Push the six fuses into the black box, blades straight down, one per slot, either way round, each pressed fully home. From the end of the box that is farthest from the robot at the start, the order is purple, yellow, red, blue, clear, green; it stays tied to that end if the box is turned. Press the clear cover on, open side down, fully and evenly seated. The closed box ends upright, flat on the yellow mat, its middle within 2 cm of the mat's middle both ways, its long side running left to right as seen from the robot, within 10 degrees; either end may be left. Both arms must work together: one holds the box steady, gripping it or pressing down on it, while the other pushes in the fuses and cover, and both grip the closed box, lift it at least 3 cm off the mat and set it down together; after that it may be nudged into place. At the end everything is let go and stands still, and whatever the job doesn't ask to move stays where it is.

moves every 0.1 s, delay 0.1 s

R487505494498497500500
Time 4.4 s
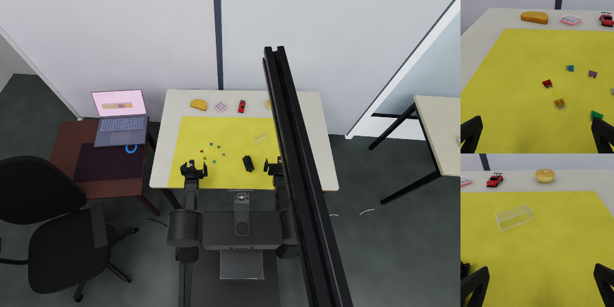C561 R565808410498534594600500502099e578809290 L450812404498536593600499503099e443809283

R473510489496494500500
R464513485494492500500
R462514484495492501492
R463512486497492501492
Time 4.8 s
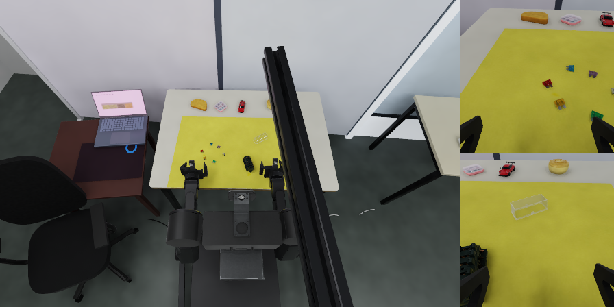C561 R555812406491540591599500510095e577809288 L450812404498536593600499503099e443809283

R464513486497493500500
R464515489497494500500
R466515493497494501500
R470514495497495501500
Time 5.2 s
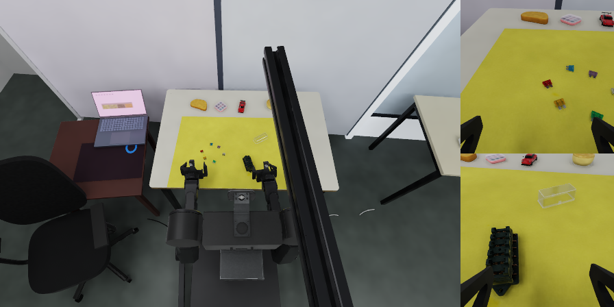C561 R544815403484542589598500517091e574810286 L450812404498536593600499503099e443809283

R479515496497496500500
R482514497497496500494e504500504
R485514498497496500494e507500505
R488513500498496499500
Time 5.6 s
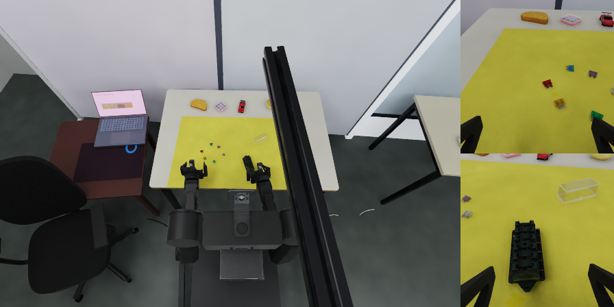C561 R534819401478544587597501524085e572810287 L450812404498536593600499503099e443809283

R496512501499497499500
R496510502499497499500
R498507502
R499506502
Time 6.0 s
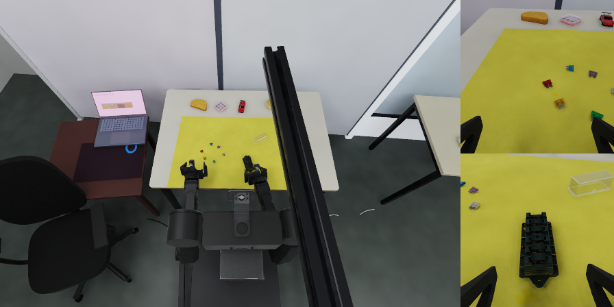C561 R532822400477546586597501525085e572810287 L450812404498536593600499503099e443809283

R500507503e511499506
R500510502e512499506
R502509502
R503505503
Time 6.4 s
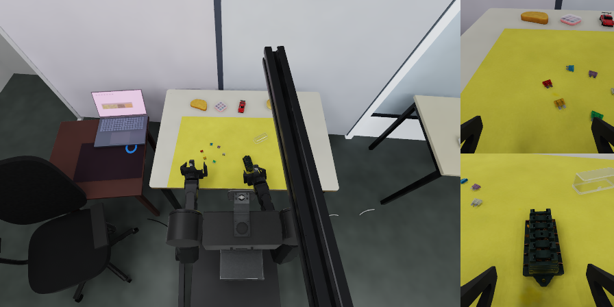C561 R531824400476545586596501526085e574810288 L450812404498536593600499503099e443809283

R502502503
R502502503
R502502503
R502502503
R502501502
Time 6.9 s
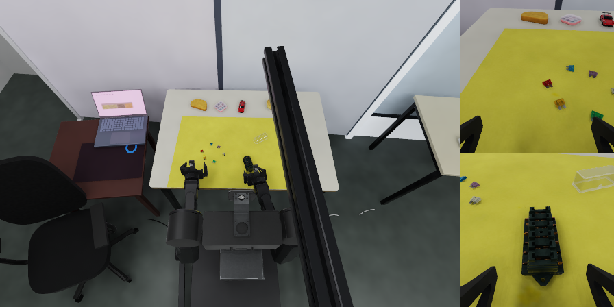C561 R531824401476545586596501527085e574810288 L450812404498536593600499503099e443809283

hold
hold
hold
R499505507
R498508512
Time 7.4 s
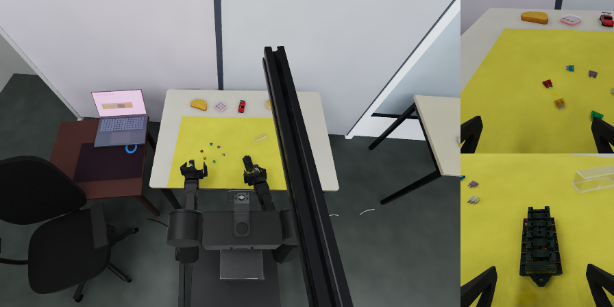C561 R532825401476545586596500527085e575810289 L450812404498536593600499503099e443809283

R497508510
R496508506499500500493
R496509505499500500493
R496507505
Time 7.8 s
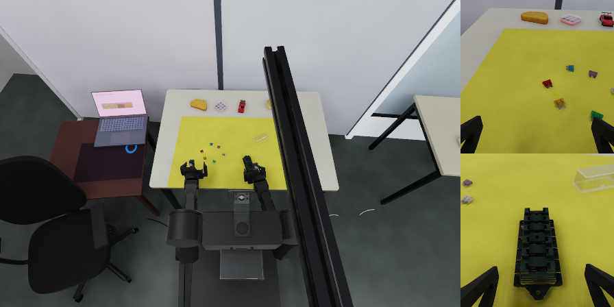C561 R532828405476546586596499527079e575810293 L450812404498536593600499503099e443809283

R496505504
R495506502
R495506501
R495506501e501500504
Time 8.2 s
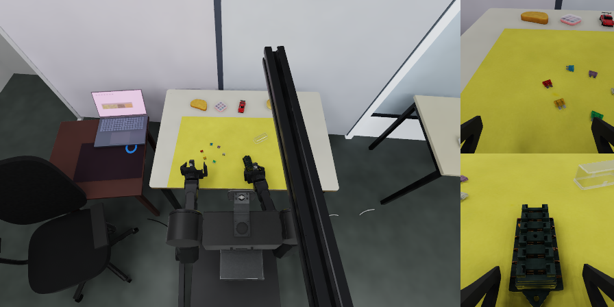C561 R532830406477546586596499527077e575810294 L450812404498536593600499503099e443809283

R495505502e501500504
R495504502
R501503501
hold
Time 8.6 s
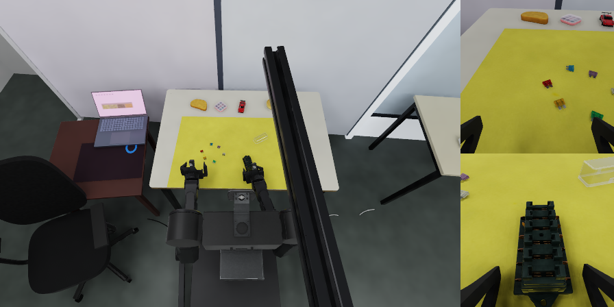C561 R530832407476546586596500527077e575810296 L450812404498536593600499503099e443809283

hold
hold
R500500500500500500483
R501500500500500500483
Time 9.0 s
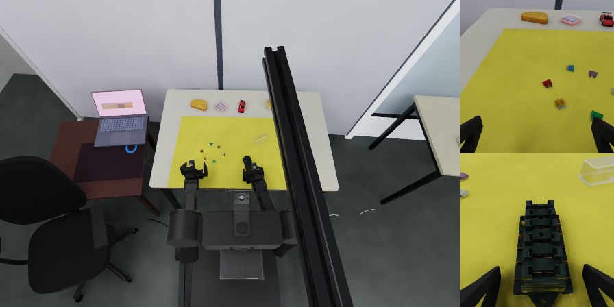C561 R530832407476546586596500527073e575810296 L450812404498536593600499503099e443809283

R501500500500500500485
R501500500500500500495
hold
hold
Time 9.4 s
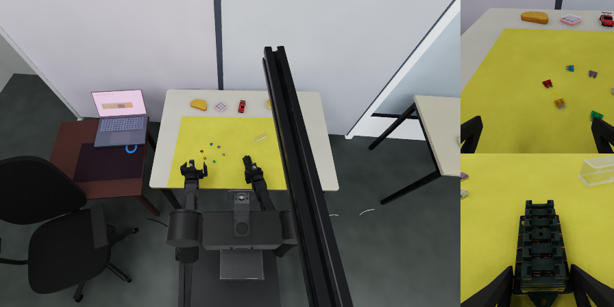C561 R530832407476546586596500527053e575810296 L450812404498536593600499503099e443809283

hold
hold
R500500500500500500494
R500500500500500500494
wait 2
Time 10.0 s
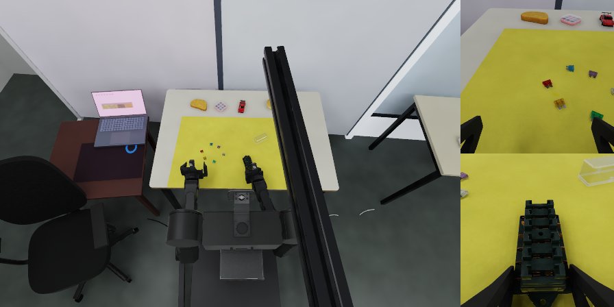C561 R530832407476546586596500527051e575810296 L450812404498536593600499503099e443809283

hold
R500500500500500500460
R500500500500500500460
R500500500500500500460
hold
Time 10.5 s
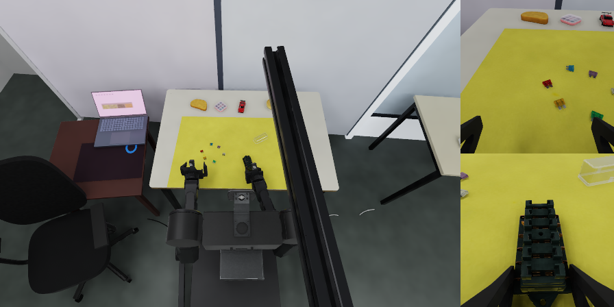C561 R530832407476546586596500527051e575810296 L450812404498536593600499503099e443809283

hold
R499496500500497500490 L505501503492503500491
R499492500500494500490 L510502505485506501491
R500488502501490500490 L513492512486507502485
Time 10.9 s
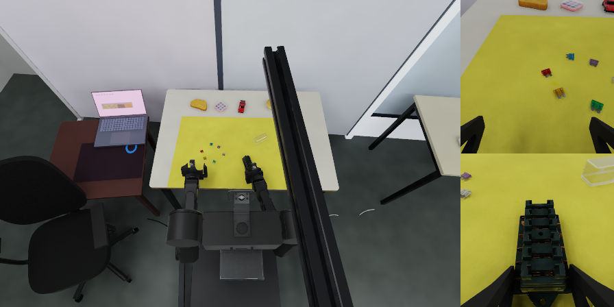C561 R530832407473546584595501531051e577809297 L452816403501550587600499500090e443809287

R499486503501486500490 L513489514486507502490
R499485505502485499490 L515490512486508502485
R498484506503484499490 L513493511486508503491
R496488505502483499490 L513496511485507503486
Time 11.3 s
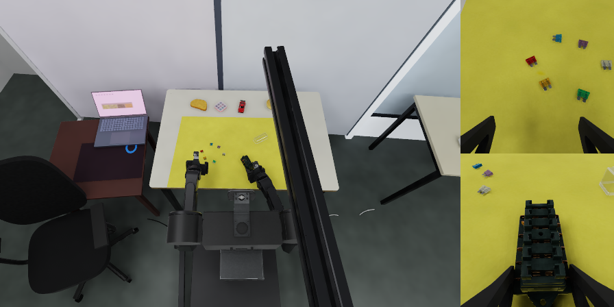C561 R529829407457546577588502548051e586807301 L457814406507567574600499491073e440808298

R497493505501482499490 L513500511483507503491
R498498505500482499490 L513502511483507504485
R500501504500482498490 L511502512484507505490
R499502504500482498490 L512502511483507505486
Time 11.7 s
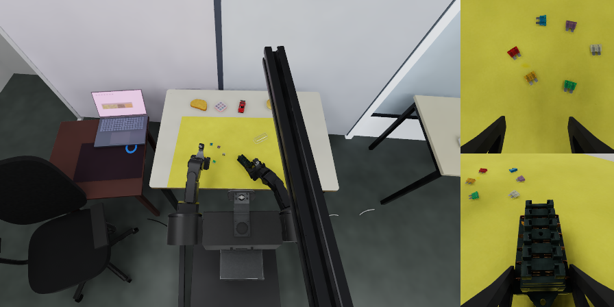C561 R527826408437545563571501570051e596802311 L462814409510584554598500482053e438805313

R499503504499482498490 L512503510483507505491
R499503505499483499490 L513504511483507505489e427441567
R499503505500483499490 L502507510483508512494e425424573
R500505504499482498490 L494509511483508516500
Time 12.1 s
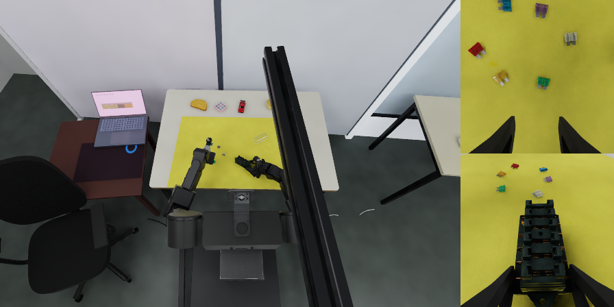C561 R525826408421545541546500589051e603795325 L468815412511596526596497472035e424789335

R500505505499483498490 L505510510483508511500
R500504506499483498490 L510512507483507510500
R500506505499483498490 L503512509484506512500e512446549
R501509506499485498490 L500509513485505512500
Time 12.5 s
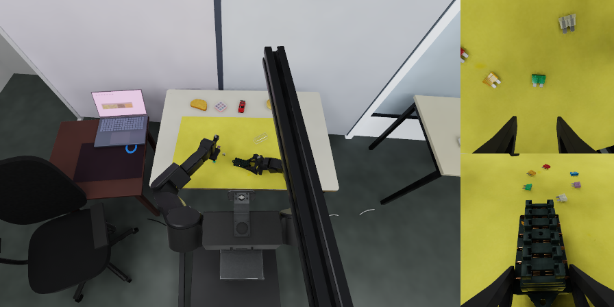C561 R524825409413545521524500597051e604788337 L474818414505600503593497462035e418768355

R500510505499486498490 L501508514487504512500
R498511503499488498490 L507511510488504509500
R495511502499490499490 L505512509490504509500
R491510500499492500490 L499512508492501507500
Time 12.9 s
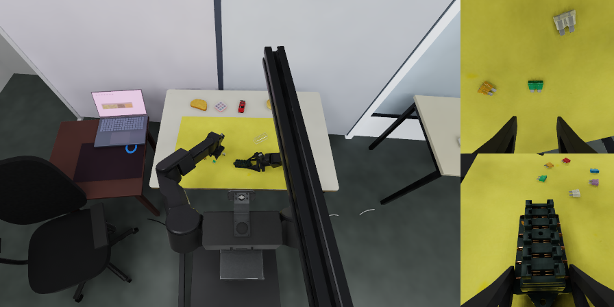C561 R527829411412547504504499600051e603779350 L477822417492598482589499455035e427753370

R488508498499493499490 L496510508494501506500
R488506498499494500490 L497509504495500504500e518486511
R489504499500497500490 L496507505499500504500e514487509
R490504499 L495504507501500503500
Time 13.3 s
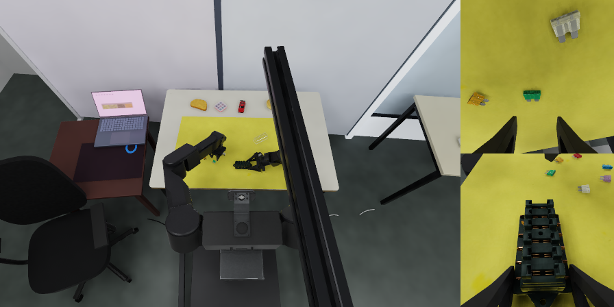C561 R526831411412547499498500600051e601776355 L477826417488596475589499454035e434749374

R489503497 L497505504
R489504497 L499507502
R489505496 L501507500e509489506
R489504496 L501505499e508488506
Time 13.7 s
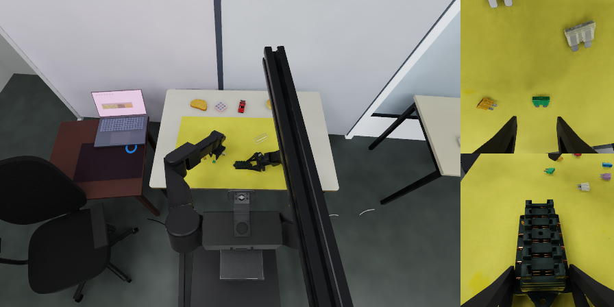C561 R526832411412547499498500600051e600776356 L478829417490596474589497455035e436747375

R489504496e494499505 L494498505502502505500
R489504496e494499505 L498495506
R492503496 L499497504
R494503497 L499498503
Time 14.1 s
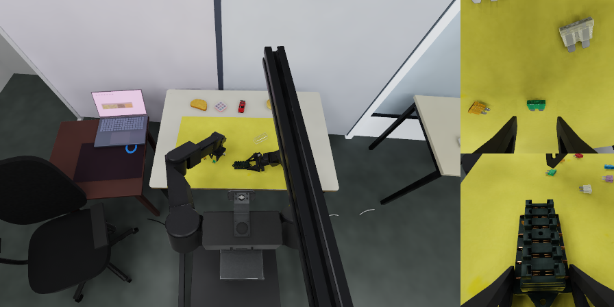C561 R525832411412547498498499600051e600775356 L477829418487596475588500453035e438745376

R494502498 L499498503
R494502498 L500499502
R496502498
R498502498
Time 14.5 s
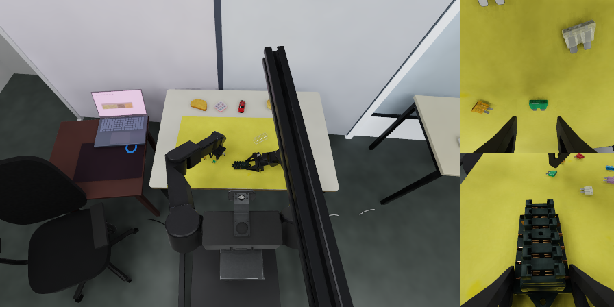C561 R524832411412547498497499600051e599775357 L476828418486596475589501454035e438745377

R499502498
R499502498
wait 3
L501502500500498500500
L502504500500496499500
L502508499500497499500
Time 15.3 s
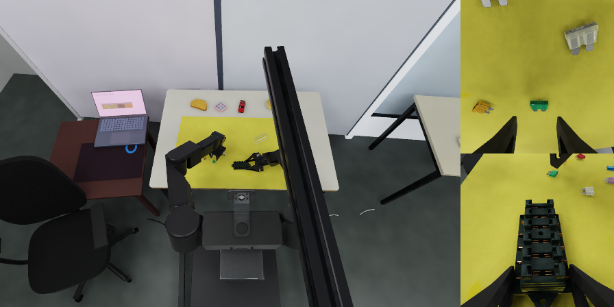C561 R524832410412547497497499600051e599775357 L476828419486596476589502455035e438745377

L501511497e509497503
L501513496e510495504
L497509499
L499505502
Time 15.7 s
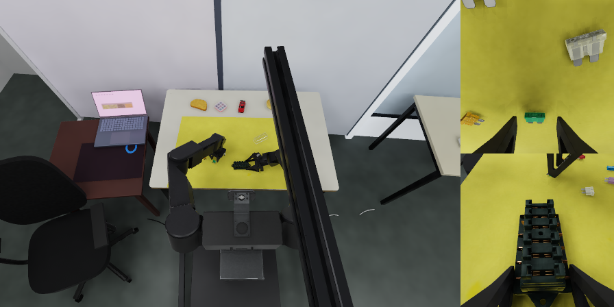C561 R524832410412547497497499600051e599775357 L477832418487596475590501457035e441744378

L500505501
L500506499
L501507497e507496502
L501506496e506495502
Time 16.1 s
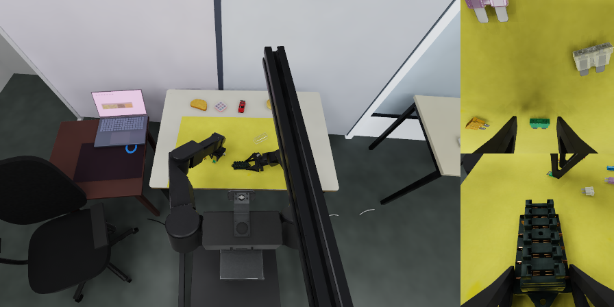C561 R524832410412547497497499600051e599775357 L477834419488596476591500458035e442744378

L499502498
L501502497
L501502497
L501502497
L501502497
L501502497
L501502498
L500501498
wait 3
L500501499
L500500499
L500500499499500500495
L500500499500500500495
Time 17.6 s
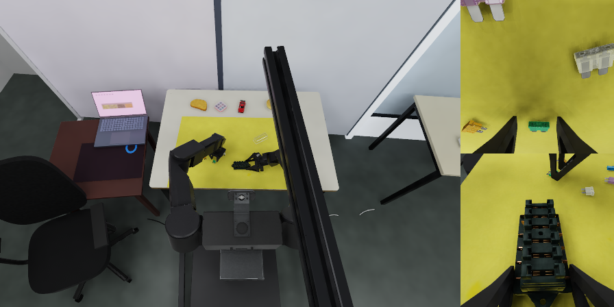C561 R524832410412547497497499600051e599775357 L477834419487596476590501457034e444743379

hold
hold
hold
hold
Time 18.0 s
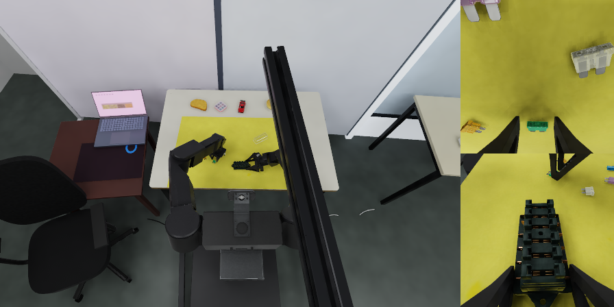C561 R524832410412547497497499600051e599775357 L477834419487596476590501457030e444743379

L500500500499500500491
L500500500499500500491
L498500501500499500495
hold
hold
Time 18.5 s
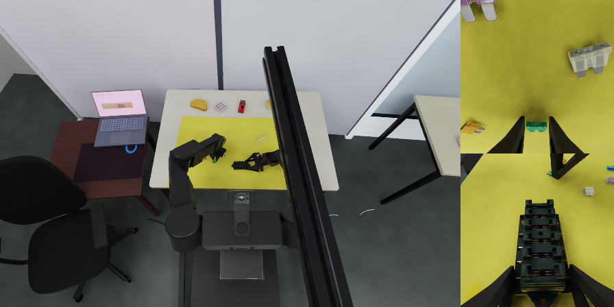C561 R524832410412547497497499600051e599775357 L477834419487596476590501456021e444743379

hold
L499500501500500500491
L500500501500500500491
L499500501500500500495
L498500501
hold
L500500501500500500483
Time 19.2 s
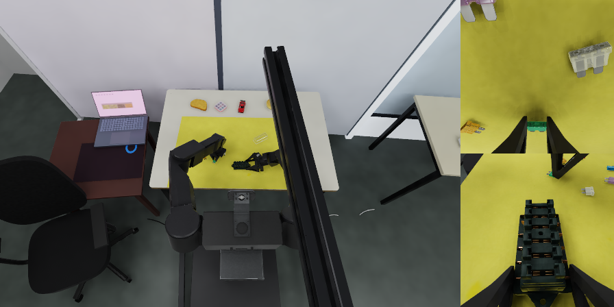C561 R524832410412547497497499600051e599775357 L477834419487596476590501456017e444743379

hold
hold
hold
hold
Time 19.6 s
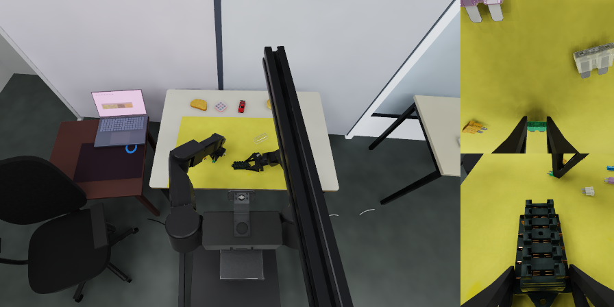C561 R524832410412547497497499600051e599775357 L476834419487596476590501457017e443743379

L503491499502502499490
L506483499505504498490
L513478497508509494490
L518475499511512492490e484475502
L522477497512513491490e485478501
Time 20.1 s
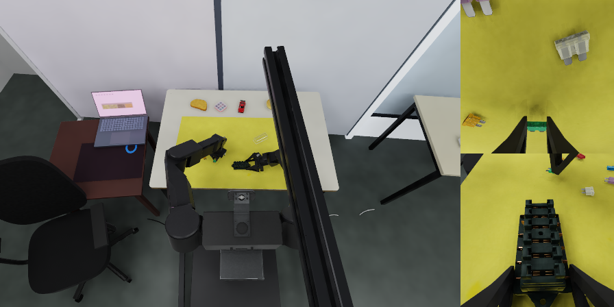C561 R524832410412547497497499600051e599775357 L480830419492599487587500451017e438740378

L523479494512514492490
L522483491511514491490
L522482491511514490490
L523478494512514488490
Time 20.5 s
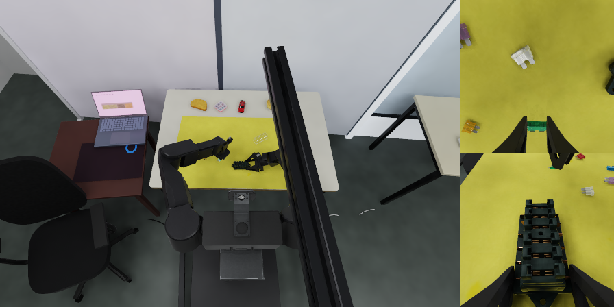C561 R524832410412547497497499600051e599775357 L486825418500600502579501438017e433735378

L524477495512514487490
L523477495511514487490
L522478495510513488490
L522478495509513487490
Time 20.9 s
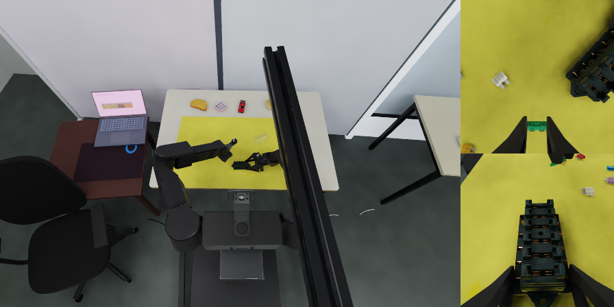C561 R524832410412547497497499600051e599775357 L496819417521596519564501424017e427734375

L522477495509513486490e485501494
L520480496509512486490e486504493
L521486493507512485490
L520496489506513486490
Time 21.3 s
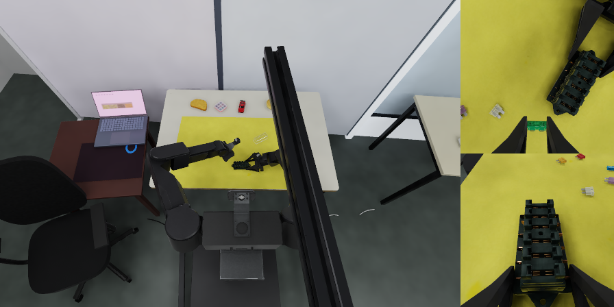C561 R524832410412547497497499600051e599775357 L503812417540588526551502414017e423734373

L521497491506512486490
L518498494505511486490
L516499498505510486490
L515500501504509486490
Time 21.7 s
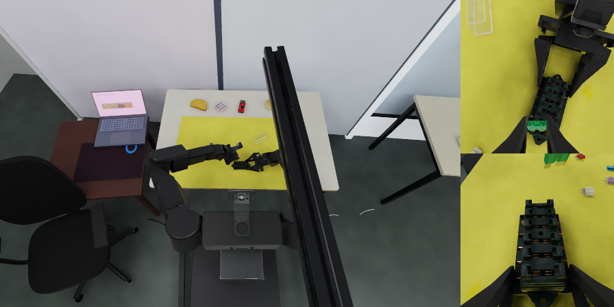C561 R524832410412547497497499600051e599775357 L513811413565572523532501405017e422738372

L516500500503510486490
L518500500503510486490
L520500500502510486490e513517501
L518502501501508488490e515517501
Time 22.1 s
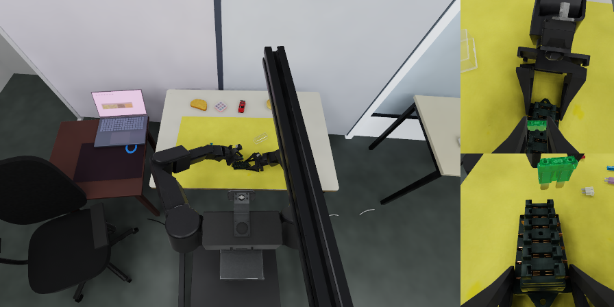C561 R524832410412547497497499600051e599775357 L520810412581558514517501401017e424742372

L517502503501506489490
L512505502501506492490
L509507504500504493490
L504512504501502496490
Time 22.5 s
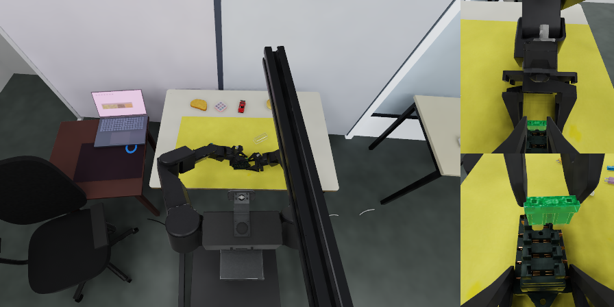C561 R524832410412547497497499600051e599775357 L526811411590544505505500400017e430747373

L501513503500501498490
L501508500
L502507501
L502507499
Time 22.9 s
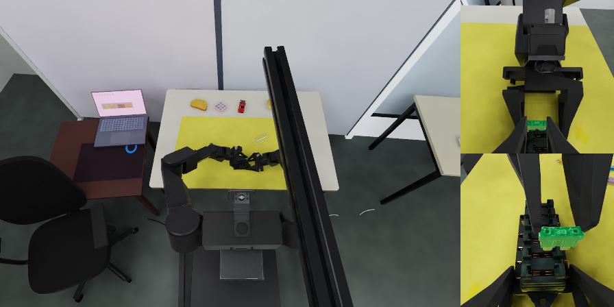C561 R524832410412547497497499600051e599775357 L526814412591541504504501400017e433749374

L502507498
L502509498
L502509498
L502508497
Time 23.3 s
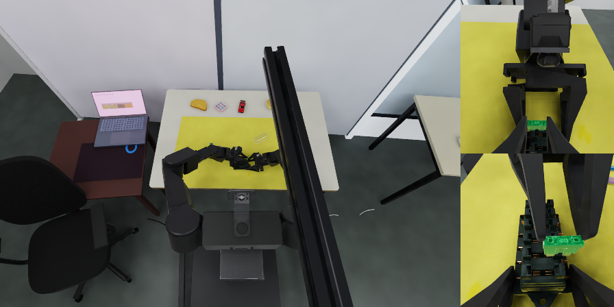C561 R524832410412547497497499600051e599775357 L526816413591540504504501400017e434750374

L501505497
L501503497
L501502498
L502502498
L502502498
L502501498
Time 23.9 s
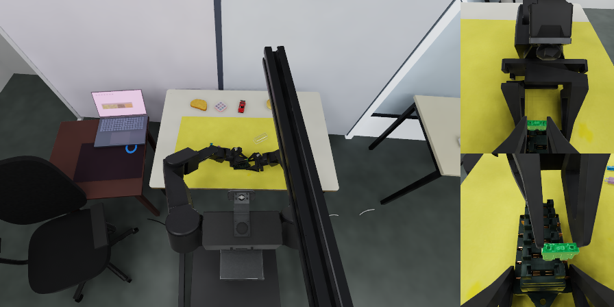C561 R524832410412547497497499600051e599775357 L526818412591541504504501400017e435751374

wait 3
L500502497
L500502495
L500503494
L500502494
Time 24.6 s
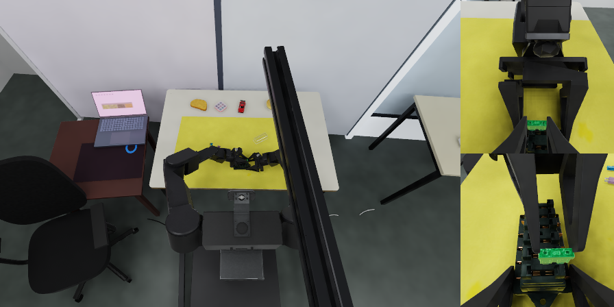C561 R524832410412547497497499600051e599775357 L526819412591541504504501400017e435751374

L501501495
L501501495
L500501496
L500501497
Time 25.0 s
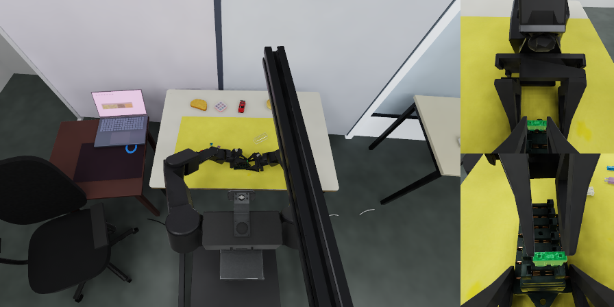C561 R524832410412547497497499600051e599775357 L526820411591541504504501400017e435752373

L500500498
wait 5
L501499498
L501499498
hold
hold
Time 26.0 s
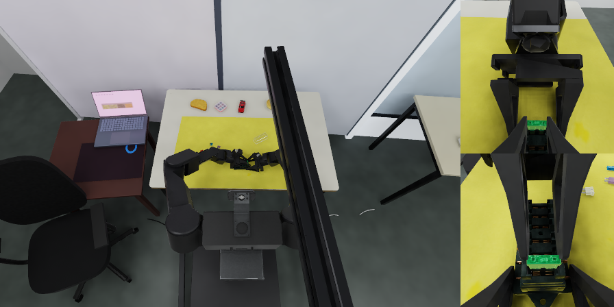C561 R524832410412547497497499600051e599775357 L527820410591541503503500400017e435752373

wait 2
L499501500
L499502499
L499504499
L499504498
L499504500
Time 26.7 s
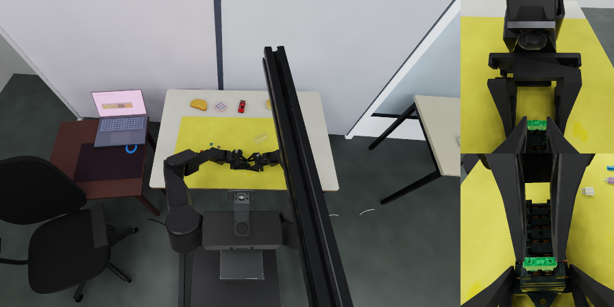C561 R524832410412547497497499600051e599775357 L527821410591541503503500400017e435753373

L499504501
L499505502
L499507503
L498508503
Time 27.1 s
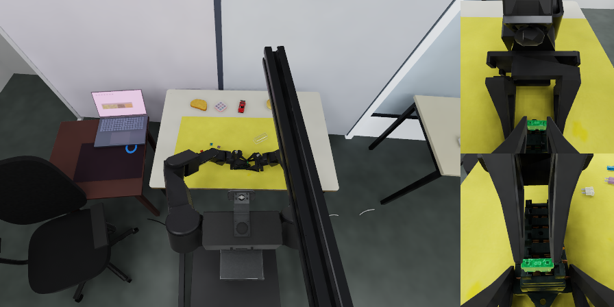C561 R524832410412547497497499600051e599775357 L526821410592540503503501400017e435753373

L500508503
L500506503
L499506503
L499505502
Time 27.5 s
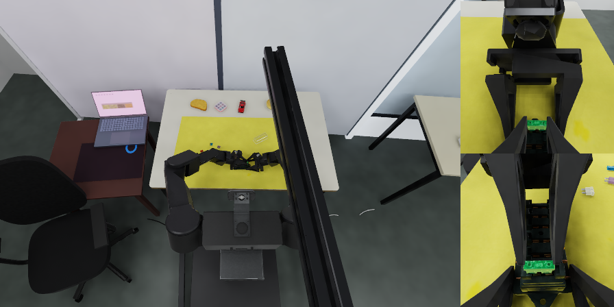C561 R524832410412547497497499600051e599775357 L527822410592539503503501400017e436754373

L499505502
L499505502
L498505502
L498505501
L498505501
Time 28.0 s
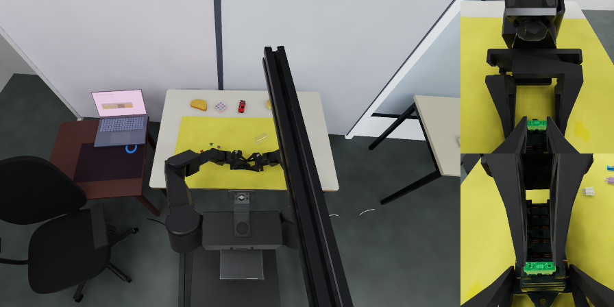C561 R524832410412547497497499600051e599775357 L527822410592540503503501400017e437754373

L498504501
L499502500
hold
hold
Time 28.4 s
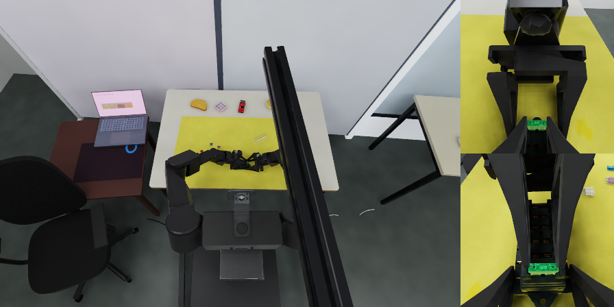C561 R524832410412547497497499600051e599775357 L527823411592540504504501400017e437754373

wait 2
L499502499
L500501499
R502500501 L500502499
L500503499
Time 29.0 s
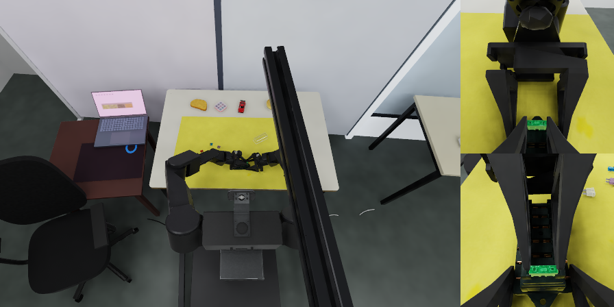C561 R523832410412547497496499600051e599775357 L526824410592540504504501400017e437754373

L499506499
L499508499
L499508499
L499508498
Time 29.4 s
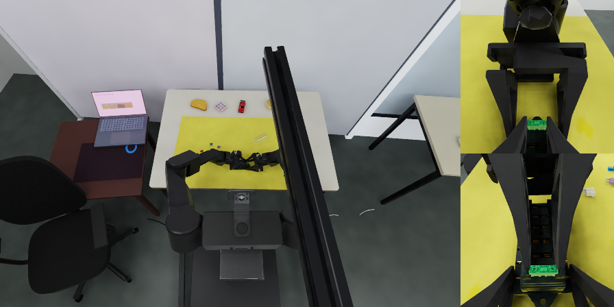C561 R523832410412547497496499600051e599775357 L526824410592539503503501400017e437755373

L499508498
L499507498
L499507498
L499508498
L499508498
L499507498
L499505498500500501507
L499502499
L499502499500500501514
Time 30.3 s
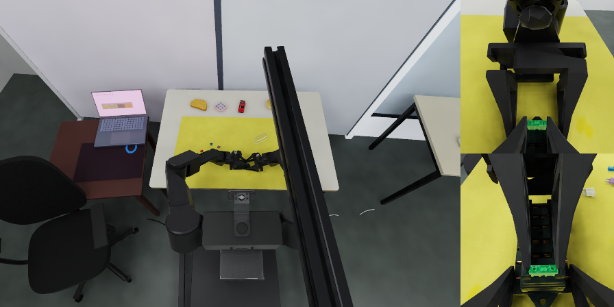C561 R523832410412546497497499600051e599775357 L526824410592539503503501400017e437755373

L499502499
L500501498500500501505
L500501495
L498493495
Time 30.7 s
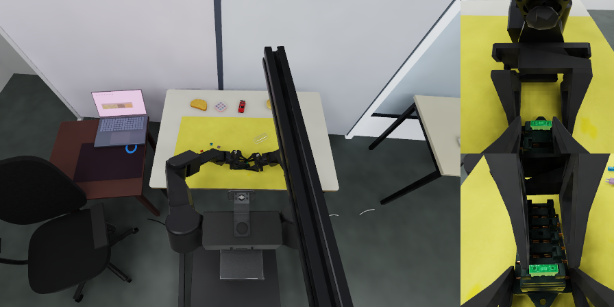C561 R523832410411546497497499600051e599775357 L526824411592539505504502400026e436754373

L495485497499500502500
L491481500499496504500
L491478505501492506500
L491478508501490506500
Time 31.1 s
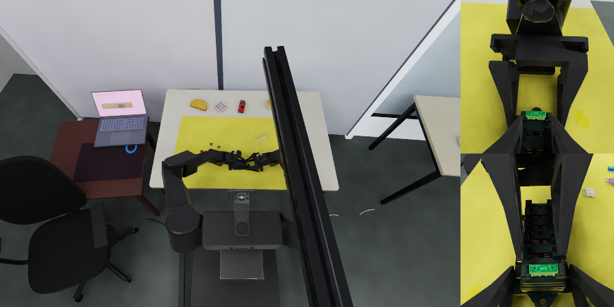C561 R523832410411546497497500600051e599775357 L523824410588547508510499400026e432753372

L492476510501490505500
L493477511500489506500
L494476512500487507500
L495474512500487507505
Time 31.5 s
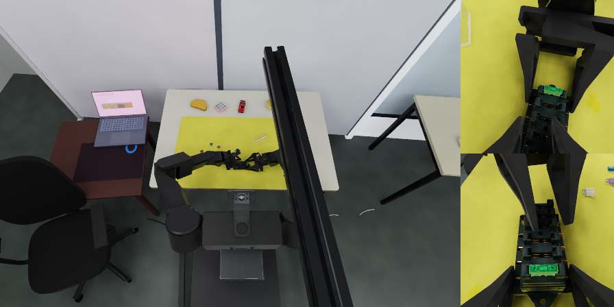C561 R523832410411546497497500600051e599775357 L516824413576561522528500404026e425751370

L498473510499488507505
L499472511498488507500e493495499
L498473512498487506500e495496499
L497475512497486505500
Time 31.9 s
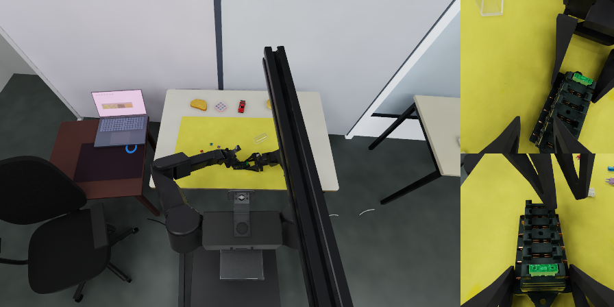C561 R523832410411546497497500600051e599775357 L510822418558574534548502413029e422750369

L496482506495487506500
L498480509495487506505
L499477512495487505505
L503474514496488504500
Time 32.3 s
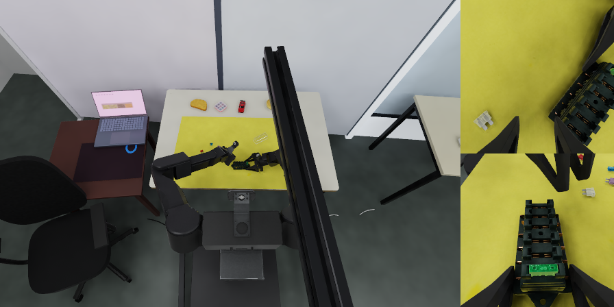C561 R523832410411546497497500600051e599775357 L502822420535587535570501428033e423749369

L503476514495488505500
L501481514494487505500
L499484517494486504500e514496507
L494488520494485504500e514497506
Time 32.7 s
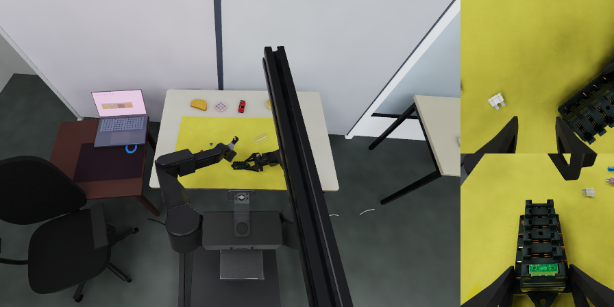C561 R523832410411546497497500600051e599775357 L500821421520593530581501441033e427748372

L493491520493484504500
L493494517492484504500
L495491520493484503500
L493490521493485502500
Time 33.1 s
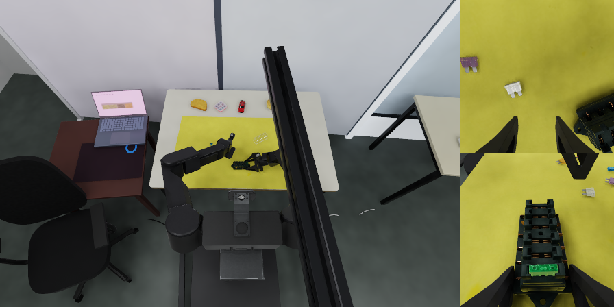C561 R523832410411546497497500600051e599775357 L495823424506598518592502460033e433749374

L492490523493485502500
L492491521494486501500
L494492521495488501500
L497495516496490500500
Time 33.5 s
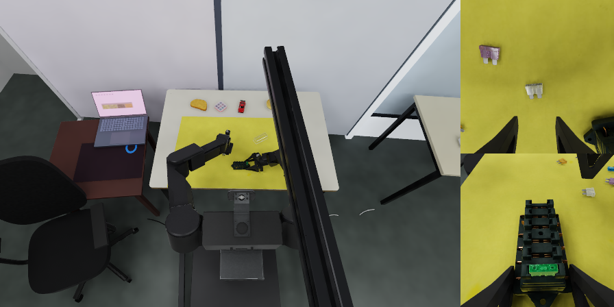C561 R523832410411546497497500600051e599775357 L489826427498600503598502479033e440748376

L501496515498492499500
L504495511499495498500
L505496509500497498500
L506496507501498497500
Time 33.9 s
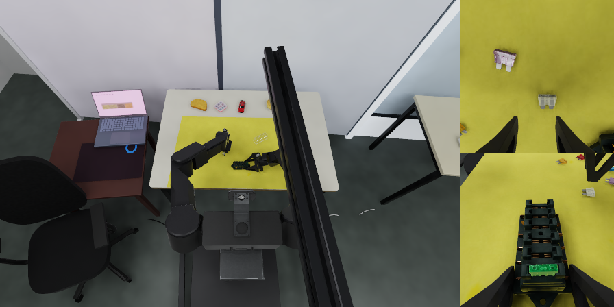C561 R523832410411546497497500600051e599775357 L488828430496600500599503486033e443748377

L507498505501499497500
L507500503
L507499503
L507496503
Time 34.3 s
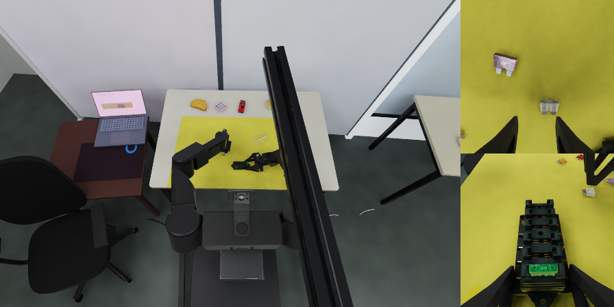C561 R523832410411546497497500600051e599775357 L487830430497600499599503487033e444749377

L507493504
L507493504
L507493504
L507493504
L506493504
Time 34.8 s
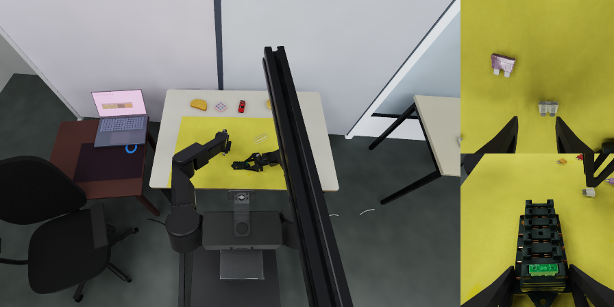C561 R523832410411546497497500600051e599775357 L488830430498600499599502487033e445750377

L504495503
L502496503
L501497502
L501497502
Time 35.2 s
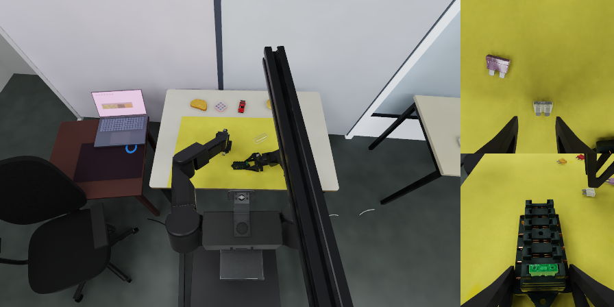C561 R523832410411546497497500600051e599775357 L489829430499600499599501487033e445749377

L501497502
L501497502
L500497502
L500499501
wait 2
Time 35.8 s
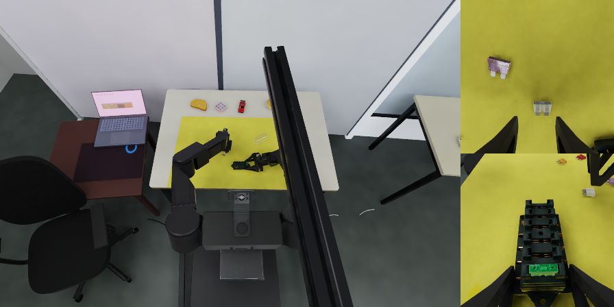C561 R523832410411546497497500600051e599775357 L489829431499600500599501487033e445749377

hold
L503502500
L505504500
L504508500
L501511499
L497512499
L497514496
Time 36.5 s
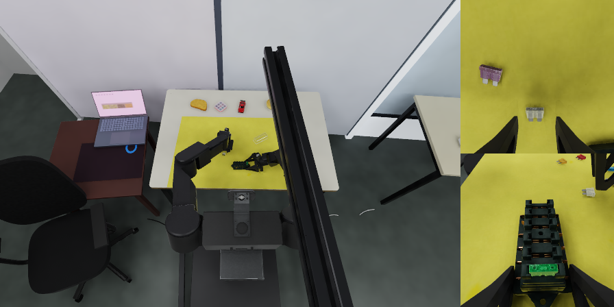C561 R523832410411546497497500600051e599775357 L491829433499600502599501487033e447750377

L497516494
L498515494
L498513494
L499511495
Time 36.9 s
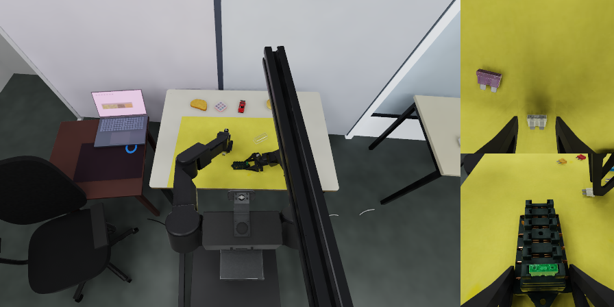C561 R523832410411546497497500600051e599775357 L491832433499600501599501487033e448751377

L499510495
L499510495
L498508495
L498508494
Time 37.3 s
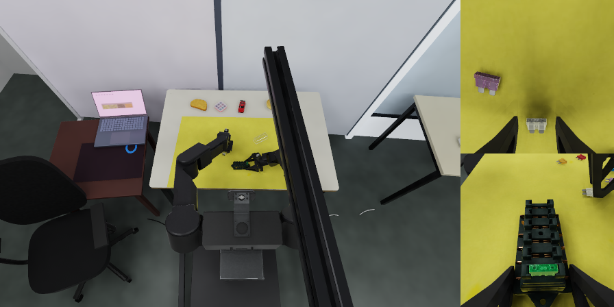C561 R523832410411546497497500600051e599775357 L491833433499600501599501487033e449751377

L498508494
L499508494
L498506496
L499503498
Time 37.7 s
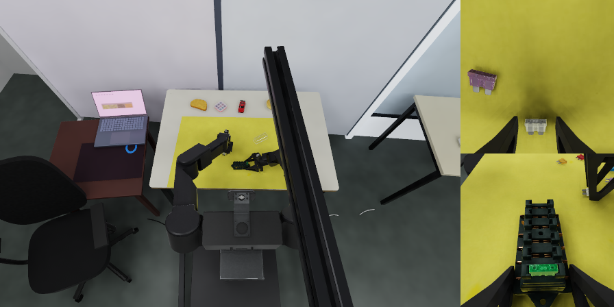C561 R523832410411546497497500600051e599775357 L491834432499600500599501487033e449752377

L498502499
L499502499
L499501499
L499500499
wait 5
L500500500500500500488
L500500500500500500488
L500500500500500500493
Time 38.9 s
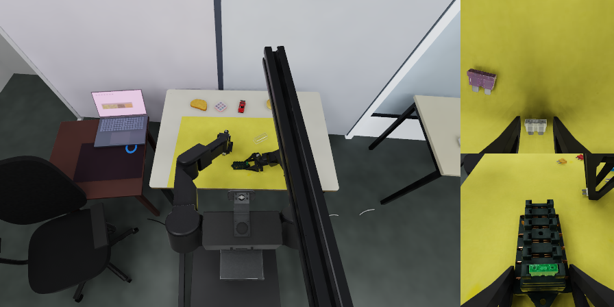C561 R523832410411546497497500600051e599775357 L491834431499600500599501487025e449752377

hold
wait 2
L500500500500500500491
L500500500500500500491
L500500500500500500495
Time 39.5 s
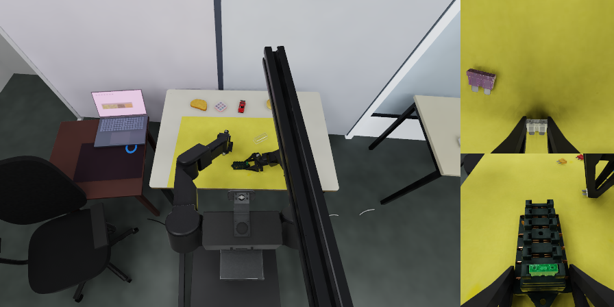C561 R523832410411546497497500600051e599775357 L491834431499600500599501487017e449752377

hold
hold
L500500500500500500506
L500500500500500500490
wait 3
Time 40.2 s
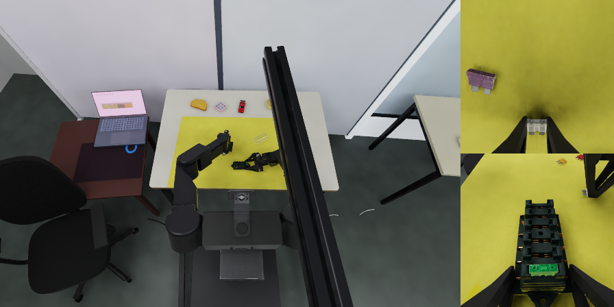C561 R523832410411546497497500600051e599775357 L491834431499600500599501487017e449752377

hold
L499491495500503500490
L498483491500506500490
L497480483501512500490
L496481479502517500490
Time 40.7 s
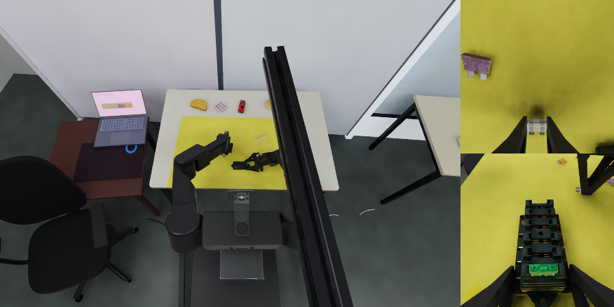C561 R523832410411546497497500600051e599775357 L490832428500600499599500483017e444751376

L498483475502517499490
L498486476502514500490
L500489483501510500490
L501493489502509500490
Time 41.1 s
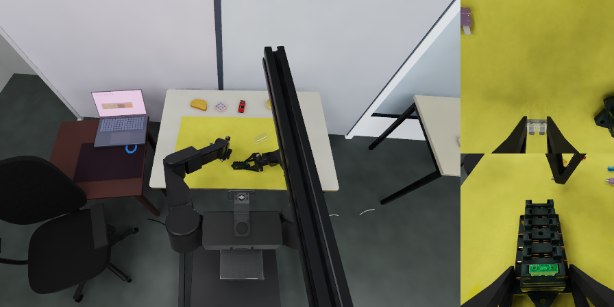C561 R523832410411546497497500600051e599775357 L489829417499600499594500465017e434750374

L499495492502510500490
L498500495501508500490
L497504501502505500490
L498503503501503501490
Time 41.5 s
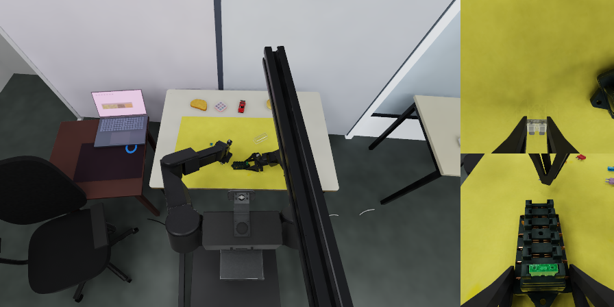C561 R523832410411546497497500600051e599775357 L490830414500600500589500454017e432749373

L496504503
L496506504
L496506503
L499507501
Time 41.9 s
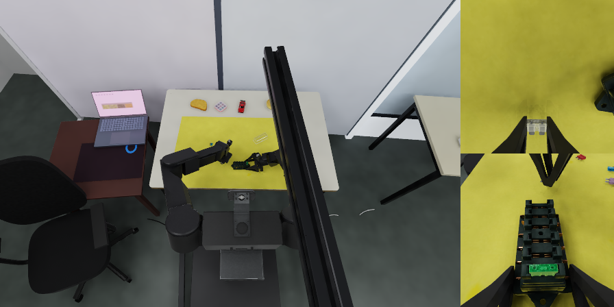C561 R523832410411546497497500600051e599775357 L488831414500600500589500454017e432750373

L499508501
L500507502
L499506502
L499504502
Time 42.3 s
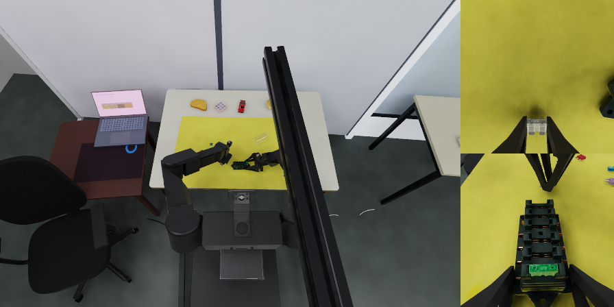C561 R523832410411546497497500600051e599775357 L488833414500600499589500454017e433751373

L499502502
L499502501
L499502502
hold
hold
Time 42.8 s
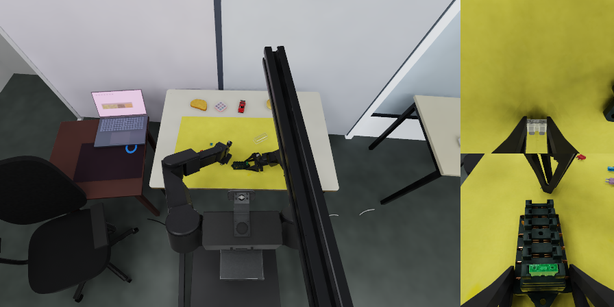C561 R523832410411546497497500600051e599775357 L488834414499600500589501454017e433751373

hold
hold
L500499500501500500506
hold
L501499499500500499514
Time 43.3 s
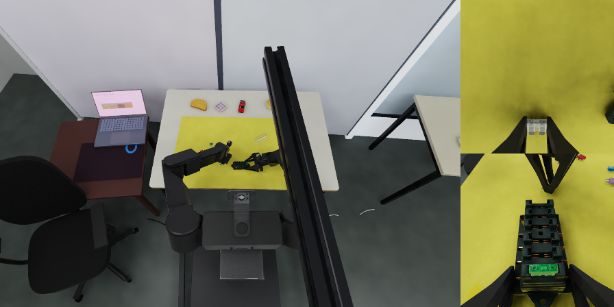C561 R523832410411546497497500600051e599775357 L488834415499600500589501454017e433751373

L501499499500500499507
L500495499499500500511
L500490499499500500506
L502487501495500502508
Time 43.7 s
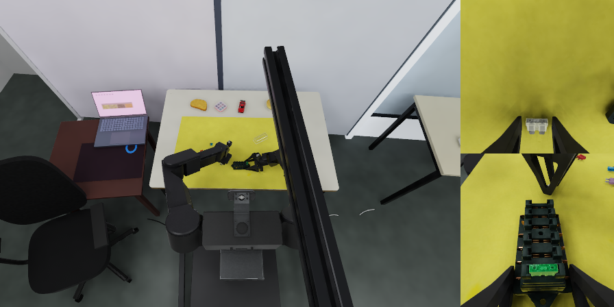C561 R523832410411546497497500600051e599775357 L488834414498600500589501454028e434751373

L502485503491501504505
L502484513493500506500
L502485516494498506500
L500490513493498506500e526481512
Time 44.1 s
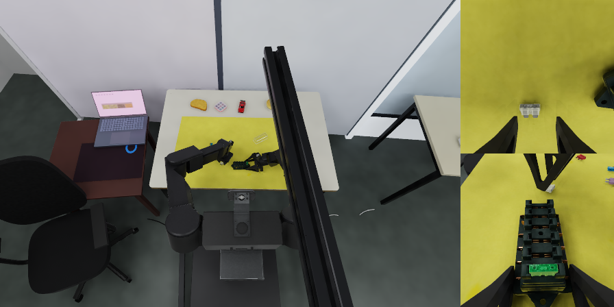C561 R523832410411546497497500600051e599775357 L489830413492598485588500453034e439747376

L498494511492498506500e529481511
L495495514497499506500
L496498512500498503500
L496499506
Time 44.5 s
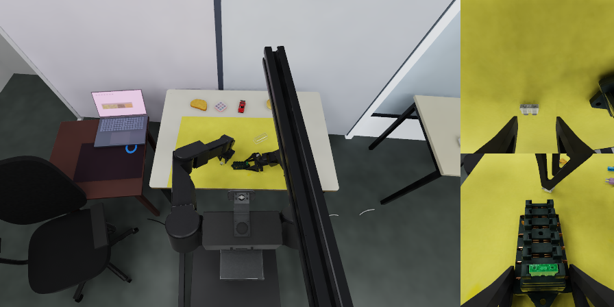C561 R523832410411546497497500600051e599775357 L490830415487596476588500453034e447744379

L498498505e505493502
L500497504e504493502
L499495507
L500493509
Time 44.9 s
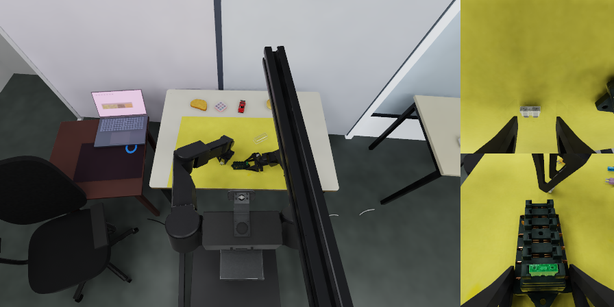C561 R523832410411546497497500600051e599775357 L489831413487596474589500454034e448743379

L500493508
L500494506
L501497503
hold
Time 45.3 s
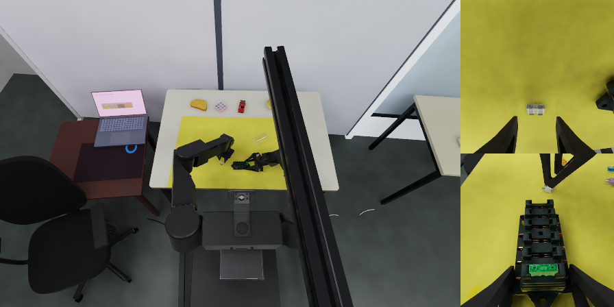C561 R523832410411546497497500600051e599775357 L489829415486596476589501454034e448742380

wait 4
L499502499
L498504499
L498507498
L498510498e507498501
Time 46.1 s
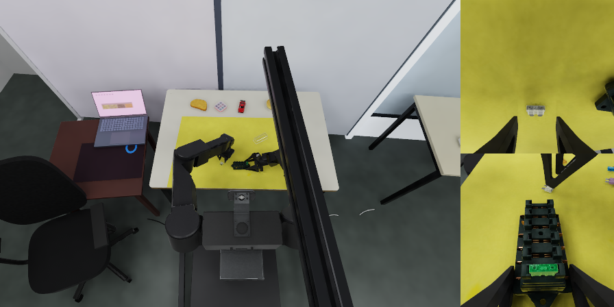C561 R523832410411546497497500600051e599775357 L489829416487596476589501454034e448742380

L498510497e509496502
L496508499
L498505503
L498504502
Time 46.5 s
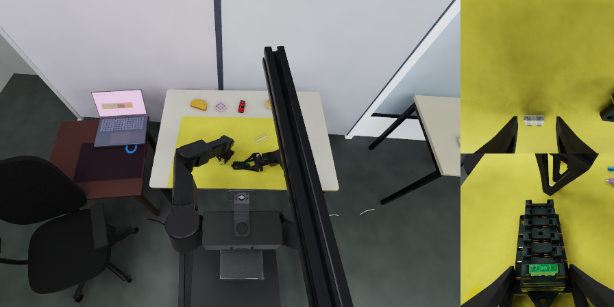C561 R523832410411546497497500600051e599775357 L489833416487596476589501454034e450742380

L498505499
L498506497
L499506496e506498501
L500505496e506497501
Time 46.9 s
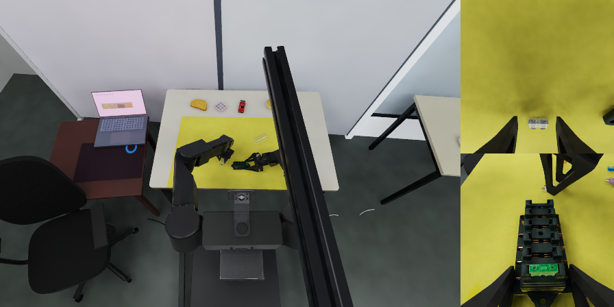C561 R523832410411546497497500600051e599775357 L489834416488596476589500455034e451742380

L498503498
L499503498
L499503498
L499502498
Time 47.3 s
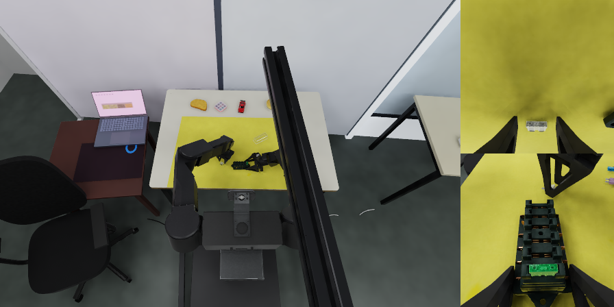C561 R523832410411546497497500600051e599775357 L489834416487596476589501454034e452741380

L499502499
L499502498
L499502499
L499501499
L500500500
L499500500500500500496
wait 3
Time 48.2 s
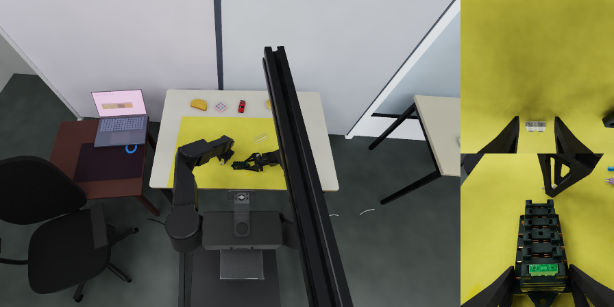C561 R523832410411546497497500600051e599775357 L489834416487596476588501453031e453741381

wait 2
L500500500500500500491
L500500500500500500491
L500500500500500500495
hold
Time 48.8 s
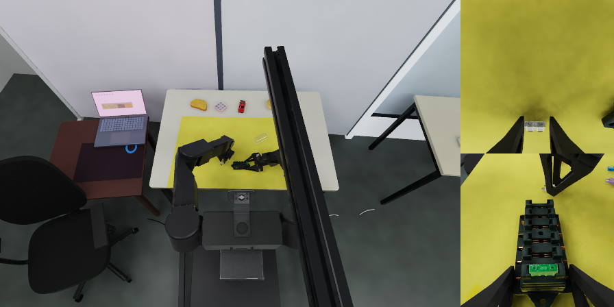C561 R523832410411546497497500600051e599775357 L489834416487596476588501453022e453741381

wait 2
L500500500500500500490
L500500500500500500490
L500500500500500500495
hold
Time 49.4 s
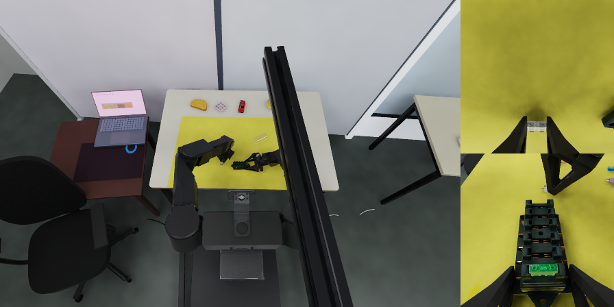C561 R523832410411546497497500600051e599775357 L489834416487596476588501453017e453741381

hold
L500500500500500500506
L500500500500500500490
hold
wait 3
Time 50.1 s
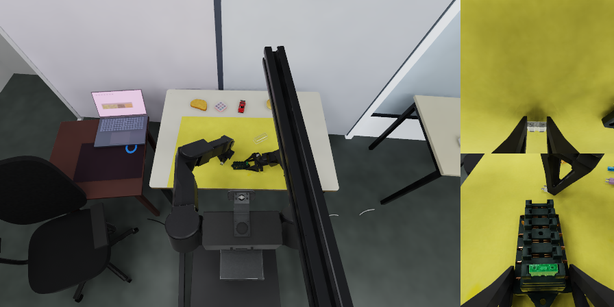C561 R523832410411546497497500600051e599775357 L489834416487596476588501453017e452740381

L501492499502502499490
L503483499504504498490
L507479497507508495490
L513477499511511492490
L516479495511513490490
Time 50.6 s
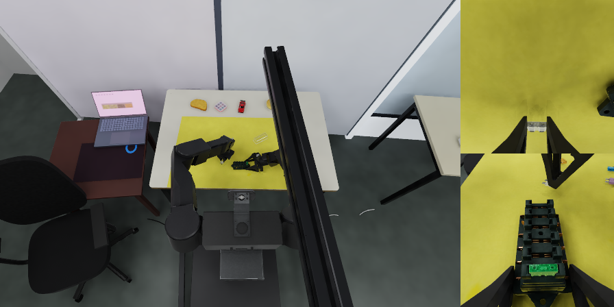C561 R523832410411546497497500600051e599775357 L489830416489598485586502449017e448737381

L518482492510513490490
L519480493510513489490
L520479495511514488490
L518478495511513487490
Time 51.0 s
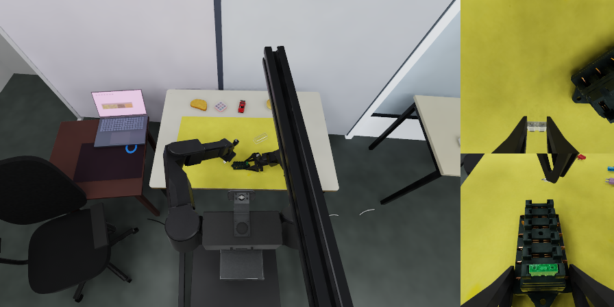C561 R523832410411546497497500600051e599775357 L495824415502600505575502434017e439734379

L517479495511513487490
L517479495510513487490
L517478495509513487490
L517478496509513486490
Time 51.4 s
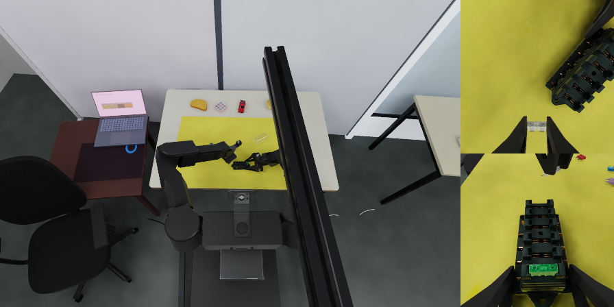C561 R523832410411546497497500600051e599775357 L500820414519597517564501423017e432732378

L516478496509512486490
L515481497508511486490
L516483496507512485490
L515489496507512485490
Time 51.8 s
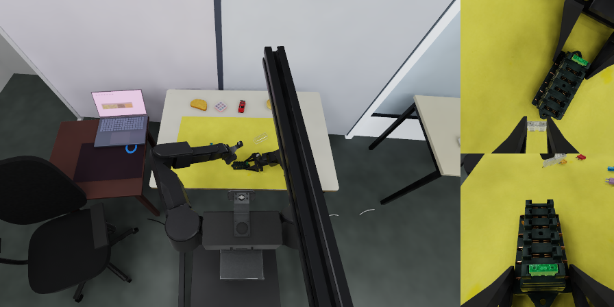C561 R523832410411546497497500600051e599775357 L507813414544587525547501412017e426732375

L514494495506511485490
L513500494504510485490
L510501498504510486490
L508500503504509486490
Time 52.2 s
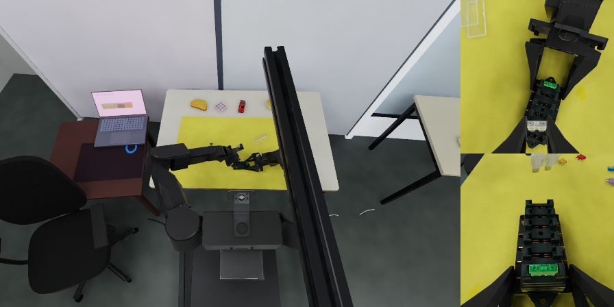C561 R523832410411546497497500600051e599775357 L514811411564574522531501405017e423734374

L508500505503508486490e499517496
L508501504502508486490e502518497
L511501503502508485490
L511502504502507488490
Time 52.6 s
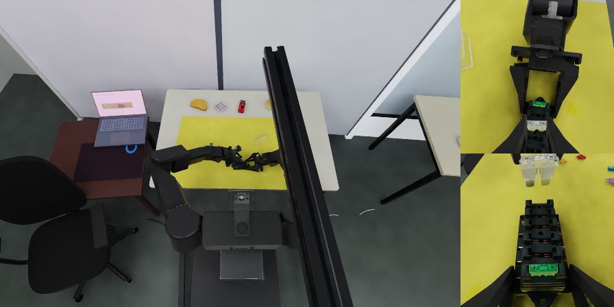C561 R523832410411546497497500600051e599775357 L518810410581557513516500401017e424739373

L514501503501506489490
L510505503501505492490
L506510503500504494490
L503512504500502496490
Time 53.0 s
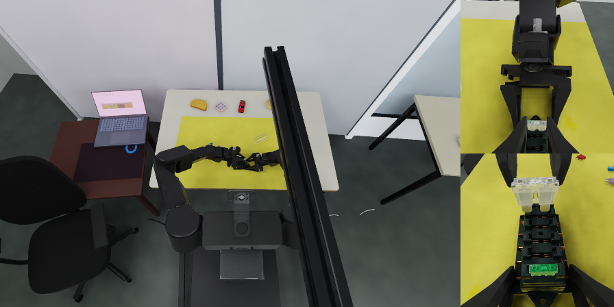C561 R523832410411546497497500600051e599775357 L522811409590543504504501400017e428743374

L501512504499501498490
L501509501
L502508502
L502508499
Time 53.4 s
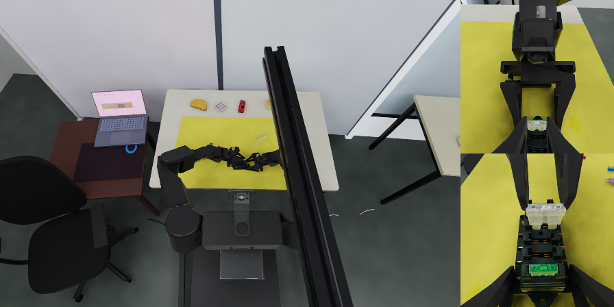C561 R523832410411546497497500600051e599775357 L522814411591541504504501400017e431746374

L502508498
L502509498
L502510499
L502509498
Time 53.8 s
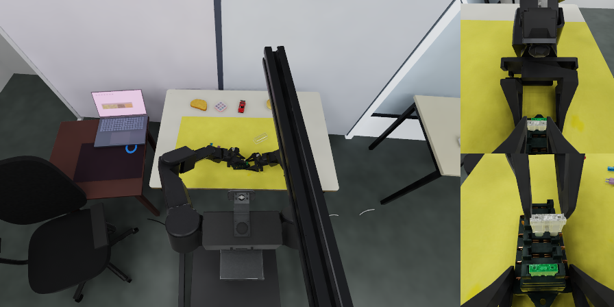C561 R523832410411546497497500600051e599775357 L522816411591541504504501400017e432747374

L502506497e501507498
L501503498
L502501500
L501499502
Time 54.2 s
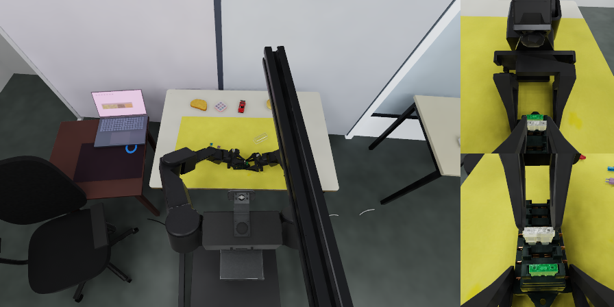C561 R523832410411546497497500600051e599775357 L522818410591541503503500400017e432748374

L501499502
L502499500
hold
hold
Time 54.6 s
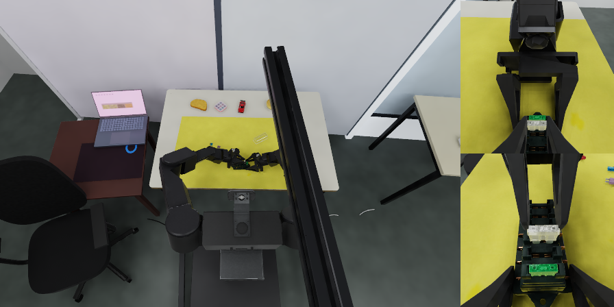C561 R523832410411546497497500600051e599775357 L522818410591541504504500400017e432749374

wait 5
L500501500
L500503499
L499504499
L499504499
L499504500
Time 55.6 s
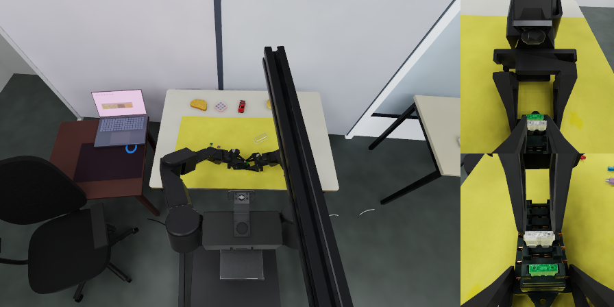C561 R523832410411546497497500600051e599775357 L522819410591541503503500400017e433749374

L500505500
L500507500
L499508500
L498507501
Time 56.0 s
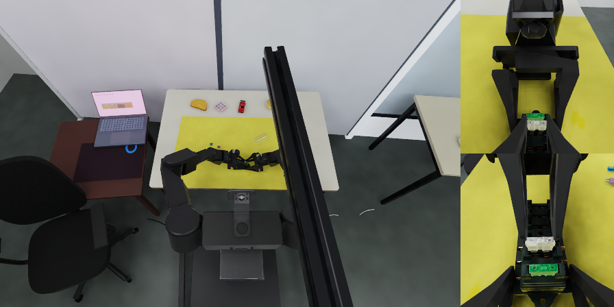C561 R523832410411546497497500600051e599775357 L523820410591541503503501400017e434750374

L498506501
L499506501
L499506500
L499505499
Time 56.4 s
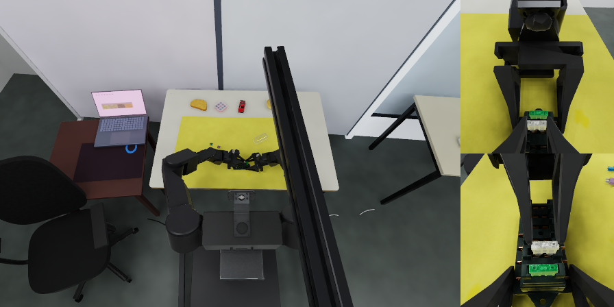C561 R523832410411546497497500600051e599775357 L523822411591541504504501400017e435751374

L498504499
L498504498
L498504498
L498504498
L499503499
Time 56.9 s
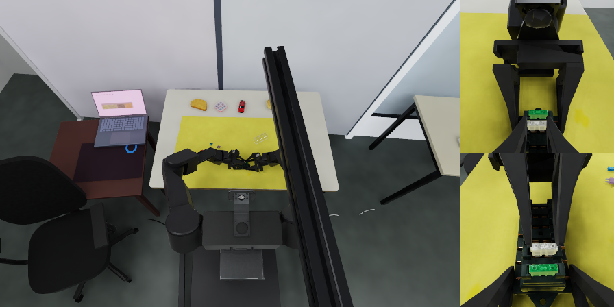C561 R523832410411546497497500600051e599775357 L523822411591540504504501400017e435751374

L499502500
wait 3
L499503499
L498504499
L498505498
L498506498
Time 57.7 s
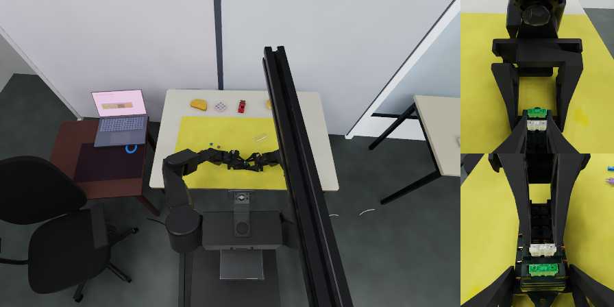C561 R523832410411546497497500600051e599775357 L523823410592540503503501400017e435752374

L498508498
L497508499
L497507499
L497507498
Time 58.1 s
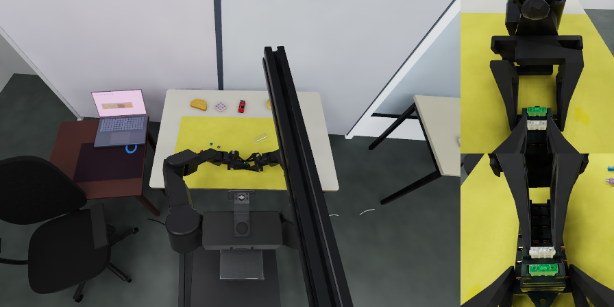C561 R523832410411546497497500600051e599775357 L523824410592539503503501400017e436752373

L497506498
L497507498
L497506498
L497506498
L497506498
L498506498
L498505499500500501507
L499503499
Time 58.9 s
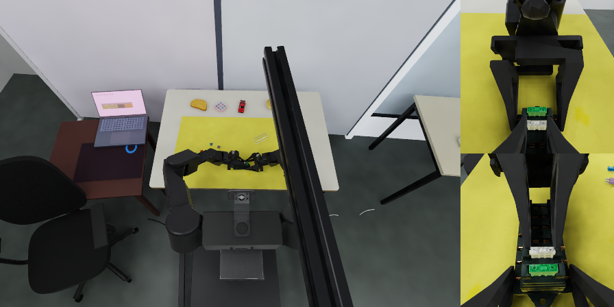C561 R523832410411546497497500600051e599775357 L523824410592539503503501400017e436752374

L499502499500499501514
L499502499
L499501497
L500501495499501501496
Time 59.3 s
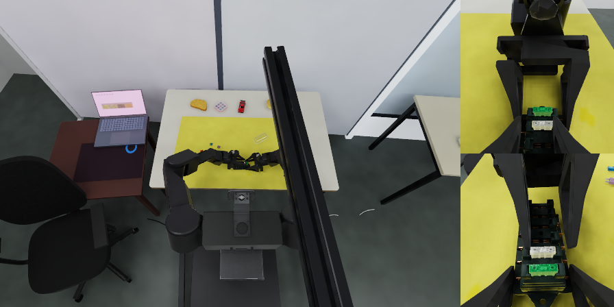C561 R523832410411546497497500600051e599775357 L522823412592539505505502400028e435752373

L497494495
L495486496
L489482502499497503500
L485479509500493505500
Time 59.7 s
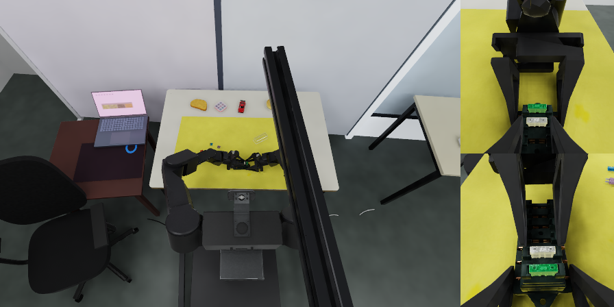C561 R523832410411546497497500600051e599775357 L521824410590543505505500400024e433751373

L479477518501491506506
L477477522501491505506
L478476527502490506507
L477477528500488507500
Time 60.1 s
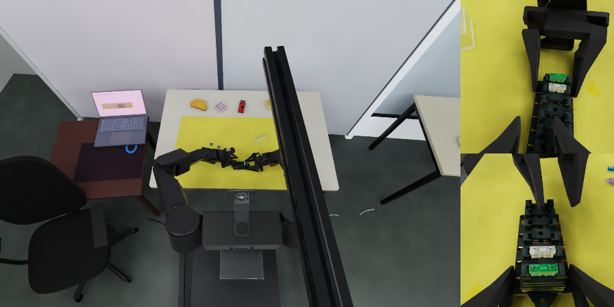C561 R523832410411546497497500600051e599775357 L510823416582555516519499402029e425747371

L489478517501494503500e485491496
L488479517501494503505e486492496
L483481521499489506500
L487484514499493503500
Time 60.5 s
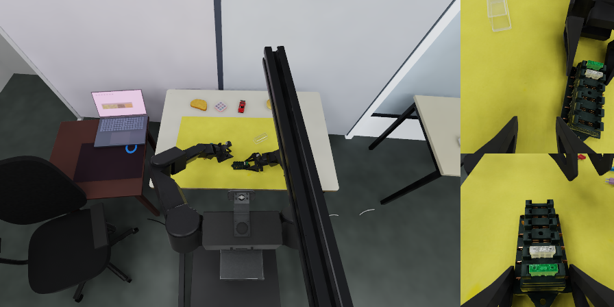C561 R523832410411546497497500600051e599775357 L502821423572565525533500406035e421744370

L486480518500493503500
L482479525499489507500
L490478520501493503500
L488479520500493503506
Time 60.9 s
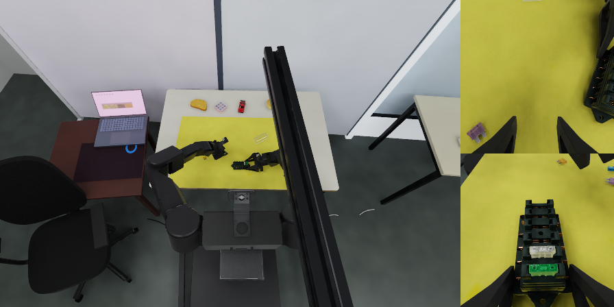C561 R523832410411546497497500600051e599775357 L493821429560574531545500411036e418742370

L481487523497489506506
L476488529497487507500
L472491534497485508500
L483489526500491504500e501497501
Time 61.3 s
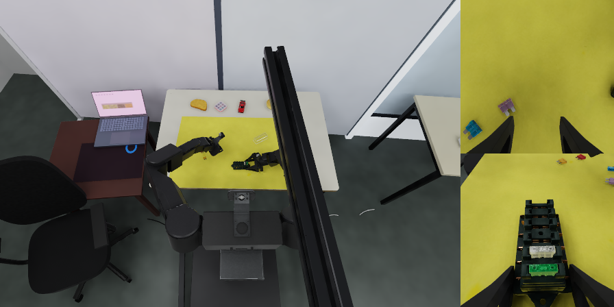C561 R523832410411546497497500600051e599775357 L481822436544583534561500421041e418740370

L488490524499493503500e504499502
L486493524497491503500
L487498519498492502500
L487498517499493502500
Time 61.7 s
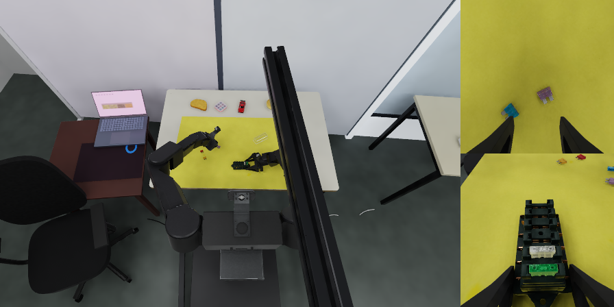C561 R523832410411546497497500600051e599775357 L475822442536587534568501426041e420740371

L489499516498494502500
L492498516498494501500
L496500512498494501500
L498502509499495501500
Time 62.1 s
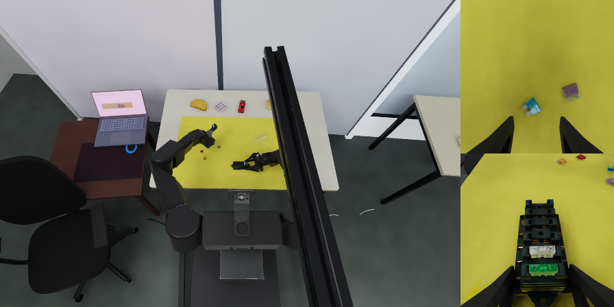C561 R523832410411546497497500600051e599775357 L469824446528590533574502433041e424740373

L501503506499496500500
L503501502
L503500502
L503500503
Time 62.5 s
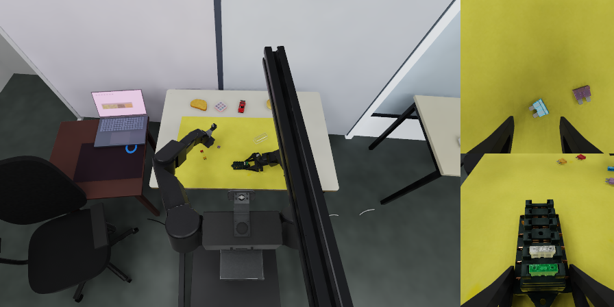C561 R523832410411546497497500600051e599775357 L469826447525591533576502435041e426742373

L503502503
L505503502
L504501502
L504497502
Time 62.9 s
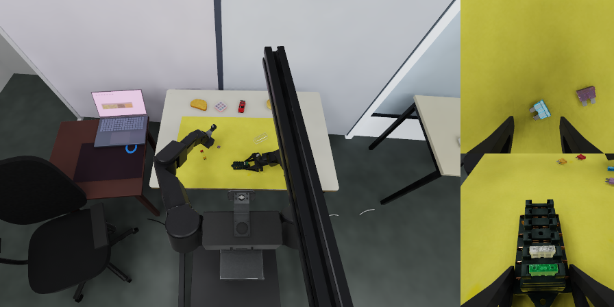C561 R523832410411546497497500600051e599775357 L468829447526591532577501436041e427743373

L503495502
L504495502
L504495502
L504495502
L504495502
L503496502
L502496502
L502497501
L502498501
L502498501
L502498501
L501498501
L501498501
L501498501
L501498501
L501498501
L501498501
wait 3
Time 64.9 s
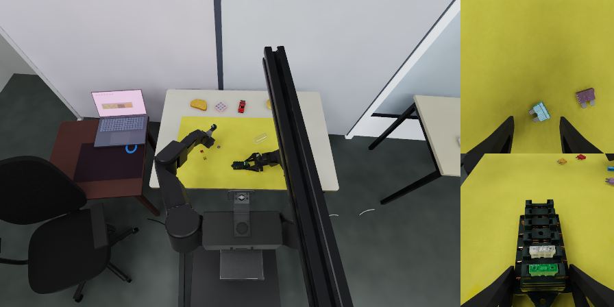C561 R523832410411546497497500600051e599775357 L469828448526591533577501436041e427743374

hold
L502501500500501500500
L504502500500503500500
L503504501500503501500
L498505503500502502500
L493509504
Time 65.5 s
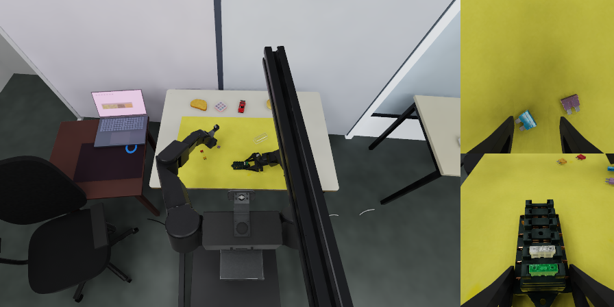C561 R523832410411546497497500600051e599775357 L473828447530590531573499432041e429743374

L489511504500498503500
L489513501500498503500
L490516499
L490518497
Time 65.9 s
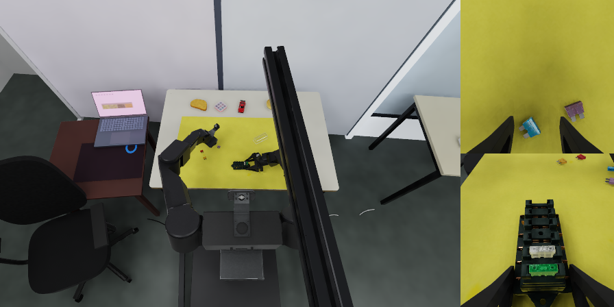C561 R523832410411546497497500600051e599775357 L473828449530590533573500432041e431744375

L491519495498499502500
L491518494498499502500
L490517495498499503500
L491515496499499503500
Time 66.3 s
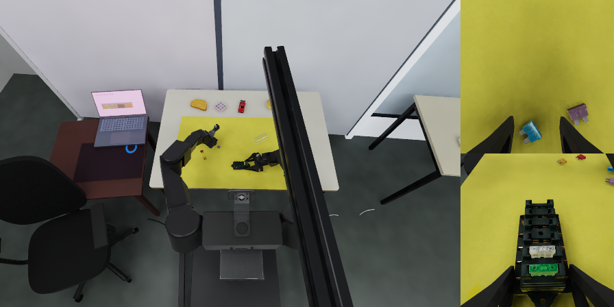C561 R523832410411546497497500600051e599775357 L473830449530590532573500432041e433745375

L491513496499499503500
L491513494498499502500
L491513494
L491513495498499502500
L491513495498499503500
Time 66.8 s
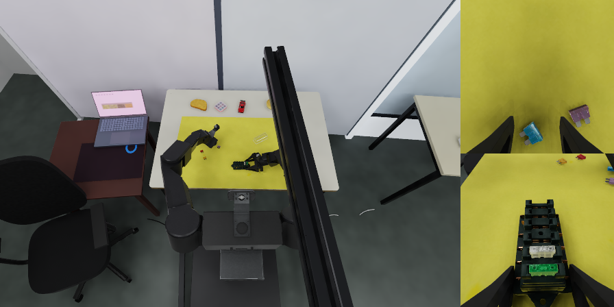C561 R523832410411546497497500600051e599775357 L473831450530590533573500432041e433745375

L493510496
L498504498
hold
hold
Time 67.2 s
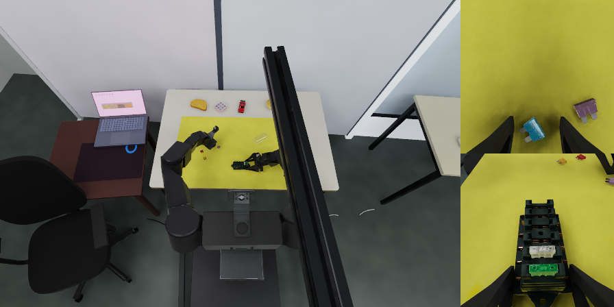C561 R523832410411546497497500600051e599775357 L472834448529591532574500432041e433746375

L498500499
L497500498
L497500498500500500495
L499500498500501500495
L499500498
L498500498
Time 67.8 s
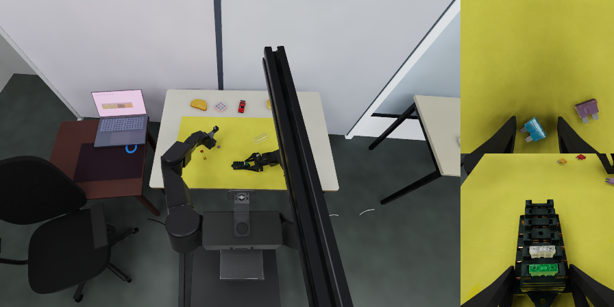C561 R523832410411546497497500600051e599775357 L472834449528591532574501433037e433746375

L498500498
L499500498
L500500499500500500488
L500500499500500500488
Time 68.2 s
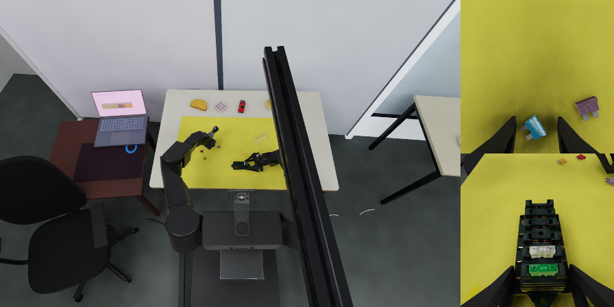C561 R523832410411546497497500600051e599775357 L471834448528591532574501432034e433746375

L500500499500500500494
hold
hold
hold
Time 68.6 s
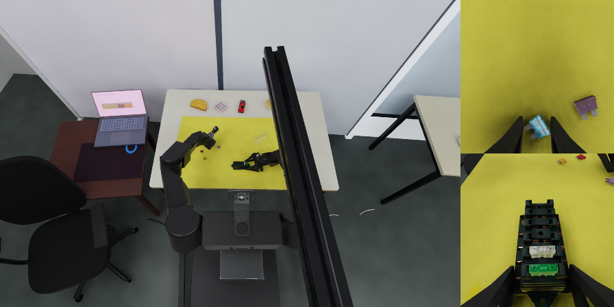C561 R523832410411546497497500600051e599775357 L471834448528591532574501432024e433746375

L500500500500500500488
L500500500500500500488
L500500500500500500491
L500500500500500500491
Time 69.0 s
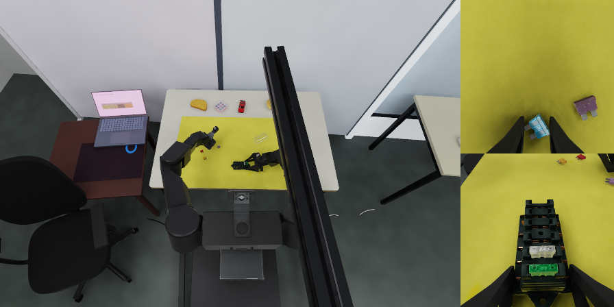C561 R523832410411546497497500600051e599775357 L471834448528591532574501432022e432746375

L500500500500500500491
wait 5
L501491493
L502482486
L505479475
L509479471501503498490
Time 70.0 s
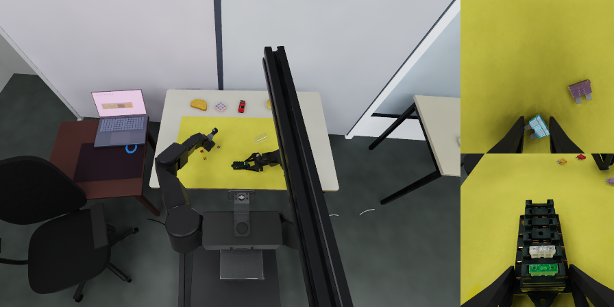C561 R523832410411546497497500600051e599775357 L469833443525592531575502434022e426745372

L513482469501504497490
L513488473501504497490
L510493478501503498490
L506496483e488505491
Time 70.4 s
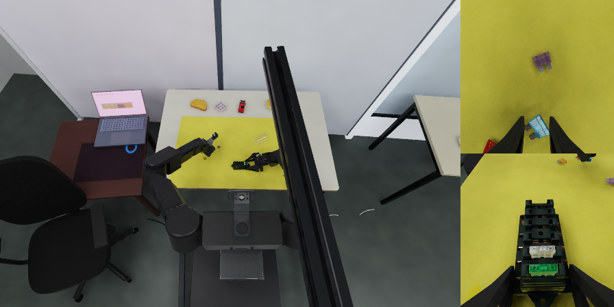C561 R523832410411546497497500600051e599775357 L472828432527591532574502432022e415743367

L505503488e494508494
L505508494
L503504500
L501504503
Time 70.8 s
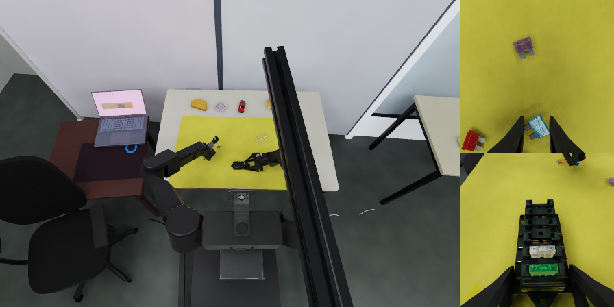C561 R523832410411546497497500600051e599775357 L472830428528591531573501431022e413745366

L501506503
L500507503
L501507503
L501507504
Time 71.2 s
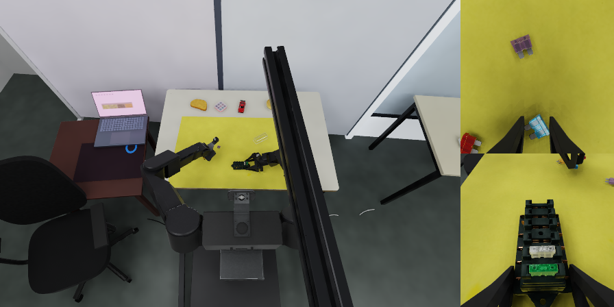C561 R523832410411546497497500600051e599775357 L472832428528591531572501431022e414746366

L501507504
L500507503
L499504504
L500502503
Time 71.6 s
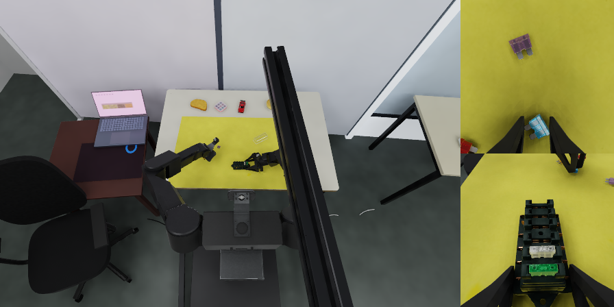C561 R523832410411546497497500600051e599775357 L472833428529591531573501431022e415747366

L501502503
L501502503
L501502503
L500501502
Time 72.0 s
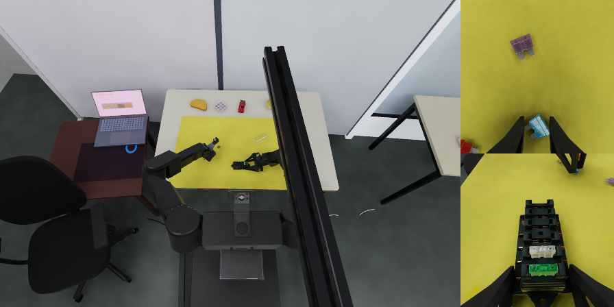C561 R523832410411546497497500600051e599775357 L473834428528591531573501431022e415747366

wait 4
L499500501
L499498500
L499498500500500500505
hold
hold
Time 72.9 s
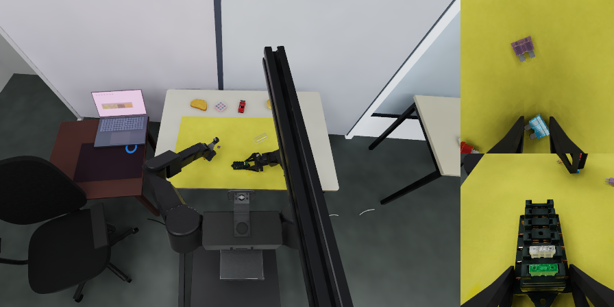C561 R523832410411546497497500600051e599775357 L473834429528591531573501431022e415747366

hold
hold
L500498501500500500514
L501498501500500500510
L501498501500500500506
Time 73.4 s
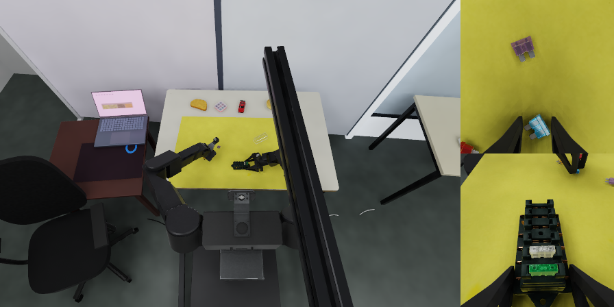C561 R523832410411546497497500600051e599775357 L473834429528591531573501431031e415747366

hold
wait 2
L501496500
L501492500
L502490499498505502500
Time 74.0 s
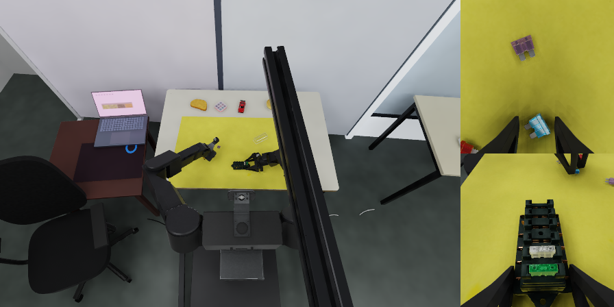C561 R523832410411546497497500600051e599775357 L473834428528591531573501431031e415746366

L502488500496510504500
L500488505497510506500
L499493507497510507500
L501496504496513508500
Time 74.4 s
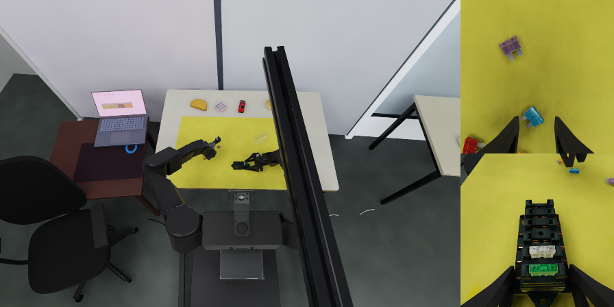C561 R523832410411546497497500600051e599775357 L473830427526594521563500422031e417743368

L499497505496513510500
L497495508497513511500
L497494508497514511500
L498495508498514511500
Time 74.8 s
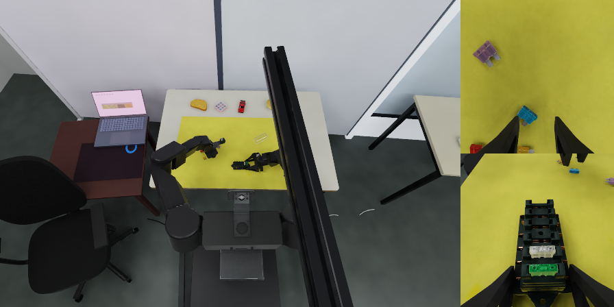C561 R523832410411546497497500600051e599775357 L474829425516598506542499409031e425738374

L498495508499514511500
L498495506499514511500e522495508
L498495507499514512500e522495508
L500495506499514511500
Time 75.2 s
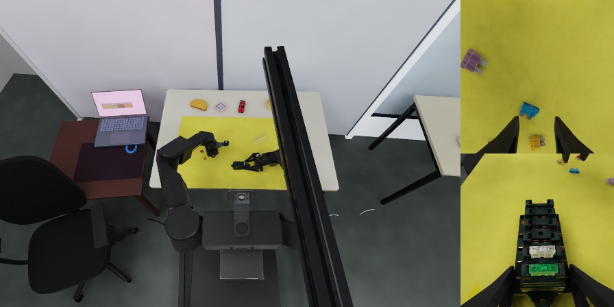C561 R523832410411546497497500600051e599775357 L474829425501600499520499402031e434736378

L502493508501514511500
L500492507501514511500
L498493506501514511500
L499494505502512510500
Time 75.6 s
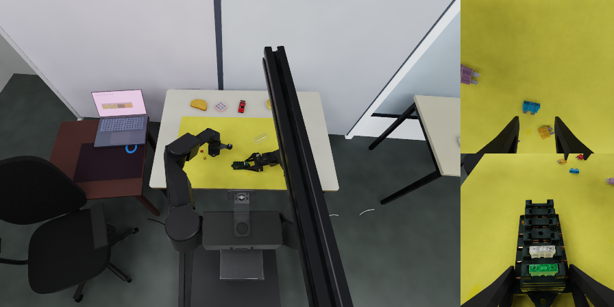C561 R523832410411546497497500600051e599775357 L474827426488599499501500400031e441734380

L501494505503511509500
L501498504502511508500
L503502502502511507500
L503505502502507505500
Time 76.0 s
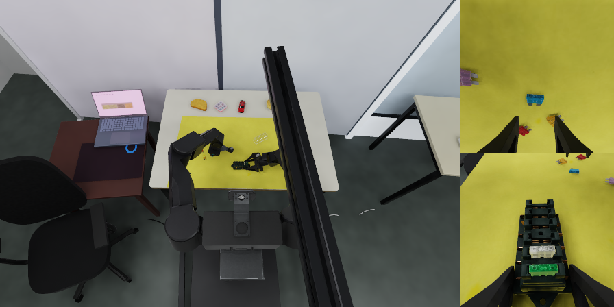C561 R523832410411546497497500600051e599775357 L474827427475597504485501401031e447732381

L501505501500503502500
L499507501
L498507502e501508499
L498507499e500508499
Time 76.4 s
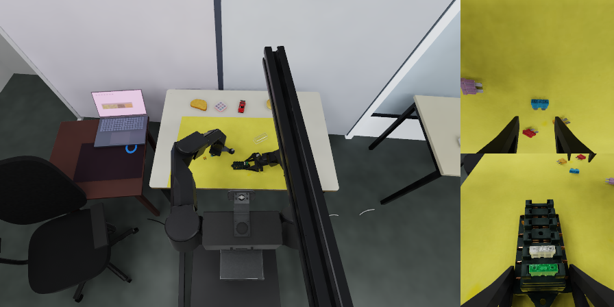C561 R523832410411546497497500600051e599775357 L474828428473596507480501402031e450733382

L502507496
L501503499
hold
hold
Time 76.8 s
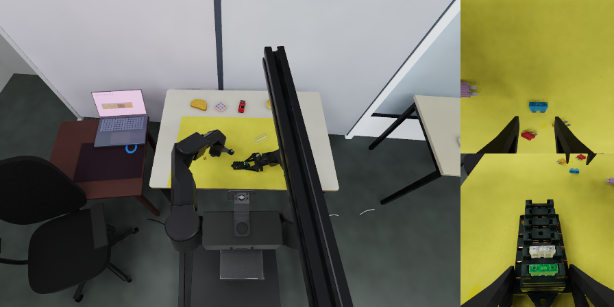C561 R523832410411546497497500600051e599775357 L473829427472596507480501402031e450734382

L501502499
L502502499
L501501499
hold
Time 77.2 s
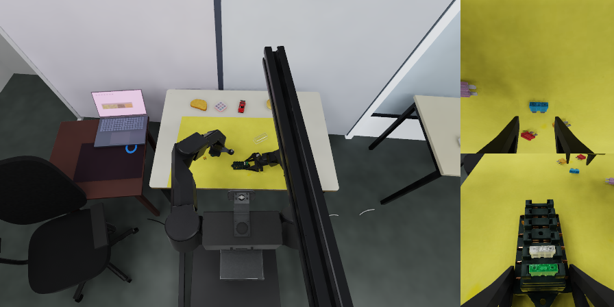C561 R523832410411546497497500600051e599775357 L473829428472596507480501402031e450734382

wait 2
L501502498
L501504497500501500500
L501508497
L501509498
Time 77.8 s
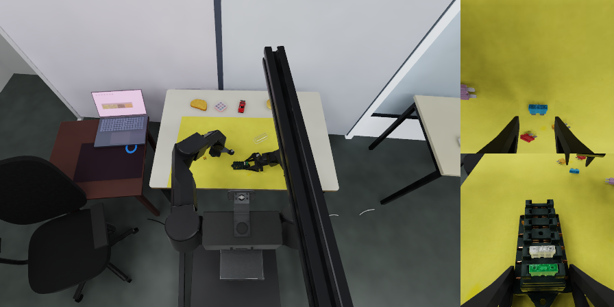C561 R523832410411546497497500600051e599775357 L474830427473596506480501402031e450735381

L501508498
L499507500
L497507501
L497505501
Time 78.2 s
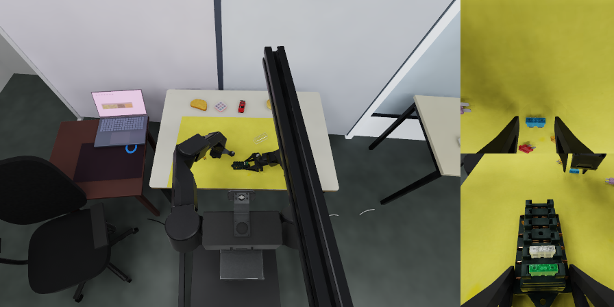C561 R523832410411546497497500600051e599775357 L475833427474596506479501402031e451737381

L498504500
L498504501
L498504501
L497503499
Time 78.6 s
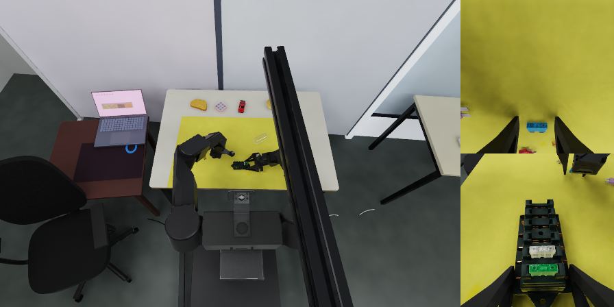C561 R523832410411546497497500600051e599775357 L475834427474596506480501402031e452738381

L497502499
L497503499
L497503499
L497502499
L497502499
L497502499
L497501500
L497500500
L496500500
L496501500
L497501500
L496501500
L496501501
L496500501500500501490
L496500500501500501490
L497500501501500501494
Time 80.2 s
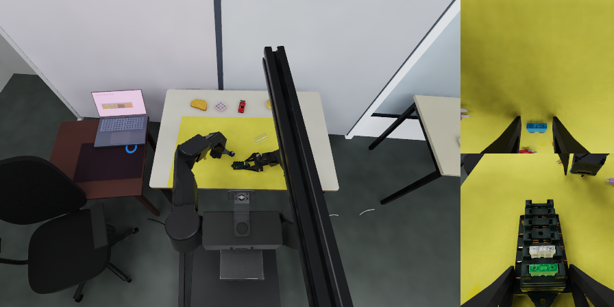C561 R523832410411546497497500600051e599775357 L475834427474596507480501402022e453738381

hold
L498501499
L497500499
L498500499500501501491
L498500499500500501491
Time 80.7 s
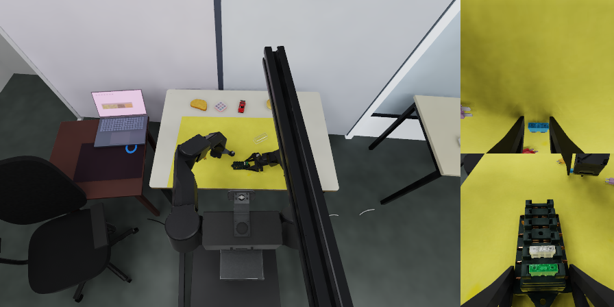C561 R523832410411546497497500600051e599775357 L475834427473596507479501402020e453738381

L498500500500500501495
hold
hold
hold
L499500500500500500483
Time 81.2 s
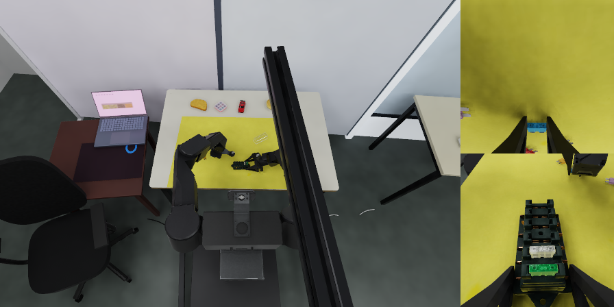C561 R523832410411546497497500600051e599775357 L475834427473596507479501402017e453738381

hold
hold
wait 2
L501492499499500498490
L504483497499499495490
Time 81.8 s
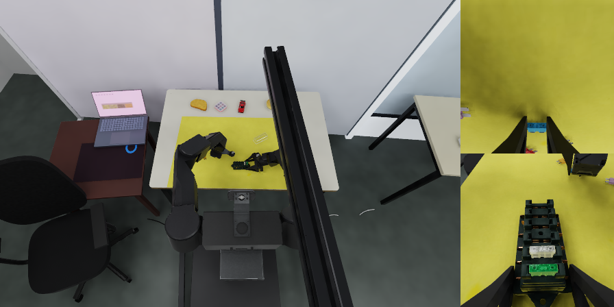C561 R523832410411546497497500600051e599775357 L475834427473596507479501402017e452737381

L512478494497498488490
L519473497498498483490
L525471498498498481490
L526473495498498481490
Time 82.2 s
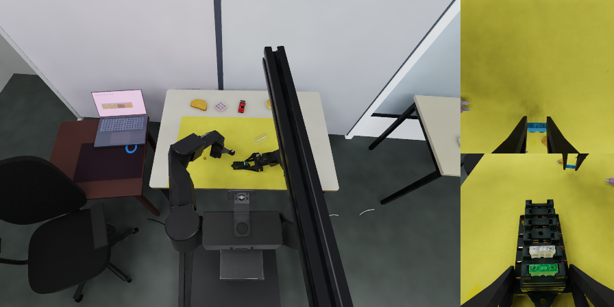C561 R523832410411546497497500600051e599775357 L480828423491600501483500401017e444735380

L525475495498498481490
L525474494497498480490
L524473496498497480490e475501493
L524473496499497480490e475504492
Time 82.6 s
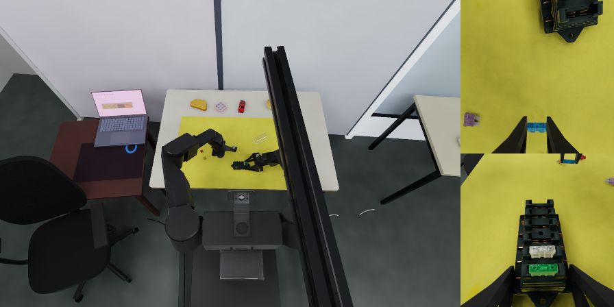C561 R523832410411546497497500600051e599775357 L487822421514599498487500401017e436733379

L526478491497497478490
L524483487496498480490
L524484489497497480490
L524484491498497479490
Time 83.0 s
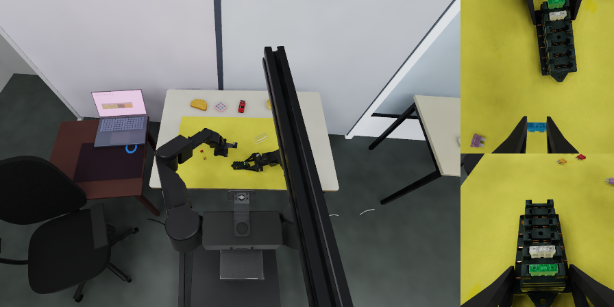C561 R523832410411546497497500600051e599775357 L497815418541591497492500400017e429736376

L522489490498497480490
L521494489499497481490
L521495489499498481490
L522494489498498480490
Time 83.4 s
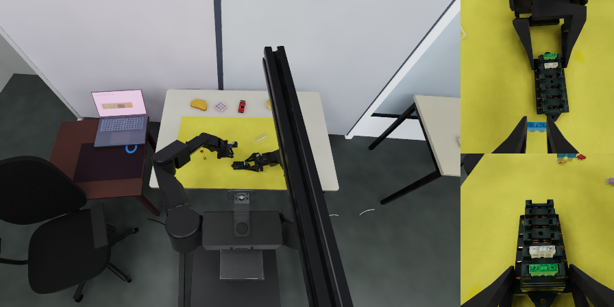C561 R523832410411546497497500600051e599775357 L506813415565576498497500400017e424742372

L522493492499497481490
L521493492500497482490e495526488
L519494491500498484490e497525489
L519495492499497485490
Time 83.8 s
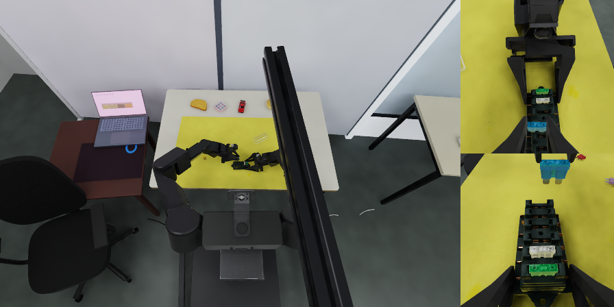C561 R523832410411546497497500600051e599775357 L514812412582557501501500400017e423751369

L514498495500498488490
L511500497501499490490
L508505499500500493490
L505506502500499496490
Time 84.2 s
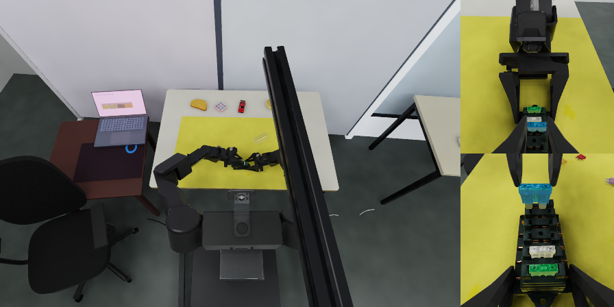C561 R523832410411546497497500600051e599775357 L518813409590543502502501400017e423758366

L501504507
L499503505
L500504505
L501503504
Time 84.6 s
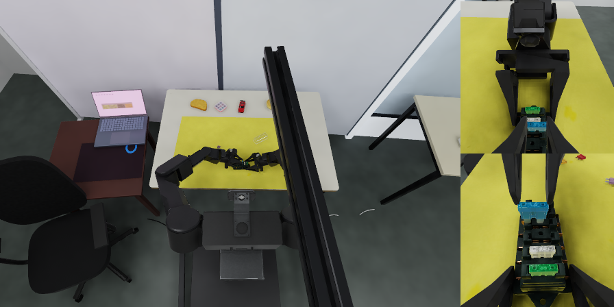C561 R523832410411546497497500600051e599775357 L519816409591542503503501400017e424759365

L502504503
L501505503
L501504503
L501502503
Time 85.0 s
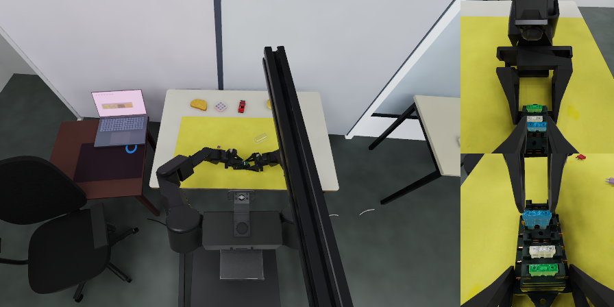C561 R523832410411546497497500600051e599775357 L519818409591541504504501400017e425760366

L501500503
L501499503
L501499503
L501499502
L501499502
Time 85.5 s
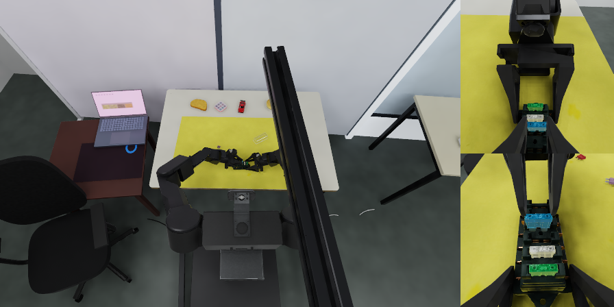C561 R523832410411546497497500600051e599775357 L519818410591541504504501400017e426761366

hold
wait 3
L500500500
L500501500
L500503500
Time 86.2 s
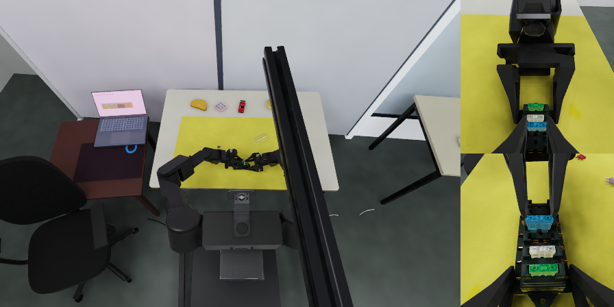C561 R523832410411546497497500600051e599775357 L519818410591541504504501400017e426761366

L499504499
L499506499
L499507499
L500508500
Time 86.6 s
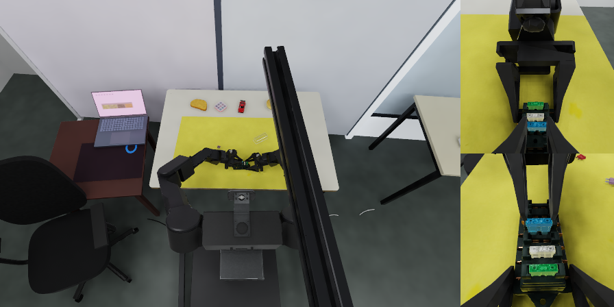C561 R523832410411546497497500600051e599775357 L519820410591541504504501400017e426761366

L500508500
L500508500
L499508500
L499507498
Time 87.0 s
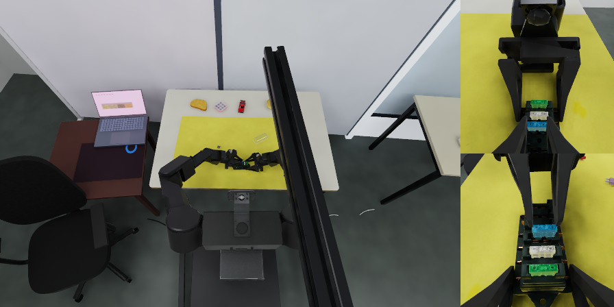C561 R523832410411546497497500600051e599775357 L519821411591540505504502400017e428762366

L499506497
L499505497
L499505497
L499505497
L499505497
L500504497
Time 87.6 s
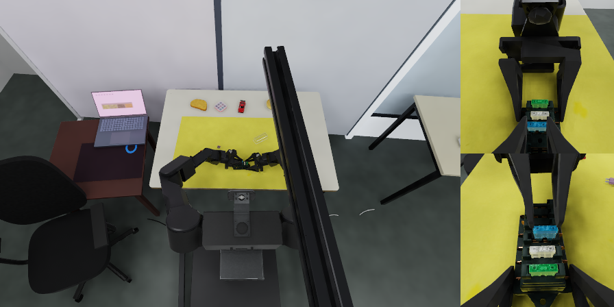C561 R523832410411546497497500600051e599775357 L519821411592540504504501400017e428762366

L500504497
L500504497
L499504497
L499504497
L499504496
L498504496
L498501498
L500497499
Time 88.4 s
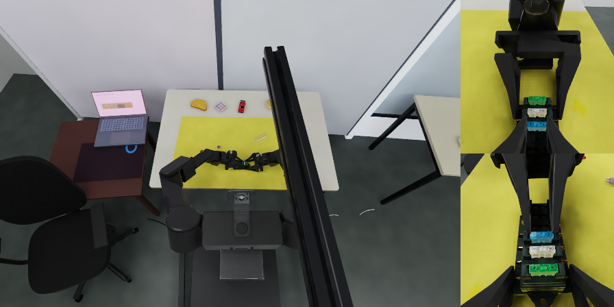C561 R523832410411546497497500600051e599775357 L519823410591541505505501400017e428762366

L500497499
L500497498
L500497499
L499498499
L499498499
L499498500
L499499499
L499500499
L499501499
L499502499
L499505499
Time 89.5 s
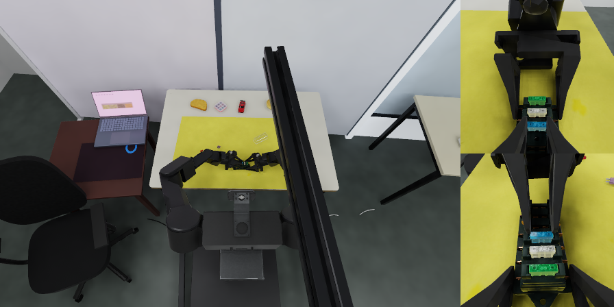C561 R523832410411546497496500600051e599775357 L519823410591540504504502400017e428762366

L499507499
L499507498
L498507499
L498506499
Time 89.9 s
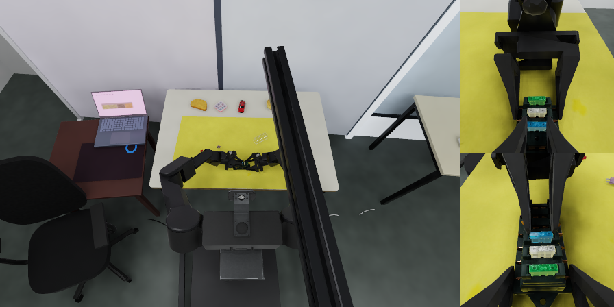C561 R523832410411546497496500600051e599775357 L519823410592539504504502400017e428763366

L498507499
L498506499
L498506499
L498506499
L498506499
L499504500499500501507
L499503501
L500502501499500501514
L499502501
L500500501
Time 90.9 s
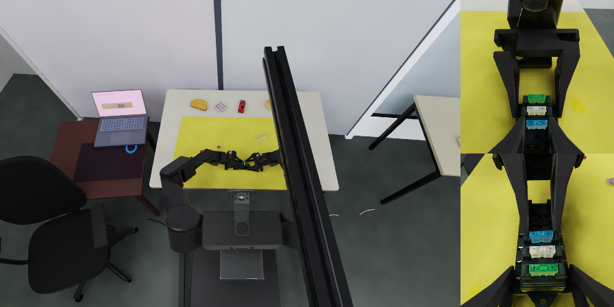C561 R523832410411546497496500600051e599775357 L519824410592539504504501400024e429763366

L501499500500500501496
L498491501
L496484501501499501500
L492480502501495502500
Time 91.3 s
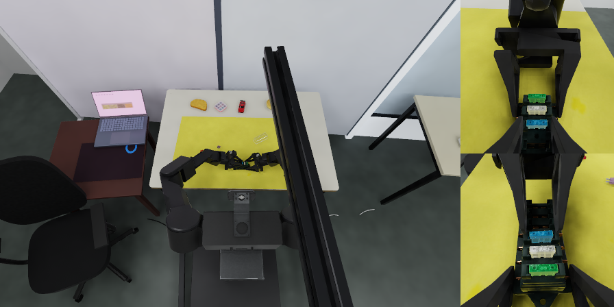C561 R523832410411546497496500600051e599775357 L518824410591542503504500400024e427762365

L489476507502490503500
L488478508502489503500
L490477509501489502500
L490478511501487503504
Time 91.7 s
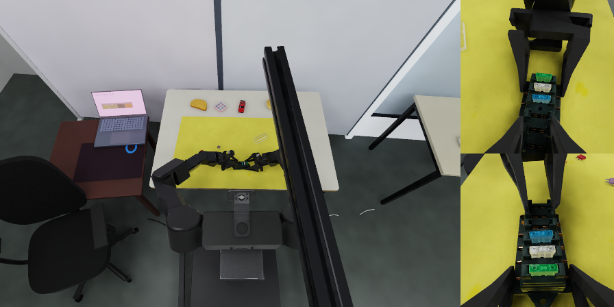C561 R523832410411546497497500600051e599775357 L511823411584552515518499402024e419762361

L489478512501486504500
L489478511500485504500
L490478511500485504500e485503487
L490477510500485504500e488504488
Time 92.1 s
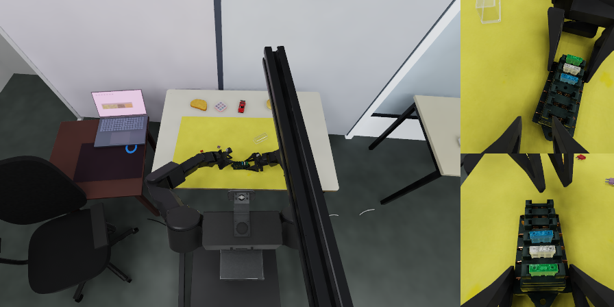C561 R523832410411546497497500600051e599775357 L502823415569565532542500409027e412763356

L490478511499484503500
L490478511498485503500
L489478513498485503500
L488478513498484503505
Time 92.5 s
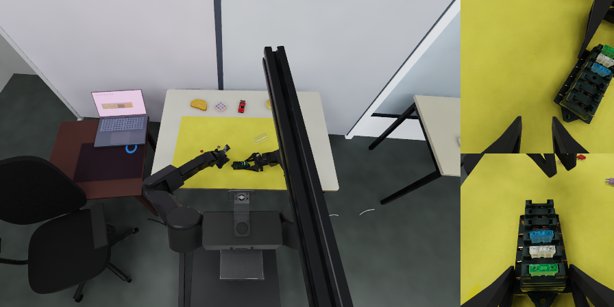C561 R523832410411546497497500600051e599775357 L495822418552574543563501422027e410764353

L488479512497484503505
L489480512497484503500
L489480513497484502500
L490480513496485502500
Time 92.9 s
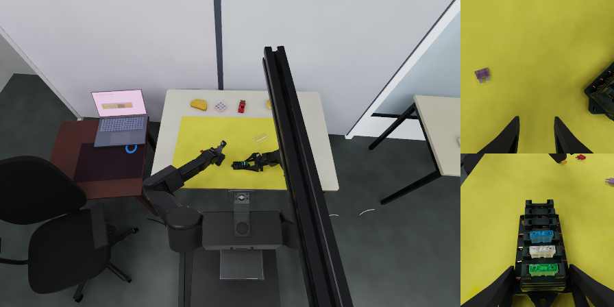C561 R523832410411546497497500600051e599775357 L485821421532583547580503441031e410765353

L493480514496485501500
L494478516496484501500
L493477518496484501500
L491477521496484500504e510497509
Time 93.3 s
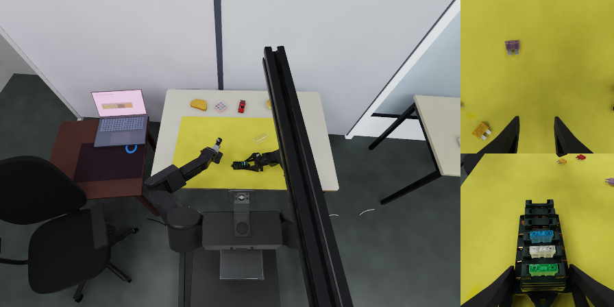C561 R523832410411546497497500600051e599775357 L479822421516590541592502460031e413766354

L488480523496483500500e510497509
L484486523496481500500
L484488521495482501500
L484486523494482500500
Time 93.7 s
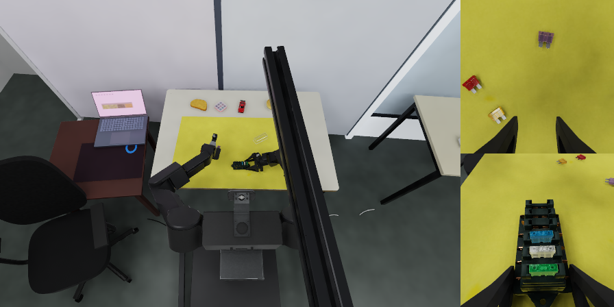C561 R523832410411546497497500600051e599775357 L474822423505594533598502480034e416766356

L484485525495482499500
L484487524495481498500
L483489521494481498500
L484489521494482498500
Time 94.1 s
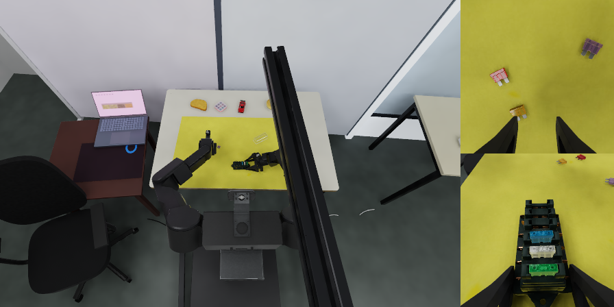C561 R523832410411546497497500600051e599775357 L465824427496598519600503506034e420764360

L484487522494481497500
L484487522494481496500e509480516
L484488523495483496500e508478516
L481489523498486499500
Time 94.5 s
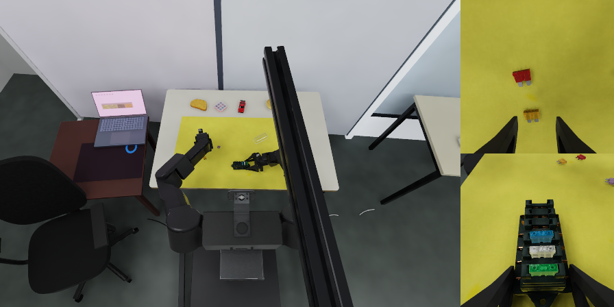C561 R523832410411546497497500600051e599775357 L460825429497600506596501527034e423762364

L485493518498487498500
L494493513499492498500
L500492513500493497500
L503491514501493496500e507487510
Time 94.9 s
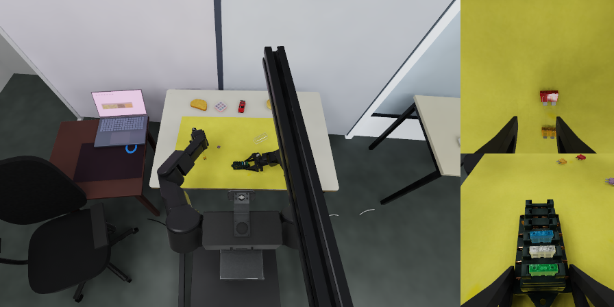C561 R523832410411546497497500600051e599775357 L453828431496600500592504539034e426759366

L503492513501493496500e507486510
L497490514502497501500
L501492512502498500500
L504494511503499499500
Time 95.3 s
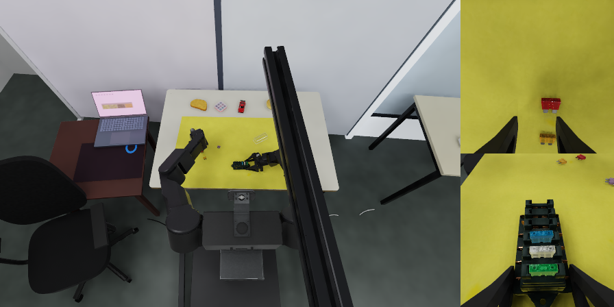C561 R523832410411546497497500600051e599775357 L453830432498600497589503545034e428758368

L506494511503499498500
L504493509502499498500
L504492508502499498500
L505490508502499498500
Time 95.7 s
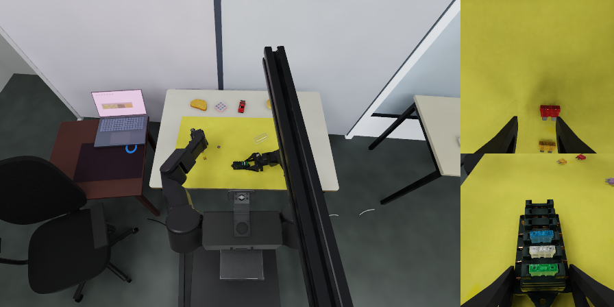C561 R523832410411546497497500600051e599775357 L453831433497600498590503544034e429758368

L505490507502499498500
L505490507502498498500
L506489508502499498500
L505491507
L503492506
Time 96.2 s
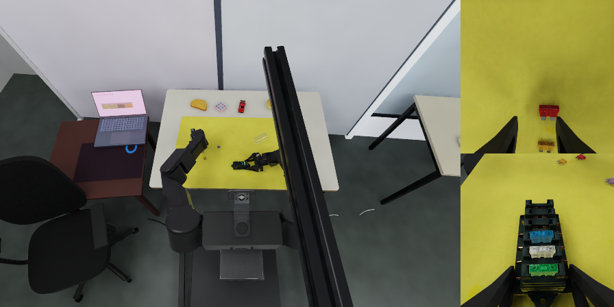C561 R523832410411546497497500600051e599775357 L453831433498600498590503544034e429758369

L501493505
L501496503
L500498501
hold
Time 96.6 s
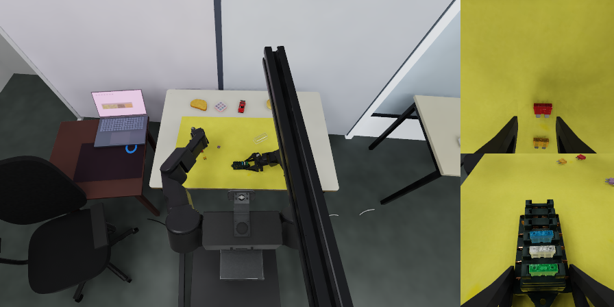C561 R523832410411546497497500600051e599775357 L454829434499600499590502544034e429757369

hold
L501501501
L502503502
L503504502
L503505501
L501507500
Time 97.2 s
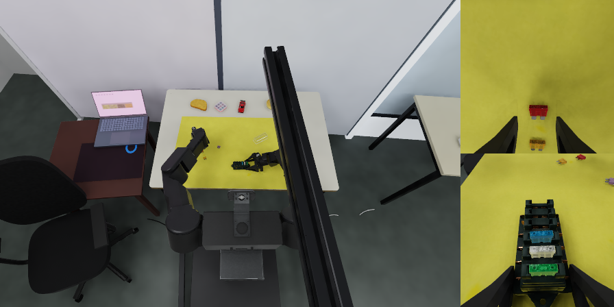C561 R523832410411546497497500600051e599775357 L455830435499600500590501544034e430757369

L499509499
L499510498
L499512497
L499512497
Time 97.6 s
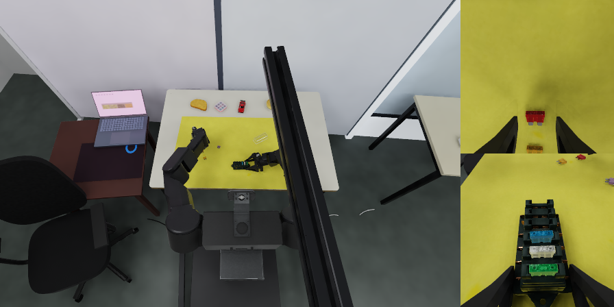C561 R523832410411546497497500600051e599775357 L455831436499600501590501544034e432757370

L499512495
L499512494
L499512494
L500512493
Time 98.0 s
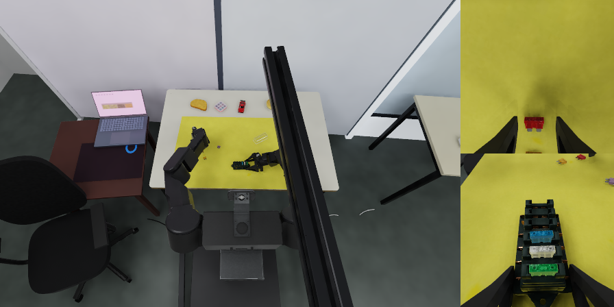C561 R523832410411546497497500600051e599775357 L455832437499600501590501544034e433758370

L500511493
L500510493
L500509493
L499509493
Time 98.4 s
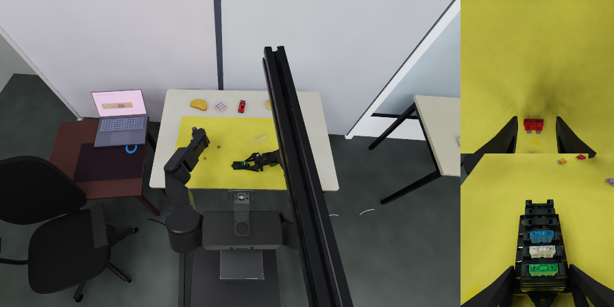C561 R523832410411546497497500600051e599775357 L455833437499600501590501544034e433758370

L500507494
L499504497
L500502498
L500502498
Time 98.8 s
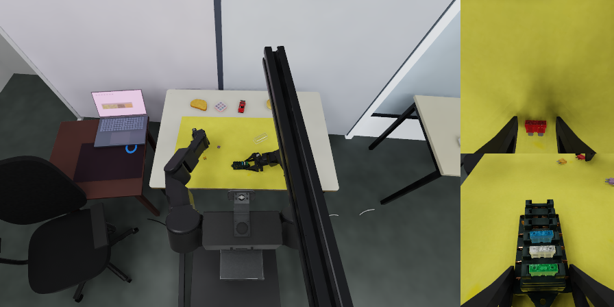C561 R523832410411546497497500600051e599775357 L455834436499600500590501544034e433759370

L500502498
L500502498
L500502498
L500502499
L500502499
L500502498
L500502498
L500502499
hold
L500501498
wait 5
L500501499500501500487
L500501499500501500487
L499501499500500500493
hold
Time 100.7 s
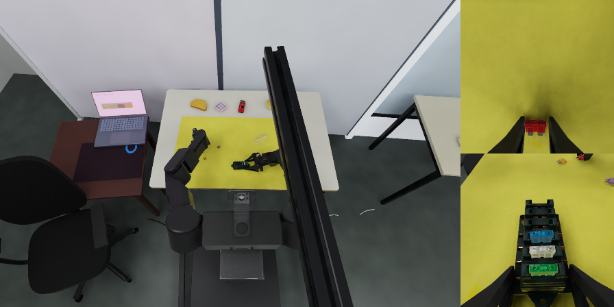C561 R523832410411546497497500600051e599775357 L455834436499600500590501544021e433759370

L498501499
hold
L500501499500500500491
L500501499500500500491
L499501499500500500495
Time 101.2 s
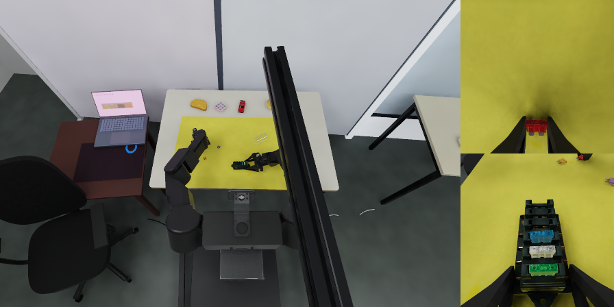C561 R523832410411546497497500600051e599775357 L456834436499600500590501544018e433759370

hold
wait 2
L499501499500500500483
hold
hold
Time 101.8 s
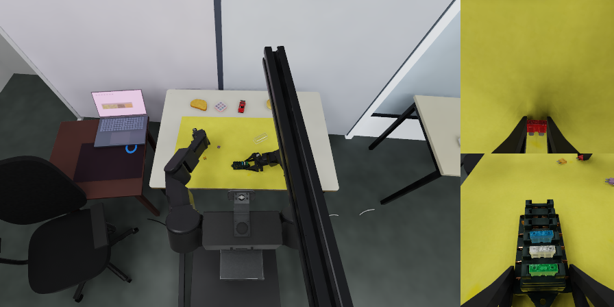C561 R523832410411546497497500600051e599775357 L456834436499600500590501544017e433759370

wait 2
L503493496500503500490
L508484493500505500490
L520482491501512500490
L530480492503517500490
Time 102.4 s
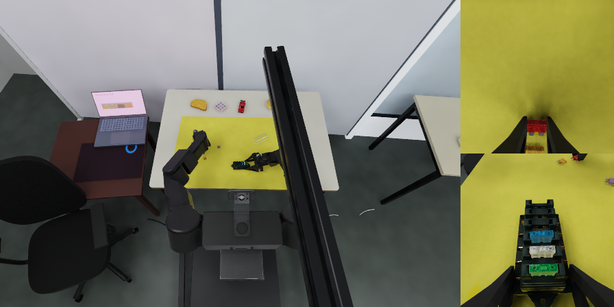C561 R523832410411546497497500600051e599775357 L457834432500600497591501541017e431759369

L525483496503513500490
L525486494503511500490
L525488491503511500490
L527489491503511500490e501491505
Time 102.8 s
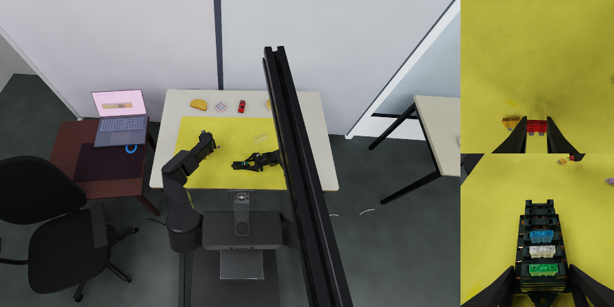C561 R523832410411546497497500600051e599775357 L467831428500600498596501527017e430759368

L527489491502511500490e503489507
L523486495503511501490
L522481503505509500490
L518485504504509500490
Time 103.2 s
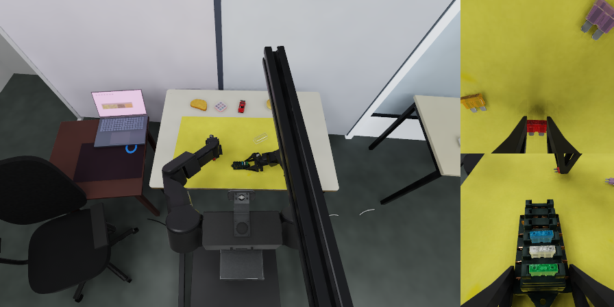C561 R523832410411546497497500600051e599775357 L476832421500600497599501515017e431760368

L516490504504510500490
L511493507504508500490
L507496508503505500490e504490506
L504495509503503500490e503488507
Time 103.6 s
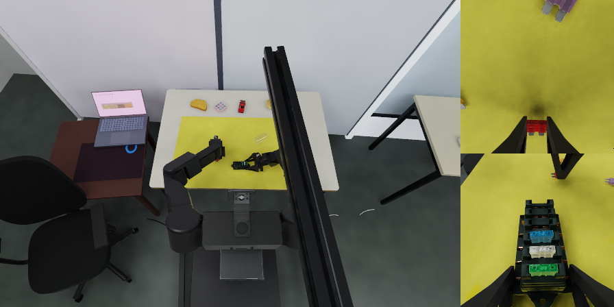C561 R523832410411546497497500600051e599775357 L481833419500600498600500505017e432760369

L500494510503501501490
L500500500500500500490
L500500500500500500490
hold
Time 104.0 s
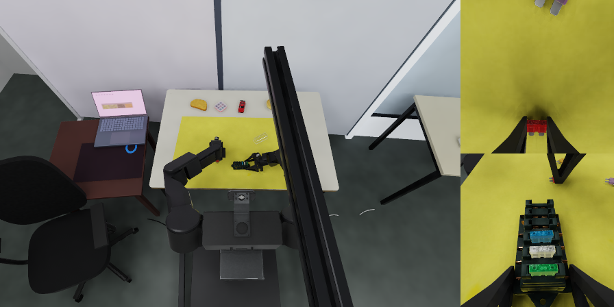C561 R523832410411546497497500600051e599775357 L481834418500600497600500505017e433760369

L501499502
L501499501
L501499501
L501499501
L501499502
L501499502
L501499501
L492497508501496500490
L482495515501492500490
L475494521502489500490
L468493525502487502490
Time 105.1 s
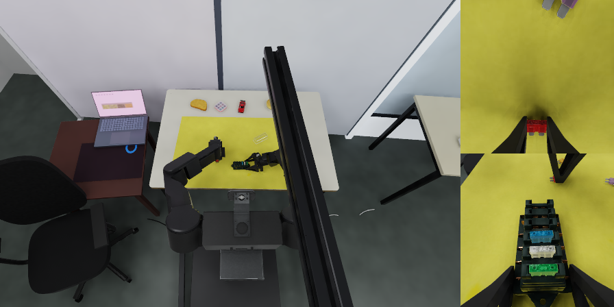C561 R523832410411546497497500600051e599775357 L479834420501600497599499511017e432760369

L465491526502486502490
L463489529503486502490
L461488530503487502490
L460487530503487503490
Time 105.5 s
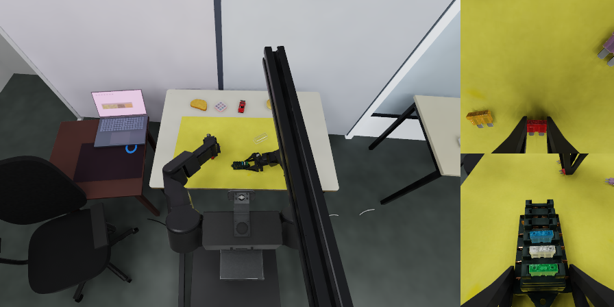C561 R523832410411546497497500600051e599775357 L470834426501600497597499525017e431759369

L464485528503490502490
L470483527503494502490
L487481519504499501490
L502480511504502501490
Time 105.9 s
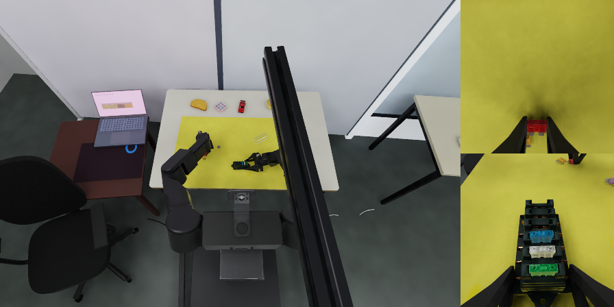C561 R523832410411546497497500600051e599775357 L460834430499600497594502533017e430757369

L520480500504508500490
L532480495504512499490
L531483494503511500490
L529485492503511500490
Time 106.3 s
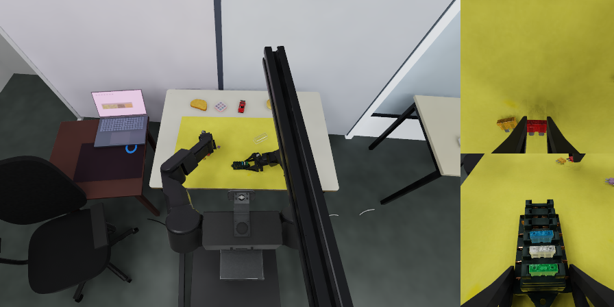C561 R523832410411546497497500600051e599775357 L468831427500600498597501525017e430757369

L530486491503512500490
L531487491503512499490e506490507
L527492493503511500490e508491507
L521490498503511501490
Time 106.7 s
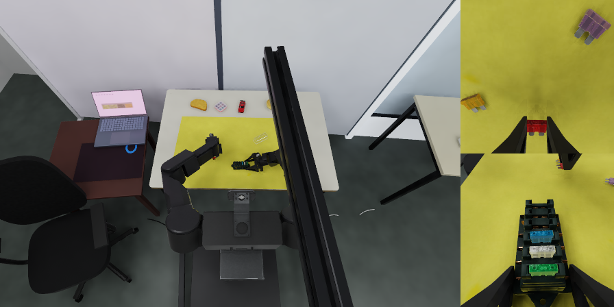C561 R523832410411546497497500600051e599775357 L477832420499600497599501512017e431757370

L517486505504508500490
L510490508504506500490
L506494511504505500490
L503494510503503500490
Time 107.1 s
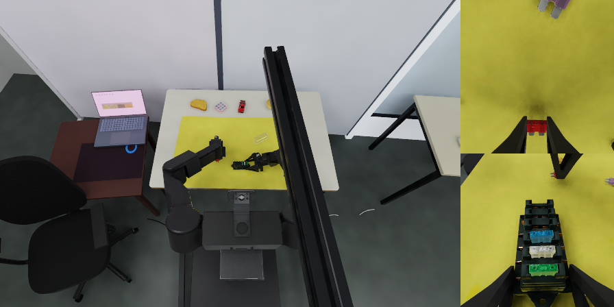C561 R523832410411546497497500600051e599775357 L481832419500600498600500505017e432757370

L501496509
L499498509
L499499508
L500500507
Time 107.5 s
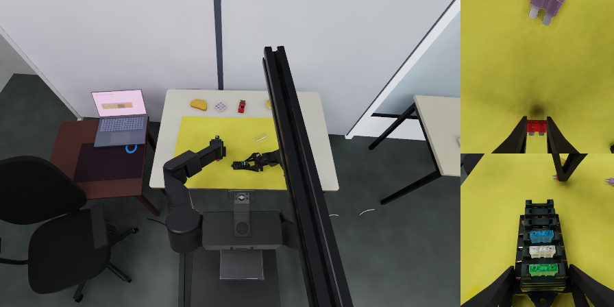C561 R523832410411546497497500600051e599775357 L481833420500600499600500503017e433757370

L500500507
L500499508
L500499507
L500499507
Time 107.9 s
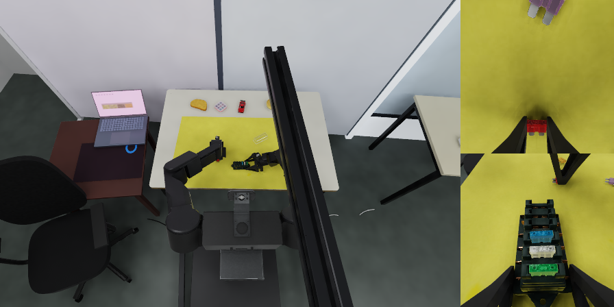C561 R523832410411546497497500600051e599775357 L481834420500600499600500503017e433758370

L500499507
L500499507
L500499507
L500499507
L500499507
L500499507
L500499507
L500498507
L500497507
L500497507502500501506
L500497507
L500497507502500501514
L500497507502500501507
L499497507
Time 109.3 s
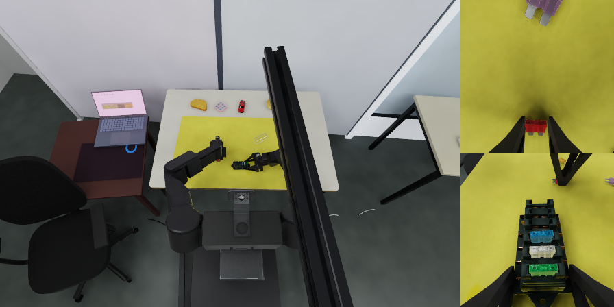C561 R523832410411546497497500600051e599775357 L482834420500600499600500503023e434758370

L497497507
L497497507
L497497507
L497493505501500501507
L498489503500500501507
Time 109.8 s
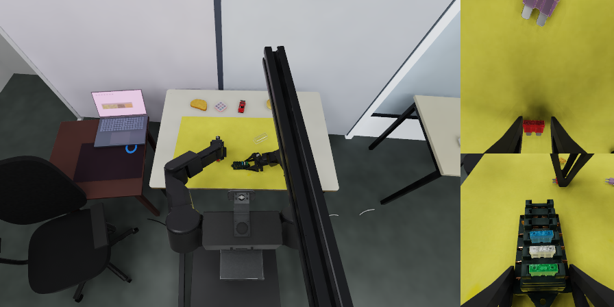C561 R523832410411546497497500600051e599775357 L482834420500600499600500503025e434758370

L498486504496501501509
L500483506492502500506
L498481513492500501500
L497479521494499502500e517472516
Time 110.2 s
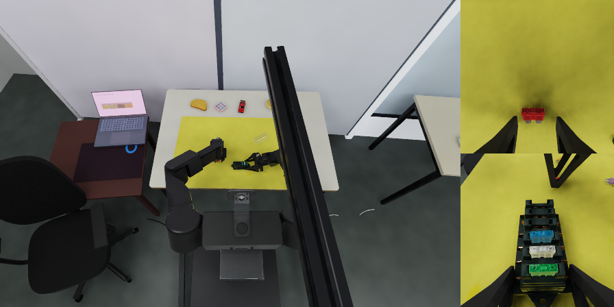C561 R523832410411546497497500600051e599775357 L482833417501599487600500502034e435756372

L499482520493500501500e521471516
L495485520493501503500
L494490517497499503500
L495494515501498502500
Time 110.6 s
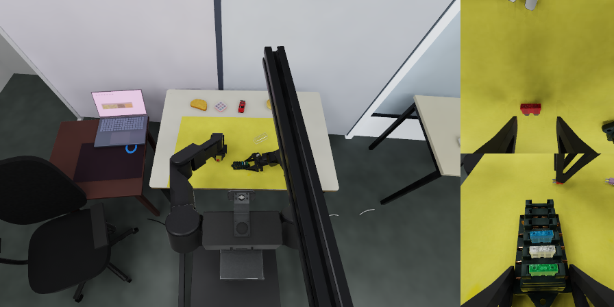C561 R523832410411546497497500600051e599775357 L483831419501596472600499501035e442751376

L497491512
L499490511e505486506
L501490510e505486506
L497487514504502503500
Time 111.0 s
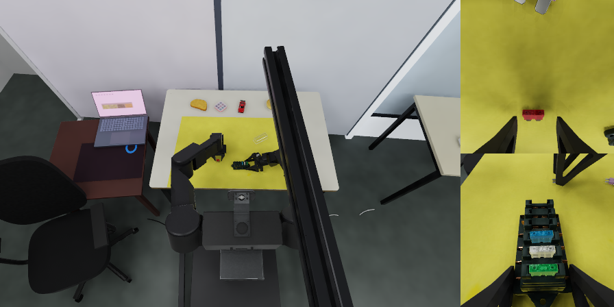C561 R523832410411546497497500600051e599775357 L482833418502595469600499503035e444750377

L499485515504501502500
L502489510
L502496504
hold
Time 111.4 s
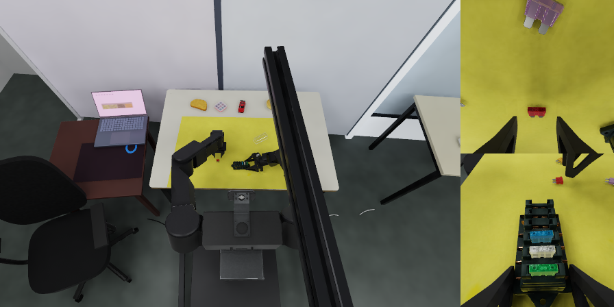C561 R523832410411546497497500600051e599775357 L482829422500596473600501502035e445747378

hold
hold
hold
hold
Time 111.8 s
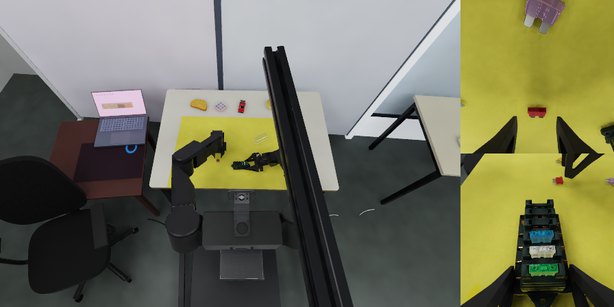C561 R523832410411546497497500600051e599775357 L481830422499596473600501502035e445747378

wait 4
L500501498
L500503496500501500500
L501506496
L501508496
L500509496e504497502
L500511495e506497502
L496509500
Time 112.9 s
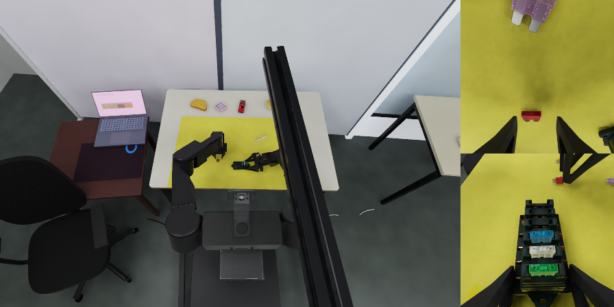C561 R523832410411546497497500600051e599775357 L483832420501596472600499501035e446747378

L498504503
L499504501
L499503500
L499503499
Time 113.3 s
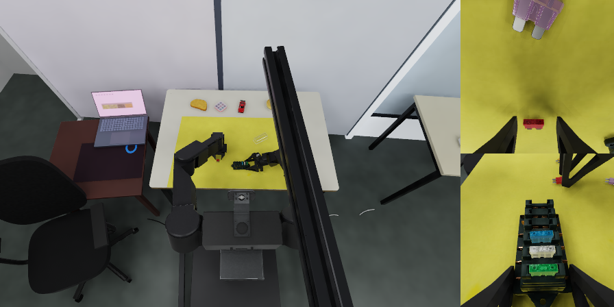C561 R523832410411546497497500600051e599775357 L482833421500596473600501501035e447747378

L499503498
L499503498
L499503498
L499503498
L499502499
L500502498
L500502498
L500502498
L500502498
L500502498
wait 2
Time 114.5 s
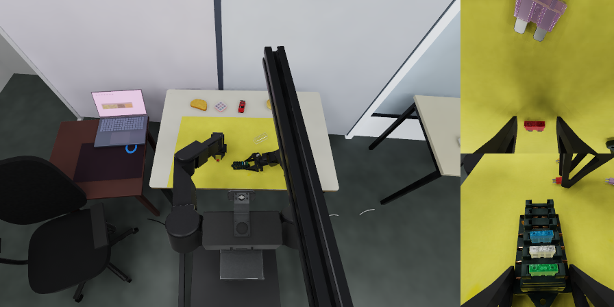C561 R523832410411546497497500600051e599775357 L482834421499596473600501501035e447747378

hold
L500499501
hold
L501499501500500500496
L501499501
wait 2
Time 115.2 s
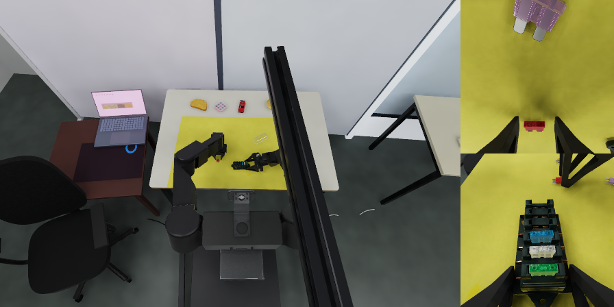C561 R523832410411546497497500600051e599775357 L482834421499596473600501501031e448747378

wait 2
L500499502500500500490
L499499502500500500490
L499499501501500500495
hold
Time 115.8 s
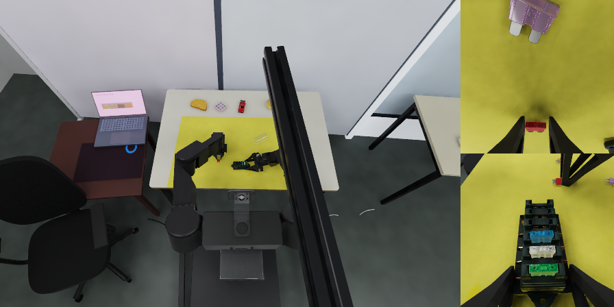C561 R523832410411546497497500600051e599775357 L482834421499596473600501500021e448747378

hold
hold
L500499500500501499491
L500499500500500500491
L499499500500500500495
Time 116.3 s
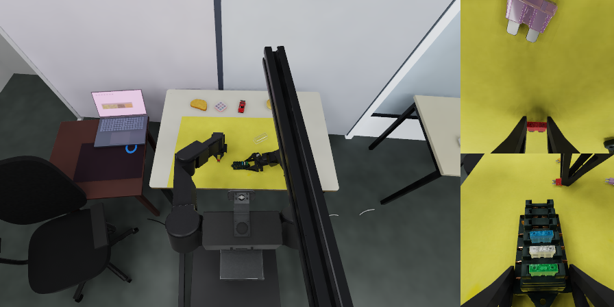C561 R523832410411546497497500600051e599775357 L482834421499596473600501500017e448747378

hold
hold
L500500500500500500483
hold
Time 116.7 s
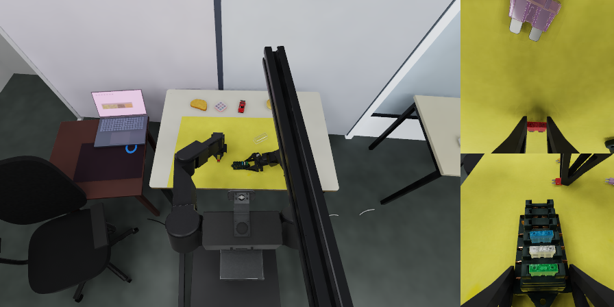C561 R523832410411546497497500600051e599775357 L482834421499596473600501500017e447747378

hold
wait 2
L501492499502502500490
L502484498504504500490
L505480499508509499490
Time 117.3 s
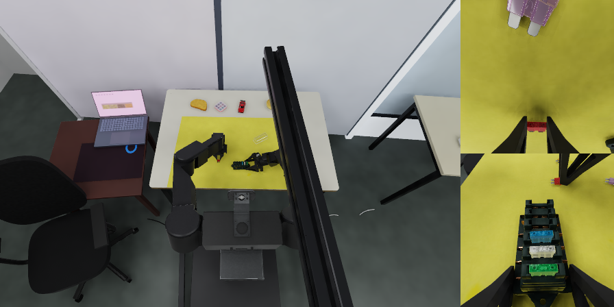C561 R523832410411546497497500600051e599775357 L482833420499597474600501499017e446746378

L508480501511512498490e484480503
L512484495511514497490e486483502
L512485494511515498490
L513487493511514497490
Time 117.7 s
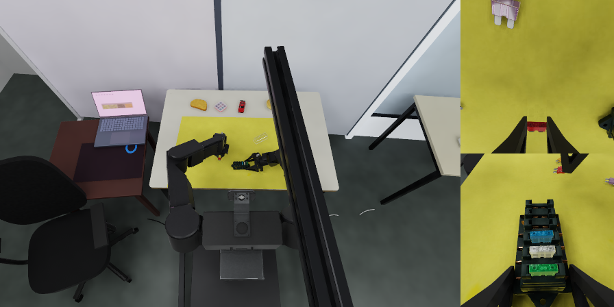C561 R523832410411546497497500600051e599775357 L485827421498599490599501484017e439741378

L512487493511515496490
L512486494511515496490
L510486495511514495490
L512486494511515494490
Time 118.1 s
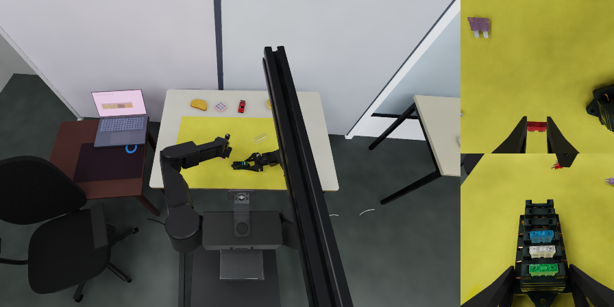C561 R523832410411546497497500600051e599775357 L489823419502600507593501464017e433739377

L510486494511515494490
L510486494510514494490
L511486495510514493490e483500493
L511487495510514492490e482502492
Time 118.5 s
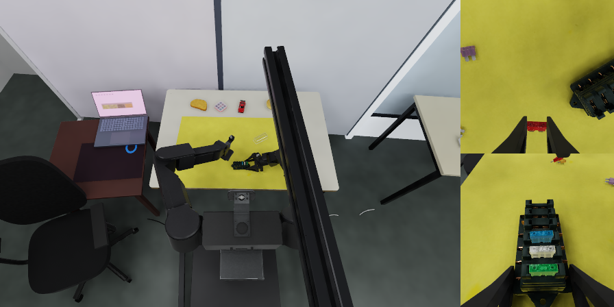C561 R523832410411546497497500600051e599775357 L494817418514596525582503442017e426737375

L511488493508512491490
L511492491508513491490
L511493491507514490490
L509496492507513490490
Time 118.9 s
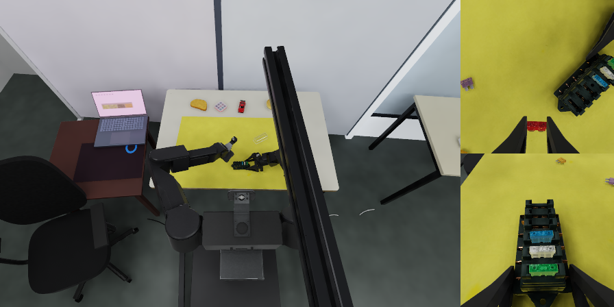C561 R523832410411546497497500600051e599775357 L499812417530590532570502429017e421737372

L508497494507512490490
L509500493505513490490
L509501494505512490490
L506503497505511490490
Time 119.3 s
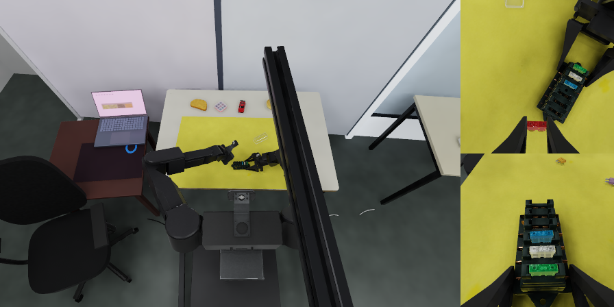C561 R523832410411546497497500600051e599775357 L506809413553578533551501414017e416738370

L503505500504511490490
L501506503504510490490e495512494
L501506505504509490490e498513496
L503505504502508489490
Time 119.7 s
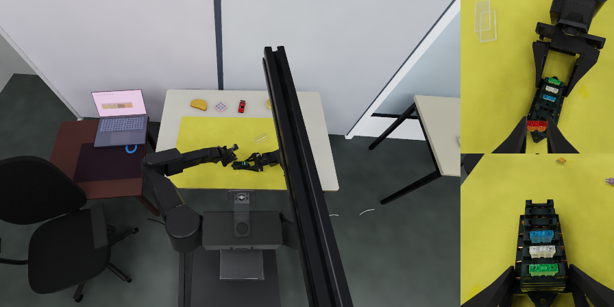C561 R523832410411546497497500600051e599775357 L510809410572565525532501405017e415740368

L503504505503510490490
L505503506502510489490
L507504505501509490490
L507507504501507492490
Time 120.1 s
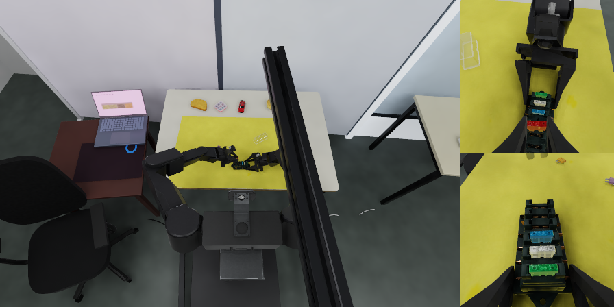C561 R523832410411546497497500600051e599775357 L513808409585551512513502401017e417742369

L507507504500506492490
L505511504500505494490
L503514506500503496490
L500516505
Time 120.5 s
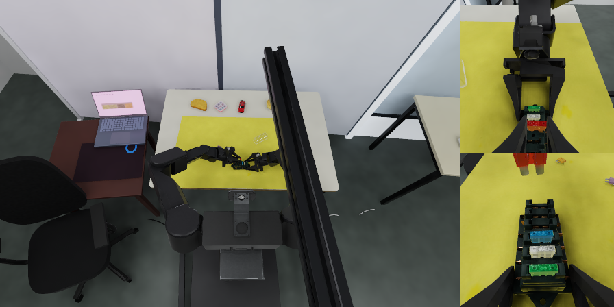C561 R523832410411546497497500600051e599775357 L515809408591542504504502400017e421744370

L499516506499500500490
L499513503
L500512504e505510499
L500513501
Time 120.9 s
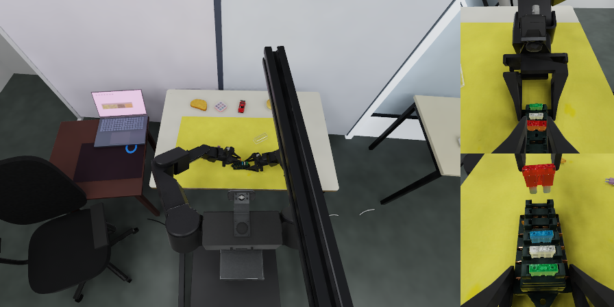C561 R523832410411546497497500600051e599775357 L515812409591541502502502400017e424746371

L501510502
L501508504
L501508505
L501508504
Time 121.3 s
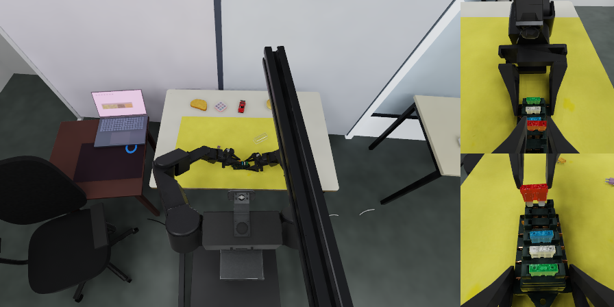C561 R523832410411546497497500600051e599775357 L515816409591541503502502400017e425749371

L501507502
L501504501
L501504501
L501503501
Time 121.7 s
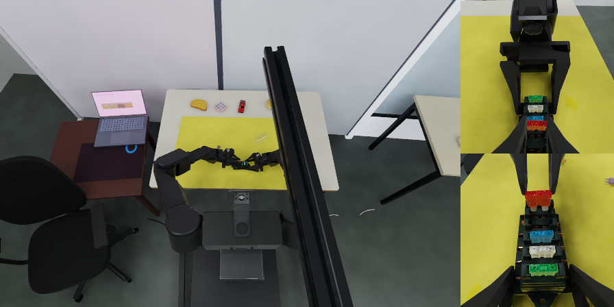C561 R523832410411546497497500600051e599775357 L515817409591541503502501400017e426749371

hold
hold
hold
hold
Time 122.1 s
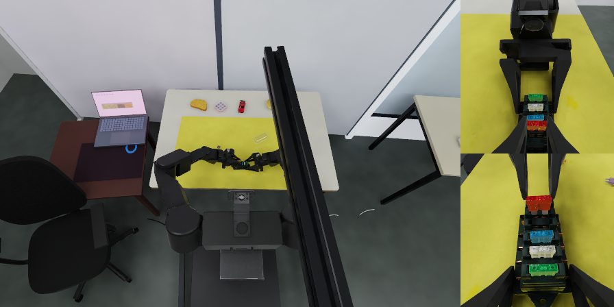C561 R523832410411546497497500600051e599775357 L515817410591542503503501400017e426750371

L500500500
L500502499
L499503498
L499504497
L500505498
L500506499
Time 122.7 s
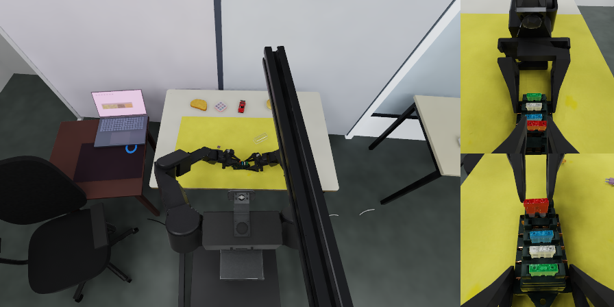C561 R523832410411546497497500600051e599775357 L515818409591541503503501400017e426750371

L499508500
L499508500
L499508500
L499507500
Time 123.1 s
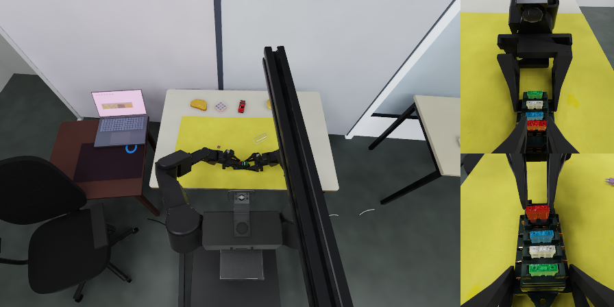C561 R523832410411546497497500600051e599775357 L515820410591541503503501400017e427751371

L499507500
L499508500
L499506499
L499505498
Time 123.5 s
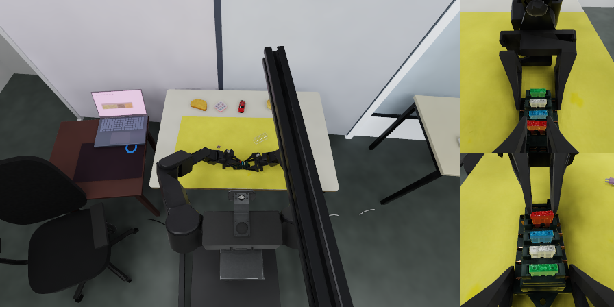C561 R523832410411546497497500600051e599775357 L515822410591540504504502400017e428752371

L498503498
L498503498
L498503497
L498503498
L499503498
L499503498
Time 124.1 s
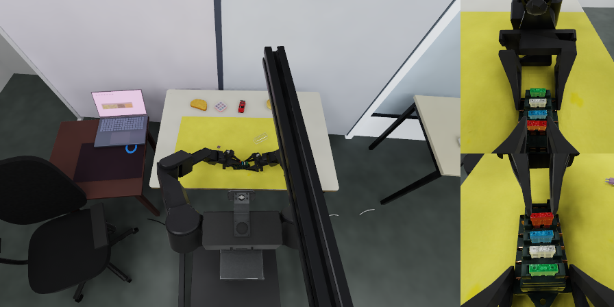C561 R523832410411546497497500600051e599775357 L515822410592540504503502400017e428752371

L499502498
L499502499
L499502499
L499502499
L499501499
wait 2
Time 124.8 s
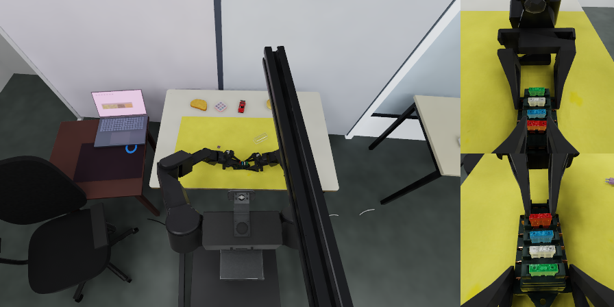C561 R523832410411546497497500600051e599775357 L515822410591540504503502400017e428752371

L500502499
L499504498
L498505498
L498507498
L498508499
L498510498
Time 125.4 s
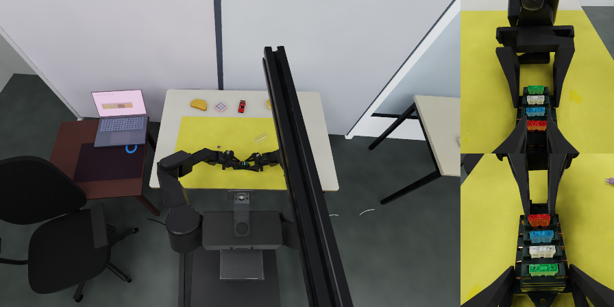C561 R523832410411546497497500600051e599775357 L515822410592540503502502400017e429752371

L498509498
L498506498
L498506498
L498506498
L498506498
L498506498
L498506498
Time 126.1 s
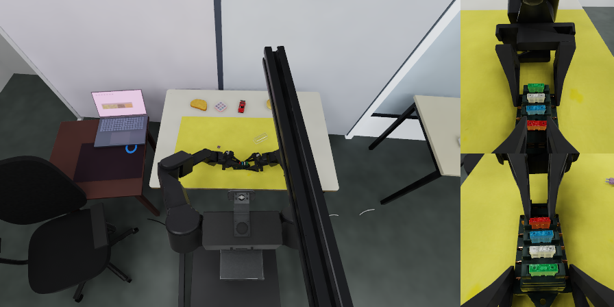C561 R523832410411546497497500600051e599775357 L515823410592540503503502400017e429753371

L498505498
L498505498
L499503499499499500507
L500501500
L501501500499500500514
L500500500
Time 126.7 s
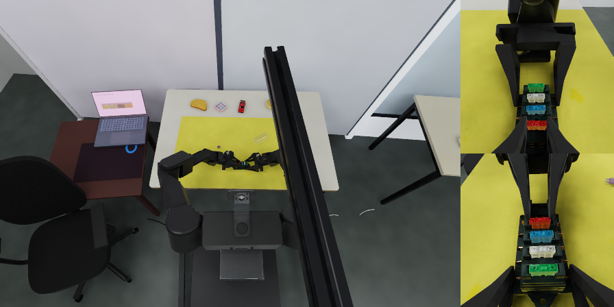C561 R523832410411546497497500600051e599775357 L515823410592540504503502400020e429753371

L500500500499500500505
L501499498
L498492499500499501500
L496484500
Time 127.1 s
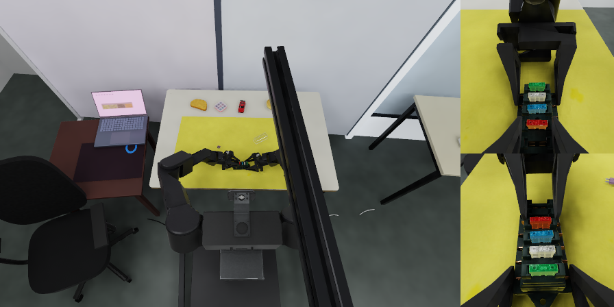C561 R523832410411546497497500600051e599775357 L515824410591540504503501400026e428753370

L493479500500495503500
L490476506501491504500
L488477507502490505500
L490477510501489505500
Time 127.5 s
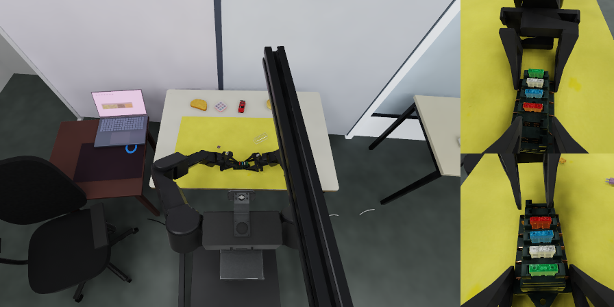C561 R523832410411546497497500600051e599775357 L509824409584552513515500401026e421751367

L491477509501488505500
L492476510500486506500
L493475508499486506500
L496475507499487506500e485497492
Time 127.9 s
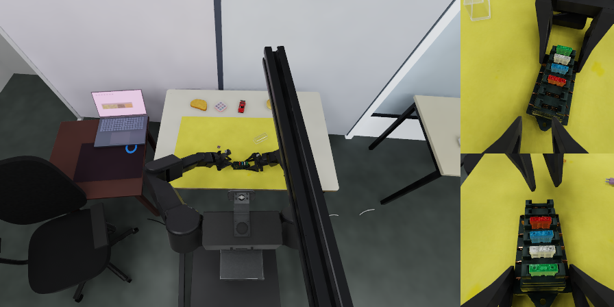C561 R523832410411546497497500600051e599775357 L502824412572564526534500406026e414750364

L496475507499487505500e487498493
L495478507498485504500
L493484503495486506505
L494482504495486505505
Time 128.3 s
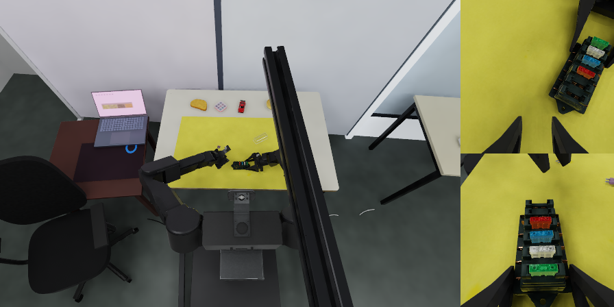C561 R523832410411546497497500600051e599775357 L496821415554576537554502416027e411749362

L494481507496486505505
L494480507496486504500
L495479509495486504500
L496478510495486504500
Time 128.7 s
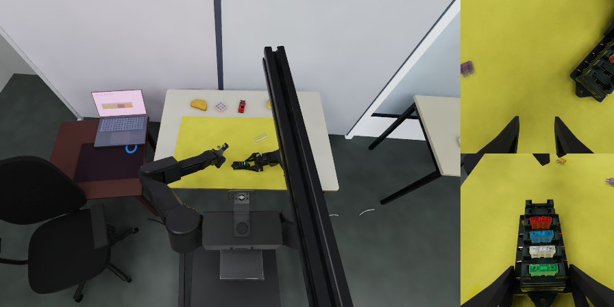C561 R523832410411546497497500600051e599775357 L488822415534586538572502431031e410749362

L498476514496486503500e506496506
L500475513495486502500e507496506
L498479512494485502500
L495482512494486503500
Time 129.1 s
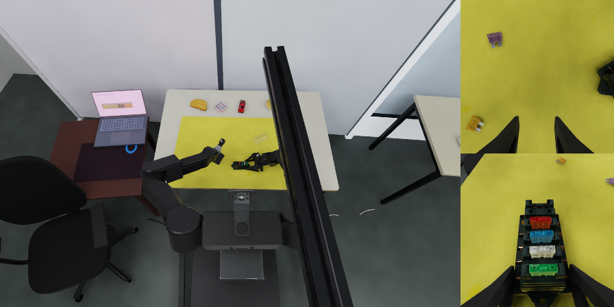C561 R523832410411546497497500600051e599775357 L482820416517593532586502449031e412749363

L494482516494485502500
L491482520494483502500
L490486520493483502500
L490488519493484501500
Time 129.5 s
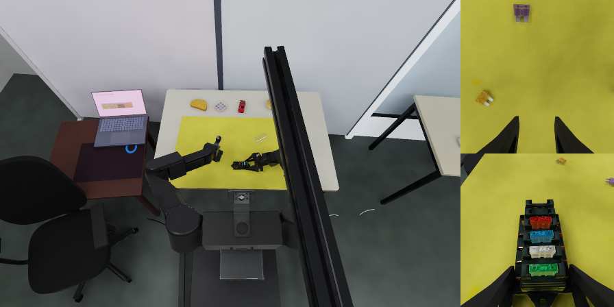C561 R523832410411546497497500600051e599775357 L476820416503598518596502471031e416748366

L489489519493483501500
L488489519492482500500
L489489520492483499500
L488488520493483499500
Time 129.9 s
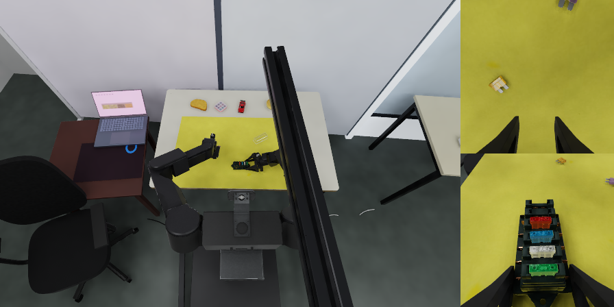C561 R523832410411546497497500600051e599775357 L471822418498600503600502491031e420747368

L487489520493482499500
L489489519492482498500
L489490519492482497500
L488490519493483497500
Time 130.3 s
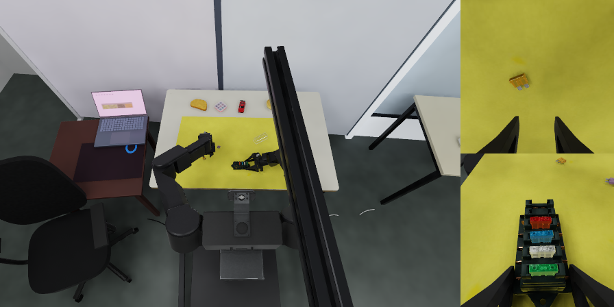C561 R523832410411546497497500600051e599775357 L464824419500599485599502516031e424746371

L488491519495485497500e509485509
L490492518496487497500e510484509
L490494518498491500500
L496498514499492498500
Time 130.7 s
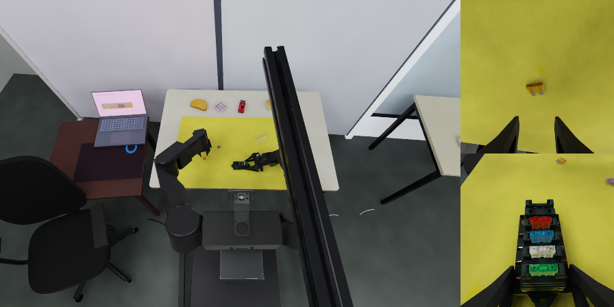C561 R523832410411546497497500600051e599775357 L459825422506597476595502532031e427745373

L501499509499494498500
L504499507500496498500
L506501505501498498500e507493505
L506502504e507493504
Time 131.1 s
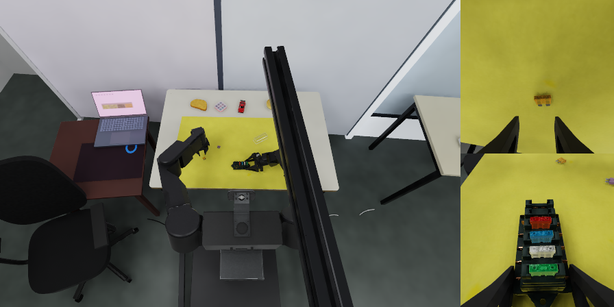C561 R523832410411546497497500600051e599775357 L459827423509596474593502537031e429745374

L500499507
L503493512503499499500
L505492510502499498500
L506491509502499498500
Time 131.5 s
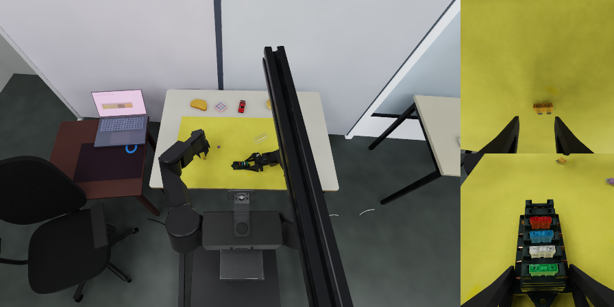C561 R523832410411546497497500600051e599775357 L458830422508596473593503537031e431745374

L506490508502499498500
L506490508502500498500
L505491508503500498500
L504492507
L504492506
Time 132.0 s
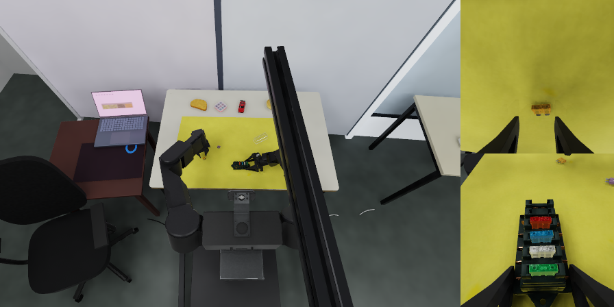C561 R523832410411546497497500600051e599775357 L458830423508596473593502537031e431745375

L503494504
L502498501
L502500499
L502500499
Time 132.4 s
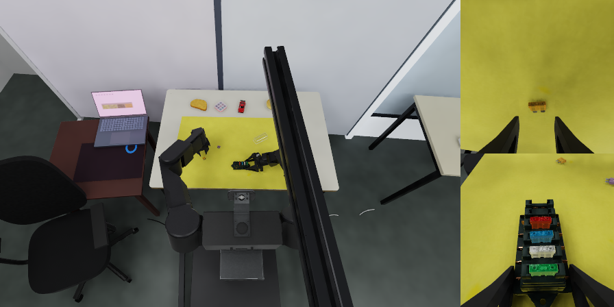C561 R523832410411546497497500600051e599775357 L459828425509596475593501537031e431744375

hold
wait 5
L500501499500497500500
L499502499500494500500
L500502499499494500500
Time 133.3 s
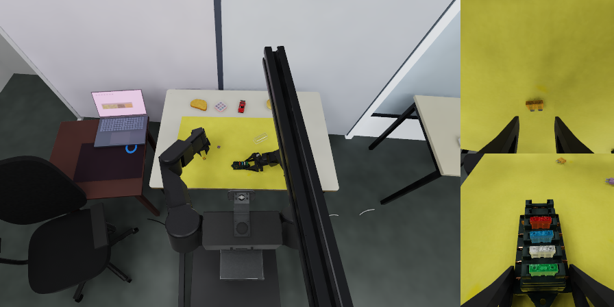C561 R523832410411546497497500600051e599775357 L459828425510596476592500540031e431744375

L500504498499494500500
L498505498499494500500
L498507497499494500500
L497512496499495501500
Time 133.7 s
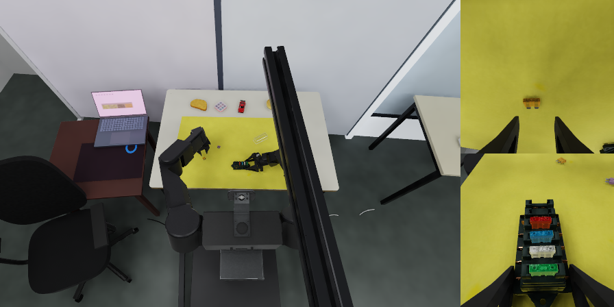C561 R523832410411546497497500600051e599775357 L460827425512597477588500547031e431744375

L498515496e506503501
L498515496e507503502
L493510499499501503500
L493508500
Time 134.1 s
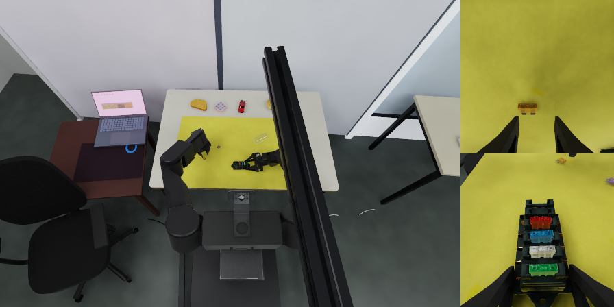C561 R523832410411546497497500600051e599775357 L461830425515596477587498549031e432745375

L492511500
L494512498
L495513496
L495513496
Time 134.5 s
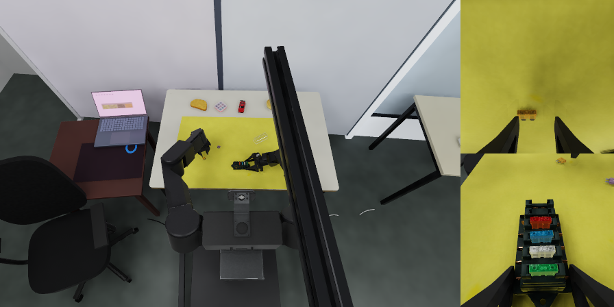C561 R523832410411546497497500600051e599775357 L461831425515596477587498549031e433746375

L494510497
L494508497
L494507497
L494507497
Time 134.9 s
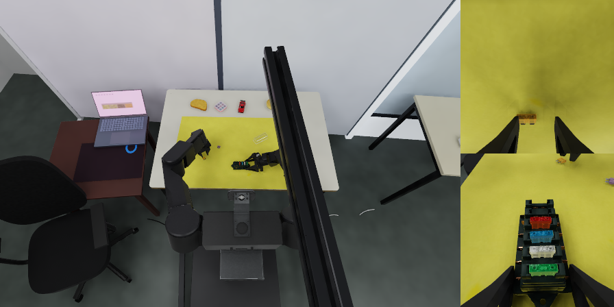C561 R523832410411546497497500600051e599775357 L461832425515596477587498549031e434747375

L494507497
L496506497
L498503498
hold
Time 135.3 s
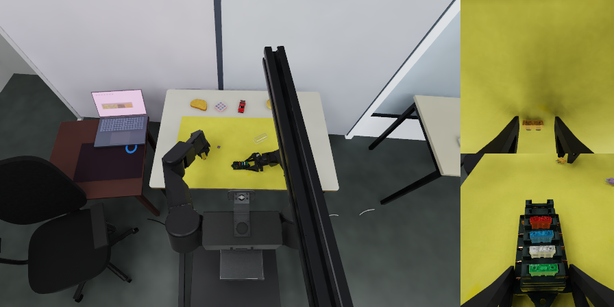C561 R523832410411546497497500600051e599775357 L460834424514596476587500550031e434747375

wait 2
L500500501
L501499503
L500499503
L500499502
L500499502
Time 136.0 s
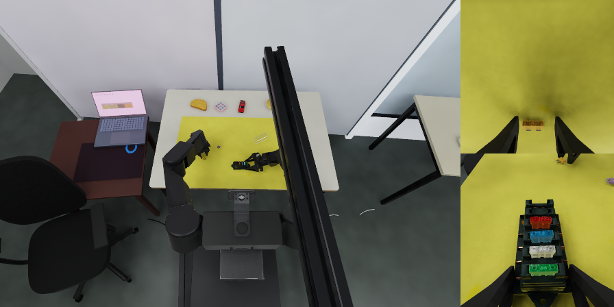C561 R523832410411546497497500600051e599775357 L460834424514596475587500550032e435747375

L500499502
L500499502
L500499502501500501489
L500499502501500501489
L501499501501500500494
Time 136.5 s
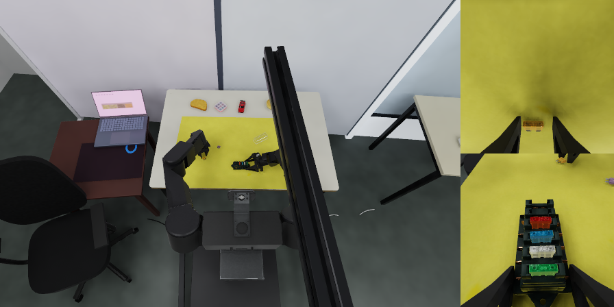C561 R523832410411546497497500600051e599775357 L459834425514596476587500550024e435747375

hold
hold
hold
L501499500500500500491
L501499501500500500491
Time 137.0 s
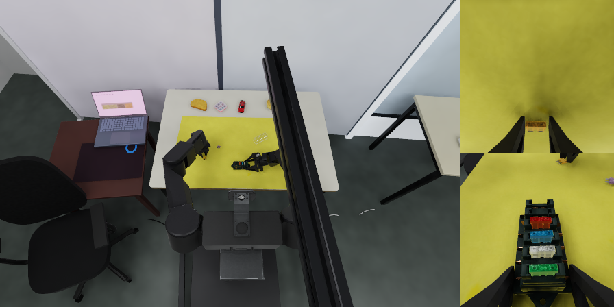C561 R523832410411546497497500600051e599775357 L460834425513596476587500550018e435747375

L500499500500500500495
hold
hold
L501499500500500499506
L501500500500500499490
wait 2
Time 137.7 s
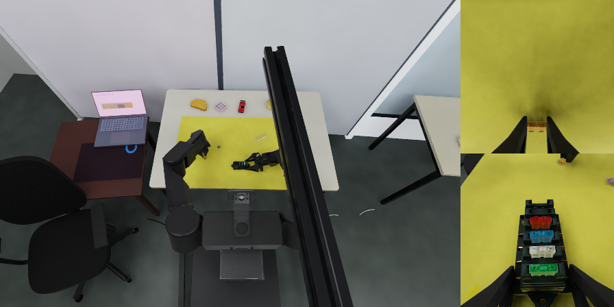C561 R523832410411546497497500600051e599775357 L460834425513596476587500550017e435747375

hold
hold
L502492499502503501490
L503484497503505502490
L507481497506511502490
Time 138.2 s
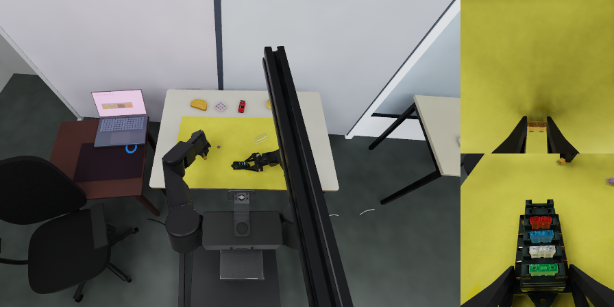C561 R523832410411546497497500600051e599775357 L460833424512596477587501549017e433747375

L509480500510514503490
L514484497510516503490
L516487494510517503490
L516488494510517502490
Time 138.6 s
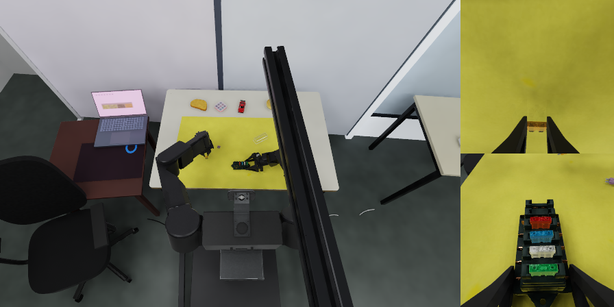C561 R523832410411546497497500600051e599775357 L465827423503599489596500529017e427743374

L515487495511517502490
L513487496511517502490
L515487495511518501490
L514487495511517500490
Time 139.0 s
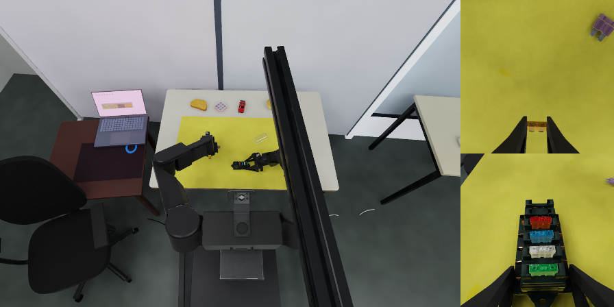C561 R523832410411546497497500600051e599775357 L471823422499600505600501506017e424741372

L513487494511517499490
L513487495511517499490
L513487494511517499490
L514487495511517498490e488499494
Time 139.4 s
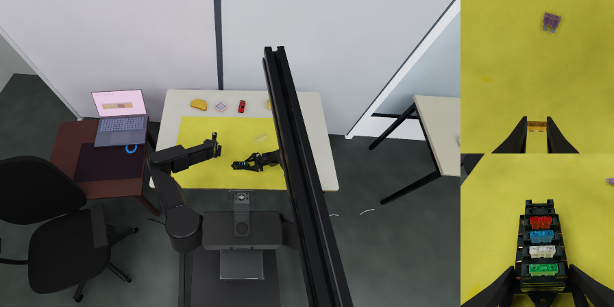C561 R523832410411546497497500600051e599775357 L477819420503598522598501482017e420740371

L513488494510516497490e487500493
L513491493509515495490
L513493491509516495490
L512494491508515495490
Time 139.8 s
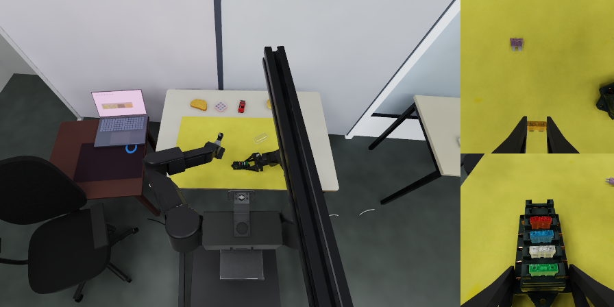C561 R523832410411546497497500600051e599775357 L484813420516592536591501458017e416739369

L511495490508515496490
L511497491508515495490
L511499490507516494490
L509502492507515494490
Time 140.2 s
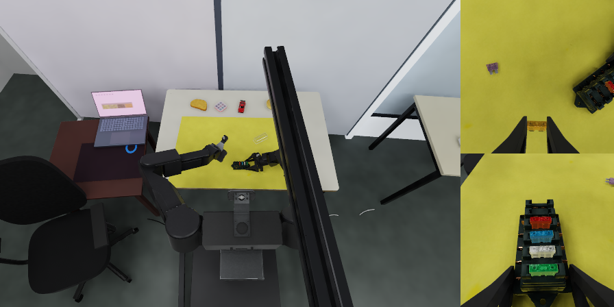C561 R523832410411546497497500600051e599775357 L490810418531585542580501440017e412738367

L508505492506514494490
L508507492506515494490
L507507495506514493490e493510493
L503508499505512493490e494510493
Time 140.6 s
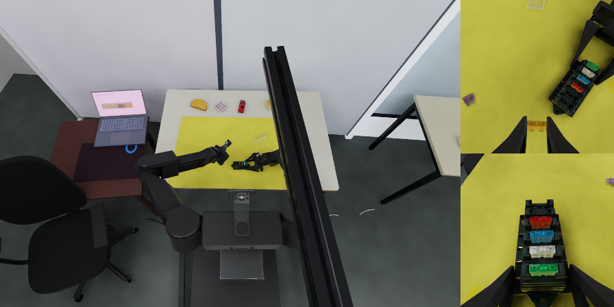C561 R523832410411546497497500600051e599775357 L498809414553575540559501419017e410739365

L502508501504511492490
L504503505505512493490
L504504505505512493490
L505505505505512492490
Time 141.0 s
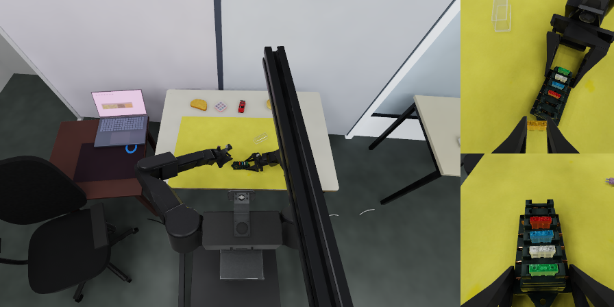C561 R523832410411546497497500600051e599775357 L503809411569564532542500409017e409741364

L508505504503512492490
L509507502502513492490
L508508503502512492490
L507509505501510494490
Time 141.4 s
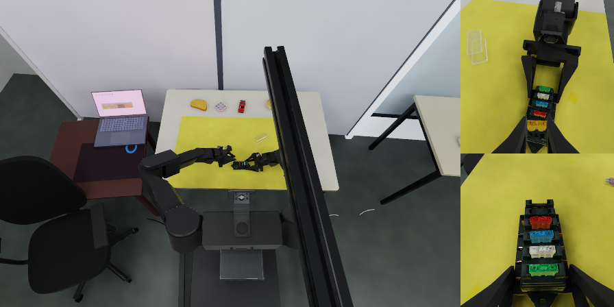C561 R523832410411546497497500600051e599775357 L508807409585550518520501402017e413742366

L507510504501508495490
L505513505501506496490e515512504
L502516504500505497490
L499518506499502498490
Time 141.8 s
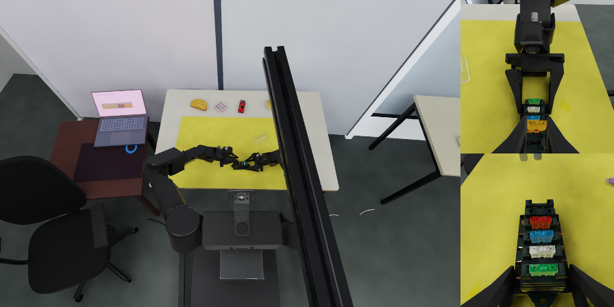C561 R523832410411546497497500600051e599775357 L512809408591542505505502400017e419744369

L497516508
L497512507500499500490
L497512504
L498514503
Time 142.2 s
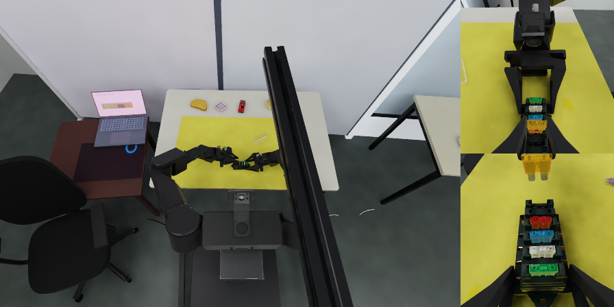C561 R523832410411546497497500600051e599775357 L512812409592539503503502400017e422747370

L499512502
L498513502
L497514501
L498513501
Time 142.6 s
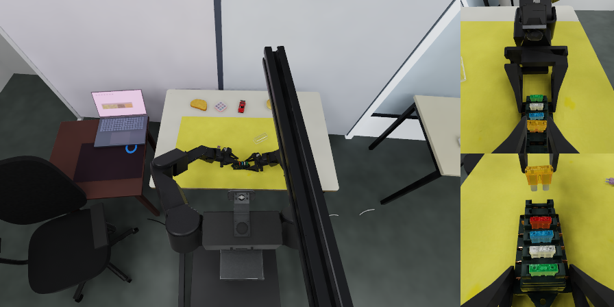C561 R523832410411546497497500600051e599775357 L512814410592539503503502400017e423748370

L498510501
L498508501
L498507501
L498507501
L498507501
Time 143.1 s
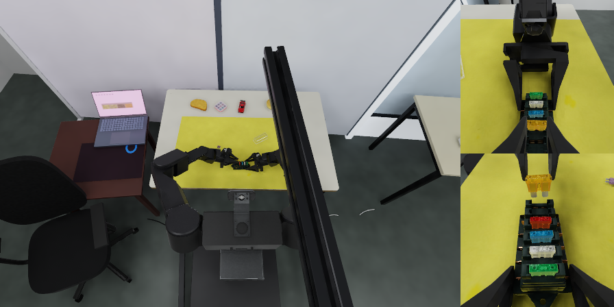C561 R523832410411546497497500600051e599775357 L512815410592539503503502400017e423749370

L498506501
L499504500
hold
hold
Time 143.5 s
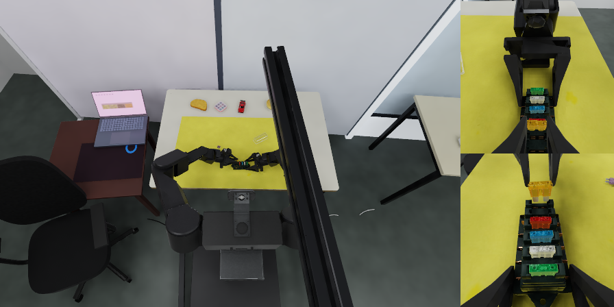C561 R523832410411546497497500600051e599775357 L512817410592540504503501400017e424749370

hold
L500501499
L499502499
L499503498
L499504498
L499505500
L499506501
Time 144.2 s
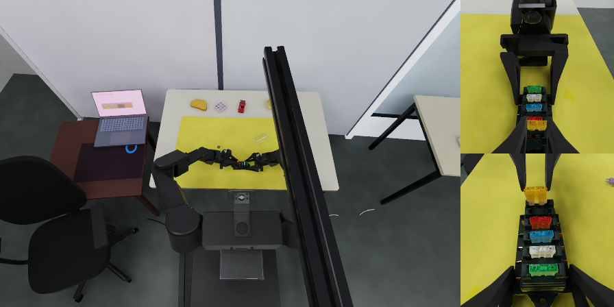C561 R523832410411546497497500600051e599775357 L512818409592540503503501400017e424750370

L499507502
L500507501
L500506501
L499506501
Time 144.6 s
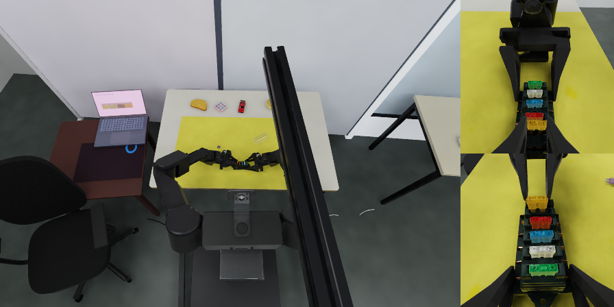C561 R523832410411546497497500600051e599775357 L512821409592540503503501400017e425751370

L499505501
L499505502
L500503501
L500502501
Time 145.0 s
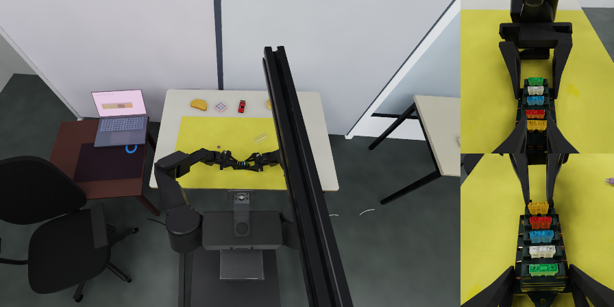C561 R523832410411546497497500600051e599775357 L512822410592540504503502400017e426752370

L499502500
L499502500
L499502500
L499502499
hold
L499503499
L499504499
L498505499
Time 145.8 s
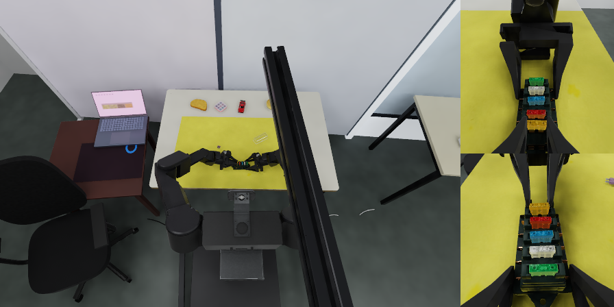C561 R523832410411546497497500600051e599775357 L512822410592539504503502400017e426752370

L498506498
L498508498
L498510498
L498508498
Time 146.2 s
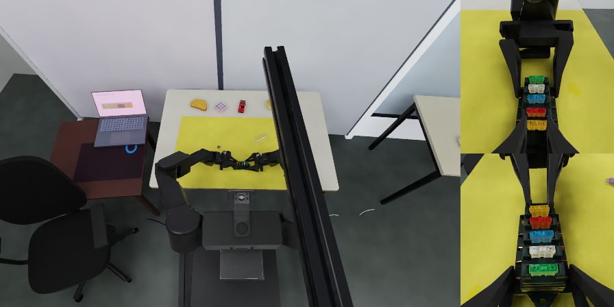C561 R523832410411546497497500600051e599775357 L511823410592539504503502400017e427753370

L498507498
L498507498
L498506497
L498506497
L498506497
L498506497
L498506497
L499504498499500502507
L499502499
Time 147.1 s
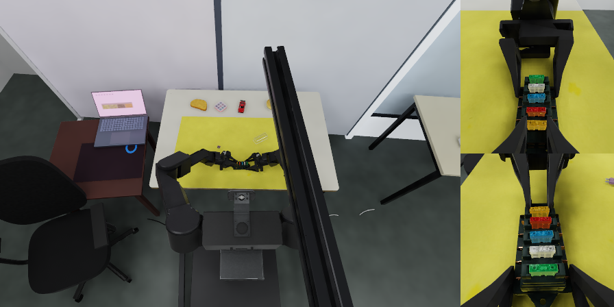C561 R523832410411546497497500600051e599775357 L511824410592538504503502400017e427753370

L499501499500500502514
hold
L499500497
L499500496499501501496
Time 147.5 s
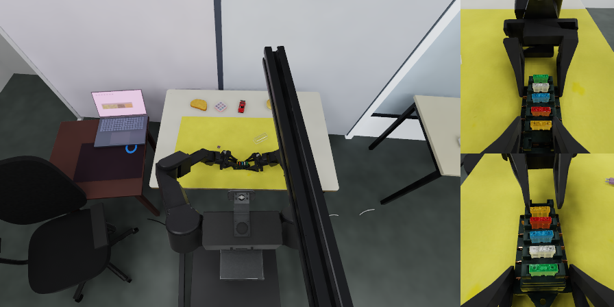C561 R523832410411546497497500600051e599775357 L511823411592539505505502400028e427753370

L497493496
L496485497
L493481502500496504500
L491478509500491506500
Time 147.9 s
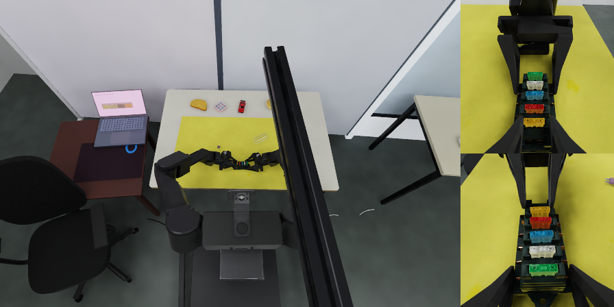C561 R523832410411546497497500600051e599775357 L510824409589544506507499400024e424751369

L490477513501491506500
L492478517502490505500
L494478520501489506505
L493479518500488507505
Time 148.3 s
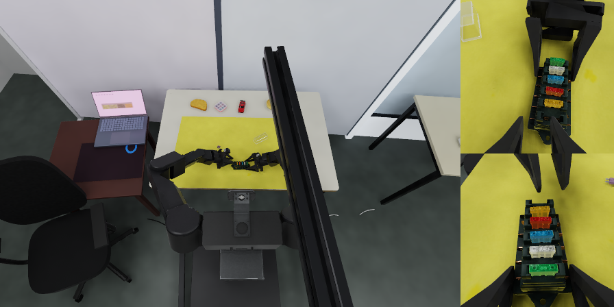C561 R523832410411546497497500600051e599775357 L504822414580557519523499403025e418749367

L492479520500487508506
L493479519499486508500
L495479519499487507500e493495498
L495478518498487507500e495495499
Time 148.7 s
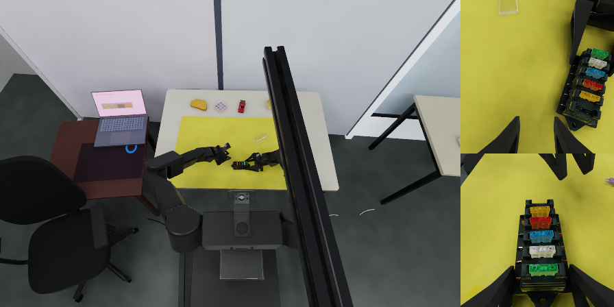C561 R523832410411546497497500600051e599775357 L499821422564570532543502410030e416747367

L494480519496485506500
L494484515496487507500
L495483519496487507505
L499481521496487505505
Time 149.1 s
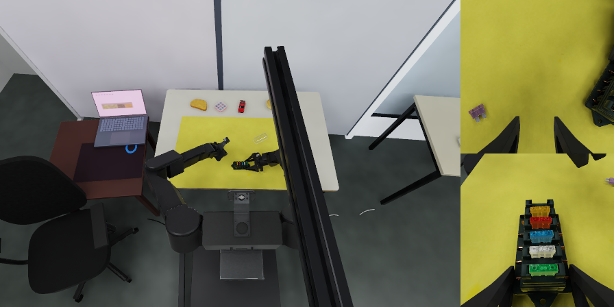C561 R523832410411546497497500600051e599775357 L492821427546580537561501421031e416746367

L500484522496487505500
L495490522495486506500
L490494526494484507500
L490495527494484506500
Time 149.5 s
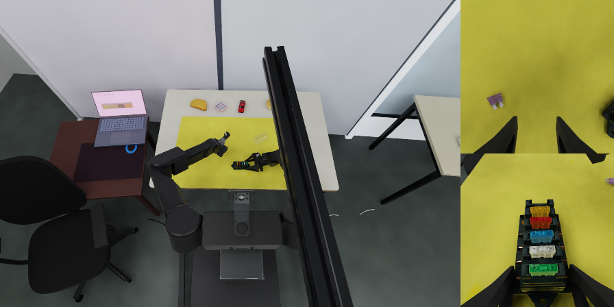C561 R523832410411546497497500600051e599775357 L489821432530589536576501435034e421745370

L491494528494485505500e519499508
L490495527494485504500
L490498525495486503500
L490501519495489503500
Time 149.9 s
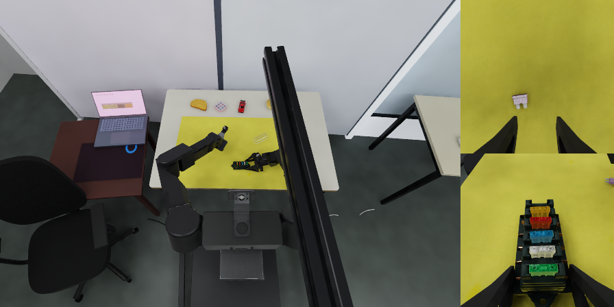C561 R523832410411546497497500600051e599775357 L485823439515594530587502451034e429746373

L493497515498493501500
L496497512499494500500
L498499509498494500500
L501500508498495500500
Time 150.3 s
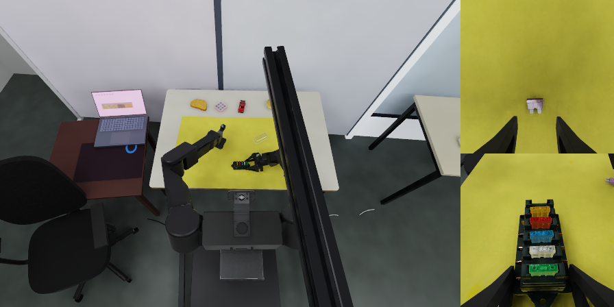C561 R523832410411546497497500600051e599775357 L482826442509596526591502459034e434746375

L502499507499497499500
L501500505
L500502503
L502505501
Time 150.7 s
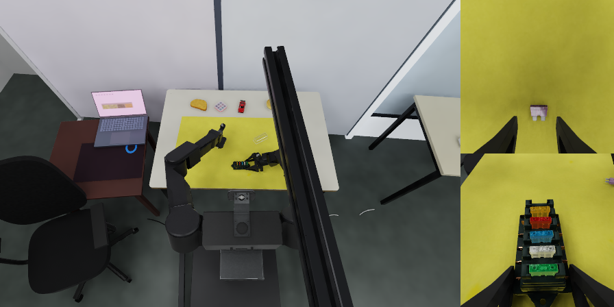C561 R523832410411546497497500600051e599775357 L481828444507597524592503462034e437747376

L503503501
L502499502
L501496503
L502495502
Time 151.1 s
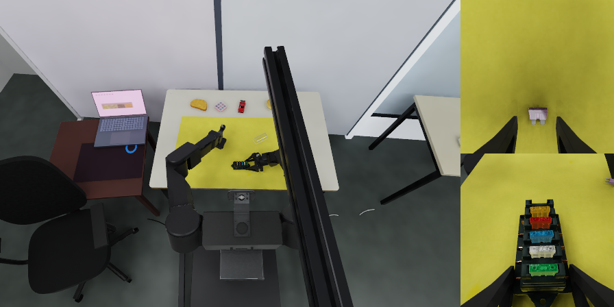C561 R523832410411546497497500600051e599775357 L482830443507597524592502462034e438748376

L502495502
L503495502
L502495502
L502496502
L501496502
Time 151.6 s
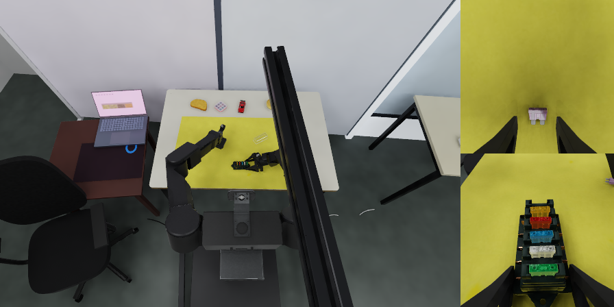C561 R523832410411546497497500600051e599775357 L482830444508597524593502462034e438748376

L501498501
hold
L500498501
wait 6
L501501500
L502503500
L501507500
L500510499
L498512499
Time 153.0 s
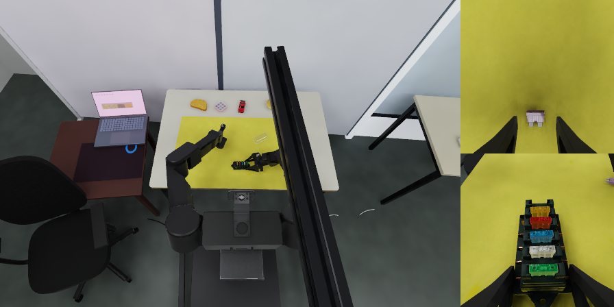C561 R523832410411546497497500600051e599775357 L483829444509596525592501462034e438748376

L496514498
L495517497
L497517495
L496516494
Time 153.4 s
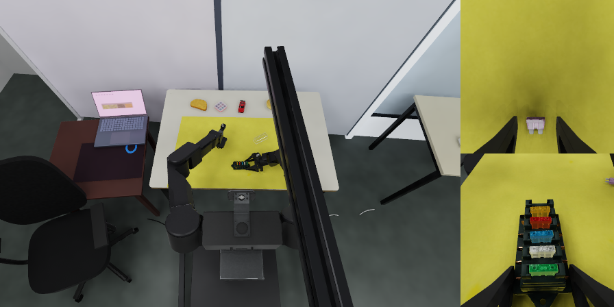C561 R523832410411546497497500600051e599775357 L483831445510596526592501462034e439749376

L496514495
L496512496
L496512495
L497511495
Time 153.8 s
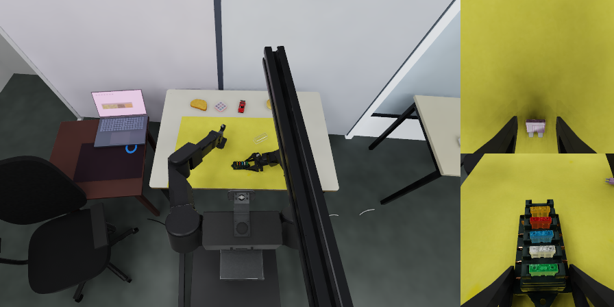C561 R523832410411546497497500600051e599775357 L483832445510596526593501462034e440749376

L497511495
L497511495
L498508496
L499504498
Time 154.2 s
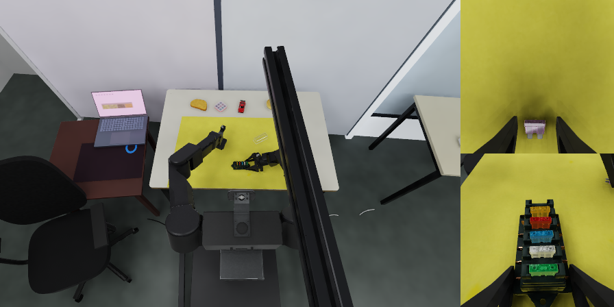C561 R523832410411546497497500600051e599775357 L483834444509596525593501463034e440750376

L499502499
L499502499
L500501499
L500499498
L500499498500501500496
hold
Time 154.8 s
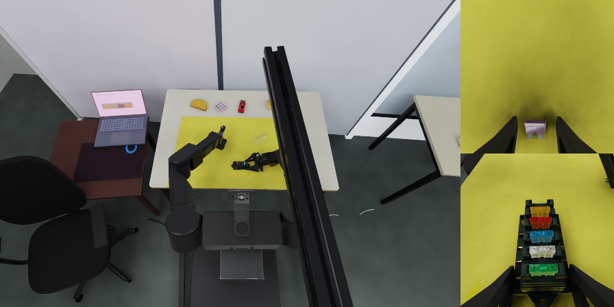C561 R523832410411546497497500600051e599775357 L483834444509597525593501463034e440750376

L502499498
L501499498
L501500498
hold
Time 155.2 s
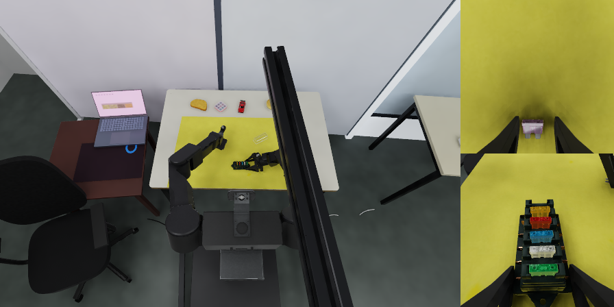C561 R523832410411546497497500600051e599775357 L484834444510596524593500462031e440750376

L498500500500500501491
L499500500500500501491
L500500500500500500495
hold
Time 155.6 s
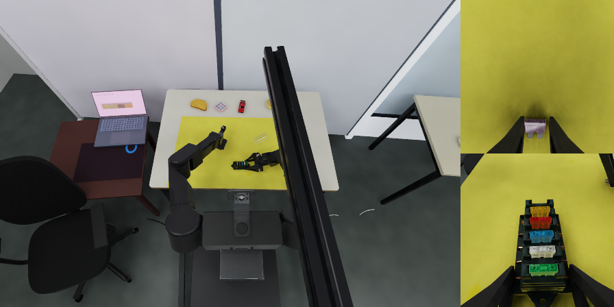C561 R523832410411546497497500600051e599775357 L483834444509597524593501462022e440750375

hold
hold
L500500500500500500491
L500500500500500500491
L500500500500500500495
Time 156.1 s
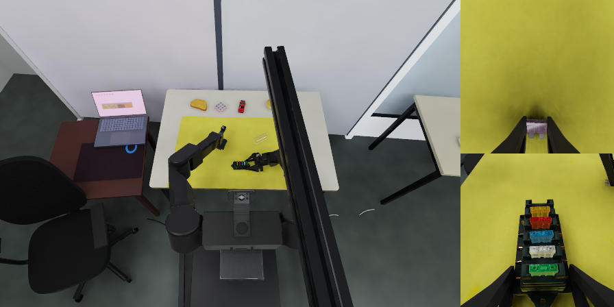C561 R523832410411546497497500600051e599775357 L483834444509597524593501462017e440750375

hold
hold
L500500500500500500483
hold
hold
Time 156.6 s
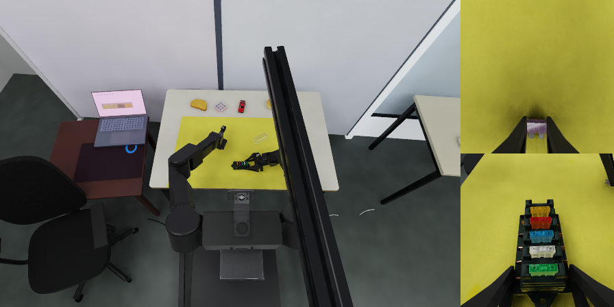C561 R523832410411546497497500600051e599775357 L483834444509597524593501462017e440750375

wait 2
L499492494500503500490
L498483489500507500490
L496482478501512500490
L497481472502516500490
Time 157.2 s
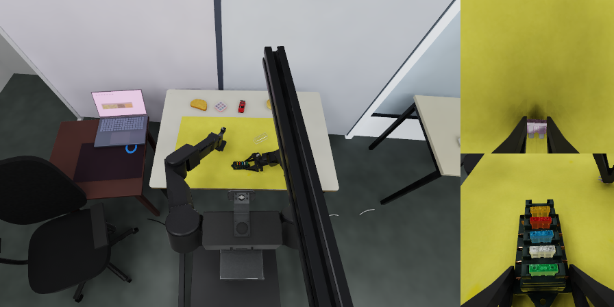C561 R523832410411546497497500600051e599775357 L482832440510597523590501457017e435749374

L502487479501512499490
L504491479500510499490
L503491477501510500490
L501491478501509500490
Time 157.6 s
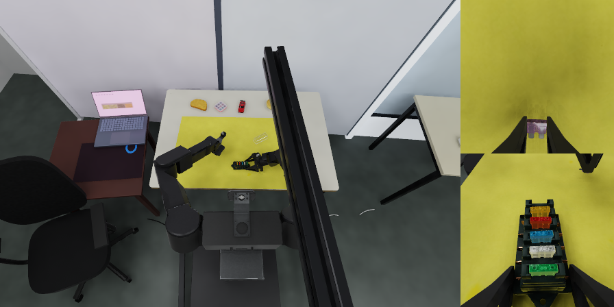C561 R523832410411546497497500600051e599775357 L482829428515597521581501441017e424747371

L498495483500508500490e485501493
L500498486501509500490e489502494
L503500490500504498490
L501506494499503499490
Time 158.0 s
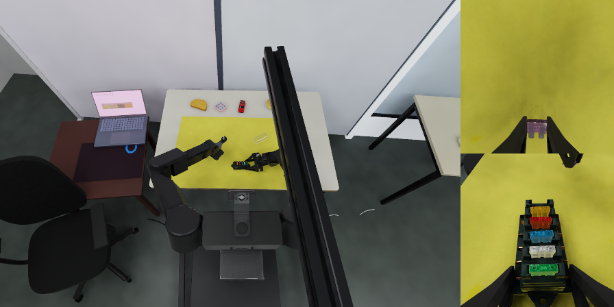C561 R523832410411546497497500600051e599775357 L480827423516597520575502434017e419747369

L502509498499504499490
L499508501
L496511502
L498511502
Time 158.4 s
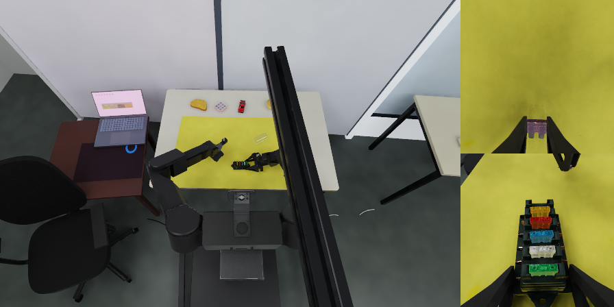C561 R523832410411546497497500600051e599775357 L481829422518596520572501431017e419747368

L499511501
L500510501
L500509501
L500510501
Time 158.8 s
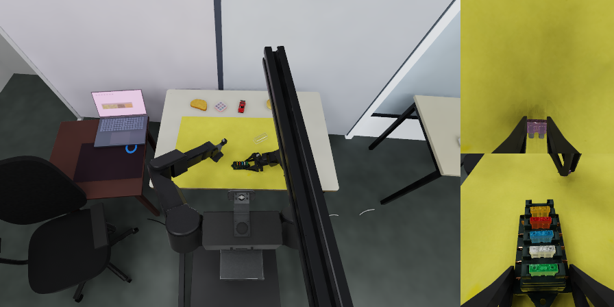C561 R523832410411546497497500600051e599775357 L481831422518596519573501431017e420748368

L500510501
L500507501
L499505501
L500504502
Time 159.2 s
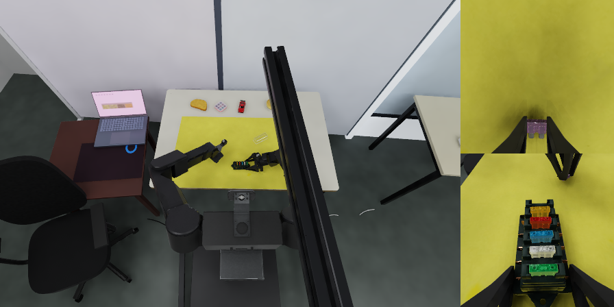C561 R523832410411546497497500600051e599775357 L481833422518597519573500431017e420749368

L500504502
L500504501
L500503500
hold
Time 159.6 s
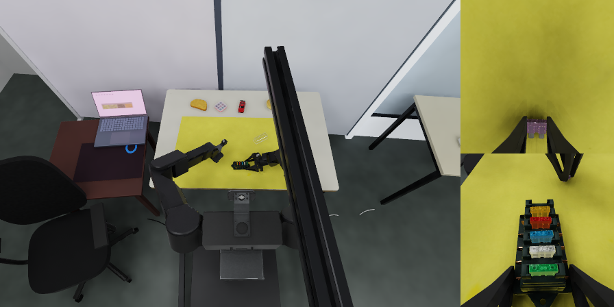C561 R523832410411546497497500600051e599775357 L481833422517597519573501431017e421749368

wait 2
L500499501
L500498500
L500498500500500500506
L500498500
L501498500
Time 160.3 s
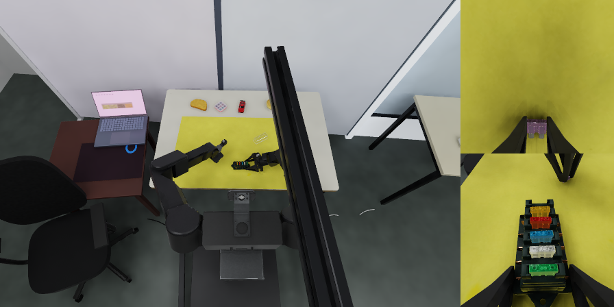C561 R523832410411546497497500600051e599775357 L481834422517597519573501431017e421749368

L500498501
L501498500
L500498501501500500514
L501497501501500500507
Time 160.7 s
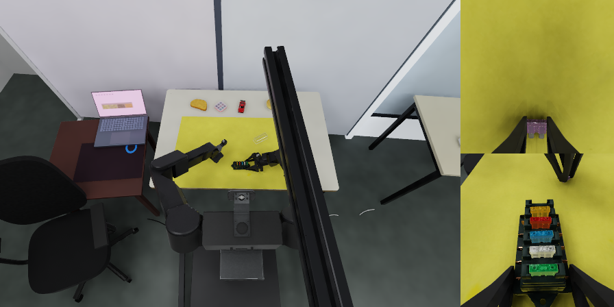C561 R523832410411546497497500600051e599775357 L481834422517597519573501432019e421749368

L500498500
L501498500
L501498499
L501499499
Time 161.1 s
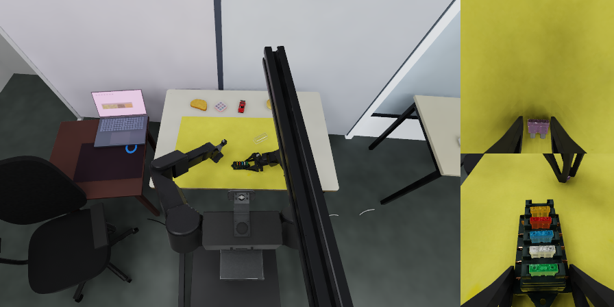C561 R523832410411546497497500600051e599775357 L481834423517597520573501432024e421749368

hold
L500496500499500500507
L500492500499500501507
L501489502496500504509
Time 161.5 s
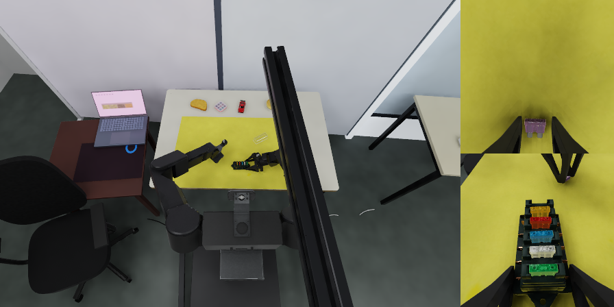C561 R523832410411546497497500600051e599775357 L481833421516597518573501431030e422749369

L502486504494500507506
L504486508493500509500
L504489508492499509500
L500492510491498511500
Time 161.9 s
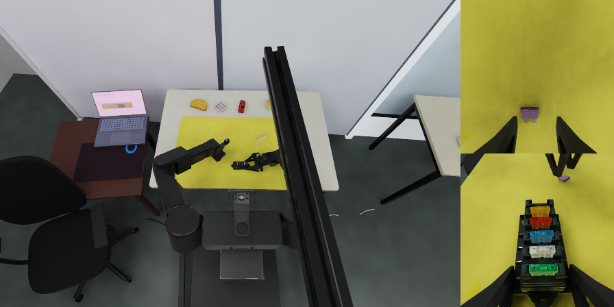C561 R523832410411546497497500600051e599775357 L482829421505600506572500430035e427745372

L497492510489498513500
L498492511490498512500
L499491512492498511500
L496496510493497510500
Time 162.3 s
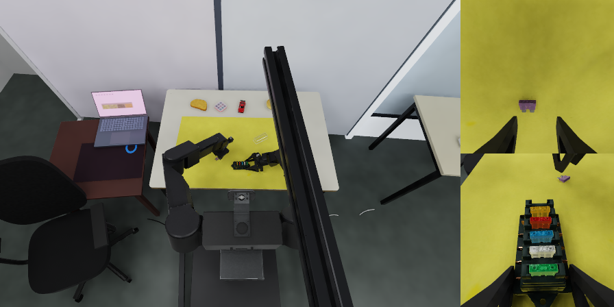C561 R523832410411546497497500600051e599775357 L483826421488599488571500430035e438743377

L497501509493497509500
L497505507496498506500e527492506
L497506508499497503500e519491505
L491503509501499504500
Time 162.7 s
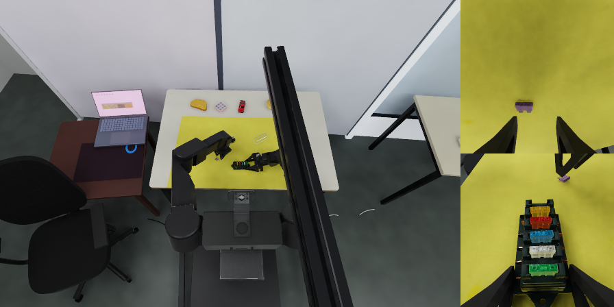C561 R523832410411546497497500600051e599775357 L484828421482596480572499430035e446742379

L494503508
L497501505
L499500503
L499501503
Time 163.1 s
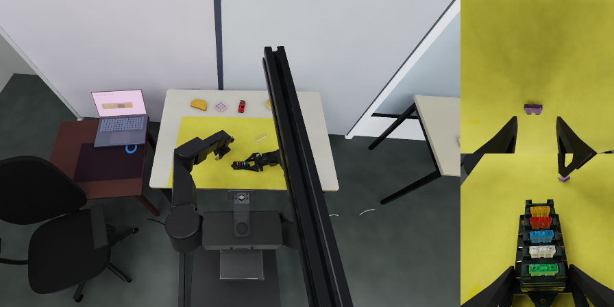C561 R523832410411546497497500600051e599775357 L482829422480596480572501431035e448741380

L499501503
L499500503
L499500502
hold
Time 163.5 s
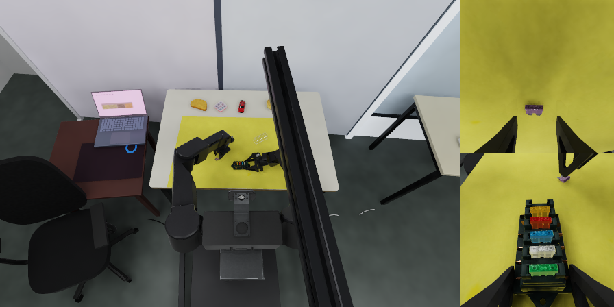C561 R523832410411546497497500600051e599775357 L482829423480596481572501431035e449741380

hold
hold
hold
hold
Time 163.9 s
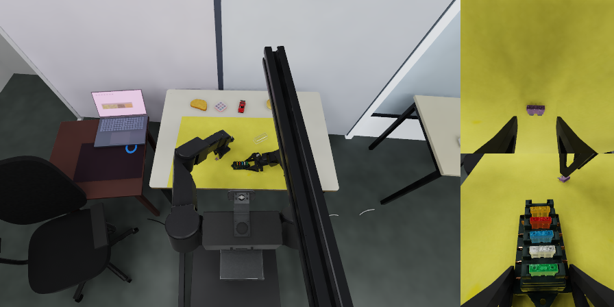C561 R523832410411546497497500600051e599775357 L482829423480596481573501431035e449741380

L499502500500501500500
L498503500500503500500
L498505499
L498508499
L499508499e509498501
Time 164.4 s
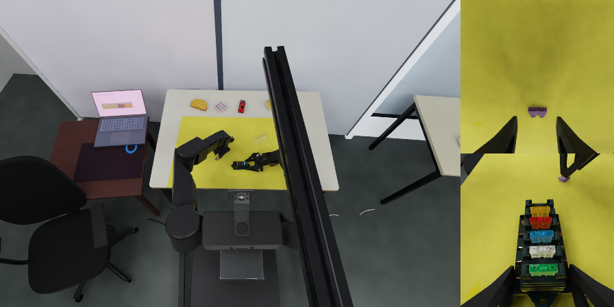C561 R523832410411546497497500600051e599775357 L481830423480596482571501430035e449741380

L500510497e511498501
L497508499
L498501504
L498501503
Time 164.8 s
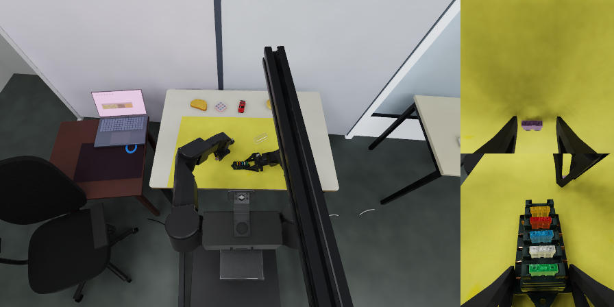C561 R523832410411546497497500600051e599775357 L482834422480596481571501429035e452742380

L499503501
L500502501
Le504497501
L499502499
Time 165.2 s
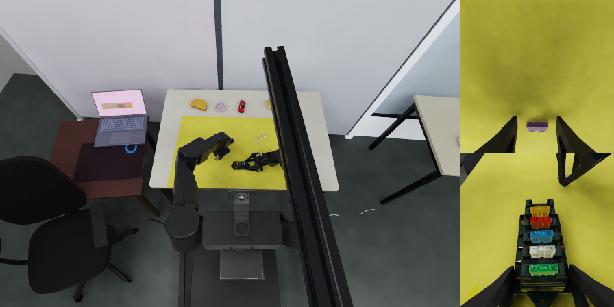C561 R523832410411546497497500600051e599775357 L481834423480596481571501430035e453741380

L498501499
L499501499
L499501498
L499502498
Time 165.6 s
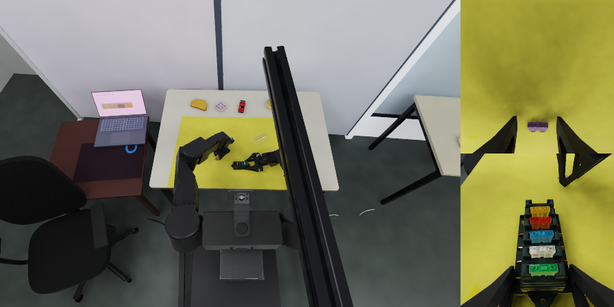C561 R523832410411546497497500600051e599775357 L481834423480596482571502429035e454741381

L500501498
L500501498
L501501498
L500500499
L499499500
L500499500500500500495
L500499500500500500495
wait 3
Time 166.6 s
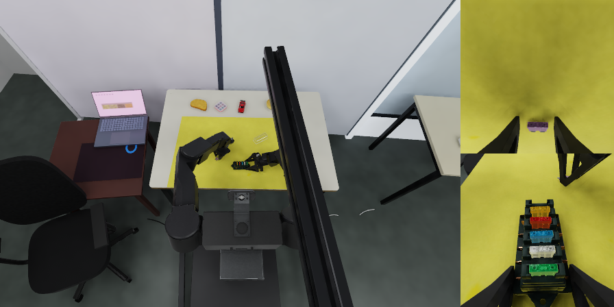C561 R523832410411546497497500600051e599775357 L481834423480596482571502429031e454741381

hold
L500499500500500500491
L500500500500500500491
L499500500500500500495
L498500501
L498499501
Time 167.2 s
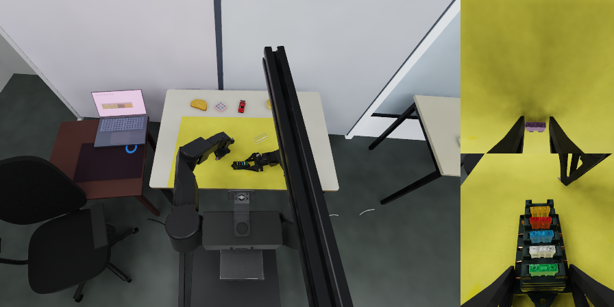C561 R523832410411546497497500600051e599775357 L482834423480596481570501429022e454741381

L498500501
L498500501500500500491
L498500501500500500491
L498500501500499500495
hold
L498500501
hold
L498500501500499500483
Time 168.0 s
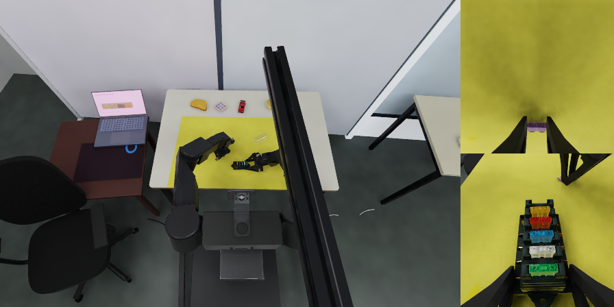C561 R523832410411546497497500600051e599775357 L482834423480596481570501429017e454741381

hold
hold
hold
L503499500
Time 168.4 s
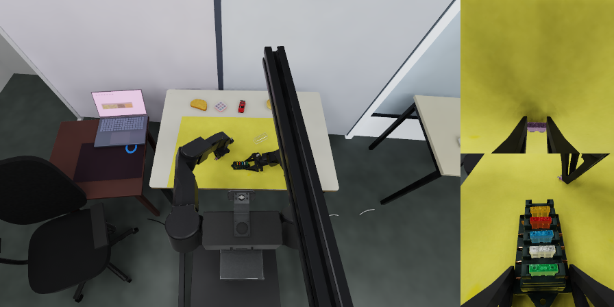C561 R523832410411546497497500600051e599775357 L481834423480596481571501429017e453741381

L505491498502502498490
L507483497504503496490
L510478494506508492490
L515477494509511488490
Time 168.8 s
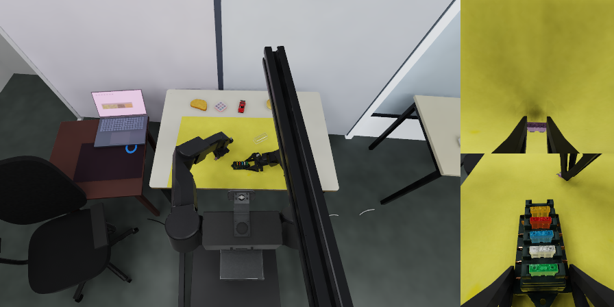C561 R523832410411546497497500600051e599775357 L481830423484598487570503429017e447738380

L518479490509512486490
L520480487508512486490
L520480487508512486490
L520479489509512484490
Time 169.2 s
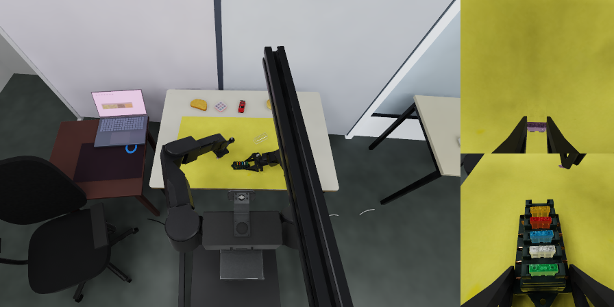C561 R523832410411546497497500600051e599775357 L484826422498600501561502421017e437733379

L519478489509512484490
L517478489508511484490
L519478489508512484490
L517478490508511484490
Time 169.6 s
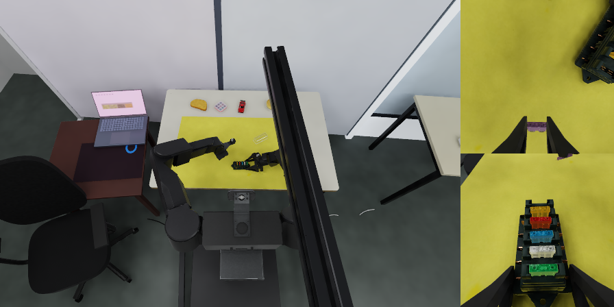C561 R523832410411546497497500600051e599775357 L490819419523596514548501412017e425731375

L517479490507511483490
L516481490506511483490
L516487489505510484490
L515492488505510484490
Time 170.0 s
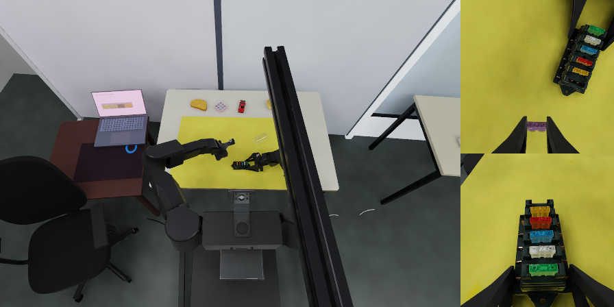C561 R523832410411546497497500600051e599775357 L495812418544587520537502407017e419730372

L515498485503510483490e488518491
L514500486503510483490e490520491
L513500490503508483490
L509499495502507484490
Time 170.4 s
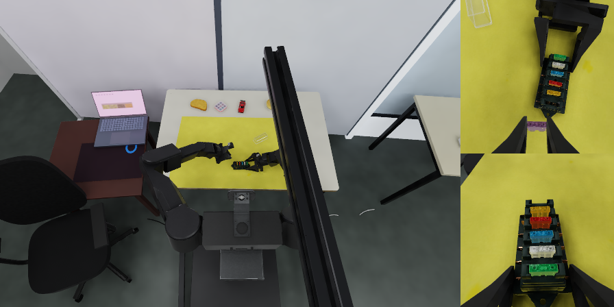C561 R523832410411546497497500600051e599775357 L503811412570570516521501402017e415736369

L508499497502507484490
L508501497502507485490
L509503496501506487490
L511503496500506489490
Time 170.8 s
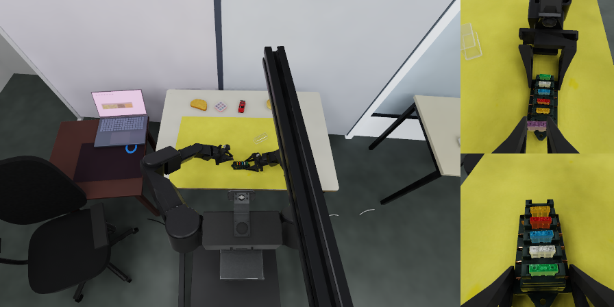C561 R523832410411546497497500600051e599775357 L505810411585552510510501401017e415740368

L512505496500505491490
L509509499500504492490
L505512498499503495490
L503513501500501498490
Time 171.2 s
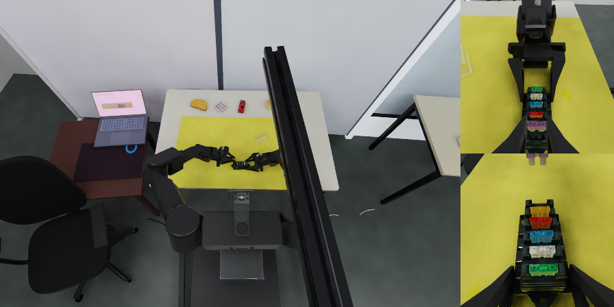C561 R523832410411546497497500600051e599775357 L507812410591542504504501400017e418744369

L503508500e504511498
L504507499e504510498
L506507498
L505506498
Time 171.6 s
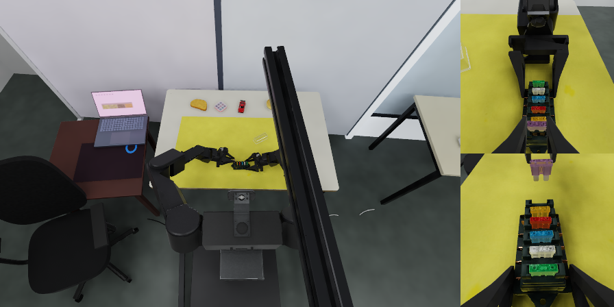C561 R523832410411546497497500600051e599775357 L507815410591541504504501400017e420747369

L505506497
L504508497
L505507496
L505505496
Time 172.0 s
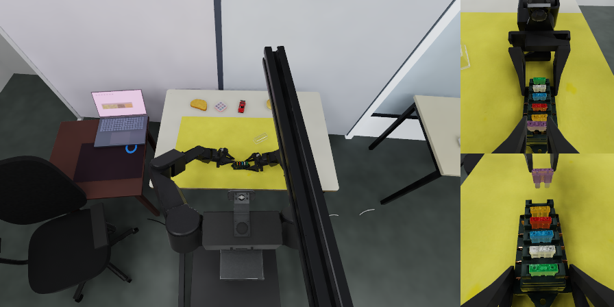C561 R523832410411546497497500600051e599775357 L507817410591541504504502400017e420748369

L505502497
L505502497
L505501497
L505501497
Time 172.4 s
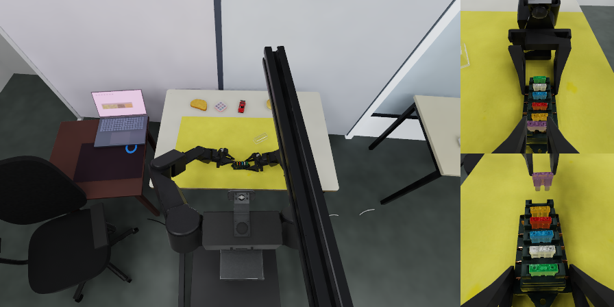C561 R523832410411546497497500600051e599775357 L507817410591541504504502400017e421749369

L504502497
L502501498
hold
hold
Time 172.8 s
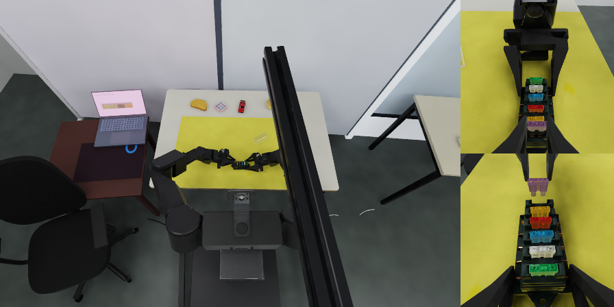C561 R523832410411546497497500600051e599775357 L508818409591541503503501400017e421749369

hold
L500500500
L500502499
L499503499
L499504499
L499505500
L500507501
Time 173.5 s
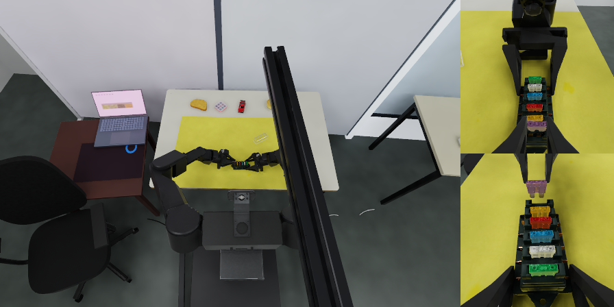C561 R523832410411546497497500600051e599775357 L508818409591541503503501400017e422750369

L500508500
L500508500
L499507500
L500507500
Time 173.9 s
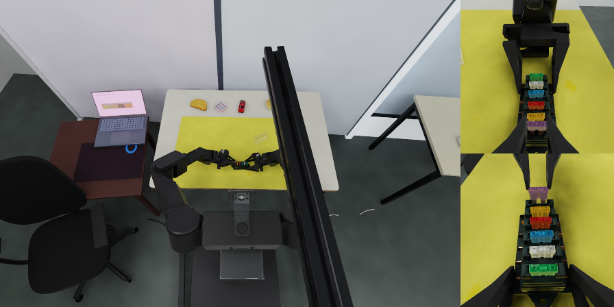C561 R523832410411546497497500600051e599775357 L508820410591541504503502400017e423751369

L500507499
L500507499
L500506499
L500504499
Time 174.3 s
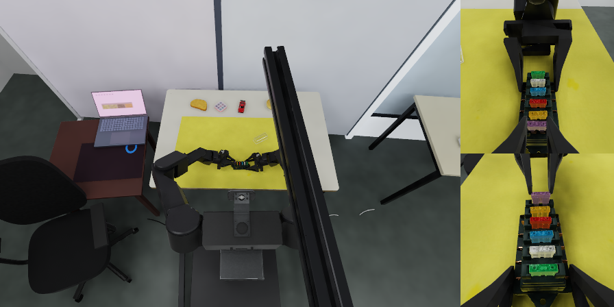C561 R523832410411546497497500600051e599775357 L508822410591540504504502400017e424751369

L500503498
L499503498
L499503498
L499503498
L499502499
L500502499
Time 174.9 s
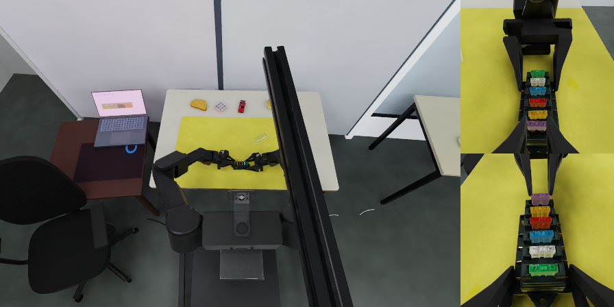C561 R523832410411546497497500600051e599775357 L508822410591540504503502400017e424752369

hold
hold
L499503499
L499504499
L498505499
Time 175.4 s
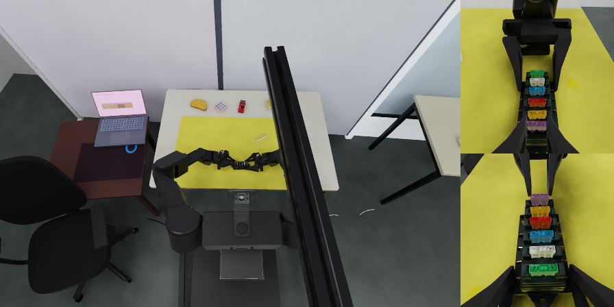C561 R523832410411546497497500600051e599775357 L508822410592540504503502400017e424752369

L498507498
L498509498
L498511498
L498509498
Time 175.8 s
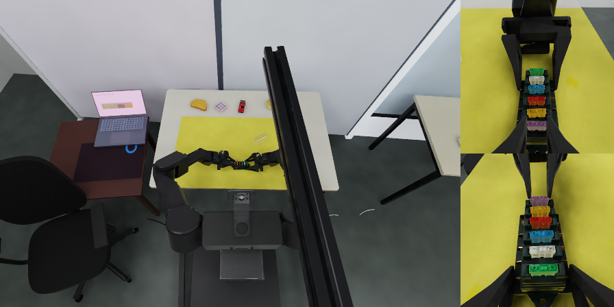C561 R523832410411546497497500600051e599775357 L508823410592539504503502400017e424752369

L498506498
L498506498
L498506498
L498506498
L498506498
L498506498
L498506498
L499504498499500501507
L499503499
L499502500499500501514
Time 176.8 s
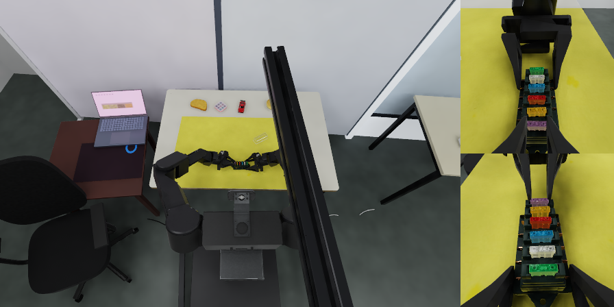C561 R523832410411546497497500600051e599775357 L508823410592539503503502400017e425753369

L499502499
L499501499500500501504
L499500497
L497493497
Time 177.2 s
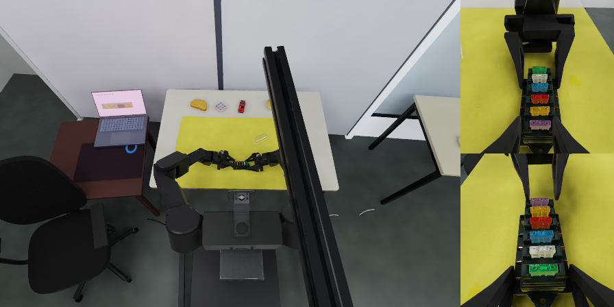C561 R523832410411546497497500600051e599775357 L508824410592539504504502400026e424752369

L495485497499500501500
L495484498500496501510
L495483501501493501510
L500488499500493499528
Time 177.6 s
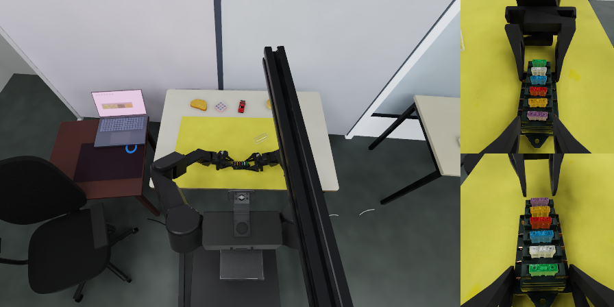C561 R523832410411546497497500600051e599775357 L505824410589545508508501400031e421752368

L505493497500494498523
L507503496500493499525
L507506497500491499515
L508504497499492498518
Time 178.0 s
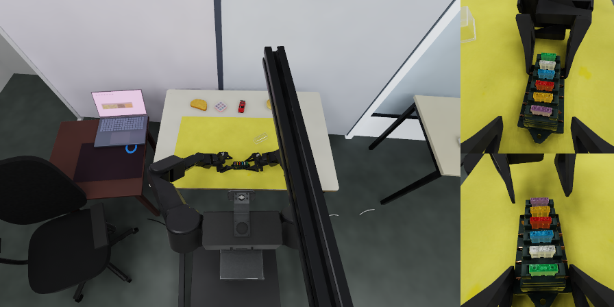C561 R523832410411546497497500600051e599775357 L505827410586548518520502402064e418754365

L508501497499495497512
L507497500500497497506
L507496502501497497500
L509495503501496497500
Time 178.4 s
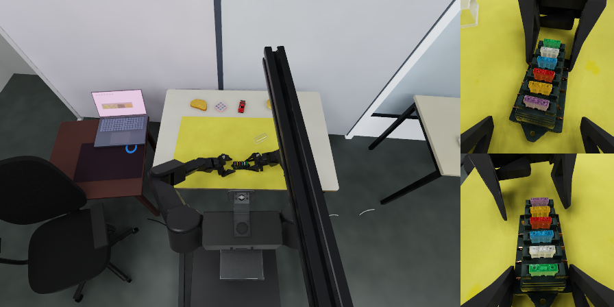C561 R523832410411546497497500600051e599775357 L506831410584548524527501404078e418758363

L510496500500497497500
L511496499500499497500
L511497499
L509498498e503507498
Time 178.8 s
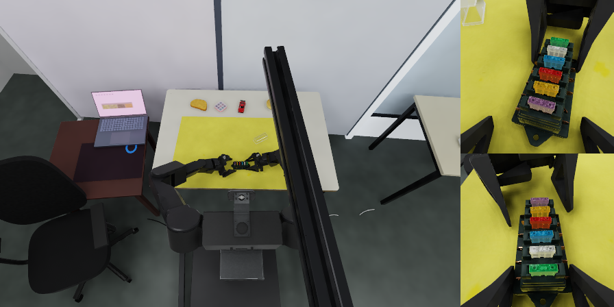C561 R523832410411546497497500600051e599775357 L507832410584547528531502405078e419760362

L505497501e501506497
L501497503
L500497503
L500497503
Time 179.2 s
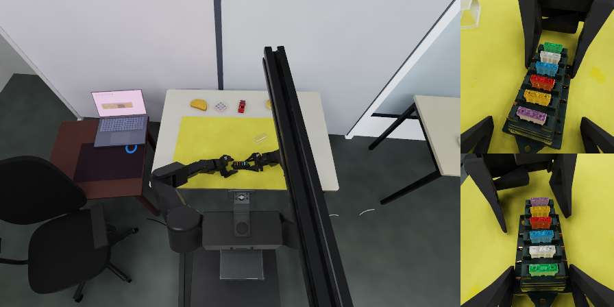C561 R523832410411546497497500600051e599775357 L509832409584546527530501405078e420761362

L500497503
L500497503
L500497503
L500497502
L501498501
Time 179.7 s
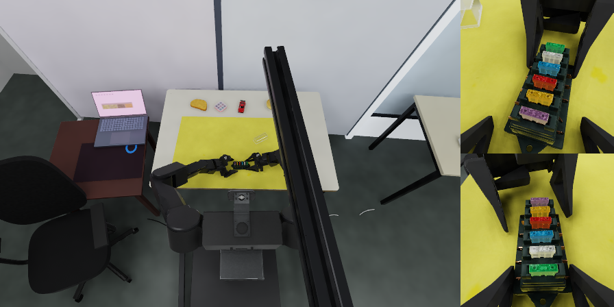C561 R523832410411546497497500600051e599775357 L509832410584546528531501405078e420762362

L501498501
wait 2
L501498500500500499481
L501497500500500500481
L500498500500500500484
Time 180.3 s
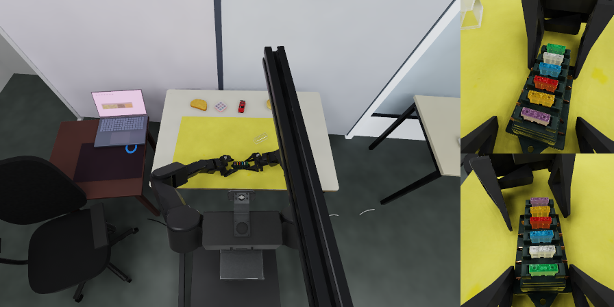C561 R523832410411546497497500600051e599775357 L509832410584546528531501405058e420762362

L501497500500501499495
L500497500
L500497500
L501498500
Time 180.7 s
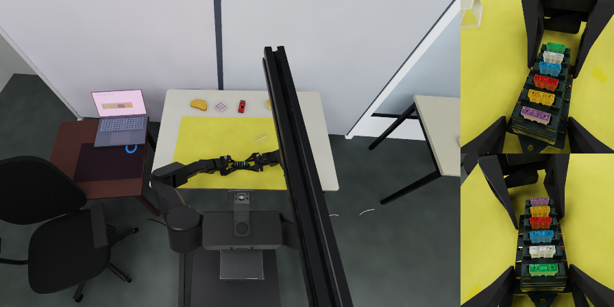C561 R523832410411546497497500600051e599775357 L509832410584547528531501405055e420762362

hold
L500498500500500500492
L500498500500500500492
L500498500500500500493
L501498500
L501498500
L501498500501500499460
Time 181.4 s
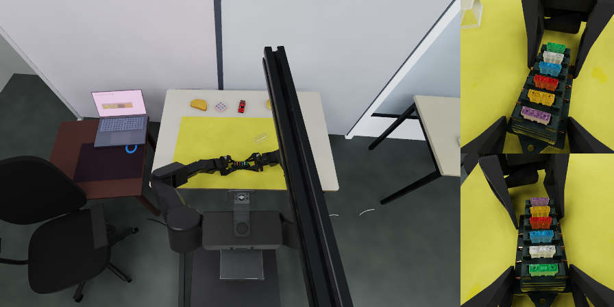C561 R523832410411546497497500600051e599775357 L509832410584547528531501405054e420762362

L501498500
L502498499
L502499499
L502499499
R500500500500500500508 L501499499
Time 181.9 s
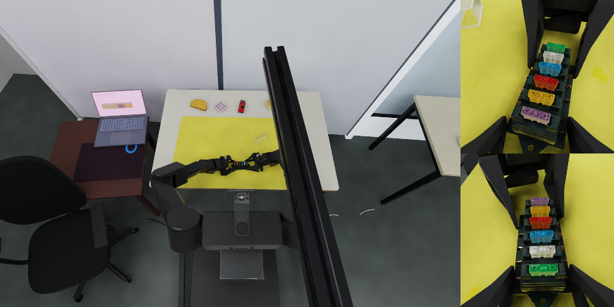C561 R523832410411546497497500600051e599775357 L509832410584547528531501405054e420762362

R500499500
R501499500500500500514
R500499500500500500508
R500498500500500501515
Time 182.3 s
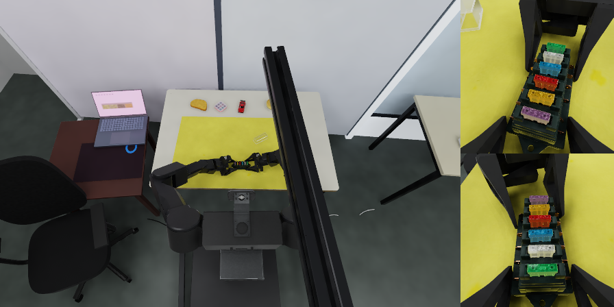C561 R523832410412547497497500600057e599775357 L509831410585545528531501405054e420762362

R500498500500499500510 L497503502
R509494500500500500507 L497503502
R517490500 L497502502
R525483501500503500500 L498502502
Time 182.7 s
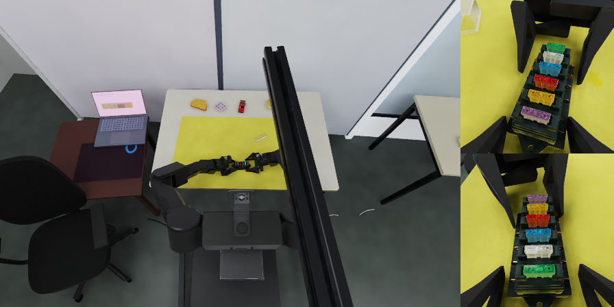C561 R525832410412547496496501600069e601775356 L510831409585545527530501405054e420762362

R526476503500506500500 L499502502
R518476505501508501500 L498502502
R512484503501509501500 L497502502
R506490505500511501500e511507482 L498501501
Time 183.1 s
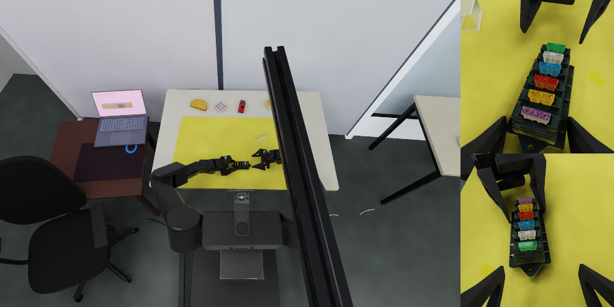C561 R533823413413548507508501600070e608775351 L509831410585545528531501405054e419762362

R505493509501514501500e509508482
R506496509501516500500
R504496506500517501500
R503495506500517501500
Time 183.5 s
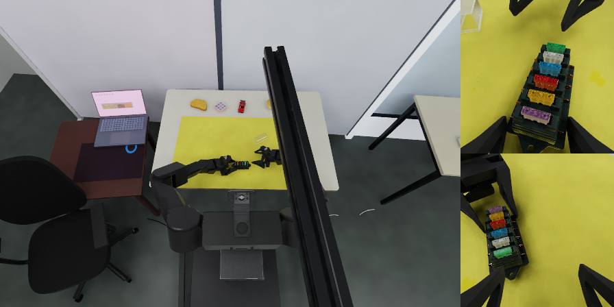C561 R535821419416549526530500596070e610779345 L509831410585545528531501405054e419761362

R501491508501517501500
R500490509501517501500
R496490508501517502500
R492490508501517503500
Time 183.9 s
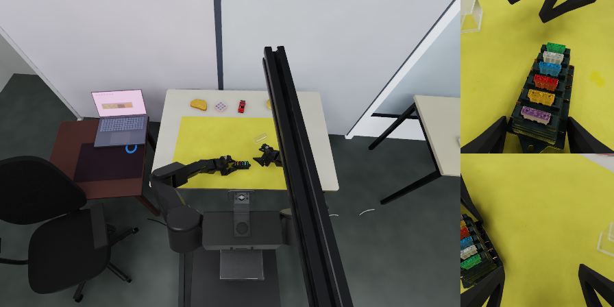C561 R540820426431551551559499581070e609786336 L509831410585545528531501405054e419761362

R488490507502516504500
R490490508502516503500
R493491509501517502500
R493491509501517502500
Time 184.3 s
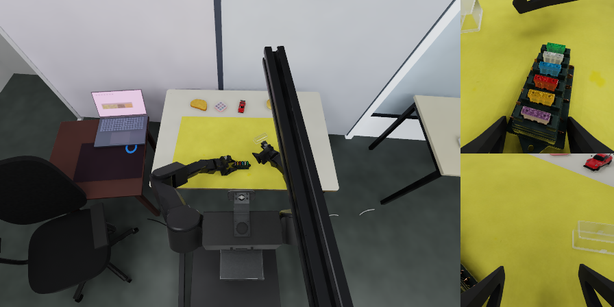C561 R540818431445550567577499564070e604792331 L509831410585545528531501405054e419761362

R492491509501517502500
R492492509501517502500
R493493509501517503500
R494495509501517503500
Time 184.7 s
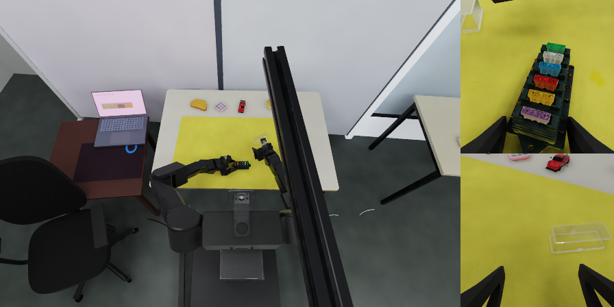C561 R542815437468549581593499537070e593798330 L509831410585545528531501405054e419761362

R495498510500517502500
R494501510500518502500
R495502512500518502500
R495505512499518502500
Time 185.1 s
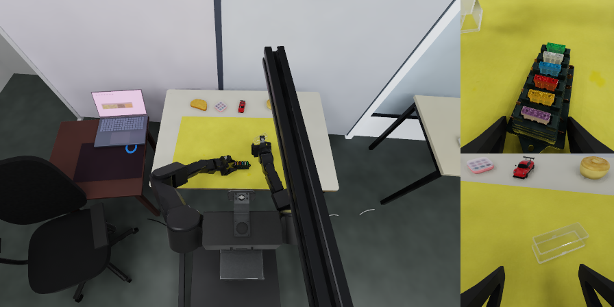C561 R543815440488548587599499514070e583801331 L509831410585545528531501405054e419761362

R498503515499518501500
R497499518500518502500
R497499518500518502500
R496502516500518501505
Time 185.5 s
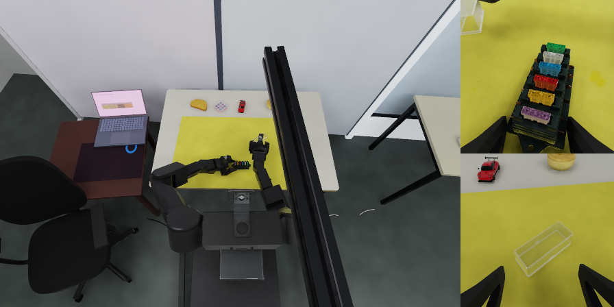C561 R544816445513550586599500485070e569801335 L509831410585545528531501405054e419761362

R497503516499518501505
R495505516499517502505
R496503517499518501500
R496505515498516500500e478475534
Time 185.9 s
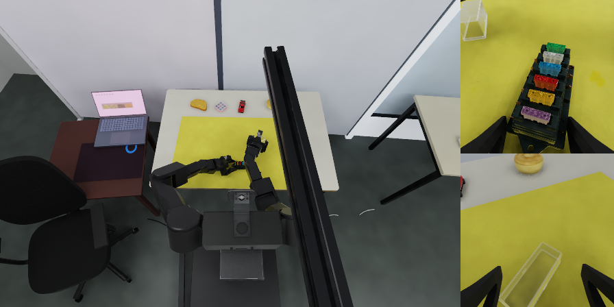C561 R547817451539549578589501455076e555796345 L509831410585545528531501405054e419761362

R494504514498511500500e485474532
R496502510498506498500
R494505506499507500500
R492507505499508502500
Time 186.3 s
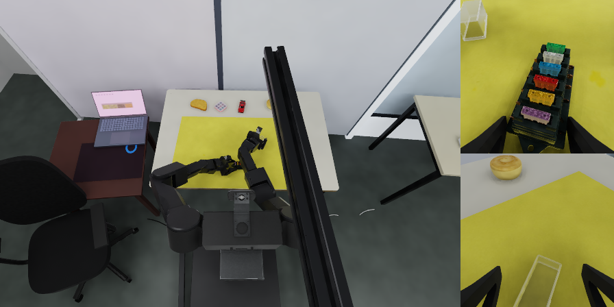C561 R548818455550548572582500443076e550789354 L509831410585545528531501405054e419761362

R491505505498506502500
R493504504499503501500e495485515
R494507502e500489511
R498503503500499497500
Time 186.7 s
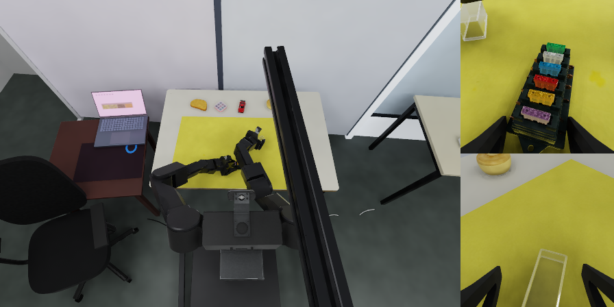C561 R546821456554551567577502436076e545784358 L509831410585545528531501405054e419761362

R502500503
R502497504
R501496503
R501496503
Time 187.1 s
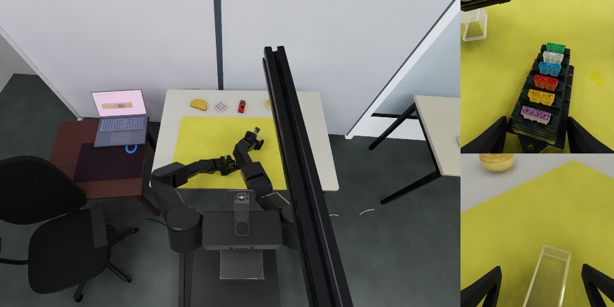C561 R545822456555550567577500437076e545783359 L509831410585545528531501405054e419761362

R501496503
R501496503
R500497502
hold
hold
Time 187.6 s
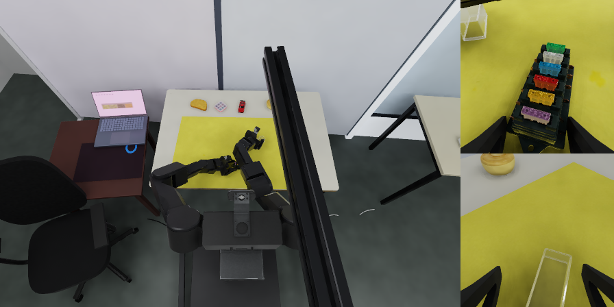C561 R545821456555550567577500437076e545782360 L509831410585545528531501405054e419761362

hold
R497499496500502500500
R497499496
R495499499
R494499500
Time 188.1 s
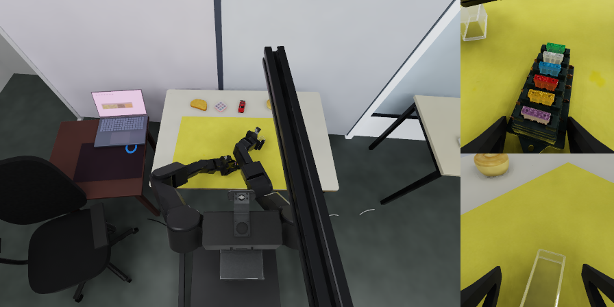C561 R547821455557550566576500435076e545782360 L509831410585545528531501405054e419761362

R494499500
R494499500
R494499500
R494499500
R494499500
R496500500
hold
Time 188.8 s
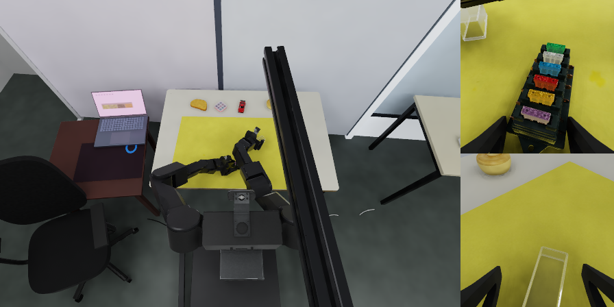C561 R545821455556550566576500435076e545782360 L509831410585545528531501405054e419761362

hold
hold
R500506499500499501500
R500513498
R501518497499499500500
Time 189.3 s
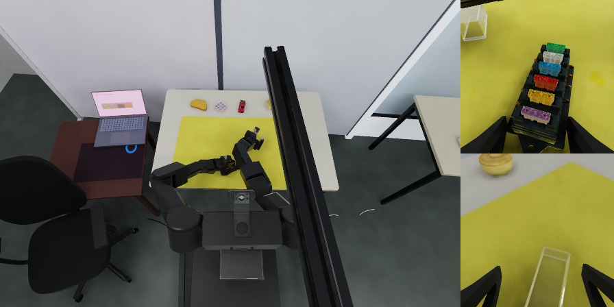C561 R545821456556548568577502436076e544782359 L509831410585545528531501405054e419761362

R501521496
R500521495497499500500
R499518496
R501512497e505498503
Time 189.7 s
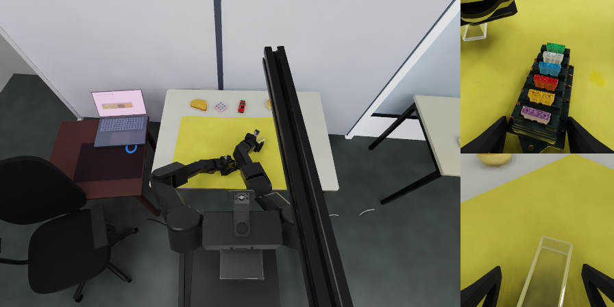C561 R545828455555549568577501437076e545783359 L509831410585545528531501405054e419761362

R503510495e507500502
R511500496501499497487
R519502492500502498487
R519505491500502498493
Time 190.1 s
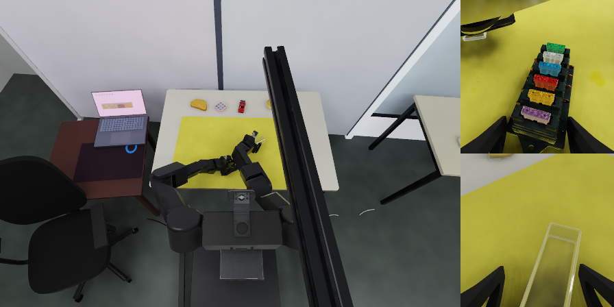C561 R544829454553552567577503437062e545783359 L509831410585545528531501405054e419761362

R515505492500501497490
R513503492500501498490
R514503493500501498484e515506496
R515504493500501498490e516505497
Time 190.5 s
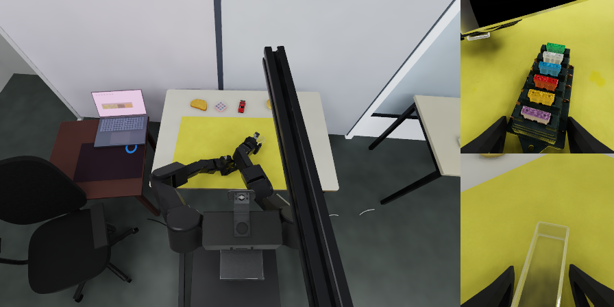C561 R544829452554552567577503436049e547785357 L509831410585545528531501405054e419761362

R515502496500500497495
R512502497
R509504499499500498507
R510505500499500498507
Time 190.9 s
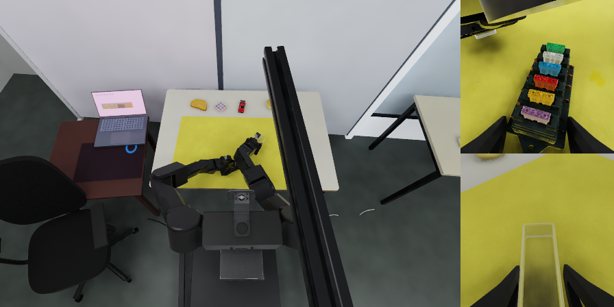C561 R546829451554551567577503436042e549786357 L509831410585545528531501405054e419761362

R511504502499501498511
R513506503499501498508
R511502503
R509500502e508496506
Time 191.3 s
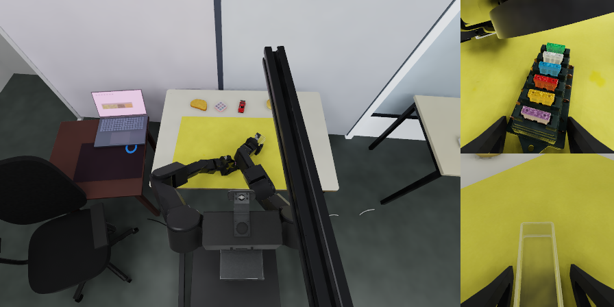C561 R547830452554551567577501436053e549785358 L509831410585545528531501405054e419761362

R508500501e508497504
R512496504501500496500
R514496503501501497500
R514499501
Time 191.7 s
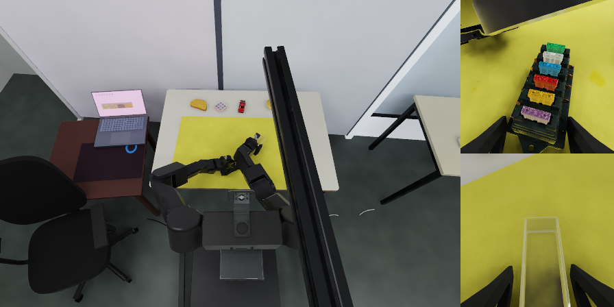C561 R546831452553552567577502436053e550784359 L509831410585545528531501405054e419761362

R510500501
R504500500
hold
hold
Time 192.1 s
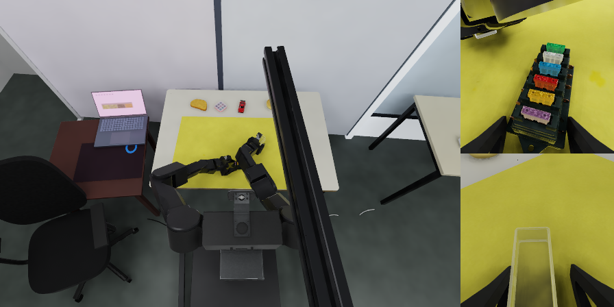C561 R549831452555551566577501436053e551784359 L509831410585545528531501405054e419761362

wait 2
R497500503500500500492
R494500506500500500492
R493500504499500501488
R490502500499499502493
R489503498
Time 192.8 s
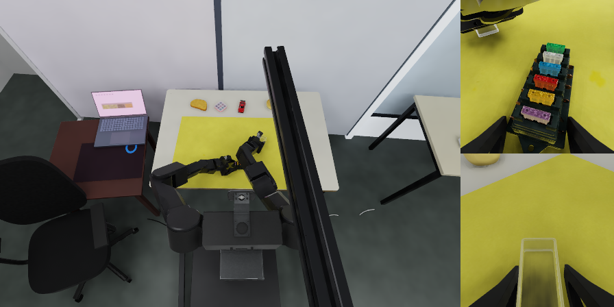C561 R551829454557549566576500435038e551782361 L509831410585545528531501405054e419761362

R490504497
R490504497
R491504498
R491503498499499501492
R494502498499500501492
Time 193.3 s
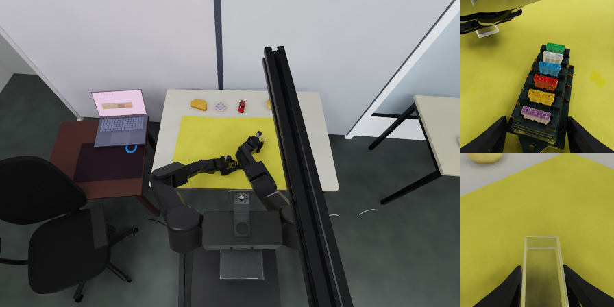C561 R549829454556549567577500436037e550782361 L509831410585545528531501405054e419761362

R498502499500500500495
hold
R500502499
R500502499499500500466
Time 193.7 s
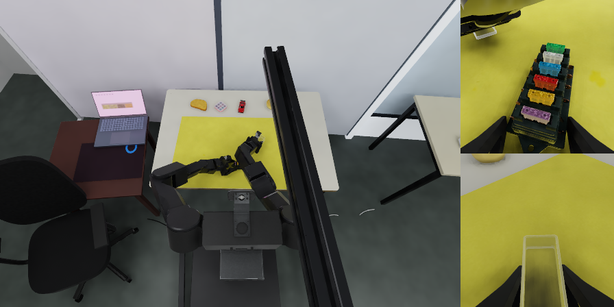C561 R548829454555549567577501436035e550782361 L509831410585545528531501405054e419761362

R500502499
hold
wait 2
R500490499500499500490
R500480498500497500490
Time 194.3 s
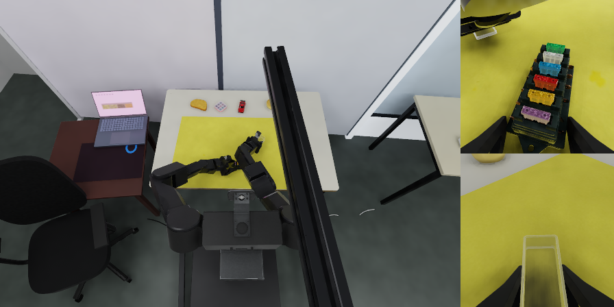C561 R547829454555551566577500436035e550783360 L509831410585545528531501405054e419761362

R500479496502490500490
R507479495504486499490
R510481493504484498490e551515484
R503482491504483499490e548510486
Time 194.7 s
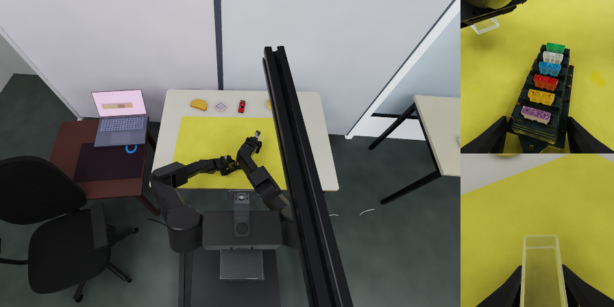C561 R545825451545554572585500447035e559787356 L509831410585545528531501405054e419761362

R496480492504481499490
R495483489503480500490
R497487487503480500490
R500486486503481500490
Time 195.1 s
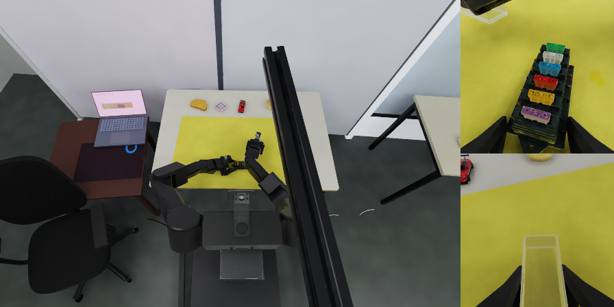C561 R543820447521551583597500475035e577790351 L509831410585545528531501405054e419761362

R499487485501481500490
R497486485501480500490
R498487485502480500490
R500488484502481499490
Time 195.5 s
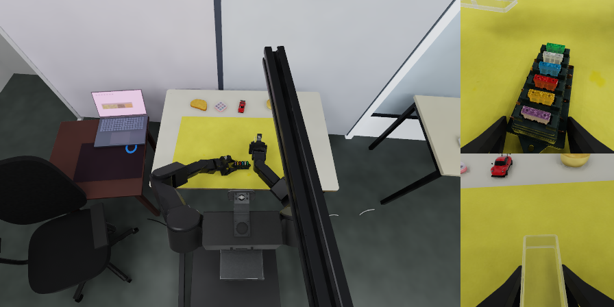C561 R540816443500551586600501499035e590789347 L509831410585545528531501405054e419761362

R499490483501481499490
R498490483501481499490
R499489483501481499490
R499490483500481499490
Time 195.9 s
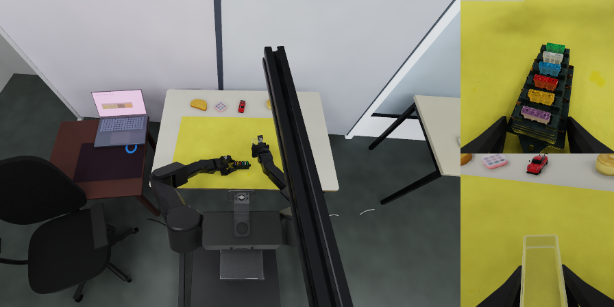C561 R538813438476551582596502527035e602785343 L509831410585545528531501405054e419761362

R500490484501481499490
R499488486502481499490e524485494
R500489487502481498490e521485496
R498488489501482500490
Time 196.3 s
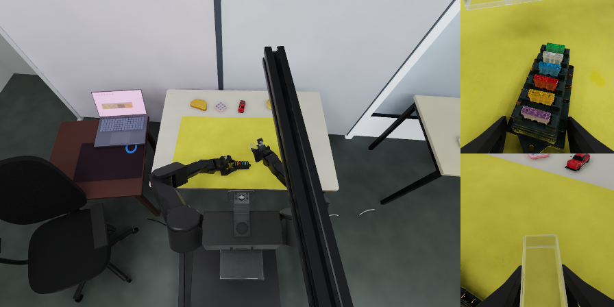C561 R535813430453552571584502554035e611780341 L509831410585545528531501405054e419761362

R501490492502483499490
R502492494503483498490
R502499492501483498490
R502501491500483498490
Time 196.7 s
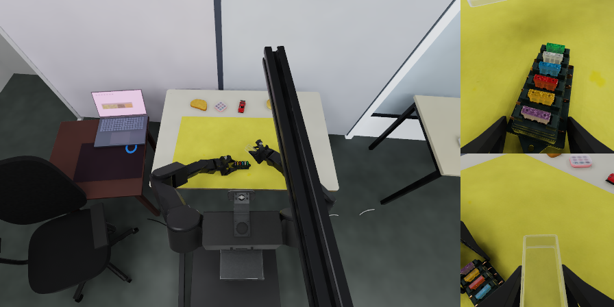C561 R530810423432550554563502578035e616775344 L509831410585545528531501405054e419761362

R502500492500483498490
R502499494501483498490
R502500494501484498490
R502500493501484497490
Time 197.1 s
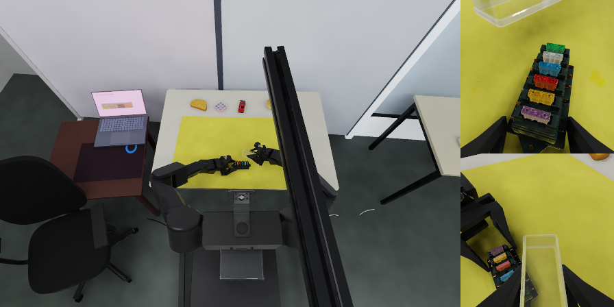C561 R526810419421549535542502591035e616770348 L509831410585545528531501405054e419761362

R500500492501483498490
R498500493501482498490
R496501494501485498490
R490500493501486499490
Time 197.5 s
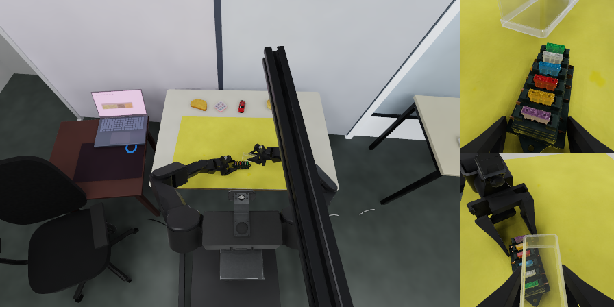C561 R526811414415550514517501598035e615765354 L509831410585545528531501405054e419761362

R488501492500487499490
R488502496501489499490
R486503499501493500490e485502511
R486505501501495499490e486504508
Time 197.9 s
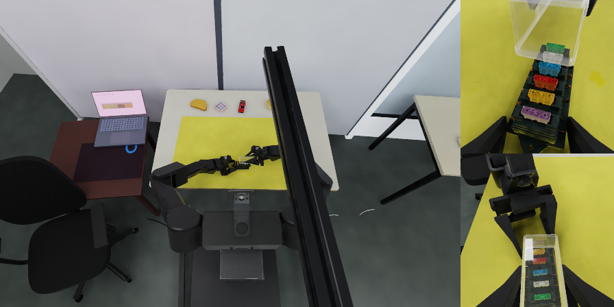C561 R521813410414551499499501600035e609764359 L509831410585545528531501405054e419761362

R489504500501497500490
R492502501
R495503501
R495503500500499500490
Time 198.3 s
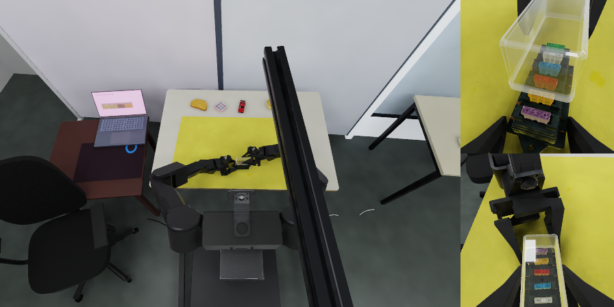C561 R517814410414551497497501600035e606765361 L509831410585545528531501405054e419761362

R495503500
R497506500
R498507499
R497506498
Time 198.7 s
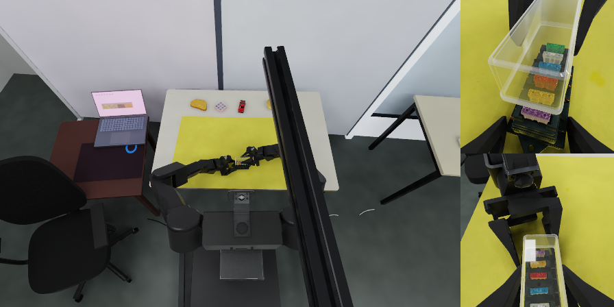C561 R516816411413550497497500600035e604766362 L509831410585545528531501405054e419761362

R497503498
R498502497
R500502497
R500502497
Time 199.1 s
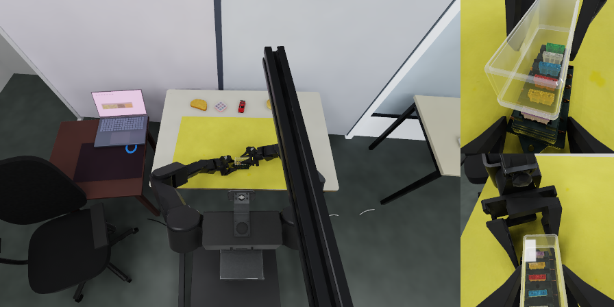C561 R515816411413550497497500600035e603766362 L509831410585545528531501405054e419761362

R500502498
R500502498
hold
hold
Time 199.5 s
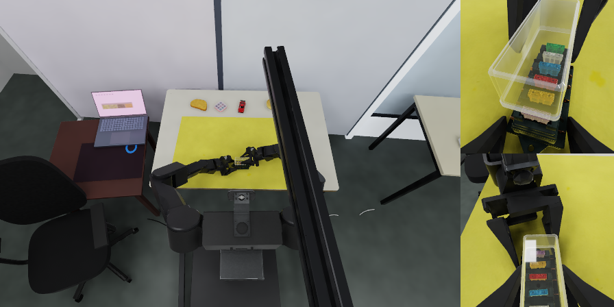C561 R515817411414550497496500600035e603766362 L509831410585545528531501405054e419761362

hold
R498501498
R497501497
R496502496
R495502496
R495503497
R495504497
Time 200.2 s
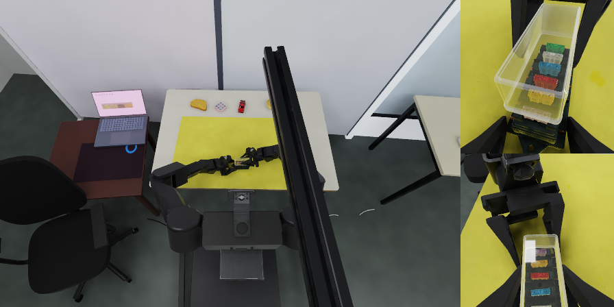C561 R515818410414550497497501600035e603767362 L509831410585545528531501405054e419761362

R496506498
R498507499
R499505500
R501504500
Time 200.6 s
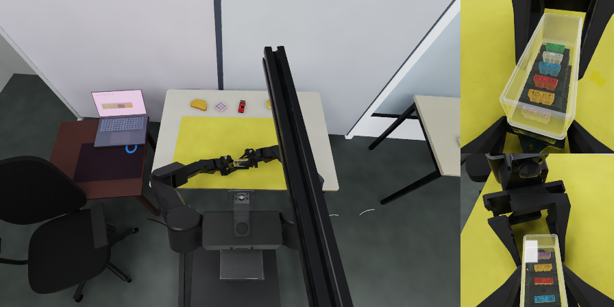C561 R514820409414550496495500600035e602767362 L509831410585545528531501405054e419761362

R500502500
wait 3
R500502501
R500502502
R500502502
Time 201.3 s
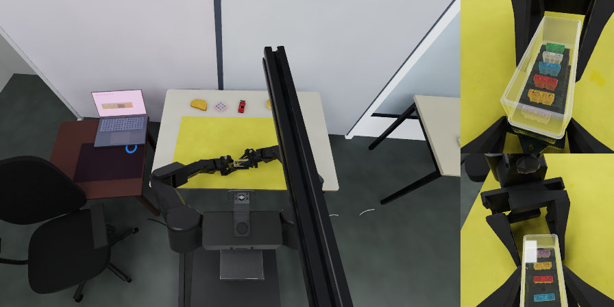C561 R514820409414550496496500600035e602767362 L509831410585545528531501405054e419761362

R500501502
R500500502
R500499502
R500498502
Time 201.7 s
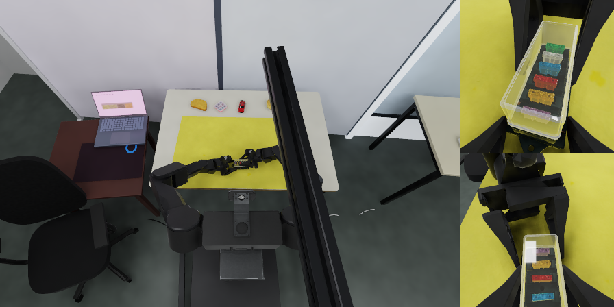C561 R514821410414550497496501600035e601768362 L509831410585545528531501405054e419761362

R500498502
R500498502
R500498502
hold
hold
R500500500
R500501500
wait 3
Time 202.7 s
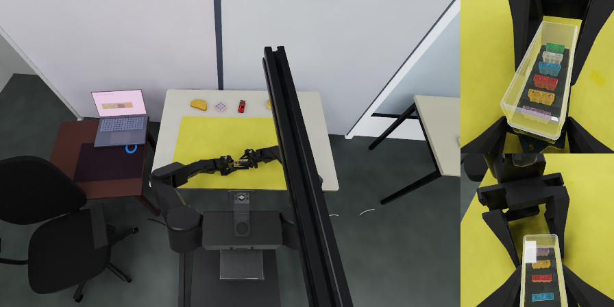C561 R514822410414550497496501600035e601768362 L509832410585546528531501405054e419761362

hold
R500502500500499499490
R500503500
R501504500
R503505499
R503506497499500498490
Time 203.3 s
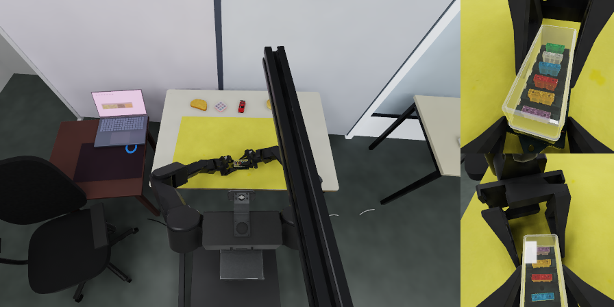C561 R514823410414550496496500600035e600768362 L509832410584546528531501405054e419762362

R504508496498500497490
R505508496
R506510496
R506511495498500498490
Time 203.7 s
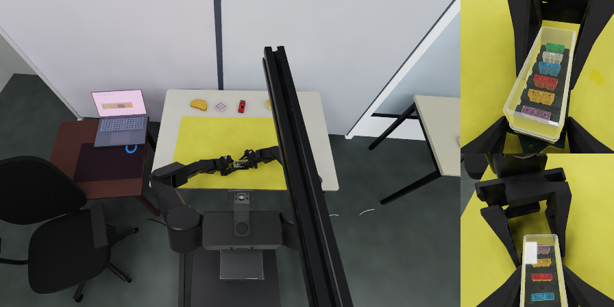C561 R514823410414551496495500600035e600768362 L509832410585546528531501405054e419762362

R507513494497500496490
R507512495498500496490
R507511496498500497490
R507511496498500497490 L501499501
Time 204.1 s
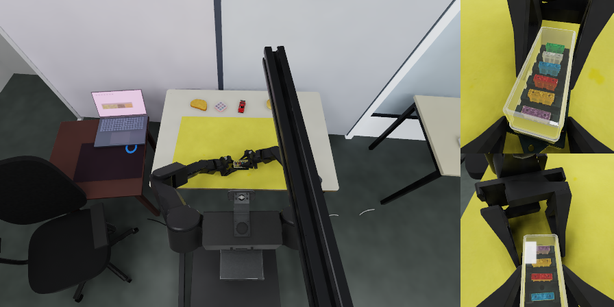C561 R514824409414551495495501600035e600768362 L509832409584546527531500405054e419762361

R507511496498500497490 L501499501
R507511496498500497490
R507511496498500497490 L500499502
R507511496498500497490 L500499501
R507511496499500497490 L499499502
R506509497
R504507497500500498490
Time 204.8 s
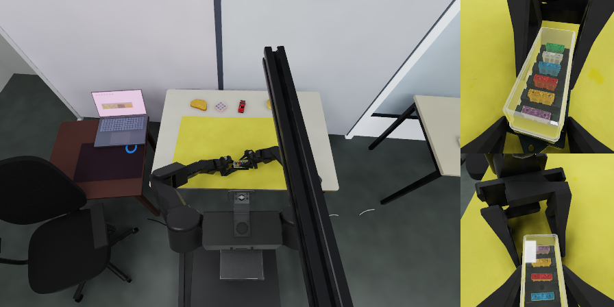C561 R514824409414551495495501600035e600768362 L509832409584546527531500405053e419762361

R503504498501500499490
R502502498501500500490
R502502497501500500514
R503502497
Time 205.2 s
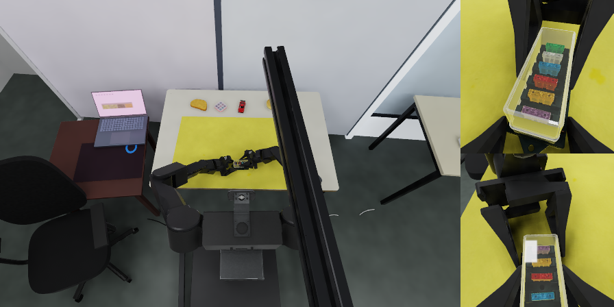C561 R514824410414550496495500600035e600768362 L509832410584546528531501405053e419762362

R504503497500500499513
R503501496 L500501498
R508501497499503502516 L500502497
R513499498500507505516 L501502497
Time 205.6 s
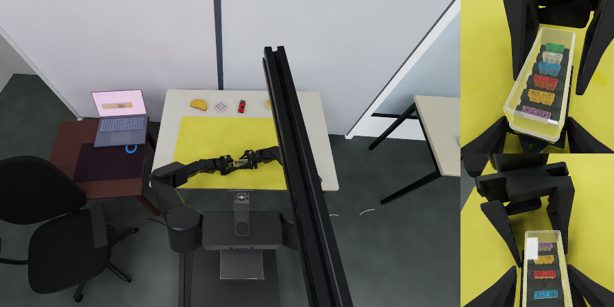C561 R514824410414551496496500600050e600768362 L509831410584546528531501405053e419761362

R520503497499510504522 L501502497
R524503497499511504514 L501502497
R522504498500511503510 L501502497
R518505497500510502500 L500501498
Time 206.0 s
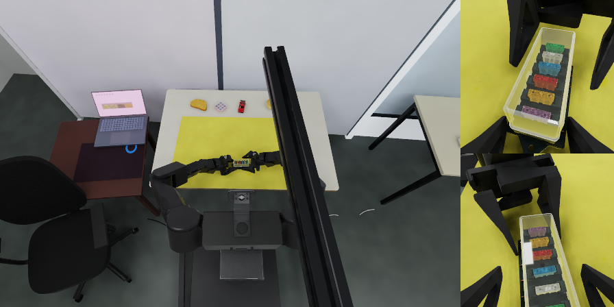C561 R519826410412546509510500599076e606772356 L509831410584546528531501405053e419761362

R514505496500507501500 L500501498
R513504497500505501500
R512503499500505501500 L501501498
R513504499500506500500 L501501498
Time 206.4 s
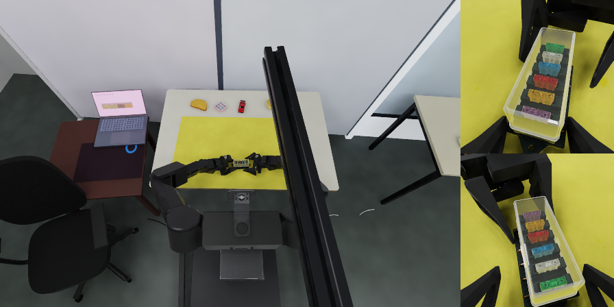C561 R522828410412546515517500598077e608774352 L509831410584546528531501405053e419761362

R511503497500504500500
R508503496
R506503499500503501500
R506505499
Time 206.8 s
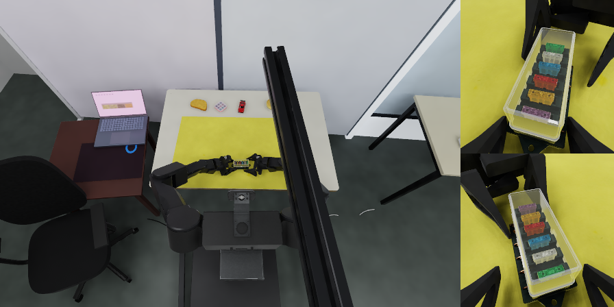C561 R523830410413546519522500598077e609775350 L509832410584546528531501405053e419761362

R505508497
R504505498
R505504499
R504503498
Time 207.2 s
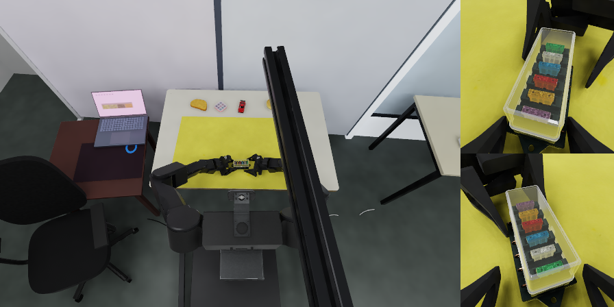C561 R524831410413545520523500597077e609776349 L509832410584546528531501405053e419761362

R504502499
R504502498
R504502498
R504502498
R502500500
R503499501
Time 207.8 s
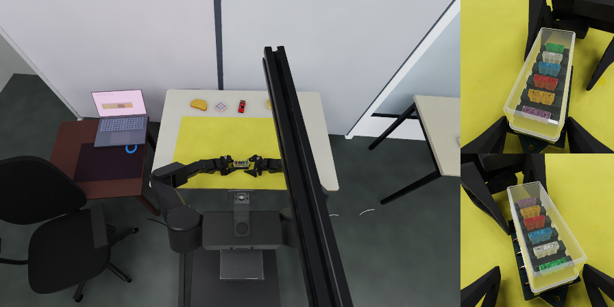C561 R524832409413545520523501597077e609776349 L509832410585546528531501405053e419761362

R502499501
R502499501
R502500500
R502500500
R502500500
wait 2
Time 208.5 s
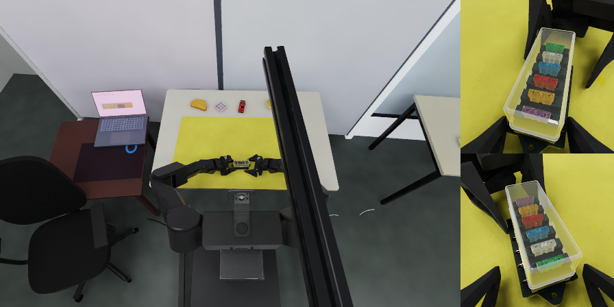C561 R524832410413545521523500597077e610776349 L509832410585546528531501405053e419761362

hold
R500500501500500500492
R500499503500500500493
R500498504500500500486
R500498505500500500491
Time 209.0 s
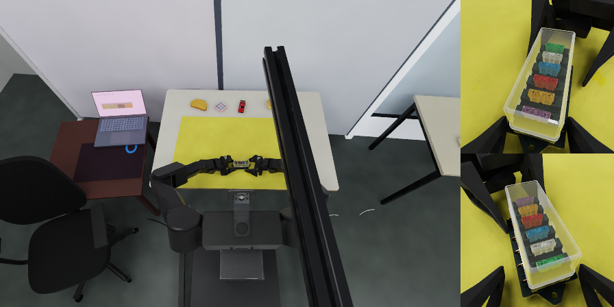C561 R524832410413545521523500597067e610776349 L509832410585546528531501405053e419761362

R499498505500500500489
R498499503500499500494
R497498503
R496497503 L499499502
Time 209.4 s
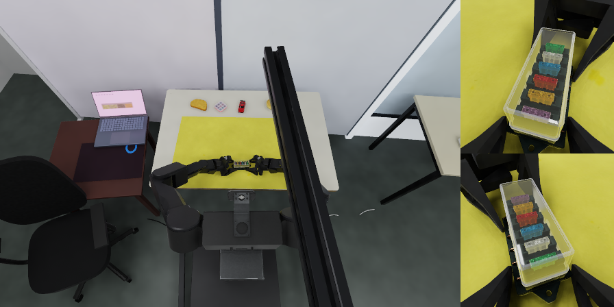C561 R525832410413545521524501597055e610776349 L509832409585546527530501405053e419762362

R497496503 L499499503
R498496504 L499499503
R497497504501500500492 L499501502
R497497503501500500492
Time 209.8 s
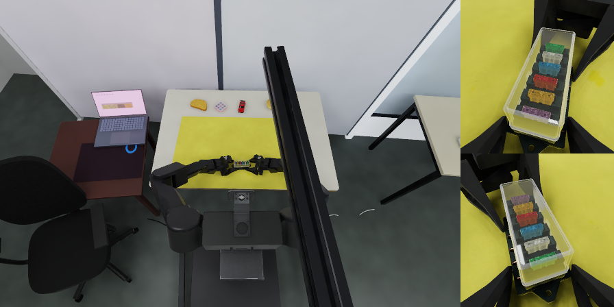C561 R525832410413545521524501597055e610775349 L509832410585545528531501405053e419762362

R497498501501500500493 L498501500
R497498501501500500504 L498501500
R497497501
R497497501500500501490
R497498501
R498499500
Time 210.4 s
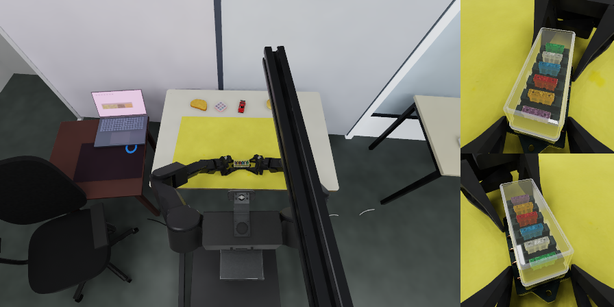C561 R525832410413545521523501597054e610775349 L509831410585545528531501405053e419762362

R497499500
R498499500
R498491500 L500491501
R499482500 L500482501
R499474504 L500474504
R502470509 L503470509
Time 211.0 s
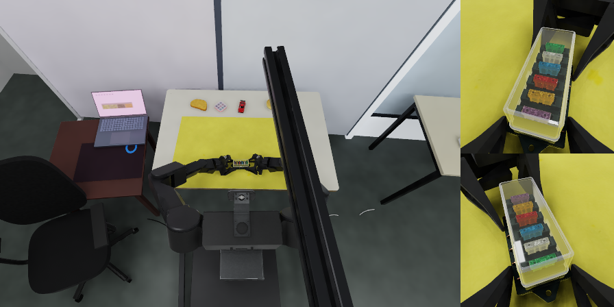C561 R523829411414547520523502597054e610774350 L507828410584547527531501405053e418759362

R504472516 L504472516
R503475520 L503475520
R503482527 L501482527
R500489531 L500489531500501500490
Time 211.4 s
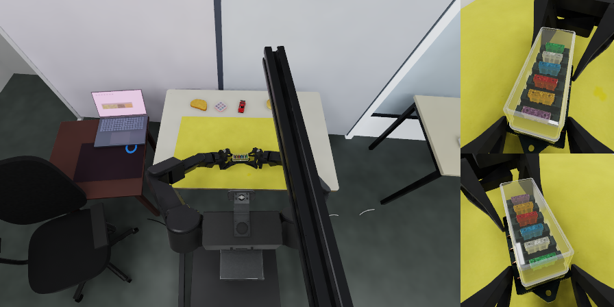C561 R523820417414546520523500597054e609771353 L507820416584546528531501405053e417755364

R499498534 L499498534
R499502535 L499503536e526500513
R500511531 L500512531e530505511
R501517526 L501517527
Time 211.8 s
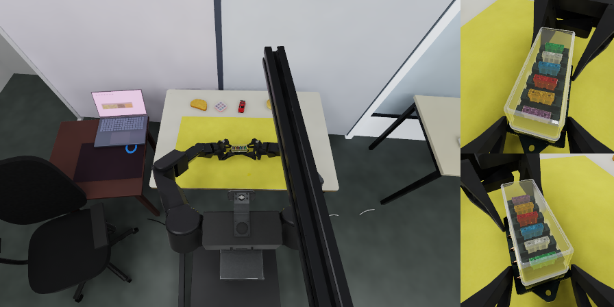C561 R521818430413544521523500597054e601767363 L505818429585546527530501405053e424752369

R502515514 L502514515
R502516509498502499490 L502515510
R502518508e481498509 L502514510
R501516508 L502515510
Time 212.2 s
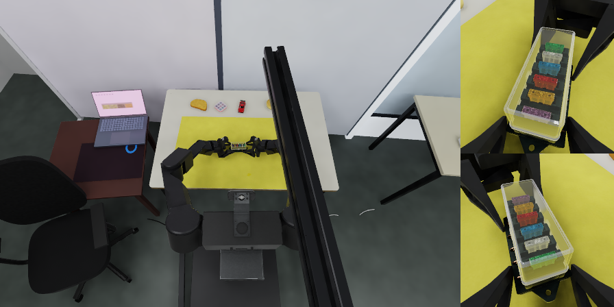C561 R521823436413545521523500597054e592764369 L505823435585545527530501405053e433754372

R501513506 L502513507
R502513504 L503512505
R502511502 L504510503
R502511500 L504509501
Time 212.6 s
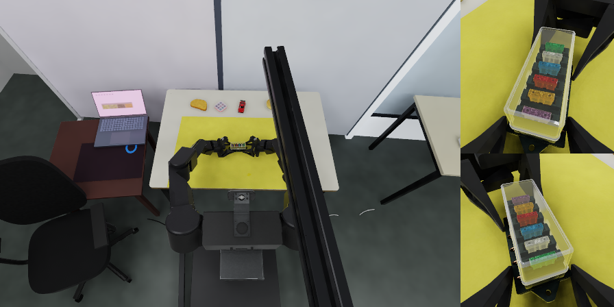C561 R520827438413545521523500597054e585762373 L504827438585546527530501405053e440755374

R502511499 L504509500
R502510498 L504508499
R503511498 L504510498
R503512497 L505511497
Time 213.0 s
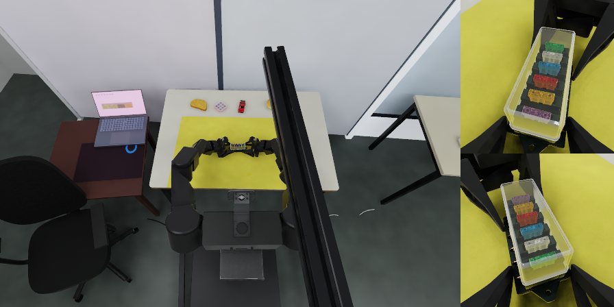C561 R520829439413544521524500597054e581761374 L504829438584546527530501405053e444755374

R502511497 L504510498
R502508497 L504507498
R503506498 L505505498
R503504498 L504504498
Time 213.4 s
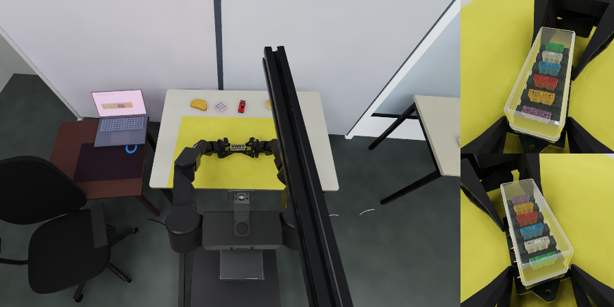C561 R520831439413545521524500597054e578761375 L504831438584547527530501404053e446756374

R502504498 L504504498
R502504497 L504504497
R502504497 L504504497
R502503497 L503503497
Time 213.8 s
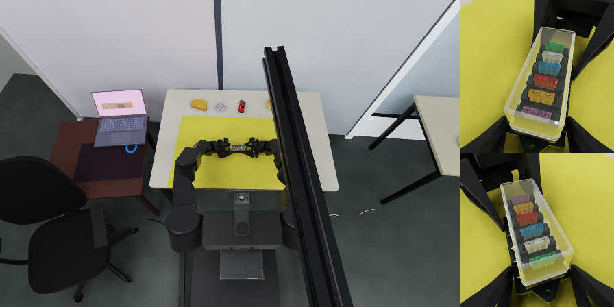C561 R520832439413545521524500597054e577761375 L504832438584547527530501405053e447756374

R502503497 L503502498
R502502498 L503501498
R503501500 L503501498
R503501500 L503501498
hold
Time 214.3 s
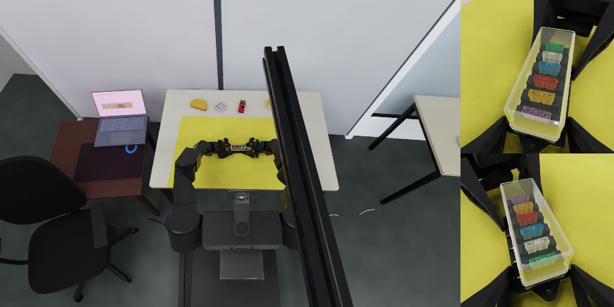C561 R521832439414546521524500597054e577760375 L504832438584546527530501405053e447757374

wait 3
L501499500
R500499500
R500499500500500500514 L500498500500500500514
R499498500500501501505 L500498500500500500505
R500499499500500500514 L500498500500501499516
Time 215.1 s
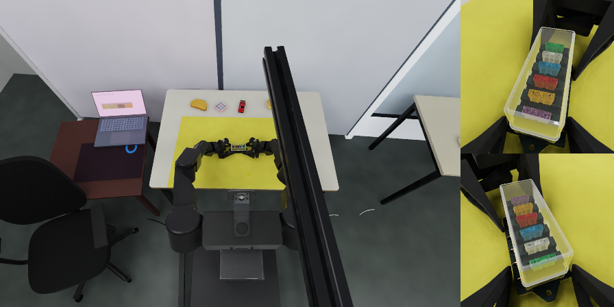C561 R520831439413545522525501597062e578761375 L505832438584547527530501405059e447757374

R502501497500499499509 L498497501500500499511
R512503496500500498512 L487498502500499502512
R518500494500500499506 L479495499500500501507
R522495493500500499506 L476488499501500499507
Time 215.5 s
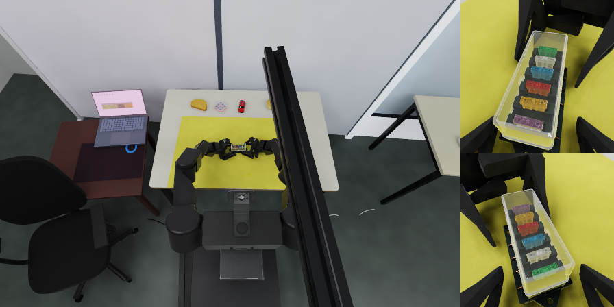C561 R521830439413545521524500597073e581761374 L505832437585547526529500404072e446757374

R519490494 L480484499
R515482494 L484477497
R513479493 L485471497
R515478493 L483466500
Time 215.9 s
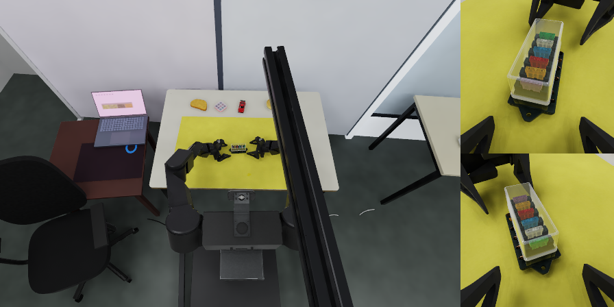C561 R529825437414546522525500597077e593762370 L497829434584548526530499405077e433755371

R517478492 L482465501
R510487495 L490475502
R503496496 L497484502
R498502497 L500491503
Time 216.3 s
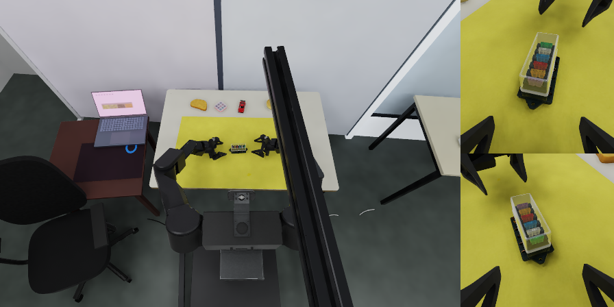C561 R535819436414545523525499597077e601761366 L492822433584547526530500405077e424751369

R497502497 L500491503
R497502497 L499492504
R497502497 L499492504
R498501497 L500492504
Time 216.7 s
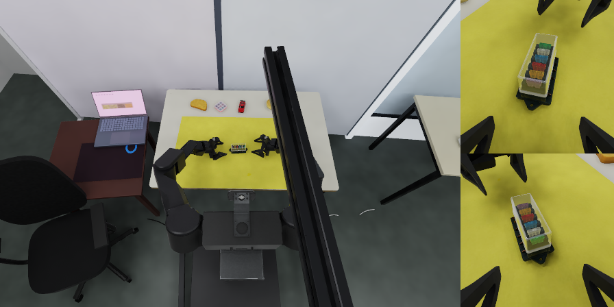C561 R534819436414545522525499597077e601761366 L492821433585547526529500404077e424751369

R499502498 L500494503
R499501499 L499498501
hold
hold
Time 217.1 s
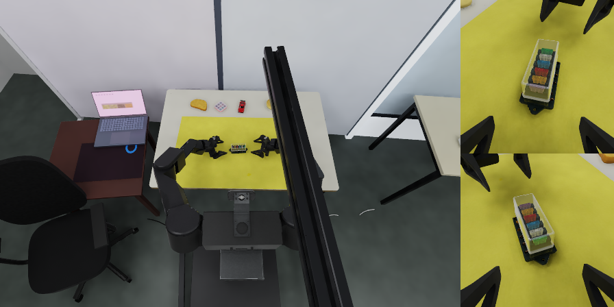C561 R534819436414545522524499597077e601761366 L492820434585546526529501404077e424750370

hold
hold
hold
hold
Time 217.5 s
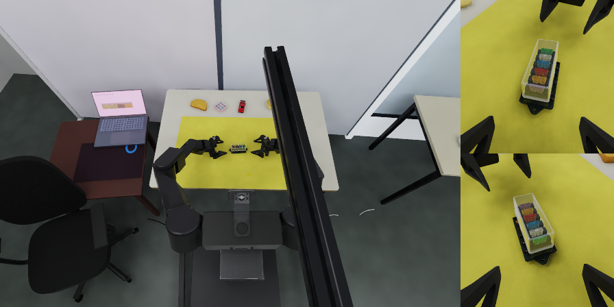C561 R534819436414545522524499597077e601761366 L492820434585546526529501404077e424750370

hold
hold
hold
hold
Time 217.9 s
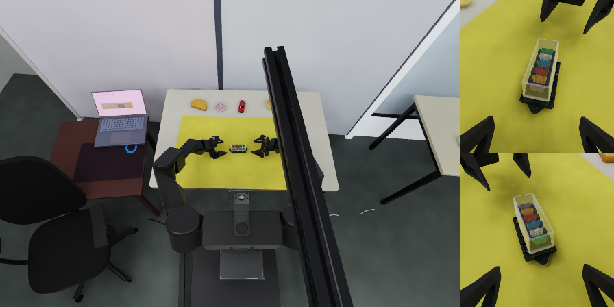C561 R534819436414545522524499597077e601761366 L492820434585546526529501404077e424750370

hold
hold
hold
hold
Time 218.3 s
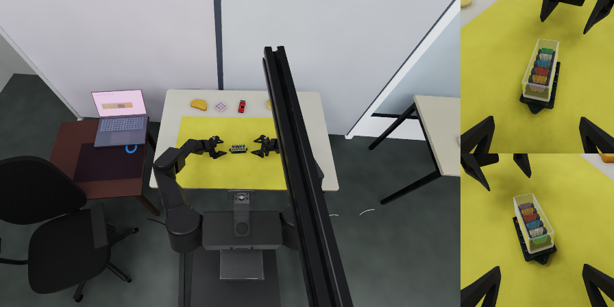C561 R534819436414545522524499597077e601761366 L492820434585546526529501404077e424750370

done
